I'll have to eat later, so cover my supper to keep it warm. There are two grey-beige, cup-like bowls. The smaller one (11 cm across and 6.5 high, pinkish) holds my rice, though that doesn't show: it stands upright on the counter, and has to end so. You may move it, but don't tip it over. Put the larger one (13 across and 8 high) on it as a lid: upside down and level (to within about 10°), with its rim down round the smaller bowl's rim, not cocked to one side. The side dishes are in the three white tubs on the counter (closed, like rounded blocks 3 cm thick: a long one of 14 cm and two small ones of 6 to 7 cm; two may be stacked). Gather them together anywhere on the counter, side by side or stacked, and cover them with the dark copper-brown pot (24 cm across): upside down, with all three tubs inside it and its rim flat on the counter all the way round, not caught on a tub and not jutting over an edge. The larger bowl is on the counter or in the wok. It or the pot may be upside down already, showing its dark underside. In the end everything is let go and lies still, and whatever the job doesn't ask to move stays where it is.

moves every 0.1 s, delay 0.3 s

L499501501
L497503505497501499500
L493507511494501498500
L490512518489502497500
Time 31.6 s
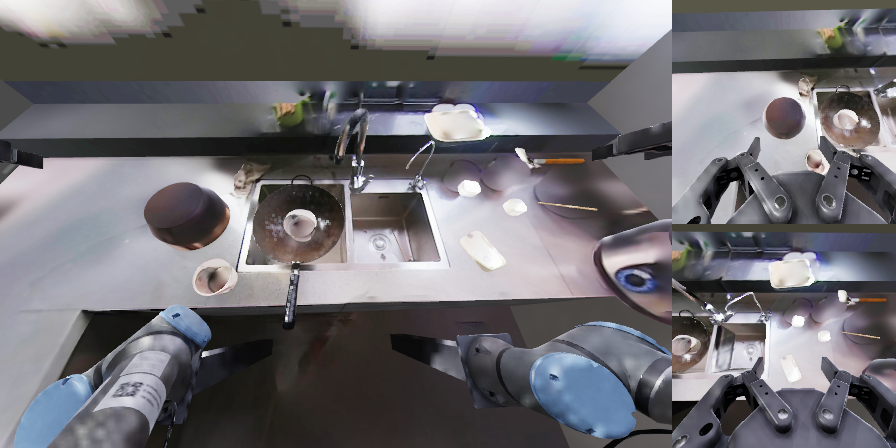C562 R628558315501588548600498502088 L371558307498588547600502501088

L488517525487503497500
L487524532484505496500
L487531538482505497500
L489539544479506498500
L493547549478507499500
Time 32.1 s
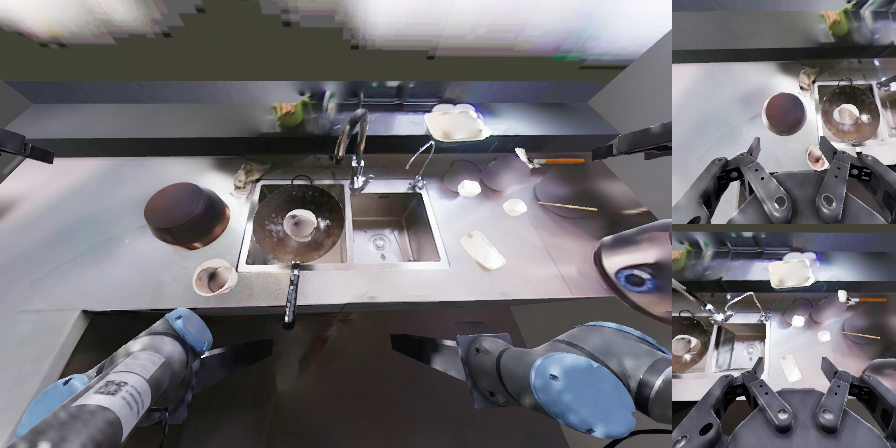C562 R628558315501588548600498502088 L367562312502593537600499499088

L498557553477509500500
L503565554476509502500
L509572554476510504500
L515577552477511505500
L521581548478512506500
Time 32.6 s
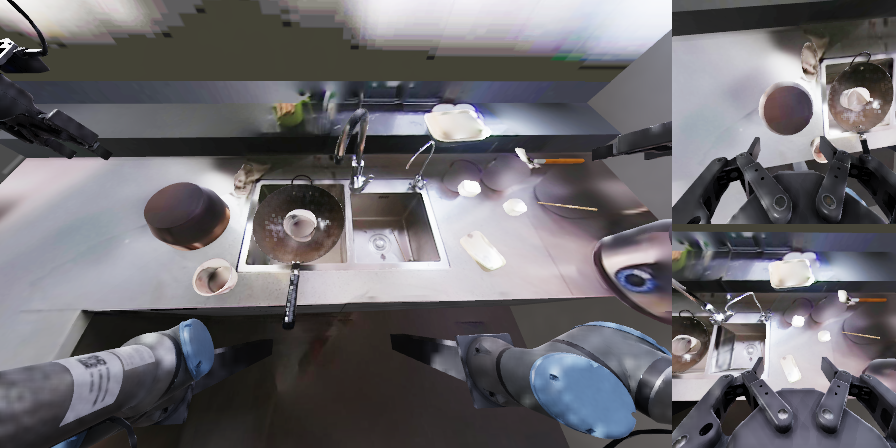C562 R628558315501588548600498502088 L363584335506600502599494489088

L525581543479512507500
L528580536481511508500
L528575529484511508500
L527568522487510507500
L523557516489508506500
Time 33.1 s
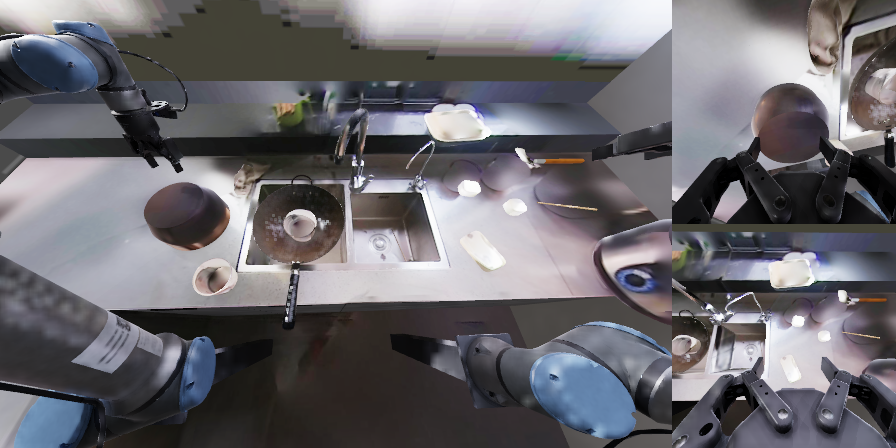C562 R628558315501588548600498502088 L369615355496595470597496475088

L519543511492506505500
L512527506495504503500
L506512503498502501500
L502503501
hold
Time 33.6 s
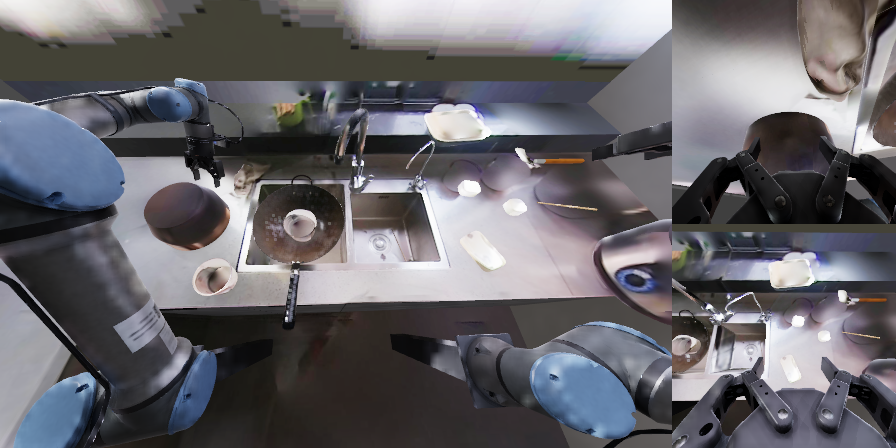C562 R628558315501588548600498502088 L380645365480586452593500462088

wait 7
L499505496
L497509492
L495512488
L493509489
L492508489
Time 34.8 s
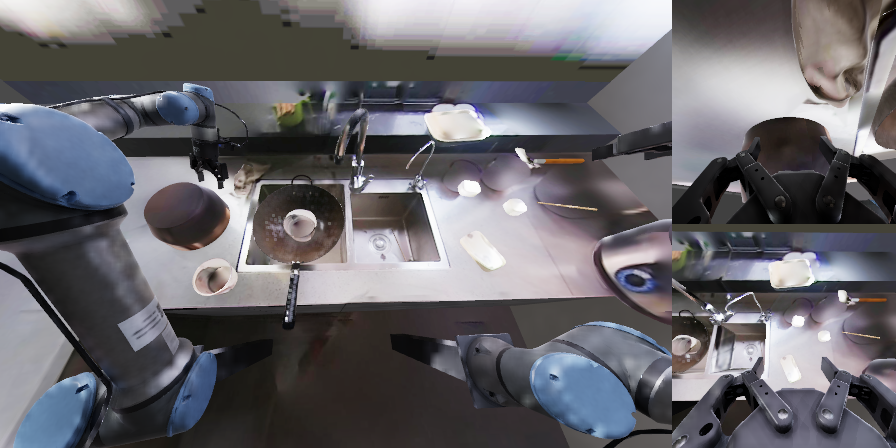C562 R628558315501588548600498502088 L381648365480585451592500461088

L492507490
L493504491
L493501492
L492499489
L490499486
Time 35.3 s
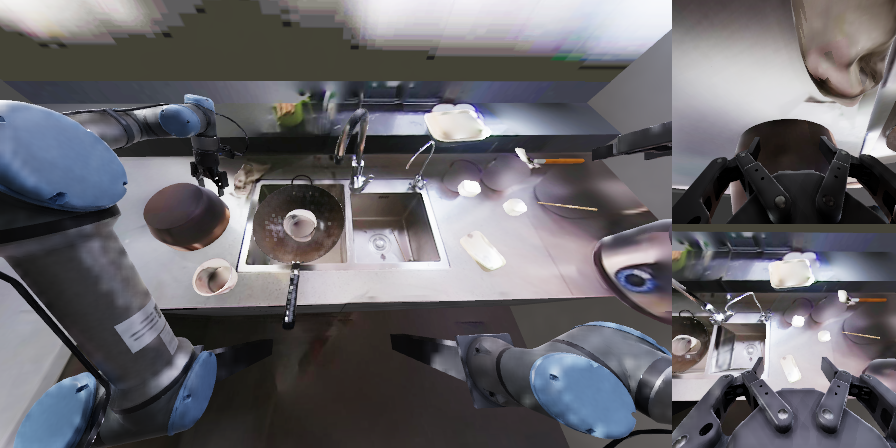C562 R628558315501588548600498502088 L380653360479585451592500461088

L489499484
L490498486
L490498486
L490498485
L490499484
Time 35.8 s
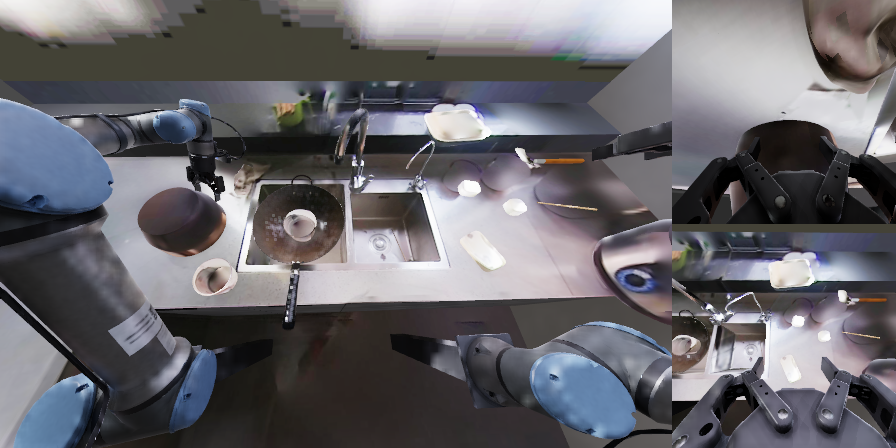C562 R628558315501588548600498502088 L378653355479585451592500461088

L491499484
L490499485
L490499485
L490499485
L491499484
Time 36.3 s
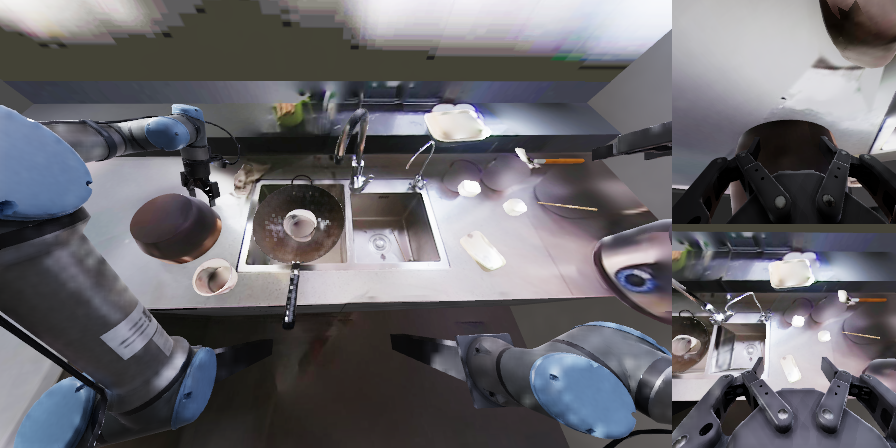C562 R628558315501588548600498502088 L375653349479585451592500461088

L490499484
L490499484
L490499484
L490498485
L490499484
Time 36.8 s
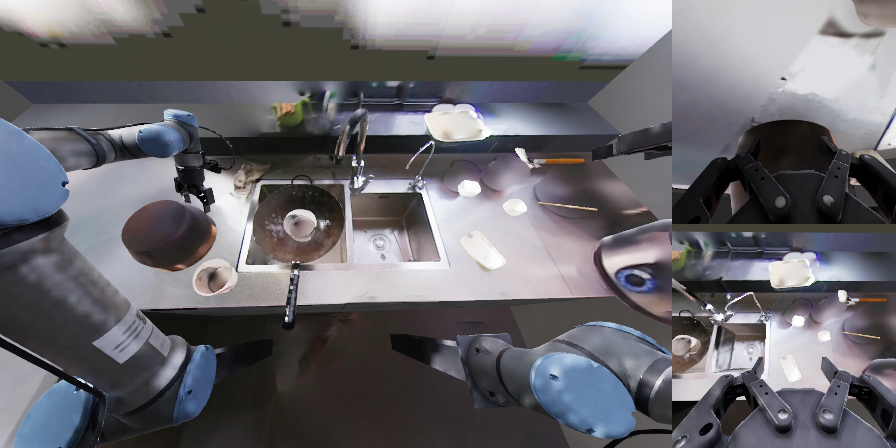C562 R628558315501588548600498502088 L372653342479585451592500461088

L490499485
L491499484
L491499485
L490499484
L490499484
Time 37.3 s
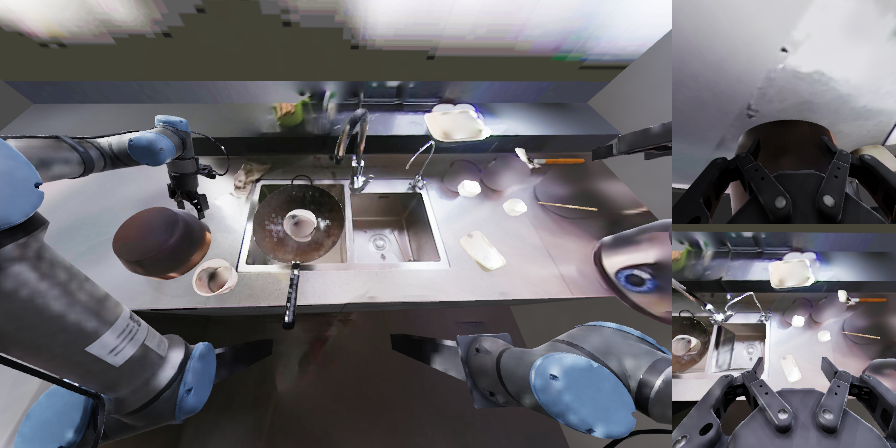C562 R628558315501588548600498502088 L369653335479585451592500461088

L490499484
L491499484
L491499484
L491499484
L491499484
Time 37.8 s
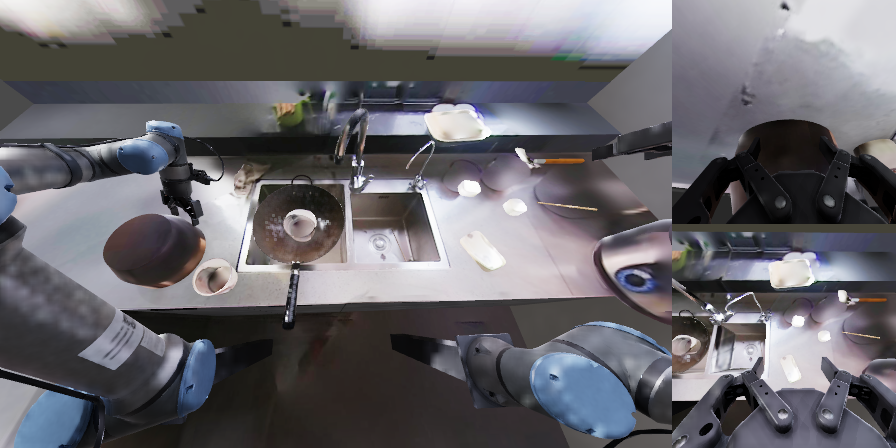C562 R628558315501588548600498502088 L366653329479585451592500461088

L490499484
L490499484
L491499484
L491499484
L491499484
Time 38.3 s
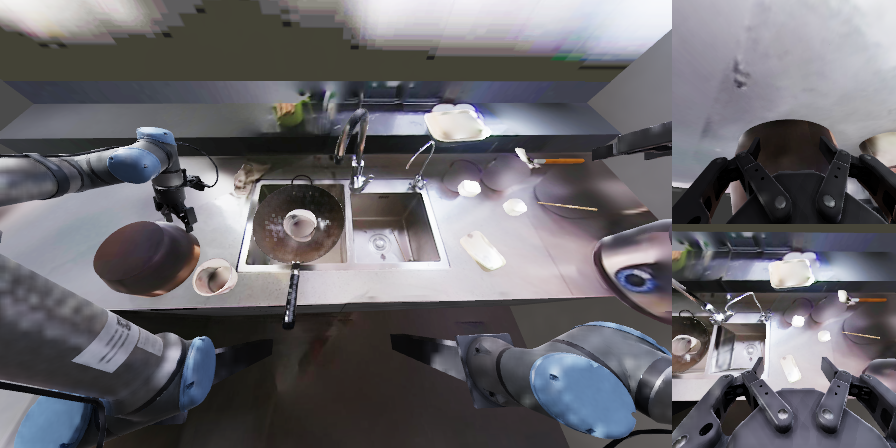C562 R628558315501588548600498502088 L363653322479585451592500461088

L491499484
L491499484
L491499484
L491500484
L491500484
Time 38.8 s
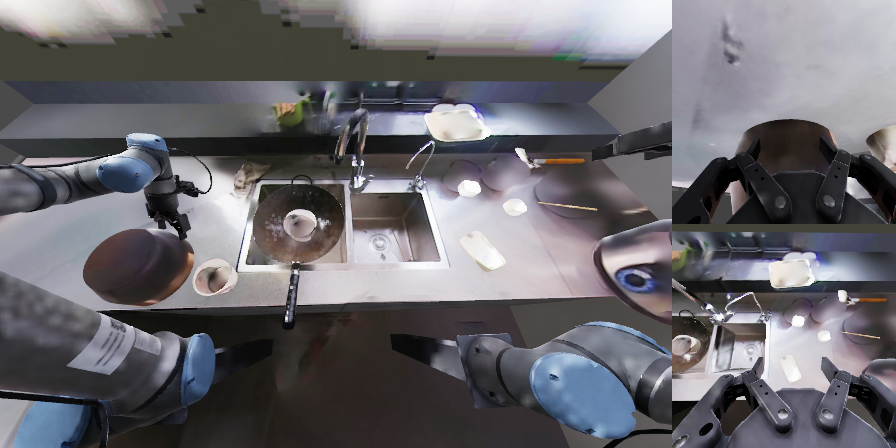C562 R628558315501588548600498502088 L360653315479585451592500461088

L491499484
L491499484
L491499484
L491500484
L492499484
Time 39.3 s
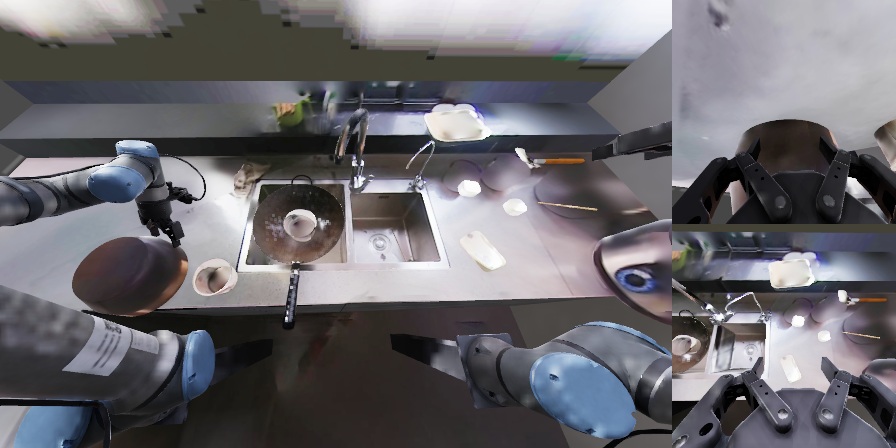C562 R628558315501588548600498502088 L357653308479585451592500461088

L492499485
L493499487
L493499488
L496494493
L497488498
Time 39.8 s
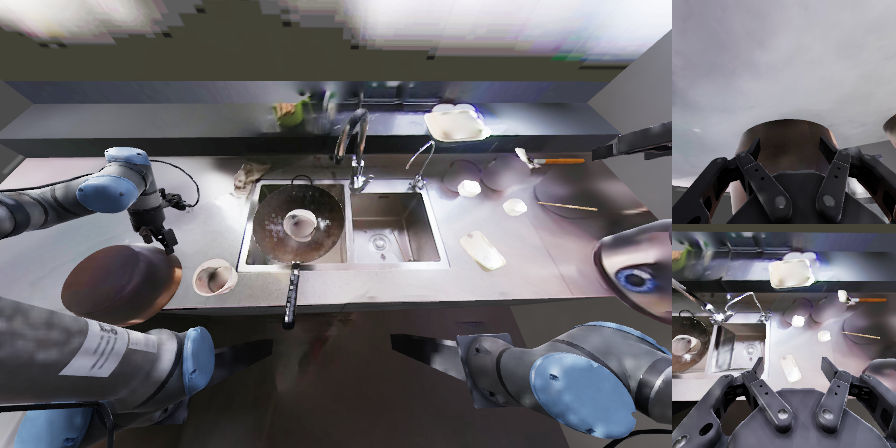C562 R628558315501588548600498502088 L354653302479585451592500461088

L500486505
L502486508
L504487510
L504487510
L502492507
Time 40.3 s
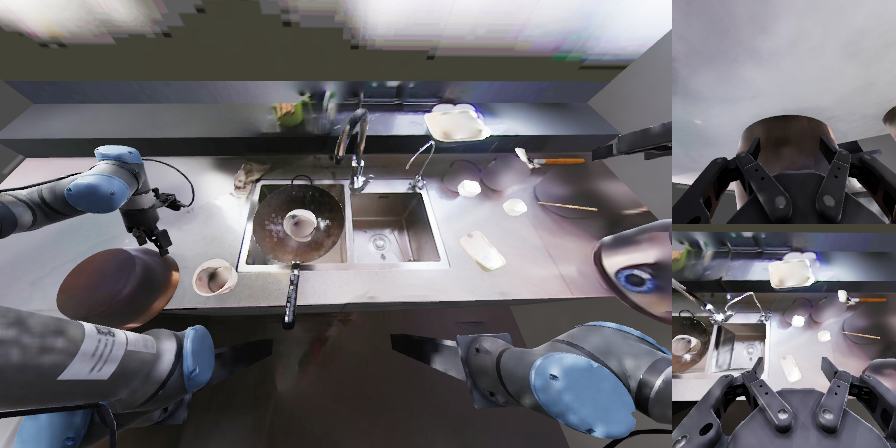C562 R628558315501588548600498502088 L354649300480585451592500461088

L501496503
hold
hold
L497497500499500499500
L491491501499498494500
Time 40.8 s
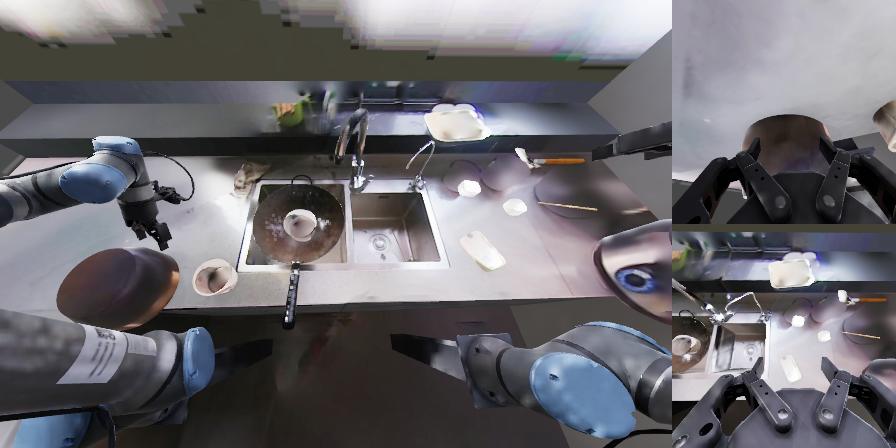C562 R628558315501588548600498502088 L355646303480585451592500461088

L481482502498496488500
L470472500498493482500
L462462498498492477500
L457453494500490474500
L455445491504489472500
L456440488507488472500
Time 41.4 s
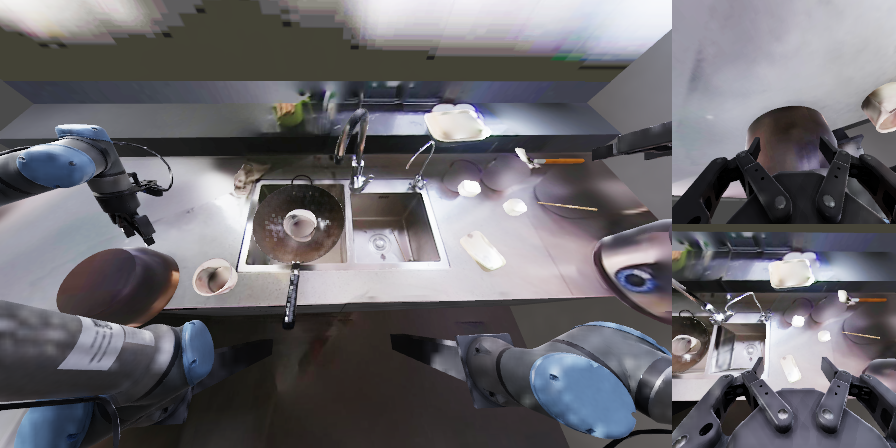C562 R628558315501588548600498502088 L348638304496586448593484466088

L459438486510488474500
L463440484511488477500
L469446484511489482500
L476457486509492486500
L485473491506495492500
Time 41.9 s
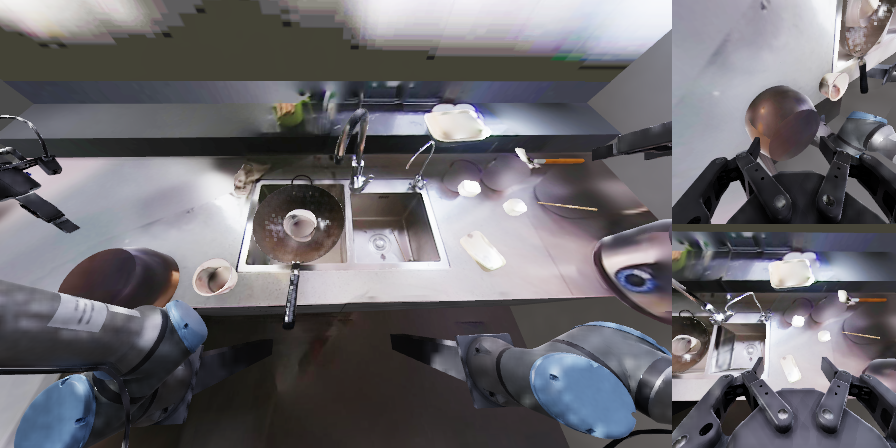C562 R628558315501588548600498502088 L330612300540582459582448477088

L492488495503497496500
L497497498
L498500498
L498500498
L498500498
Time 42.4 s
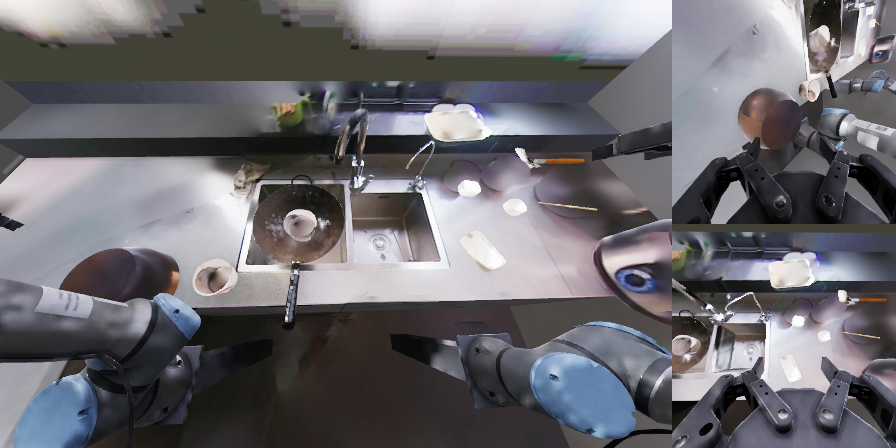C562 R628558315501588548600498502088 L322598296557577472575437479088

hold
hold
hold
hold
L498504497
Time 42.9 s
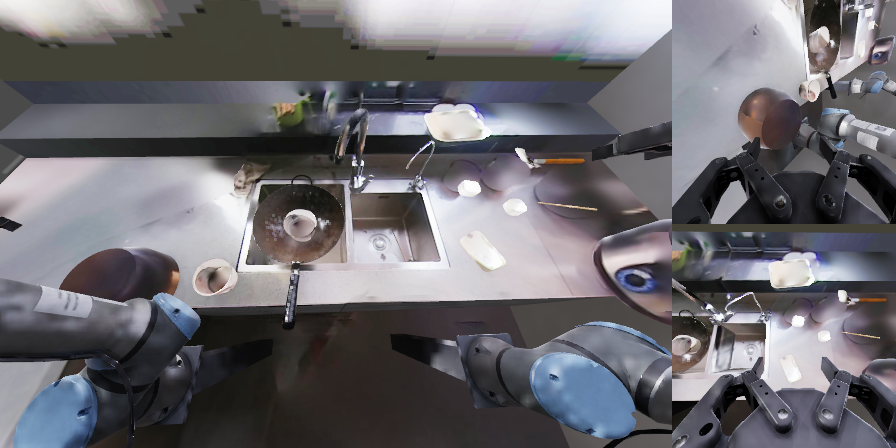C562 R628558315501588548600498502088 L322598295557577472575437479088

L492513487503498498500
L485528472506496495500
L480542456510493491500
L481553443513491490500
L485560433516489490500
L495565428519487491500
L506566428521486492500
L519564433523485495500
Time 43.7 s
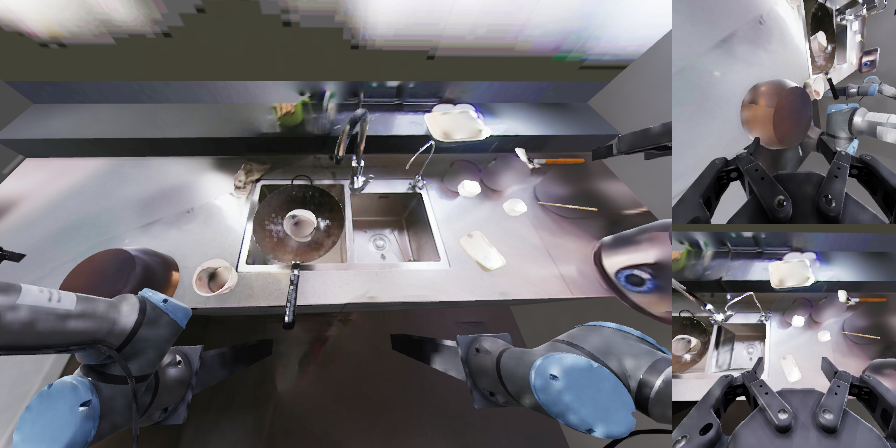C562 R628558315501588548600498502088 L315614278567573488570432477088

L529559441524485498500
L536552453524484500500
L538544466522485502500
L536536479519486504500
L532527489516488505500
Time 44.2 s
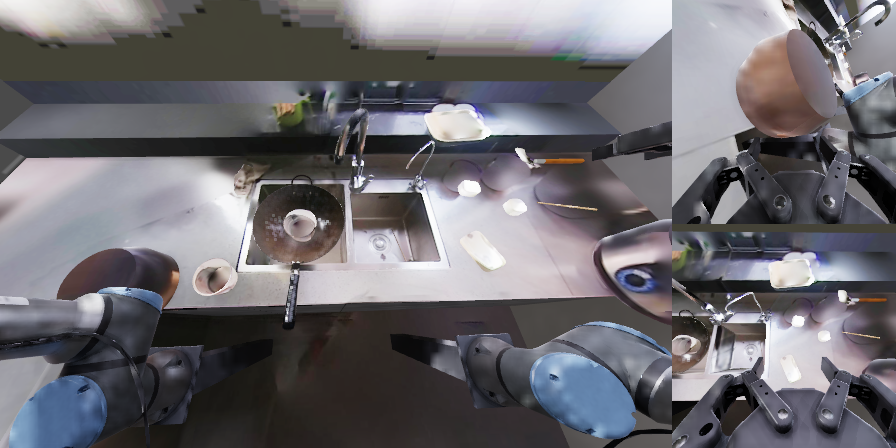C562 R628558315501588548600498502088 L321643248572564528570435469088

L524519495512491505500
L515511498508494503500
L506505500503498502500
hold
hold
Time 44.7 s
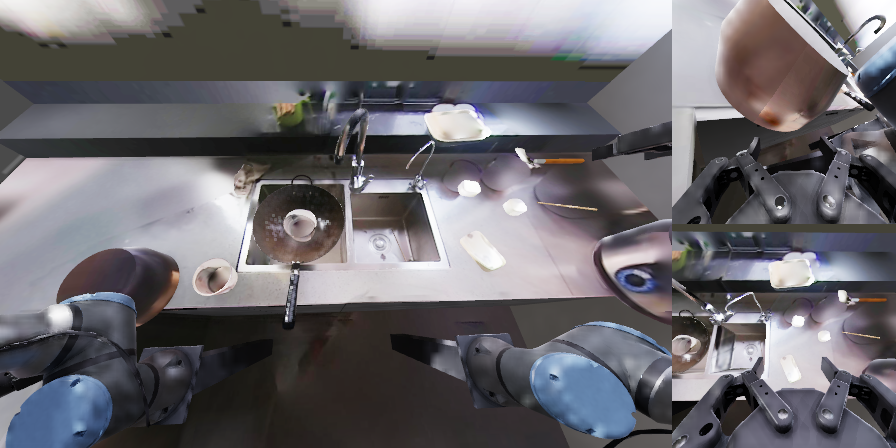C562 R628558315501588548600498502088 L335656240561557556579447468088

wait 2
R500502504
R502509515
R505521532498500499500
R512535547497499499500
R520549559496499499500
R532563564496499500500
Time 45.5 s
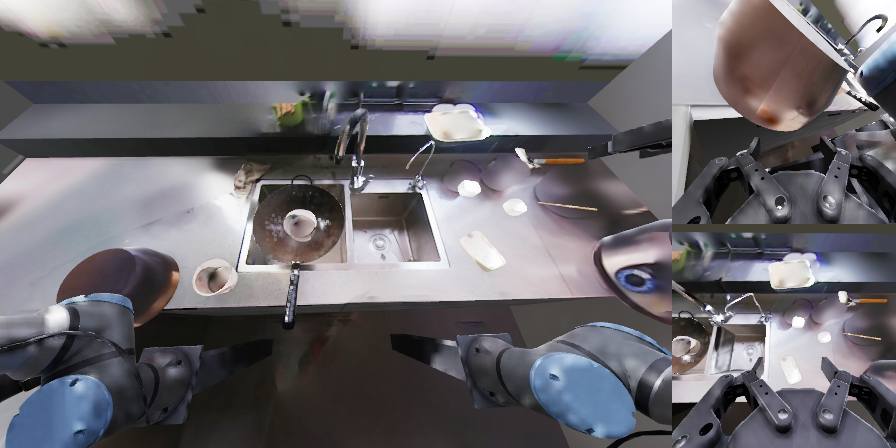C562 R628560318501588548600498502088 L336657240559556558580449468088

R544576565496499500500
R556588559496499500500
R566597549497499501500
R572603535497499501500
R575604521
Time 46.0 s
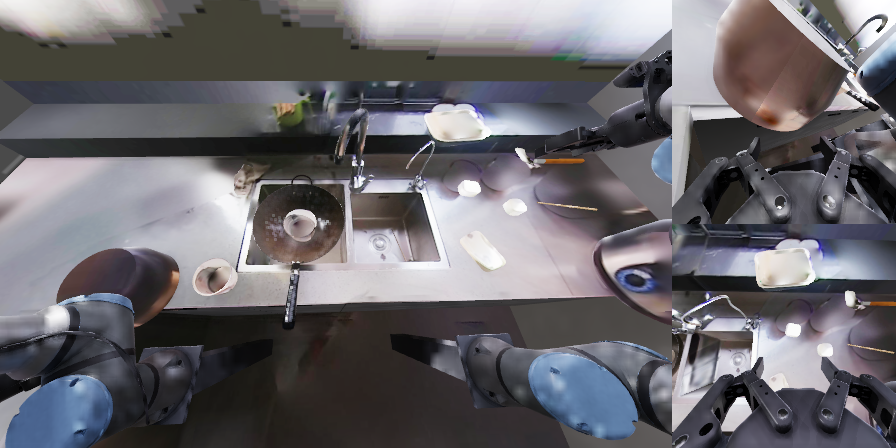C562 R641586345501590543600497504088 L336657240559556558580449468088

R571600507499499501500
R564591496
R553577489500499502500
R540559488
R524537491
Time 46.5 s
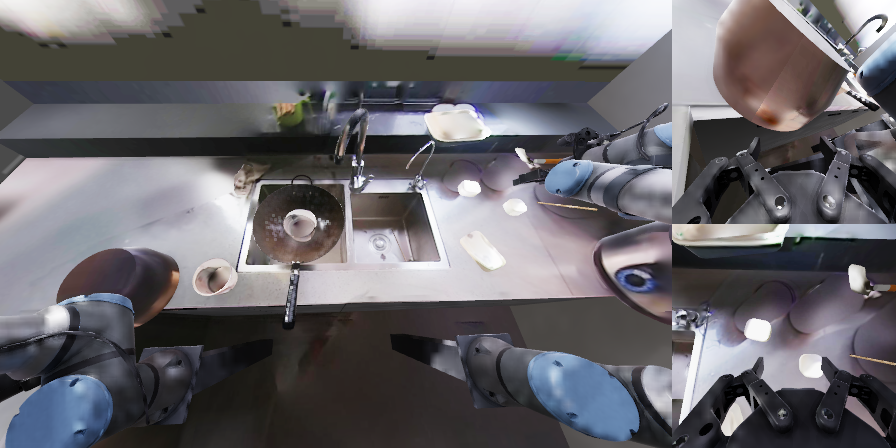C562 R670627358500591541600498505088 L336657240559556558580449468088

R510516495
R502504498
hold
hold
hold
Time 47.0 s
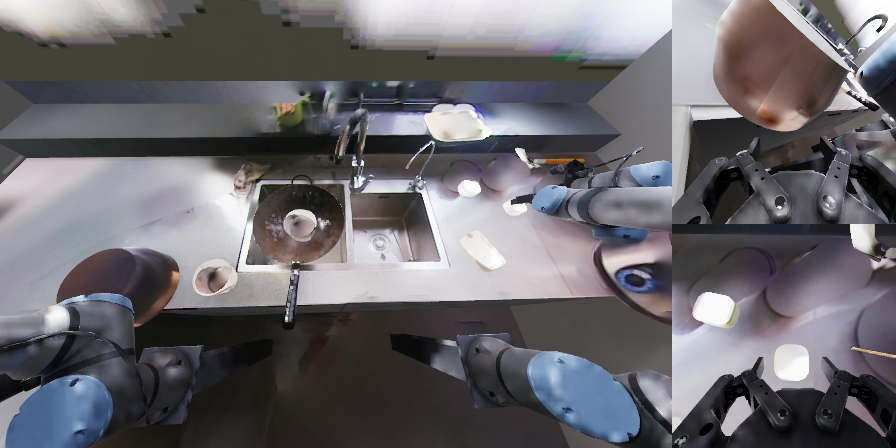C562 R686651354498591541600500506088 L336657240559556558580449468088

R500506500
R500512500500502500500
R500516500500503500500
R500517500
R499517500
R499517500
R499510500
R500505501500500500460
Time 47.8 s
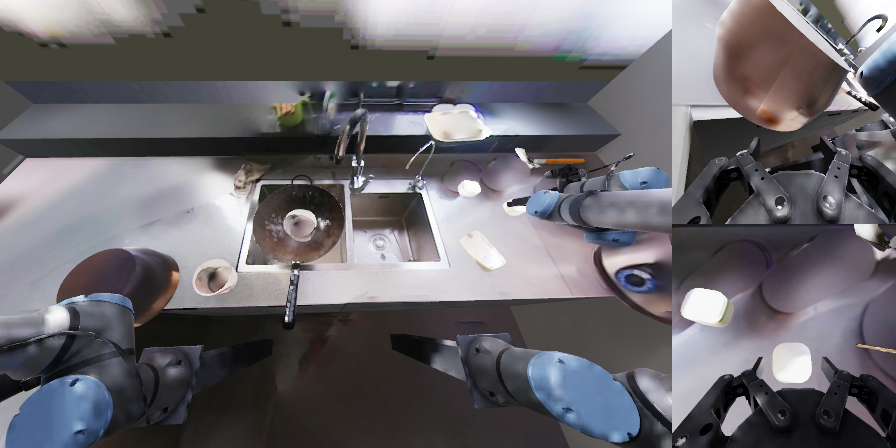C562 R686656354499591541600500503088 L336657240559556558580449468088

R500501501500500500460
R500501501500500500460
R499500501500500500460
R499500500500500500460
R500500500500500500460
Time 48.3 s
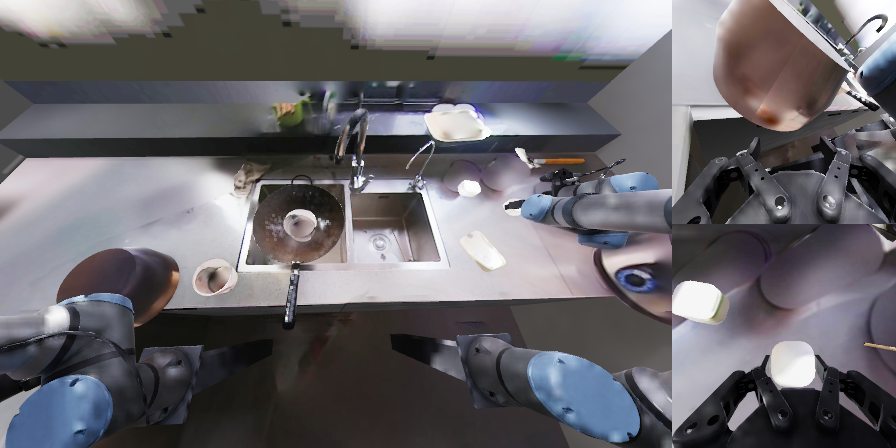C562 R686659353499591541600500503065 L336657240559556558580449468088

R500500500500500500460
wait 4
R500494500
R500488500
R500483500
R500483501
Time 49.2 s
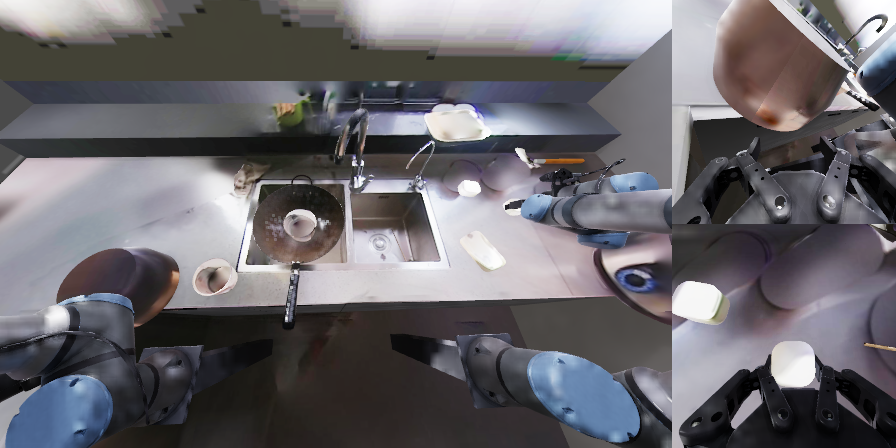C562 R686659354499591541600500503061 L336657240559556558580449468088

R500483501
R500482501
R500481501
R500482501
R500489501
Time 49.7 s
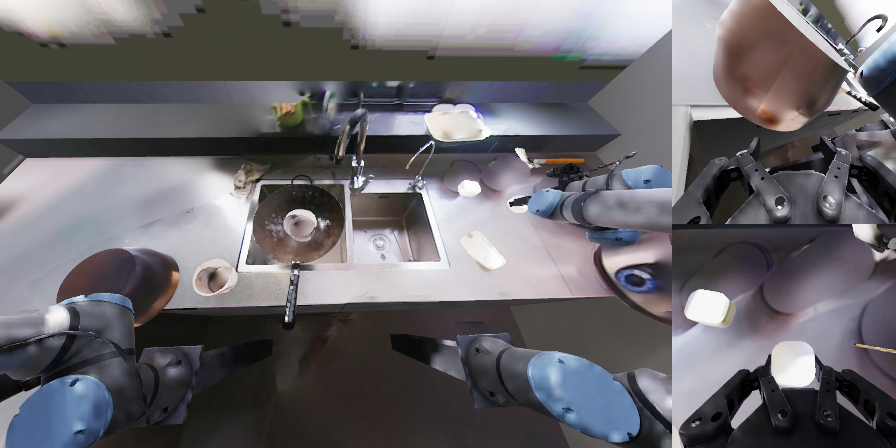C562 R686653353499591540600500503061 L336657240559556558580449468088

R500495500
hold
hold
hold
hold
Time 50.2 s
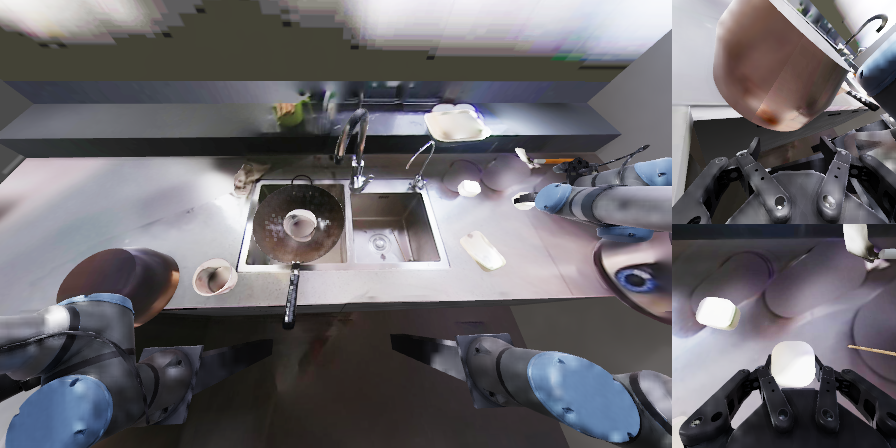C562 R686648353499591541600500503061 L336657240559556558580449468088

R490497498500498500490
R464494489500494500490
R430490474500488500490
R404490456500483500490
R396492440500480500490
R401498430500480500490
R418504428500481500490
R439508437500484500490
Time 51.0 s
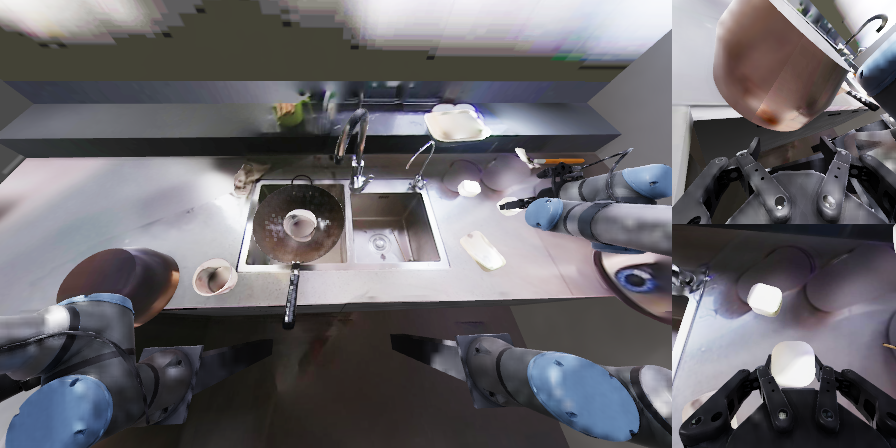C562 R661645342492591540598500519061 L336657240559556558580449468088

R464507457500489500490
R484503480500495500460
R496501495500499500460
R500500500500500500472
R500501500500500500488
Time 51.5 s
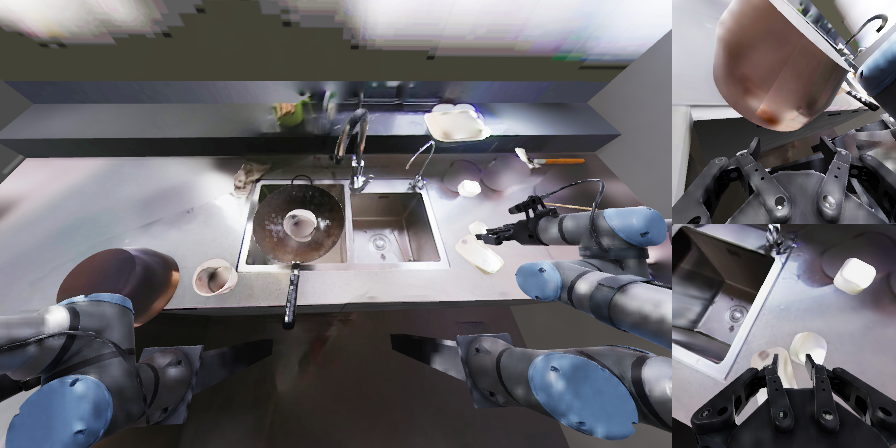C562 R631647317483591537591500542044 L336657240559556558580449468088

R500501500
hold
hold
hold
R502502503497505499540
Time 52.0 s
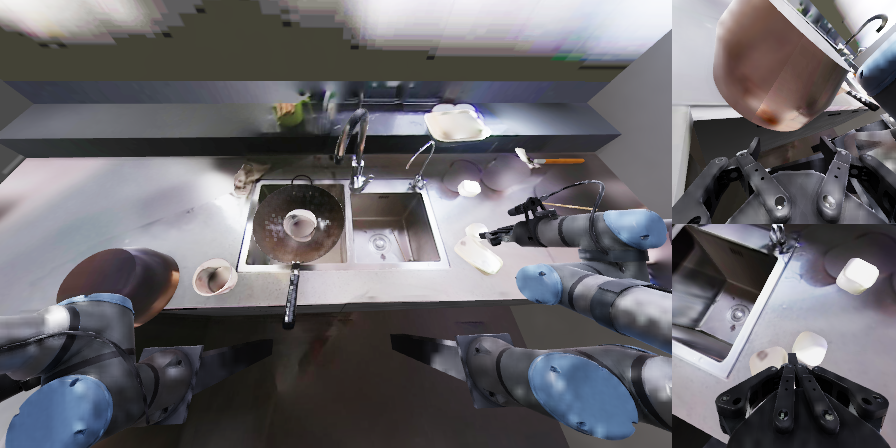C562 R630647315483591537591500542000 L336657240559556558580449468088

R505503507495510499540
R504502508495509499540
R504502507496508499540
R503502507496507499540
R504502508495509499540
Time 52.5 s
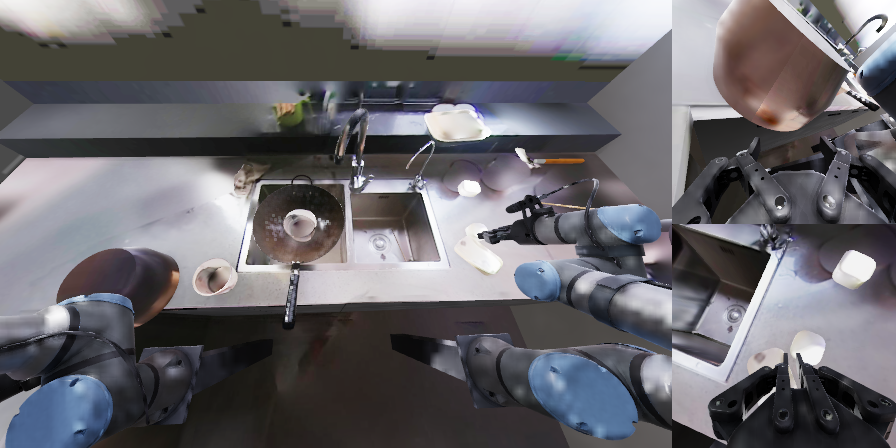C562 R631648317486593534593501536021 L336657240559556558580449468088

R504502507496508499535
R504502507496507499522
R504502506496507499509
R503501506496506499500
R503501505497506499500
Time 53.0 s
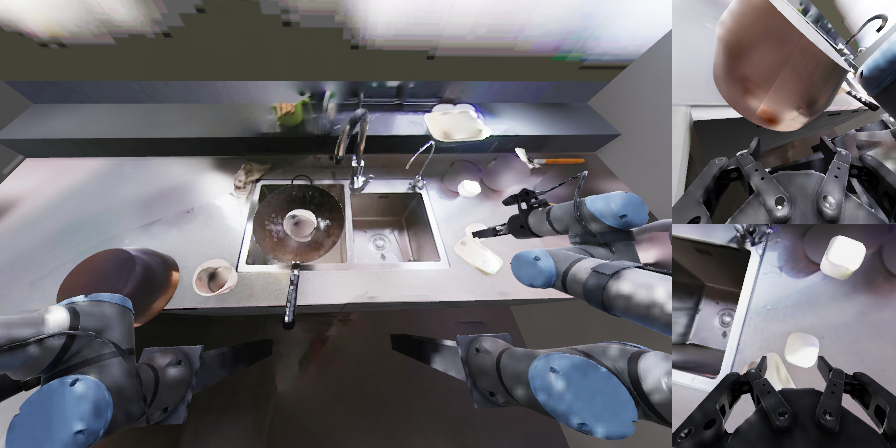C562 R633649319491595530597501525079 L336657240559556558580449468088

R502501505498505499500
R502501505498505500500
R501501504498504500500
R502501504498504500500
R502501503498503499500
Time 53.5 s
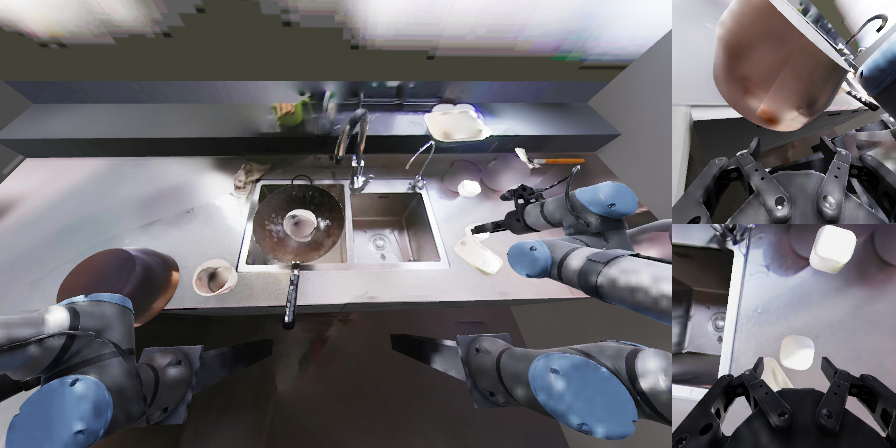C562 R635650322495597525599501514088 L336657240559556558580449468088

R502501503498503499500
R501500503
R501500503499503500500
R501500503499503500500
R501501503498503500500
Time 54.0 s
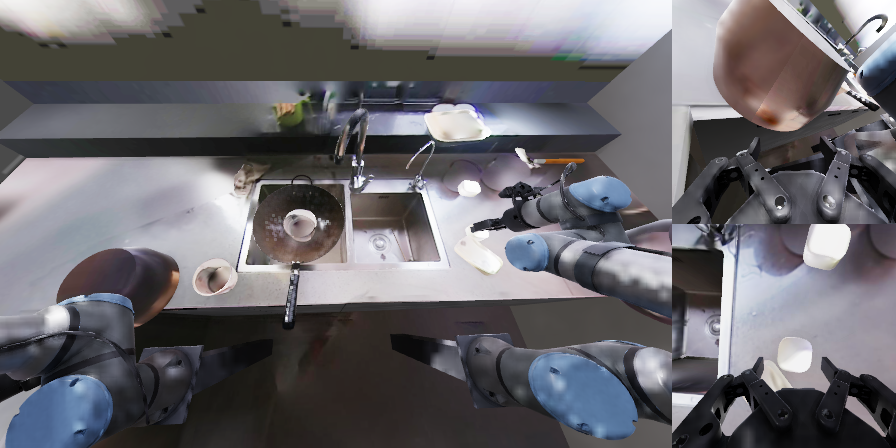C562 R636650323497598522600501509088 L336657240559556558580449468088

R501501503498502500500
R501501503498502499500
R502500503499503499500
R502500503499503499500
R501500503499503500500
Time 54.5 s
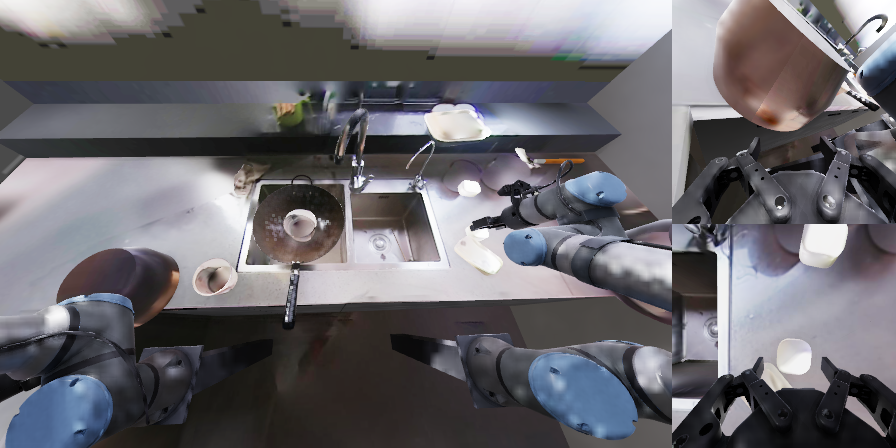C562 R636651324498598519600501505088 L336657240559556558580449468088

R501501503498503500500
R501500502
hold
hold
hold
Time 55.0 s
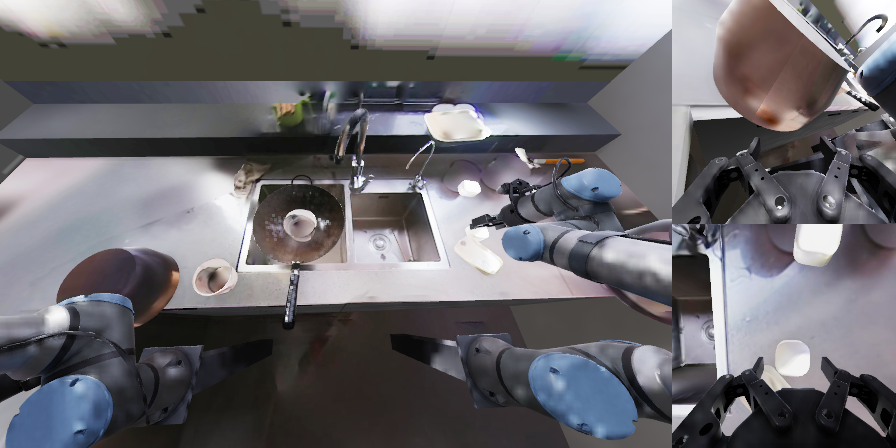C562 R637651325500599517600500501088 L336657240559556558580449468088

hold
R501505501
R500511501
R500517501500501500500
R500518500
R500517500
R500516499
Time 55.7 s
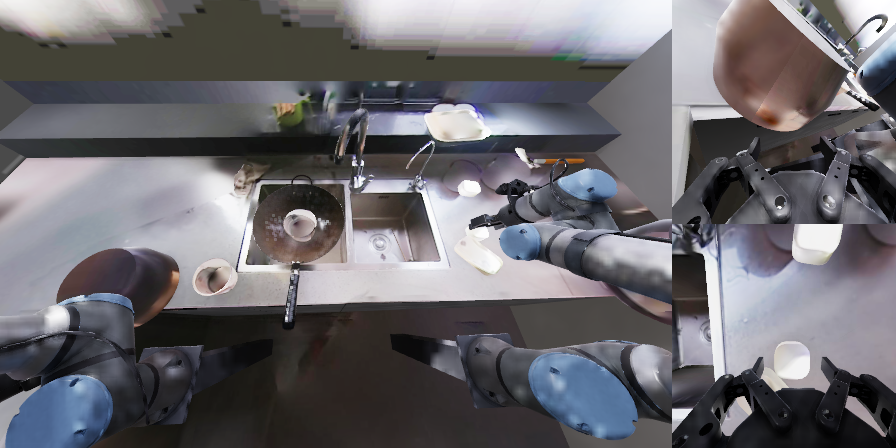C562 R637653325500599517600500500088 L336657240559556558580449468088

R500511499
R500506499500500500460
R500502499500500500460
R500501499500500500460
R500501500500500500460
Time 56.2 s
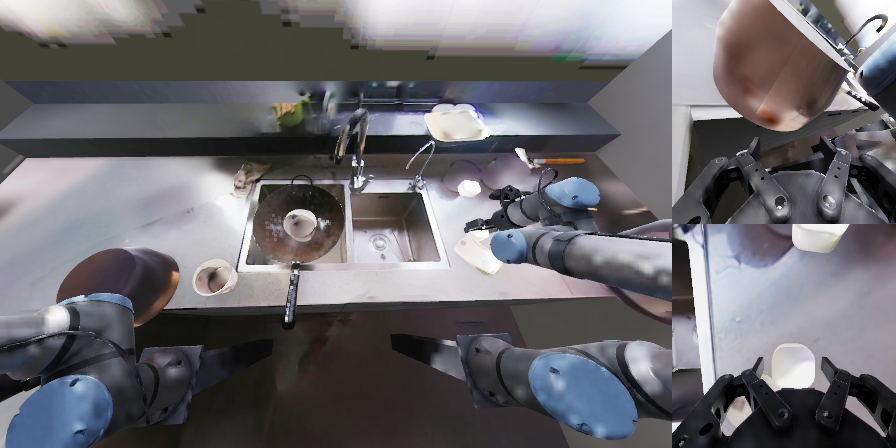C562 R637660325500599517600500499087 L336657240559556558580449468088

R500501500500500500460
R500501500500500500460
R500501499500500500460
hold
hold
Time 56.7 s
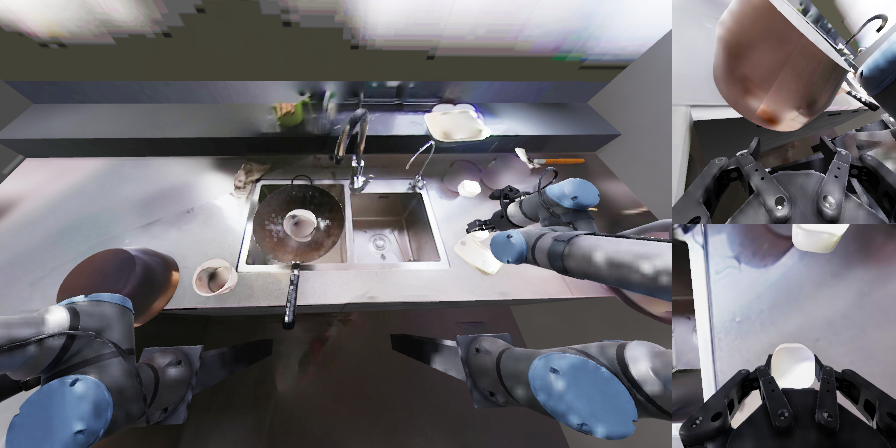C562 R637660325500598517600500499061 L336657240559556558580449468088

hold
hold
R500495499
R500489499
R499483500
R499484501
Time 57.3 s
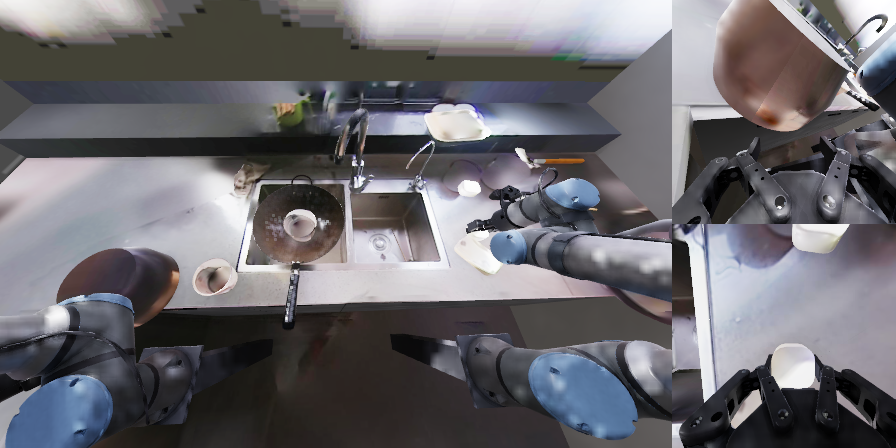C562 R637660325500598518600500499061 L336657240559556558580449468088

R499484501
R500484501
R500482502
R500484501
R499490501
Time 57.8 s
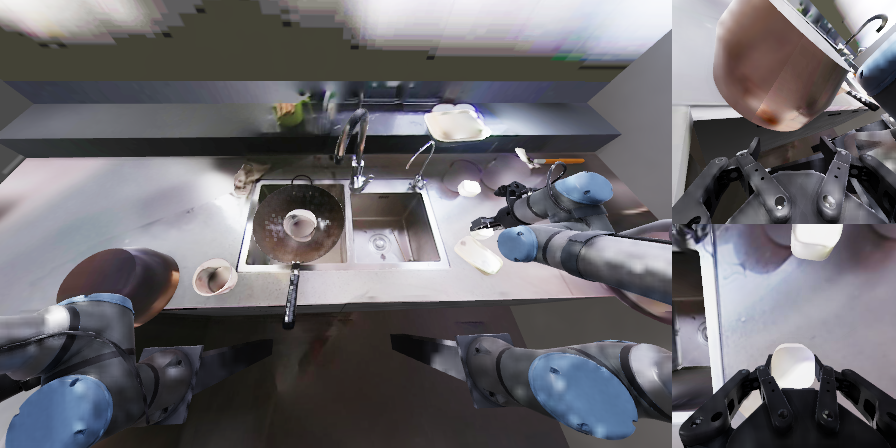C562 R637654325500599517600500499061 L336657240559556558580449468088

R499496501
hold
hold
hold
hold
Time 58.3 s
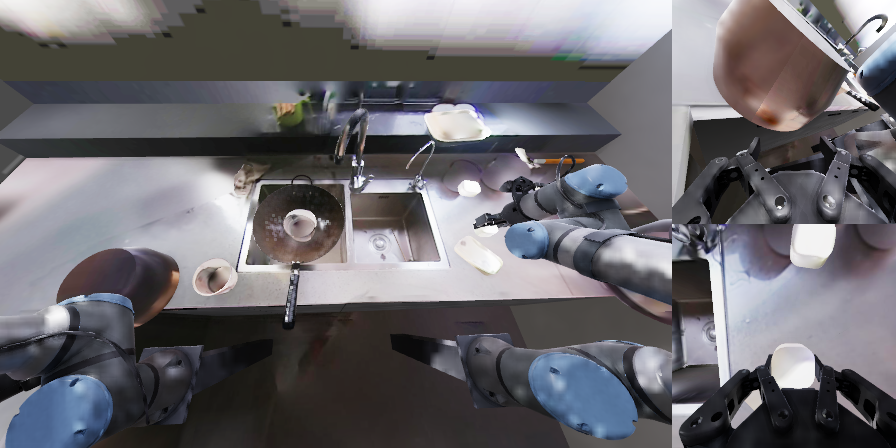C562 R637649325500598517600500499061 L336657240559556558580449468088

R496500496500493500490
R493500491500487500490
R491500488500485500490
R491499488500485500490
R490499488500484500490
R491499489500485500490
R491500488500485500490
R491500487500485500490
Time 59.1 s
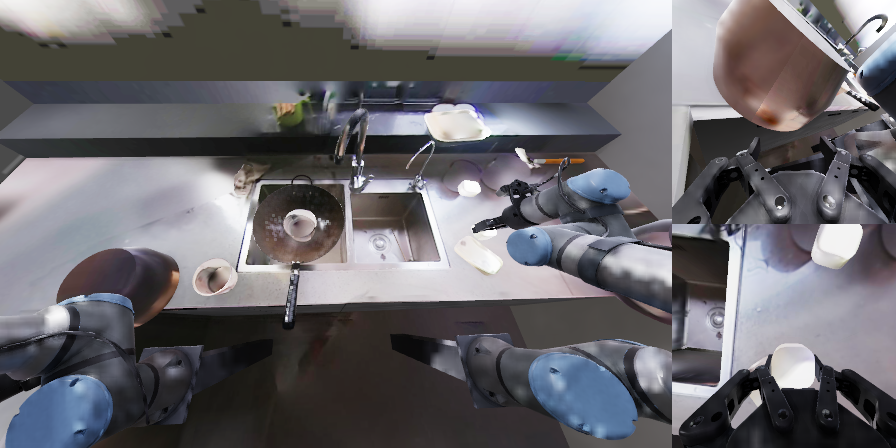C562 R634649322498598517599500515061 L336657240559556558580449468088

R491500488500485500490
R491500488500485500490
R491500488500484500490
R491500488500485500490
R491499488500485500490
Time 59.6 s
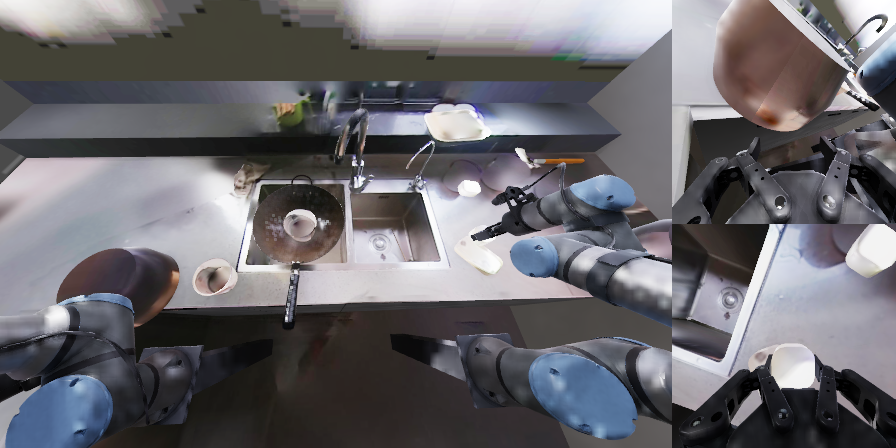C562 R630649316493598516591500541061 L336657240559556558580449468088

R491500487499485500490
R491500488499485500490
R492503490500487500490
R493505490500488500490
R495505492500492500490
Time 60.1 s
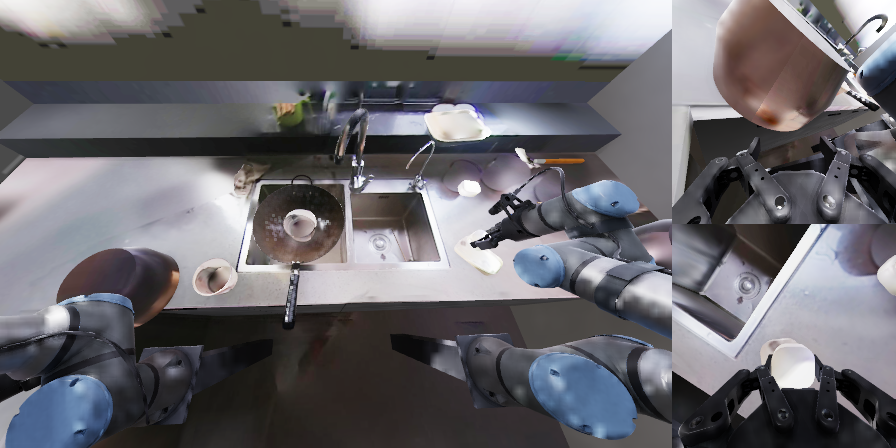C562 R626649311490599514579500561061 L336657240559556558580449468088

R498506496500496500490
R499507499
R500506500500499501527
R500503499500500501527
R500501499500500500527
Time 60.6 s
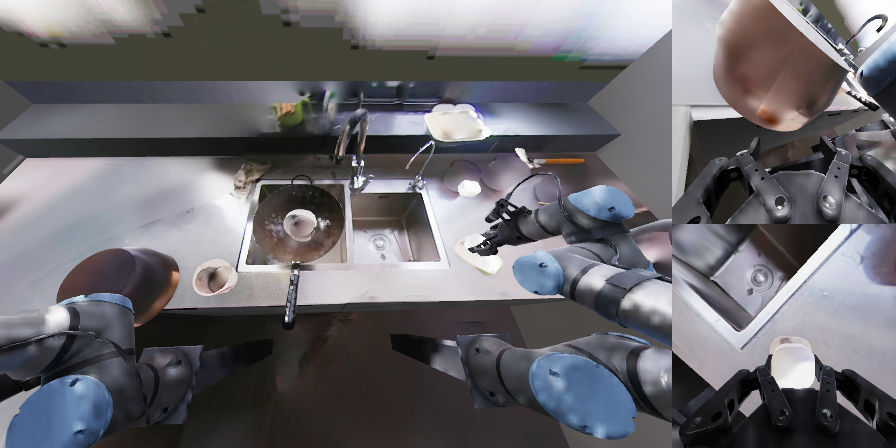C562 R624651308488599512570500571061 L336657240559556558580449468088

R500500499500500500520
R500500500500500500507
hold
hold
hold
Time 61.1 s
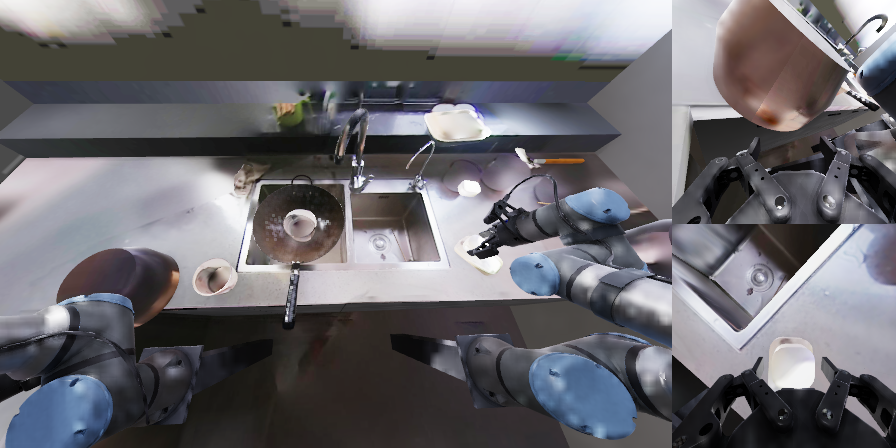C562 R623652308488598512570500572088 L336657240559556558580449468088

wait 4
R502500497502500502500
R504499495503500503500
R506499494505500505500
R505499495504500504500
R505500495504500504500
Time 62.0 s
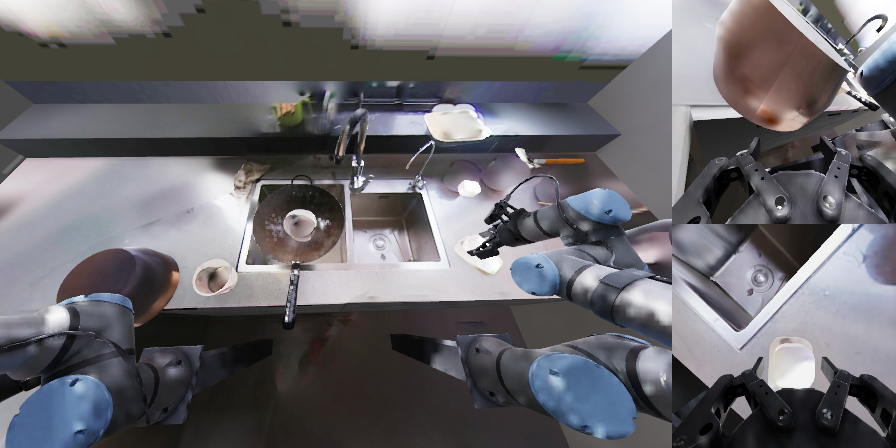C562 R624652308486598513570500571088 L336657240559556558580449468088

R504499496503500504500
R504499497503500503500
R503499497503500503500
R503500497503500502500
R503500497502500503500
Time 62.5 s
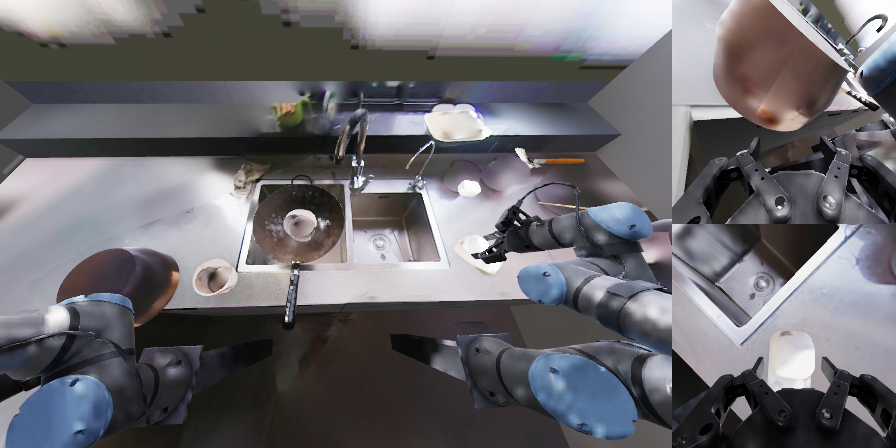C562 R626651306481596519570500571088 L336657240559556558580449468088

R503500497502500502500
R503500497502500502500
R502500498
R502499498502500502500
R502500498
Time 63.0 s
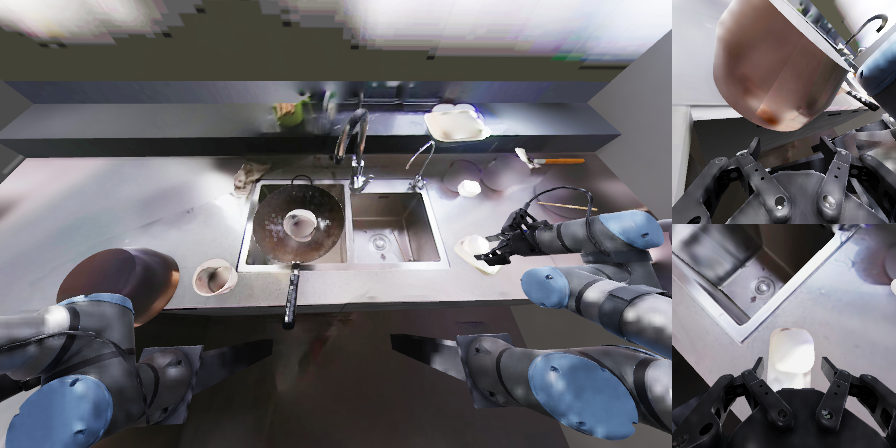C562 R627651305477594523570500572088 L336657240559556558580449468088

R503500497502500502500
R502500498501500502500
R502500497502500502500
R502500498501500502500
R502500498502500502500
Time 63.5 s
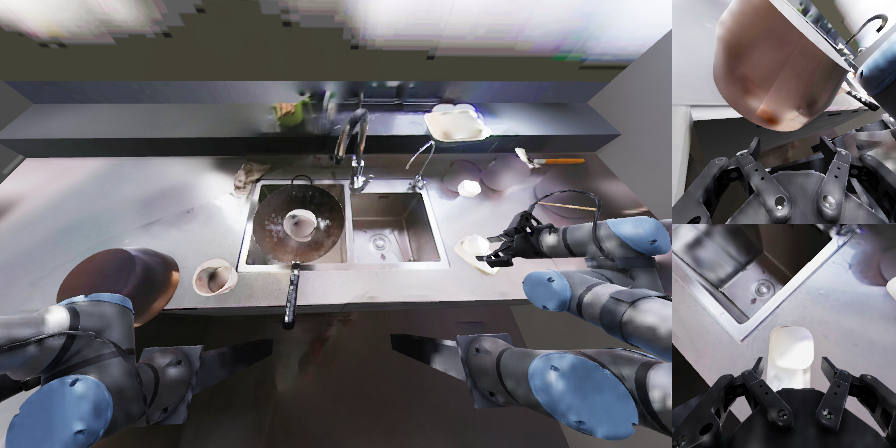C562 R628651304474593526570500572088 L336657240559556558580449468088

R502500498
R502500498502500502500
R502500498
hold
hold
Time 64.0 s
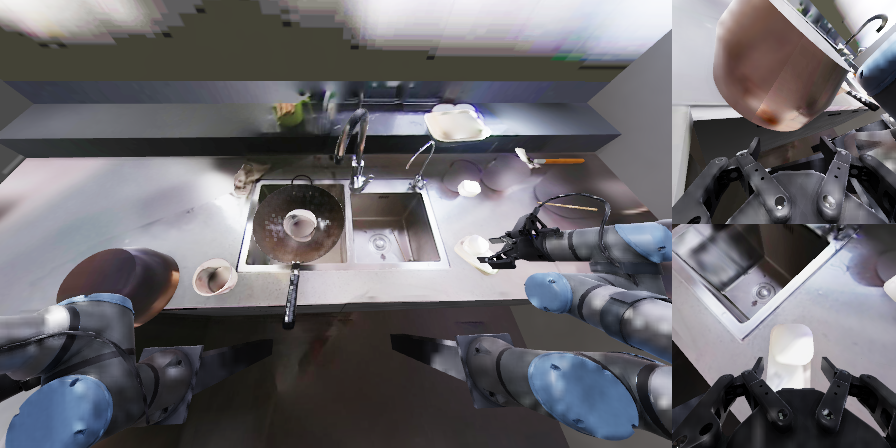C562 R629651303472592528570500572088 L336657240559556558580449468088

hold
R499506499502503502500
R497511498504506504500
R497513497505507505500
R498511498503504503500
R500511499
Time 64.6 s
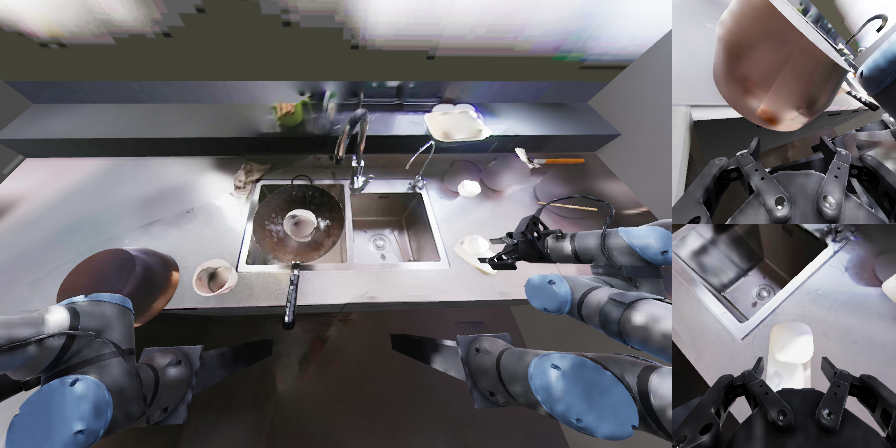C562 R629652303470590531571500570088 L336657240559556558580449468088

R500511500
R500510500
R500509500
R500508500
R500505500500500500460
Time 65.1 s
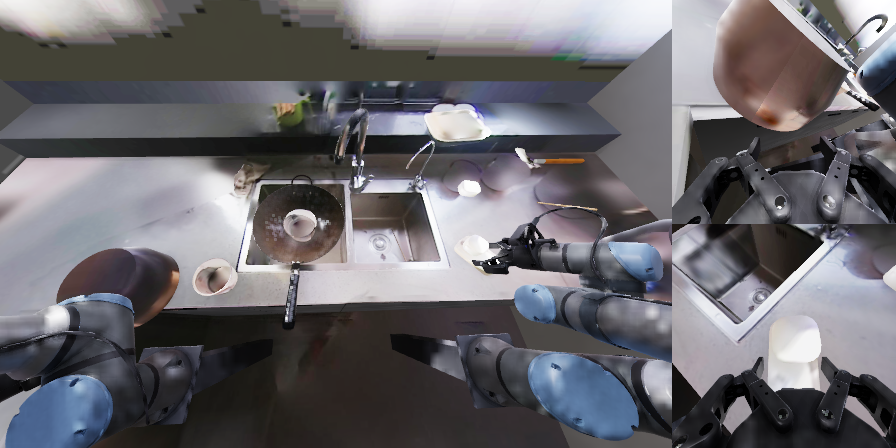C562 R628657302469588535574500567088 L336657240559556558580449468088

R500502500500500500460
R500500500500500500460
R500500500500500500460
R500500500500500500460
R500500500500500500460
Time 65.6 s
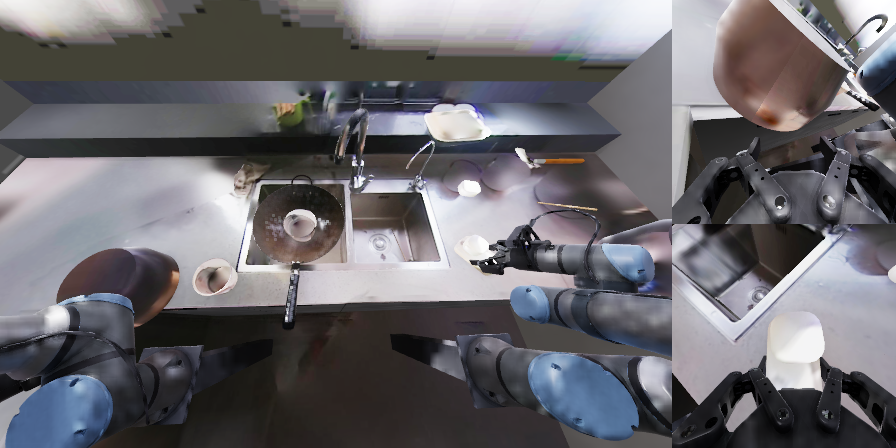C562 R628659302469588535574500567075 L336657240559556558580449468088

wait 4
R500494500
R500488500
R500483501
R500483501
R500489501
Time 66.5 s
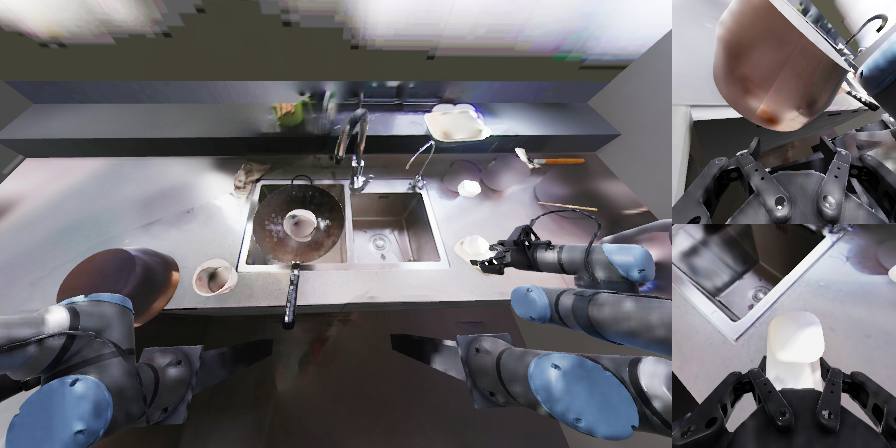C562 R628658302469588535574500567075 L336657240559556558580449468088

R500494501
hold
hold
hold
hold
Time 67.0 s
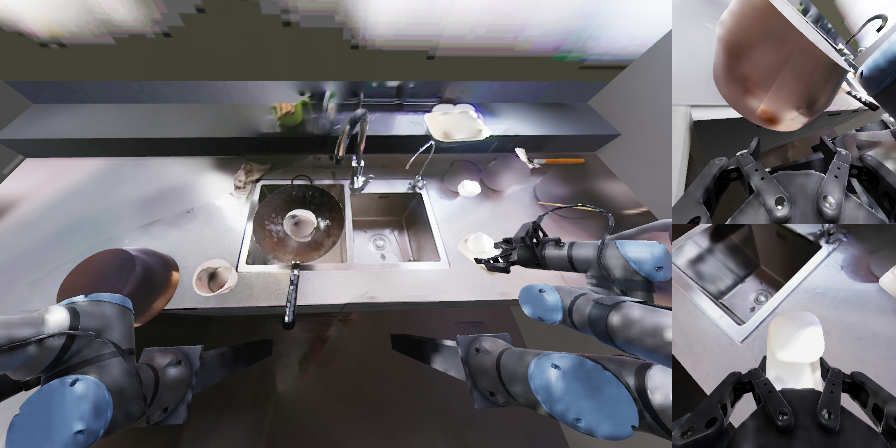C562 R628654302469588535574500567075 L336657240559556558580449468088

R498499503
R492499508499499500490
R482499516499498499490
R470499523498496499490
R459498529498495498490
R447497533498495498490
R434496534498494498490
R422496532498494499490
R410495528499493499490
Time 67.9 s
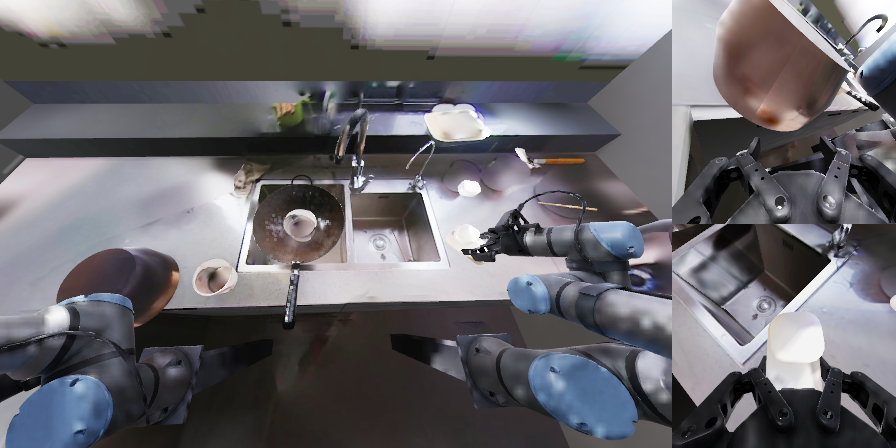C562 R619653310468589532572500570075 L336657240559556558580449468088

R400495520499493499490
R392494511500493499490
R387493501501493499490
R384494489501494500490
R385493477501494501490
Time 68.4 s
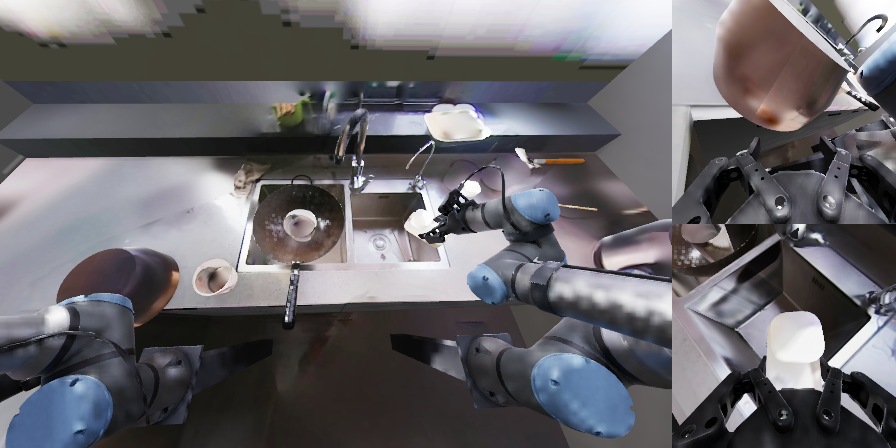C562 R578650324467591527564500577075 L336657240559556558580449468088

R390494467501494502490
R399493460501494502490
R409494456501495502490
R423494456501496502490
R438496459501496502490
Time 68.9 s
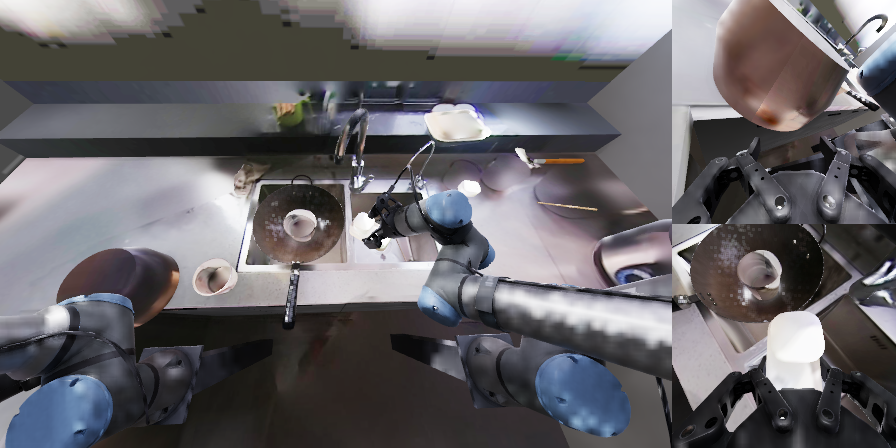C562 R527647316464590525556499583075 L336657240559556558580449468088

R455497467500497501490
R473499478
R488500490
R497501498
hold
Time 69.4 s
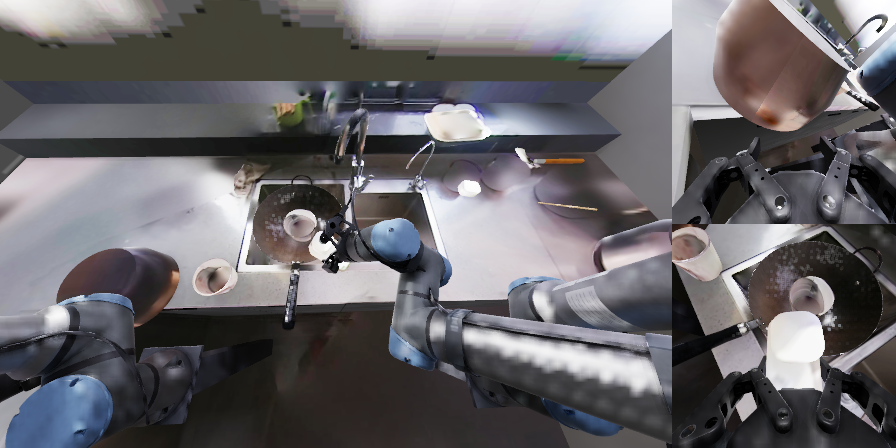C562 R497644299460588524551500586075 L336657240559556558580449468088

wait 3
R498500501
R491499503
R480498506
R468497510500501501490
R457497513500502500490
R448497516
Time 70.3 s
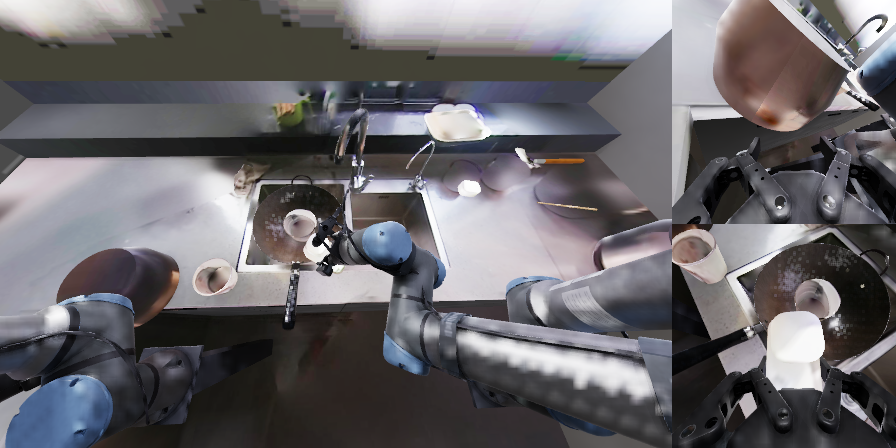C562 R493644298460589523550500586075 L336657240559556558580449468088

R441497518500503500490
R435497520
R430498521500503500490
R427499522500503499490
R426501522500504499490
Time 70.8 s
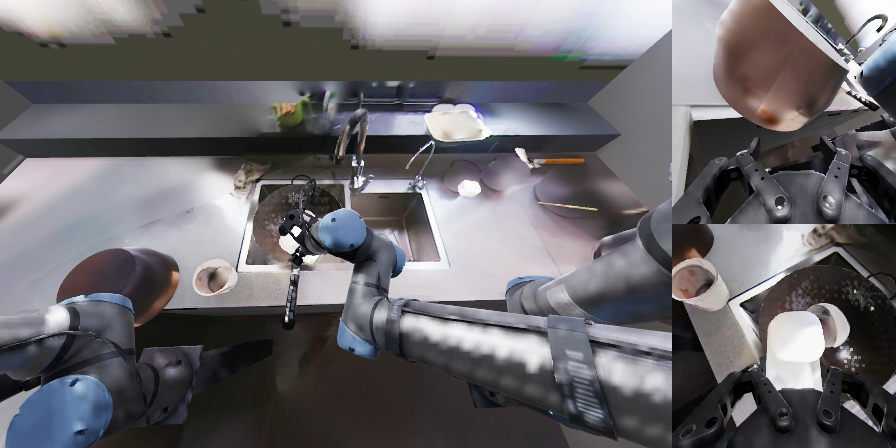C562 R471643305460588525553500585075 L336657240559556558580449468088

R425503521500504500490
R425505521500504500490
R428507520500504500490
R432508519500503500490
R437510517500503500490
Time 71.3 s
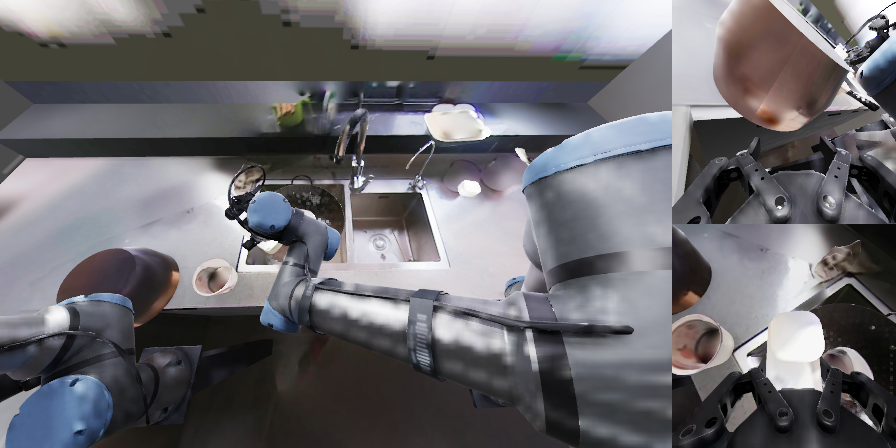C562 R441642314462589526557500582075 L336657240559556558580449468088

R441512516500503500490
R446513514500504500490
R452514512500504500490
R458513510500503500490
R464513508500503500490
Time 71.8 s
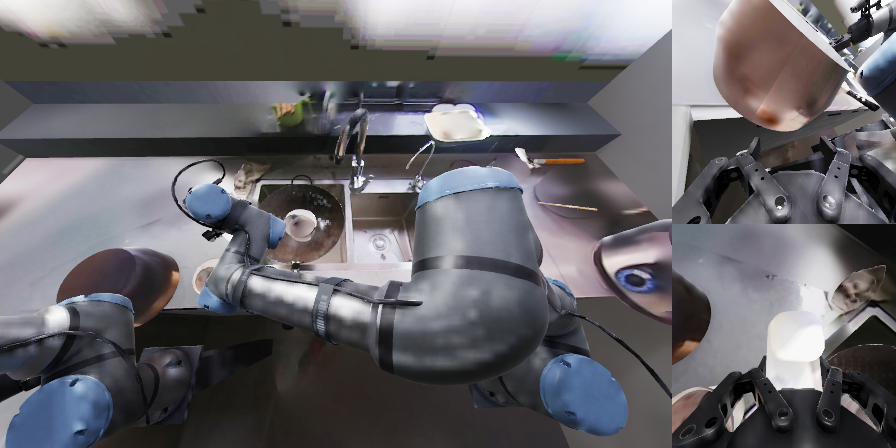C562 R408646324463588529562500579075 L336657240559556558580449468088

R470513507
R475512505500503500490
R481511504
R486509503
R490507501
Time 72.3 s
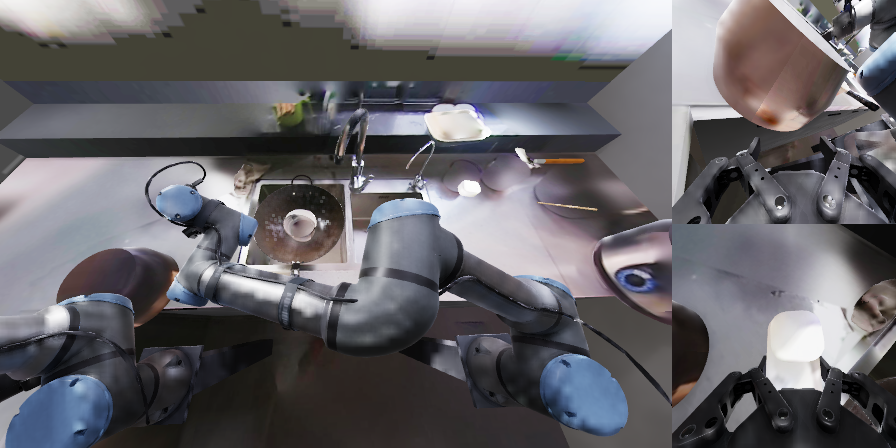C562 R391652328465588530566500575075 L336657240559556558580449468088

R494504500500501500490
R497502500
hold
hold
hold
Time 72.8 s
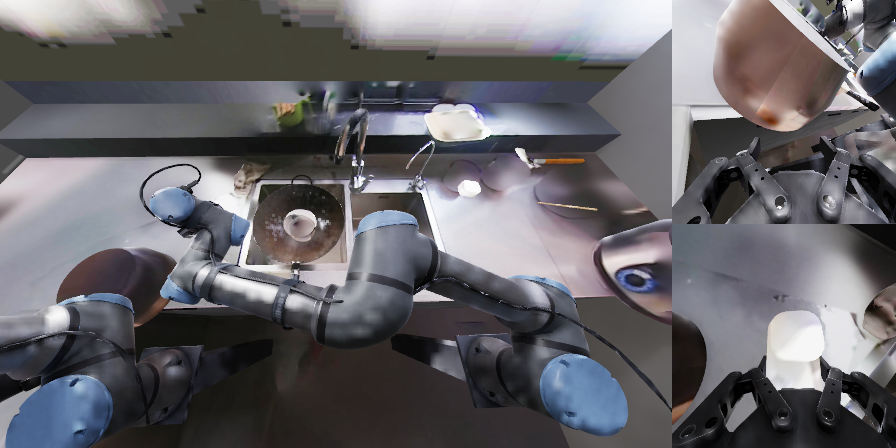C562 R386655330465588531567500574075 L336657240559556558580449468088

hold
R500506499
R500511499
R500511499
R500508500
R500507500
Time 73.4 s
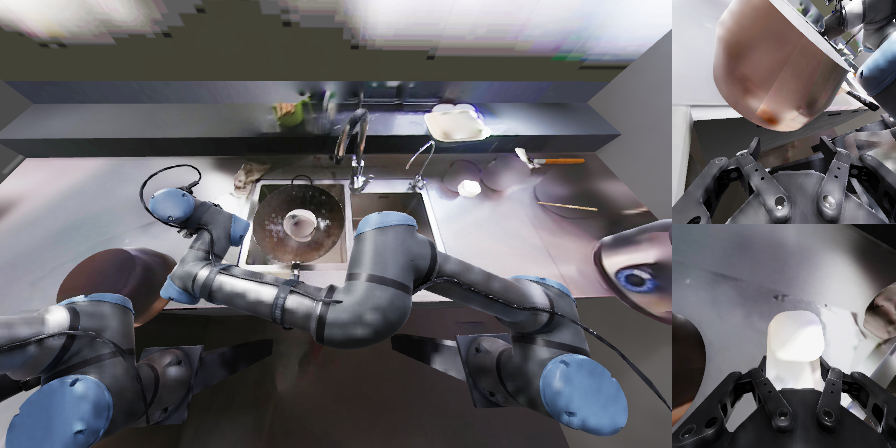C562 R386655330465588531567500574075 L336657240559556558580449468088

R500505500500500500514
R500502500500500500512
R500501500500500500512
R500501500500500500508
hold
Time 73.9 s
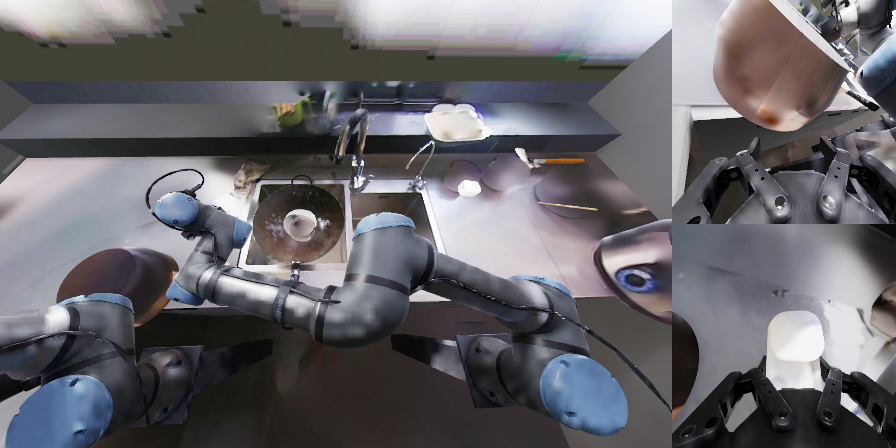C562 R386659330465588531567500574078 L336657240559556558580449468088

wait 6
R500494500
R500488500
R500482500
R499477500
R499478500
R499478500
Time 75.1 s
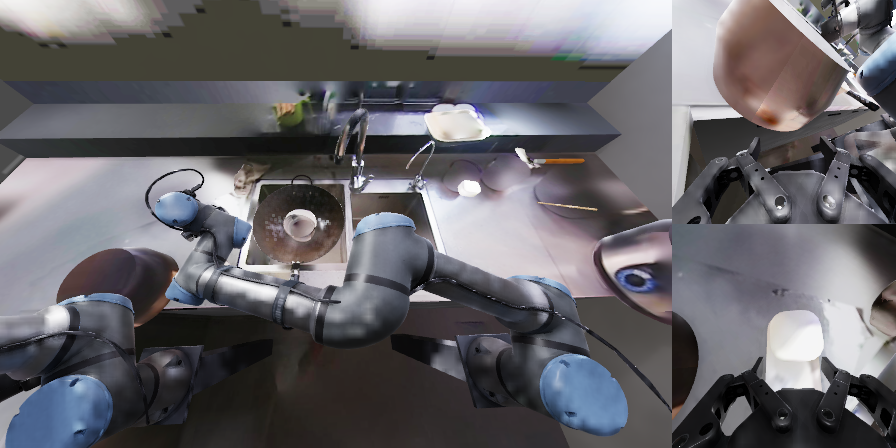C562 R386659329466589531567500574087 L336657240559556558580449468088

R499484500
R499489500
R499495500
R499495500
R499495500
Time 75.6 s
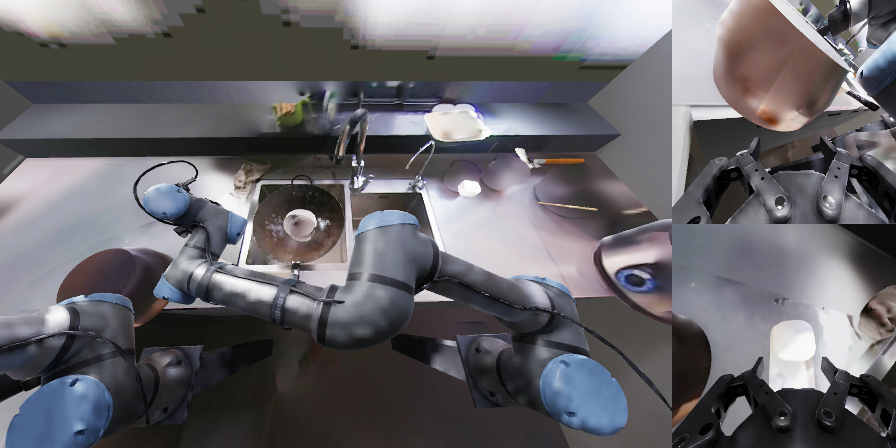C562 R386652329466589531567500574087 L336657240559556558580449468088

R500495500
R500496500
R500498500
hold
hold
hold
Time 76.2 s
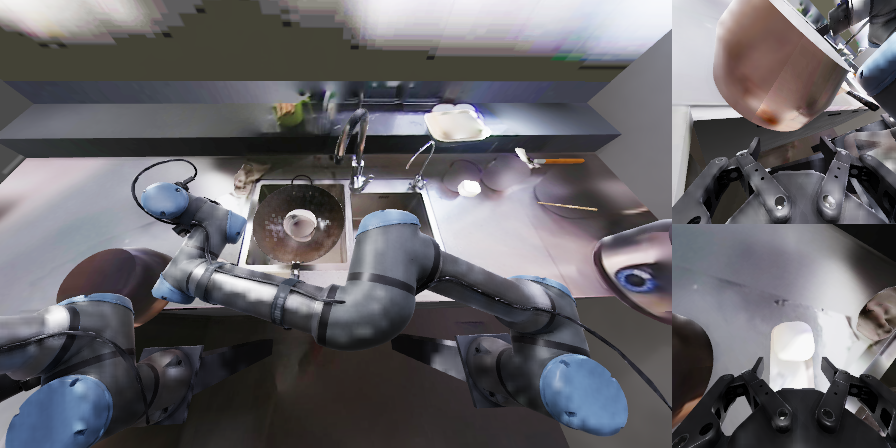C562 R386651330465588531567500574087 L336657240559556558580449468088

hold
R504500492498498497500
R517497472492493491500
R537492445484486485500
R557483424477483481500
R568477417475483480500
R566474425477486482500
R548479448484490488500
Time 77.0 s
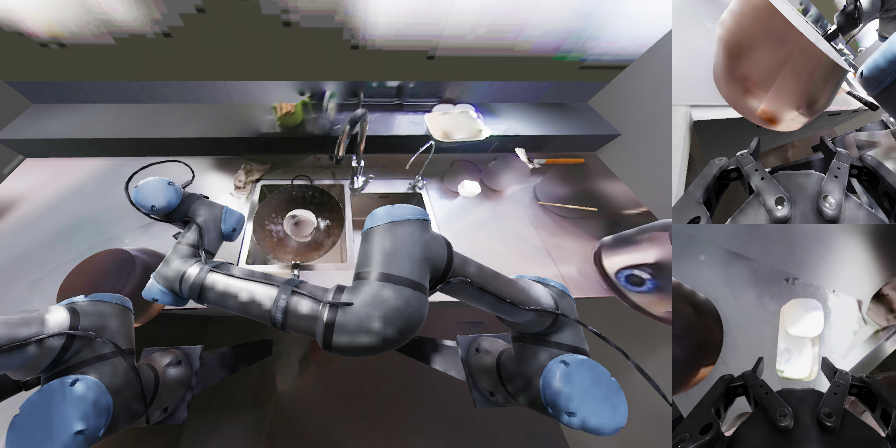C562 R394649317474595516559502581087 L336657240559556558580449468088

R523489475492496495500
R506496493
hold
hold
hold
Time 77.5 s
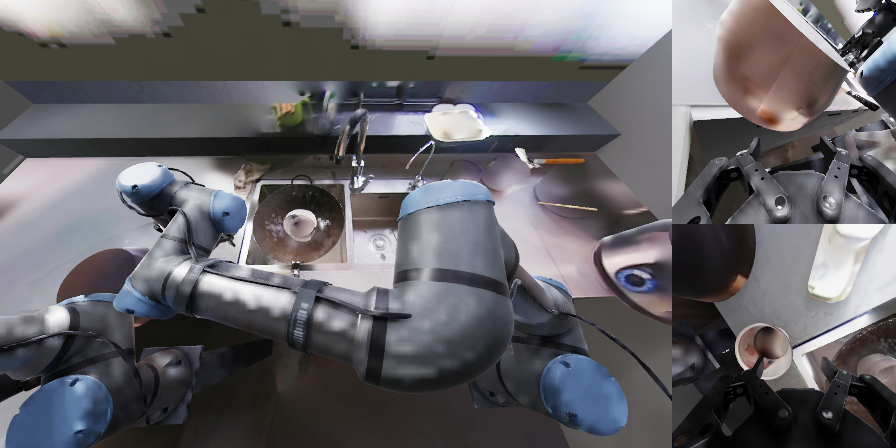C562 R415641293494599488547514587087 L336657240559556558580449468088

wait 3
R499506499500500500463
R499512499500500500463
R498516498500500500464
R499517498500500499481
R498516498
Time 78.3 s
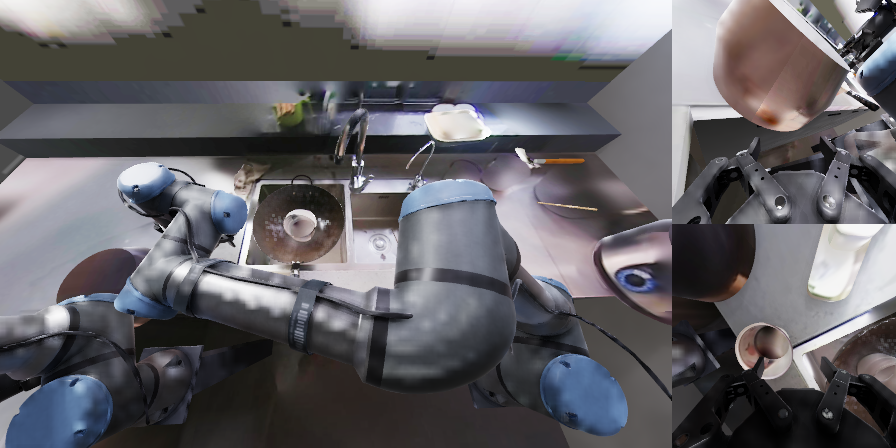C562 R415641292493599488547514587086 L336657240559556558580449468088

R499515498
R499514499
R500514499
R499513499
R499512499
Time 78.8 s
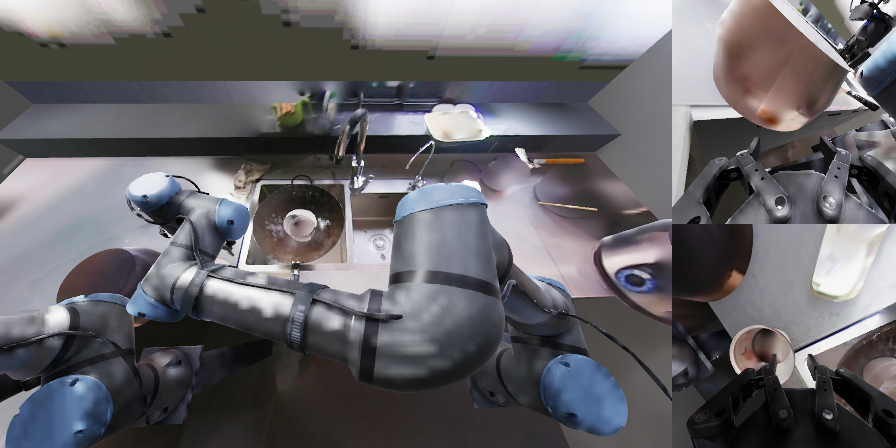C562 R414647291493599488547514587050 L336657240559556558580449468088

R500509499500500500460
R500506500500500500460
R500504500500500500460
R499501500500500500468
R500502500500500500483
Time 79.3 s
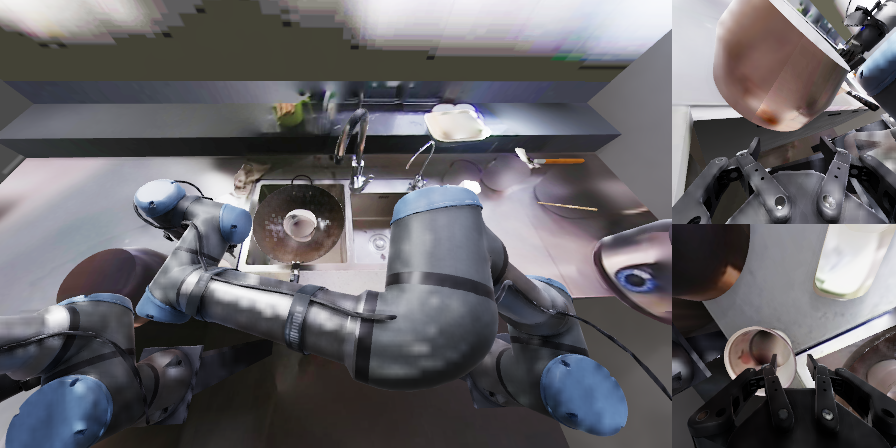C562 R414651291494599488547514587041 L336657240559556558580449468088

R500502500500500500492
R500502501500500500493
R501502500500500500493
R501502500500500500493
R501502500
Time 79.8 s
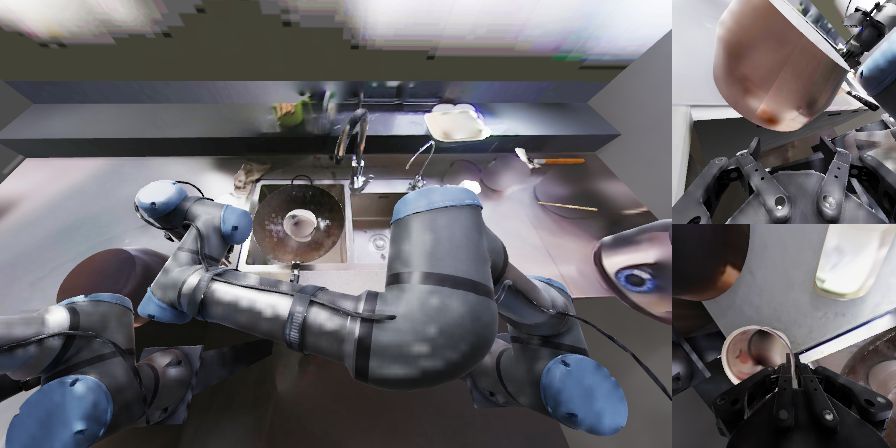C562 R414651291493599488547514587007 L336657240559556558580449468088

R501501500
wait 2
R501495500
R501490500
R500490501
R499486501
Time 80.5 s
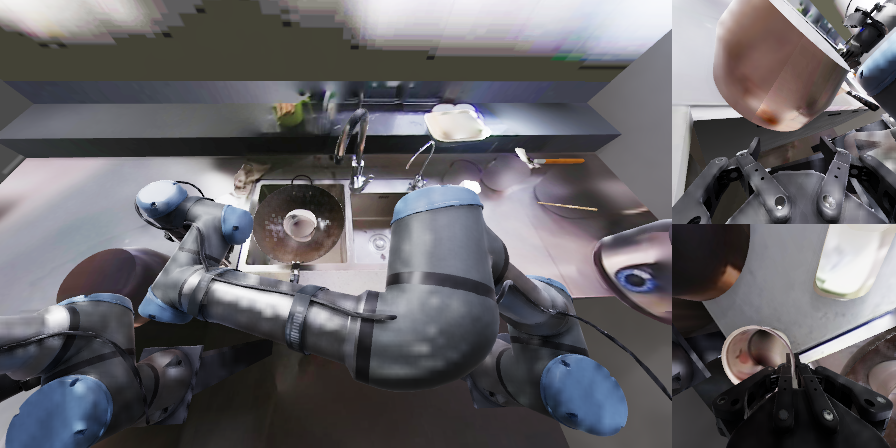C562 R414651291493599488547514587007 L336657240559556558580449468088

R499484501
R500486501
R499491501
R499496501
R499497501
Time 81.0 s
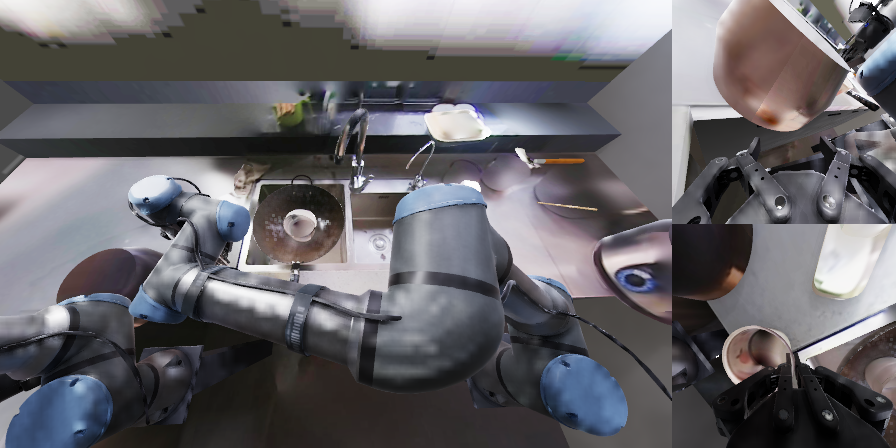C562 R415648291494599487547514587007 L336657240559556558580449468088

R499498501
hold
hold
R502498501
R509495503500502500493
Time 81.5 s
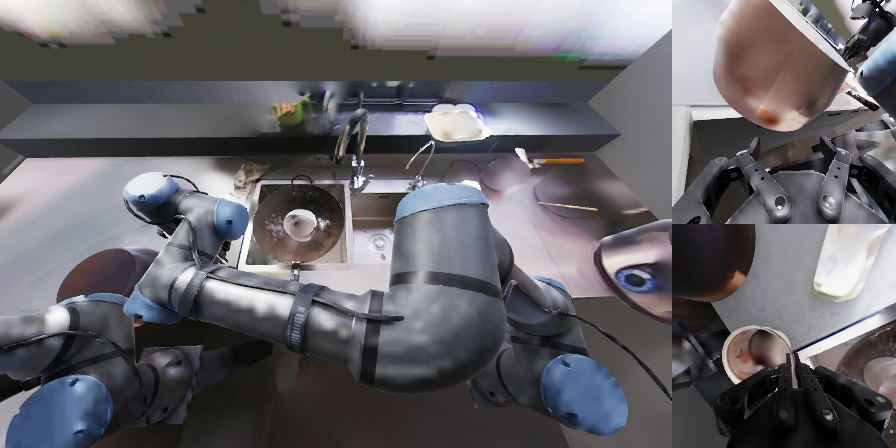C562 R414645291493599488547514587007 L336657240559556558580449468088

R519491506500504500493
R530488508500507499493
R540485510500509500493
R551484510500511500493
R560484510500512500493
R568485508500513500493
R575487505500513500493
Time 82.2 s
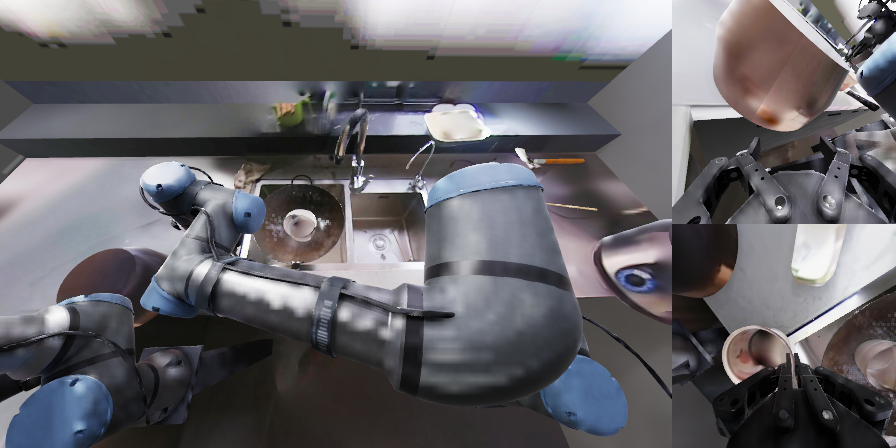C562 R426641294492599488555514583007 L336657240559556558580449468088

R580490502500513500493
R583494500500513500493
R583498497500513500493
R581501495500513500493
R575503492500512500493
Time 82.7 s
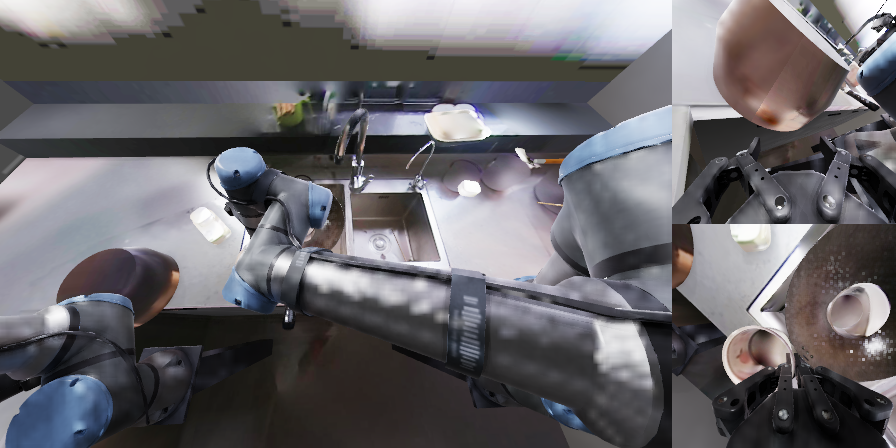C562 R455635297490599490568514572007 L336657240559556558580449468088

R567505492500511501493
R557506492500508501493
R543506493500506500493
R526505495500504500493
R511503498
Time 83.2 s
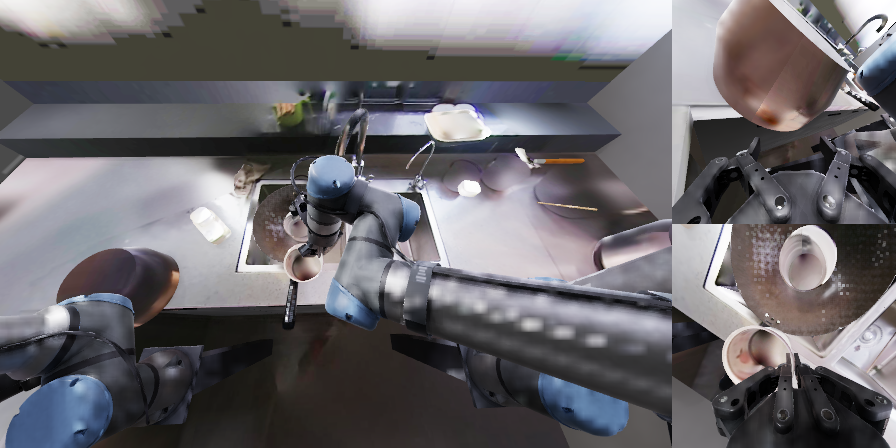C562 R493635294488599492582515556007 L336657240559556558580449468088

R503501500
hold
hold
hold
hold
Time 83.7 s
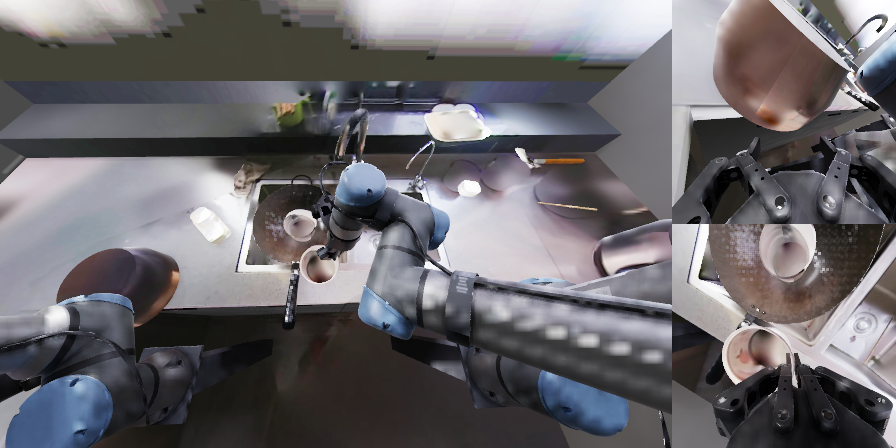C562 R502636292487599493584515552007 L336657240559556558580449468088

R504502504
R515503516500504499493
R532504534500509499494
R552505550500514499494
R571506560500517500493
R588507565500520500494
R603508564500523500494
R615508559500525500494
R625509548500527500494
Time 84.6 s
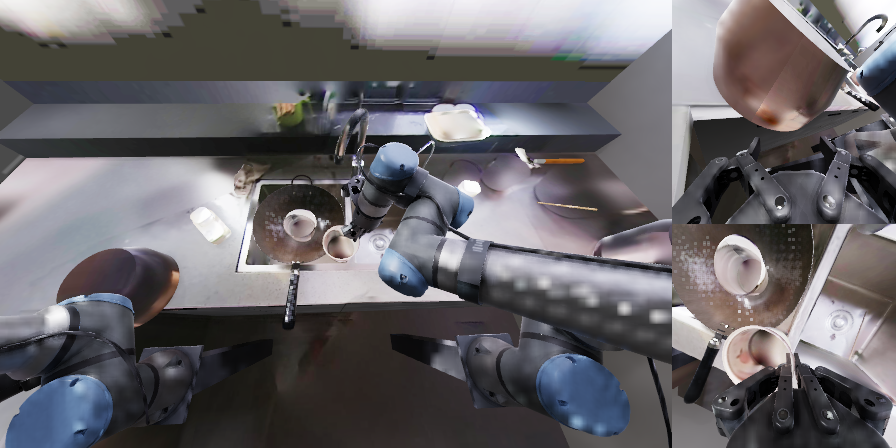C562 R519638308487599495591514539007 L336657240559556558580449468088

R631509536500527500494
R632509522500527500494
R628508508500526500494
R619508496500525500494
R607508487500523500494
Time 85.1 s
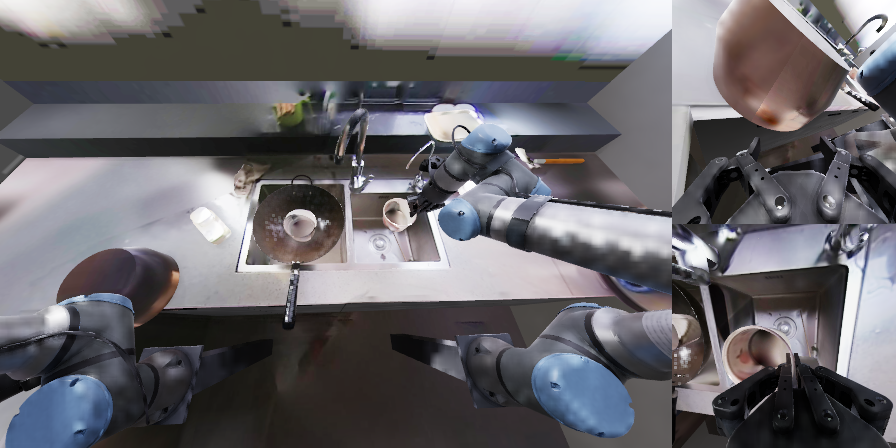C562 R577642334486599501599514496007 L336657240559556558580449468088

R591507481500520500494
R573505479500516500494
R554504481500512500494
R533503488500507500494
R514501495500503500494
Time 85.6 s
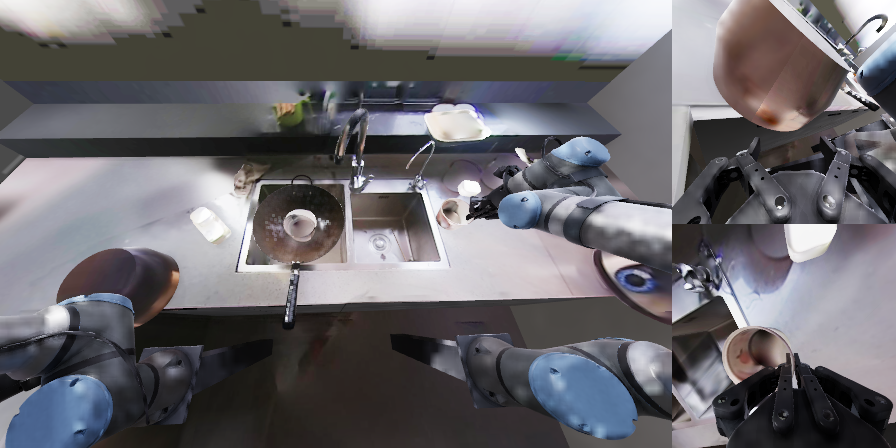C562 R627645330488599505591514461006 L336657240559556558580449468088

R503500499
hold
hold
hold
R499506500
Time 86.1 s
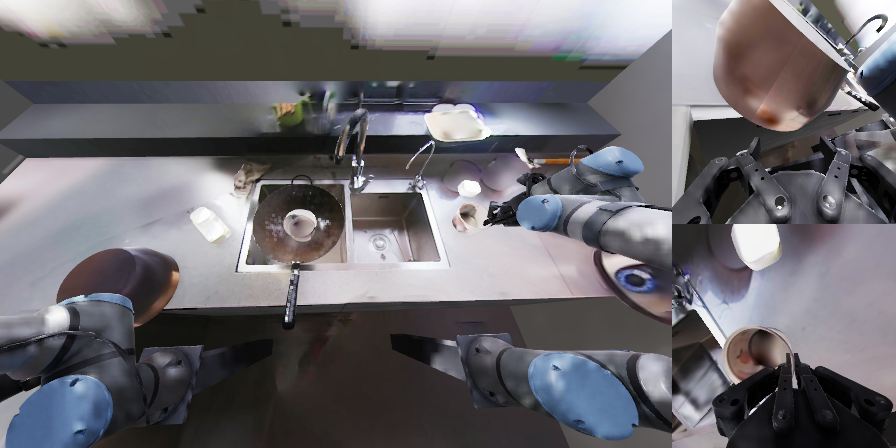C562 R638646326488599507587514453006 L336657240559556558580449468088

R499511500
R500512500
R500509500
R500508500
R500506499500500500526
R500503499500500500526
R500501499500500500526
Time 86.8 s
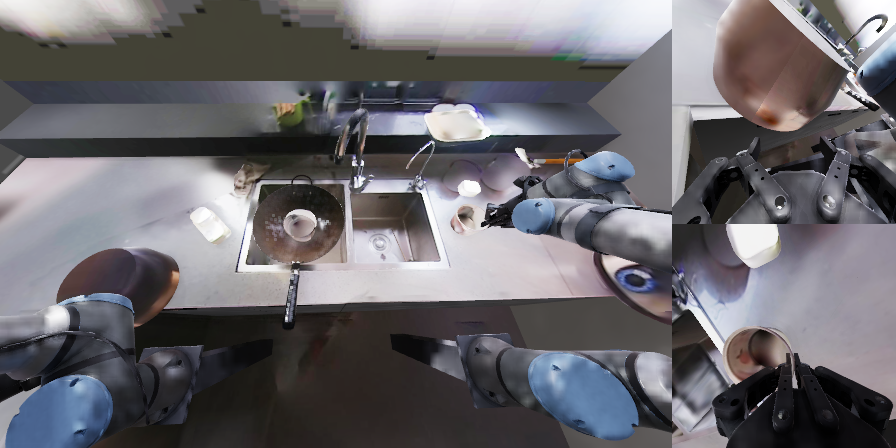C562 R638649326488599507587514453006 L336657240559556558580449468088

R500500500500500500514
hold
hold
hold
hold
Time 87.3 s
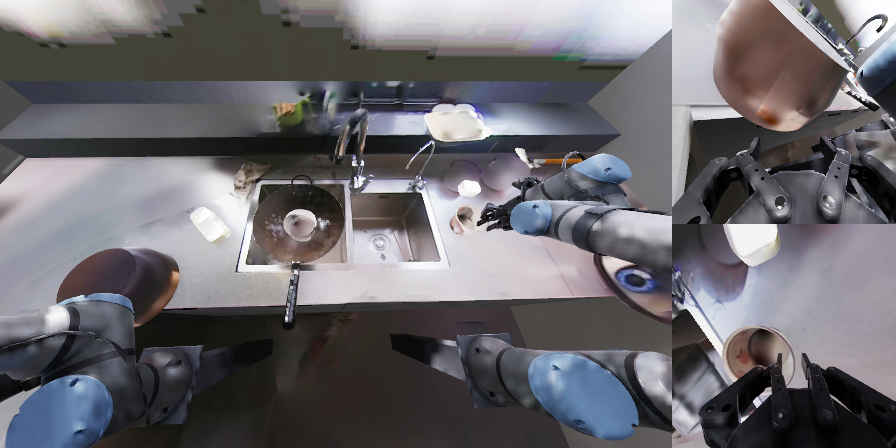C562 R638650326488599507587514453032 L336657240559556558580449468088

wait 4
R500495500500500500540
R501489499500500500540
R502483499500500500540
R502487499500500500540
R502487500500500500528
R502487499500500500515
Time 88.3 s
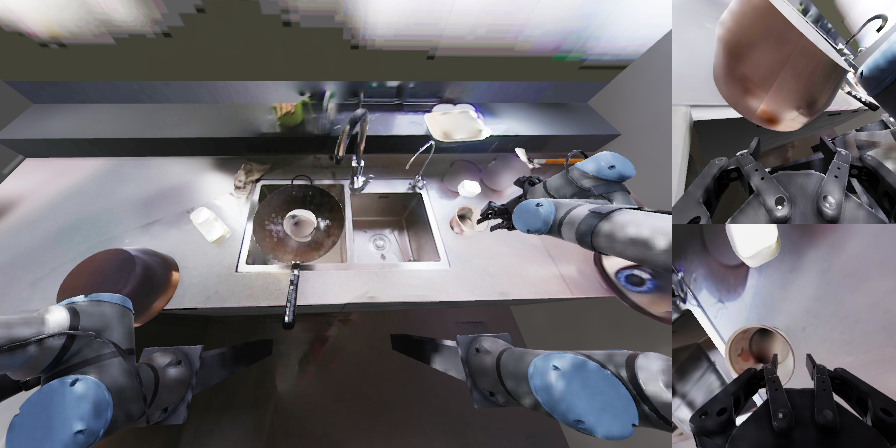C562 R638648326488599507587514453053 L336657240559556558580449468088

R502483500
R501487499
R501493500
R501498500
hold
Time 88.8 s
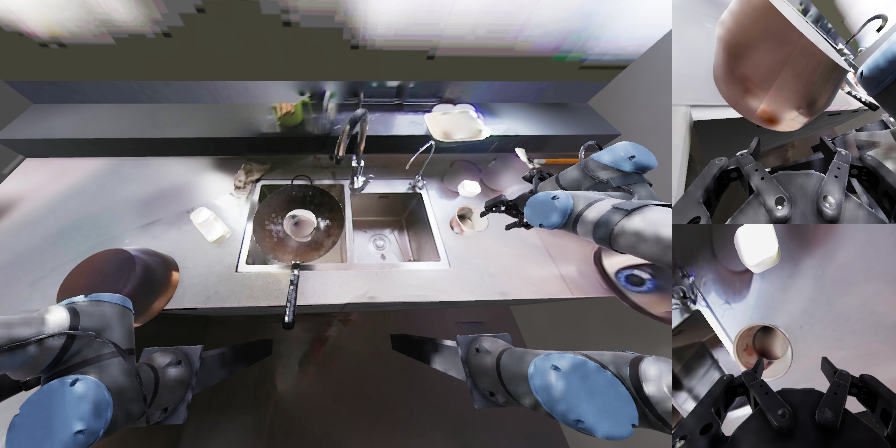C562 R639642326488599506587513453087 L336657240559556558580449468088

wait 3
R501502507501499500500
R504504528505495497500
R509508556511490494500
R512513579516486490500
R513517589518484488500
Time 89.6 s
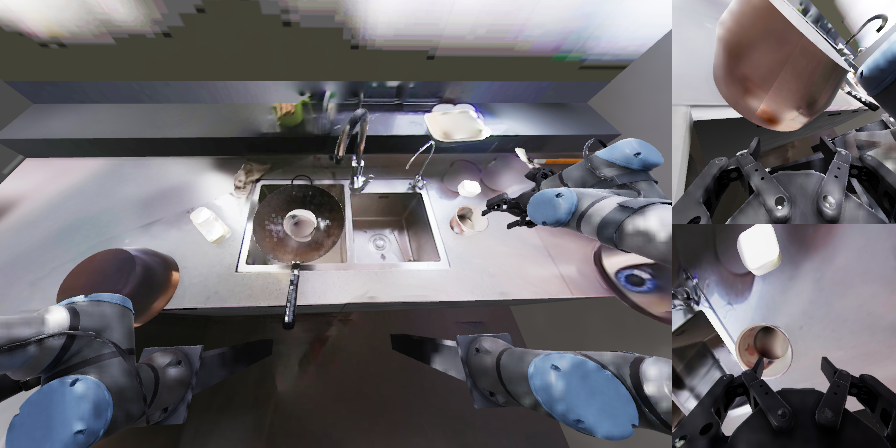C562 R640641327488599507588514454087 L336657240559556558580449468088

R511519590518484486500
R510518582516485487500
R507516565513488489500
R504511542509493493500
R501506518504497496500
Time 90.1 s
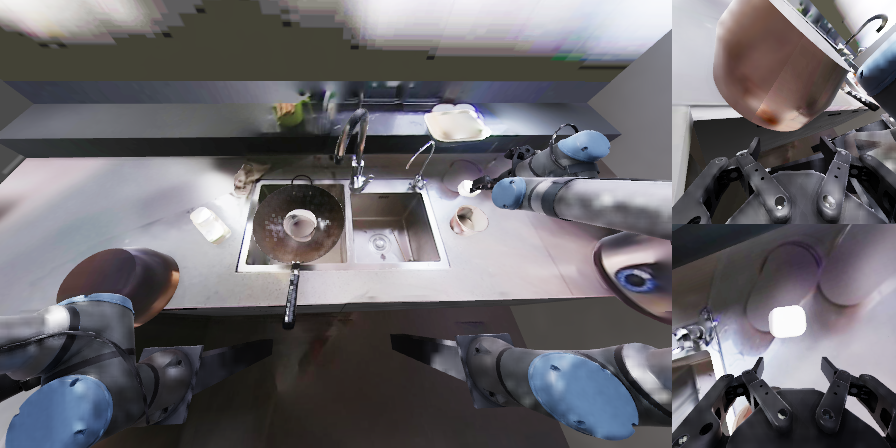C562 R645647363501595531597507477087 L336657240559556558580449468088

R500502505
hold
hold
hold
hold
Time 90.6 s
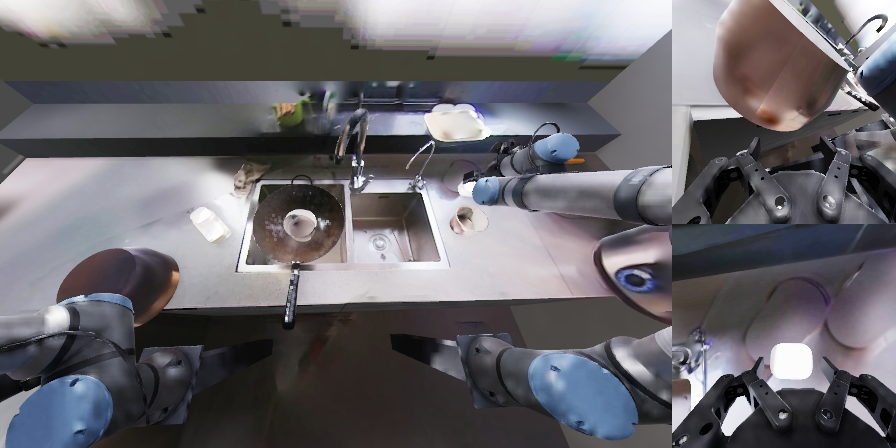C562 R647651377506591540599500486087 L336657240559556558580449468088

R499506500
R500511500500502500500
R500514500
R500510500
R500510500
R500510500
R500511499
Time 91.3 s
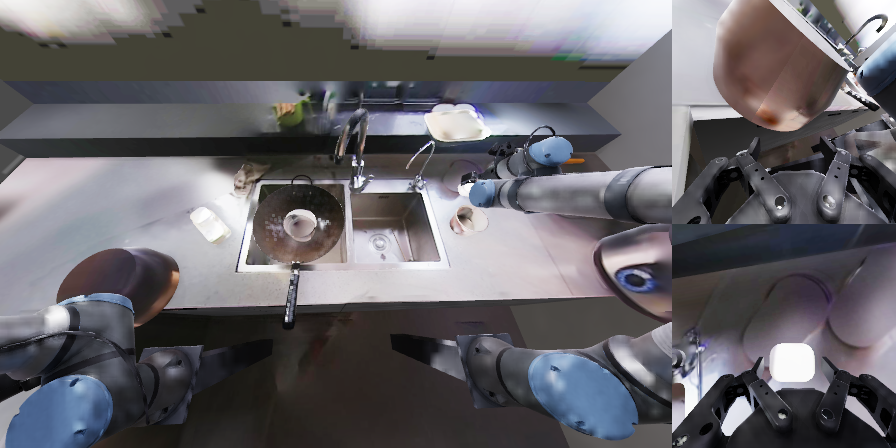C562 R647654377506591540599500485087 L336657240559556558580449468088

R500509499
R500508499
R500506500
R500503500500501500460
R500501500500501500460
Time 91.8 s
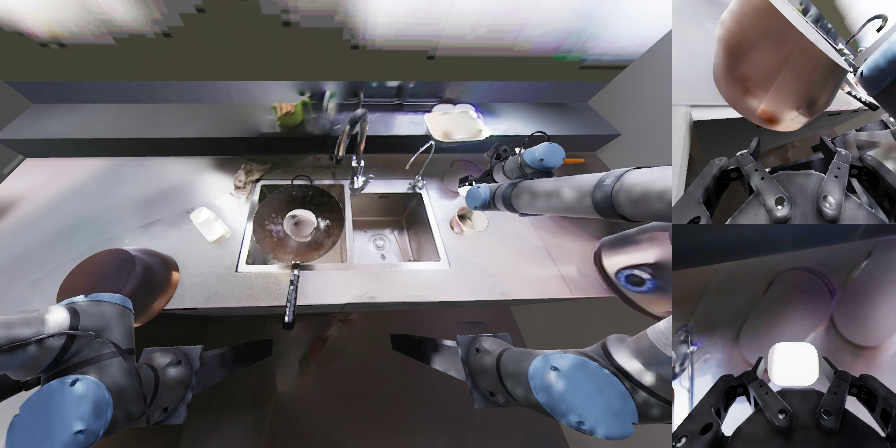C562 R647658377506591540599500485087 L336657240559556558580449468088

R500500500500500500460
R500500499500500500460
R500500499500500500460
R500500499500500500460
hold
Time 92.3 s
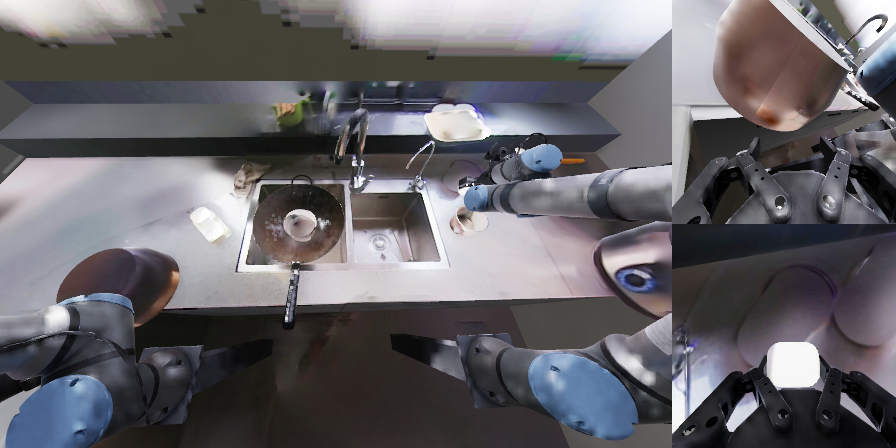C562 R647659377507591540599500484074 L336657240559556558580449468088

hold
hold
hold
R500494500
R500488500
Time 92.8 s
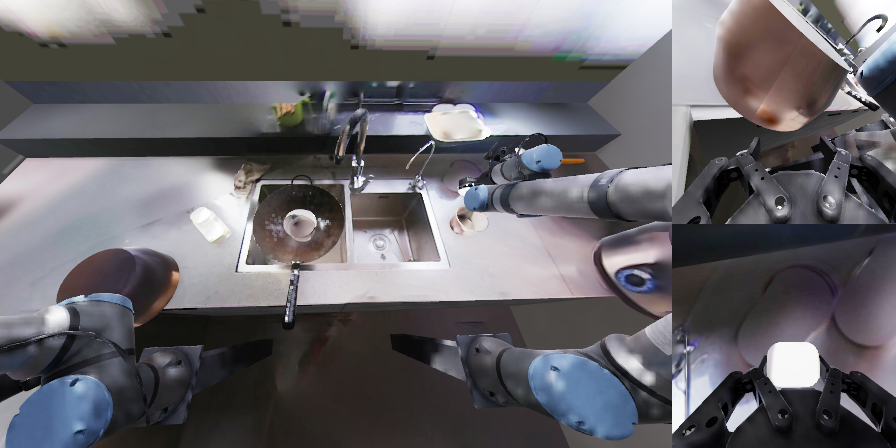C562 R647659377507591540599500484074 L336657240559556558580449468088

R500482501
R500481502
R500487502
R500493502
R500498502
R500498502
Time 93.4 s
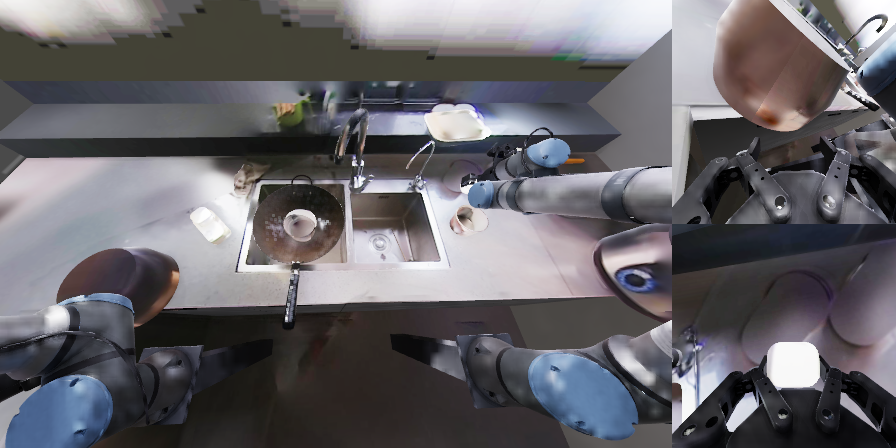C562 R647655376507592539599499484074 L336657240559556558580449468088

R500498501
hold
hold
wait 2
R494498500
R476492498500497500490
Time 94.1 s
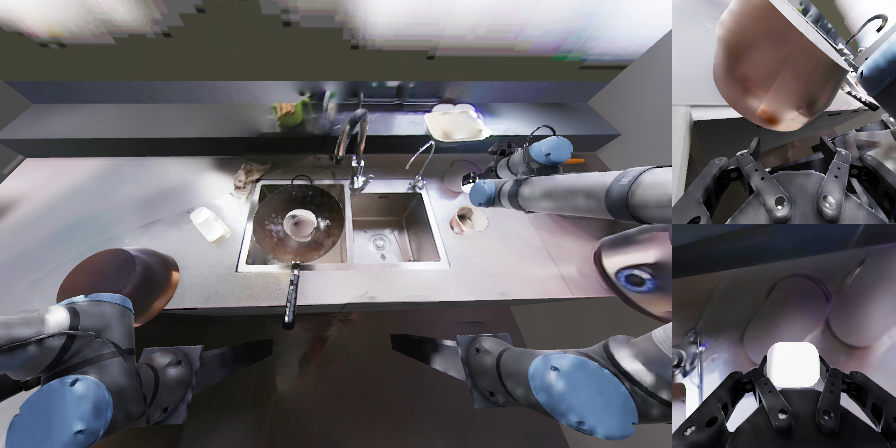C562 R647653377507591540599500484074 L336657240559556558580449468088

R450483493500492500490
R424475485500487500490
R405468476500484500490
R392465464499481500490
R386463450499479500490
R386465436500477500490
R391467424500476500490
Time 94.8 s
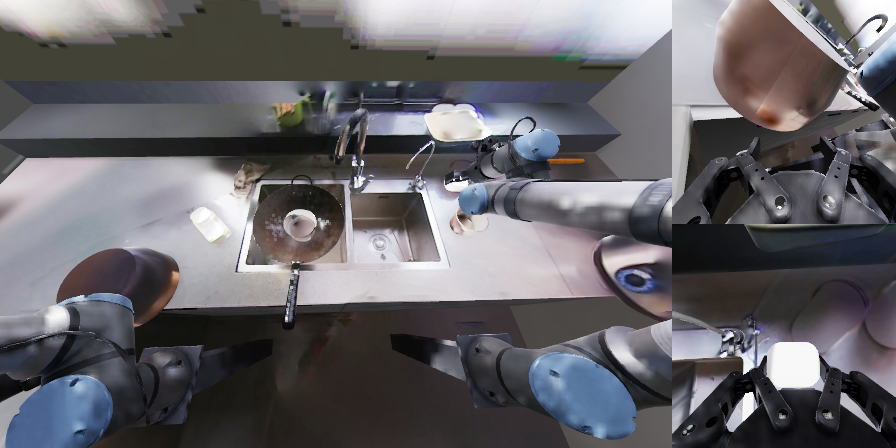C562 R623645373501591541600500498074 L336657240559556558580449468088

R402472415500475500490
R415477409500475500490
R431483408500476500490
R445488411500478499490
R459492419500479499490
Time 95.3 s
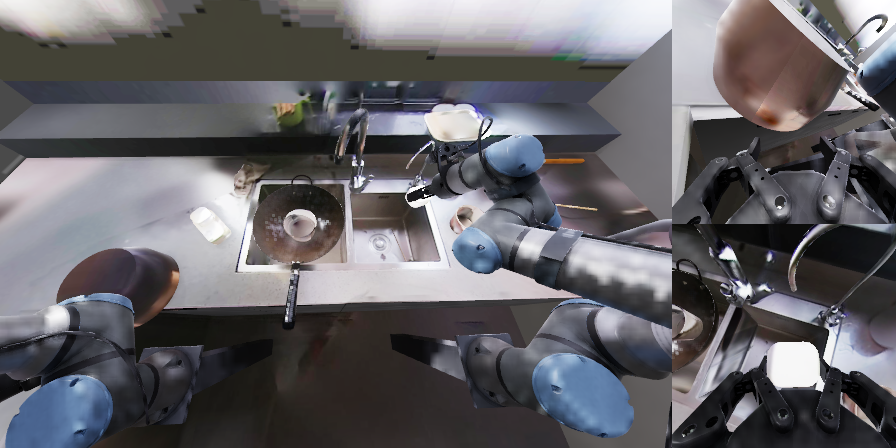C562 R569628340485591538593500537074 L336657240559556558580449468088

R471496429500482500490
R481499443500485500490
R488501457500489500490
R494502474500493499490
R498502489500497500490
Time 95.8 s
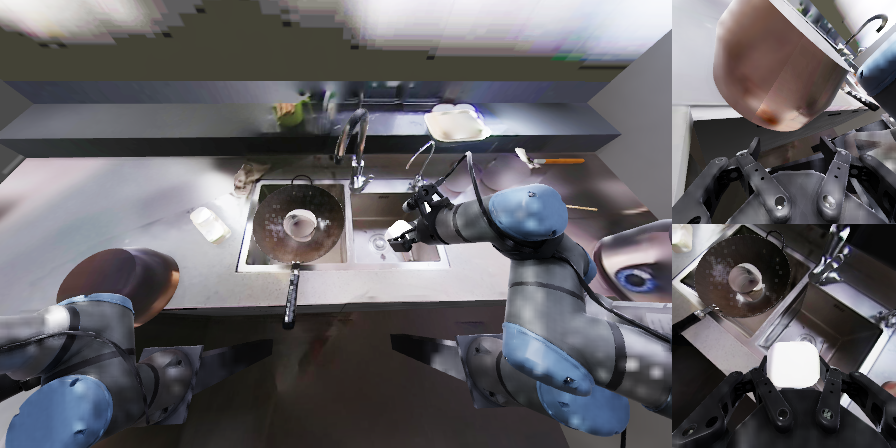C562 R547623303473591531576500565074 L336657240559556558580449468088

R500502498
hold
hold
R501502500
hold
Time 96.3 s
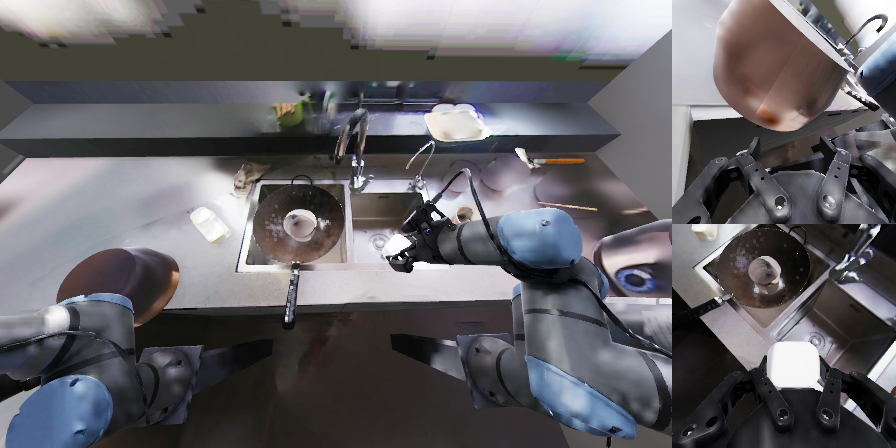C562 R544623294470591529570500572074 L336657240559556558580449468088

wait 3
R498498501
R490494503
R479488507
R466482511
R454478514
R443476516
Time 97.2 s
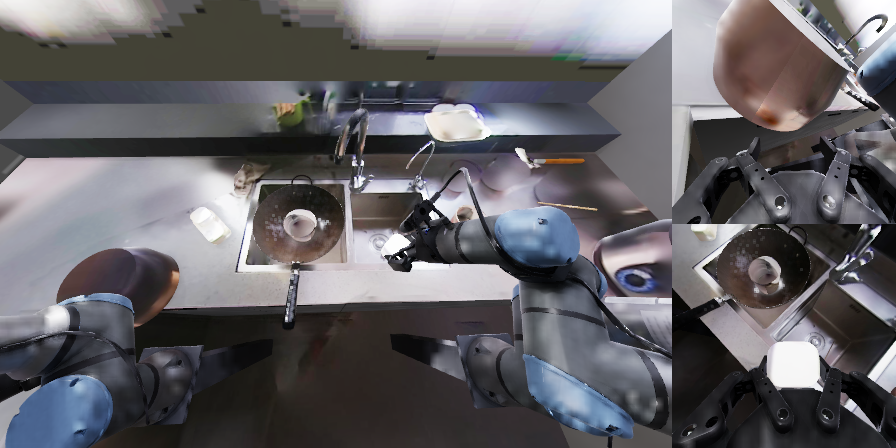C562 R543623295471591529570500571074 L336657240559556558580449468088

R433475519500499500490
R424476521
R415479523
R409484522
R404489523
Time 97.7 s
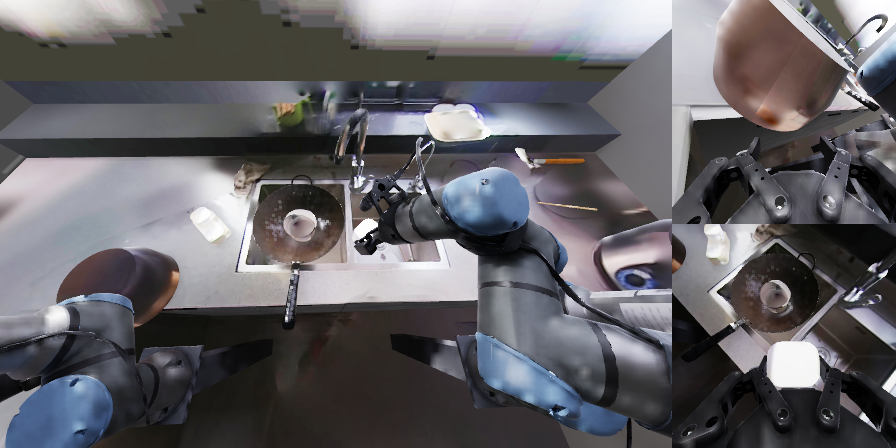C562 R523614301471591529570500572074 L336657240559556558580449468088

R401495522500499499490
R398502521
R398510519
R400519517
R404526515500499500490
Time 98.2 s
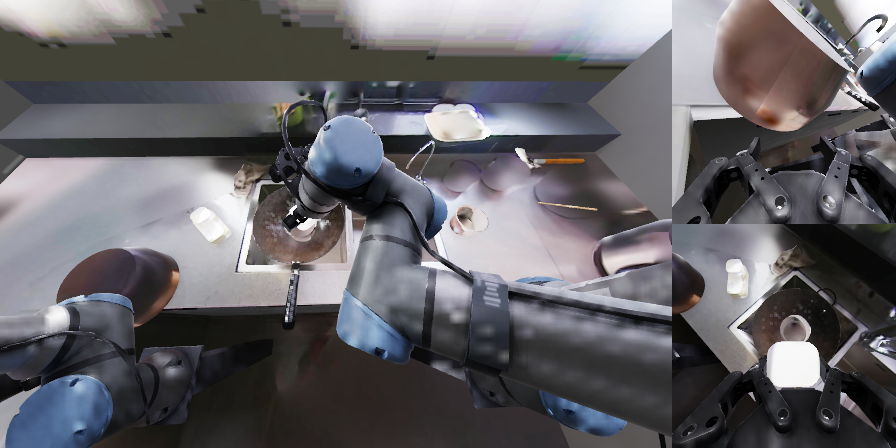C562 R477607313471591528569500572074 L336657240559556558580449468088

R409532512
R415537509
R422541506
R430543504
R438544502500499500490
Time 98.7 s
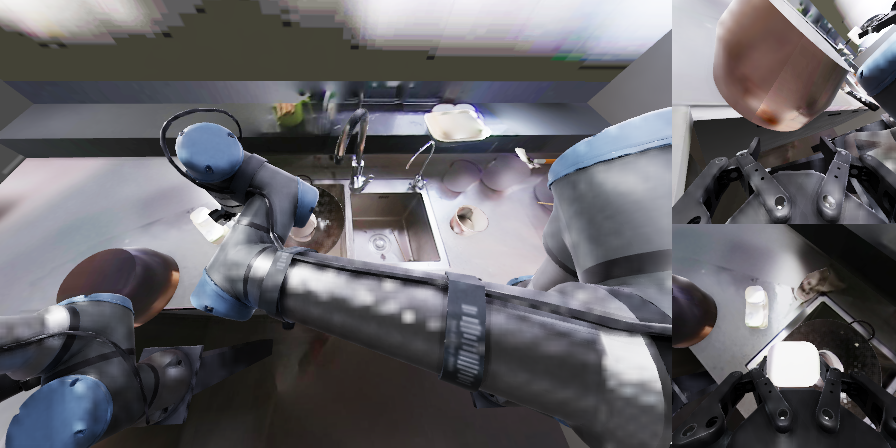C562 R433617321471591528568500573074 L336657240559556558580449468088

R447543500
R456541499
R465536498
R473530497
R480522497
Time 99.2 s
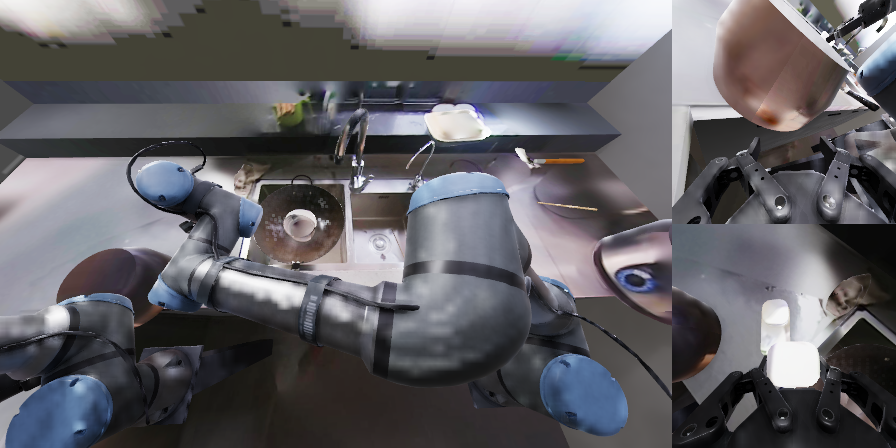C562 R404636323470591528568500574074 L336657240559556558580449468088

R488514497
R495506498
R498502498
R499500498
R499500498
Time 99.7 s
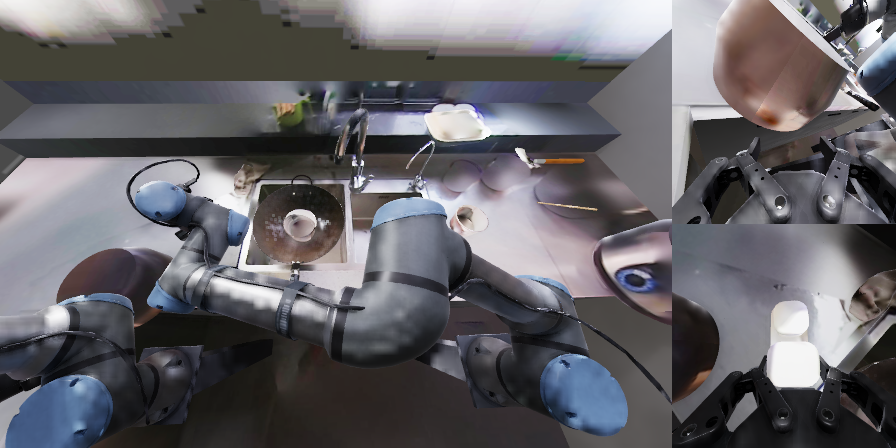C562 R394647322470591528568500574074 L336657240559556558580449468088

R499501498
R498499499
R499499499
hold
hold
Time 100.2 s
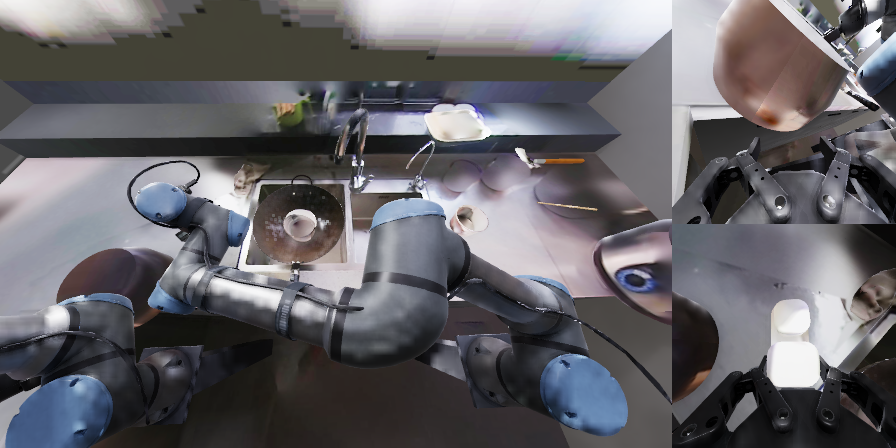C562 R394647322470591528568500574074 L336657240559556558580449468088

hold
hold
R497503503
R494507505
R494510505
R498511504
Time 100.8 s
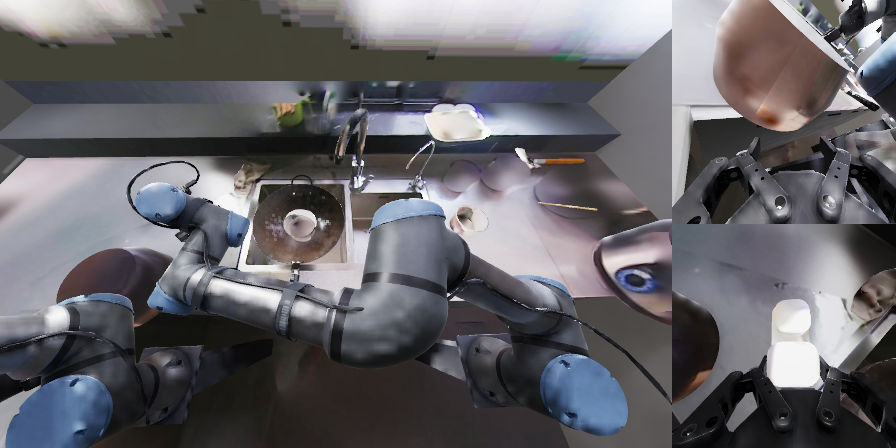C562 R394648322470591528568500574074 L336657240559556558580449468088

R500510503
R501506502500499500514
R501503502500499500514
R501502501500500500514
R500499502500500500509
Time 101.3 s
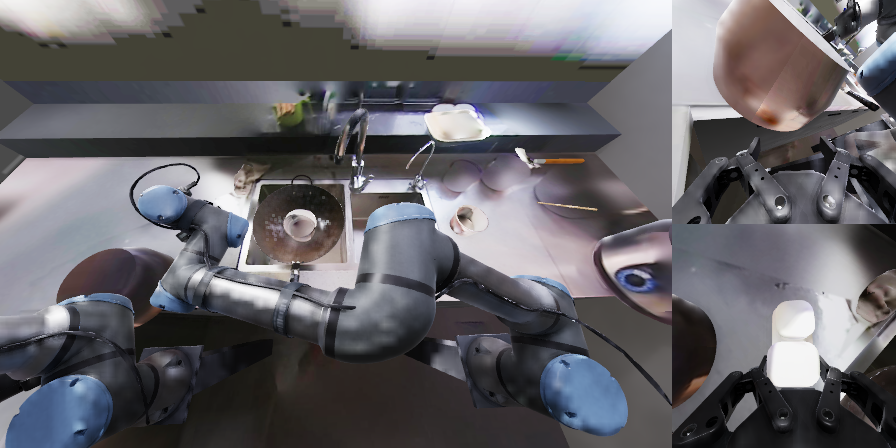C562 R392651323470591528568500574074 L336657240559556558580449468088

hold
hold
R502501501
hold
hold
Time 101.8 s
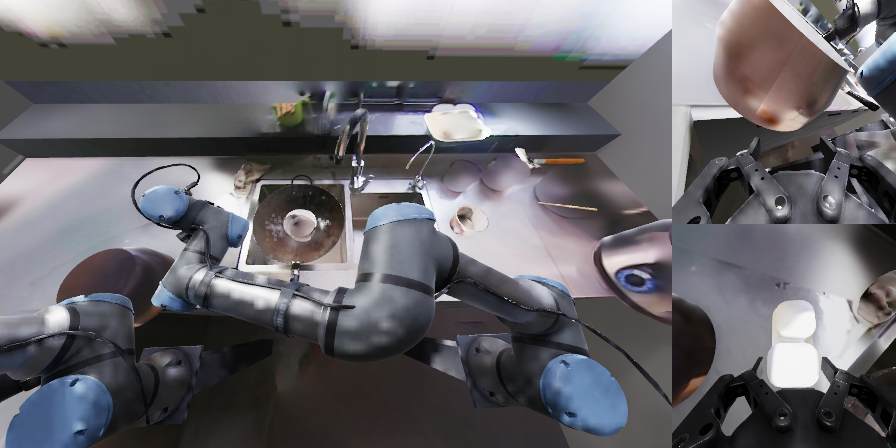C562 R392651323470591528567499574088 L336657240559556558580449468088

R499498500
R499498500
R499492500
R500488500
R500483500
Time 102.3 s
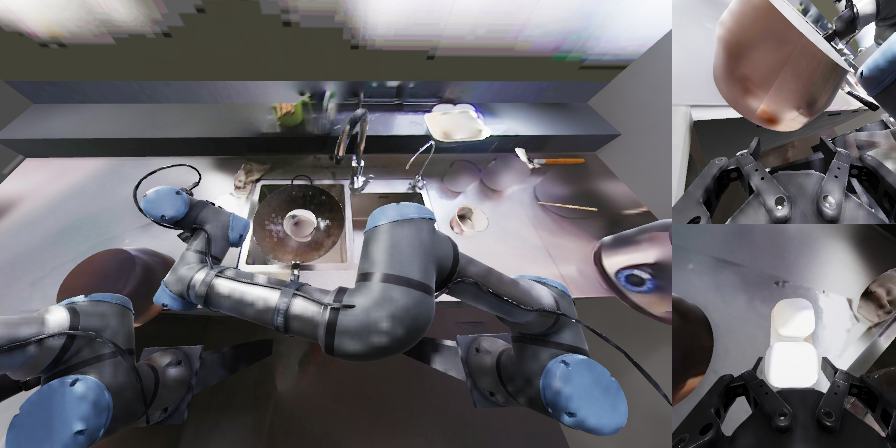C562 R392652323470591528567499574088 L336657240559556558580449468088

R500487500
R500487500
R500485500
R500481500
R500486500
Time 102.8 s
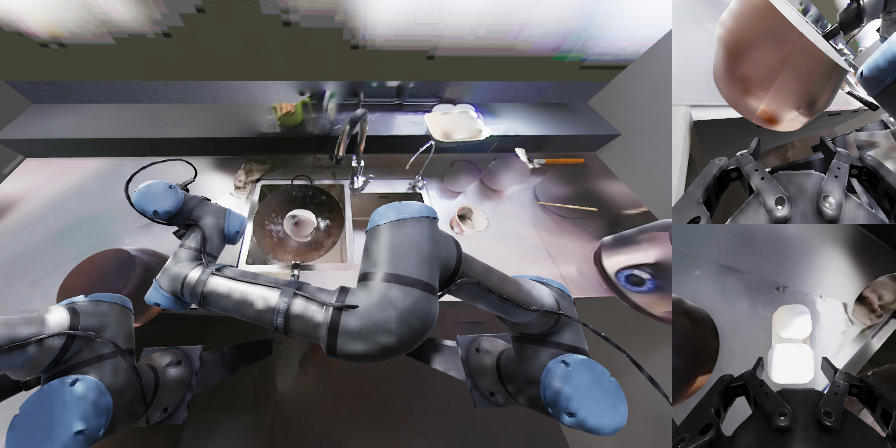C562 R392647323470591528567499574088 L336657240559556558580449468088

R500493500
R500498500
hold
hold
hold
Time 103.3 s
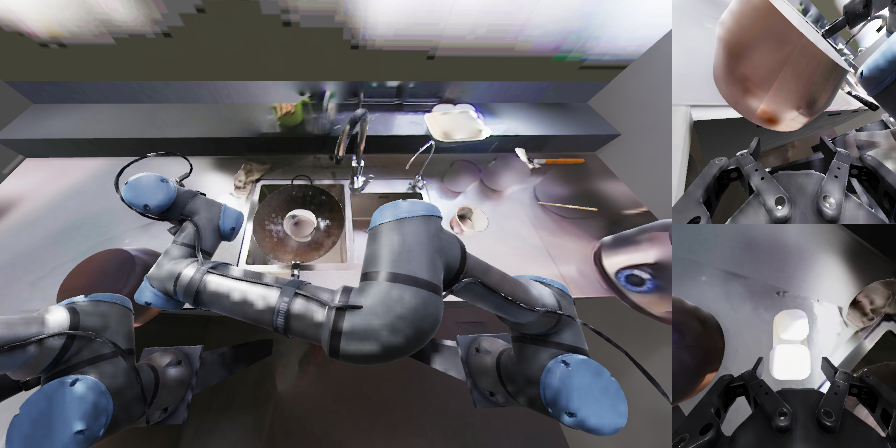C562 R392642323470591528567499574088 L336657240559556558580449468088

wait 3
R512496500496505500500
R540488500488515498500
R567480498482524496500
R565481497484522495500
R536490497492512497500
R510498499498503499500
hold
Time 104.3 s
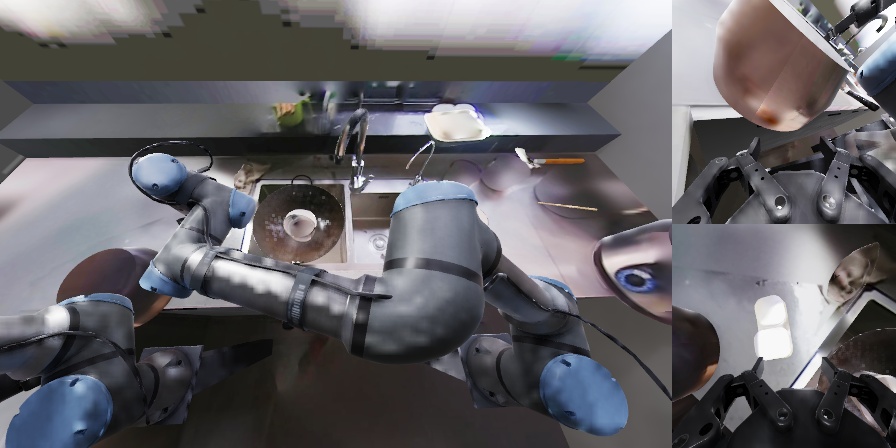C562 R407638323477596519580507560088 L336657240559556558580449468088

hold
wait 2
R538528513496508491500
R615573530489524474500
R607566528489523476500
R601553519491521478500
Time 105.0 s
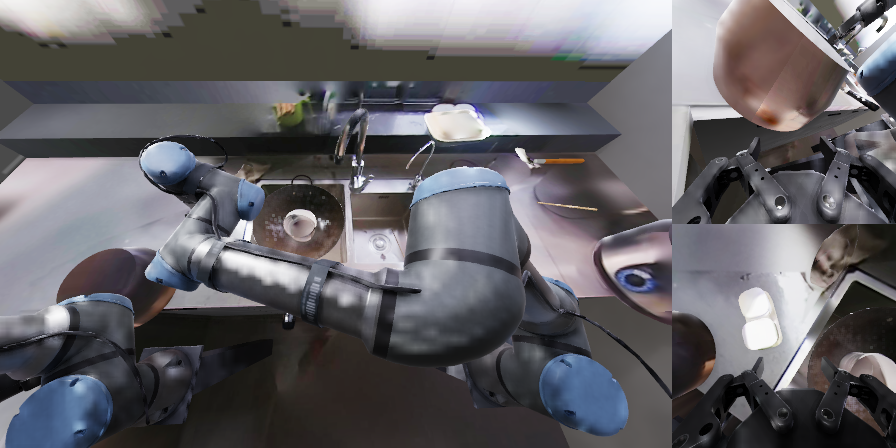C562 R414637323481597516584508553088 L336657240559556558580449468088

R541520506496508491500
R533517505498506493500
hold
hold
hold
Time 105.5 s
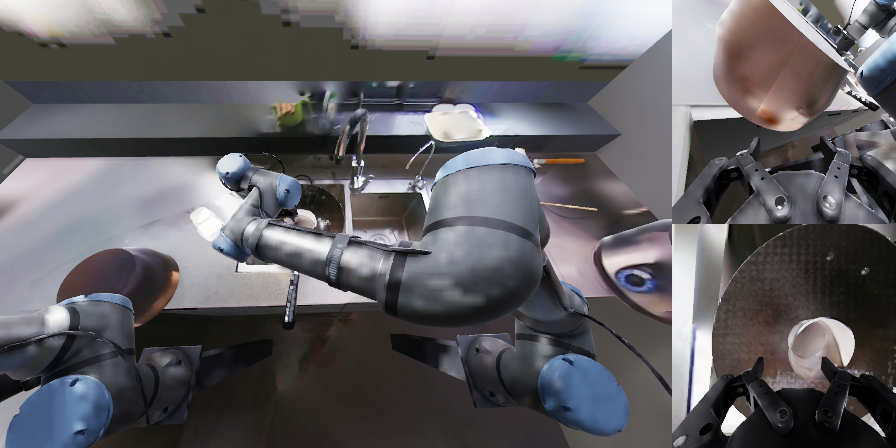C562 R453660331514599504595486529088 L336657240559556558580449468088

hold
R501506500500500500462
R502512502500500500462
R502516503500500500464
R503516503499500500481
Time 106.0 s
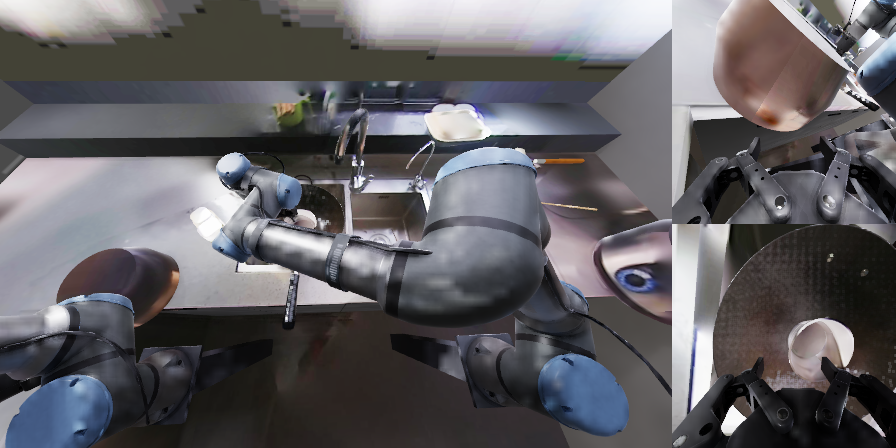C562 R453660332513599504595486529087 L336657240559556558580449468088

R503515502
R503514501
R503514501
R503513501
R503513502
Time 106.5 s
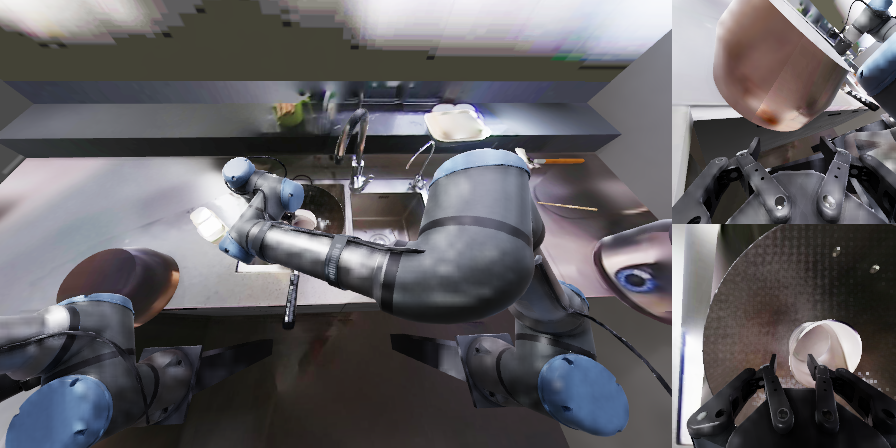C562 R453664332513599504595487529050 L336657240559556558580449468088

R503511501
R503508501500500499460
R502505501500500499460
R501503501500500499460
R501503501500500500468
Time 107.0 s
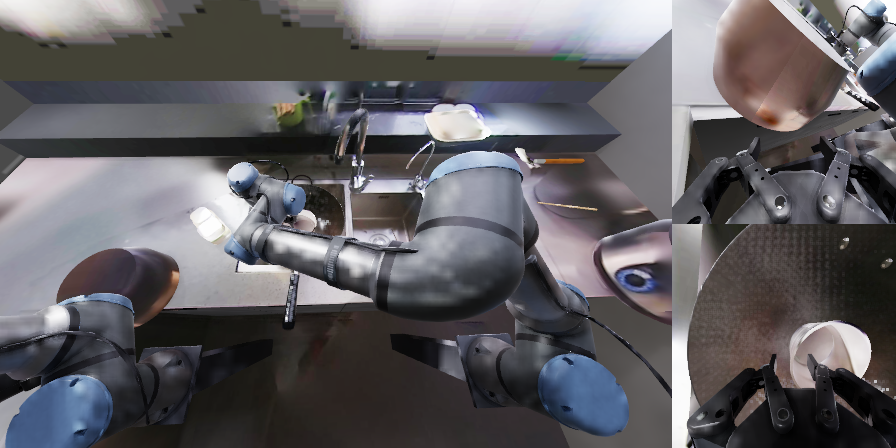C562 R454668332513599504595487529050 L336657240559556558580449468088

R501503500500500500484
R501503500500500500491
R501502500500501499493
R501502500500500499493
R501501500500500500493
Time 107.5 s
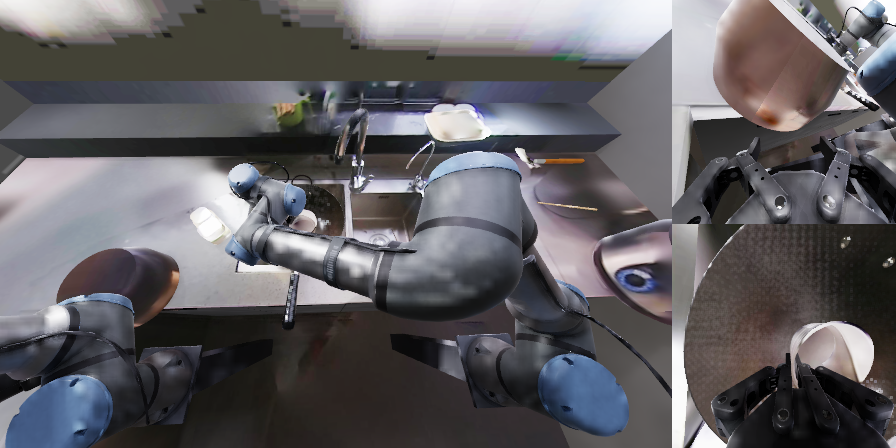C562 R454669333513599504595486529008 L336657240559556558580449468088

hold
hold
hold
hold
R500495500
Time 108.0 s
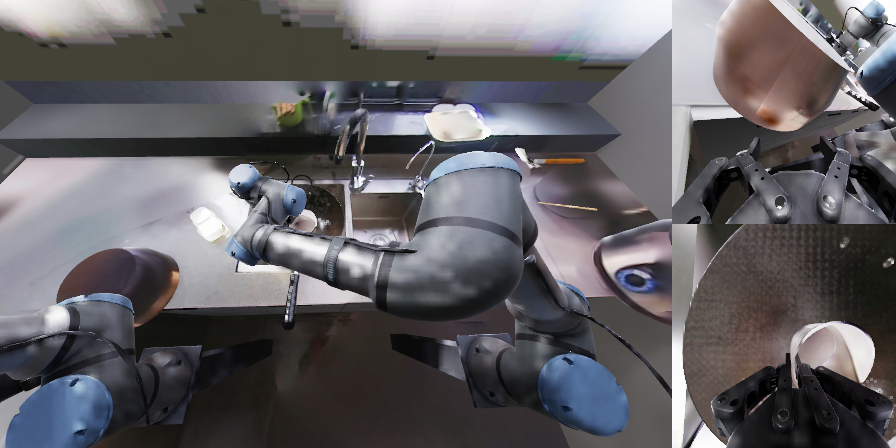C562 R454669333513599504595486529008 L336657240559556558580449468088

R500489500
R500483500
R499480501
R499486501
R499492501
R499496501
R499496501
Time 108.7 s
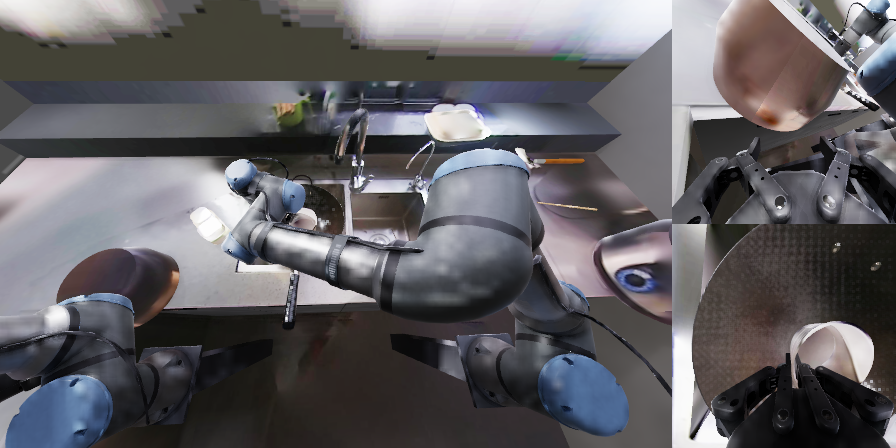C562 R454665333514599504595486529008 L336657240559556558580449468088

R499498501
hold
hold
hold
hold
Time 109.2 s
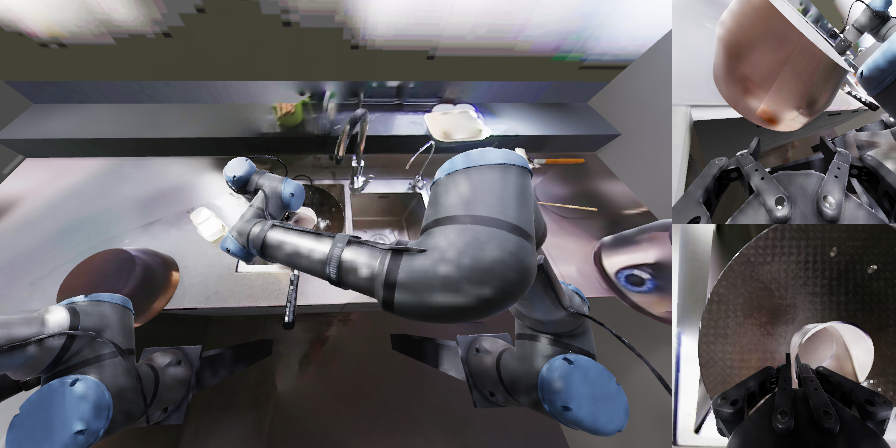C562 R454664333513599504595486529008 L336657240559556558580449468088

R502493494500501500493
R508475480500504500493
R519452458500509500493
R530434439500512500493
R544426427500515500493
R555428423500515500493
R563437425500516500493
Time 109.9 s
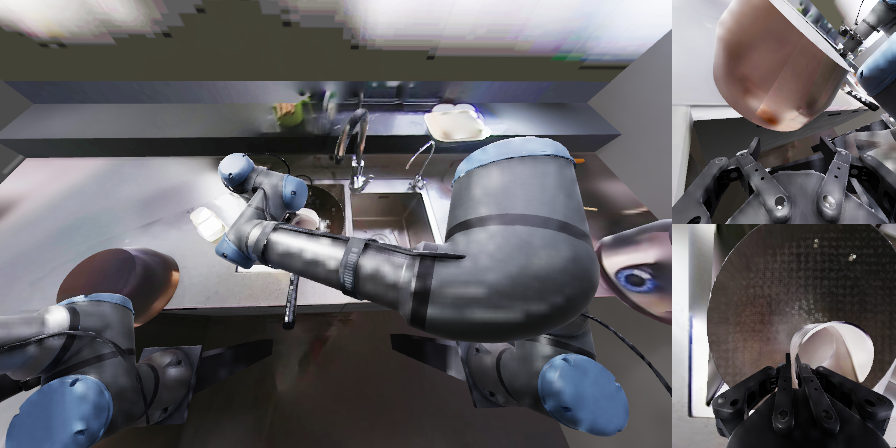C562 R457656327513599503596486524008 L336657240559556558580449468088

R562450434500514500493
R554465448500511500493
R536480467500507500493
R517493485500503500493
R504499496
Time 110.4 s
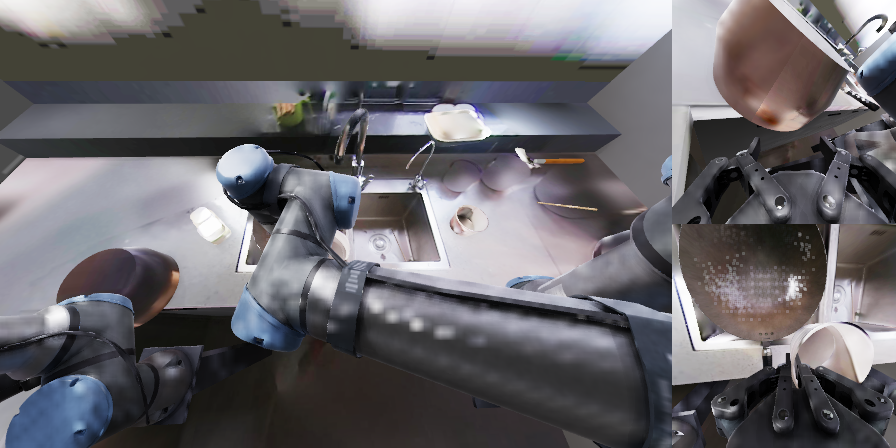C562 R484624292514599500599486499008 L336657240559556558580449468088

R500501498
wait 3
R504501504500502500493
R516503515500507500493
R535505532500515500493
R556507547500523500493
R575509557500530500493
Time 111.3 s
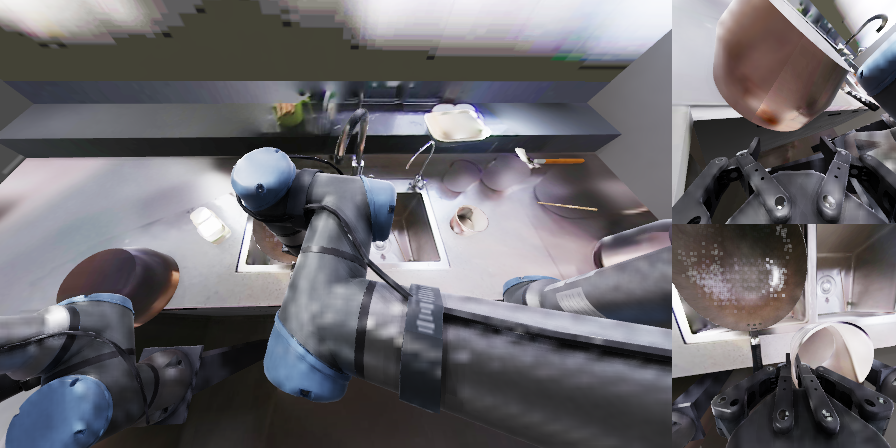C562 R491620287513599499599487493008 L336657240559556558580449468088

R592511560500536501493
R607513558500541501493
R620515550500545501493
R629517539500548500493
R633519524500549500493
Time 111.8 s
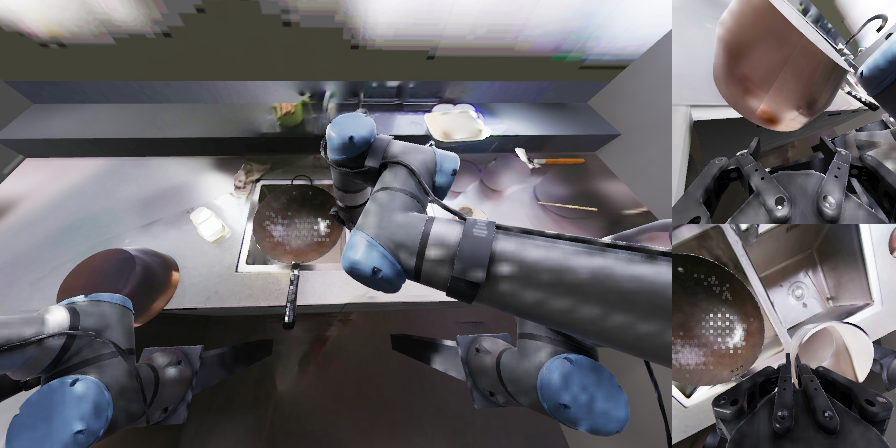C562 R521624309511599494587487453008 L336657240559556558580449468088

R633520509500550500493
R627520494499549500493
R618520482499547500493
R605520472499544500493
R591519466500540500493
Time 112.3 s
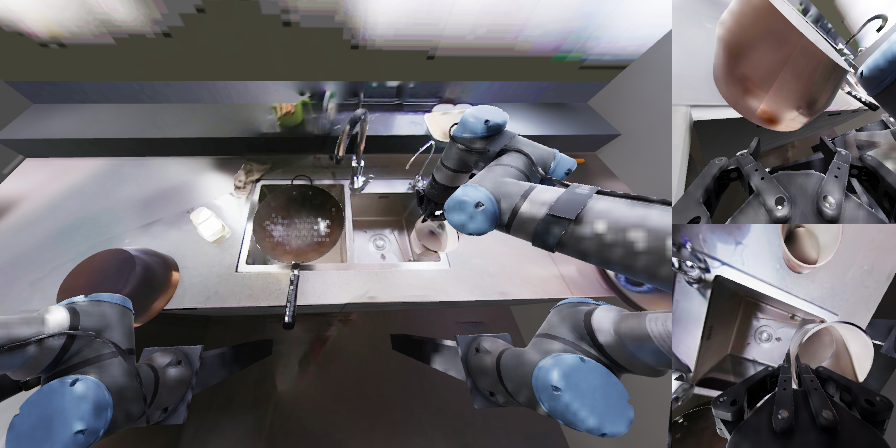C562 R580632321504599488531487406008 L336657240559556558580449468088

R575517463500535500493
R558514466500529500493
R541511472499522500493
R524506483499514500493
R510503492500506500493
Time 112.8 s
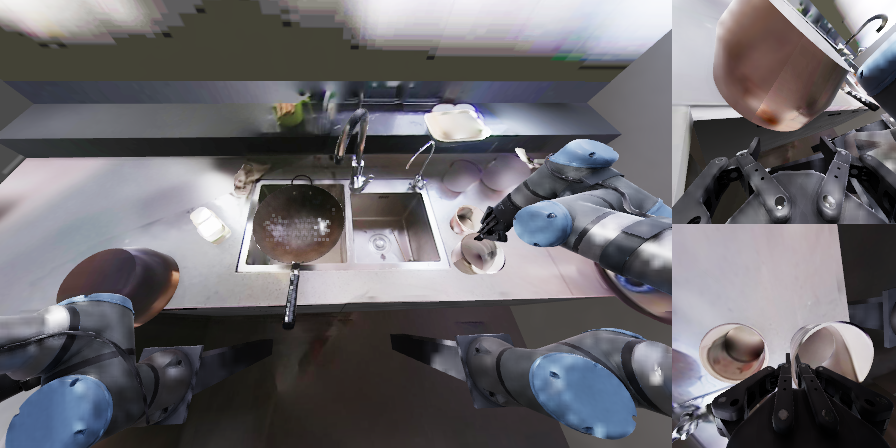C562 R623640308496599487468487406007 L336657240559556558580449468088

R502501498
hold
hold
hold
R500503500
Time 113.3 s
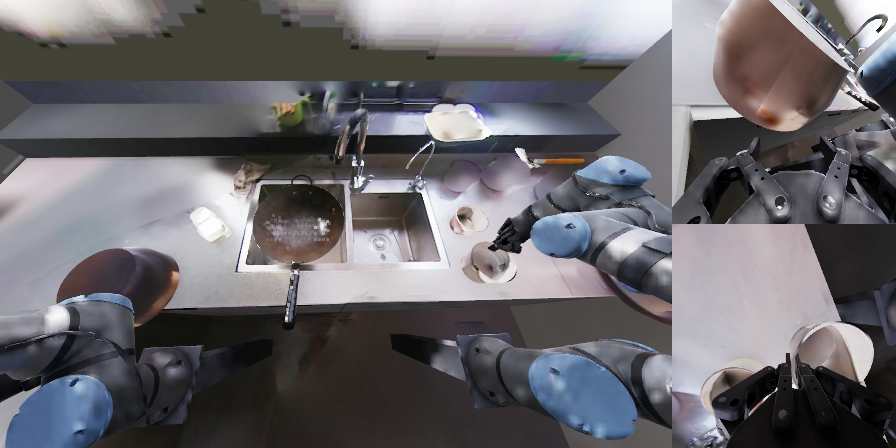C562 R631643302493599488453486413007 L336657240559556558580449468088

R500506500
R500507500
R500507500
R500506500
R501506500
R501505500
R500504499
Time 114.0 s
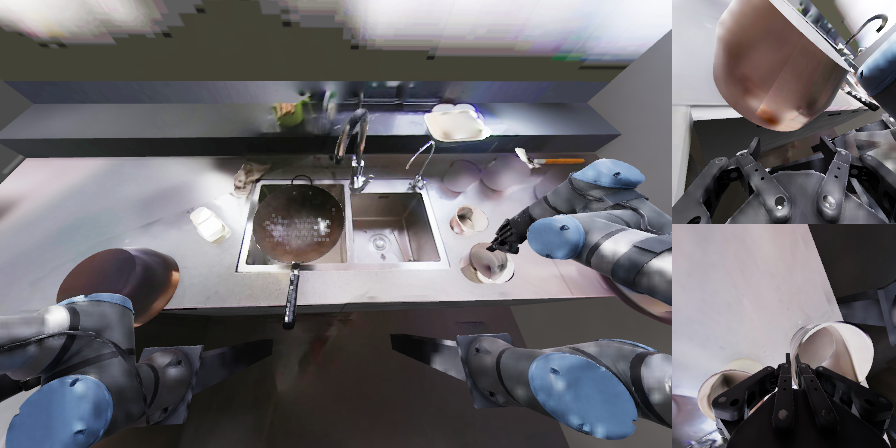C562 R631645302493599488453486413007 L336657240559556558580449468088

R500503499
R500502499500500500537
R500501500500500500537
R500501500500500500537
R500501500499500500524
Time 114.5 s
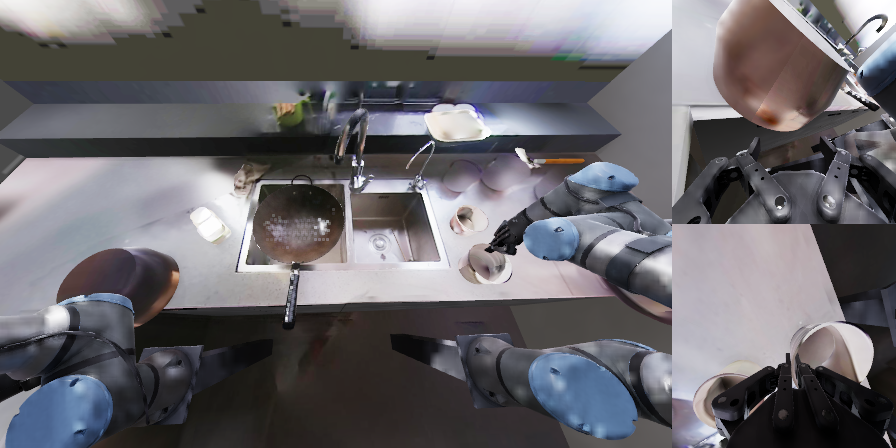C562 R631646302493599488453486413007 L336657240559556558580449468088

R500501500499500500511
hold
hold
hold
hold
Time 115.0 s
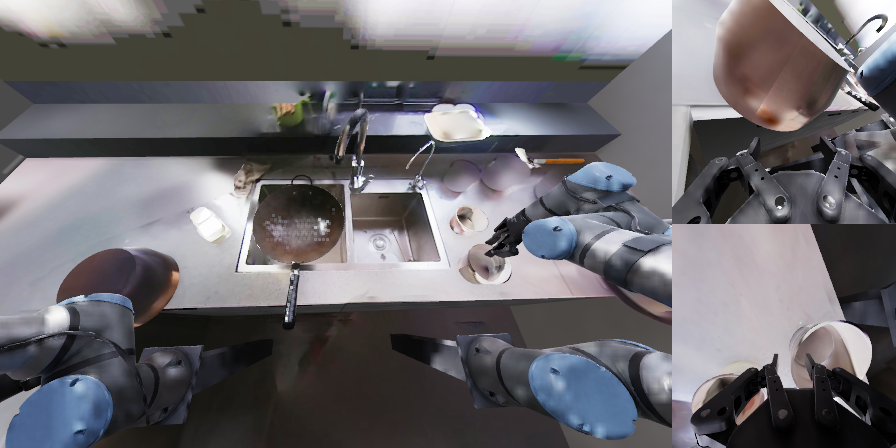C562 R631647302493599487453486413044 L336657240559556558580449468088

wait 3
R499499501504501507506
R498499501507502513506
R498499501510503518505
R497499501510503518500
R497499501510503518500
R497499500509503518500
R497499500509503517500
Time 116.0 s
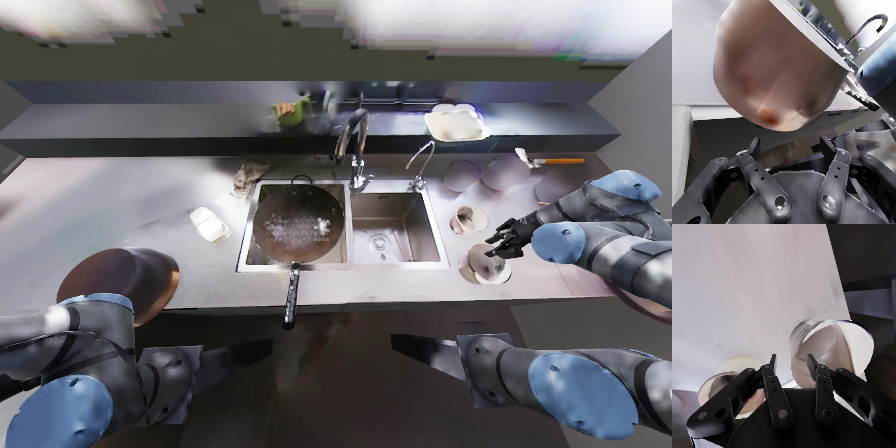C562 R630646303477597496453486413050 L336657240559556558580449468088

R497499500509503518500
R497499501510503518500
R498499501510503518500
R497499500510503517500
R497499500509502518500
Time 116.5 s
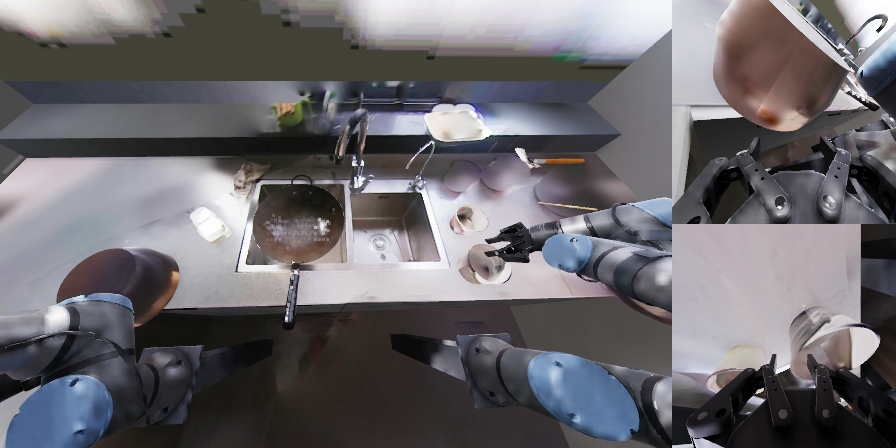C562 R629646303454588511453486413050 L336657240559556558580449468088

R497499500509502518500
R498499501509503518500
R497499501510503518500
R497499501509503518500
R498499500506502511500
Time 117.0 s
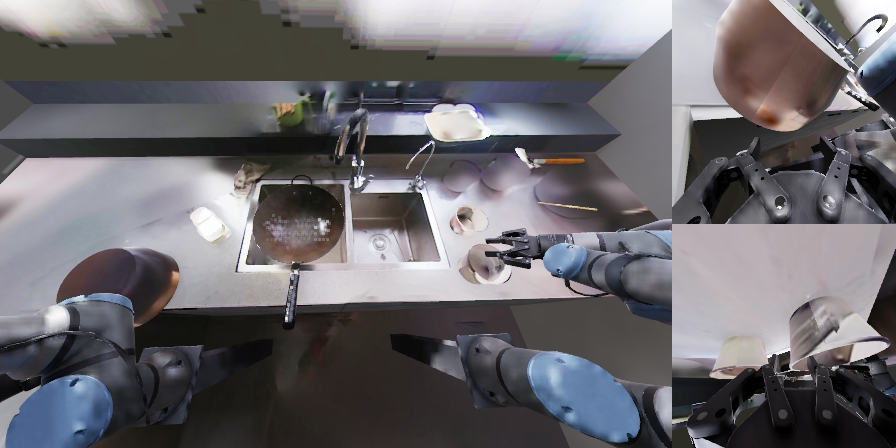C562 R628645304432569525454486413050 L336657240559556558580449468088

R500500500502501505500
R500500499
hold
hold
hold
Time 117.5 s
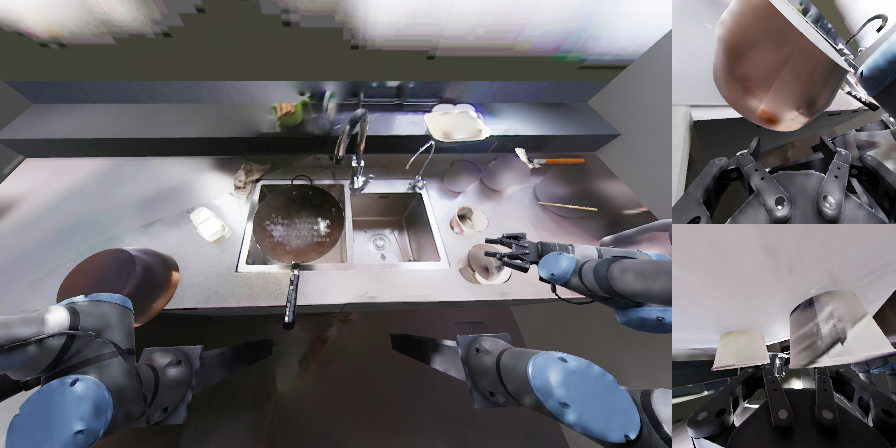C562 R627644304420549535453486413050 L336657240559556558580449468088

R500500500500500500460
R500500500500500500460
R500500500500500500460
R500500500500500500468
R500500500500500500484
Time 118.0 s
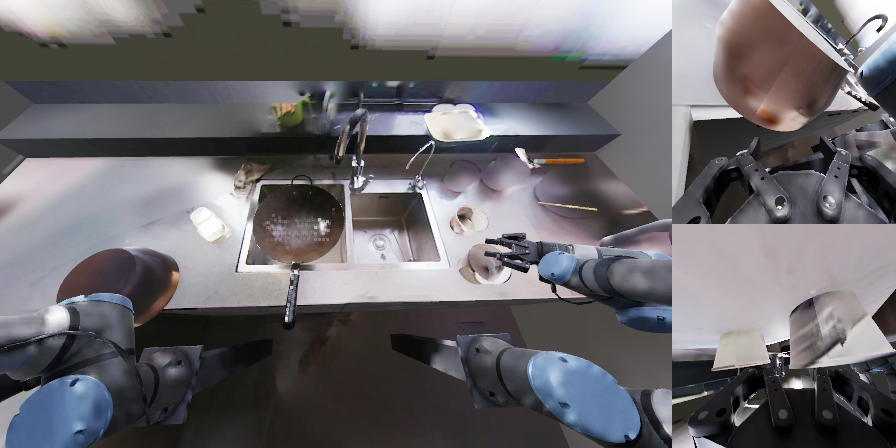C562 R627644304420549535453486413049 L336657240559556558580449468088

R500500500500500499489
R500500500500500499489
R500500500500500500489
hold
hold
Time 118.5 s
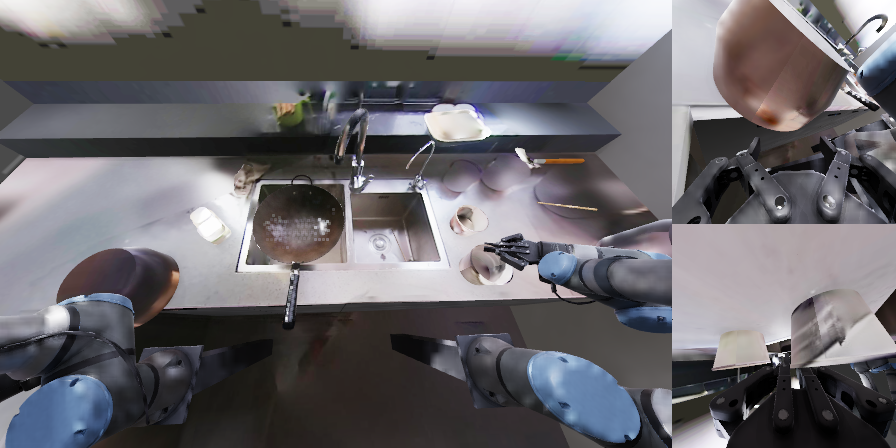C562 R627644304420549535453486413011 L336657240559556558580449468088

hold
hold
R500495500
R500489500
R500486500
R500485500500500500490
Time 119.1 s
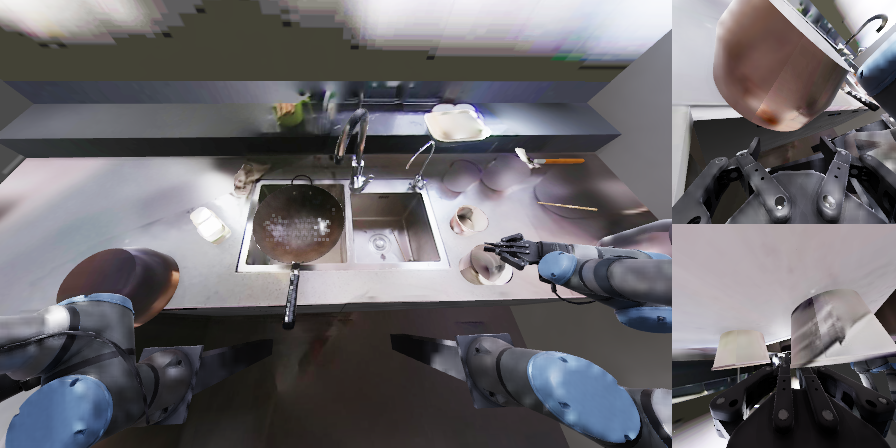C562 R627644304420549535453486413011 L336657240559556558580449468088

R500484500500500500491
R500485501501500500491
R500491501
R500497501
hold
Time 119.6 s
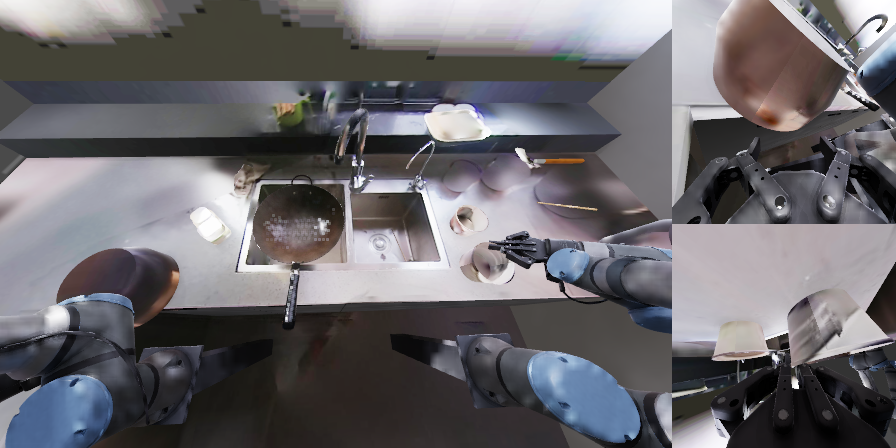C562 R627638304420550535453486413009 L336657240559556558580449468088

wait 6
R500500500497500500491
R500502500491502501491
R500504500482503503491
R500505499474505504491
R500504497468506504491
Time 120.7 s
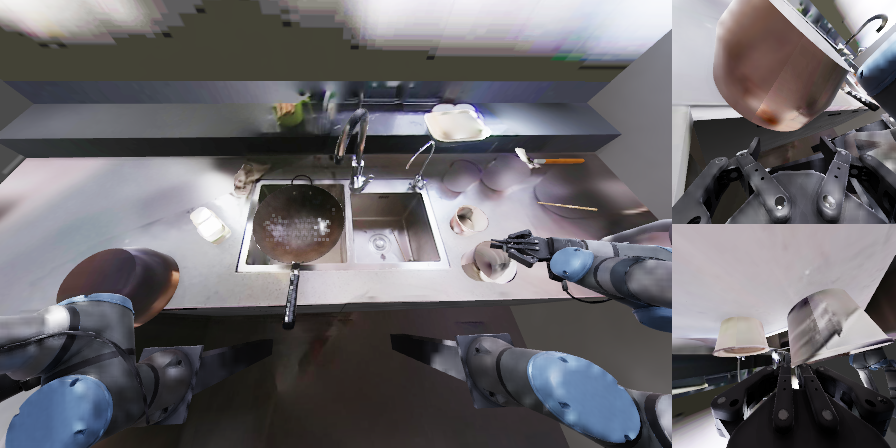C562 R627637304420549535453486413009 L336657240559556558580449468088

R500501493464507503491
R499498490461507502491
R499494488462507500491
R498492487464507499491
R498491486469506498491
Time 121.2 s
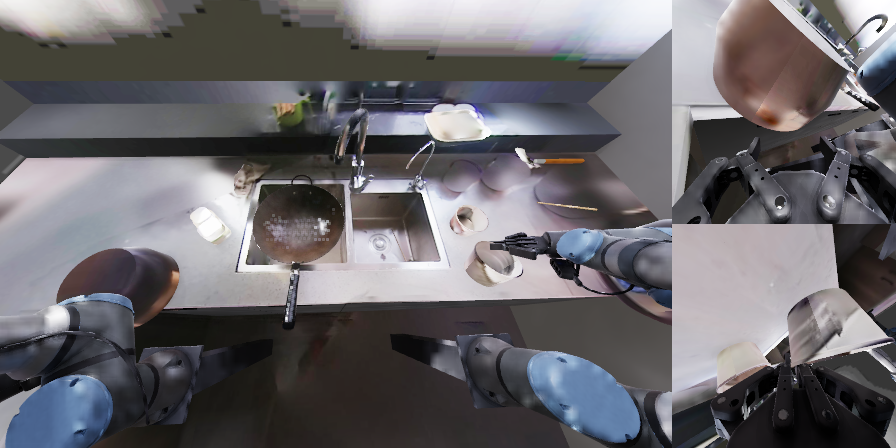C562 R627639302420557517448446434009 L336657240559556558580449468088

R498491488476504498491
R499494491485502499491
R500496496494501499491
hold
hold
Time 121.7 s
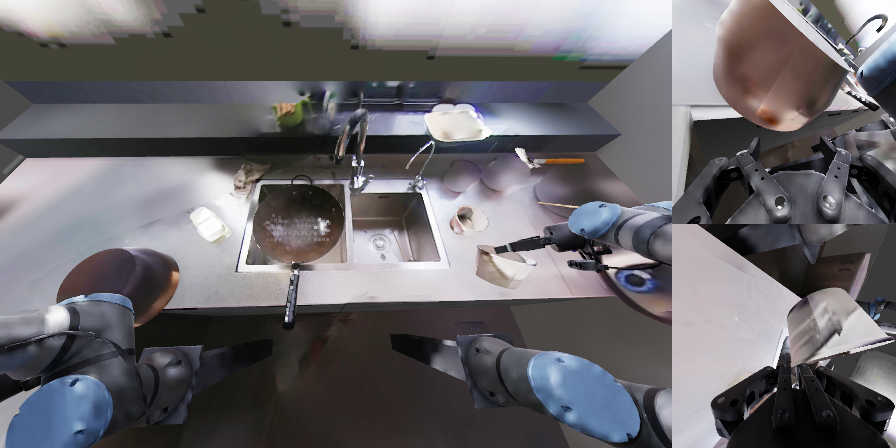C562 R627635297421561495442423472009 L336657240559556558580449468088

hold
hold
R500502498497500500491
R503506496490501499491
R507512493481503498491
R512518489472504496491
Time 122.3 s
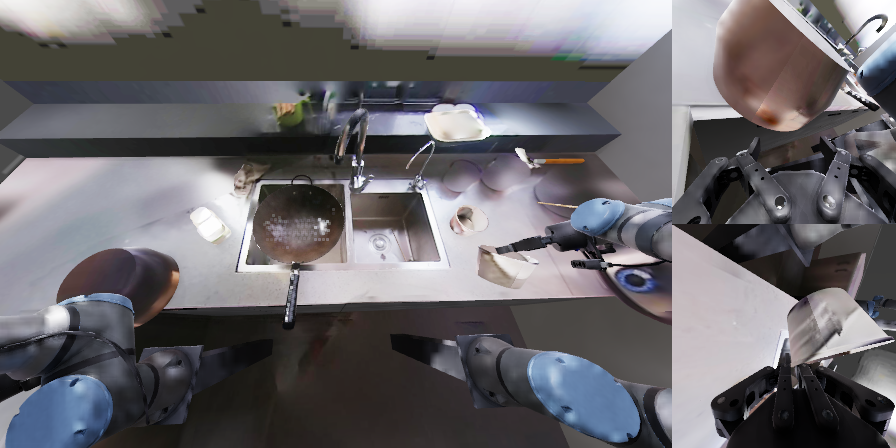C562 R627635296421561493442423475009 L336657240559556558580449468088

R516521483464505494491
R519521479458505492491
R522519475453505489491
R524515473451503487491
R526511472451501485491
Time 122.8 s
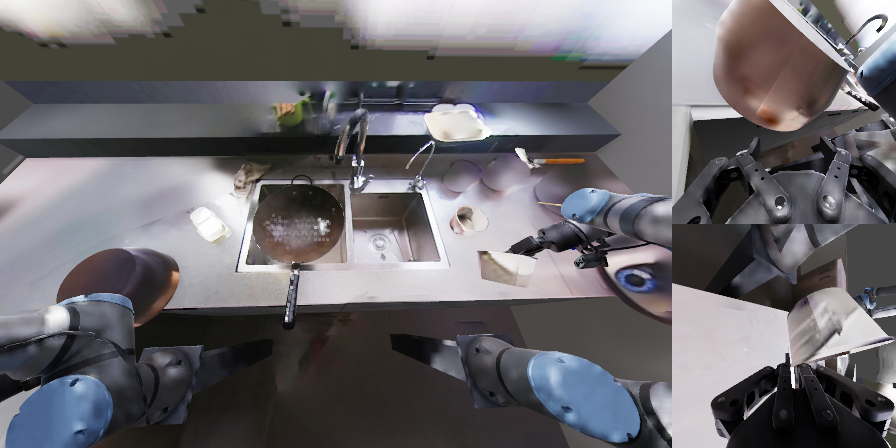C562 R631641291424559474437423509009 L336657240559556558580449468088

R527506474453498485491
R528502476455497484491
R528499480459495485491
R526497483464494486491
R523496488471493488491
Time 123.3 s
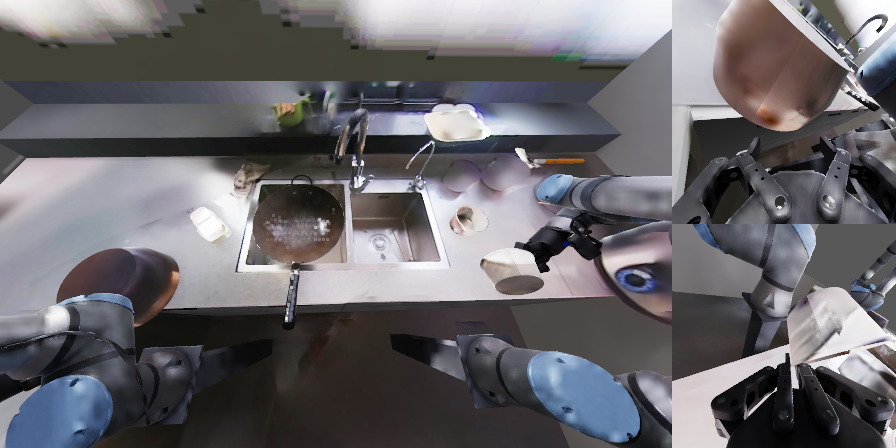C562 R641646280433543440426459554009 L336657240559556558580449468088

R518496492479494491491
R511497496487496494491
R505499498494498498491
hold
hold
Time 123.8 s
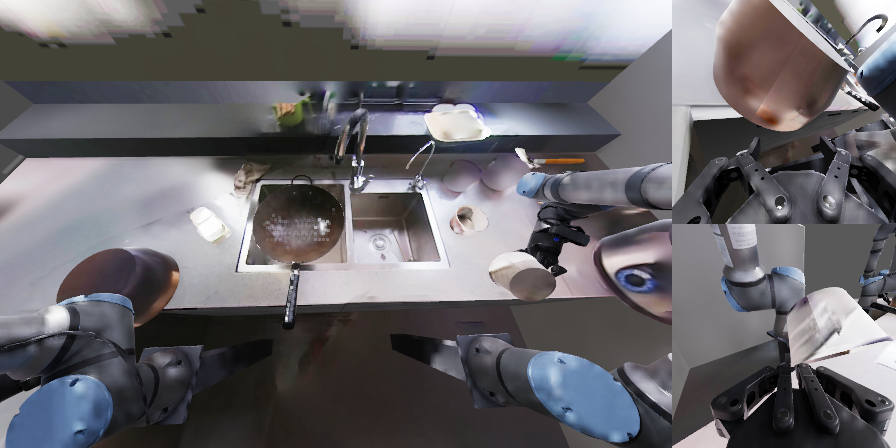C562 R653645273446517418417506556009 L336657240559556558580449468088

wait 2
R500506500
R500512500
R500512500
R500512500
R500513499
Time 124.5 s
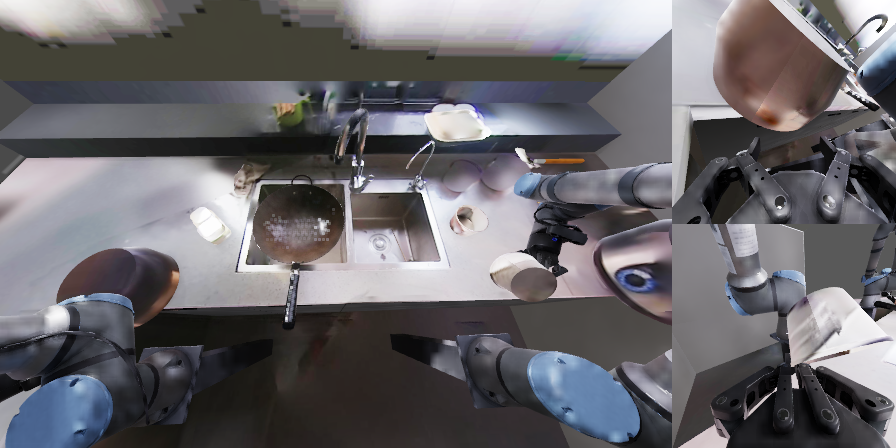C562 R654645272447514416417511554009 L336657240559556558580449468088

R500512499
R500506499
hold
R500500500500500500516
R500500500500500500516
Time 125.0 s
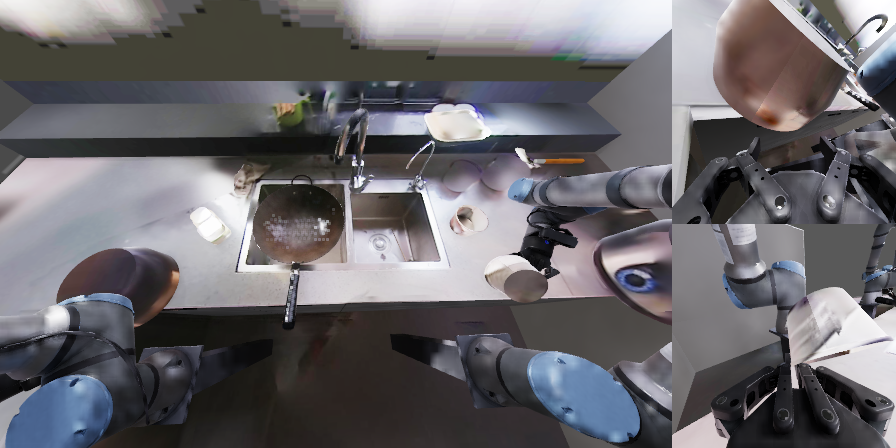C562 R654651272447514416417511554009 L336657240559556558580449468088

R500500500500500500516
R500500500500500500506
hold
hold
hold
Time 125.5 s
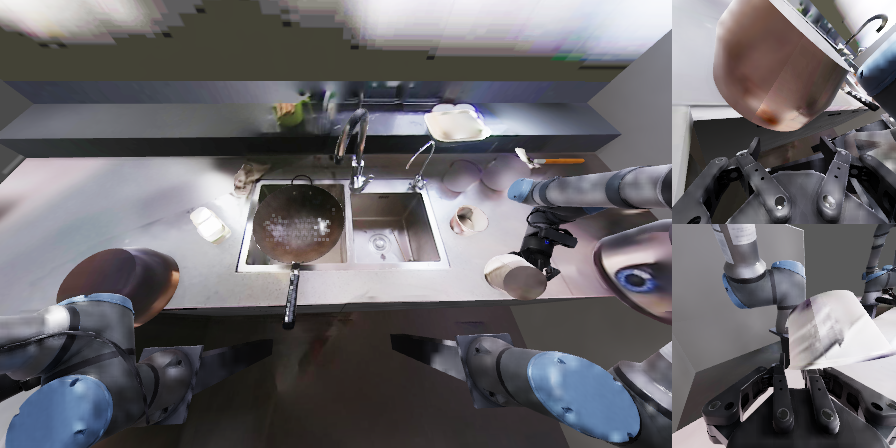C562 R654651272447514416417511554025 L336657240559556558580449468088

hold
hold
hold
hold
R499500500500500500520
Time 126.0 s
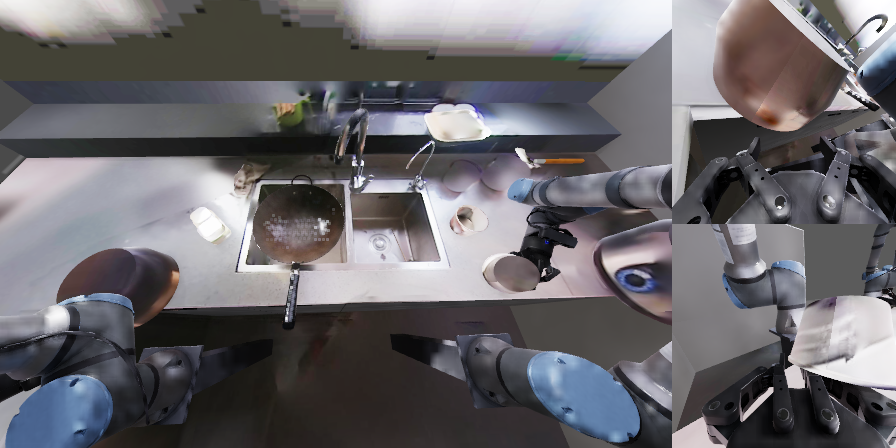C562 R654651272447514416417511554025 L336657240559556558580449468088

R498500501500500500520
R497500502500500500539
R496500502500501500526
R496500502500501500540
R496500502500500500531
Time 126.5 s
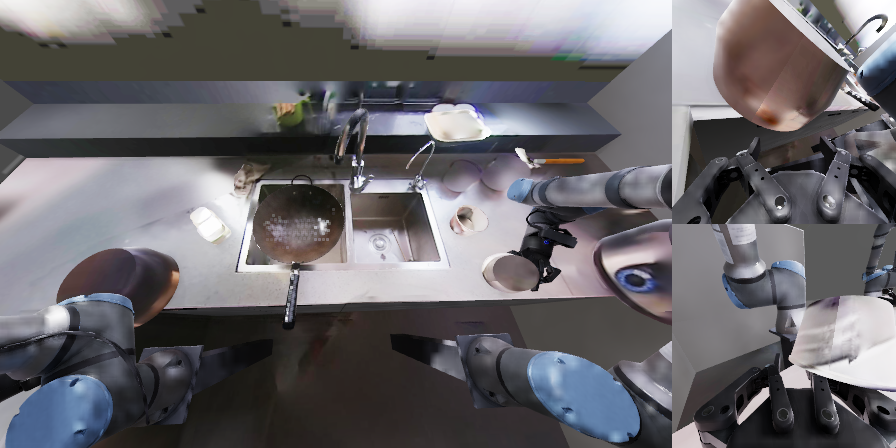C562 R653651273447514416417511554042 L336657240559556558580449468088

R497500502501500499522
R497500502501500499513
R500502506503500499500
R503503509504498499500
R506504512506498499500
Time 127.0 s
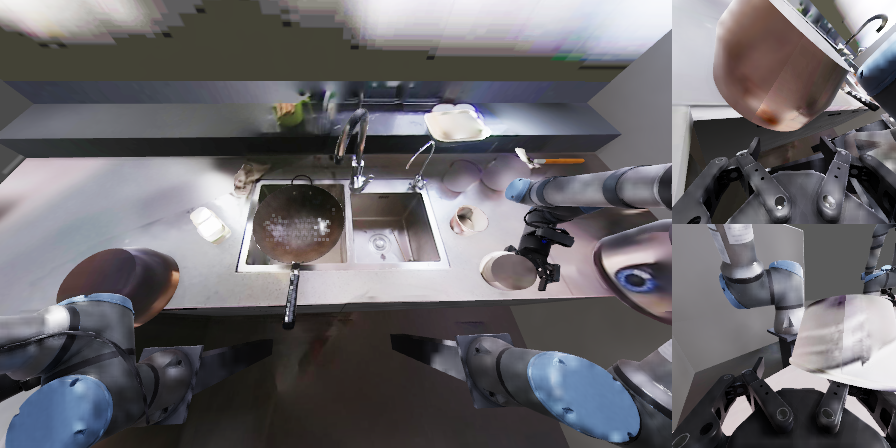C562 R652651273447514416417511554087 L336657240559556558580449468088

R506504512506498499500
R506504513507498499500
R506504512507498499500
R507504512507498499500
R507504512506498499500
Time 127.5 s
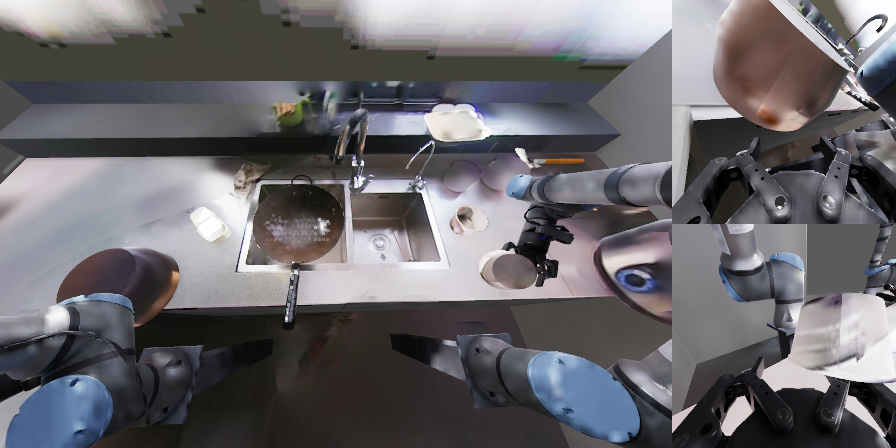C562 R653653277449520416416508553087 L336657240559556558580449468088

R507504513506498499500
R506504513507498499500
R506504513507498499500
R506504512507498498500
R506504512506498498500
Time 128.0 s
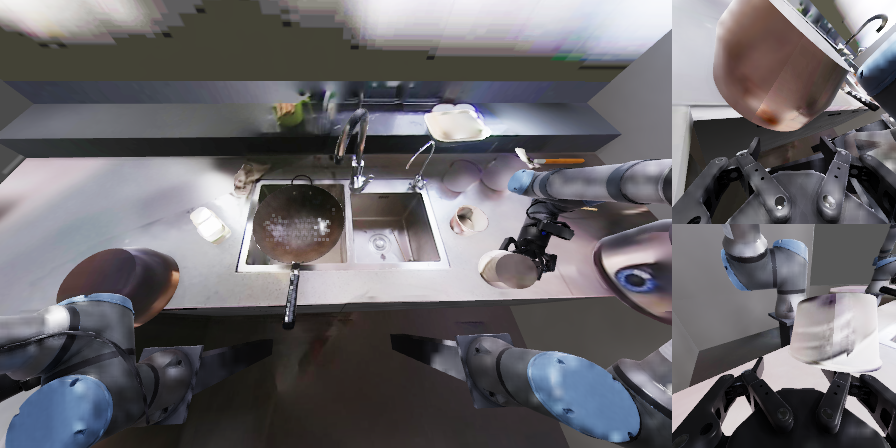C562 R656655282452529417414505551087 L336657240559556558580449468088

R506504512506498498500
R506504513506498499500
R506504513507498499500
R506502513505498500500
R507500513
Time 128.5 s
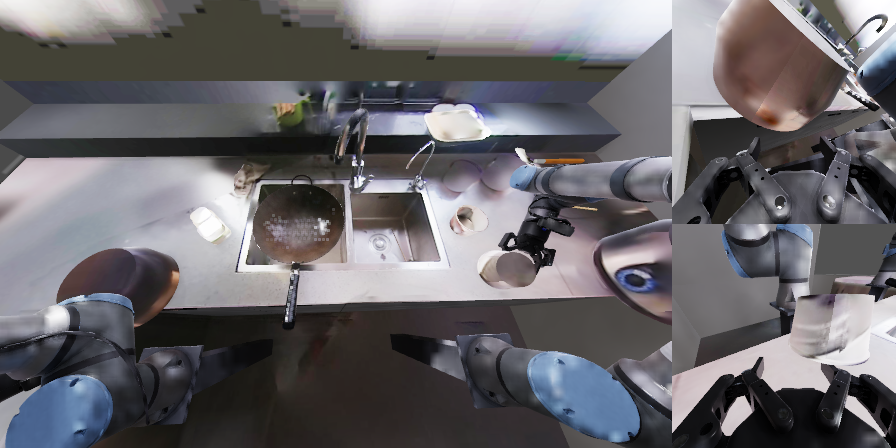C562 R659657287455537419413502549087 L336657240559556558580449468088

R507499513
R507500512
R507500512
R507500512
R505500508
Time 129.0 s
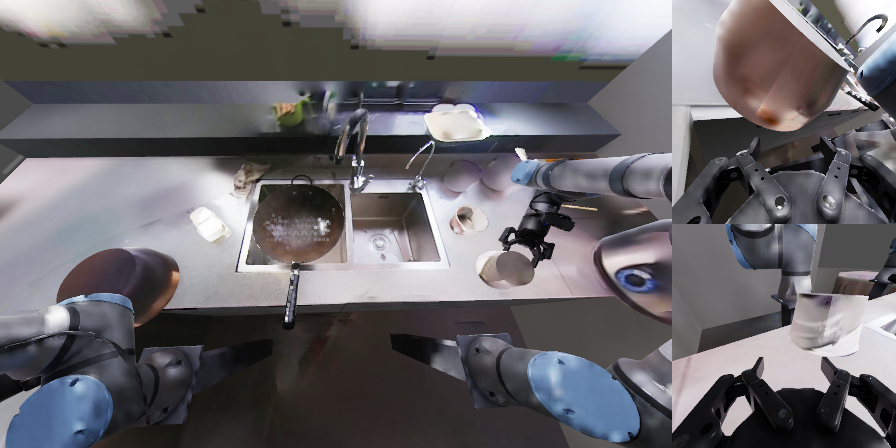C562 R662658293457542420412499547087 L336657240559556558580449468088

R505497508
R506494509
R506490511
R505488509
R503491505
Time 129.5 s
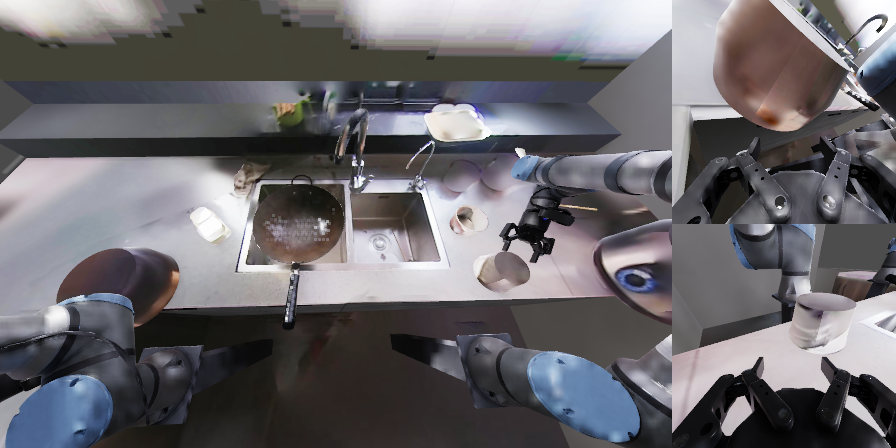C562 R664658297457542420412499547087 L336657240559556558580449468088

R503489505
R503487504
R504486505
R503492502
R502496501
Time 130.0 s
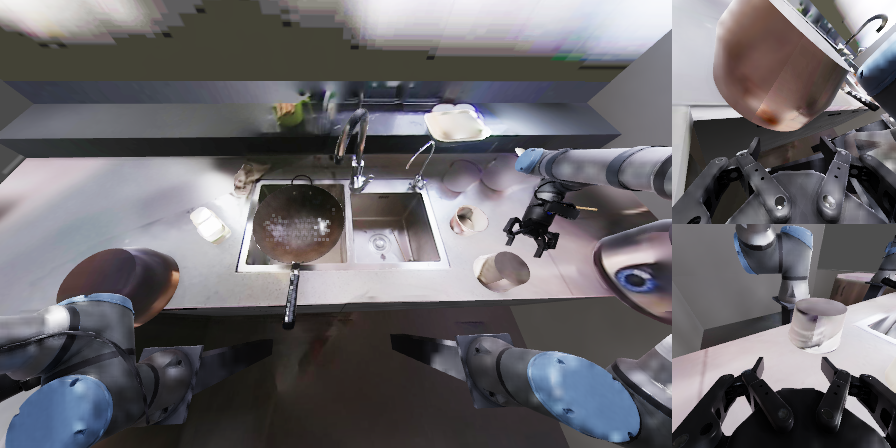C562 R665654300457542420412500547087 L336657240559556558580449468088

hold
hold
hold
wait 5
L503502504
L507504508500501500500
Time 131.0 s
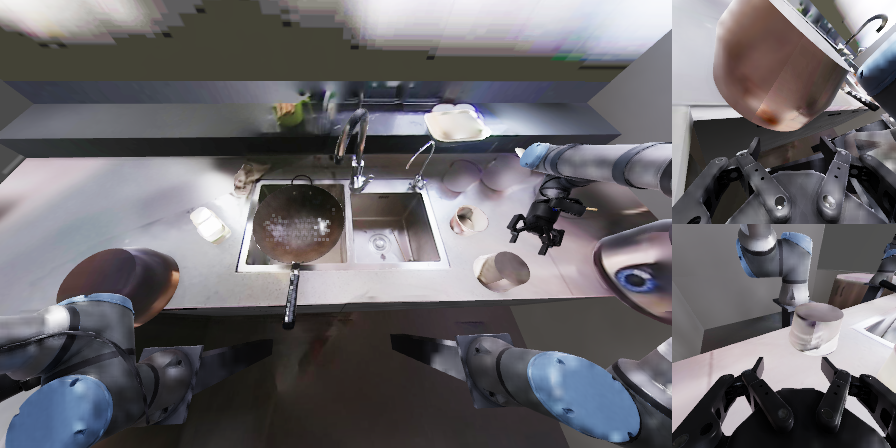C562 R666650301457542420412499547087 L336657240559556558580449468088

L509505510
L509506509
L509507509
L509509509
L510509510
L508507508
L507506507
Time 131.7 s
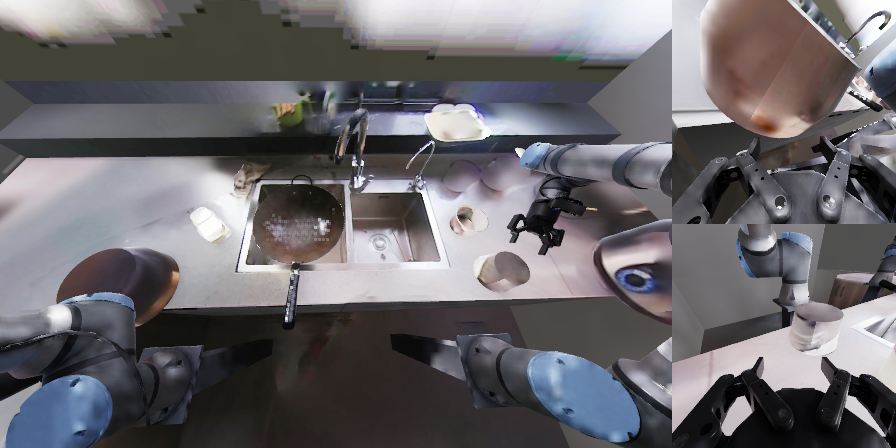C562 R666650301457542420412499547087 L340660243559556558580449467088

L504502504
L504499504
L502493503503501496500
L502490503506501493500
L501486502508501492500
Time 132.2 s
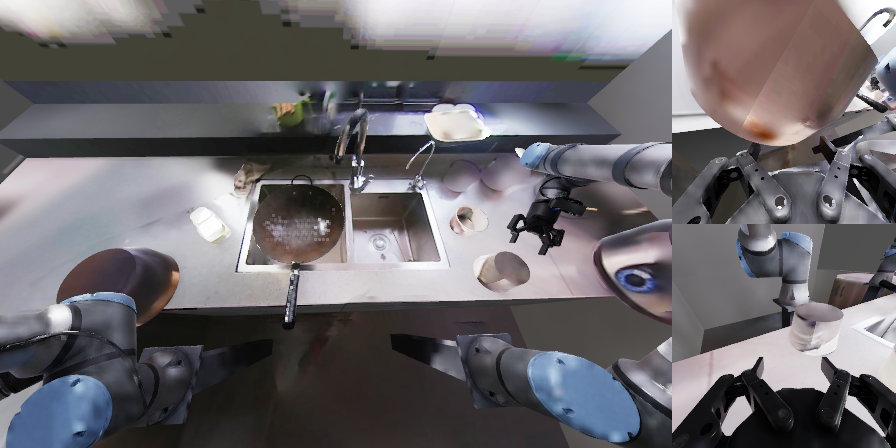C562 R666650301457542420412499547087 L343663246559556558580449467088

L501484503508500493500
L500486501506499494500
L500486501506499494500
L500485501505500494500
L500485502505500495500
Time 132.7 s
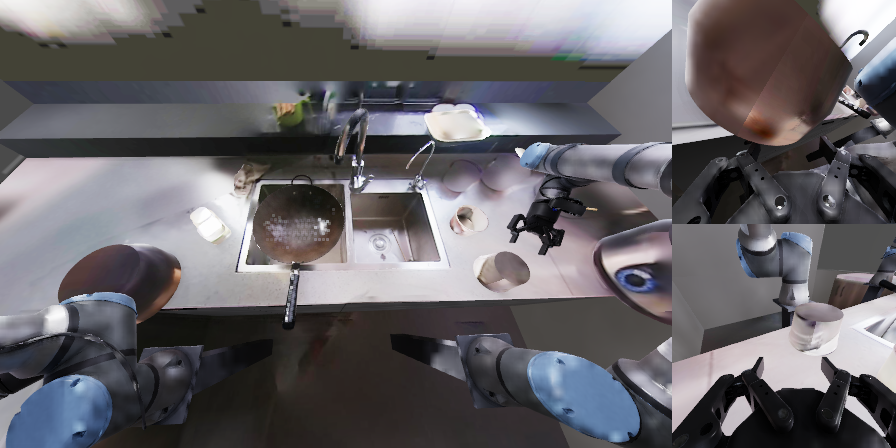C562 R666650301457542420412499547087 L343657248565545561574445462088

L500486502505500494500
L501485503506500494500
L500486503506500494500
L500485504504498494500
L501485505501496493500
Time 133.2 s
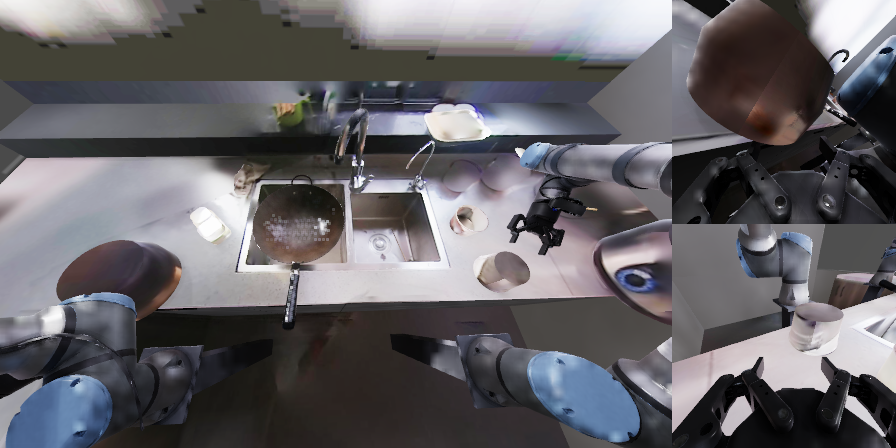C562 R666650301457542420412499547087 L344651248568534565569442457088

L501485505500496492500
L500486505498495493500
L500485506498495493500
L500487505497495494500
L500487505498496494500
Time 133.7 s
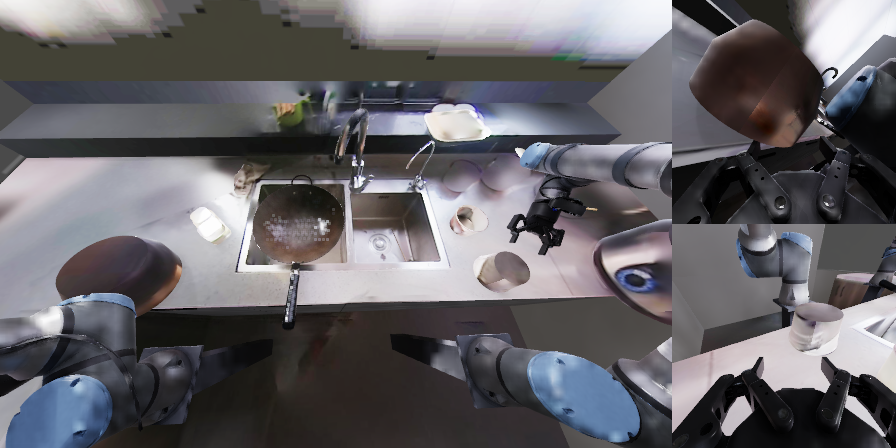C562 R666650301457542420412499547087 L344644250569524569564436457088

L500487505497495494500
L500487506498495494500
L500487506498495494500
L500487506498496493500
L500487505498496494500
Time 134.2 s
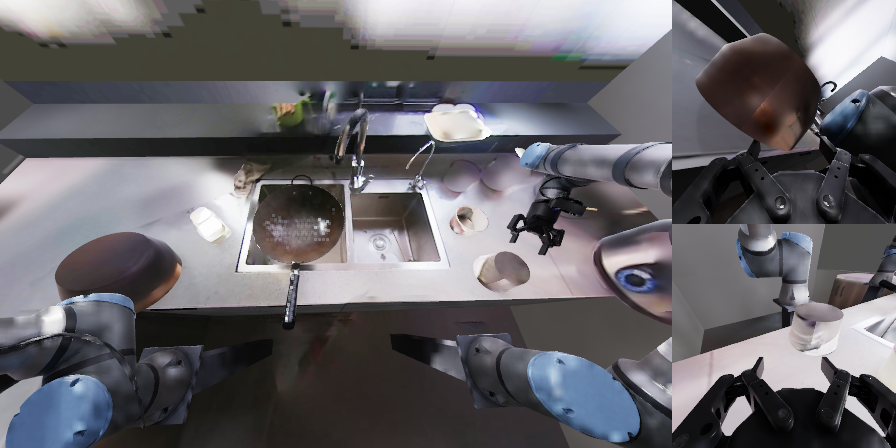C562 R666650301457542420412499547087 L344638253566520572560429465088

L500488506498496494500
L500487507498495494500
L500488507498496494500
L500487506498496494500
L500487507498496493500
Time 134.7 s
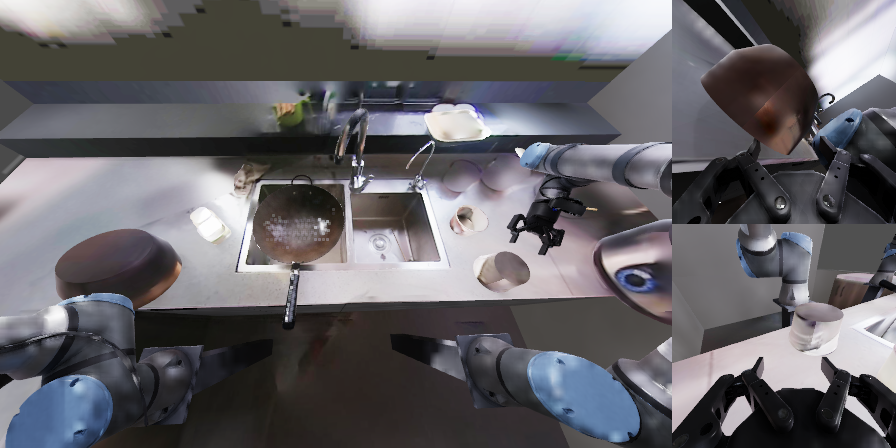C562 R666650301457542420412499547087 L344633255563516576555422470088

L500488506498496494500
L500488507498496493500
L500487507498496493500
L500489507498496493500
L500489507498496494500
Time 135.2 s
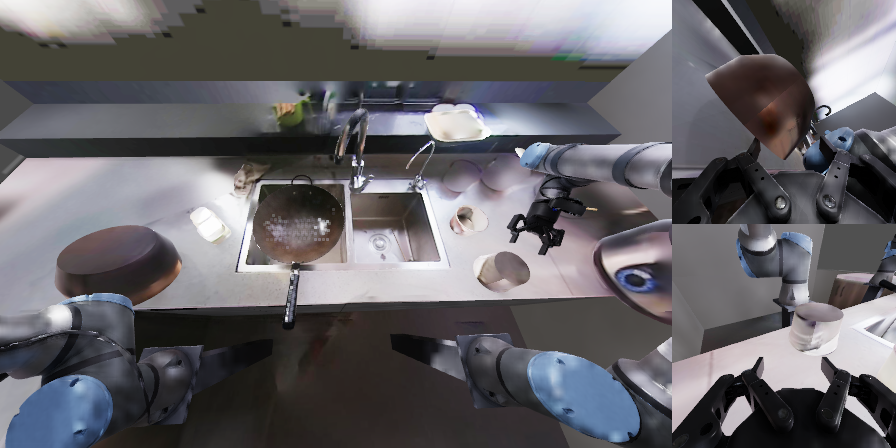C562 R666650301457542420412499547087 L345627259560513579549416476088

L500488508498496494500
L500488507498496494500
L500489507499496494500
L500488508499496493500
L500489507499497494500
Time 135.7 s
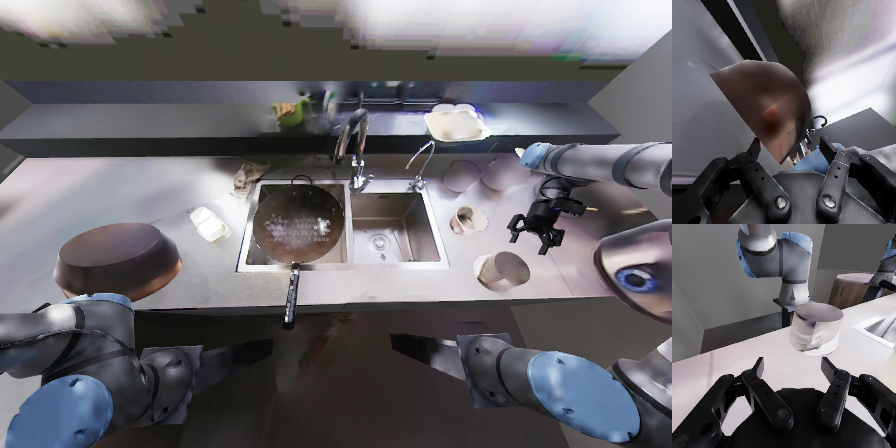C562 R666650301457542420412499547087 L345622262556509582541411482088

L500489508498497493500
L500489509498496493500
L501490508499497493500
L501490508499497494500
L500489509499497493500
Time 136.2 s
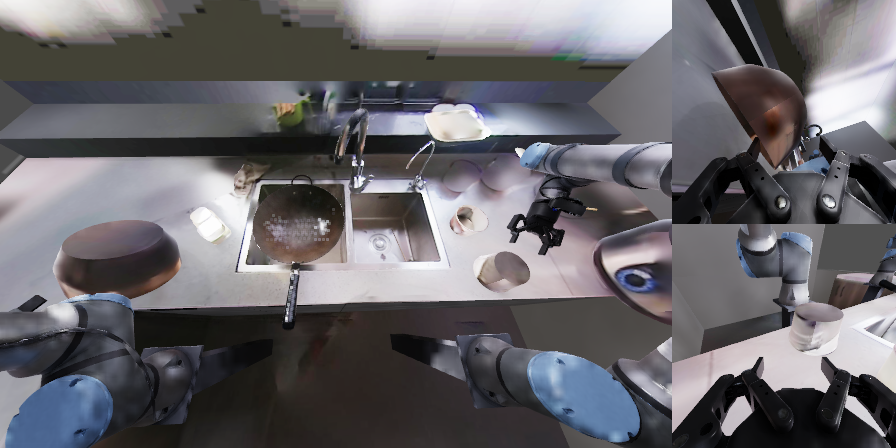C562 R666650301457542420412499547087 L345617265553506585533407486088

L500490509499497494500
L500497508501494497482
L500503507502491500482
L495504505500491493468
L492502502498495485484
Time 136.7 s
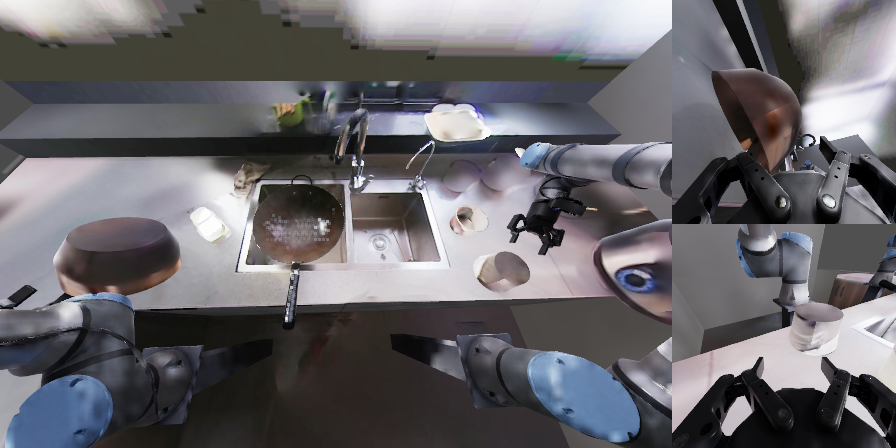C562 R666650301457542420412499547087 L345613269549502587524404489088

L491501501497497478471
L493501502498497478485
L496502502501498484476
L498503501504499491489
L499502500503500497460
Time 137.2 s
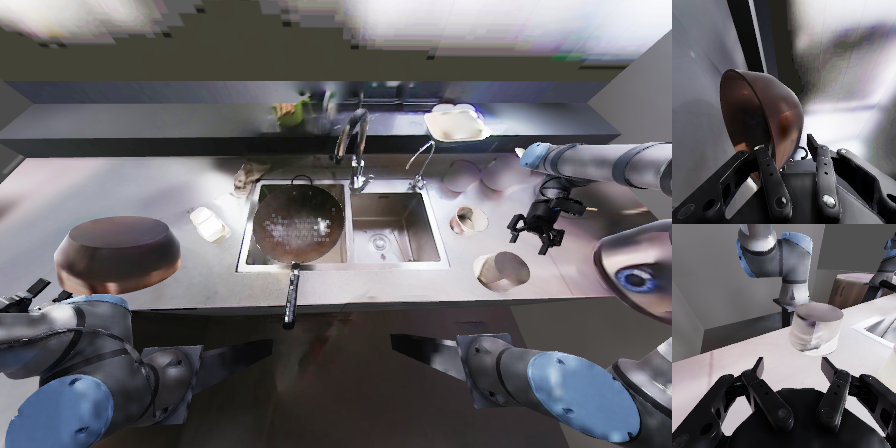C562 R666650301457542420412499547087 L342614271540495592507401492048

L500501500501500499470
L500500500500500500472
L500500500500500500480
L500500500500500500480
L500500500500500500480
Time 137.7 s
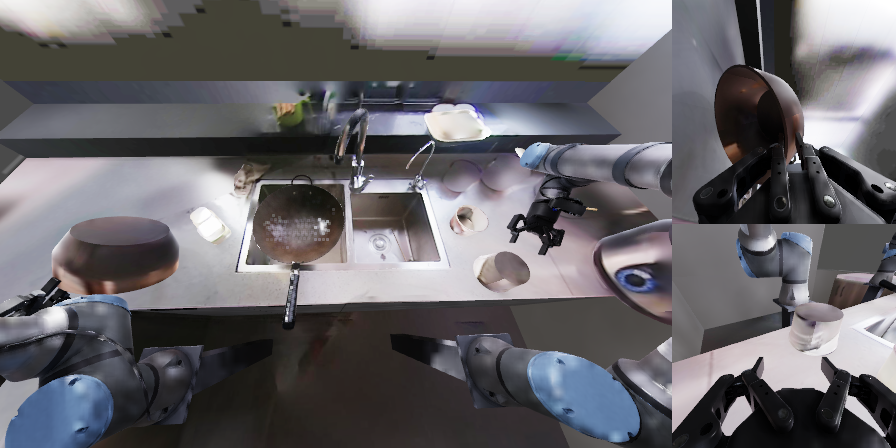C562 R666650301457542420412499547087 L342615271538489592495401489020

hold
hold
hold
hold
L500502501502500499490
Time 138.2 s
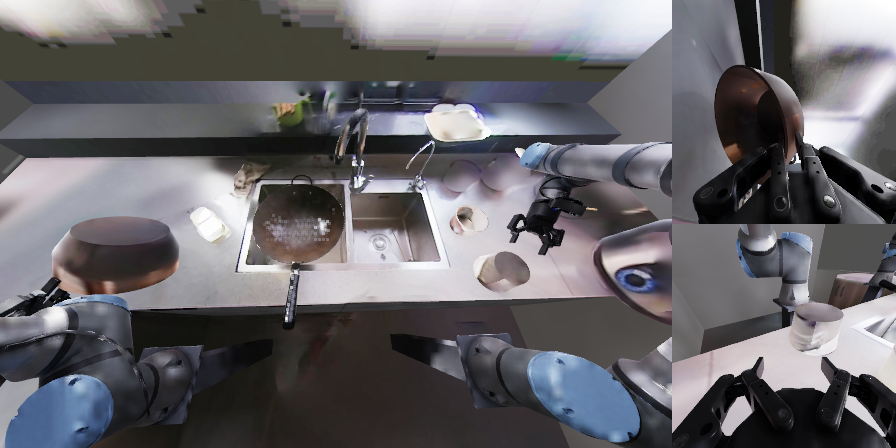C562 R666650301457542420412499547087 L342615271538488592496401489020

L501503502504500498490
L502500505506500498490
L504495508505500498490
L504492510505500498490
L504492510505500498482
L504492510505500498483
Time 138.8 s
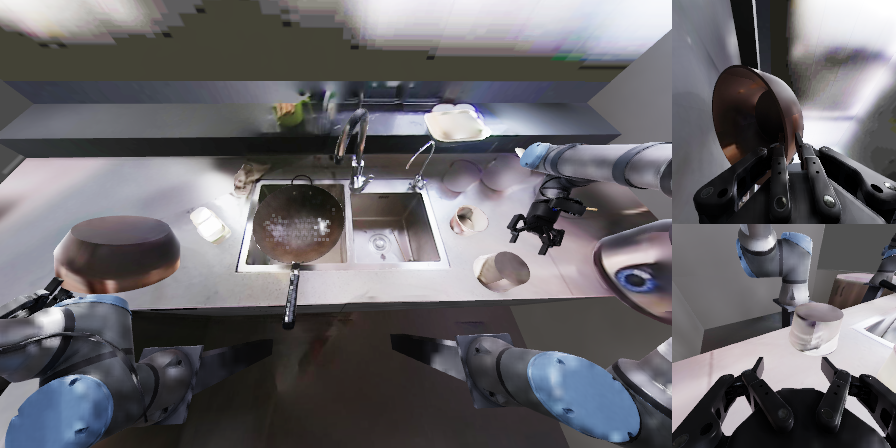C562 R666650301457542420412499547087 L342615272537484591494401485020

L505492510505500498484
L505492511504500498485
L505492511505500498486
L504492511505500498487
L505492510505500498488
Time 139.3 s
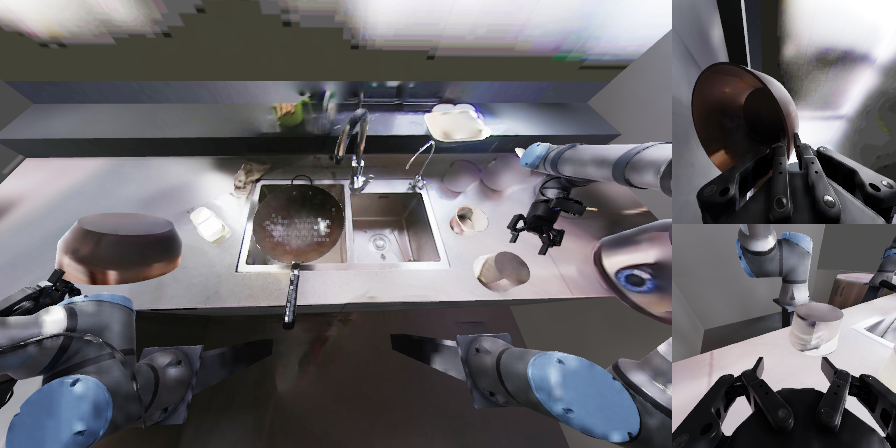C562 R666650301457542420412499547087 L344611276536475590491403477014

L504493510505501498490
L504493510505501498490
L504493511505500498490
L504494511504500498491
L503496507
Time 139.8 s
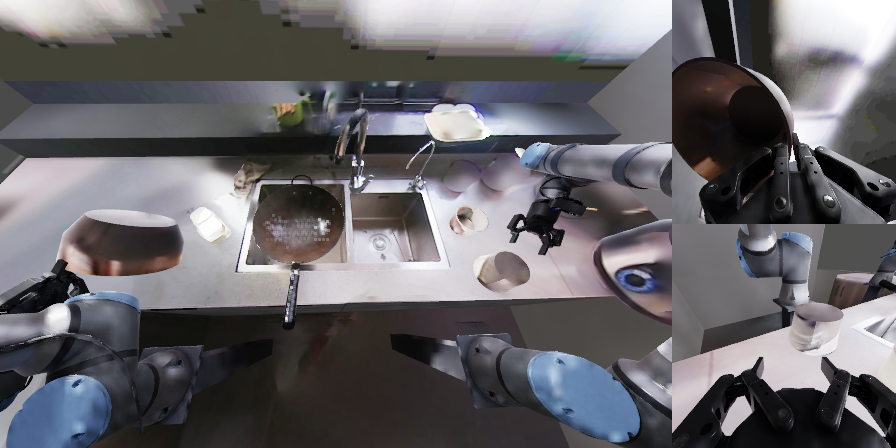C562 R666650301457542420412499547087 L346608281536467587488405470010

L503497506503500499493
L503496506503500499493
L503496508503500499493
L502491504
L500487501
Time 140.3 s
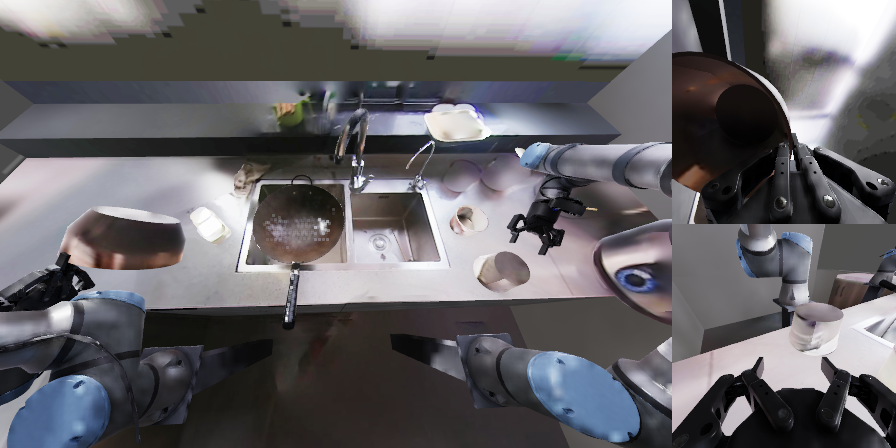C562 R666650301457542420412499547087 L347606284535462586486407465008

L500482500
L500482500
L500482500
L501488500
L500494500
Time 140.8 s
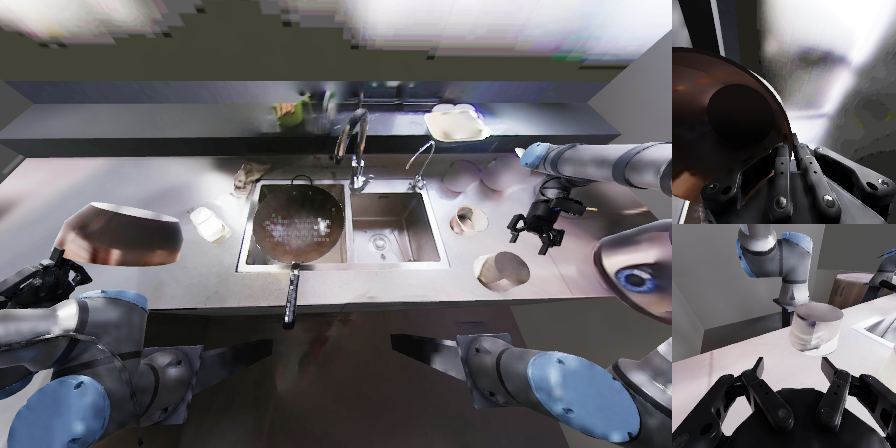C562 R666650301457542420412499547087 L348602286535460585485408463009

hold
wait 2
L501498501500502499492
L504496503500506499492
L509493507500512500492
L514489511501518500492
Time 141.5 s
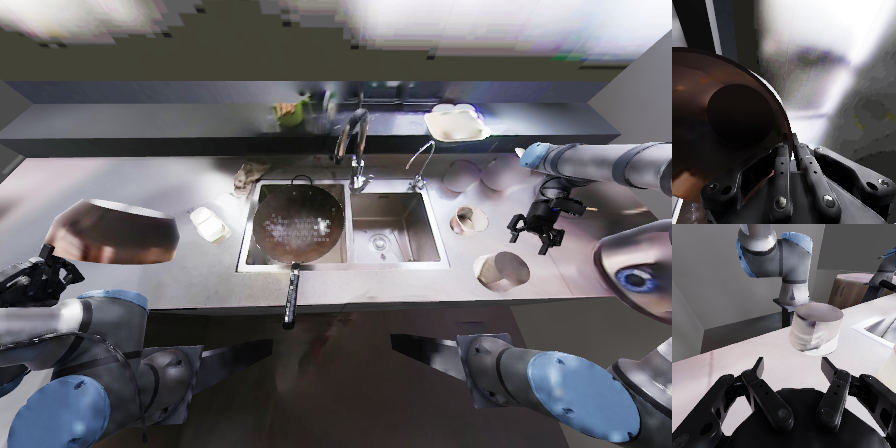C562 R666650301457542420412499547087 L348597286535460585485408463009

L518486515501524500492
L522482519500528499492
L526478524500531500492
L531475527500533500492
L536473529500534500492
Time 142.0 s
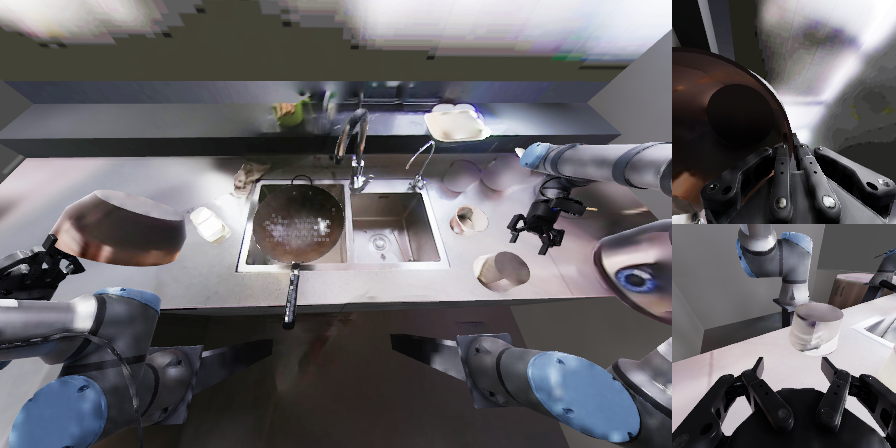C562 R666650301457542420412499547087 L353593291555459573476409467009

L541472529500534500492
L545471528500533500492
L546472525500531500492
L544473521500528500492
L539477517500523500492
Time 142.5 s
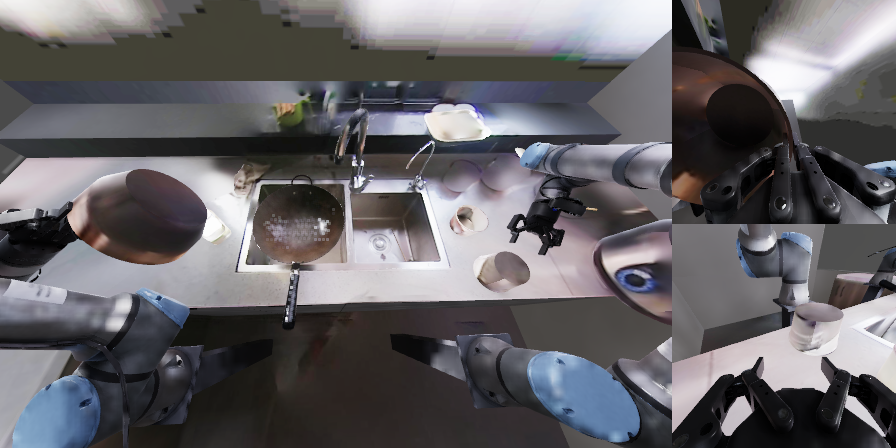C562 R666650301457542420412499547087 L368581303584460536463409483009

L531482512500517500492
L520490507499510500492
L509495502499505499492
L502499500
hold
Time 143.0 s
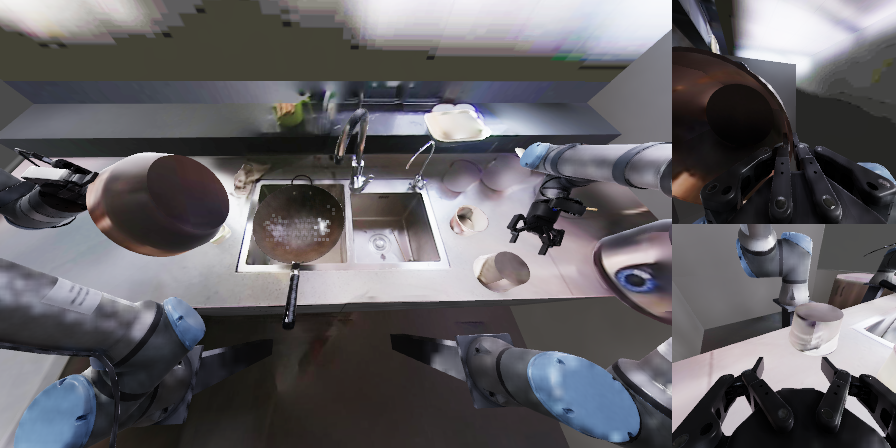C562 R666650301457542420412499547087 L386571311592460503460408498009

hold
hold
L499507503501504500492
L499525508501514500492
L500550515500527500492
L504571519500536500492
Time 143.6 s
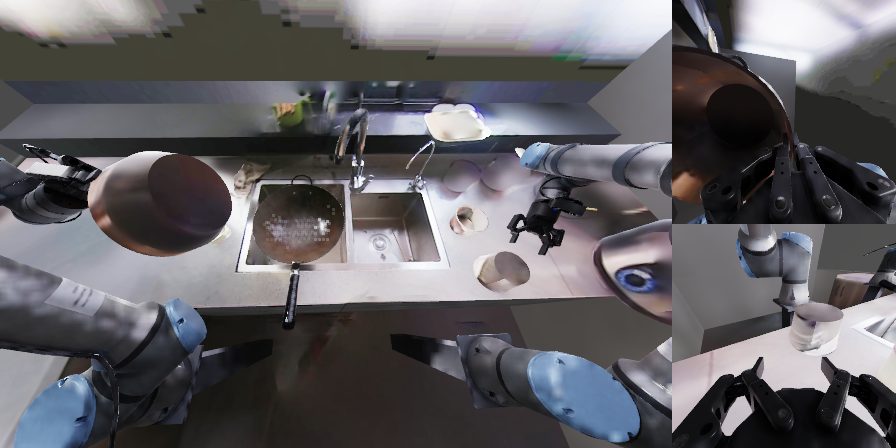C562 R666650301457542420412499547087 L387570312591459500459409500009

L507576518500536500492
L507559512500526500492
L504529505499512501492
L501508502
hold
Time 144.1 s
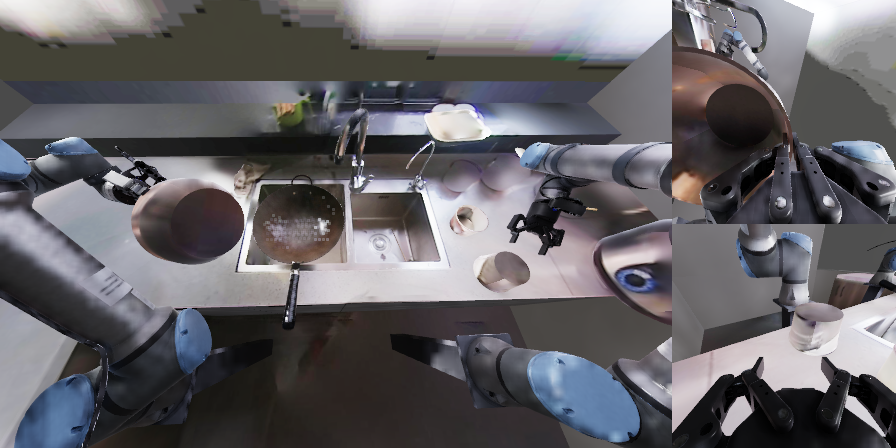C562 R666650301457542420412499547087 L389595318583459462463409516009

hold
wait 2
R494498500502498499500 L500504500500501497491
R489496500504495498500 L500509500500502495491
R484496501506494497500 L500512500499504493491
R485497501506494497500 L501512500499504494491
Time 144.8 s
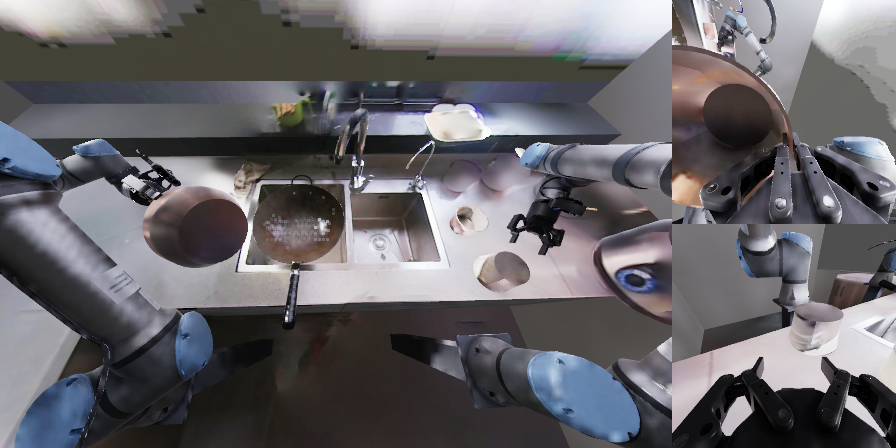C562 R666650301457542420412499547087 L389600319580459457464409519009

R484498501506494497500 L501512500498504493491
R484497500506493497500 L501513500499504493491
R484498500507493497500 L496510502500503498491
R484498499507494498500 L491508505502501503491
R484499499507494498500 L488507506503499507492
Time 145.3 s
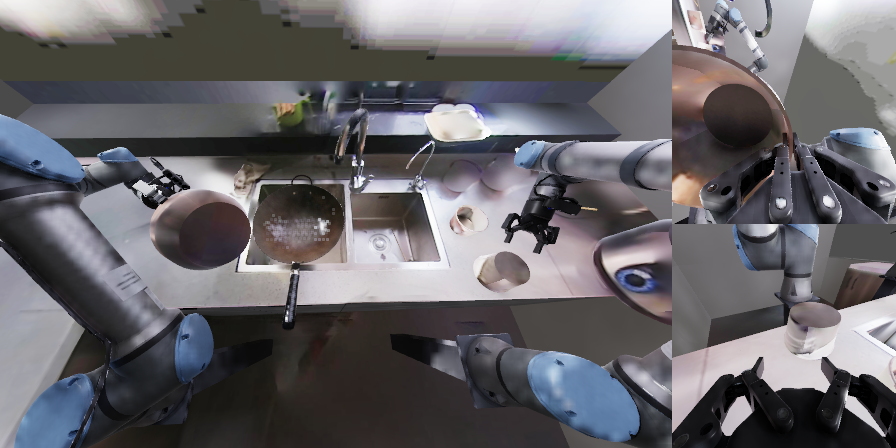C562 R660649302466551421408500539087 L389605319574451453457413523009

R484498499507494498500 L486507507504499507492
R484499499507493497500 L487507506504499507493
R484499499507494498500 L487508506504499507493
R484499498507494498500 L487508506504499507492
R484499498507494498500 L487508507504499507492
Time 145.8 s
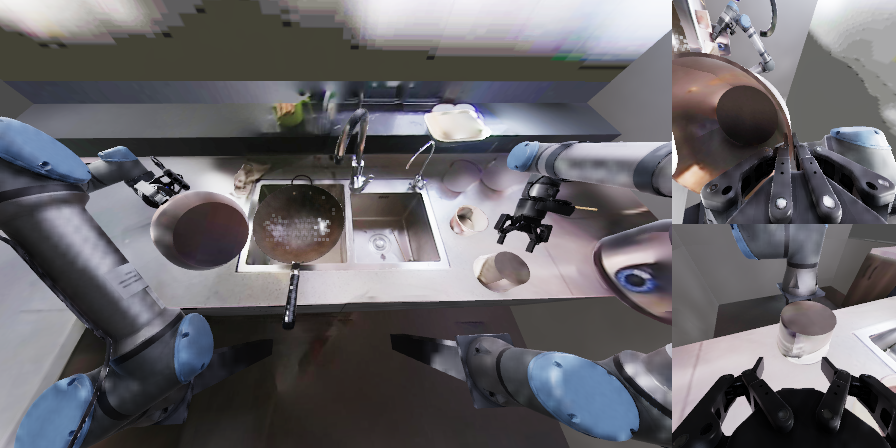C562 R653648301476561424405499530087 L386608322575456451462410521008

R484499497507493498500 L487508507504499507491
R484500497507493498500 L486509506504498507490
R488500497506495499500 L487509506504499508490
R491500498505496499500 L487509506504499508490
R494500499503497499500 L487509506504499507490
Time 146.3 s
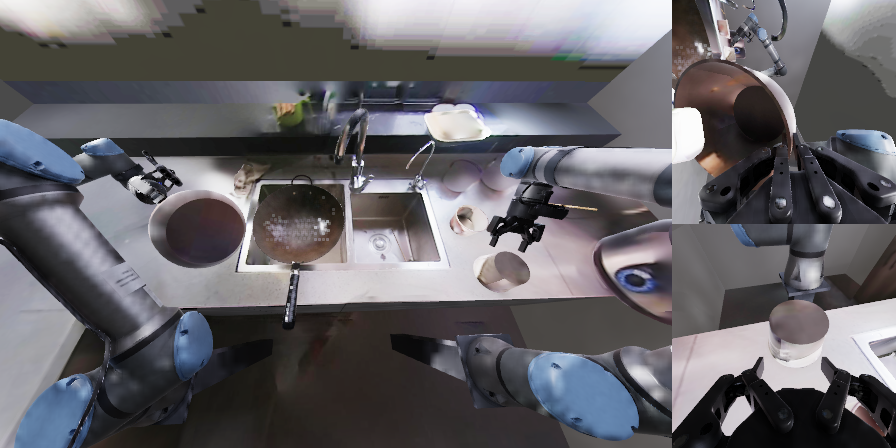C562 R646648300485569429402500520087 L381611324580467449471406516012

R495500499503497499500 L487509506504498507490
R497500499 L487509506504499507490
L487510506504499507490
L492504503504499507514
L496499501504498506500
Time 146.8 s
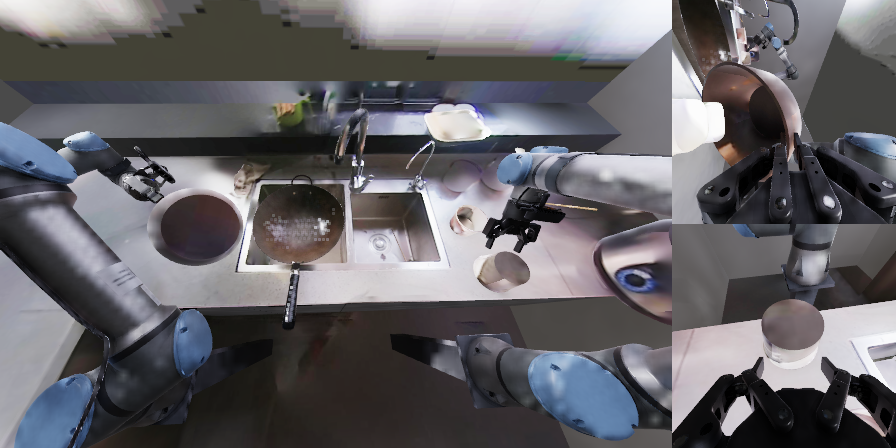C562 R642648299490574434401500515087 L375615327583478449481402510015

L501494498504498506514
L501494498505499505513
L502495495511500502515
L501496494517500498515
L500498491521501495528
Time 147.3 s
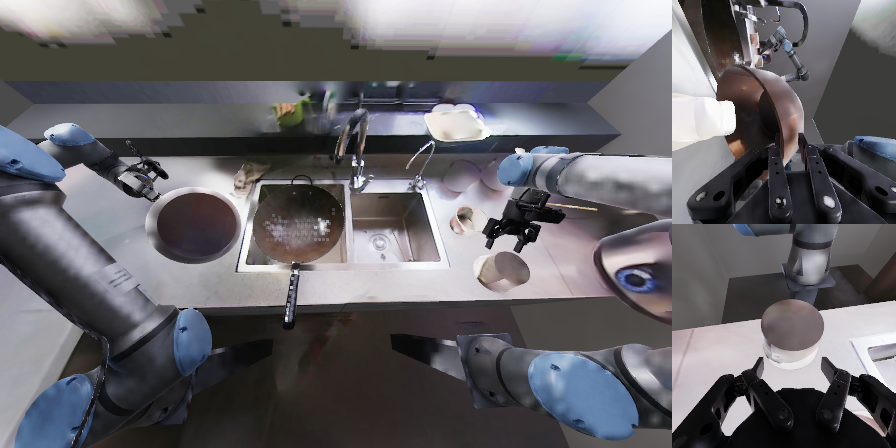C562 R642648299490574434401500514087 L374615328586490449490401504030

L499498491521502495517
L497500490521503494528
L496501490521503493516
L494507493518502493528
L491511496516502494516
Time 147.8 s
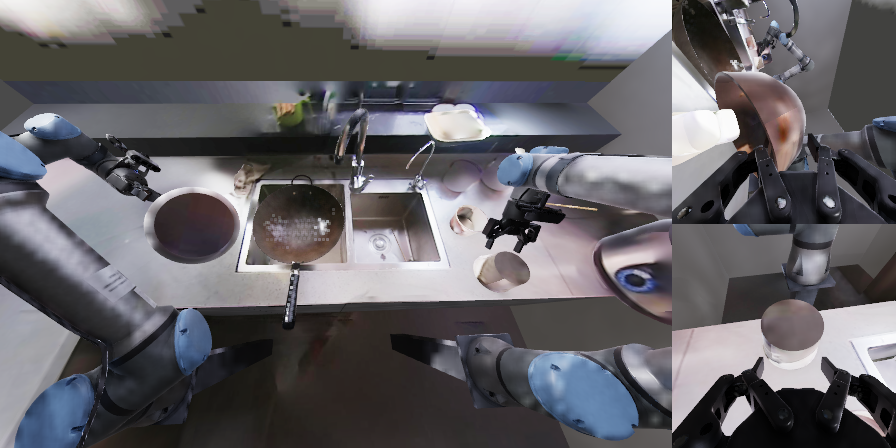C562 R642648299491574434401500514087 L374614325585499447487403481057

L490513499513502495514
L490514499513502494500
L490514500513502494500
L489514499513502494500
L490514500513503495500
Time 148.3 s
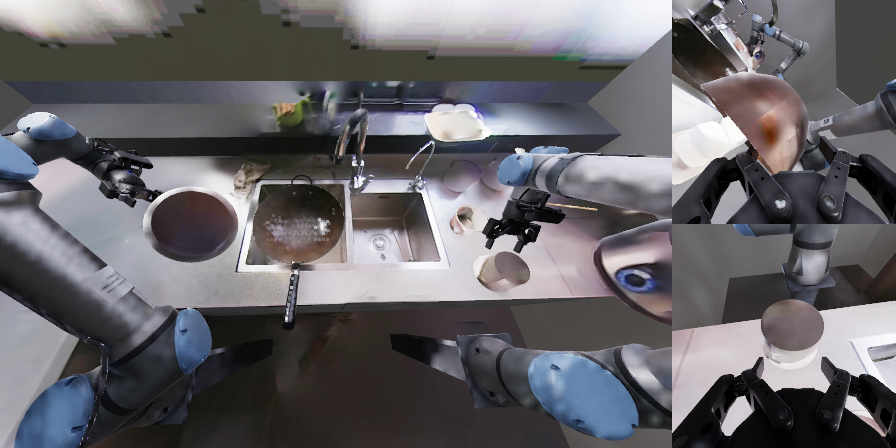C562 R642648299491574434401500514087 L372617322582506444475414455088

L490515500513503494500
L490515501513503494500
L490515500513503494500
L490516501513503494500
L491516501513503494500
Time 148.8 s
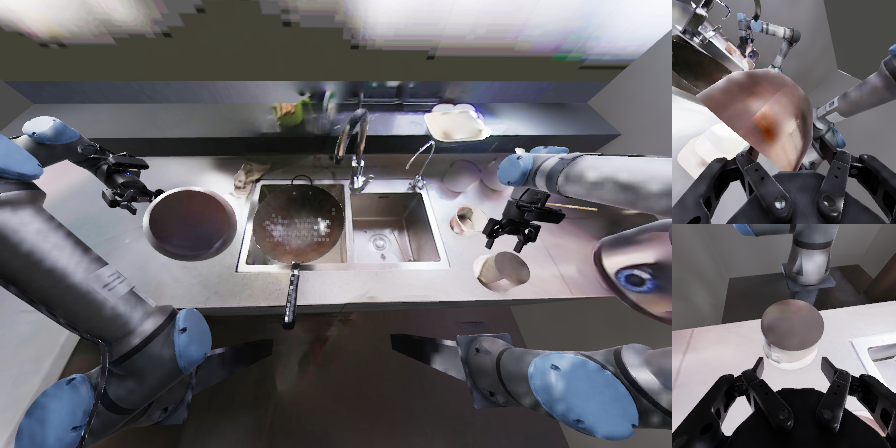C562 R642648299491574434401500514087 L368623322581510442465428440088

L491516501513504494500
L491516501513504494500
L491516501513504494500
L492516502512504493500
L492516502512504493500
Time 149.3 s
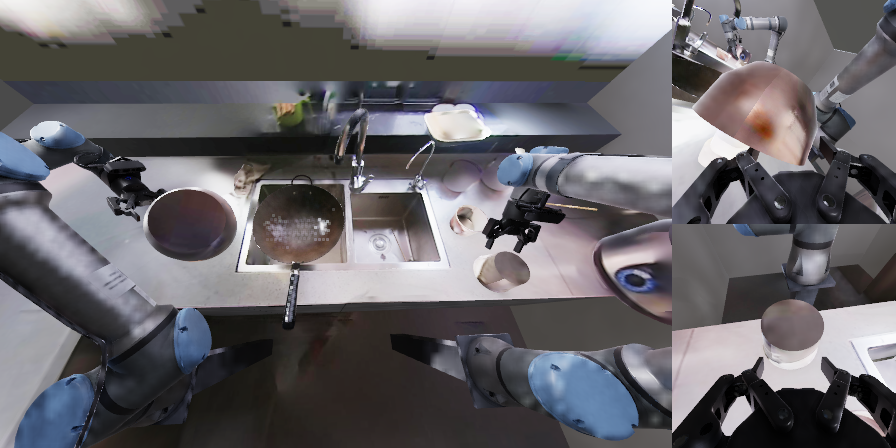C562 R642648299491574434401500514087 L365629322579514440456443430088

L492517502512505493500
L493517503513505494500
L493517503513505494500
L494516504513505493500
L495516503512505493500
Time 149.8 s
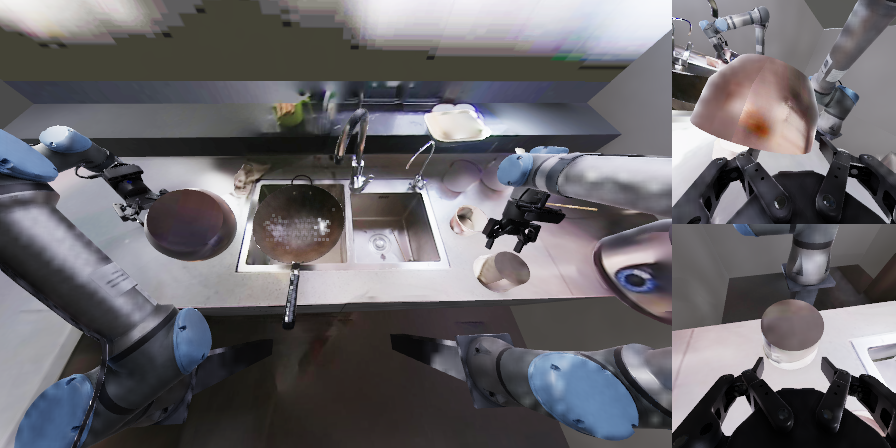C562 R642648299491574434401500514087 L361636323576518437445465424088

L495517504512506493500
L495517504512506493500
L495517504512505494500
L495516504511505495500
L496515504509504497500
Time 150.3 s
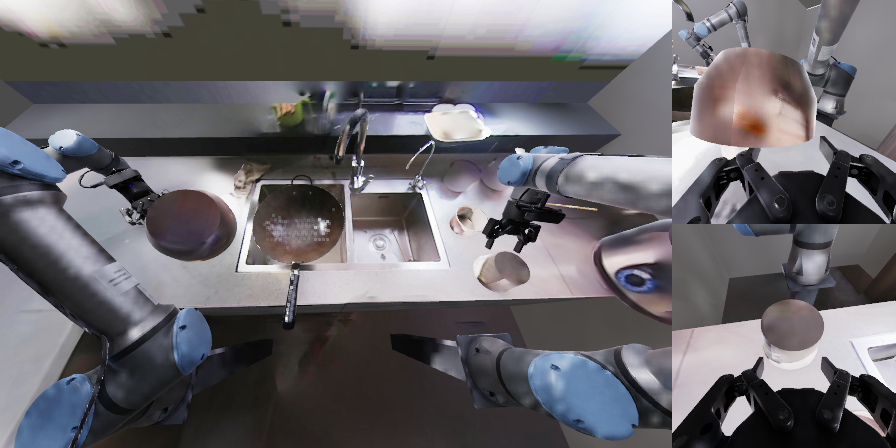C562 R642648299491574434401500514087 L358643324573522435436486424088

L496515504507503500500
L496516504505501503500
L496517504505500504500
L495516504505500505500
L496513503505500505500
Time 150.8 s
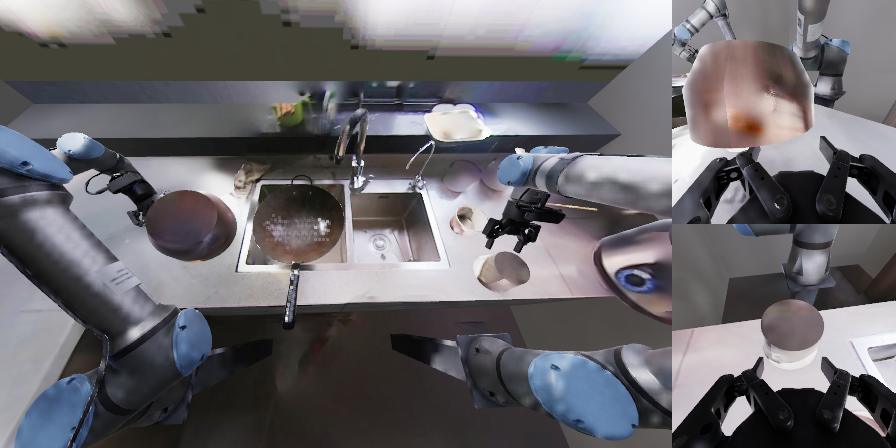C562 R642648299491574434401500514087 L356650326570528434432500427088

L496510503504500505500
L497507502504500505500
L497507502504500505500
L497505502503500503500
L498505502
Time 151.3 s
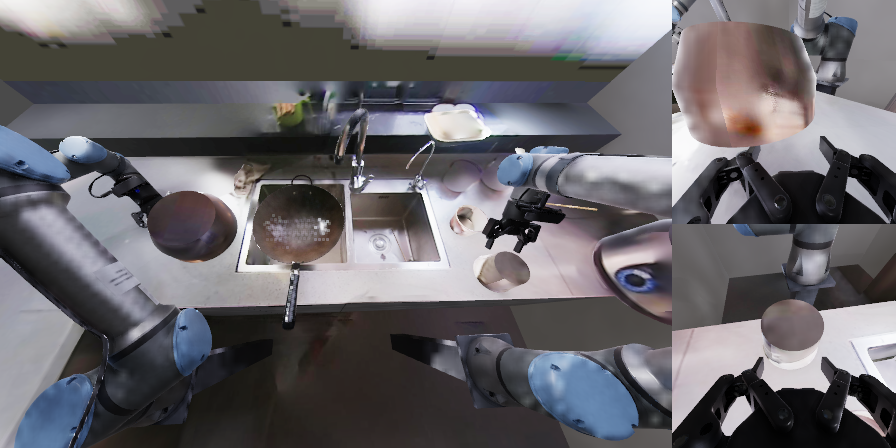C562 R642648299491574434401500514087 L354656327568537436431500427088

L495503505
L492503507
L489501510
L489501509
L488501509
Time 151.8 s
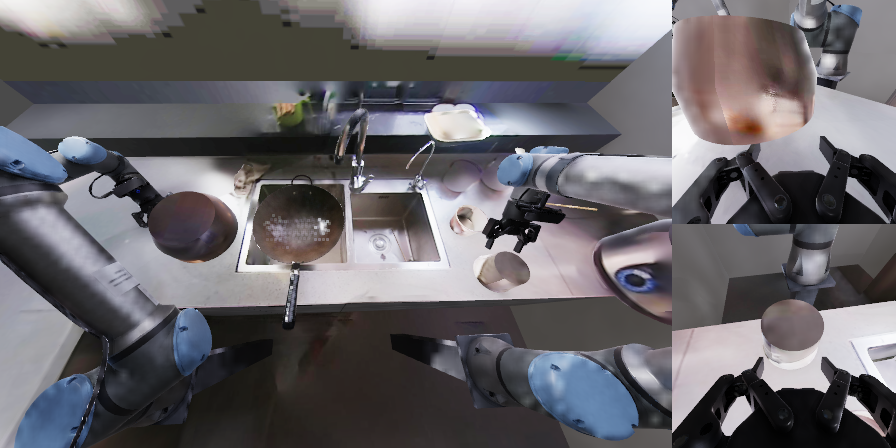C562 R642648299491574434401500514087 L353658328566542438431500427088

L488501509
L491501506
L493500505
L493498504
L492497505
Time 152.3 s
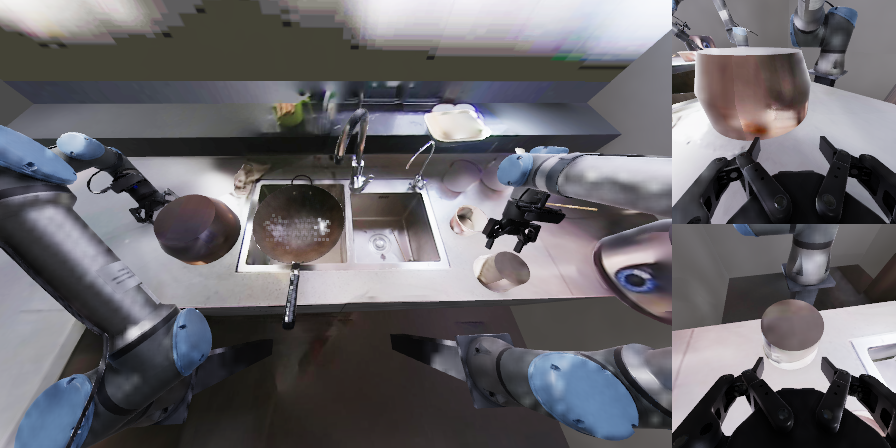C562 R642648299491574434401500514087 L348658333566542437431500427088

L493498503
L495497502
L495496502
L495495502
L495496502
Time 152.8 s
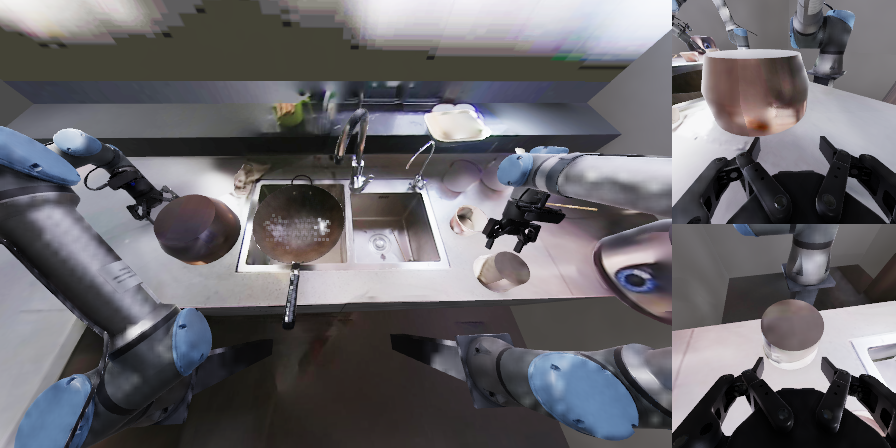C562 R642648299491574434401500514087 L346656335566542437431500427088

L496497502
L496498502
L496498501
L497498501
L497498500
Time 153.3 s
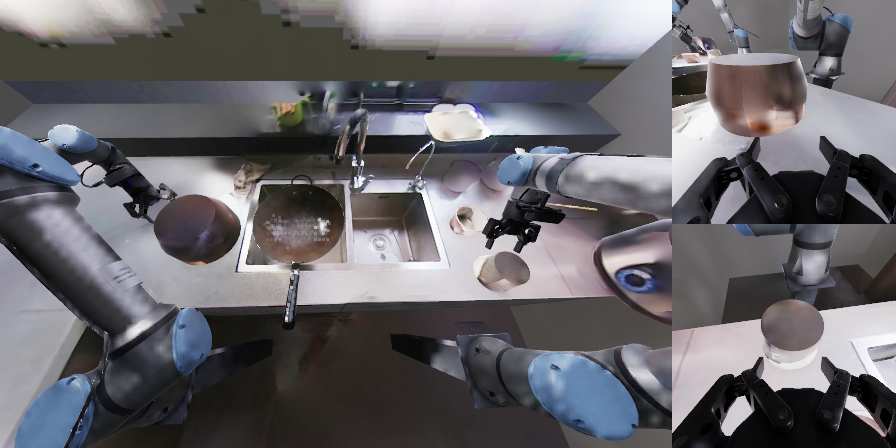C562 R642648299491574434401500514087 L345654336566542437431500427088

L497498501
L497498500
L497497501
L497498500
L497497501
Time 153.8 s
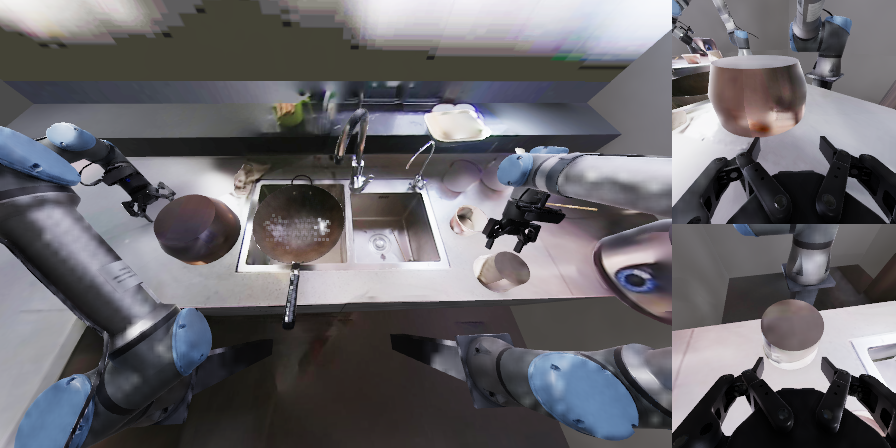C562 R642648299491574434401500514087 L345653337566542437431500427088

L497498500
L497497501
L497497500
L496497501
L497497500
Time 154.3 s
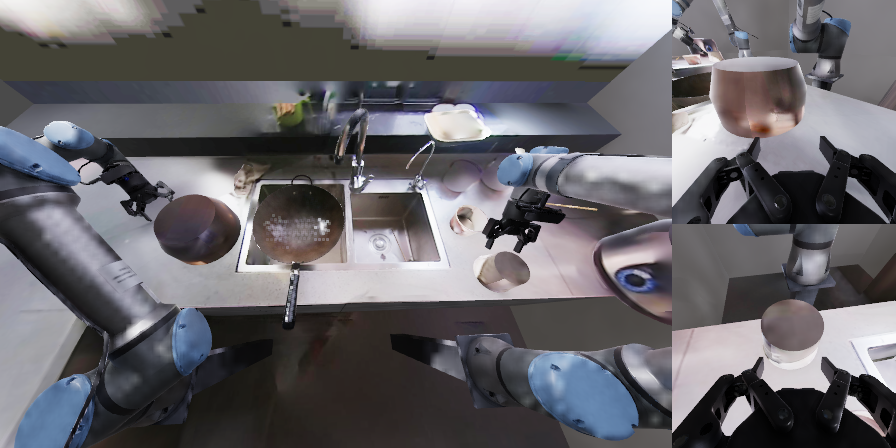C562 R642648299491574434401500514087 L345652337566541437431500427088

L497498501
L498499500
L497500500
L498500500
L498500500
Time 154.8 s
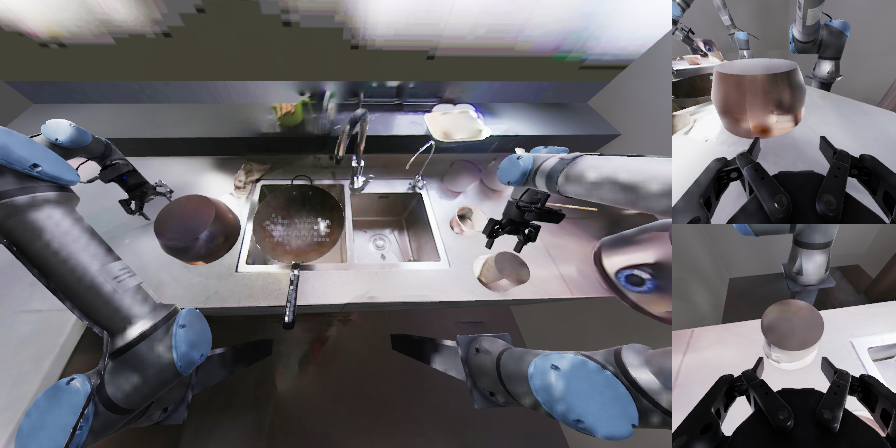C562 R642648299491574434401500514087 L344650337566542437431500427088

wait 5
L501498500501500503500
L505491502501501509500
L513482503501501517500
L522472506501501525500
L528465506503499532500
L531458506506497536500
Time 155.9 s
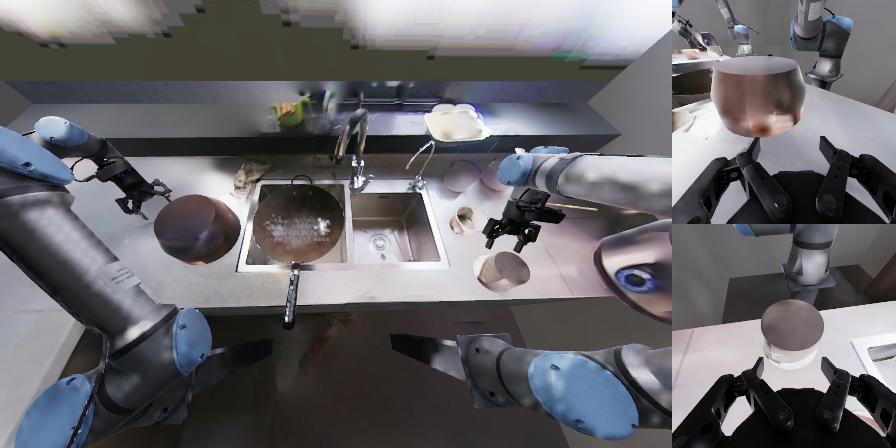C562 R642648299491574434401500514087 L344649338563547438432496427088

L535455504509494537500
L536454501512492536500
L536455499514489534500
L533458497515489530500
L530464496515489524500
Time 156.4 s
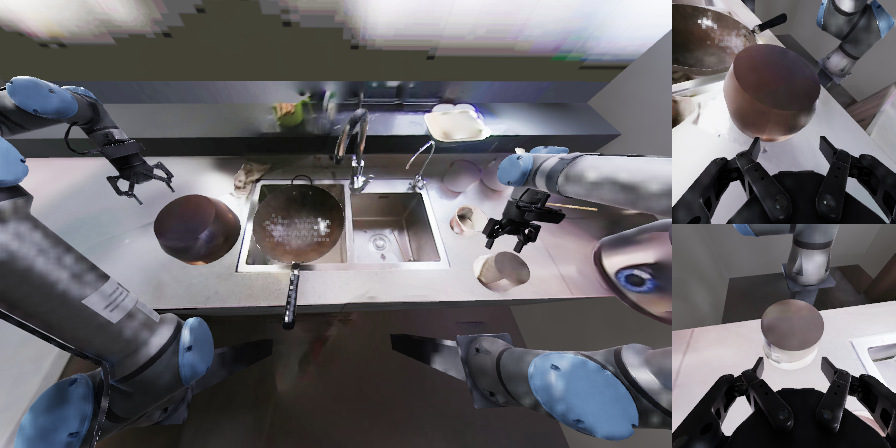C562 R642648299491574434401500514087 L356631340534577446445470422088

L524473495513491517500
L516483496508494510500
L508493498503498504500
L504499499
L503501499
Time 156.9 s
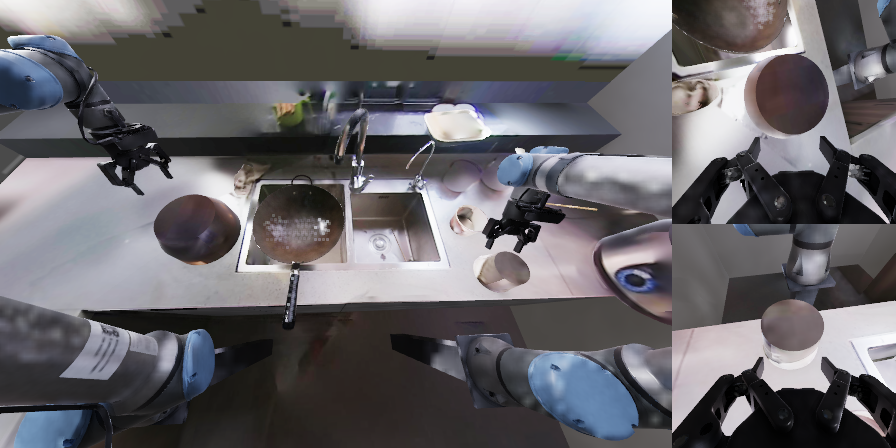C562 R642648299491574434401500514087 L368615338506595469472472408088

L503501499
L503501500
L503501500
L502500500
hold
hold
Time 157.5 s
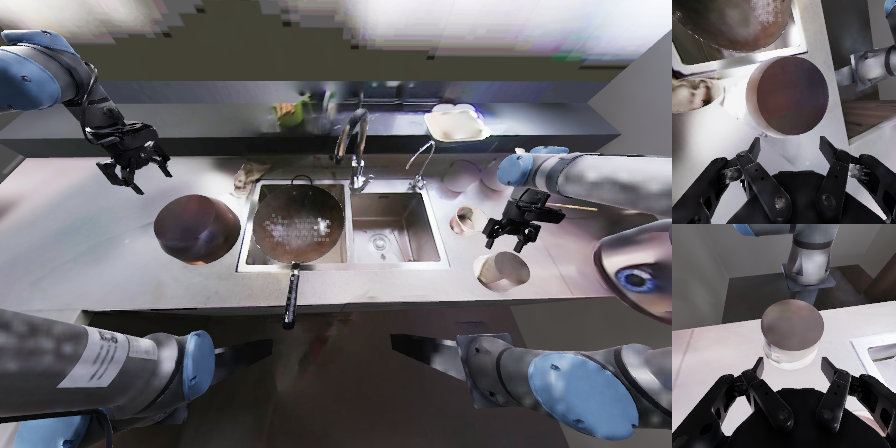C562 R642648299491574434401500514087 L369614338504595471474473407088

L504501501500500501500
L514503503501500503500
L529506506502501506500
L545508508504501509500
L559510508506501511500
L572511506508501512500
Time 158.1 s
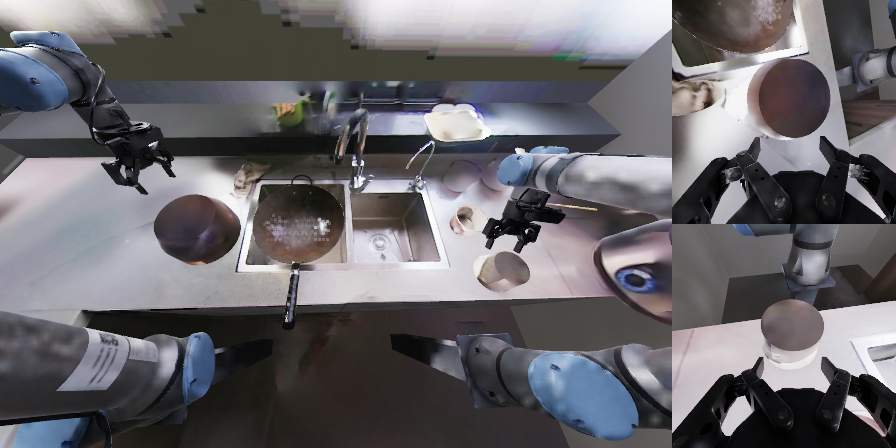C562 R642648299491574434401500514087 L372614339502596471474473407088

L583512502510501512500
L592511497513501512500
L599511489515501512500
L604510481518501510500
L606509471520501507500
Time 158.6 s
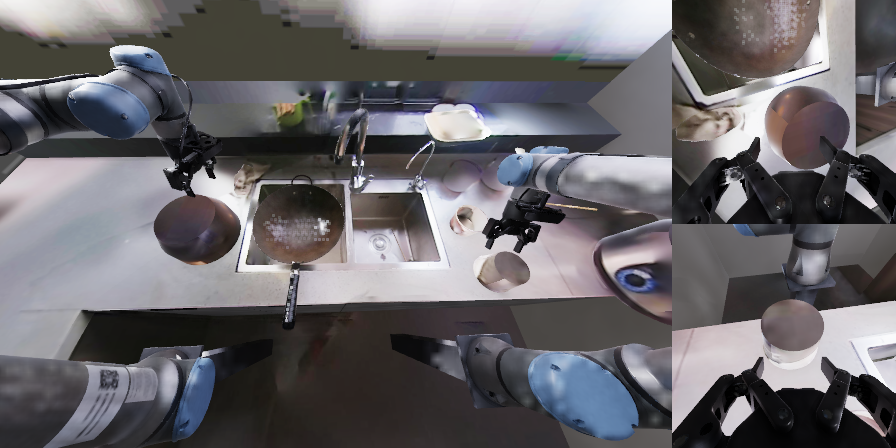C562 R642648299491574434401500514087 L403619341485597482476479405088

L605507461521500504500
L601506453521500501500
L594504446521500498500
L584503442520501495500
L574501439518500493500
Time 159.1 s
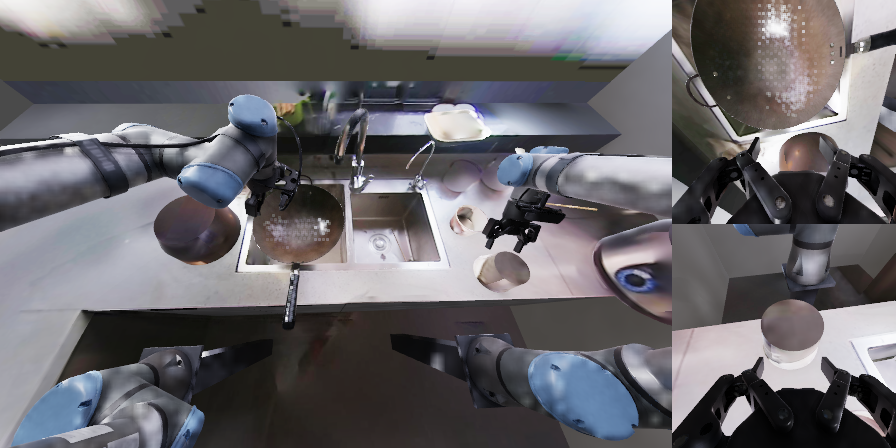C562 R642648299491574434401500514087 L450624329473596511477505403088

L564500441516500492500
L552499445513500492500
L540499453510501493500
L528499464507500494500
L516498478505500496500
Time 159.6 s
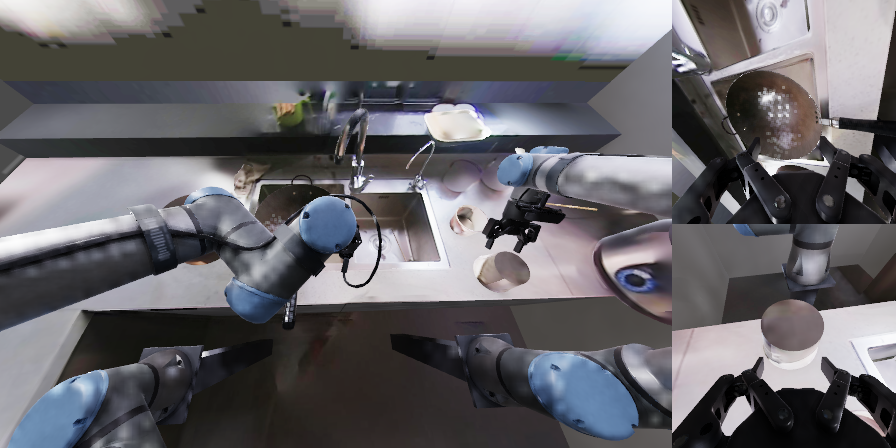C562 R642648299491574434401500514087 L485625303481590538478534409088

L507499491502500498500
L501499498
hold
hold
hold
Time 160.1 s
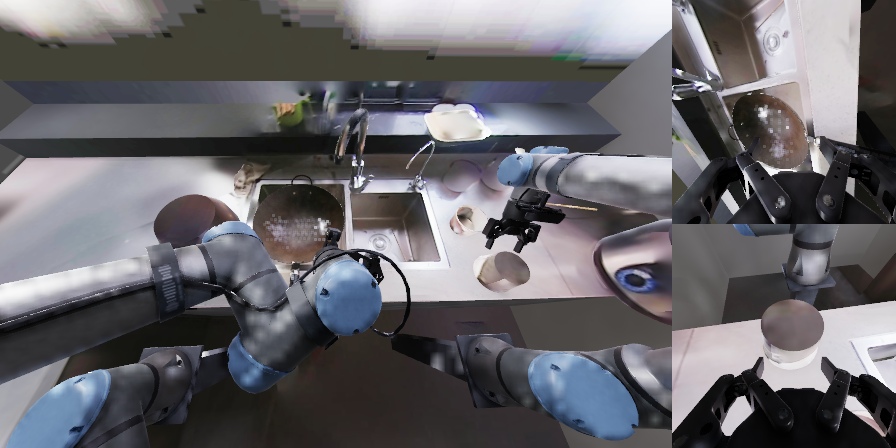C562 R642648299491574434401500514087 L495625290488588546480544412088

hold
L507499503501499498500
L526499508502497494500
L555499515504494487500
L585500519504492481500
L609503520505490475500
L628507517504488471500
L640514509502487467500
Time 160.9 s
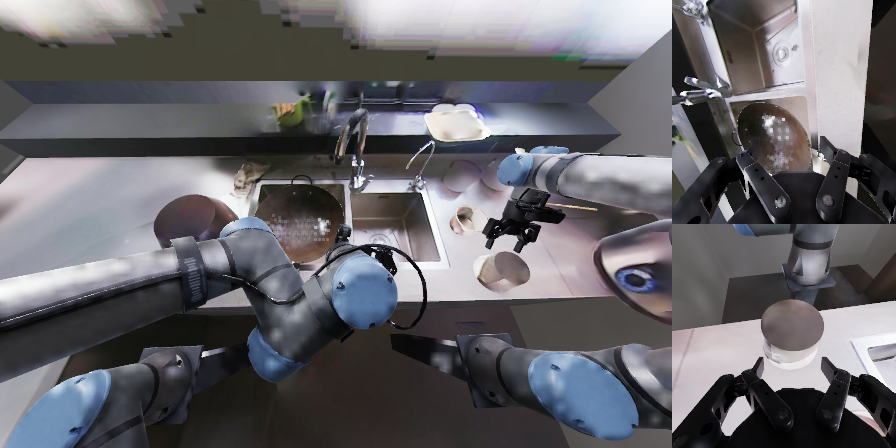C562 R642648299491574434401500514087 L507624294494587548489548413088

L646520500500488464500
L645526488497489463500
L638531477495490463500
L625534468492491465500
L609537461491493467500
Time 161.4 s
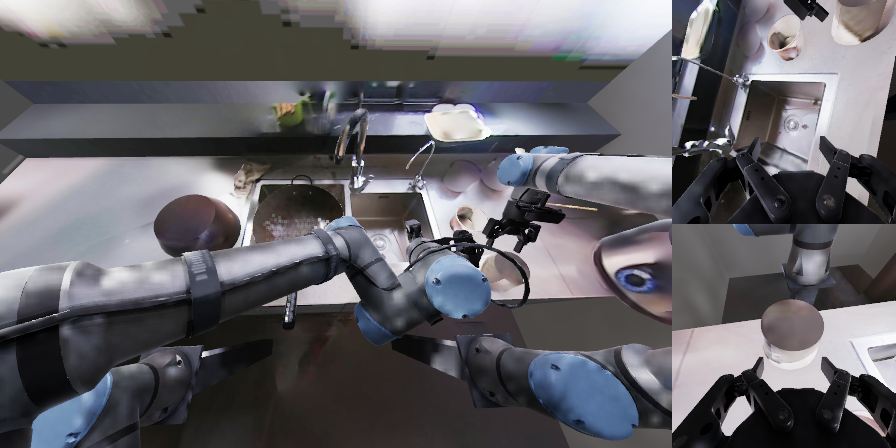C562 R642648299491574434401500514087 L567629299527580554530546416088

L591535458490495471500
L571532459491496476500
L550524467493498483500
L529516477495499489500
L513508489498500495500
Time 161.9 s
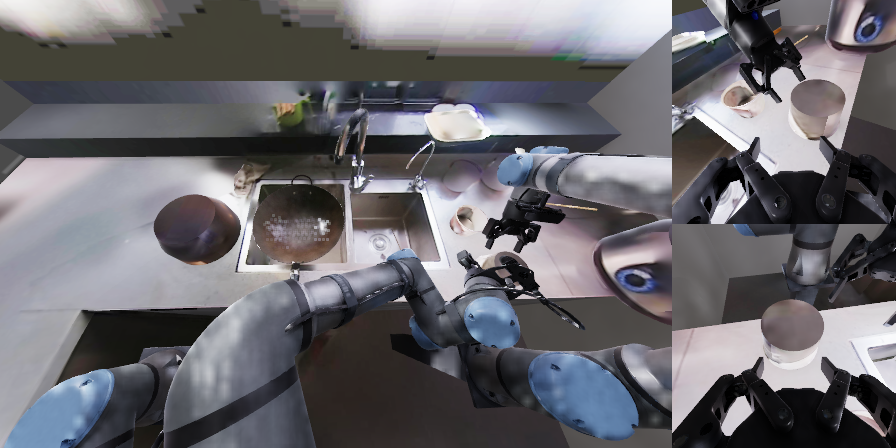C562 R642648299491574434401500514087 L618643285559564550556512418088

L504503495
L501501498
L500501498
L501501498
L501501498
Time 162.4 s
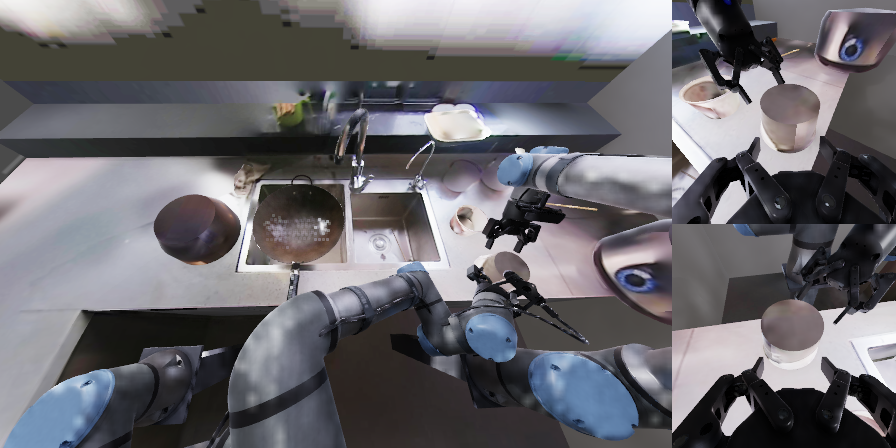C562 R642648299491574434401500514087 L628649278566559547558500419088

L501501498
L500502499
hold
hold
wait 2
R500504497 L503502501
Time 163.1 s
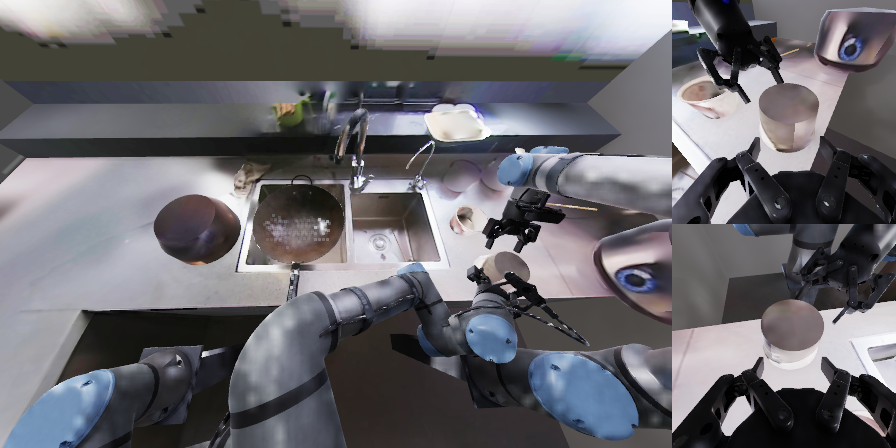C562 R642648299491574434401500514087 L628649277566559547558500419088

R501508494 L505505503
R502511492 L508506504
R502511492 L508507504
R501509490 L508506505
R499507489 L507507505
R497504489 L505504504
R496501491 L502502503
R496500493 L500500503
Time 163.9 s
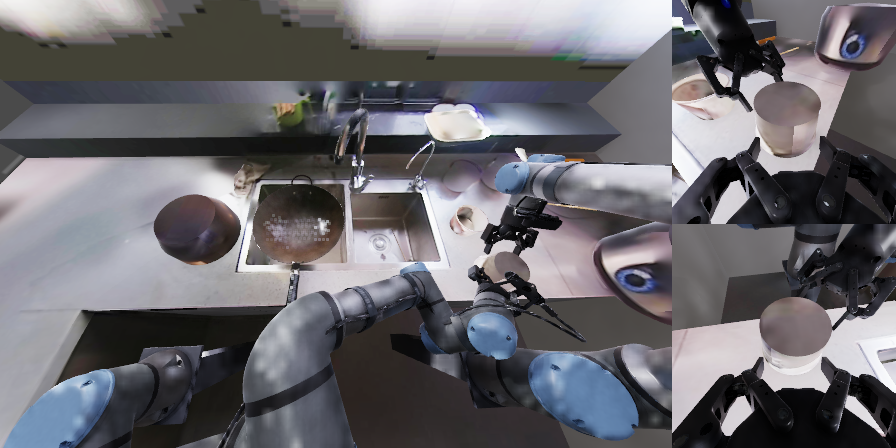C562 R642652296491574434401500514087 L632652278566558547558500419088

R497500496 L499499505
R498500498 L499499508
R499500498 L499498510
R499500498 L498498512
R499501498 L498498511
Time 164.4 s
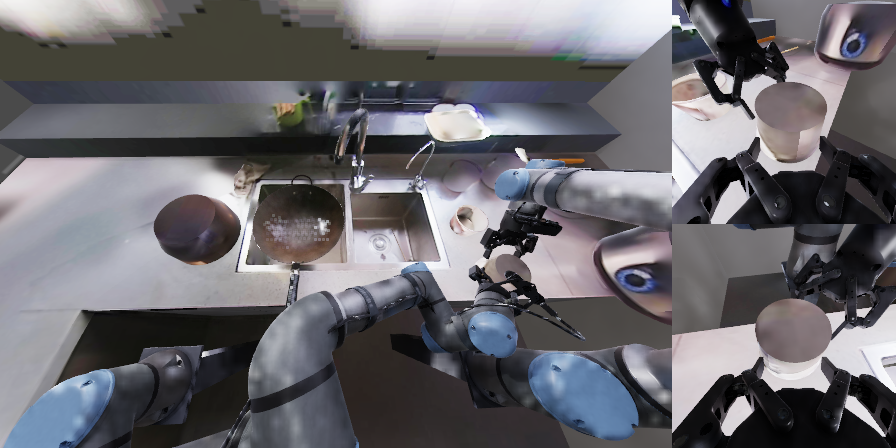C562 R641653292491574434401500514087 L633653279566559547558500419088

R499501498 L497498511
R499501497 L497498512
R499499497 L497495511
R499497497 L497493511
R499494497 L497490511
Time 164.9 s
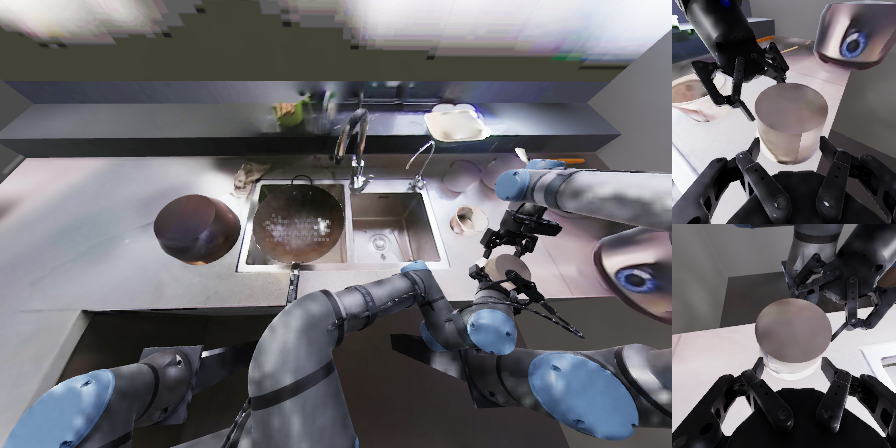C562 R641653292491575434401500514088 L633653279566559546557500418088

R499492498 L498488511
R499490498 L498485511
R499488498 L497484511
R499492498 L497486511
R499496497 L497491511
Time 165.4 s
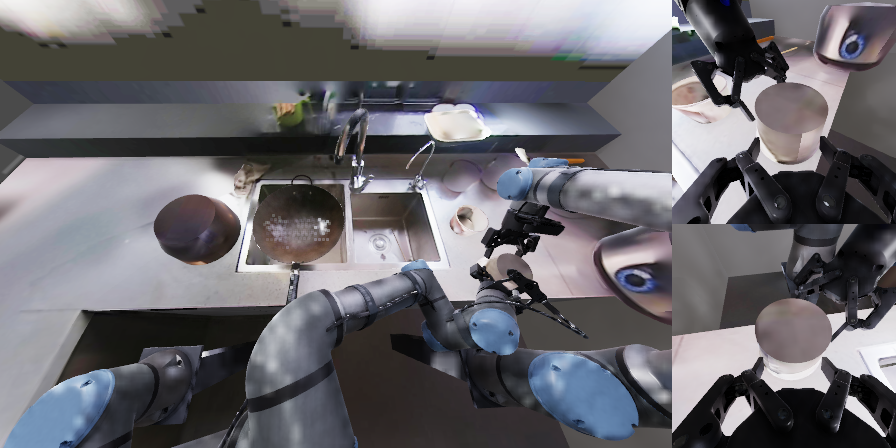C562 R641651292491575434401500514088 L633651279566559546557500418088

R500500498 L498495511
R500500498 L498495511
R500500498 L498495511
R500500497 L498495511
R500500497 L498495511
R500500497 L498495511
R500500497 L498495511
R500500497 L498495511
R499500497 L498495511
R499500497 L497495511
R500500497 L497495511
R499497500 L497493511
R499495502 L497490512
R498491505 L496487515
R497490506 L496486517
R497489508 L496485519
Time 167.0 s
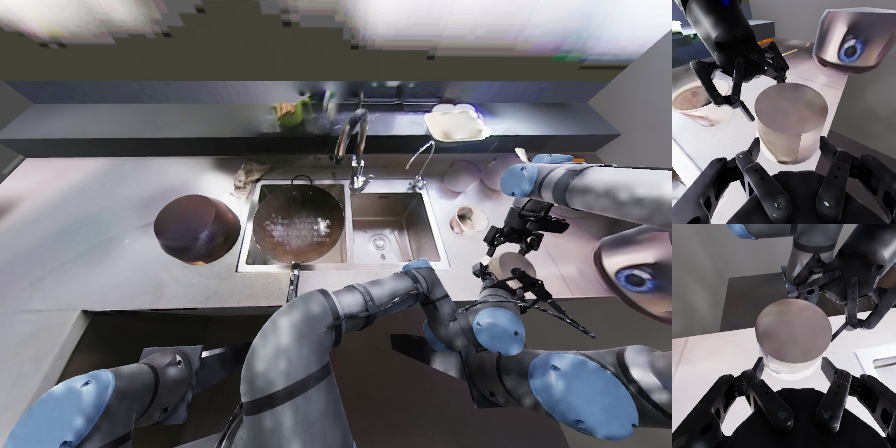C562 R641648293491575434401500514088 L633648280566559546557500418088

R497489508 L495485519
R496488509 L495484519
R496488508 L495483519
R497488509 L495484519
R497489508 L495484519
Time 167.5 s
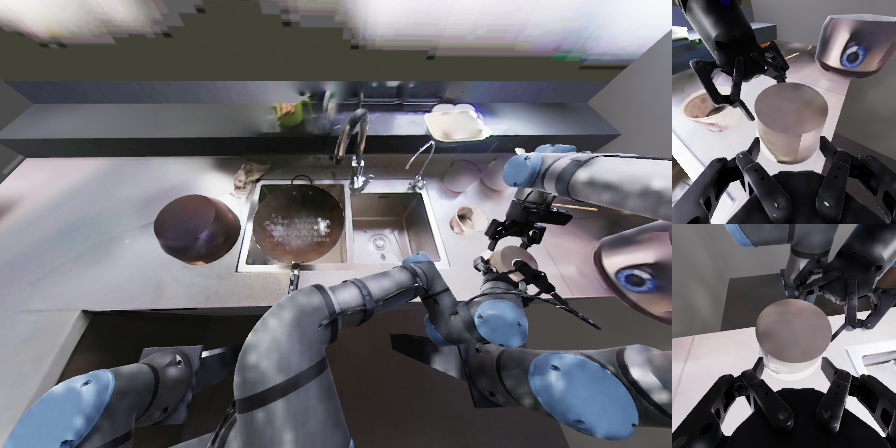C562 R640644296491575434401500514088 L632644283566559546557500418088

R496489509 L495484519
R496489508 L495484519
R496489509 L495484519
R496490509 L494484520
R496491511 L494486521
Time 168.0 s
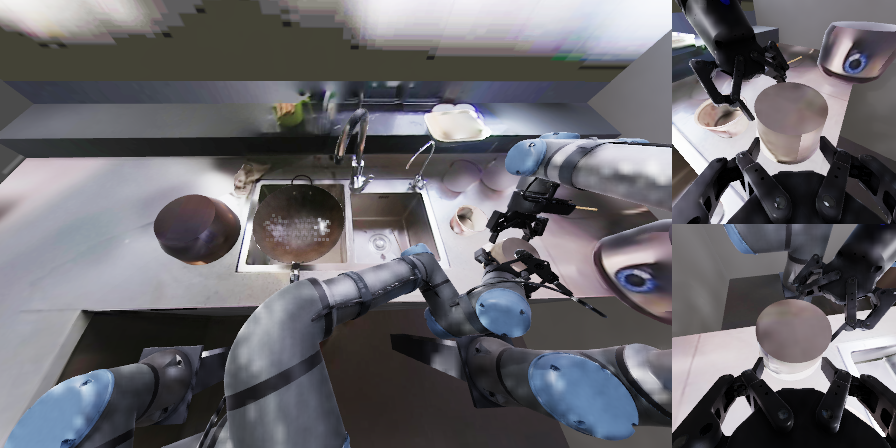C562 R639638301491575434401500514088 L631638288566559546557500418088

R496492511 L494487521
R496493512 L494488522
R496494512 L494488522
R496495513 L494489523
R496497513 L494490522
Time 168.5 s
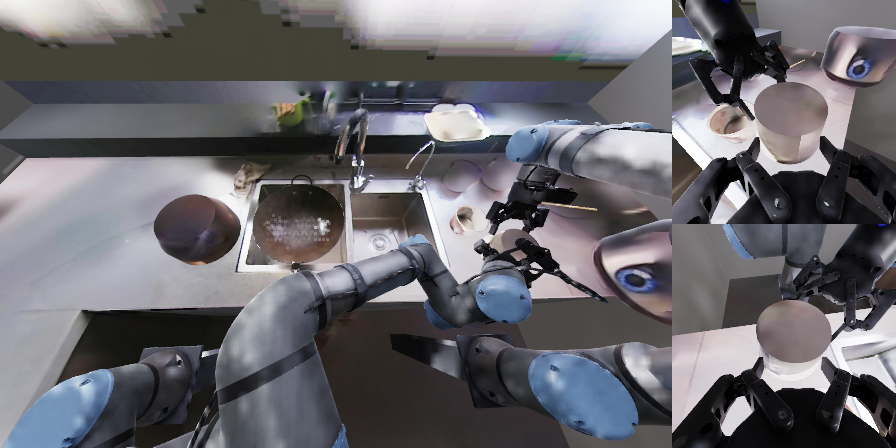C562 R637634306491575434401500514088 L629634293566559546557500418088

R496498513 L494491523
R495499513 L493492523
R495499514 L493493523
R495500514 L493494523
R495500514 L493495524
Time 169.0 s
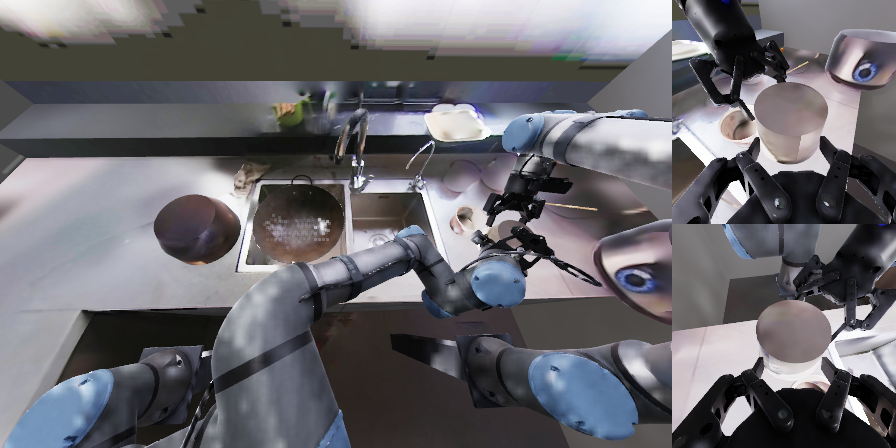C562 R635632313491575434401500514088 L628632299566559546557500418088

R496500514 L494494523
R496500514 L494495523
R496500514 L494496523
R495500514 L493498523
R495500514 L493498523
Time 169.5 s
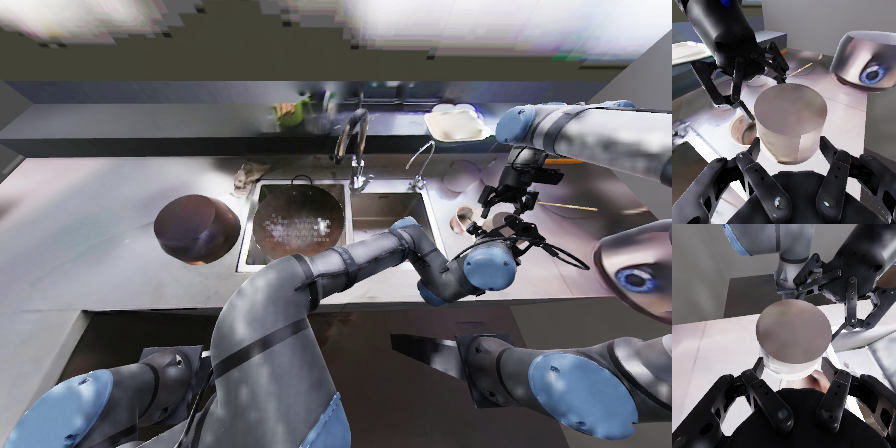C562 R634631320491575434401500514088 L626631306566559546557500418088

R495500513 L493498523
R495500513 L493498523
R495500513 L493498523
R495500513 L493498522
R497500509 L494498518
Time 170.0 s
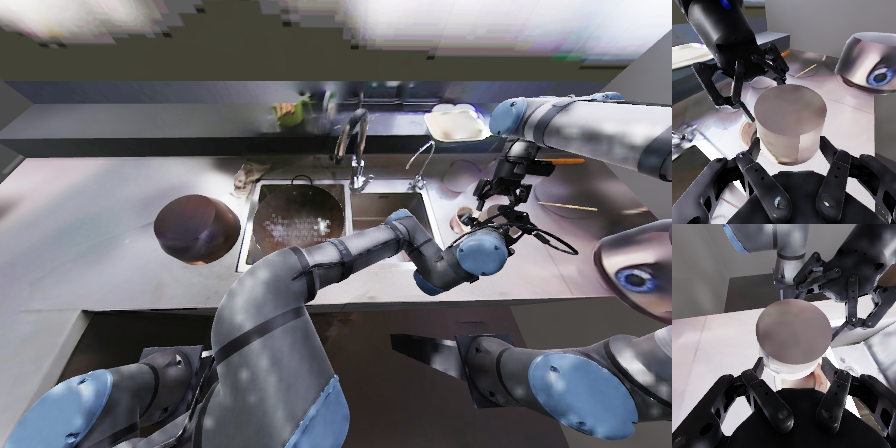C562 R632631326491575434401500514088 L624631312566559546557500418088

R497500508 L494498517
R497500507 L495498516
R496500509 L494498518
R497500507 L495498517
R497500507 L494498516
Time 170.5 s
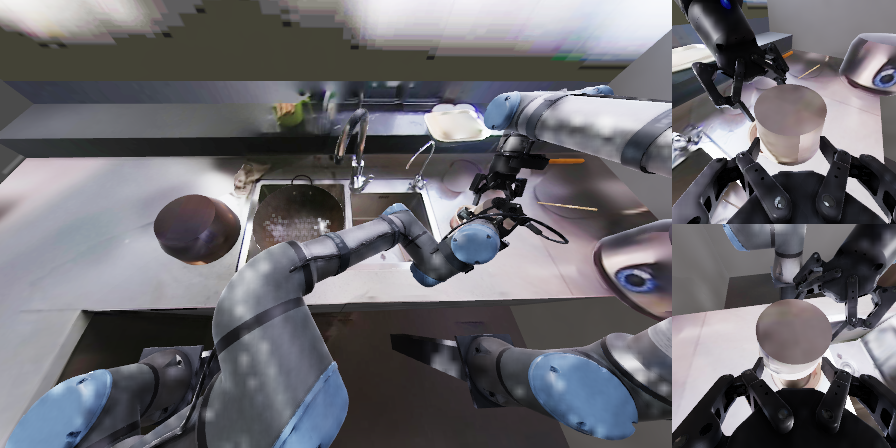C562 R630631332491575434401500514088 L623630318566559546557500418088

R497501506 L495498515
R497501506 L494498515
R498501503 L496498512
R499500503 L496498512
R499500503 L496498512
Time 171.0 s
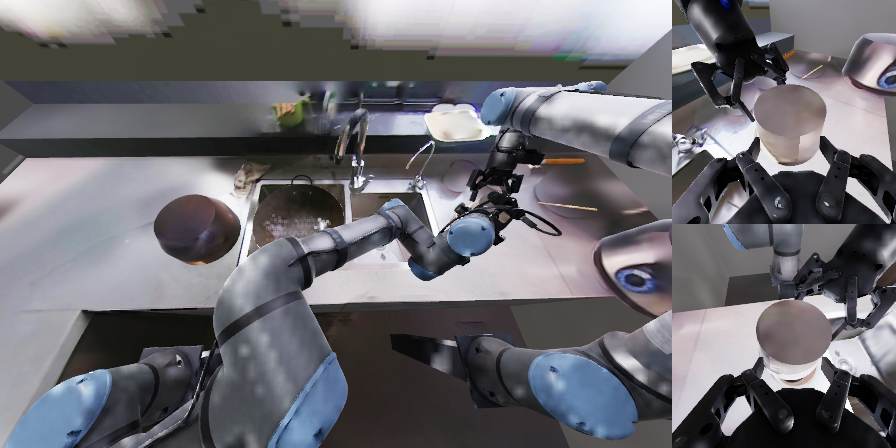C562 R629631335491575434401500514088 L622630322566559546557500418088

R498500504 L495498513
R498501503 L495498512
R498501503 L495498512
R499501503 L496498512
R499500503 L496498511
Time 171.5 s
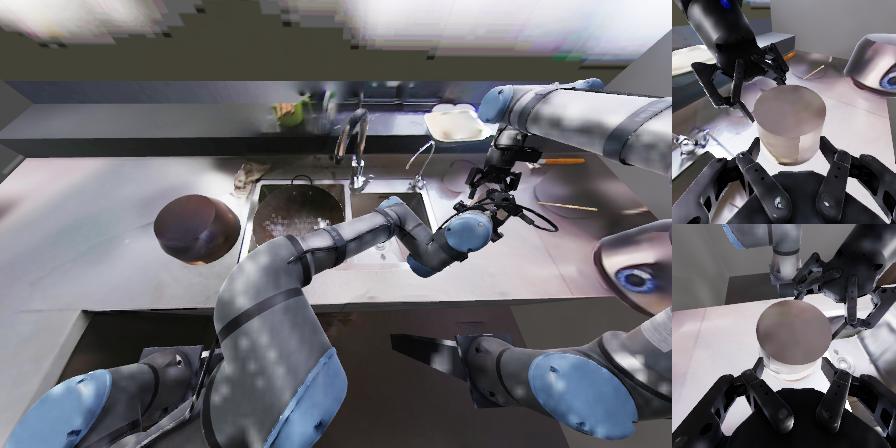C562 R629631337491575434401500514088 L621630324566559546557500418088

L496499510
R499501501 L496499509
R499501501 L496499510
R499501502 L496499510
R499500502 L496498510
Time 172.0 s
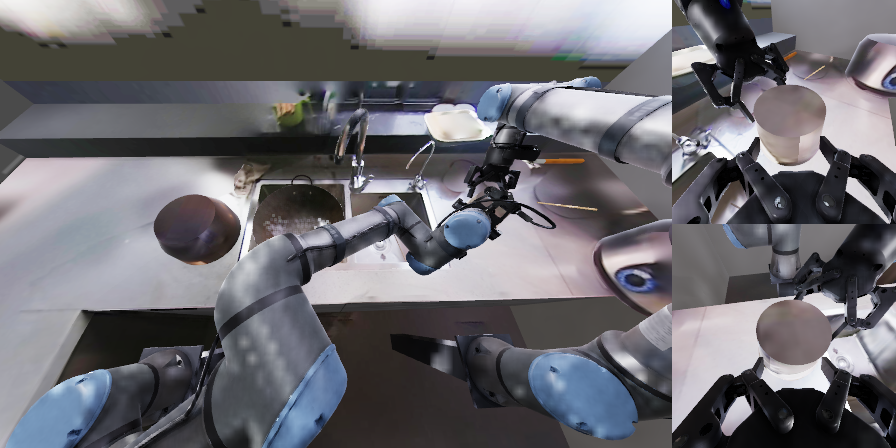C562 R628630339491575434401500514088 L621630326566559546557500418088

R499501501 L496498510
R499501502 L496498510
R499501502 L496498510
R499500502 L496498511
R499499500 L496498509
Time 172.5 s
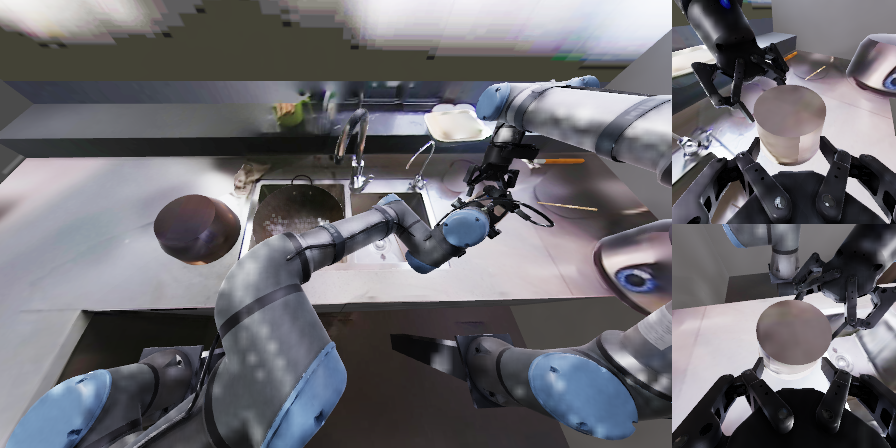C562 R628631340491575434401500514088 L621630327566559546557500418088

R499499499 L496497508
R499499498 L496497507
L497497507
L497497506
L497496506
L497497506
L497497506
L497497506
L497497507
L497496507
L497496506
L497497506
L497497506
L497497506
R500502498500500502500 L497499506
R500504498500500504500 L498502506
R500506498500501504500 L498506506
R501507498 L498508506
R501509497 L497508505
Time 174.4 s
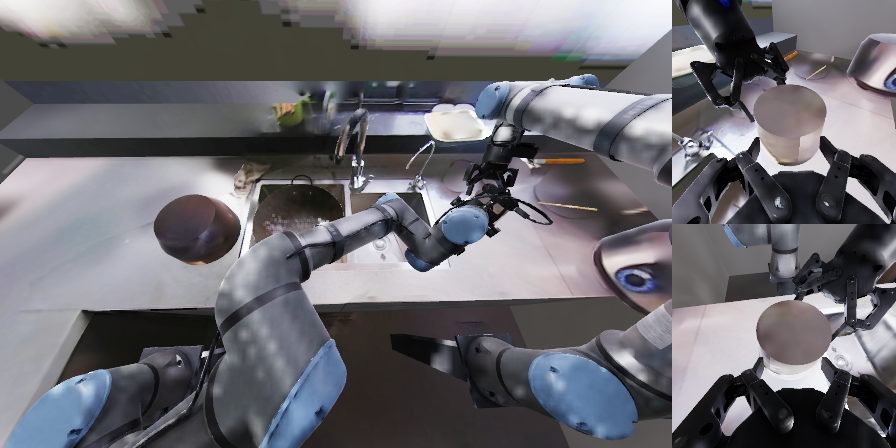C562 R628631341490575435401499514088 L620630328566559546557500418088

R500509497 L497507505
R500509497 L497507505
R500509498 L497507505
R500509498 L497507505
R500509498 L497507505
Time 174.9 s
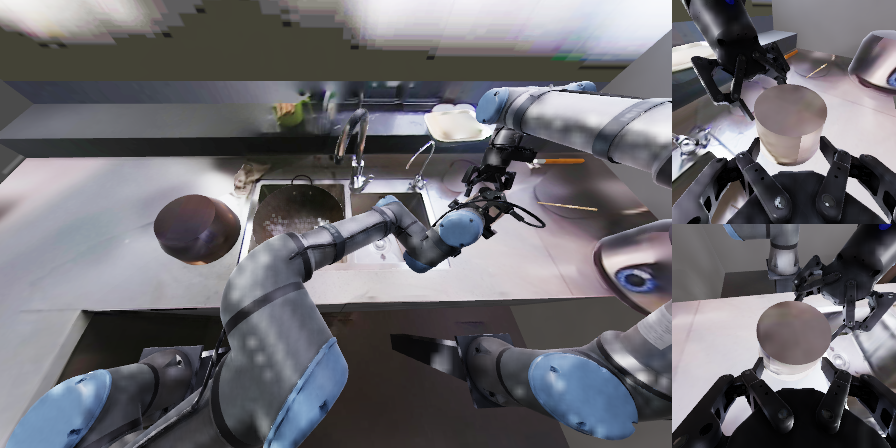C562 R628633341488575435401496514088 L620634328566559546557500418088

R501509498 L498508505
R501510498 L498509505
R501507498 L498506505
R501504498 L498500505
R500501498 L498498503
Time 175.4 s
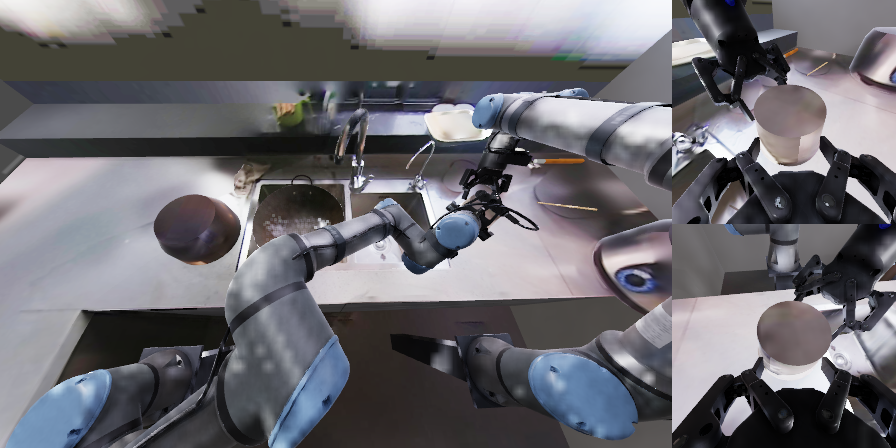C562 R628637341487575435401496515088 L620637328566559547557500418088

R500501499 L499499502
R501500500 L500499499
R501500502 L501499496
R501500504 L501499493
R502501506 L500499491
R502497508 L497494489
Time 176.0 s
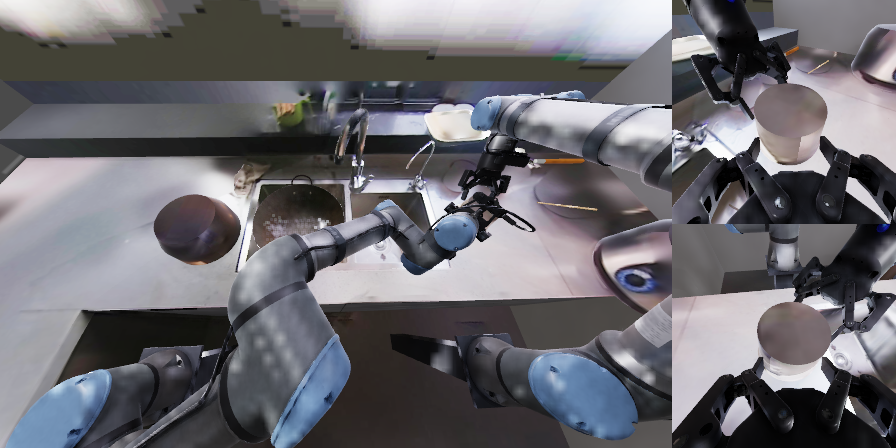C562 R628638341487575435401496515088 L620639328566559547558500419088

R503492509 L495489489
R502493507 L496490491
R503493507 L496490491
R503492508 L495490491
R502493508 L496491491
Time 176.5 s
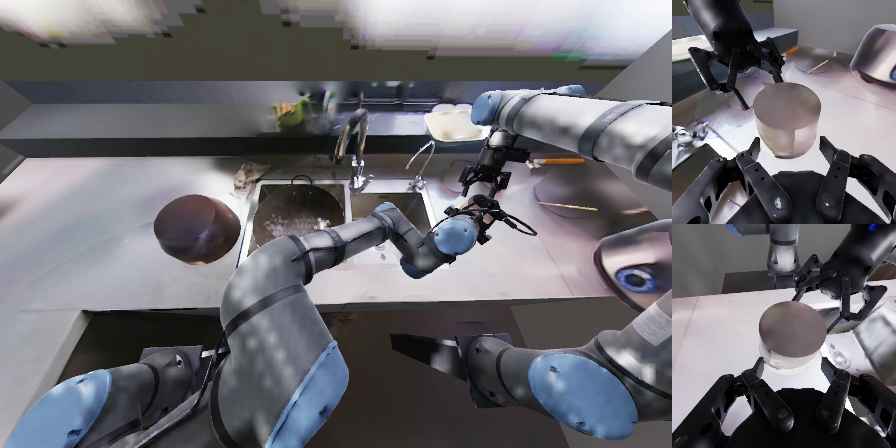C562 R628636344487575435401496515087 L619638326566559547558500419088

R502493508 L496490491
R502493508 L495489490
R502493507 L496490491
R502498503 L499494494
L501497497
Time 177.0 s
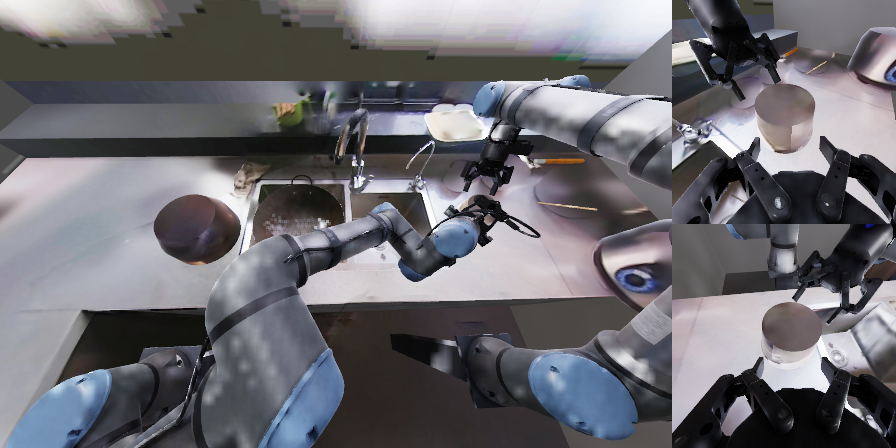C562 R629633347487575435401496515087 L616635323566559547558500419088

L501498497
L501498497
L501498497
L501498498
L501498499
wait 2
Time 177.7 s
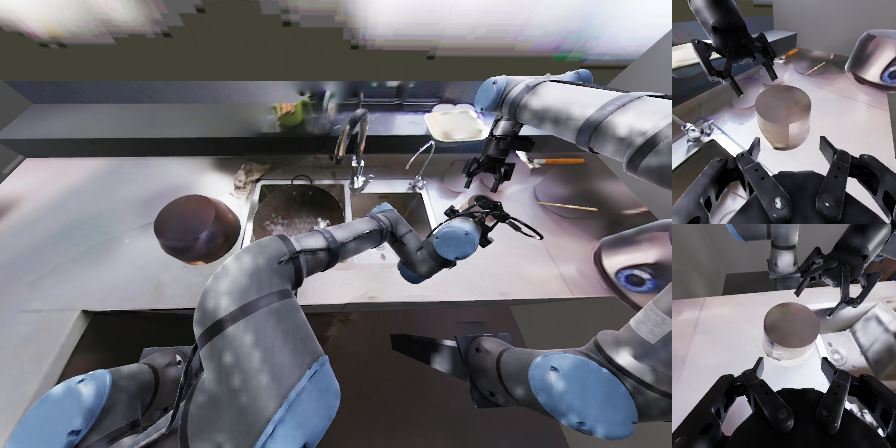C562 R629631349487575435401496515087 L615633321566559547558500419088

hold
hold
hold
hold
hold
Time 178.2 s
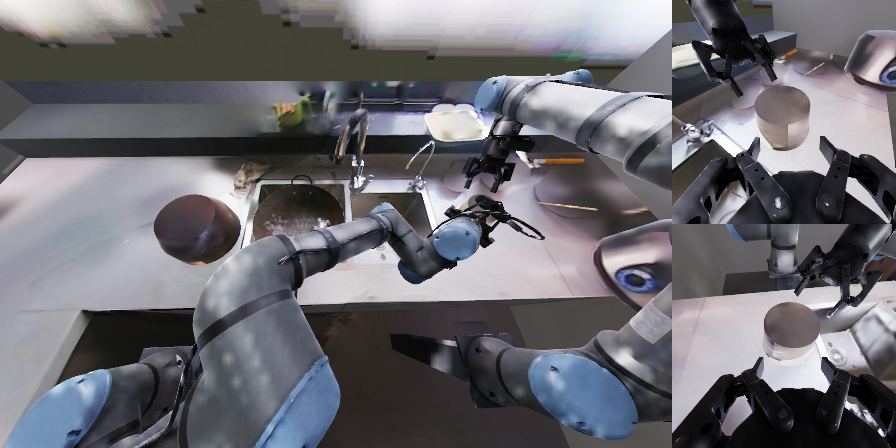C562 R629631349487575435401496515087 L615633321566559547558500419088

hold
hold
hold
hold
hold
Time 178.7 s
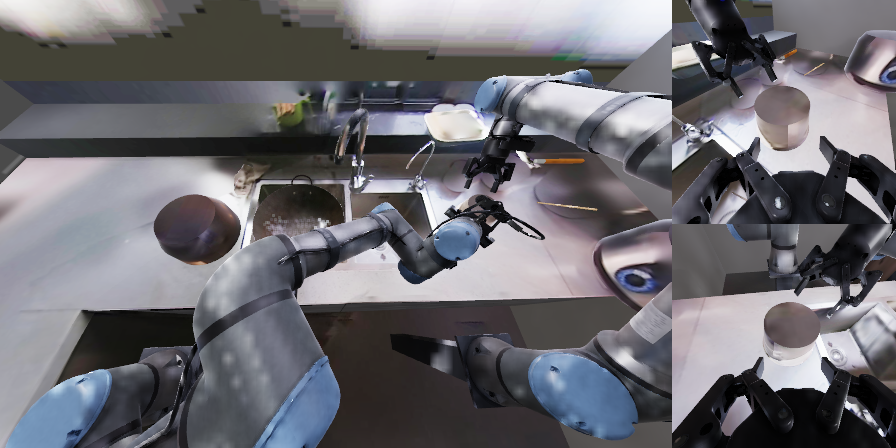C562 R629631349487575435401496515087 L615633321566559547558500419088

done
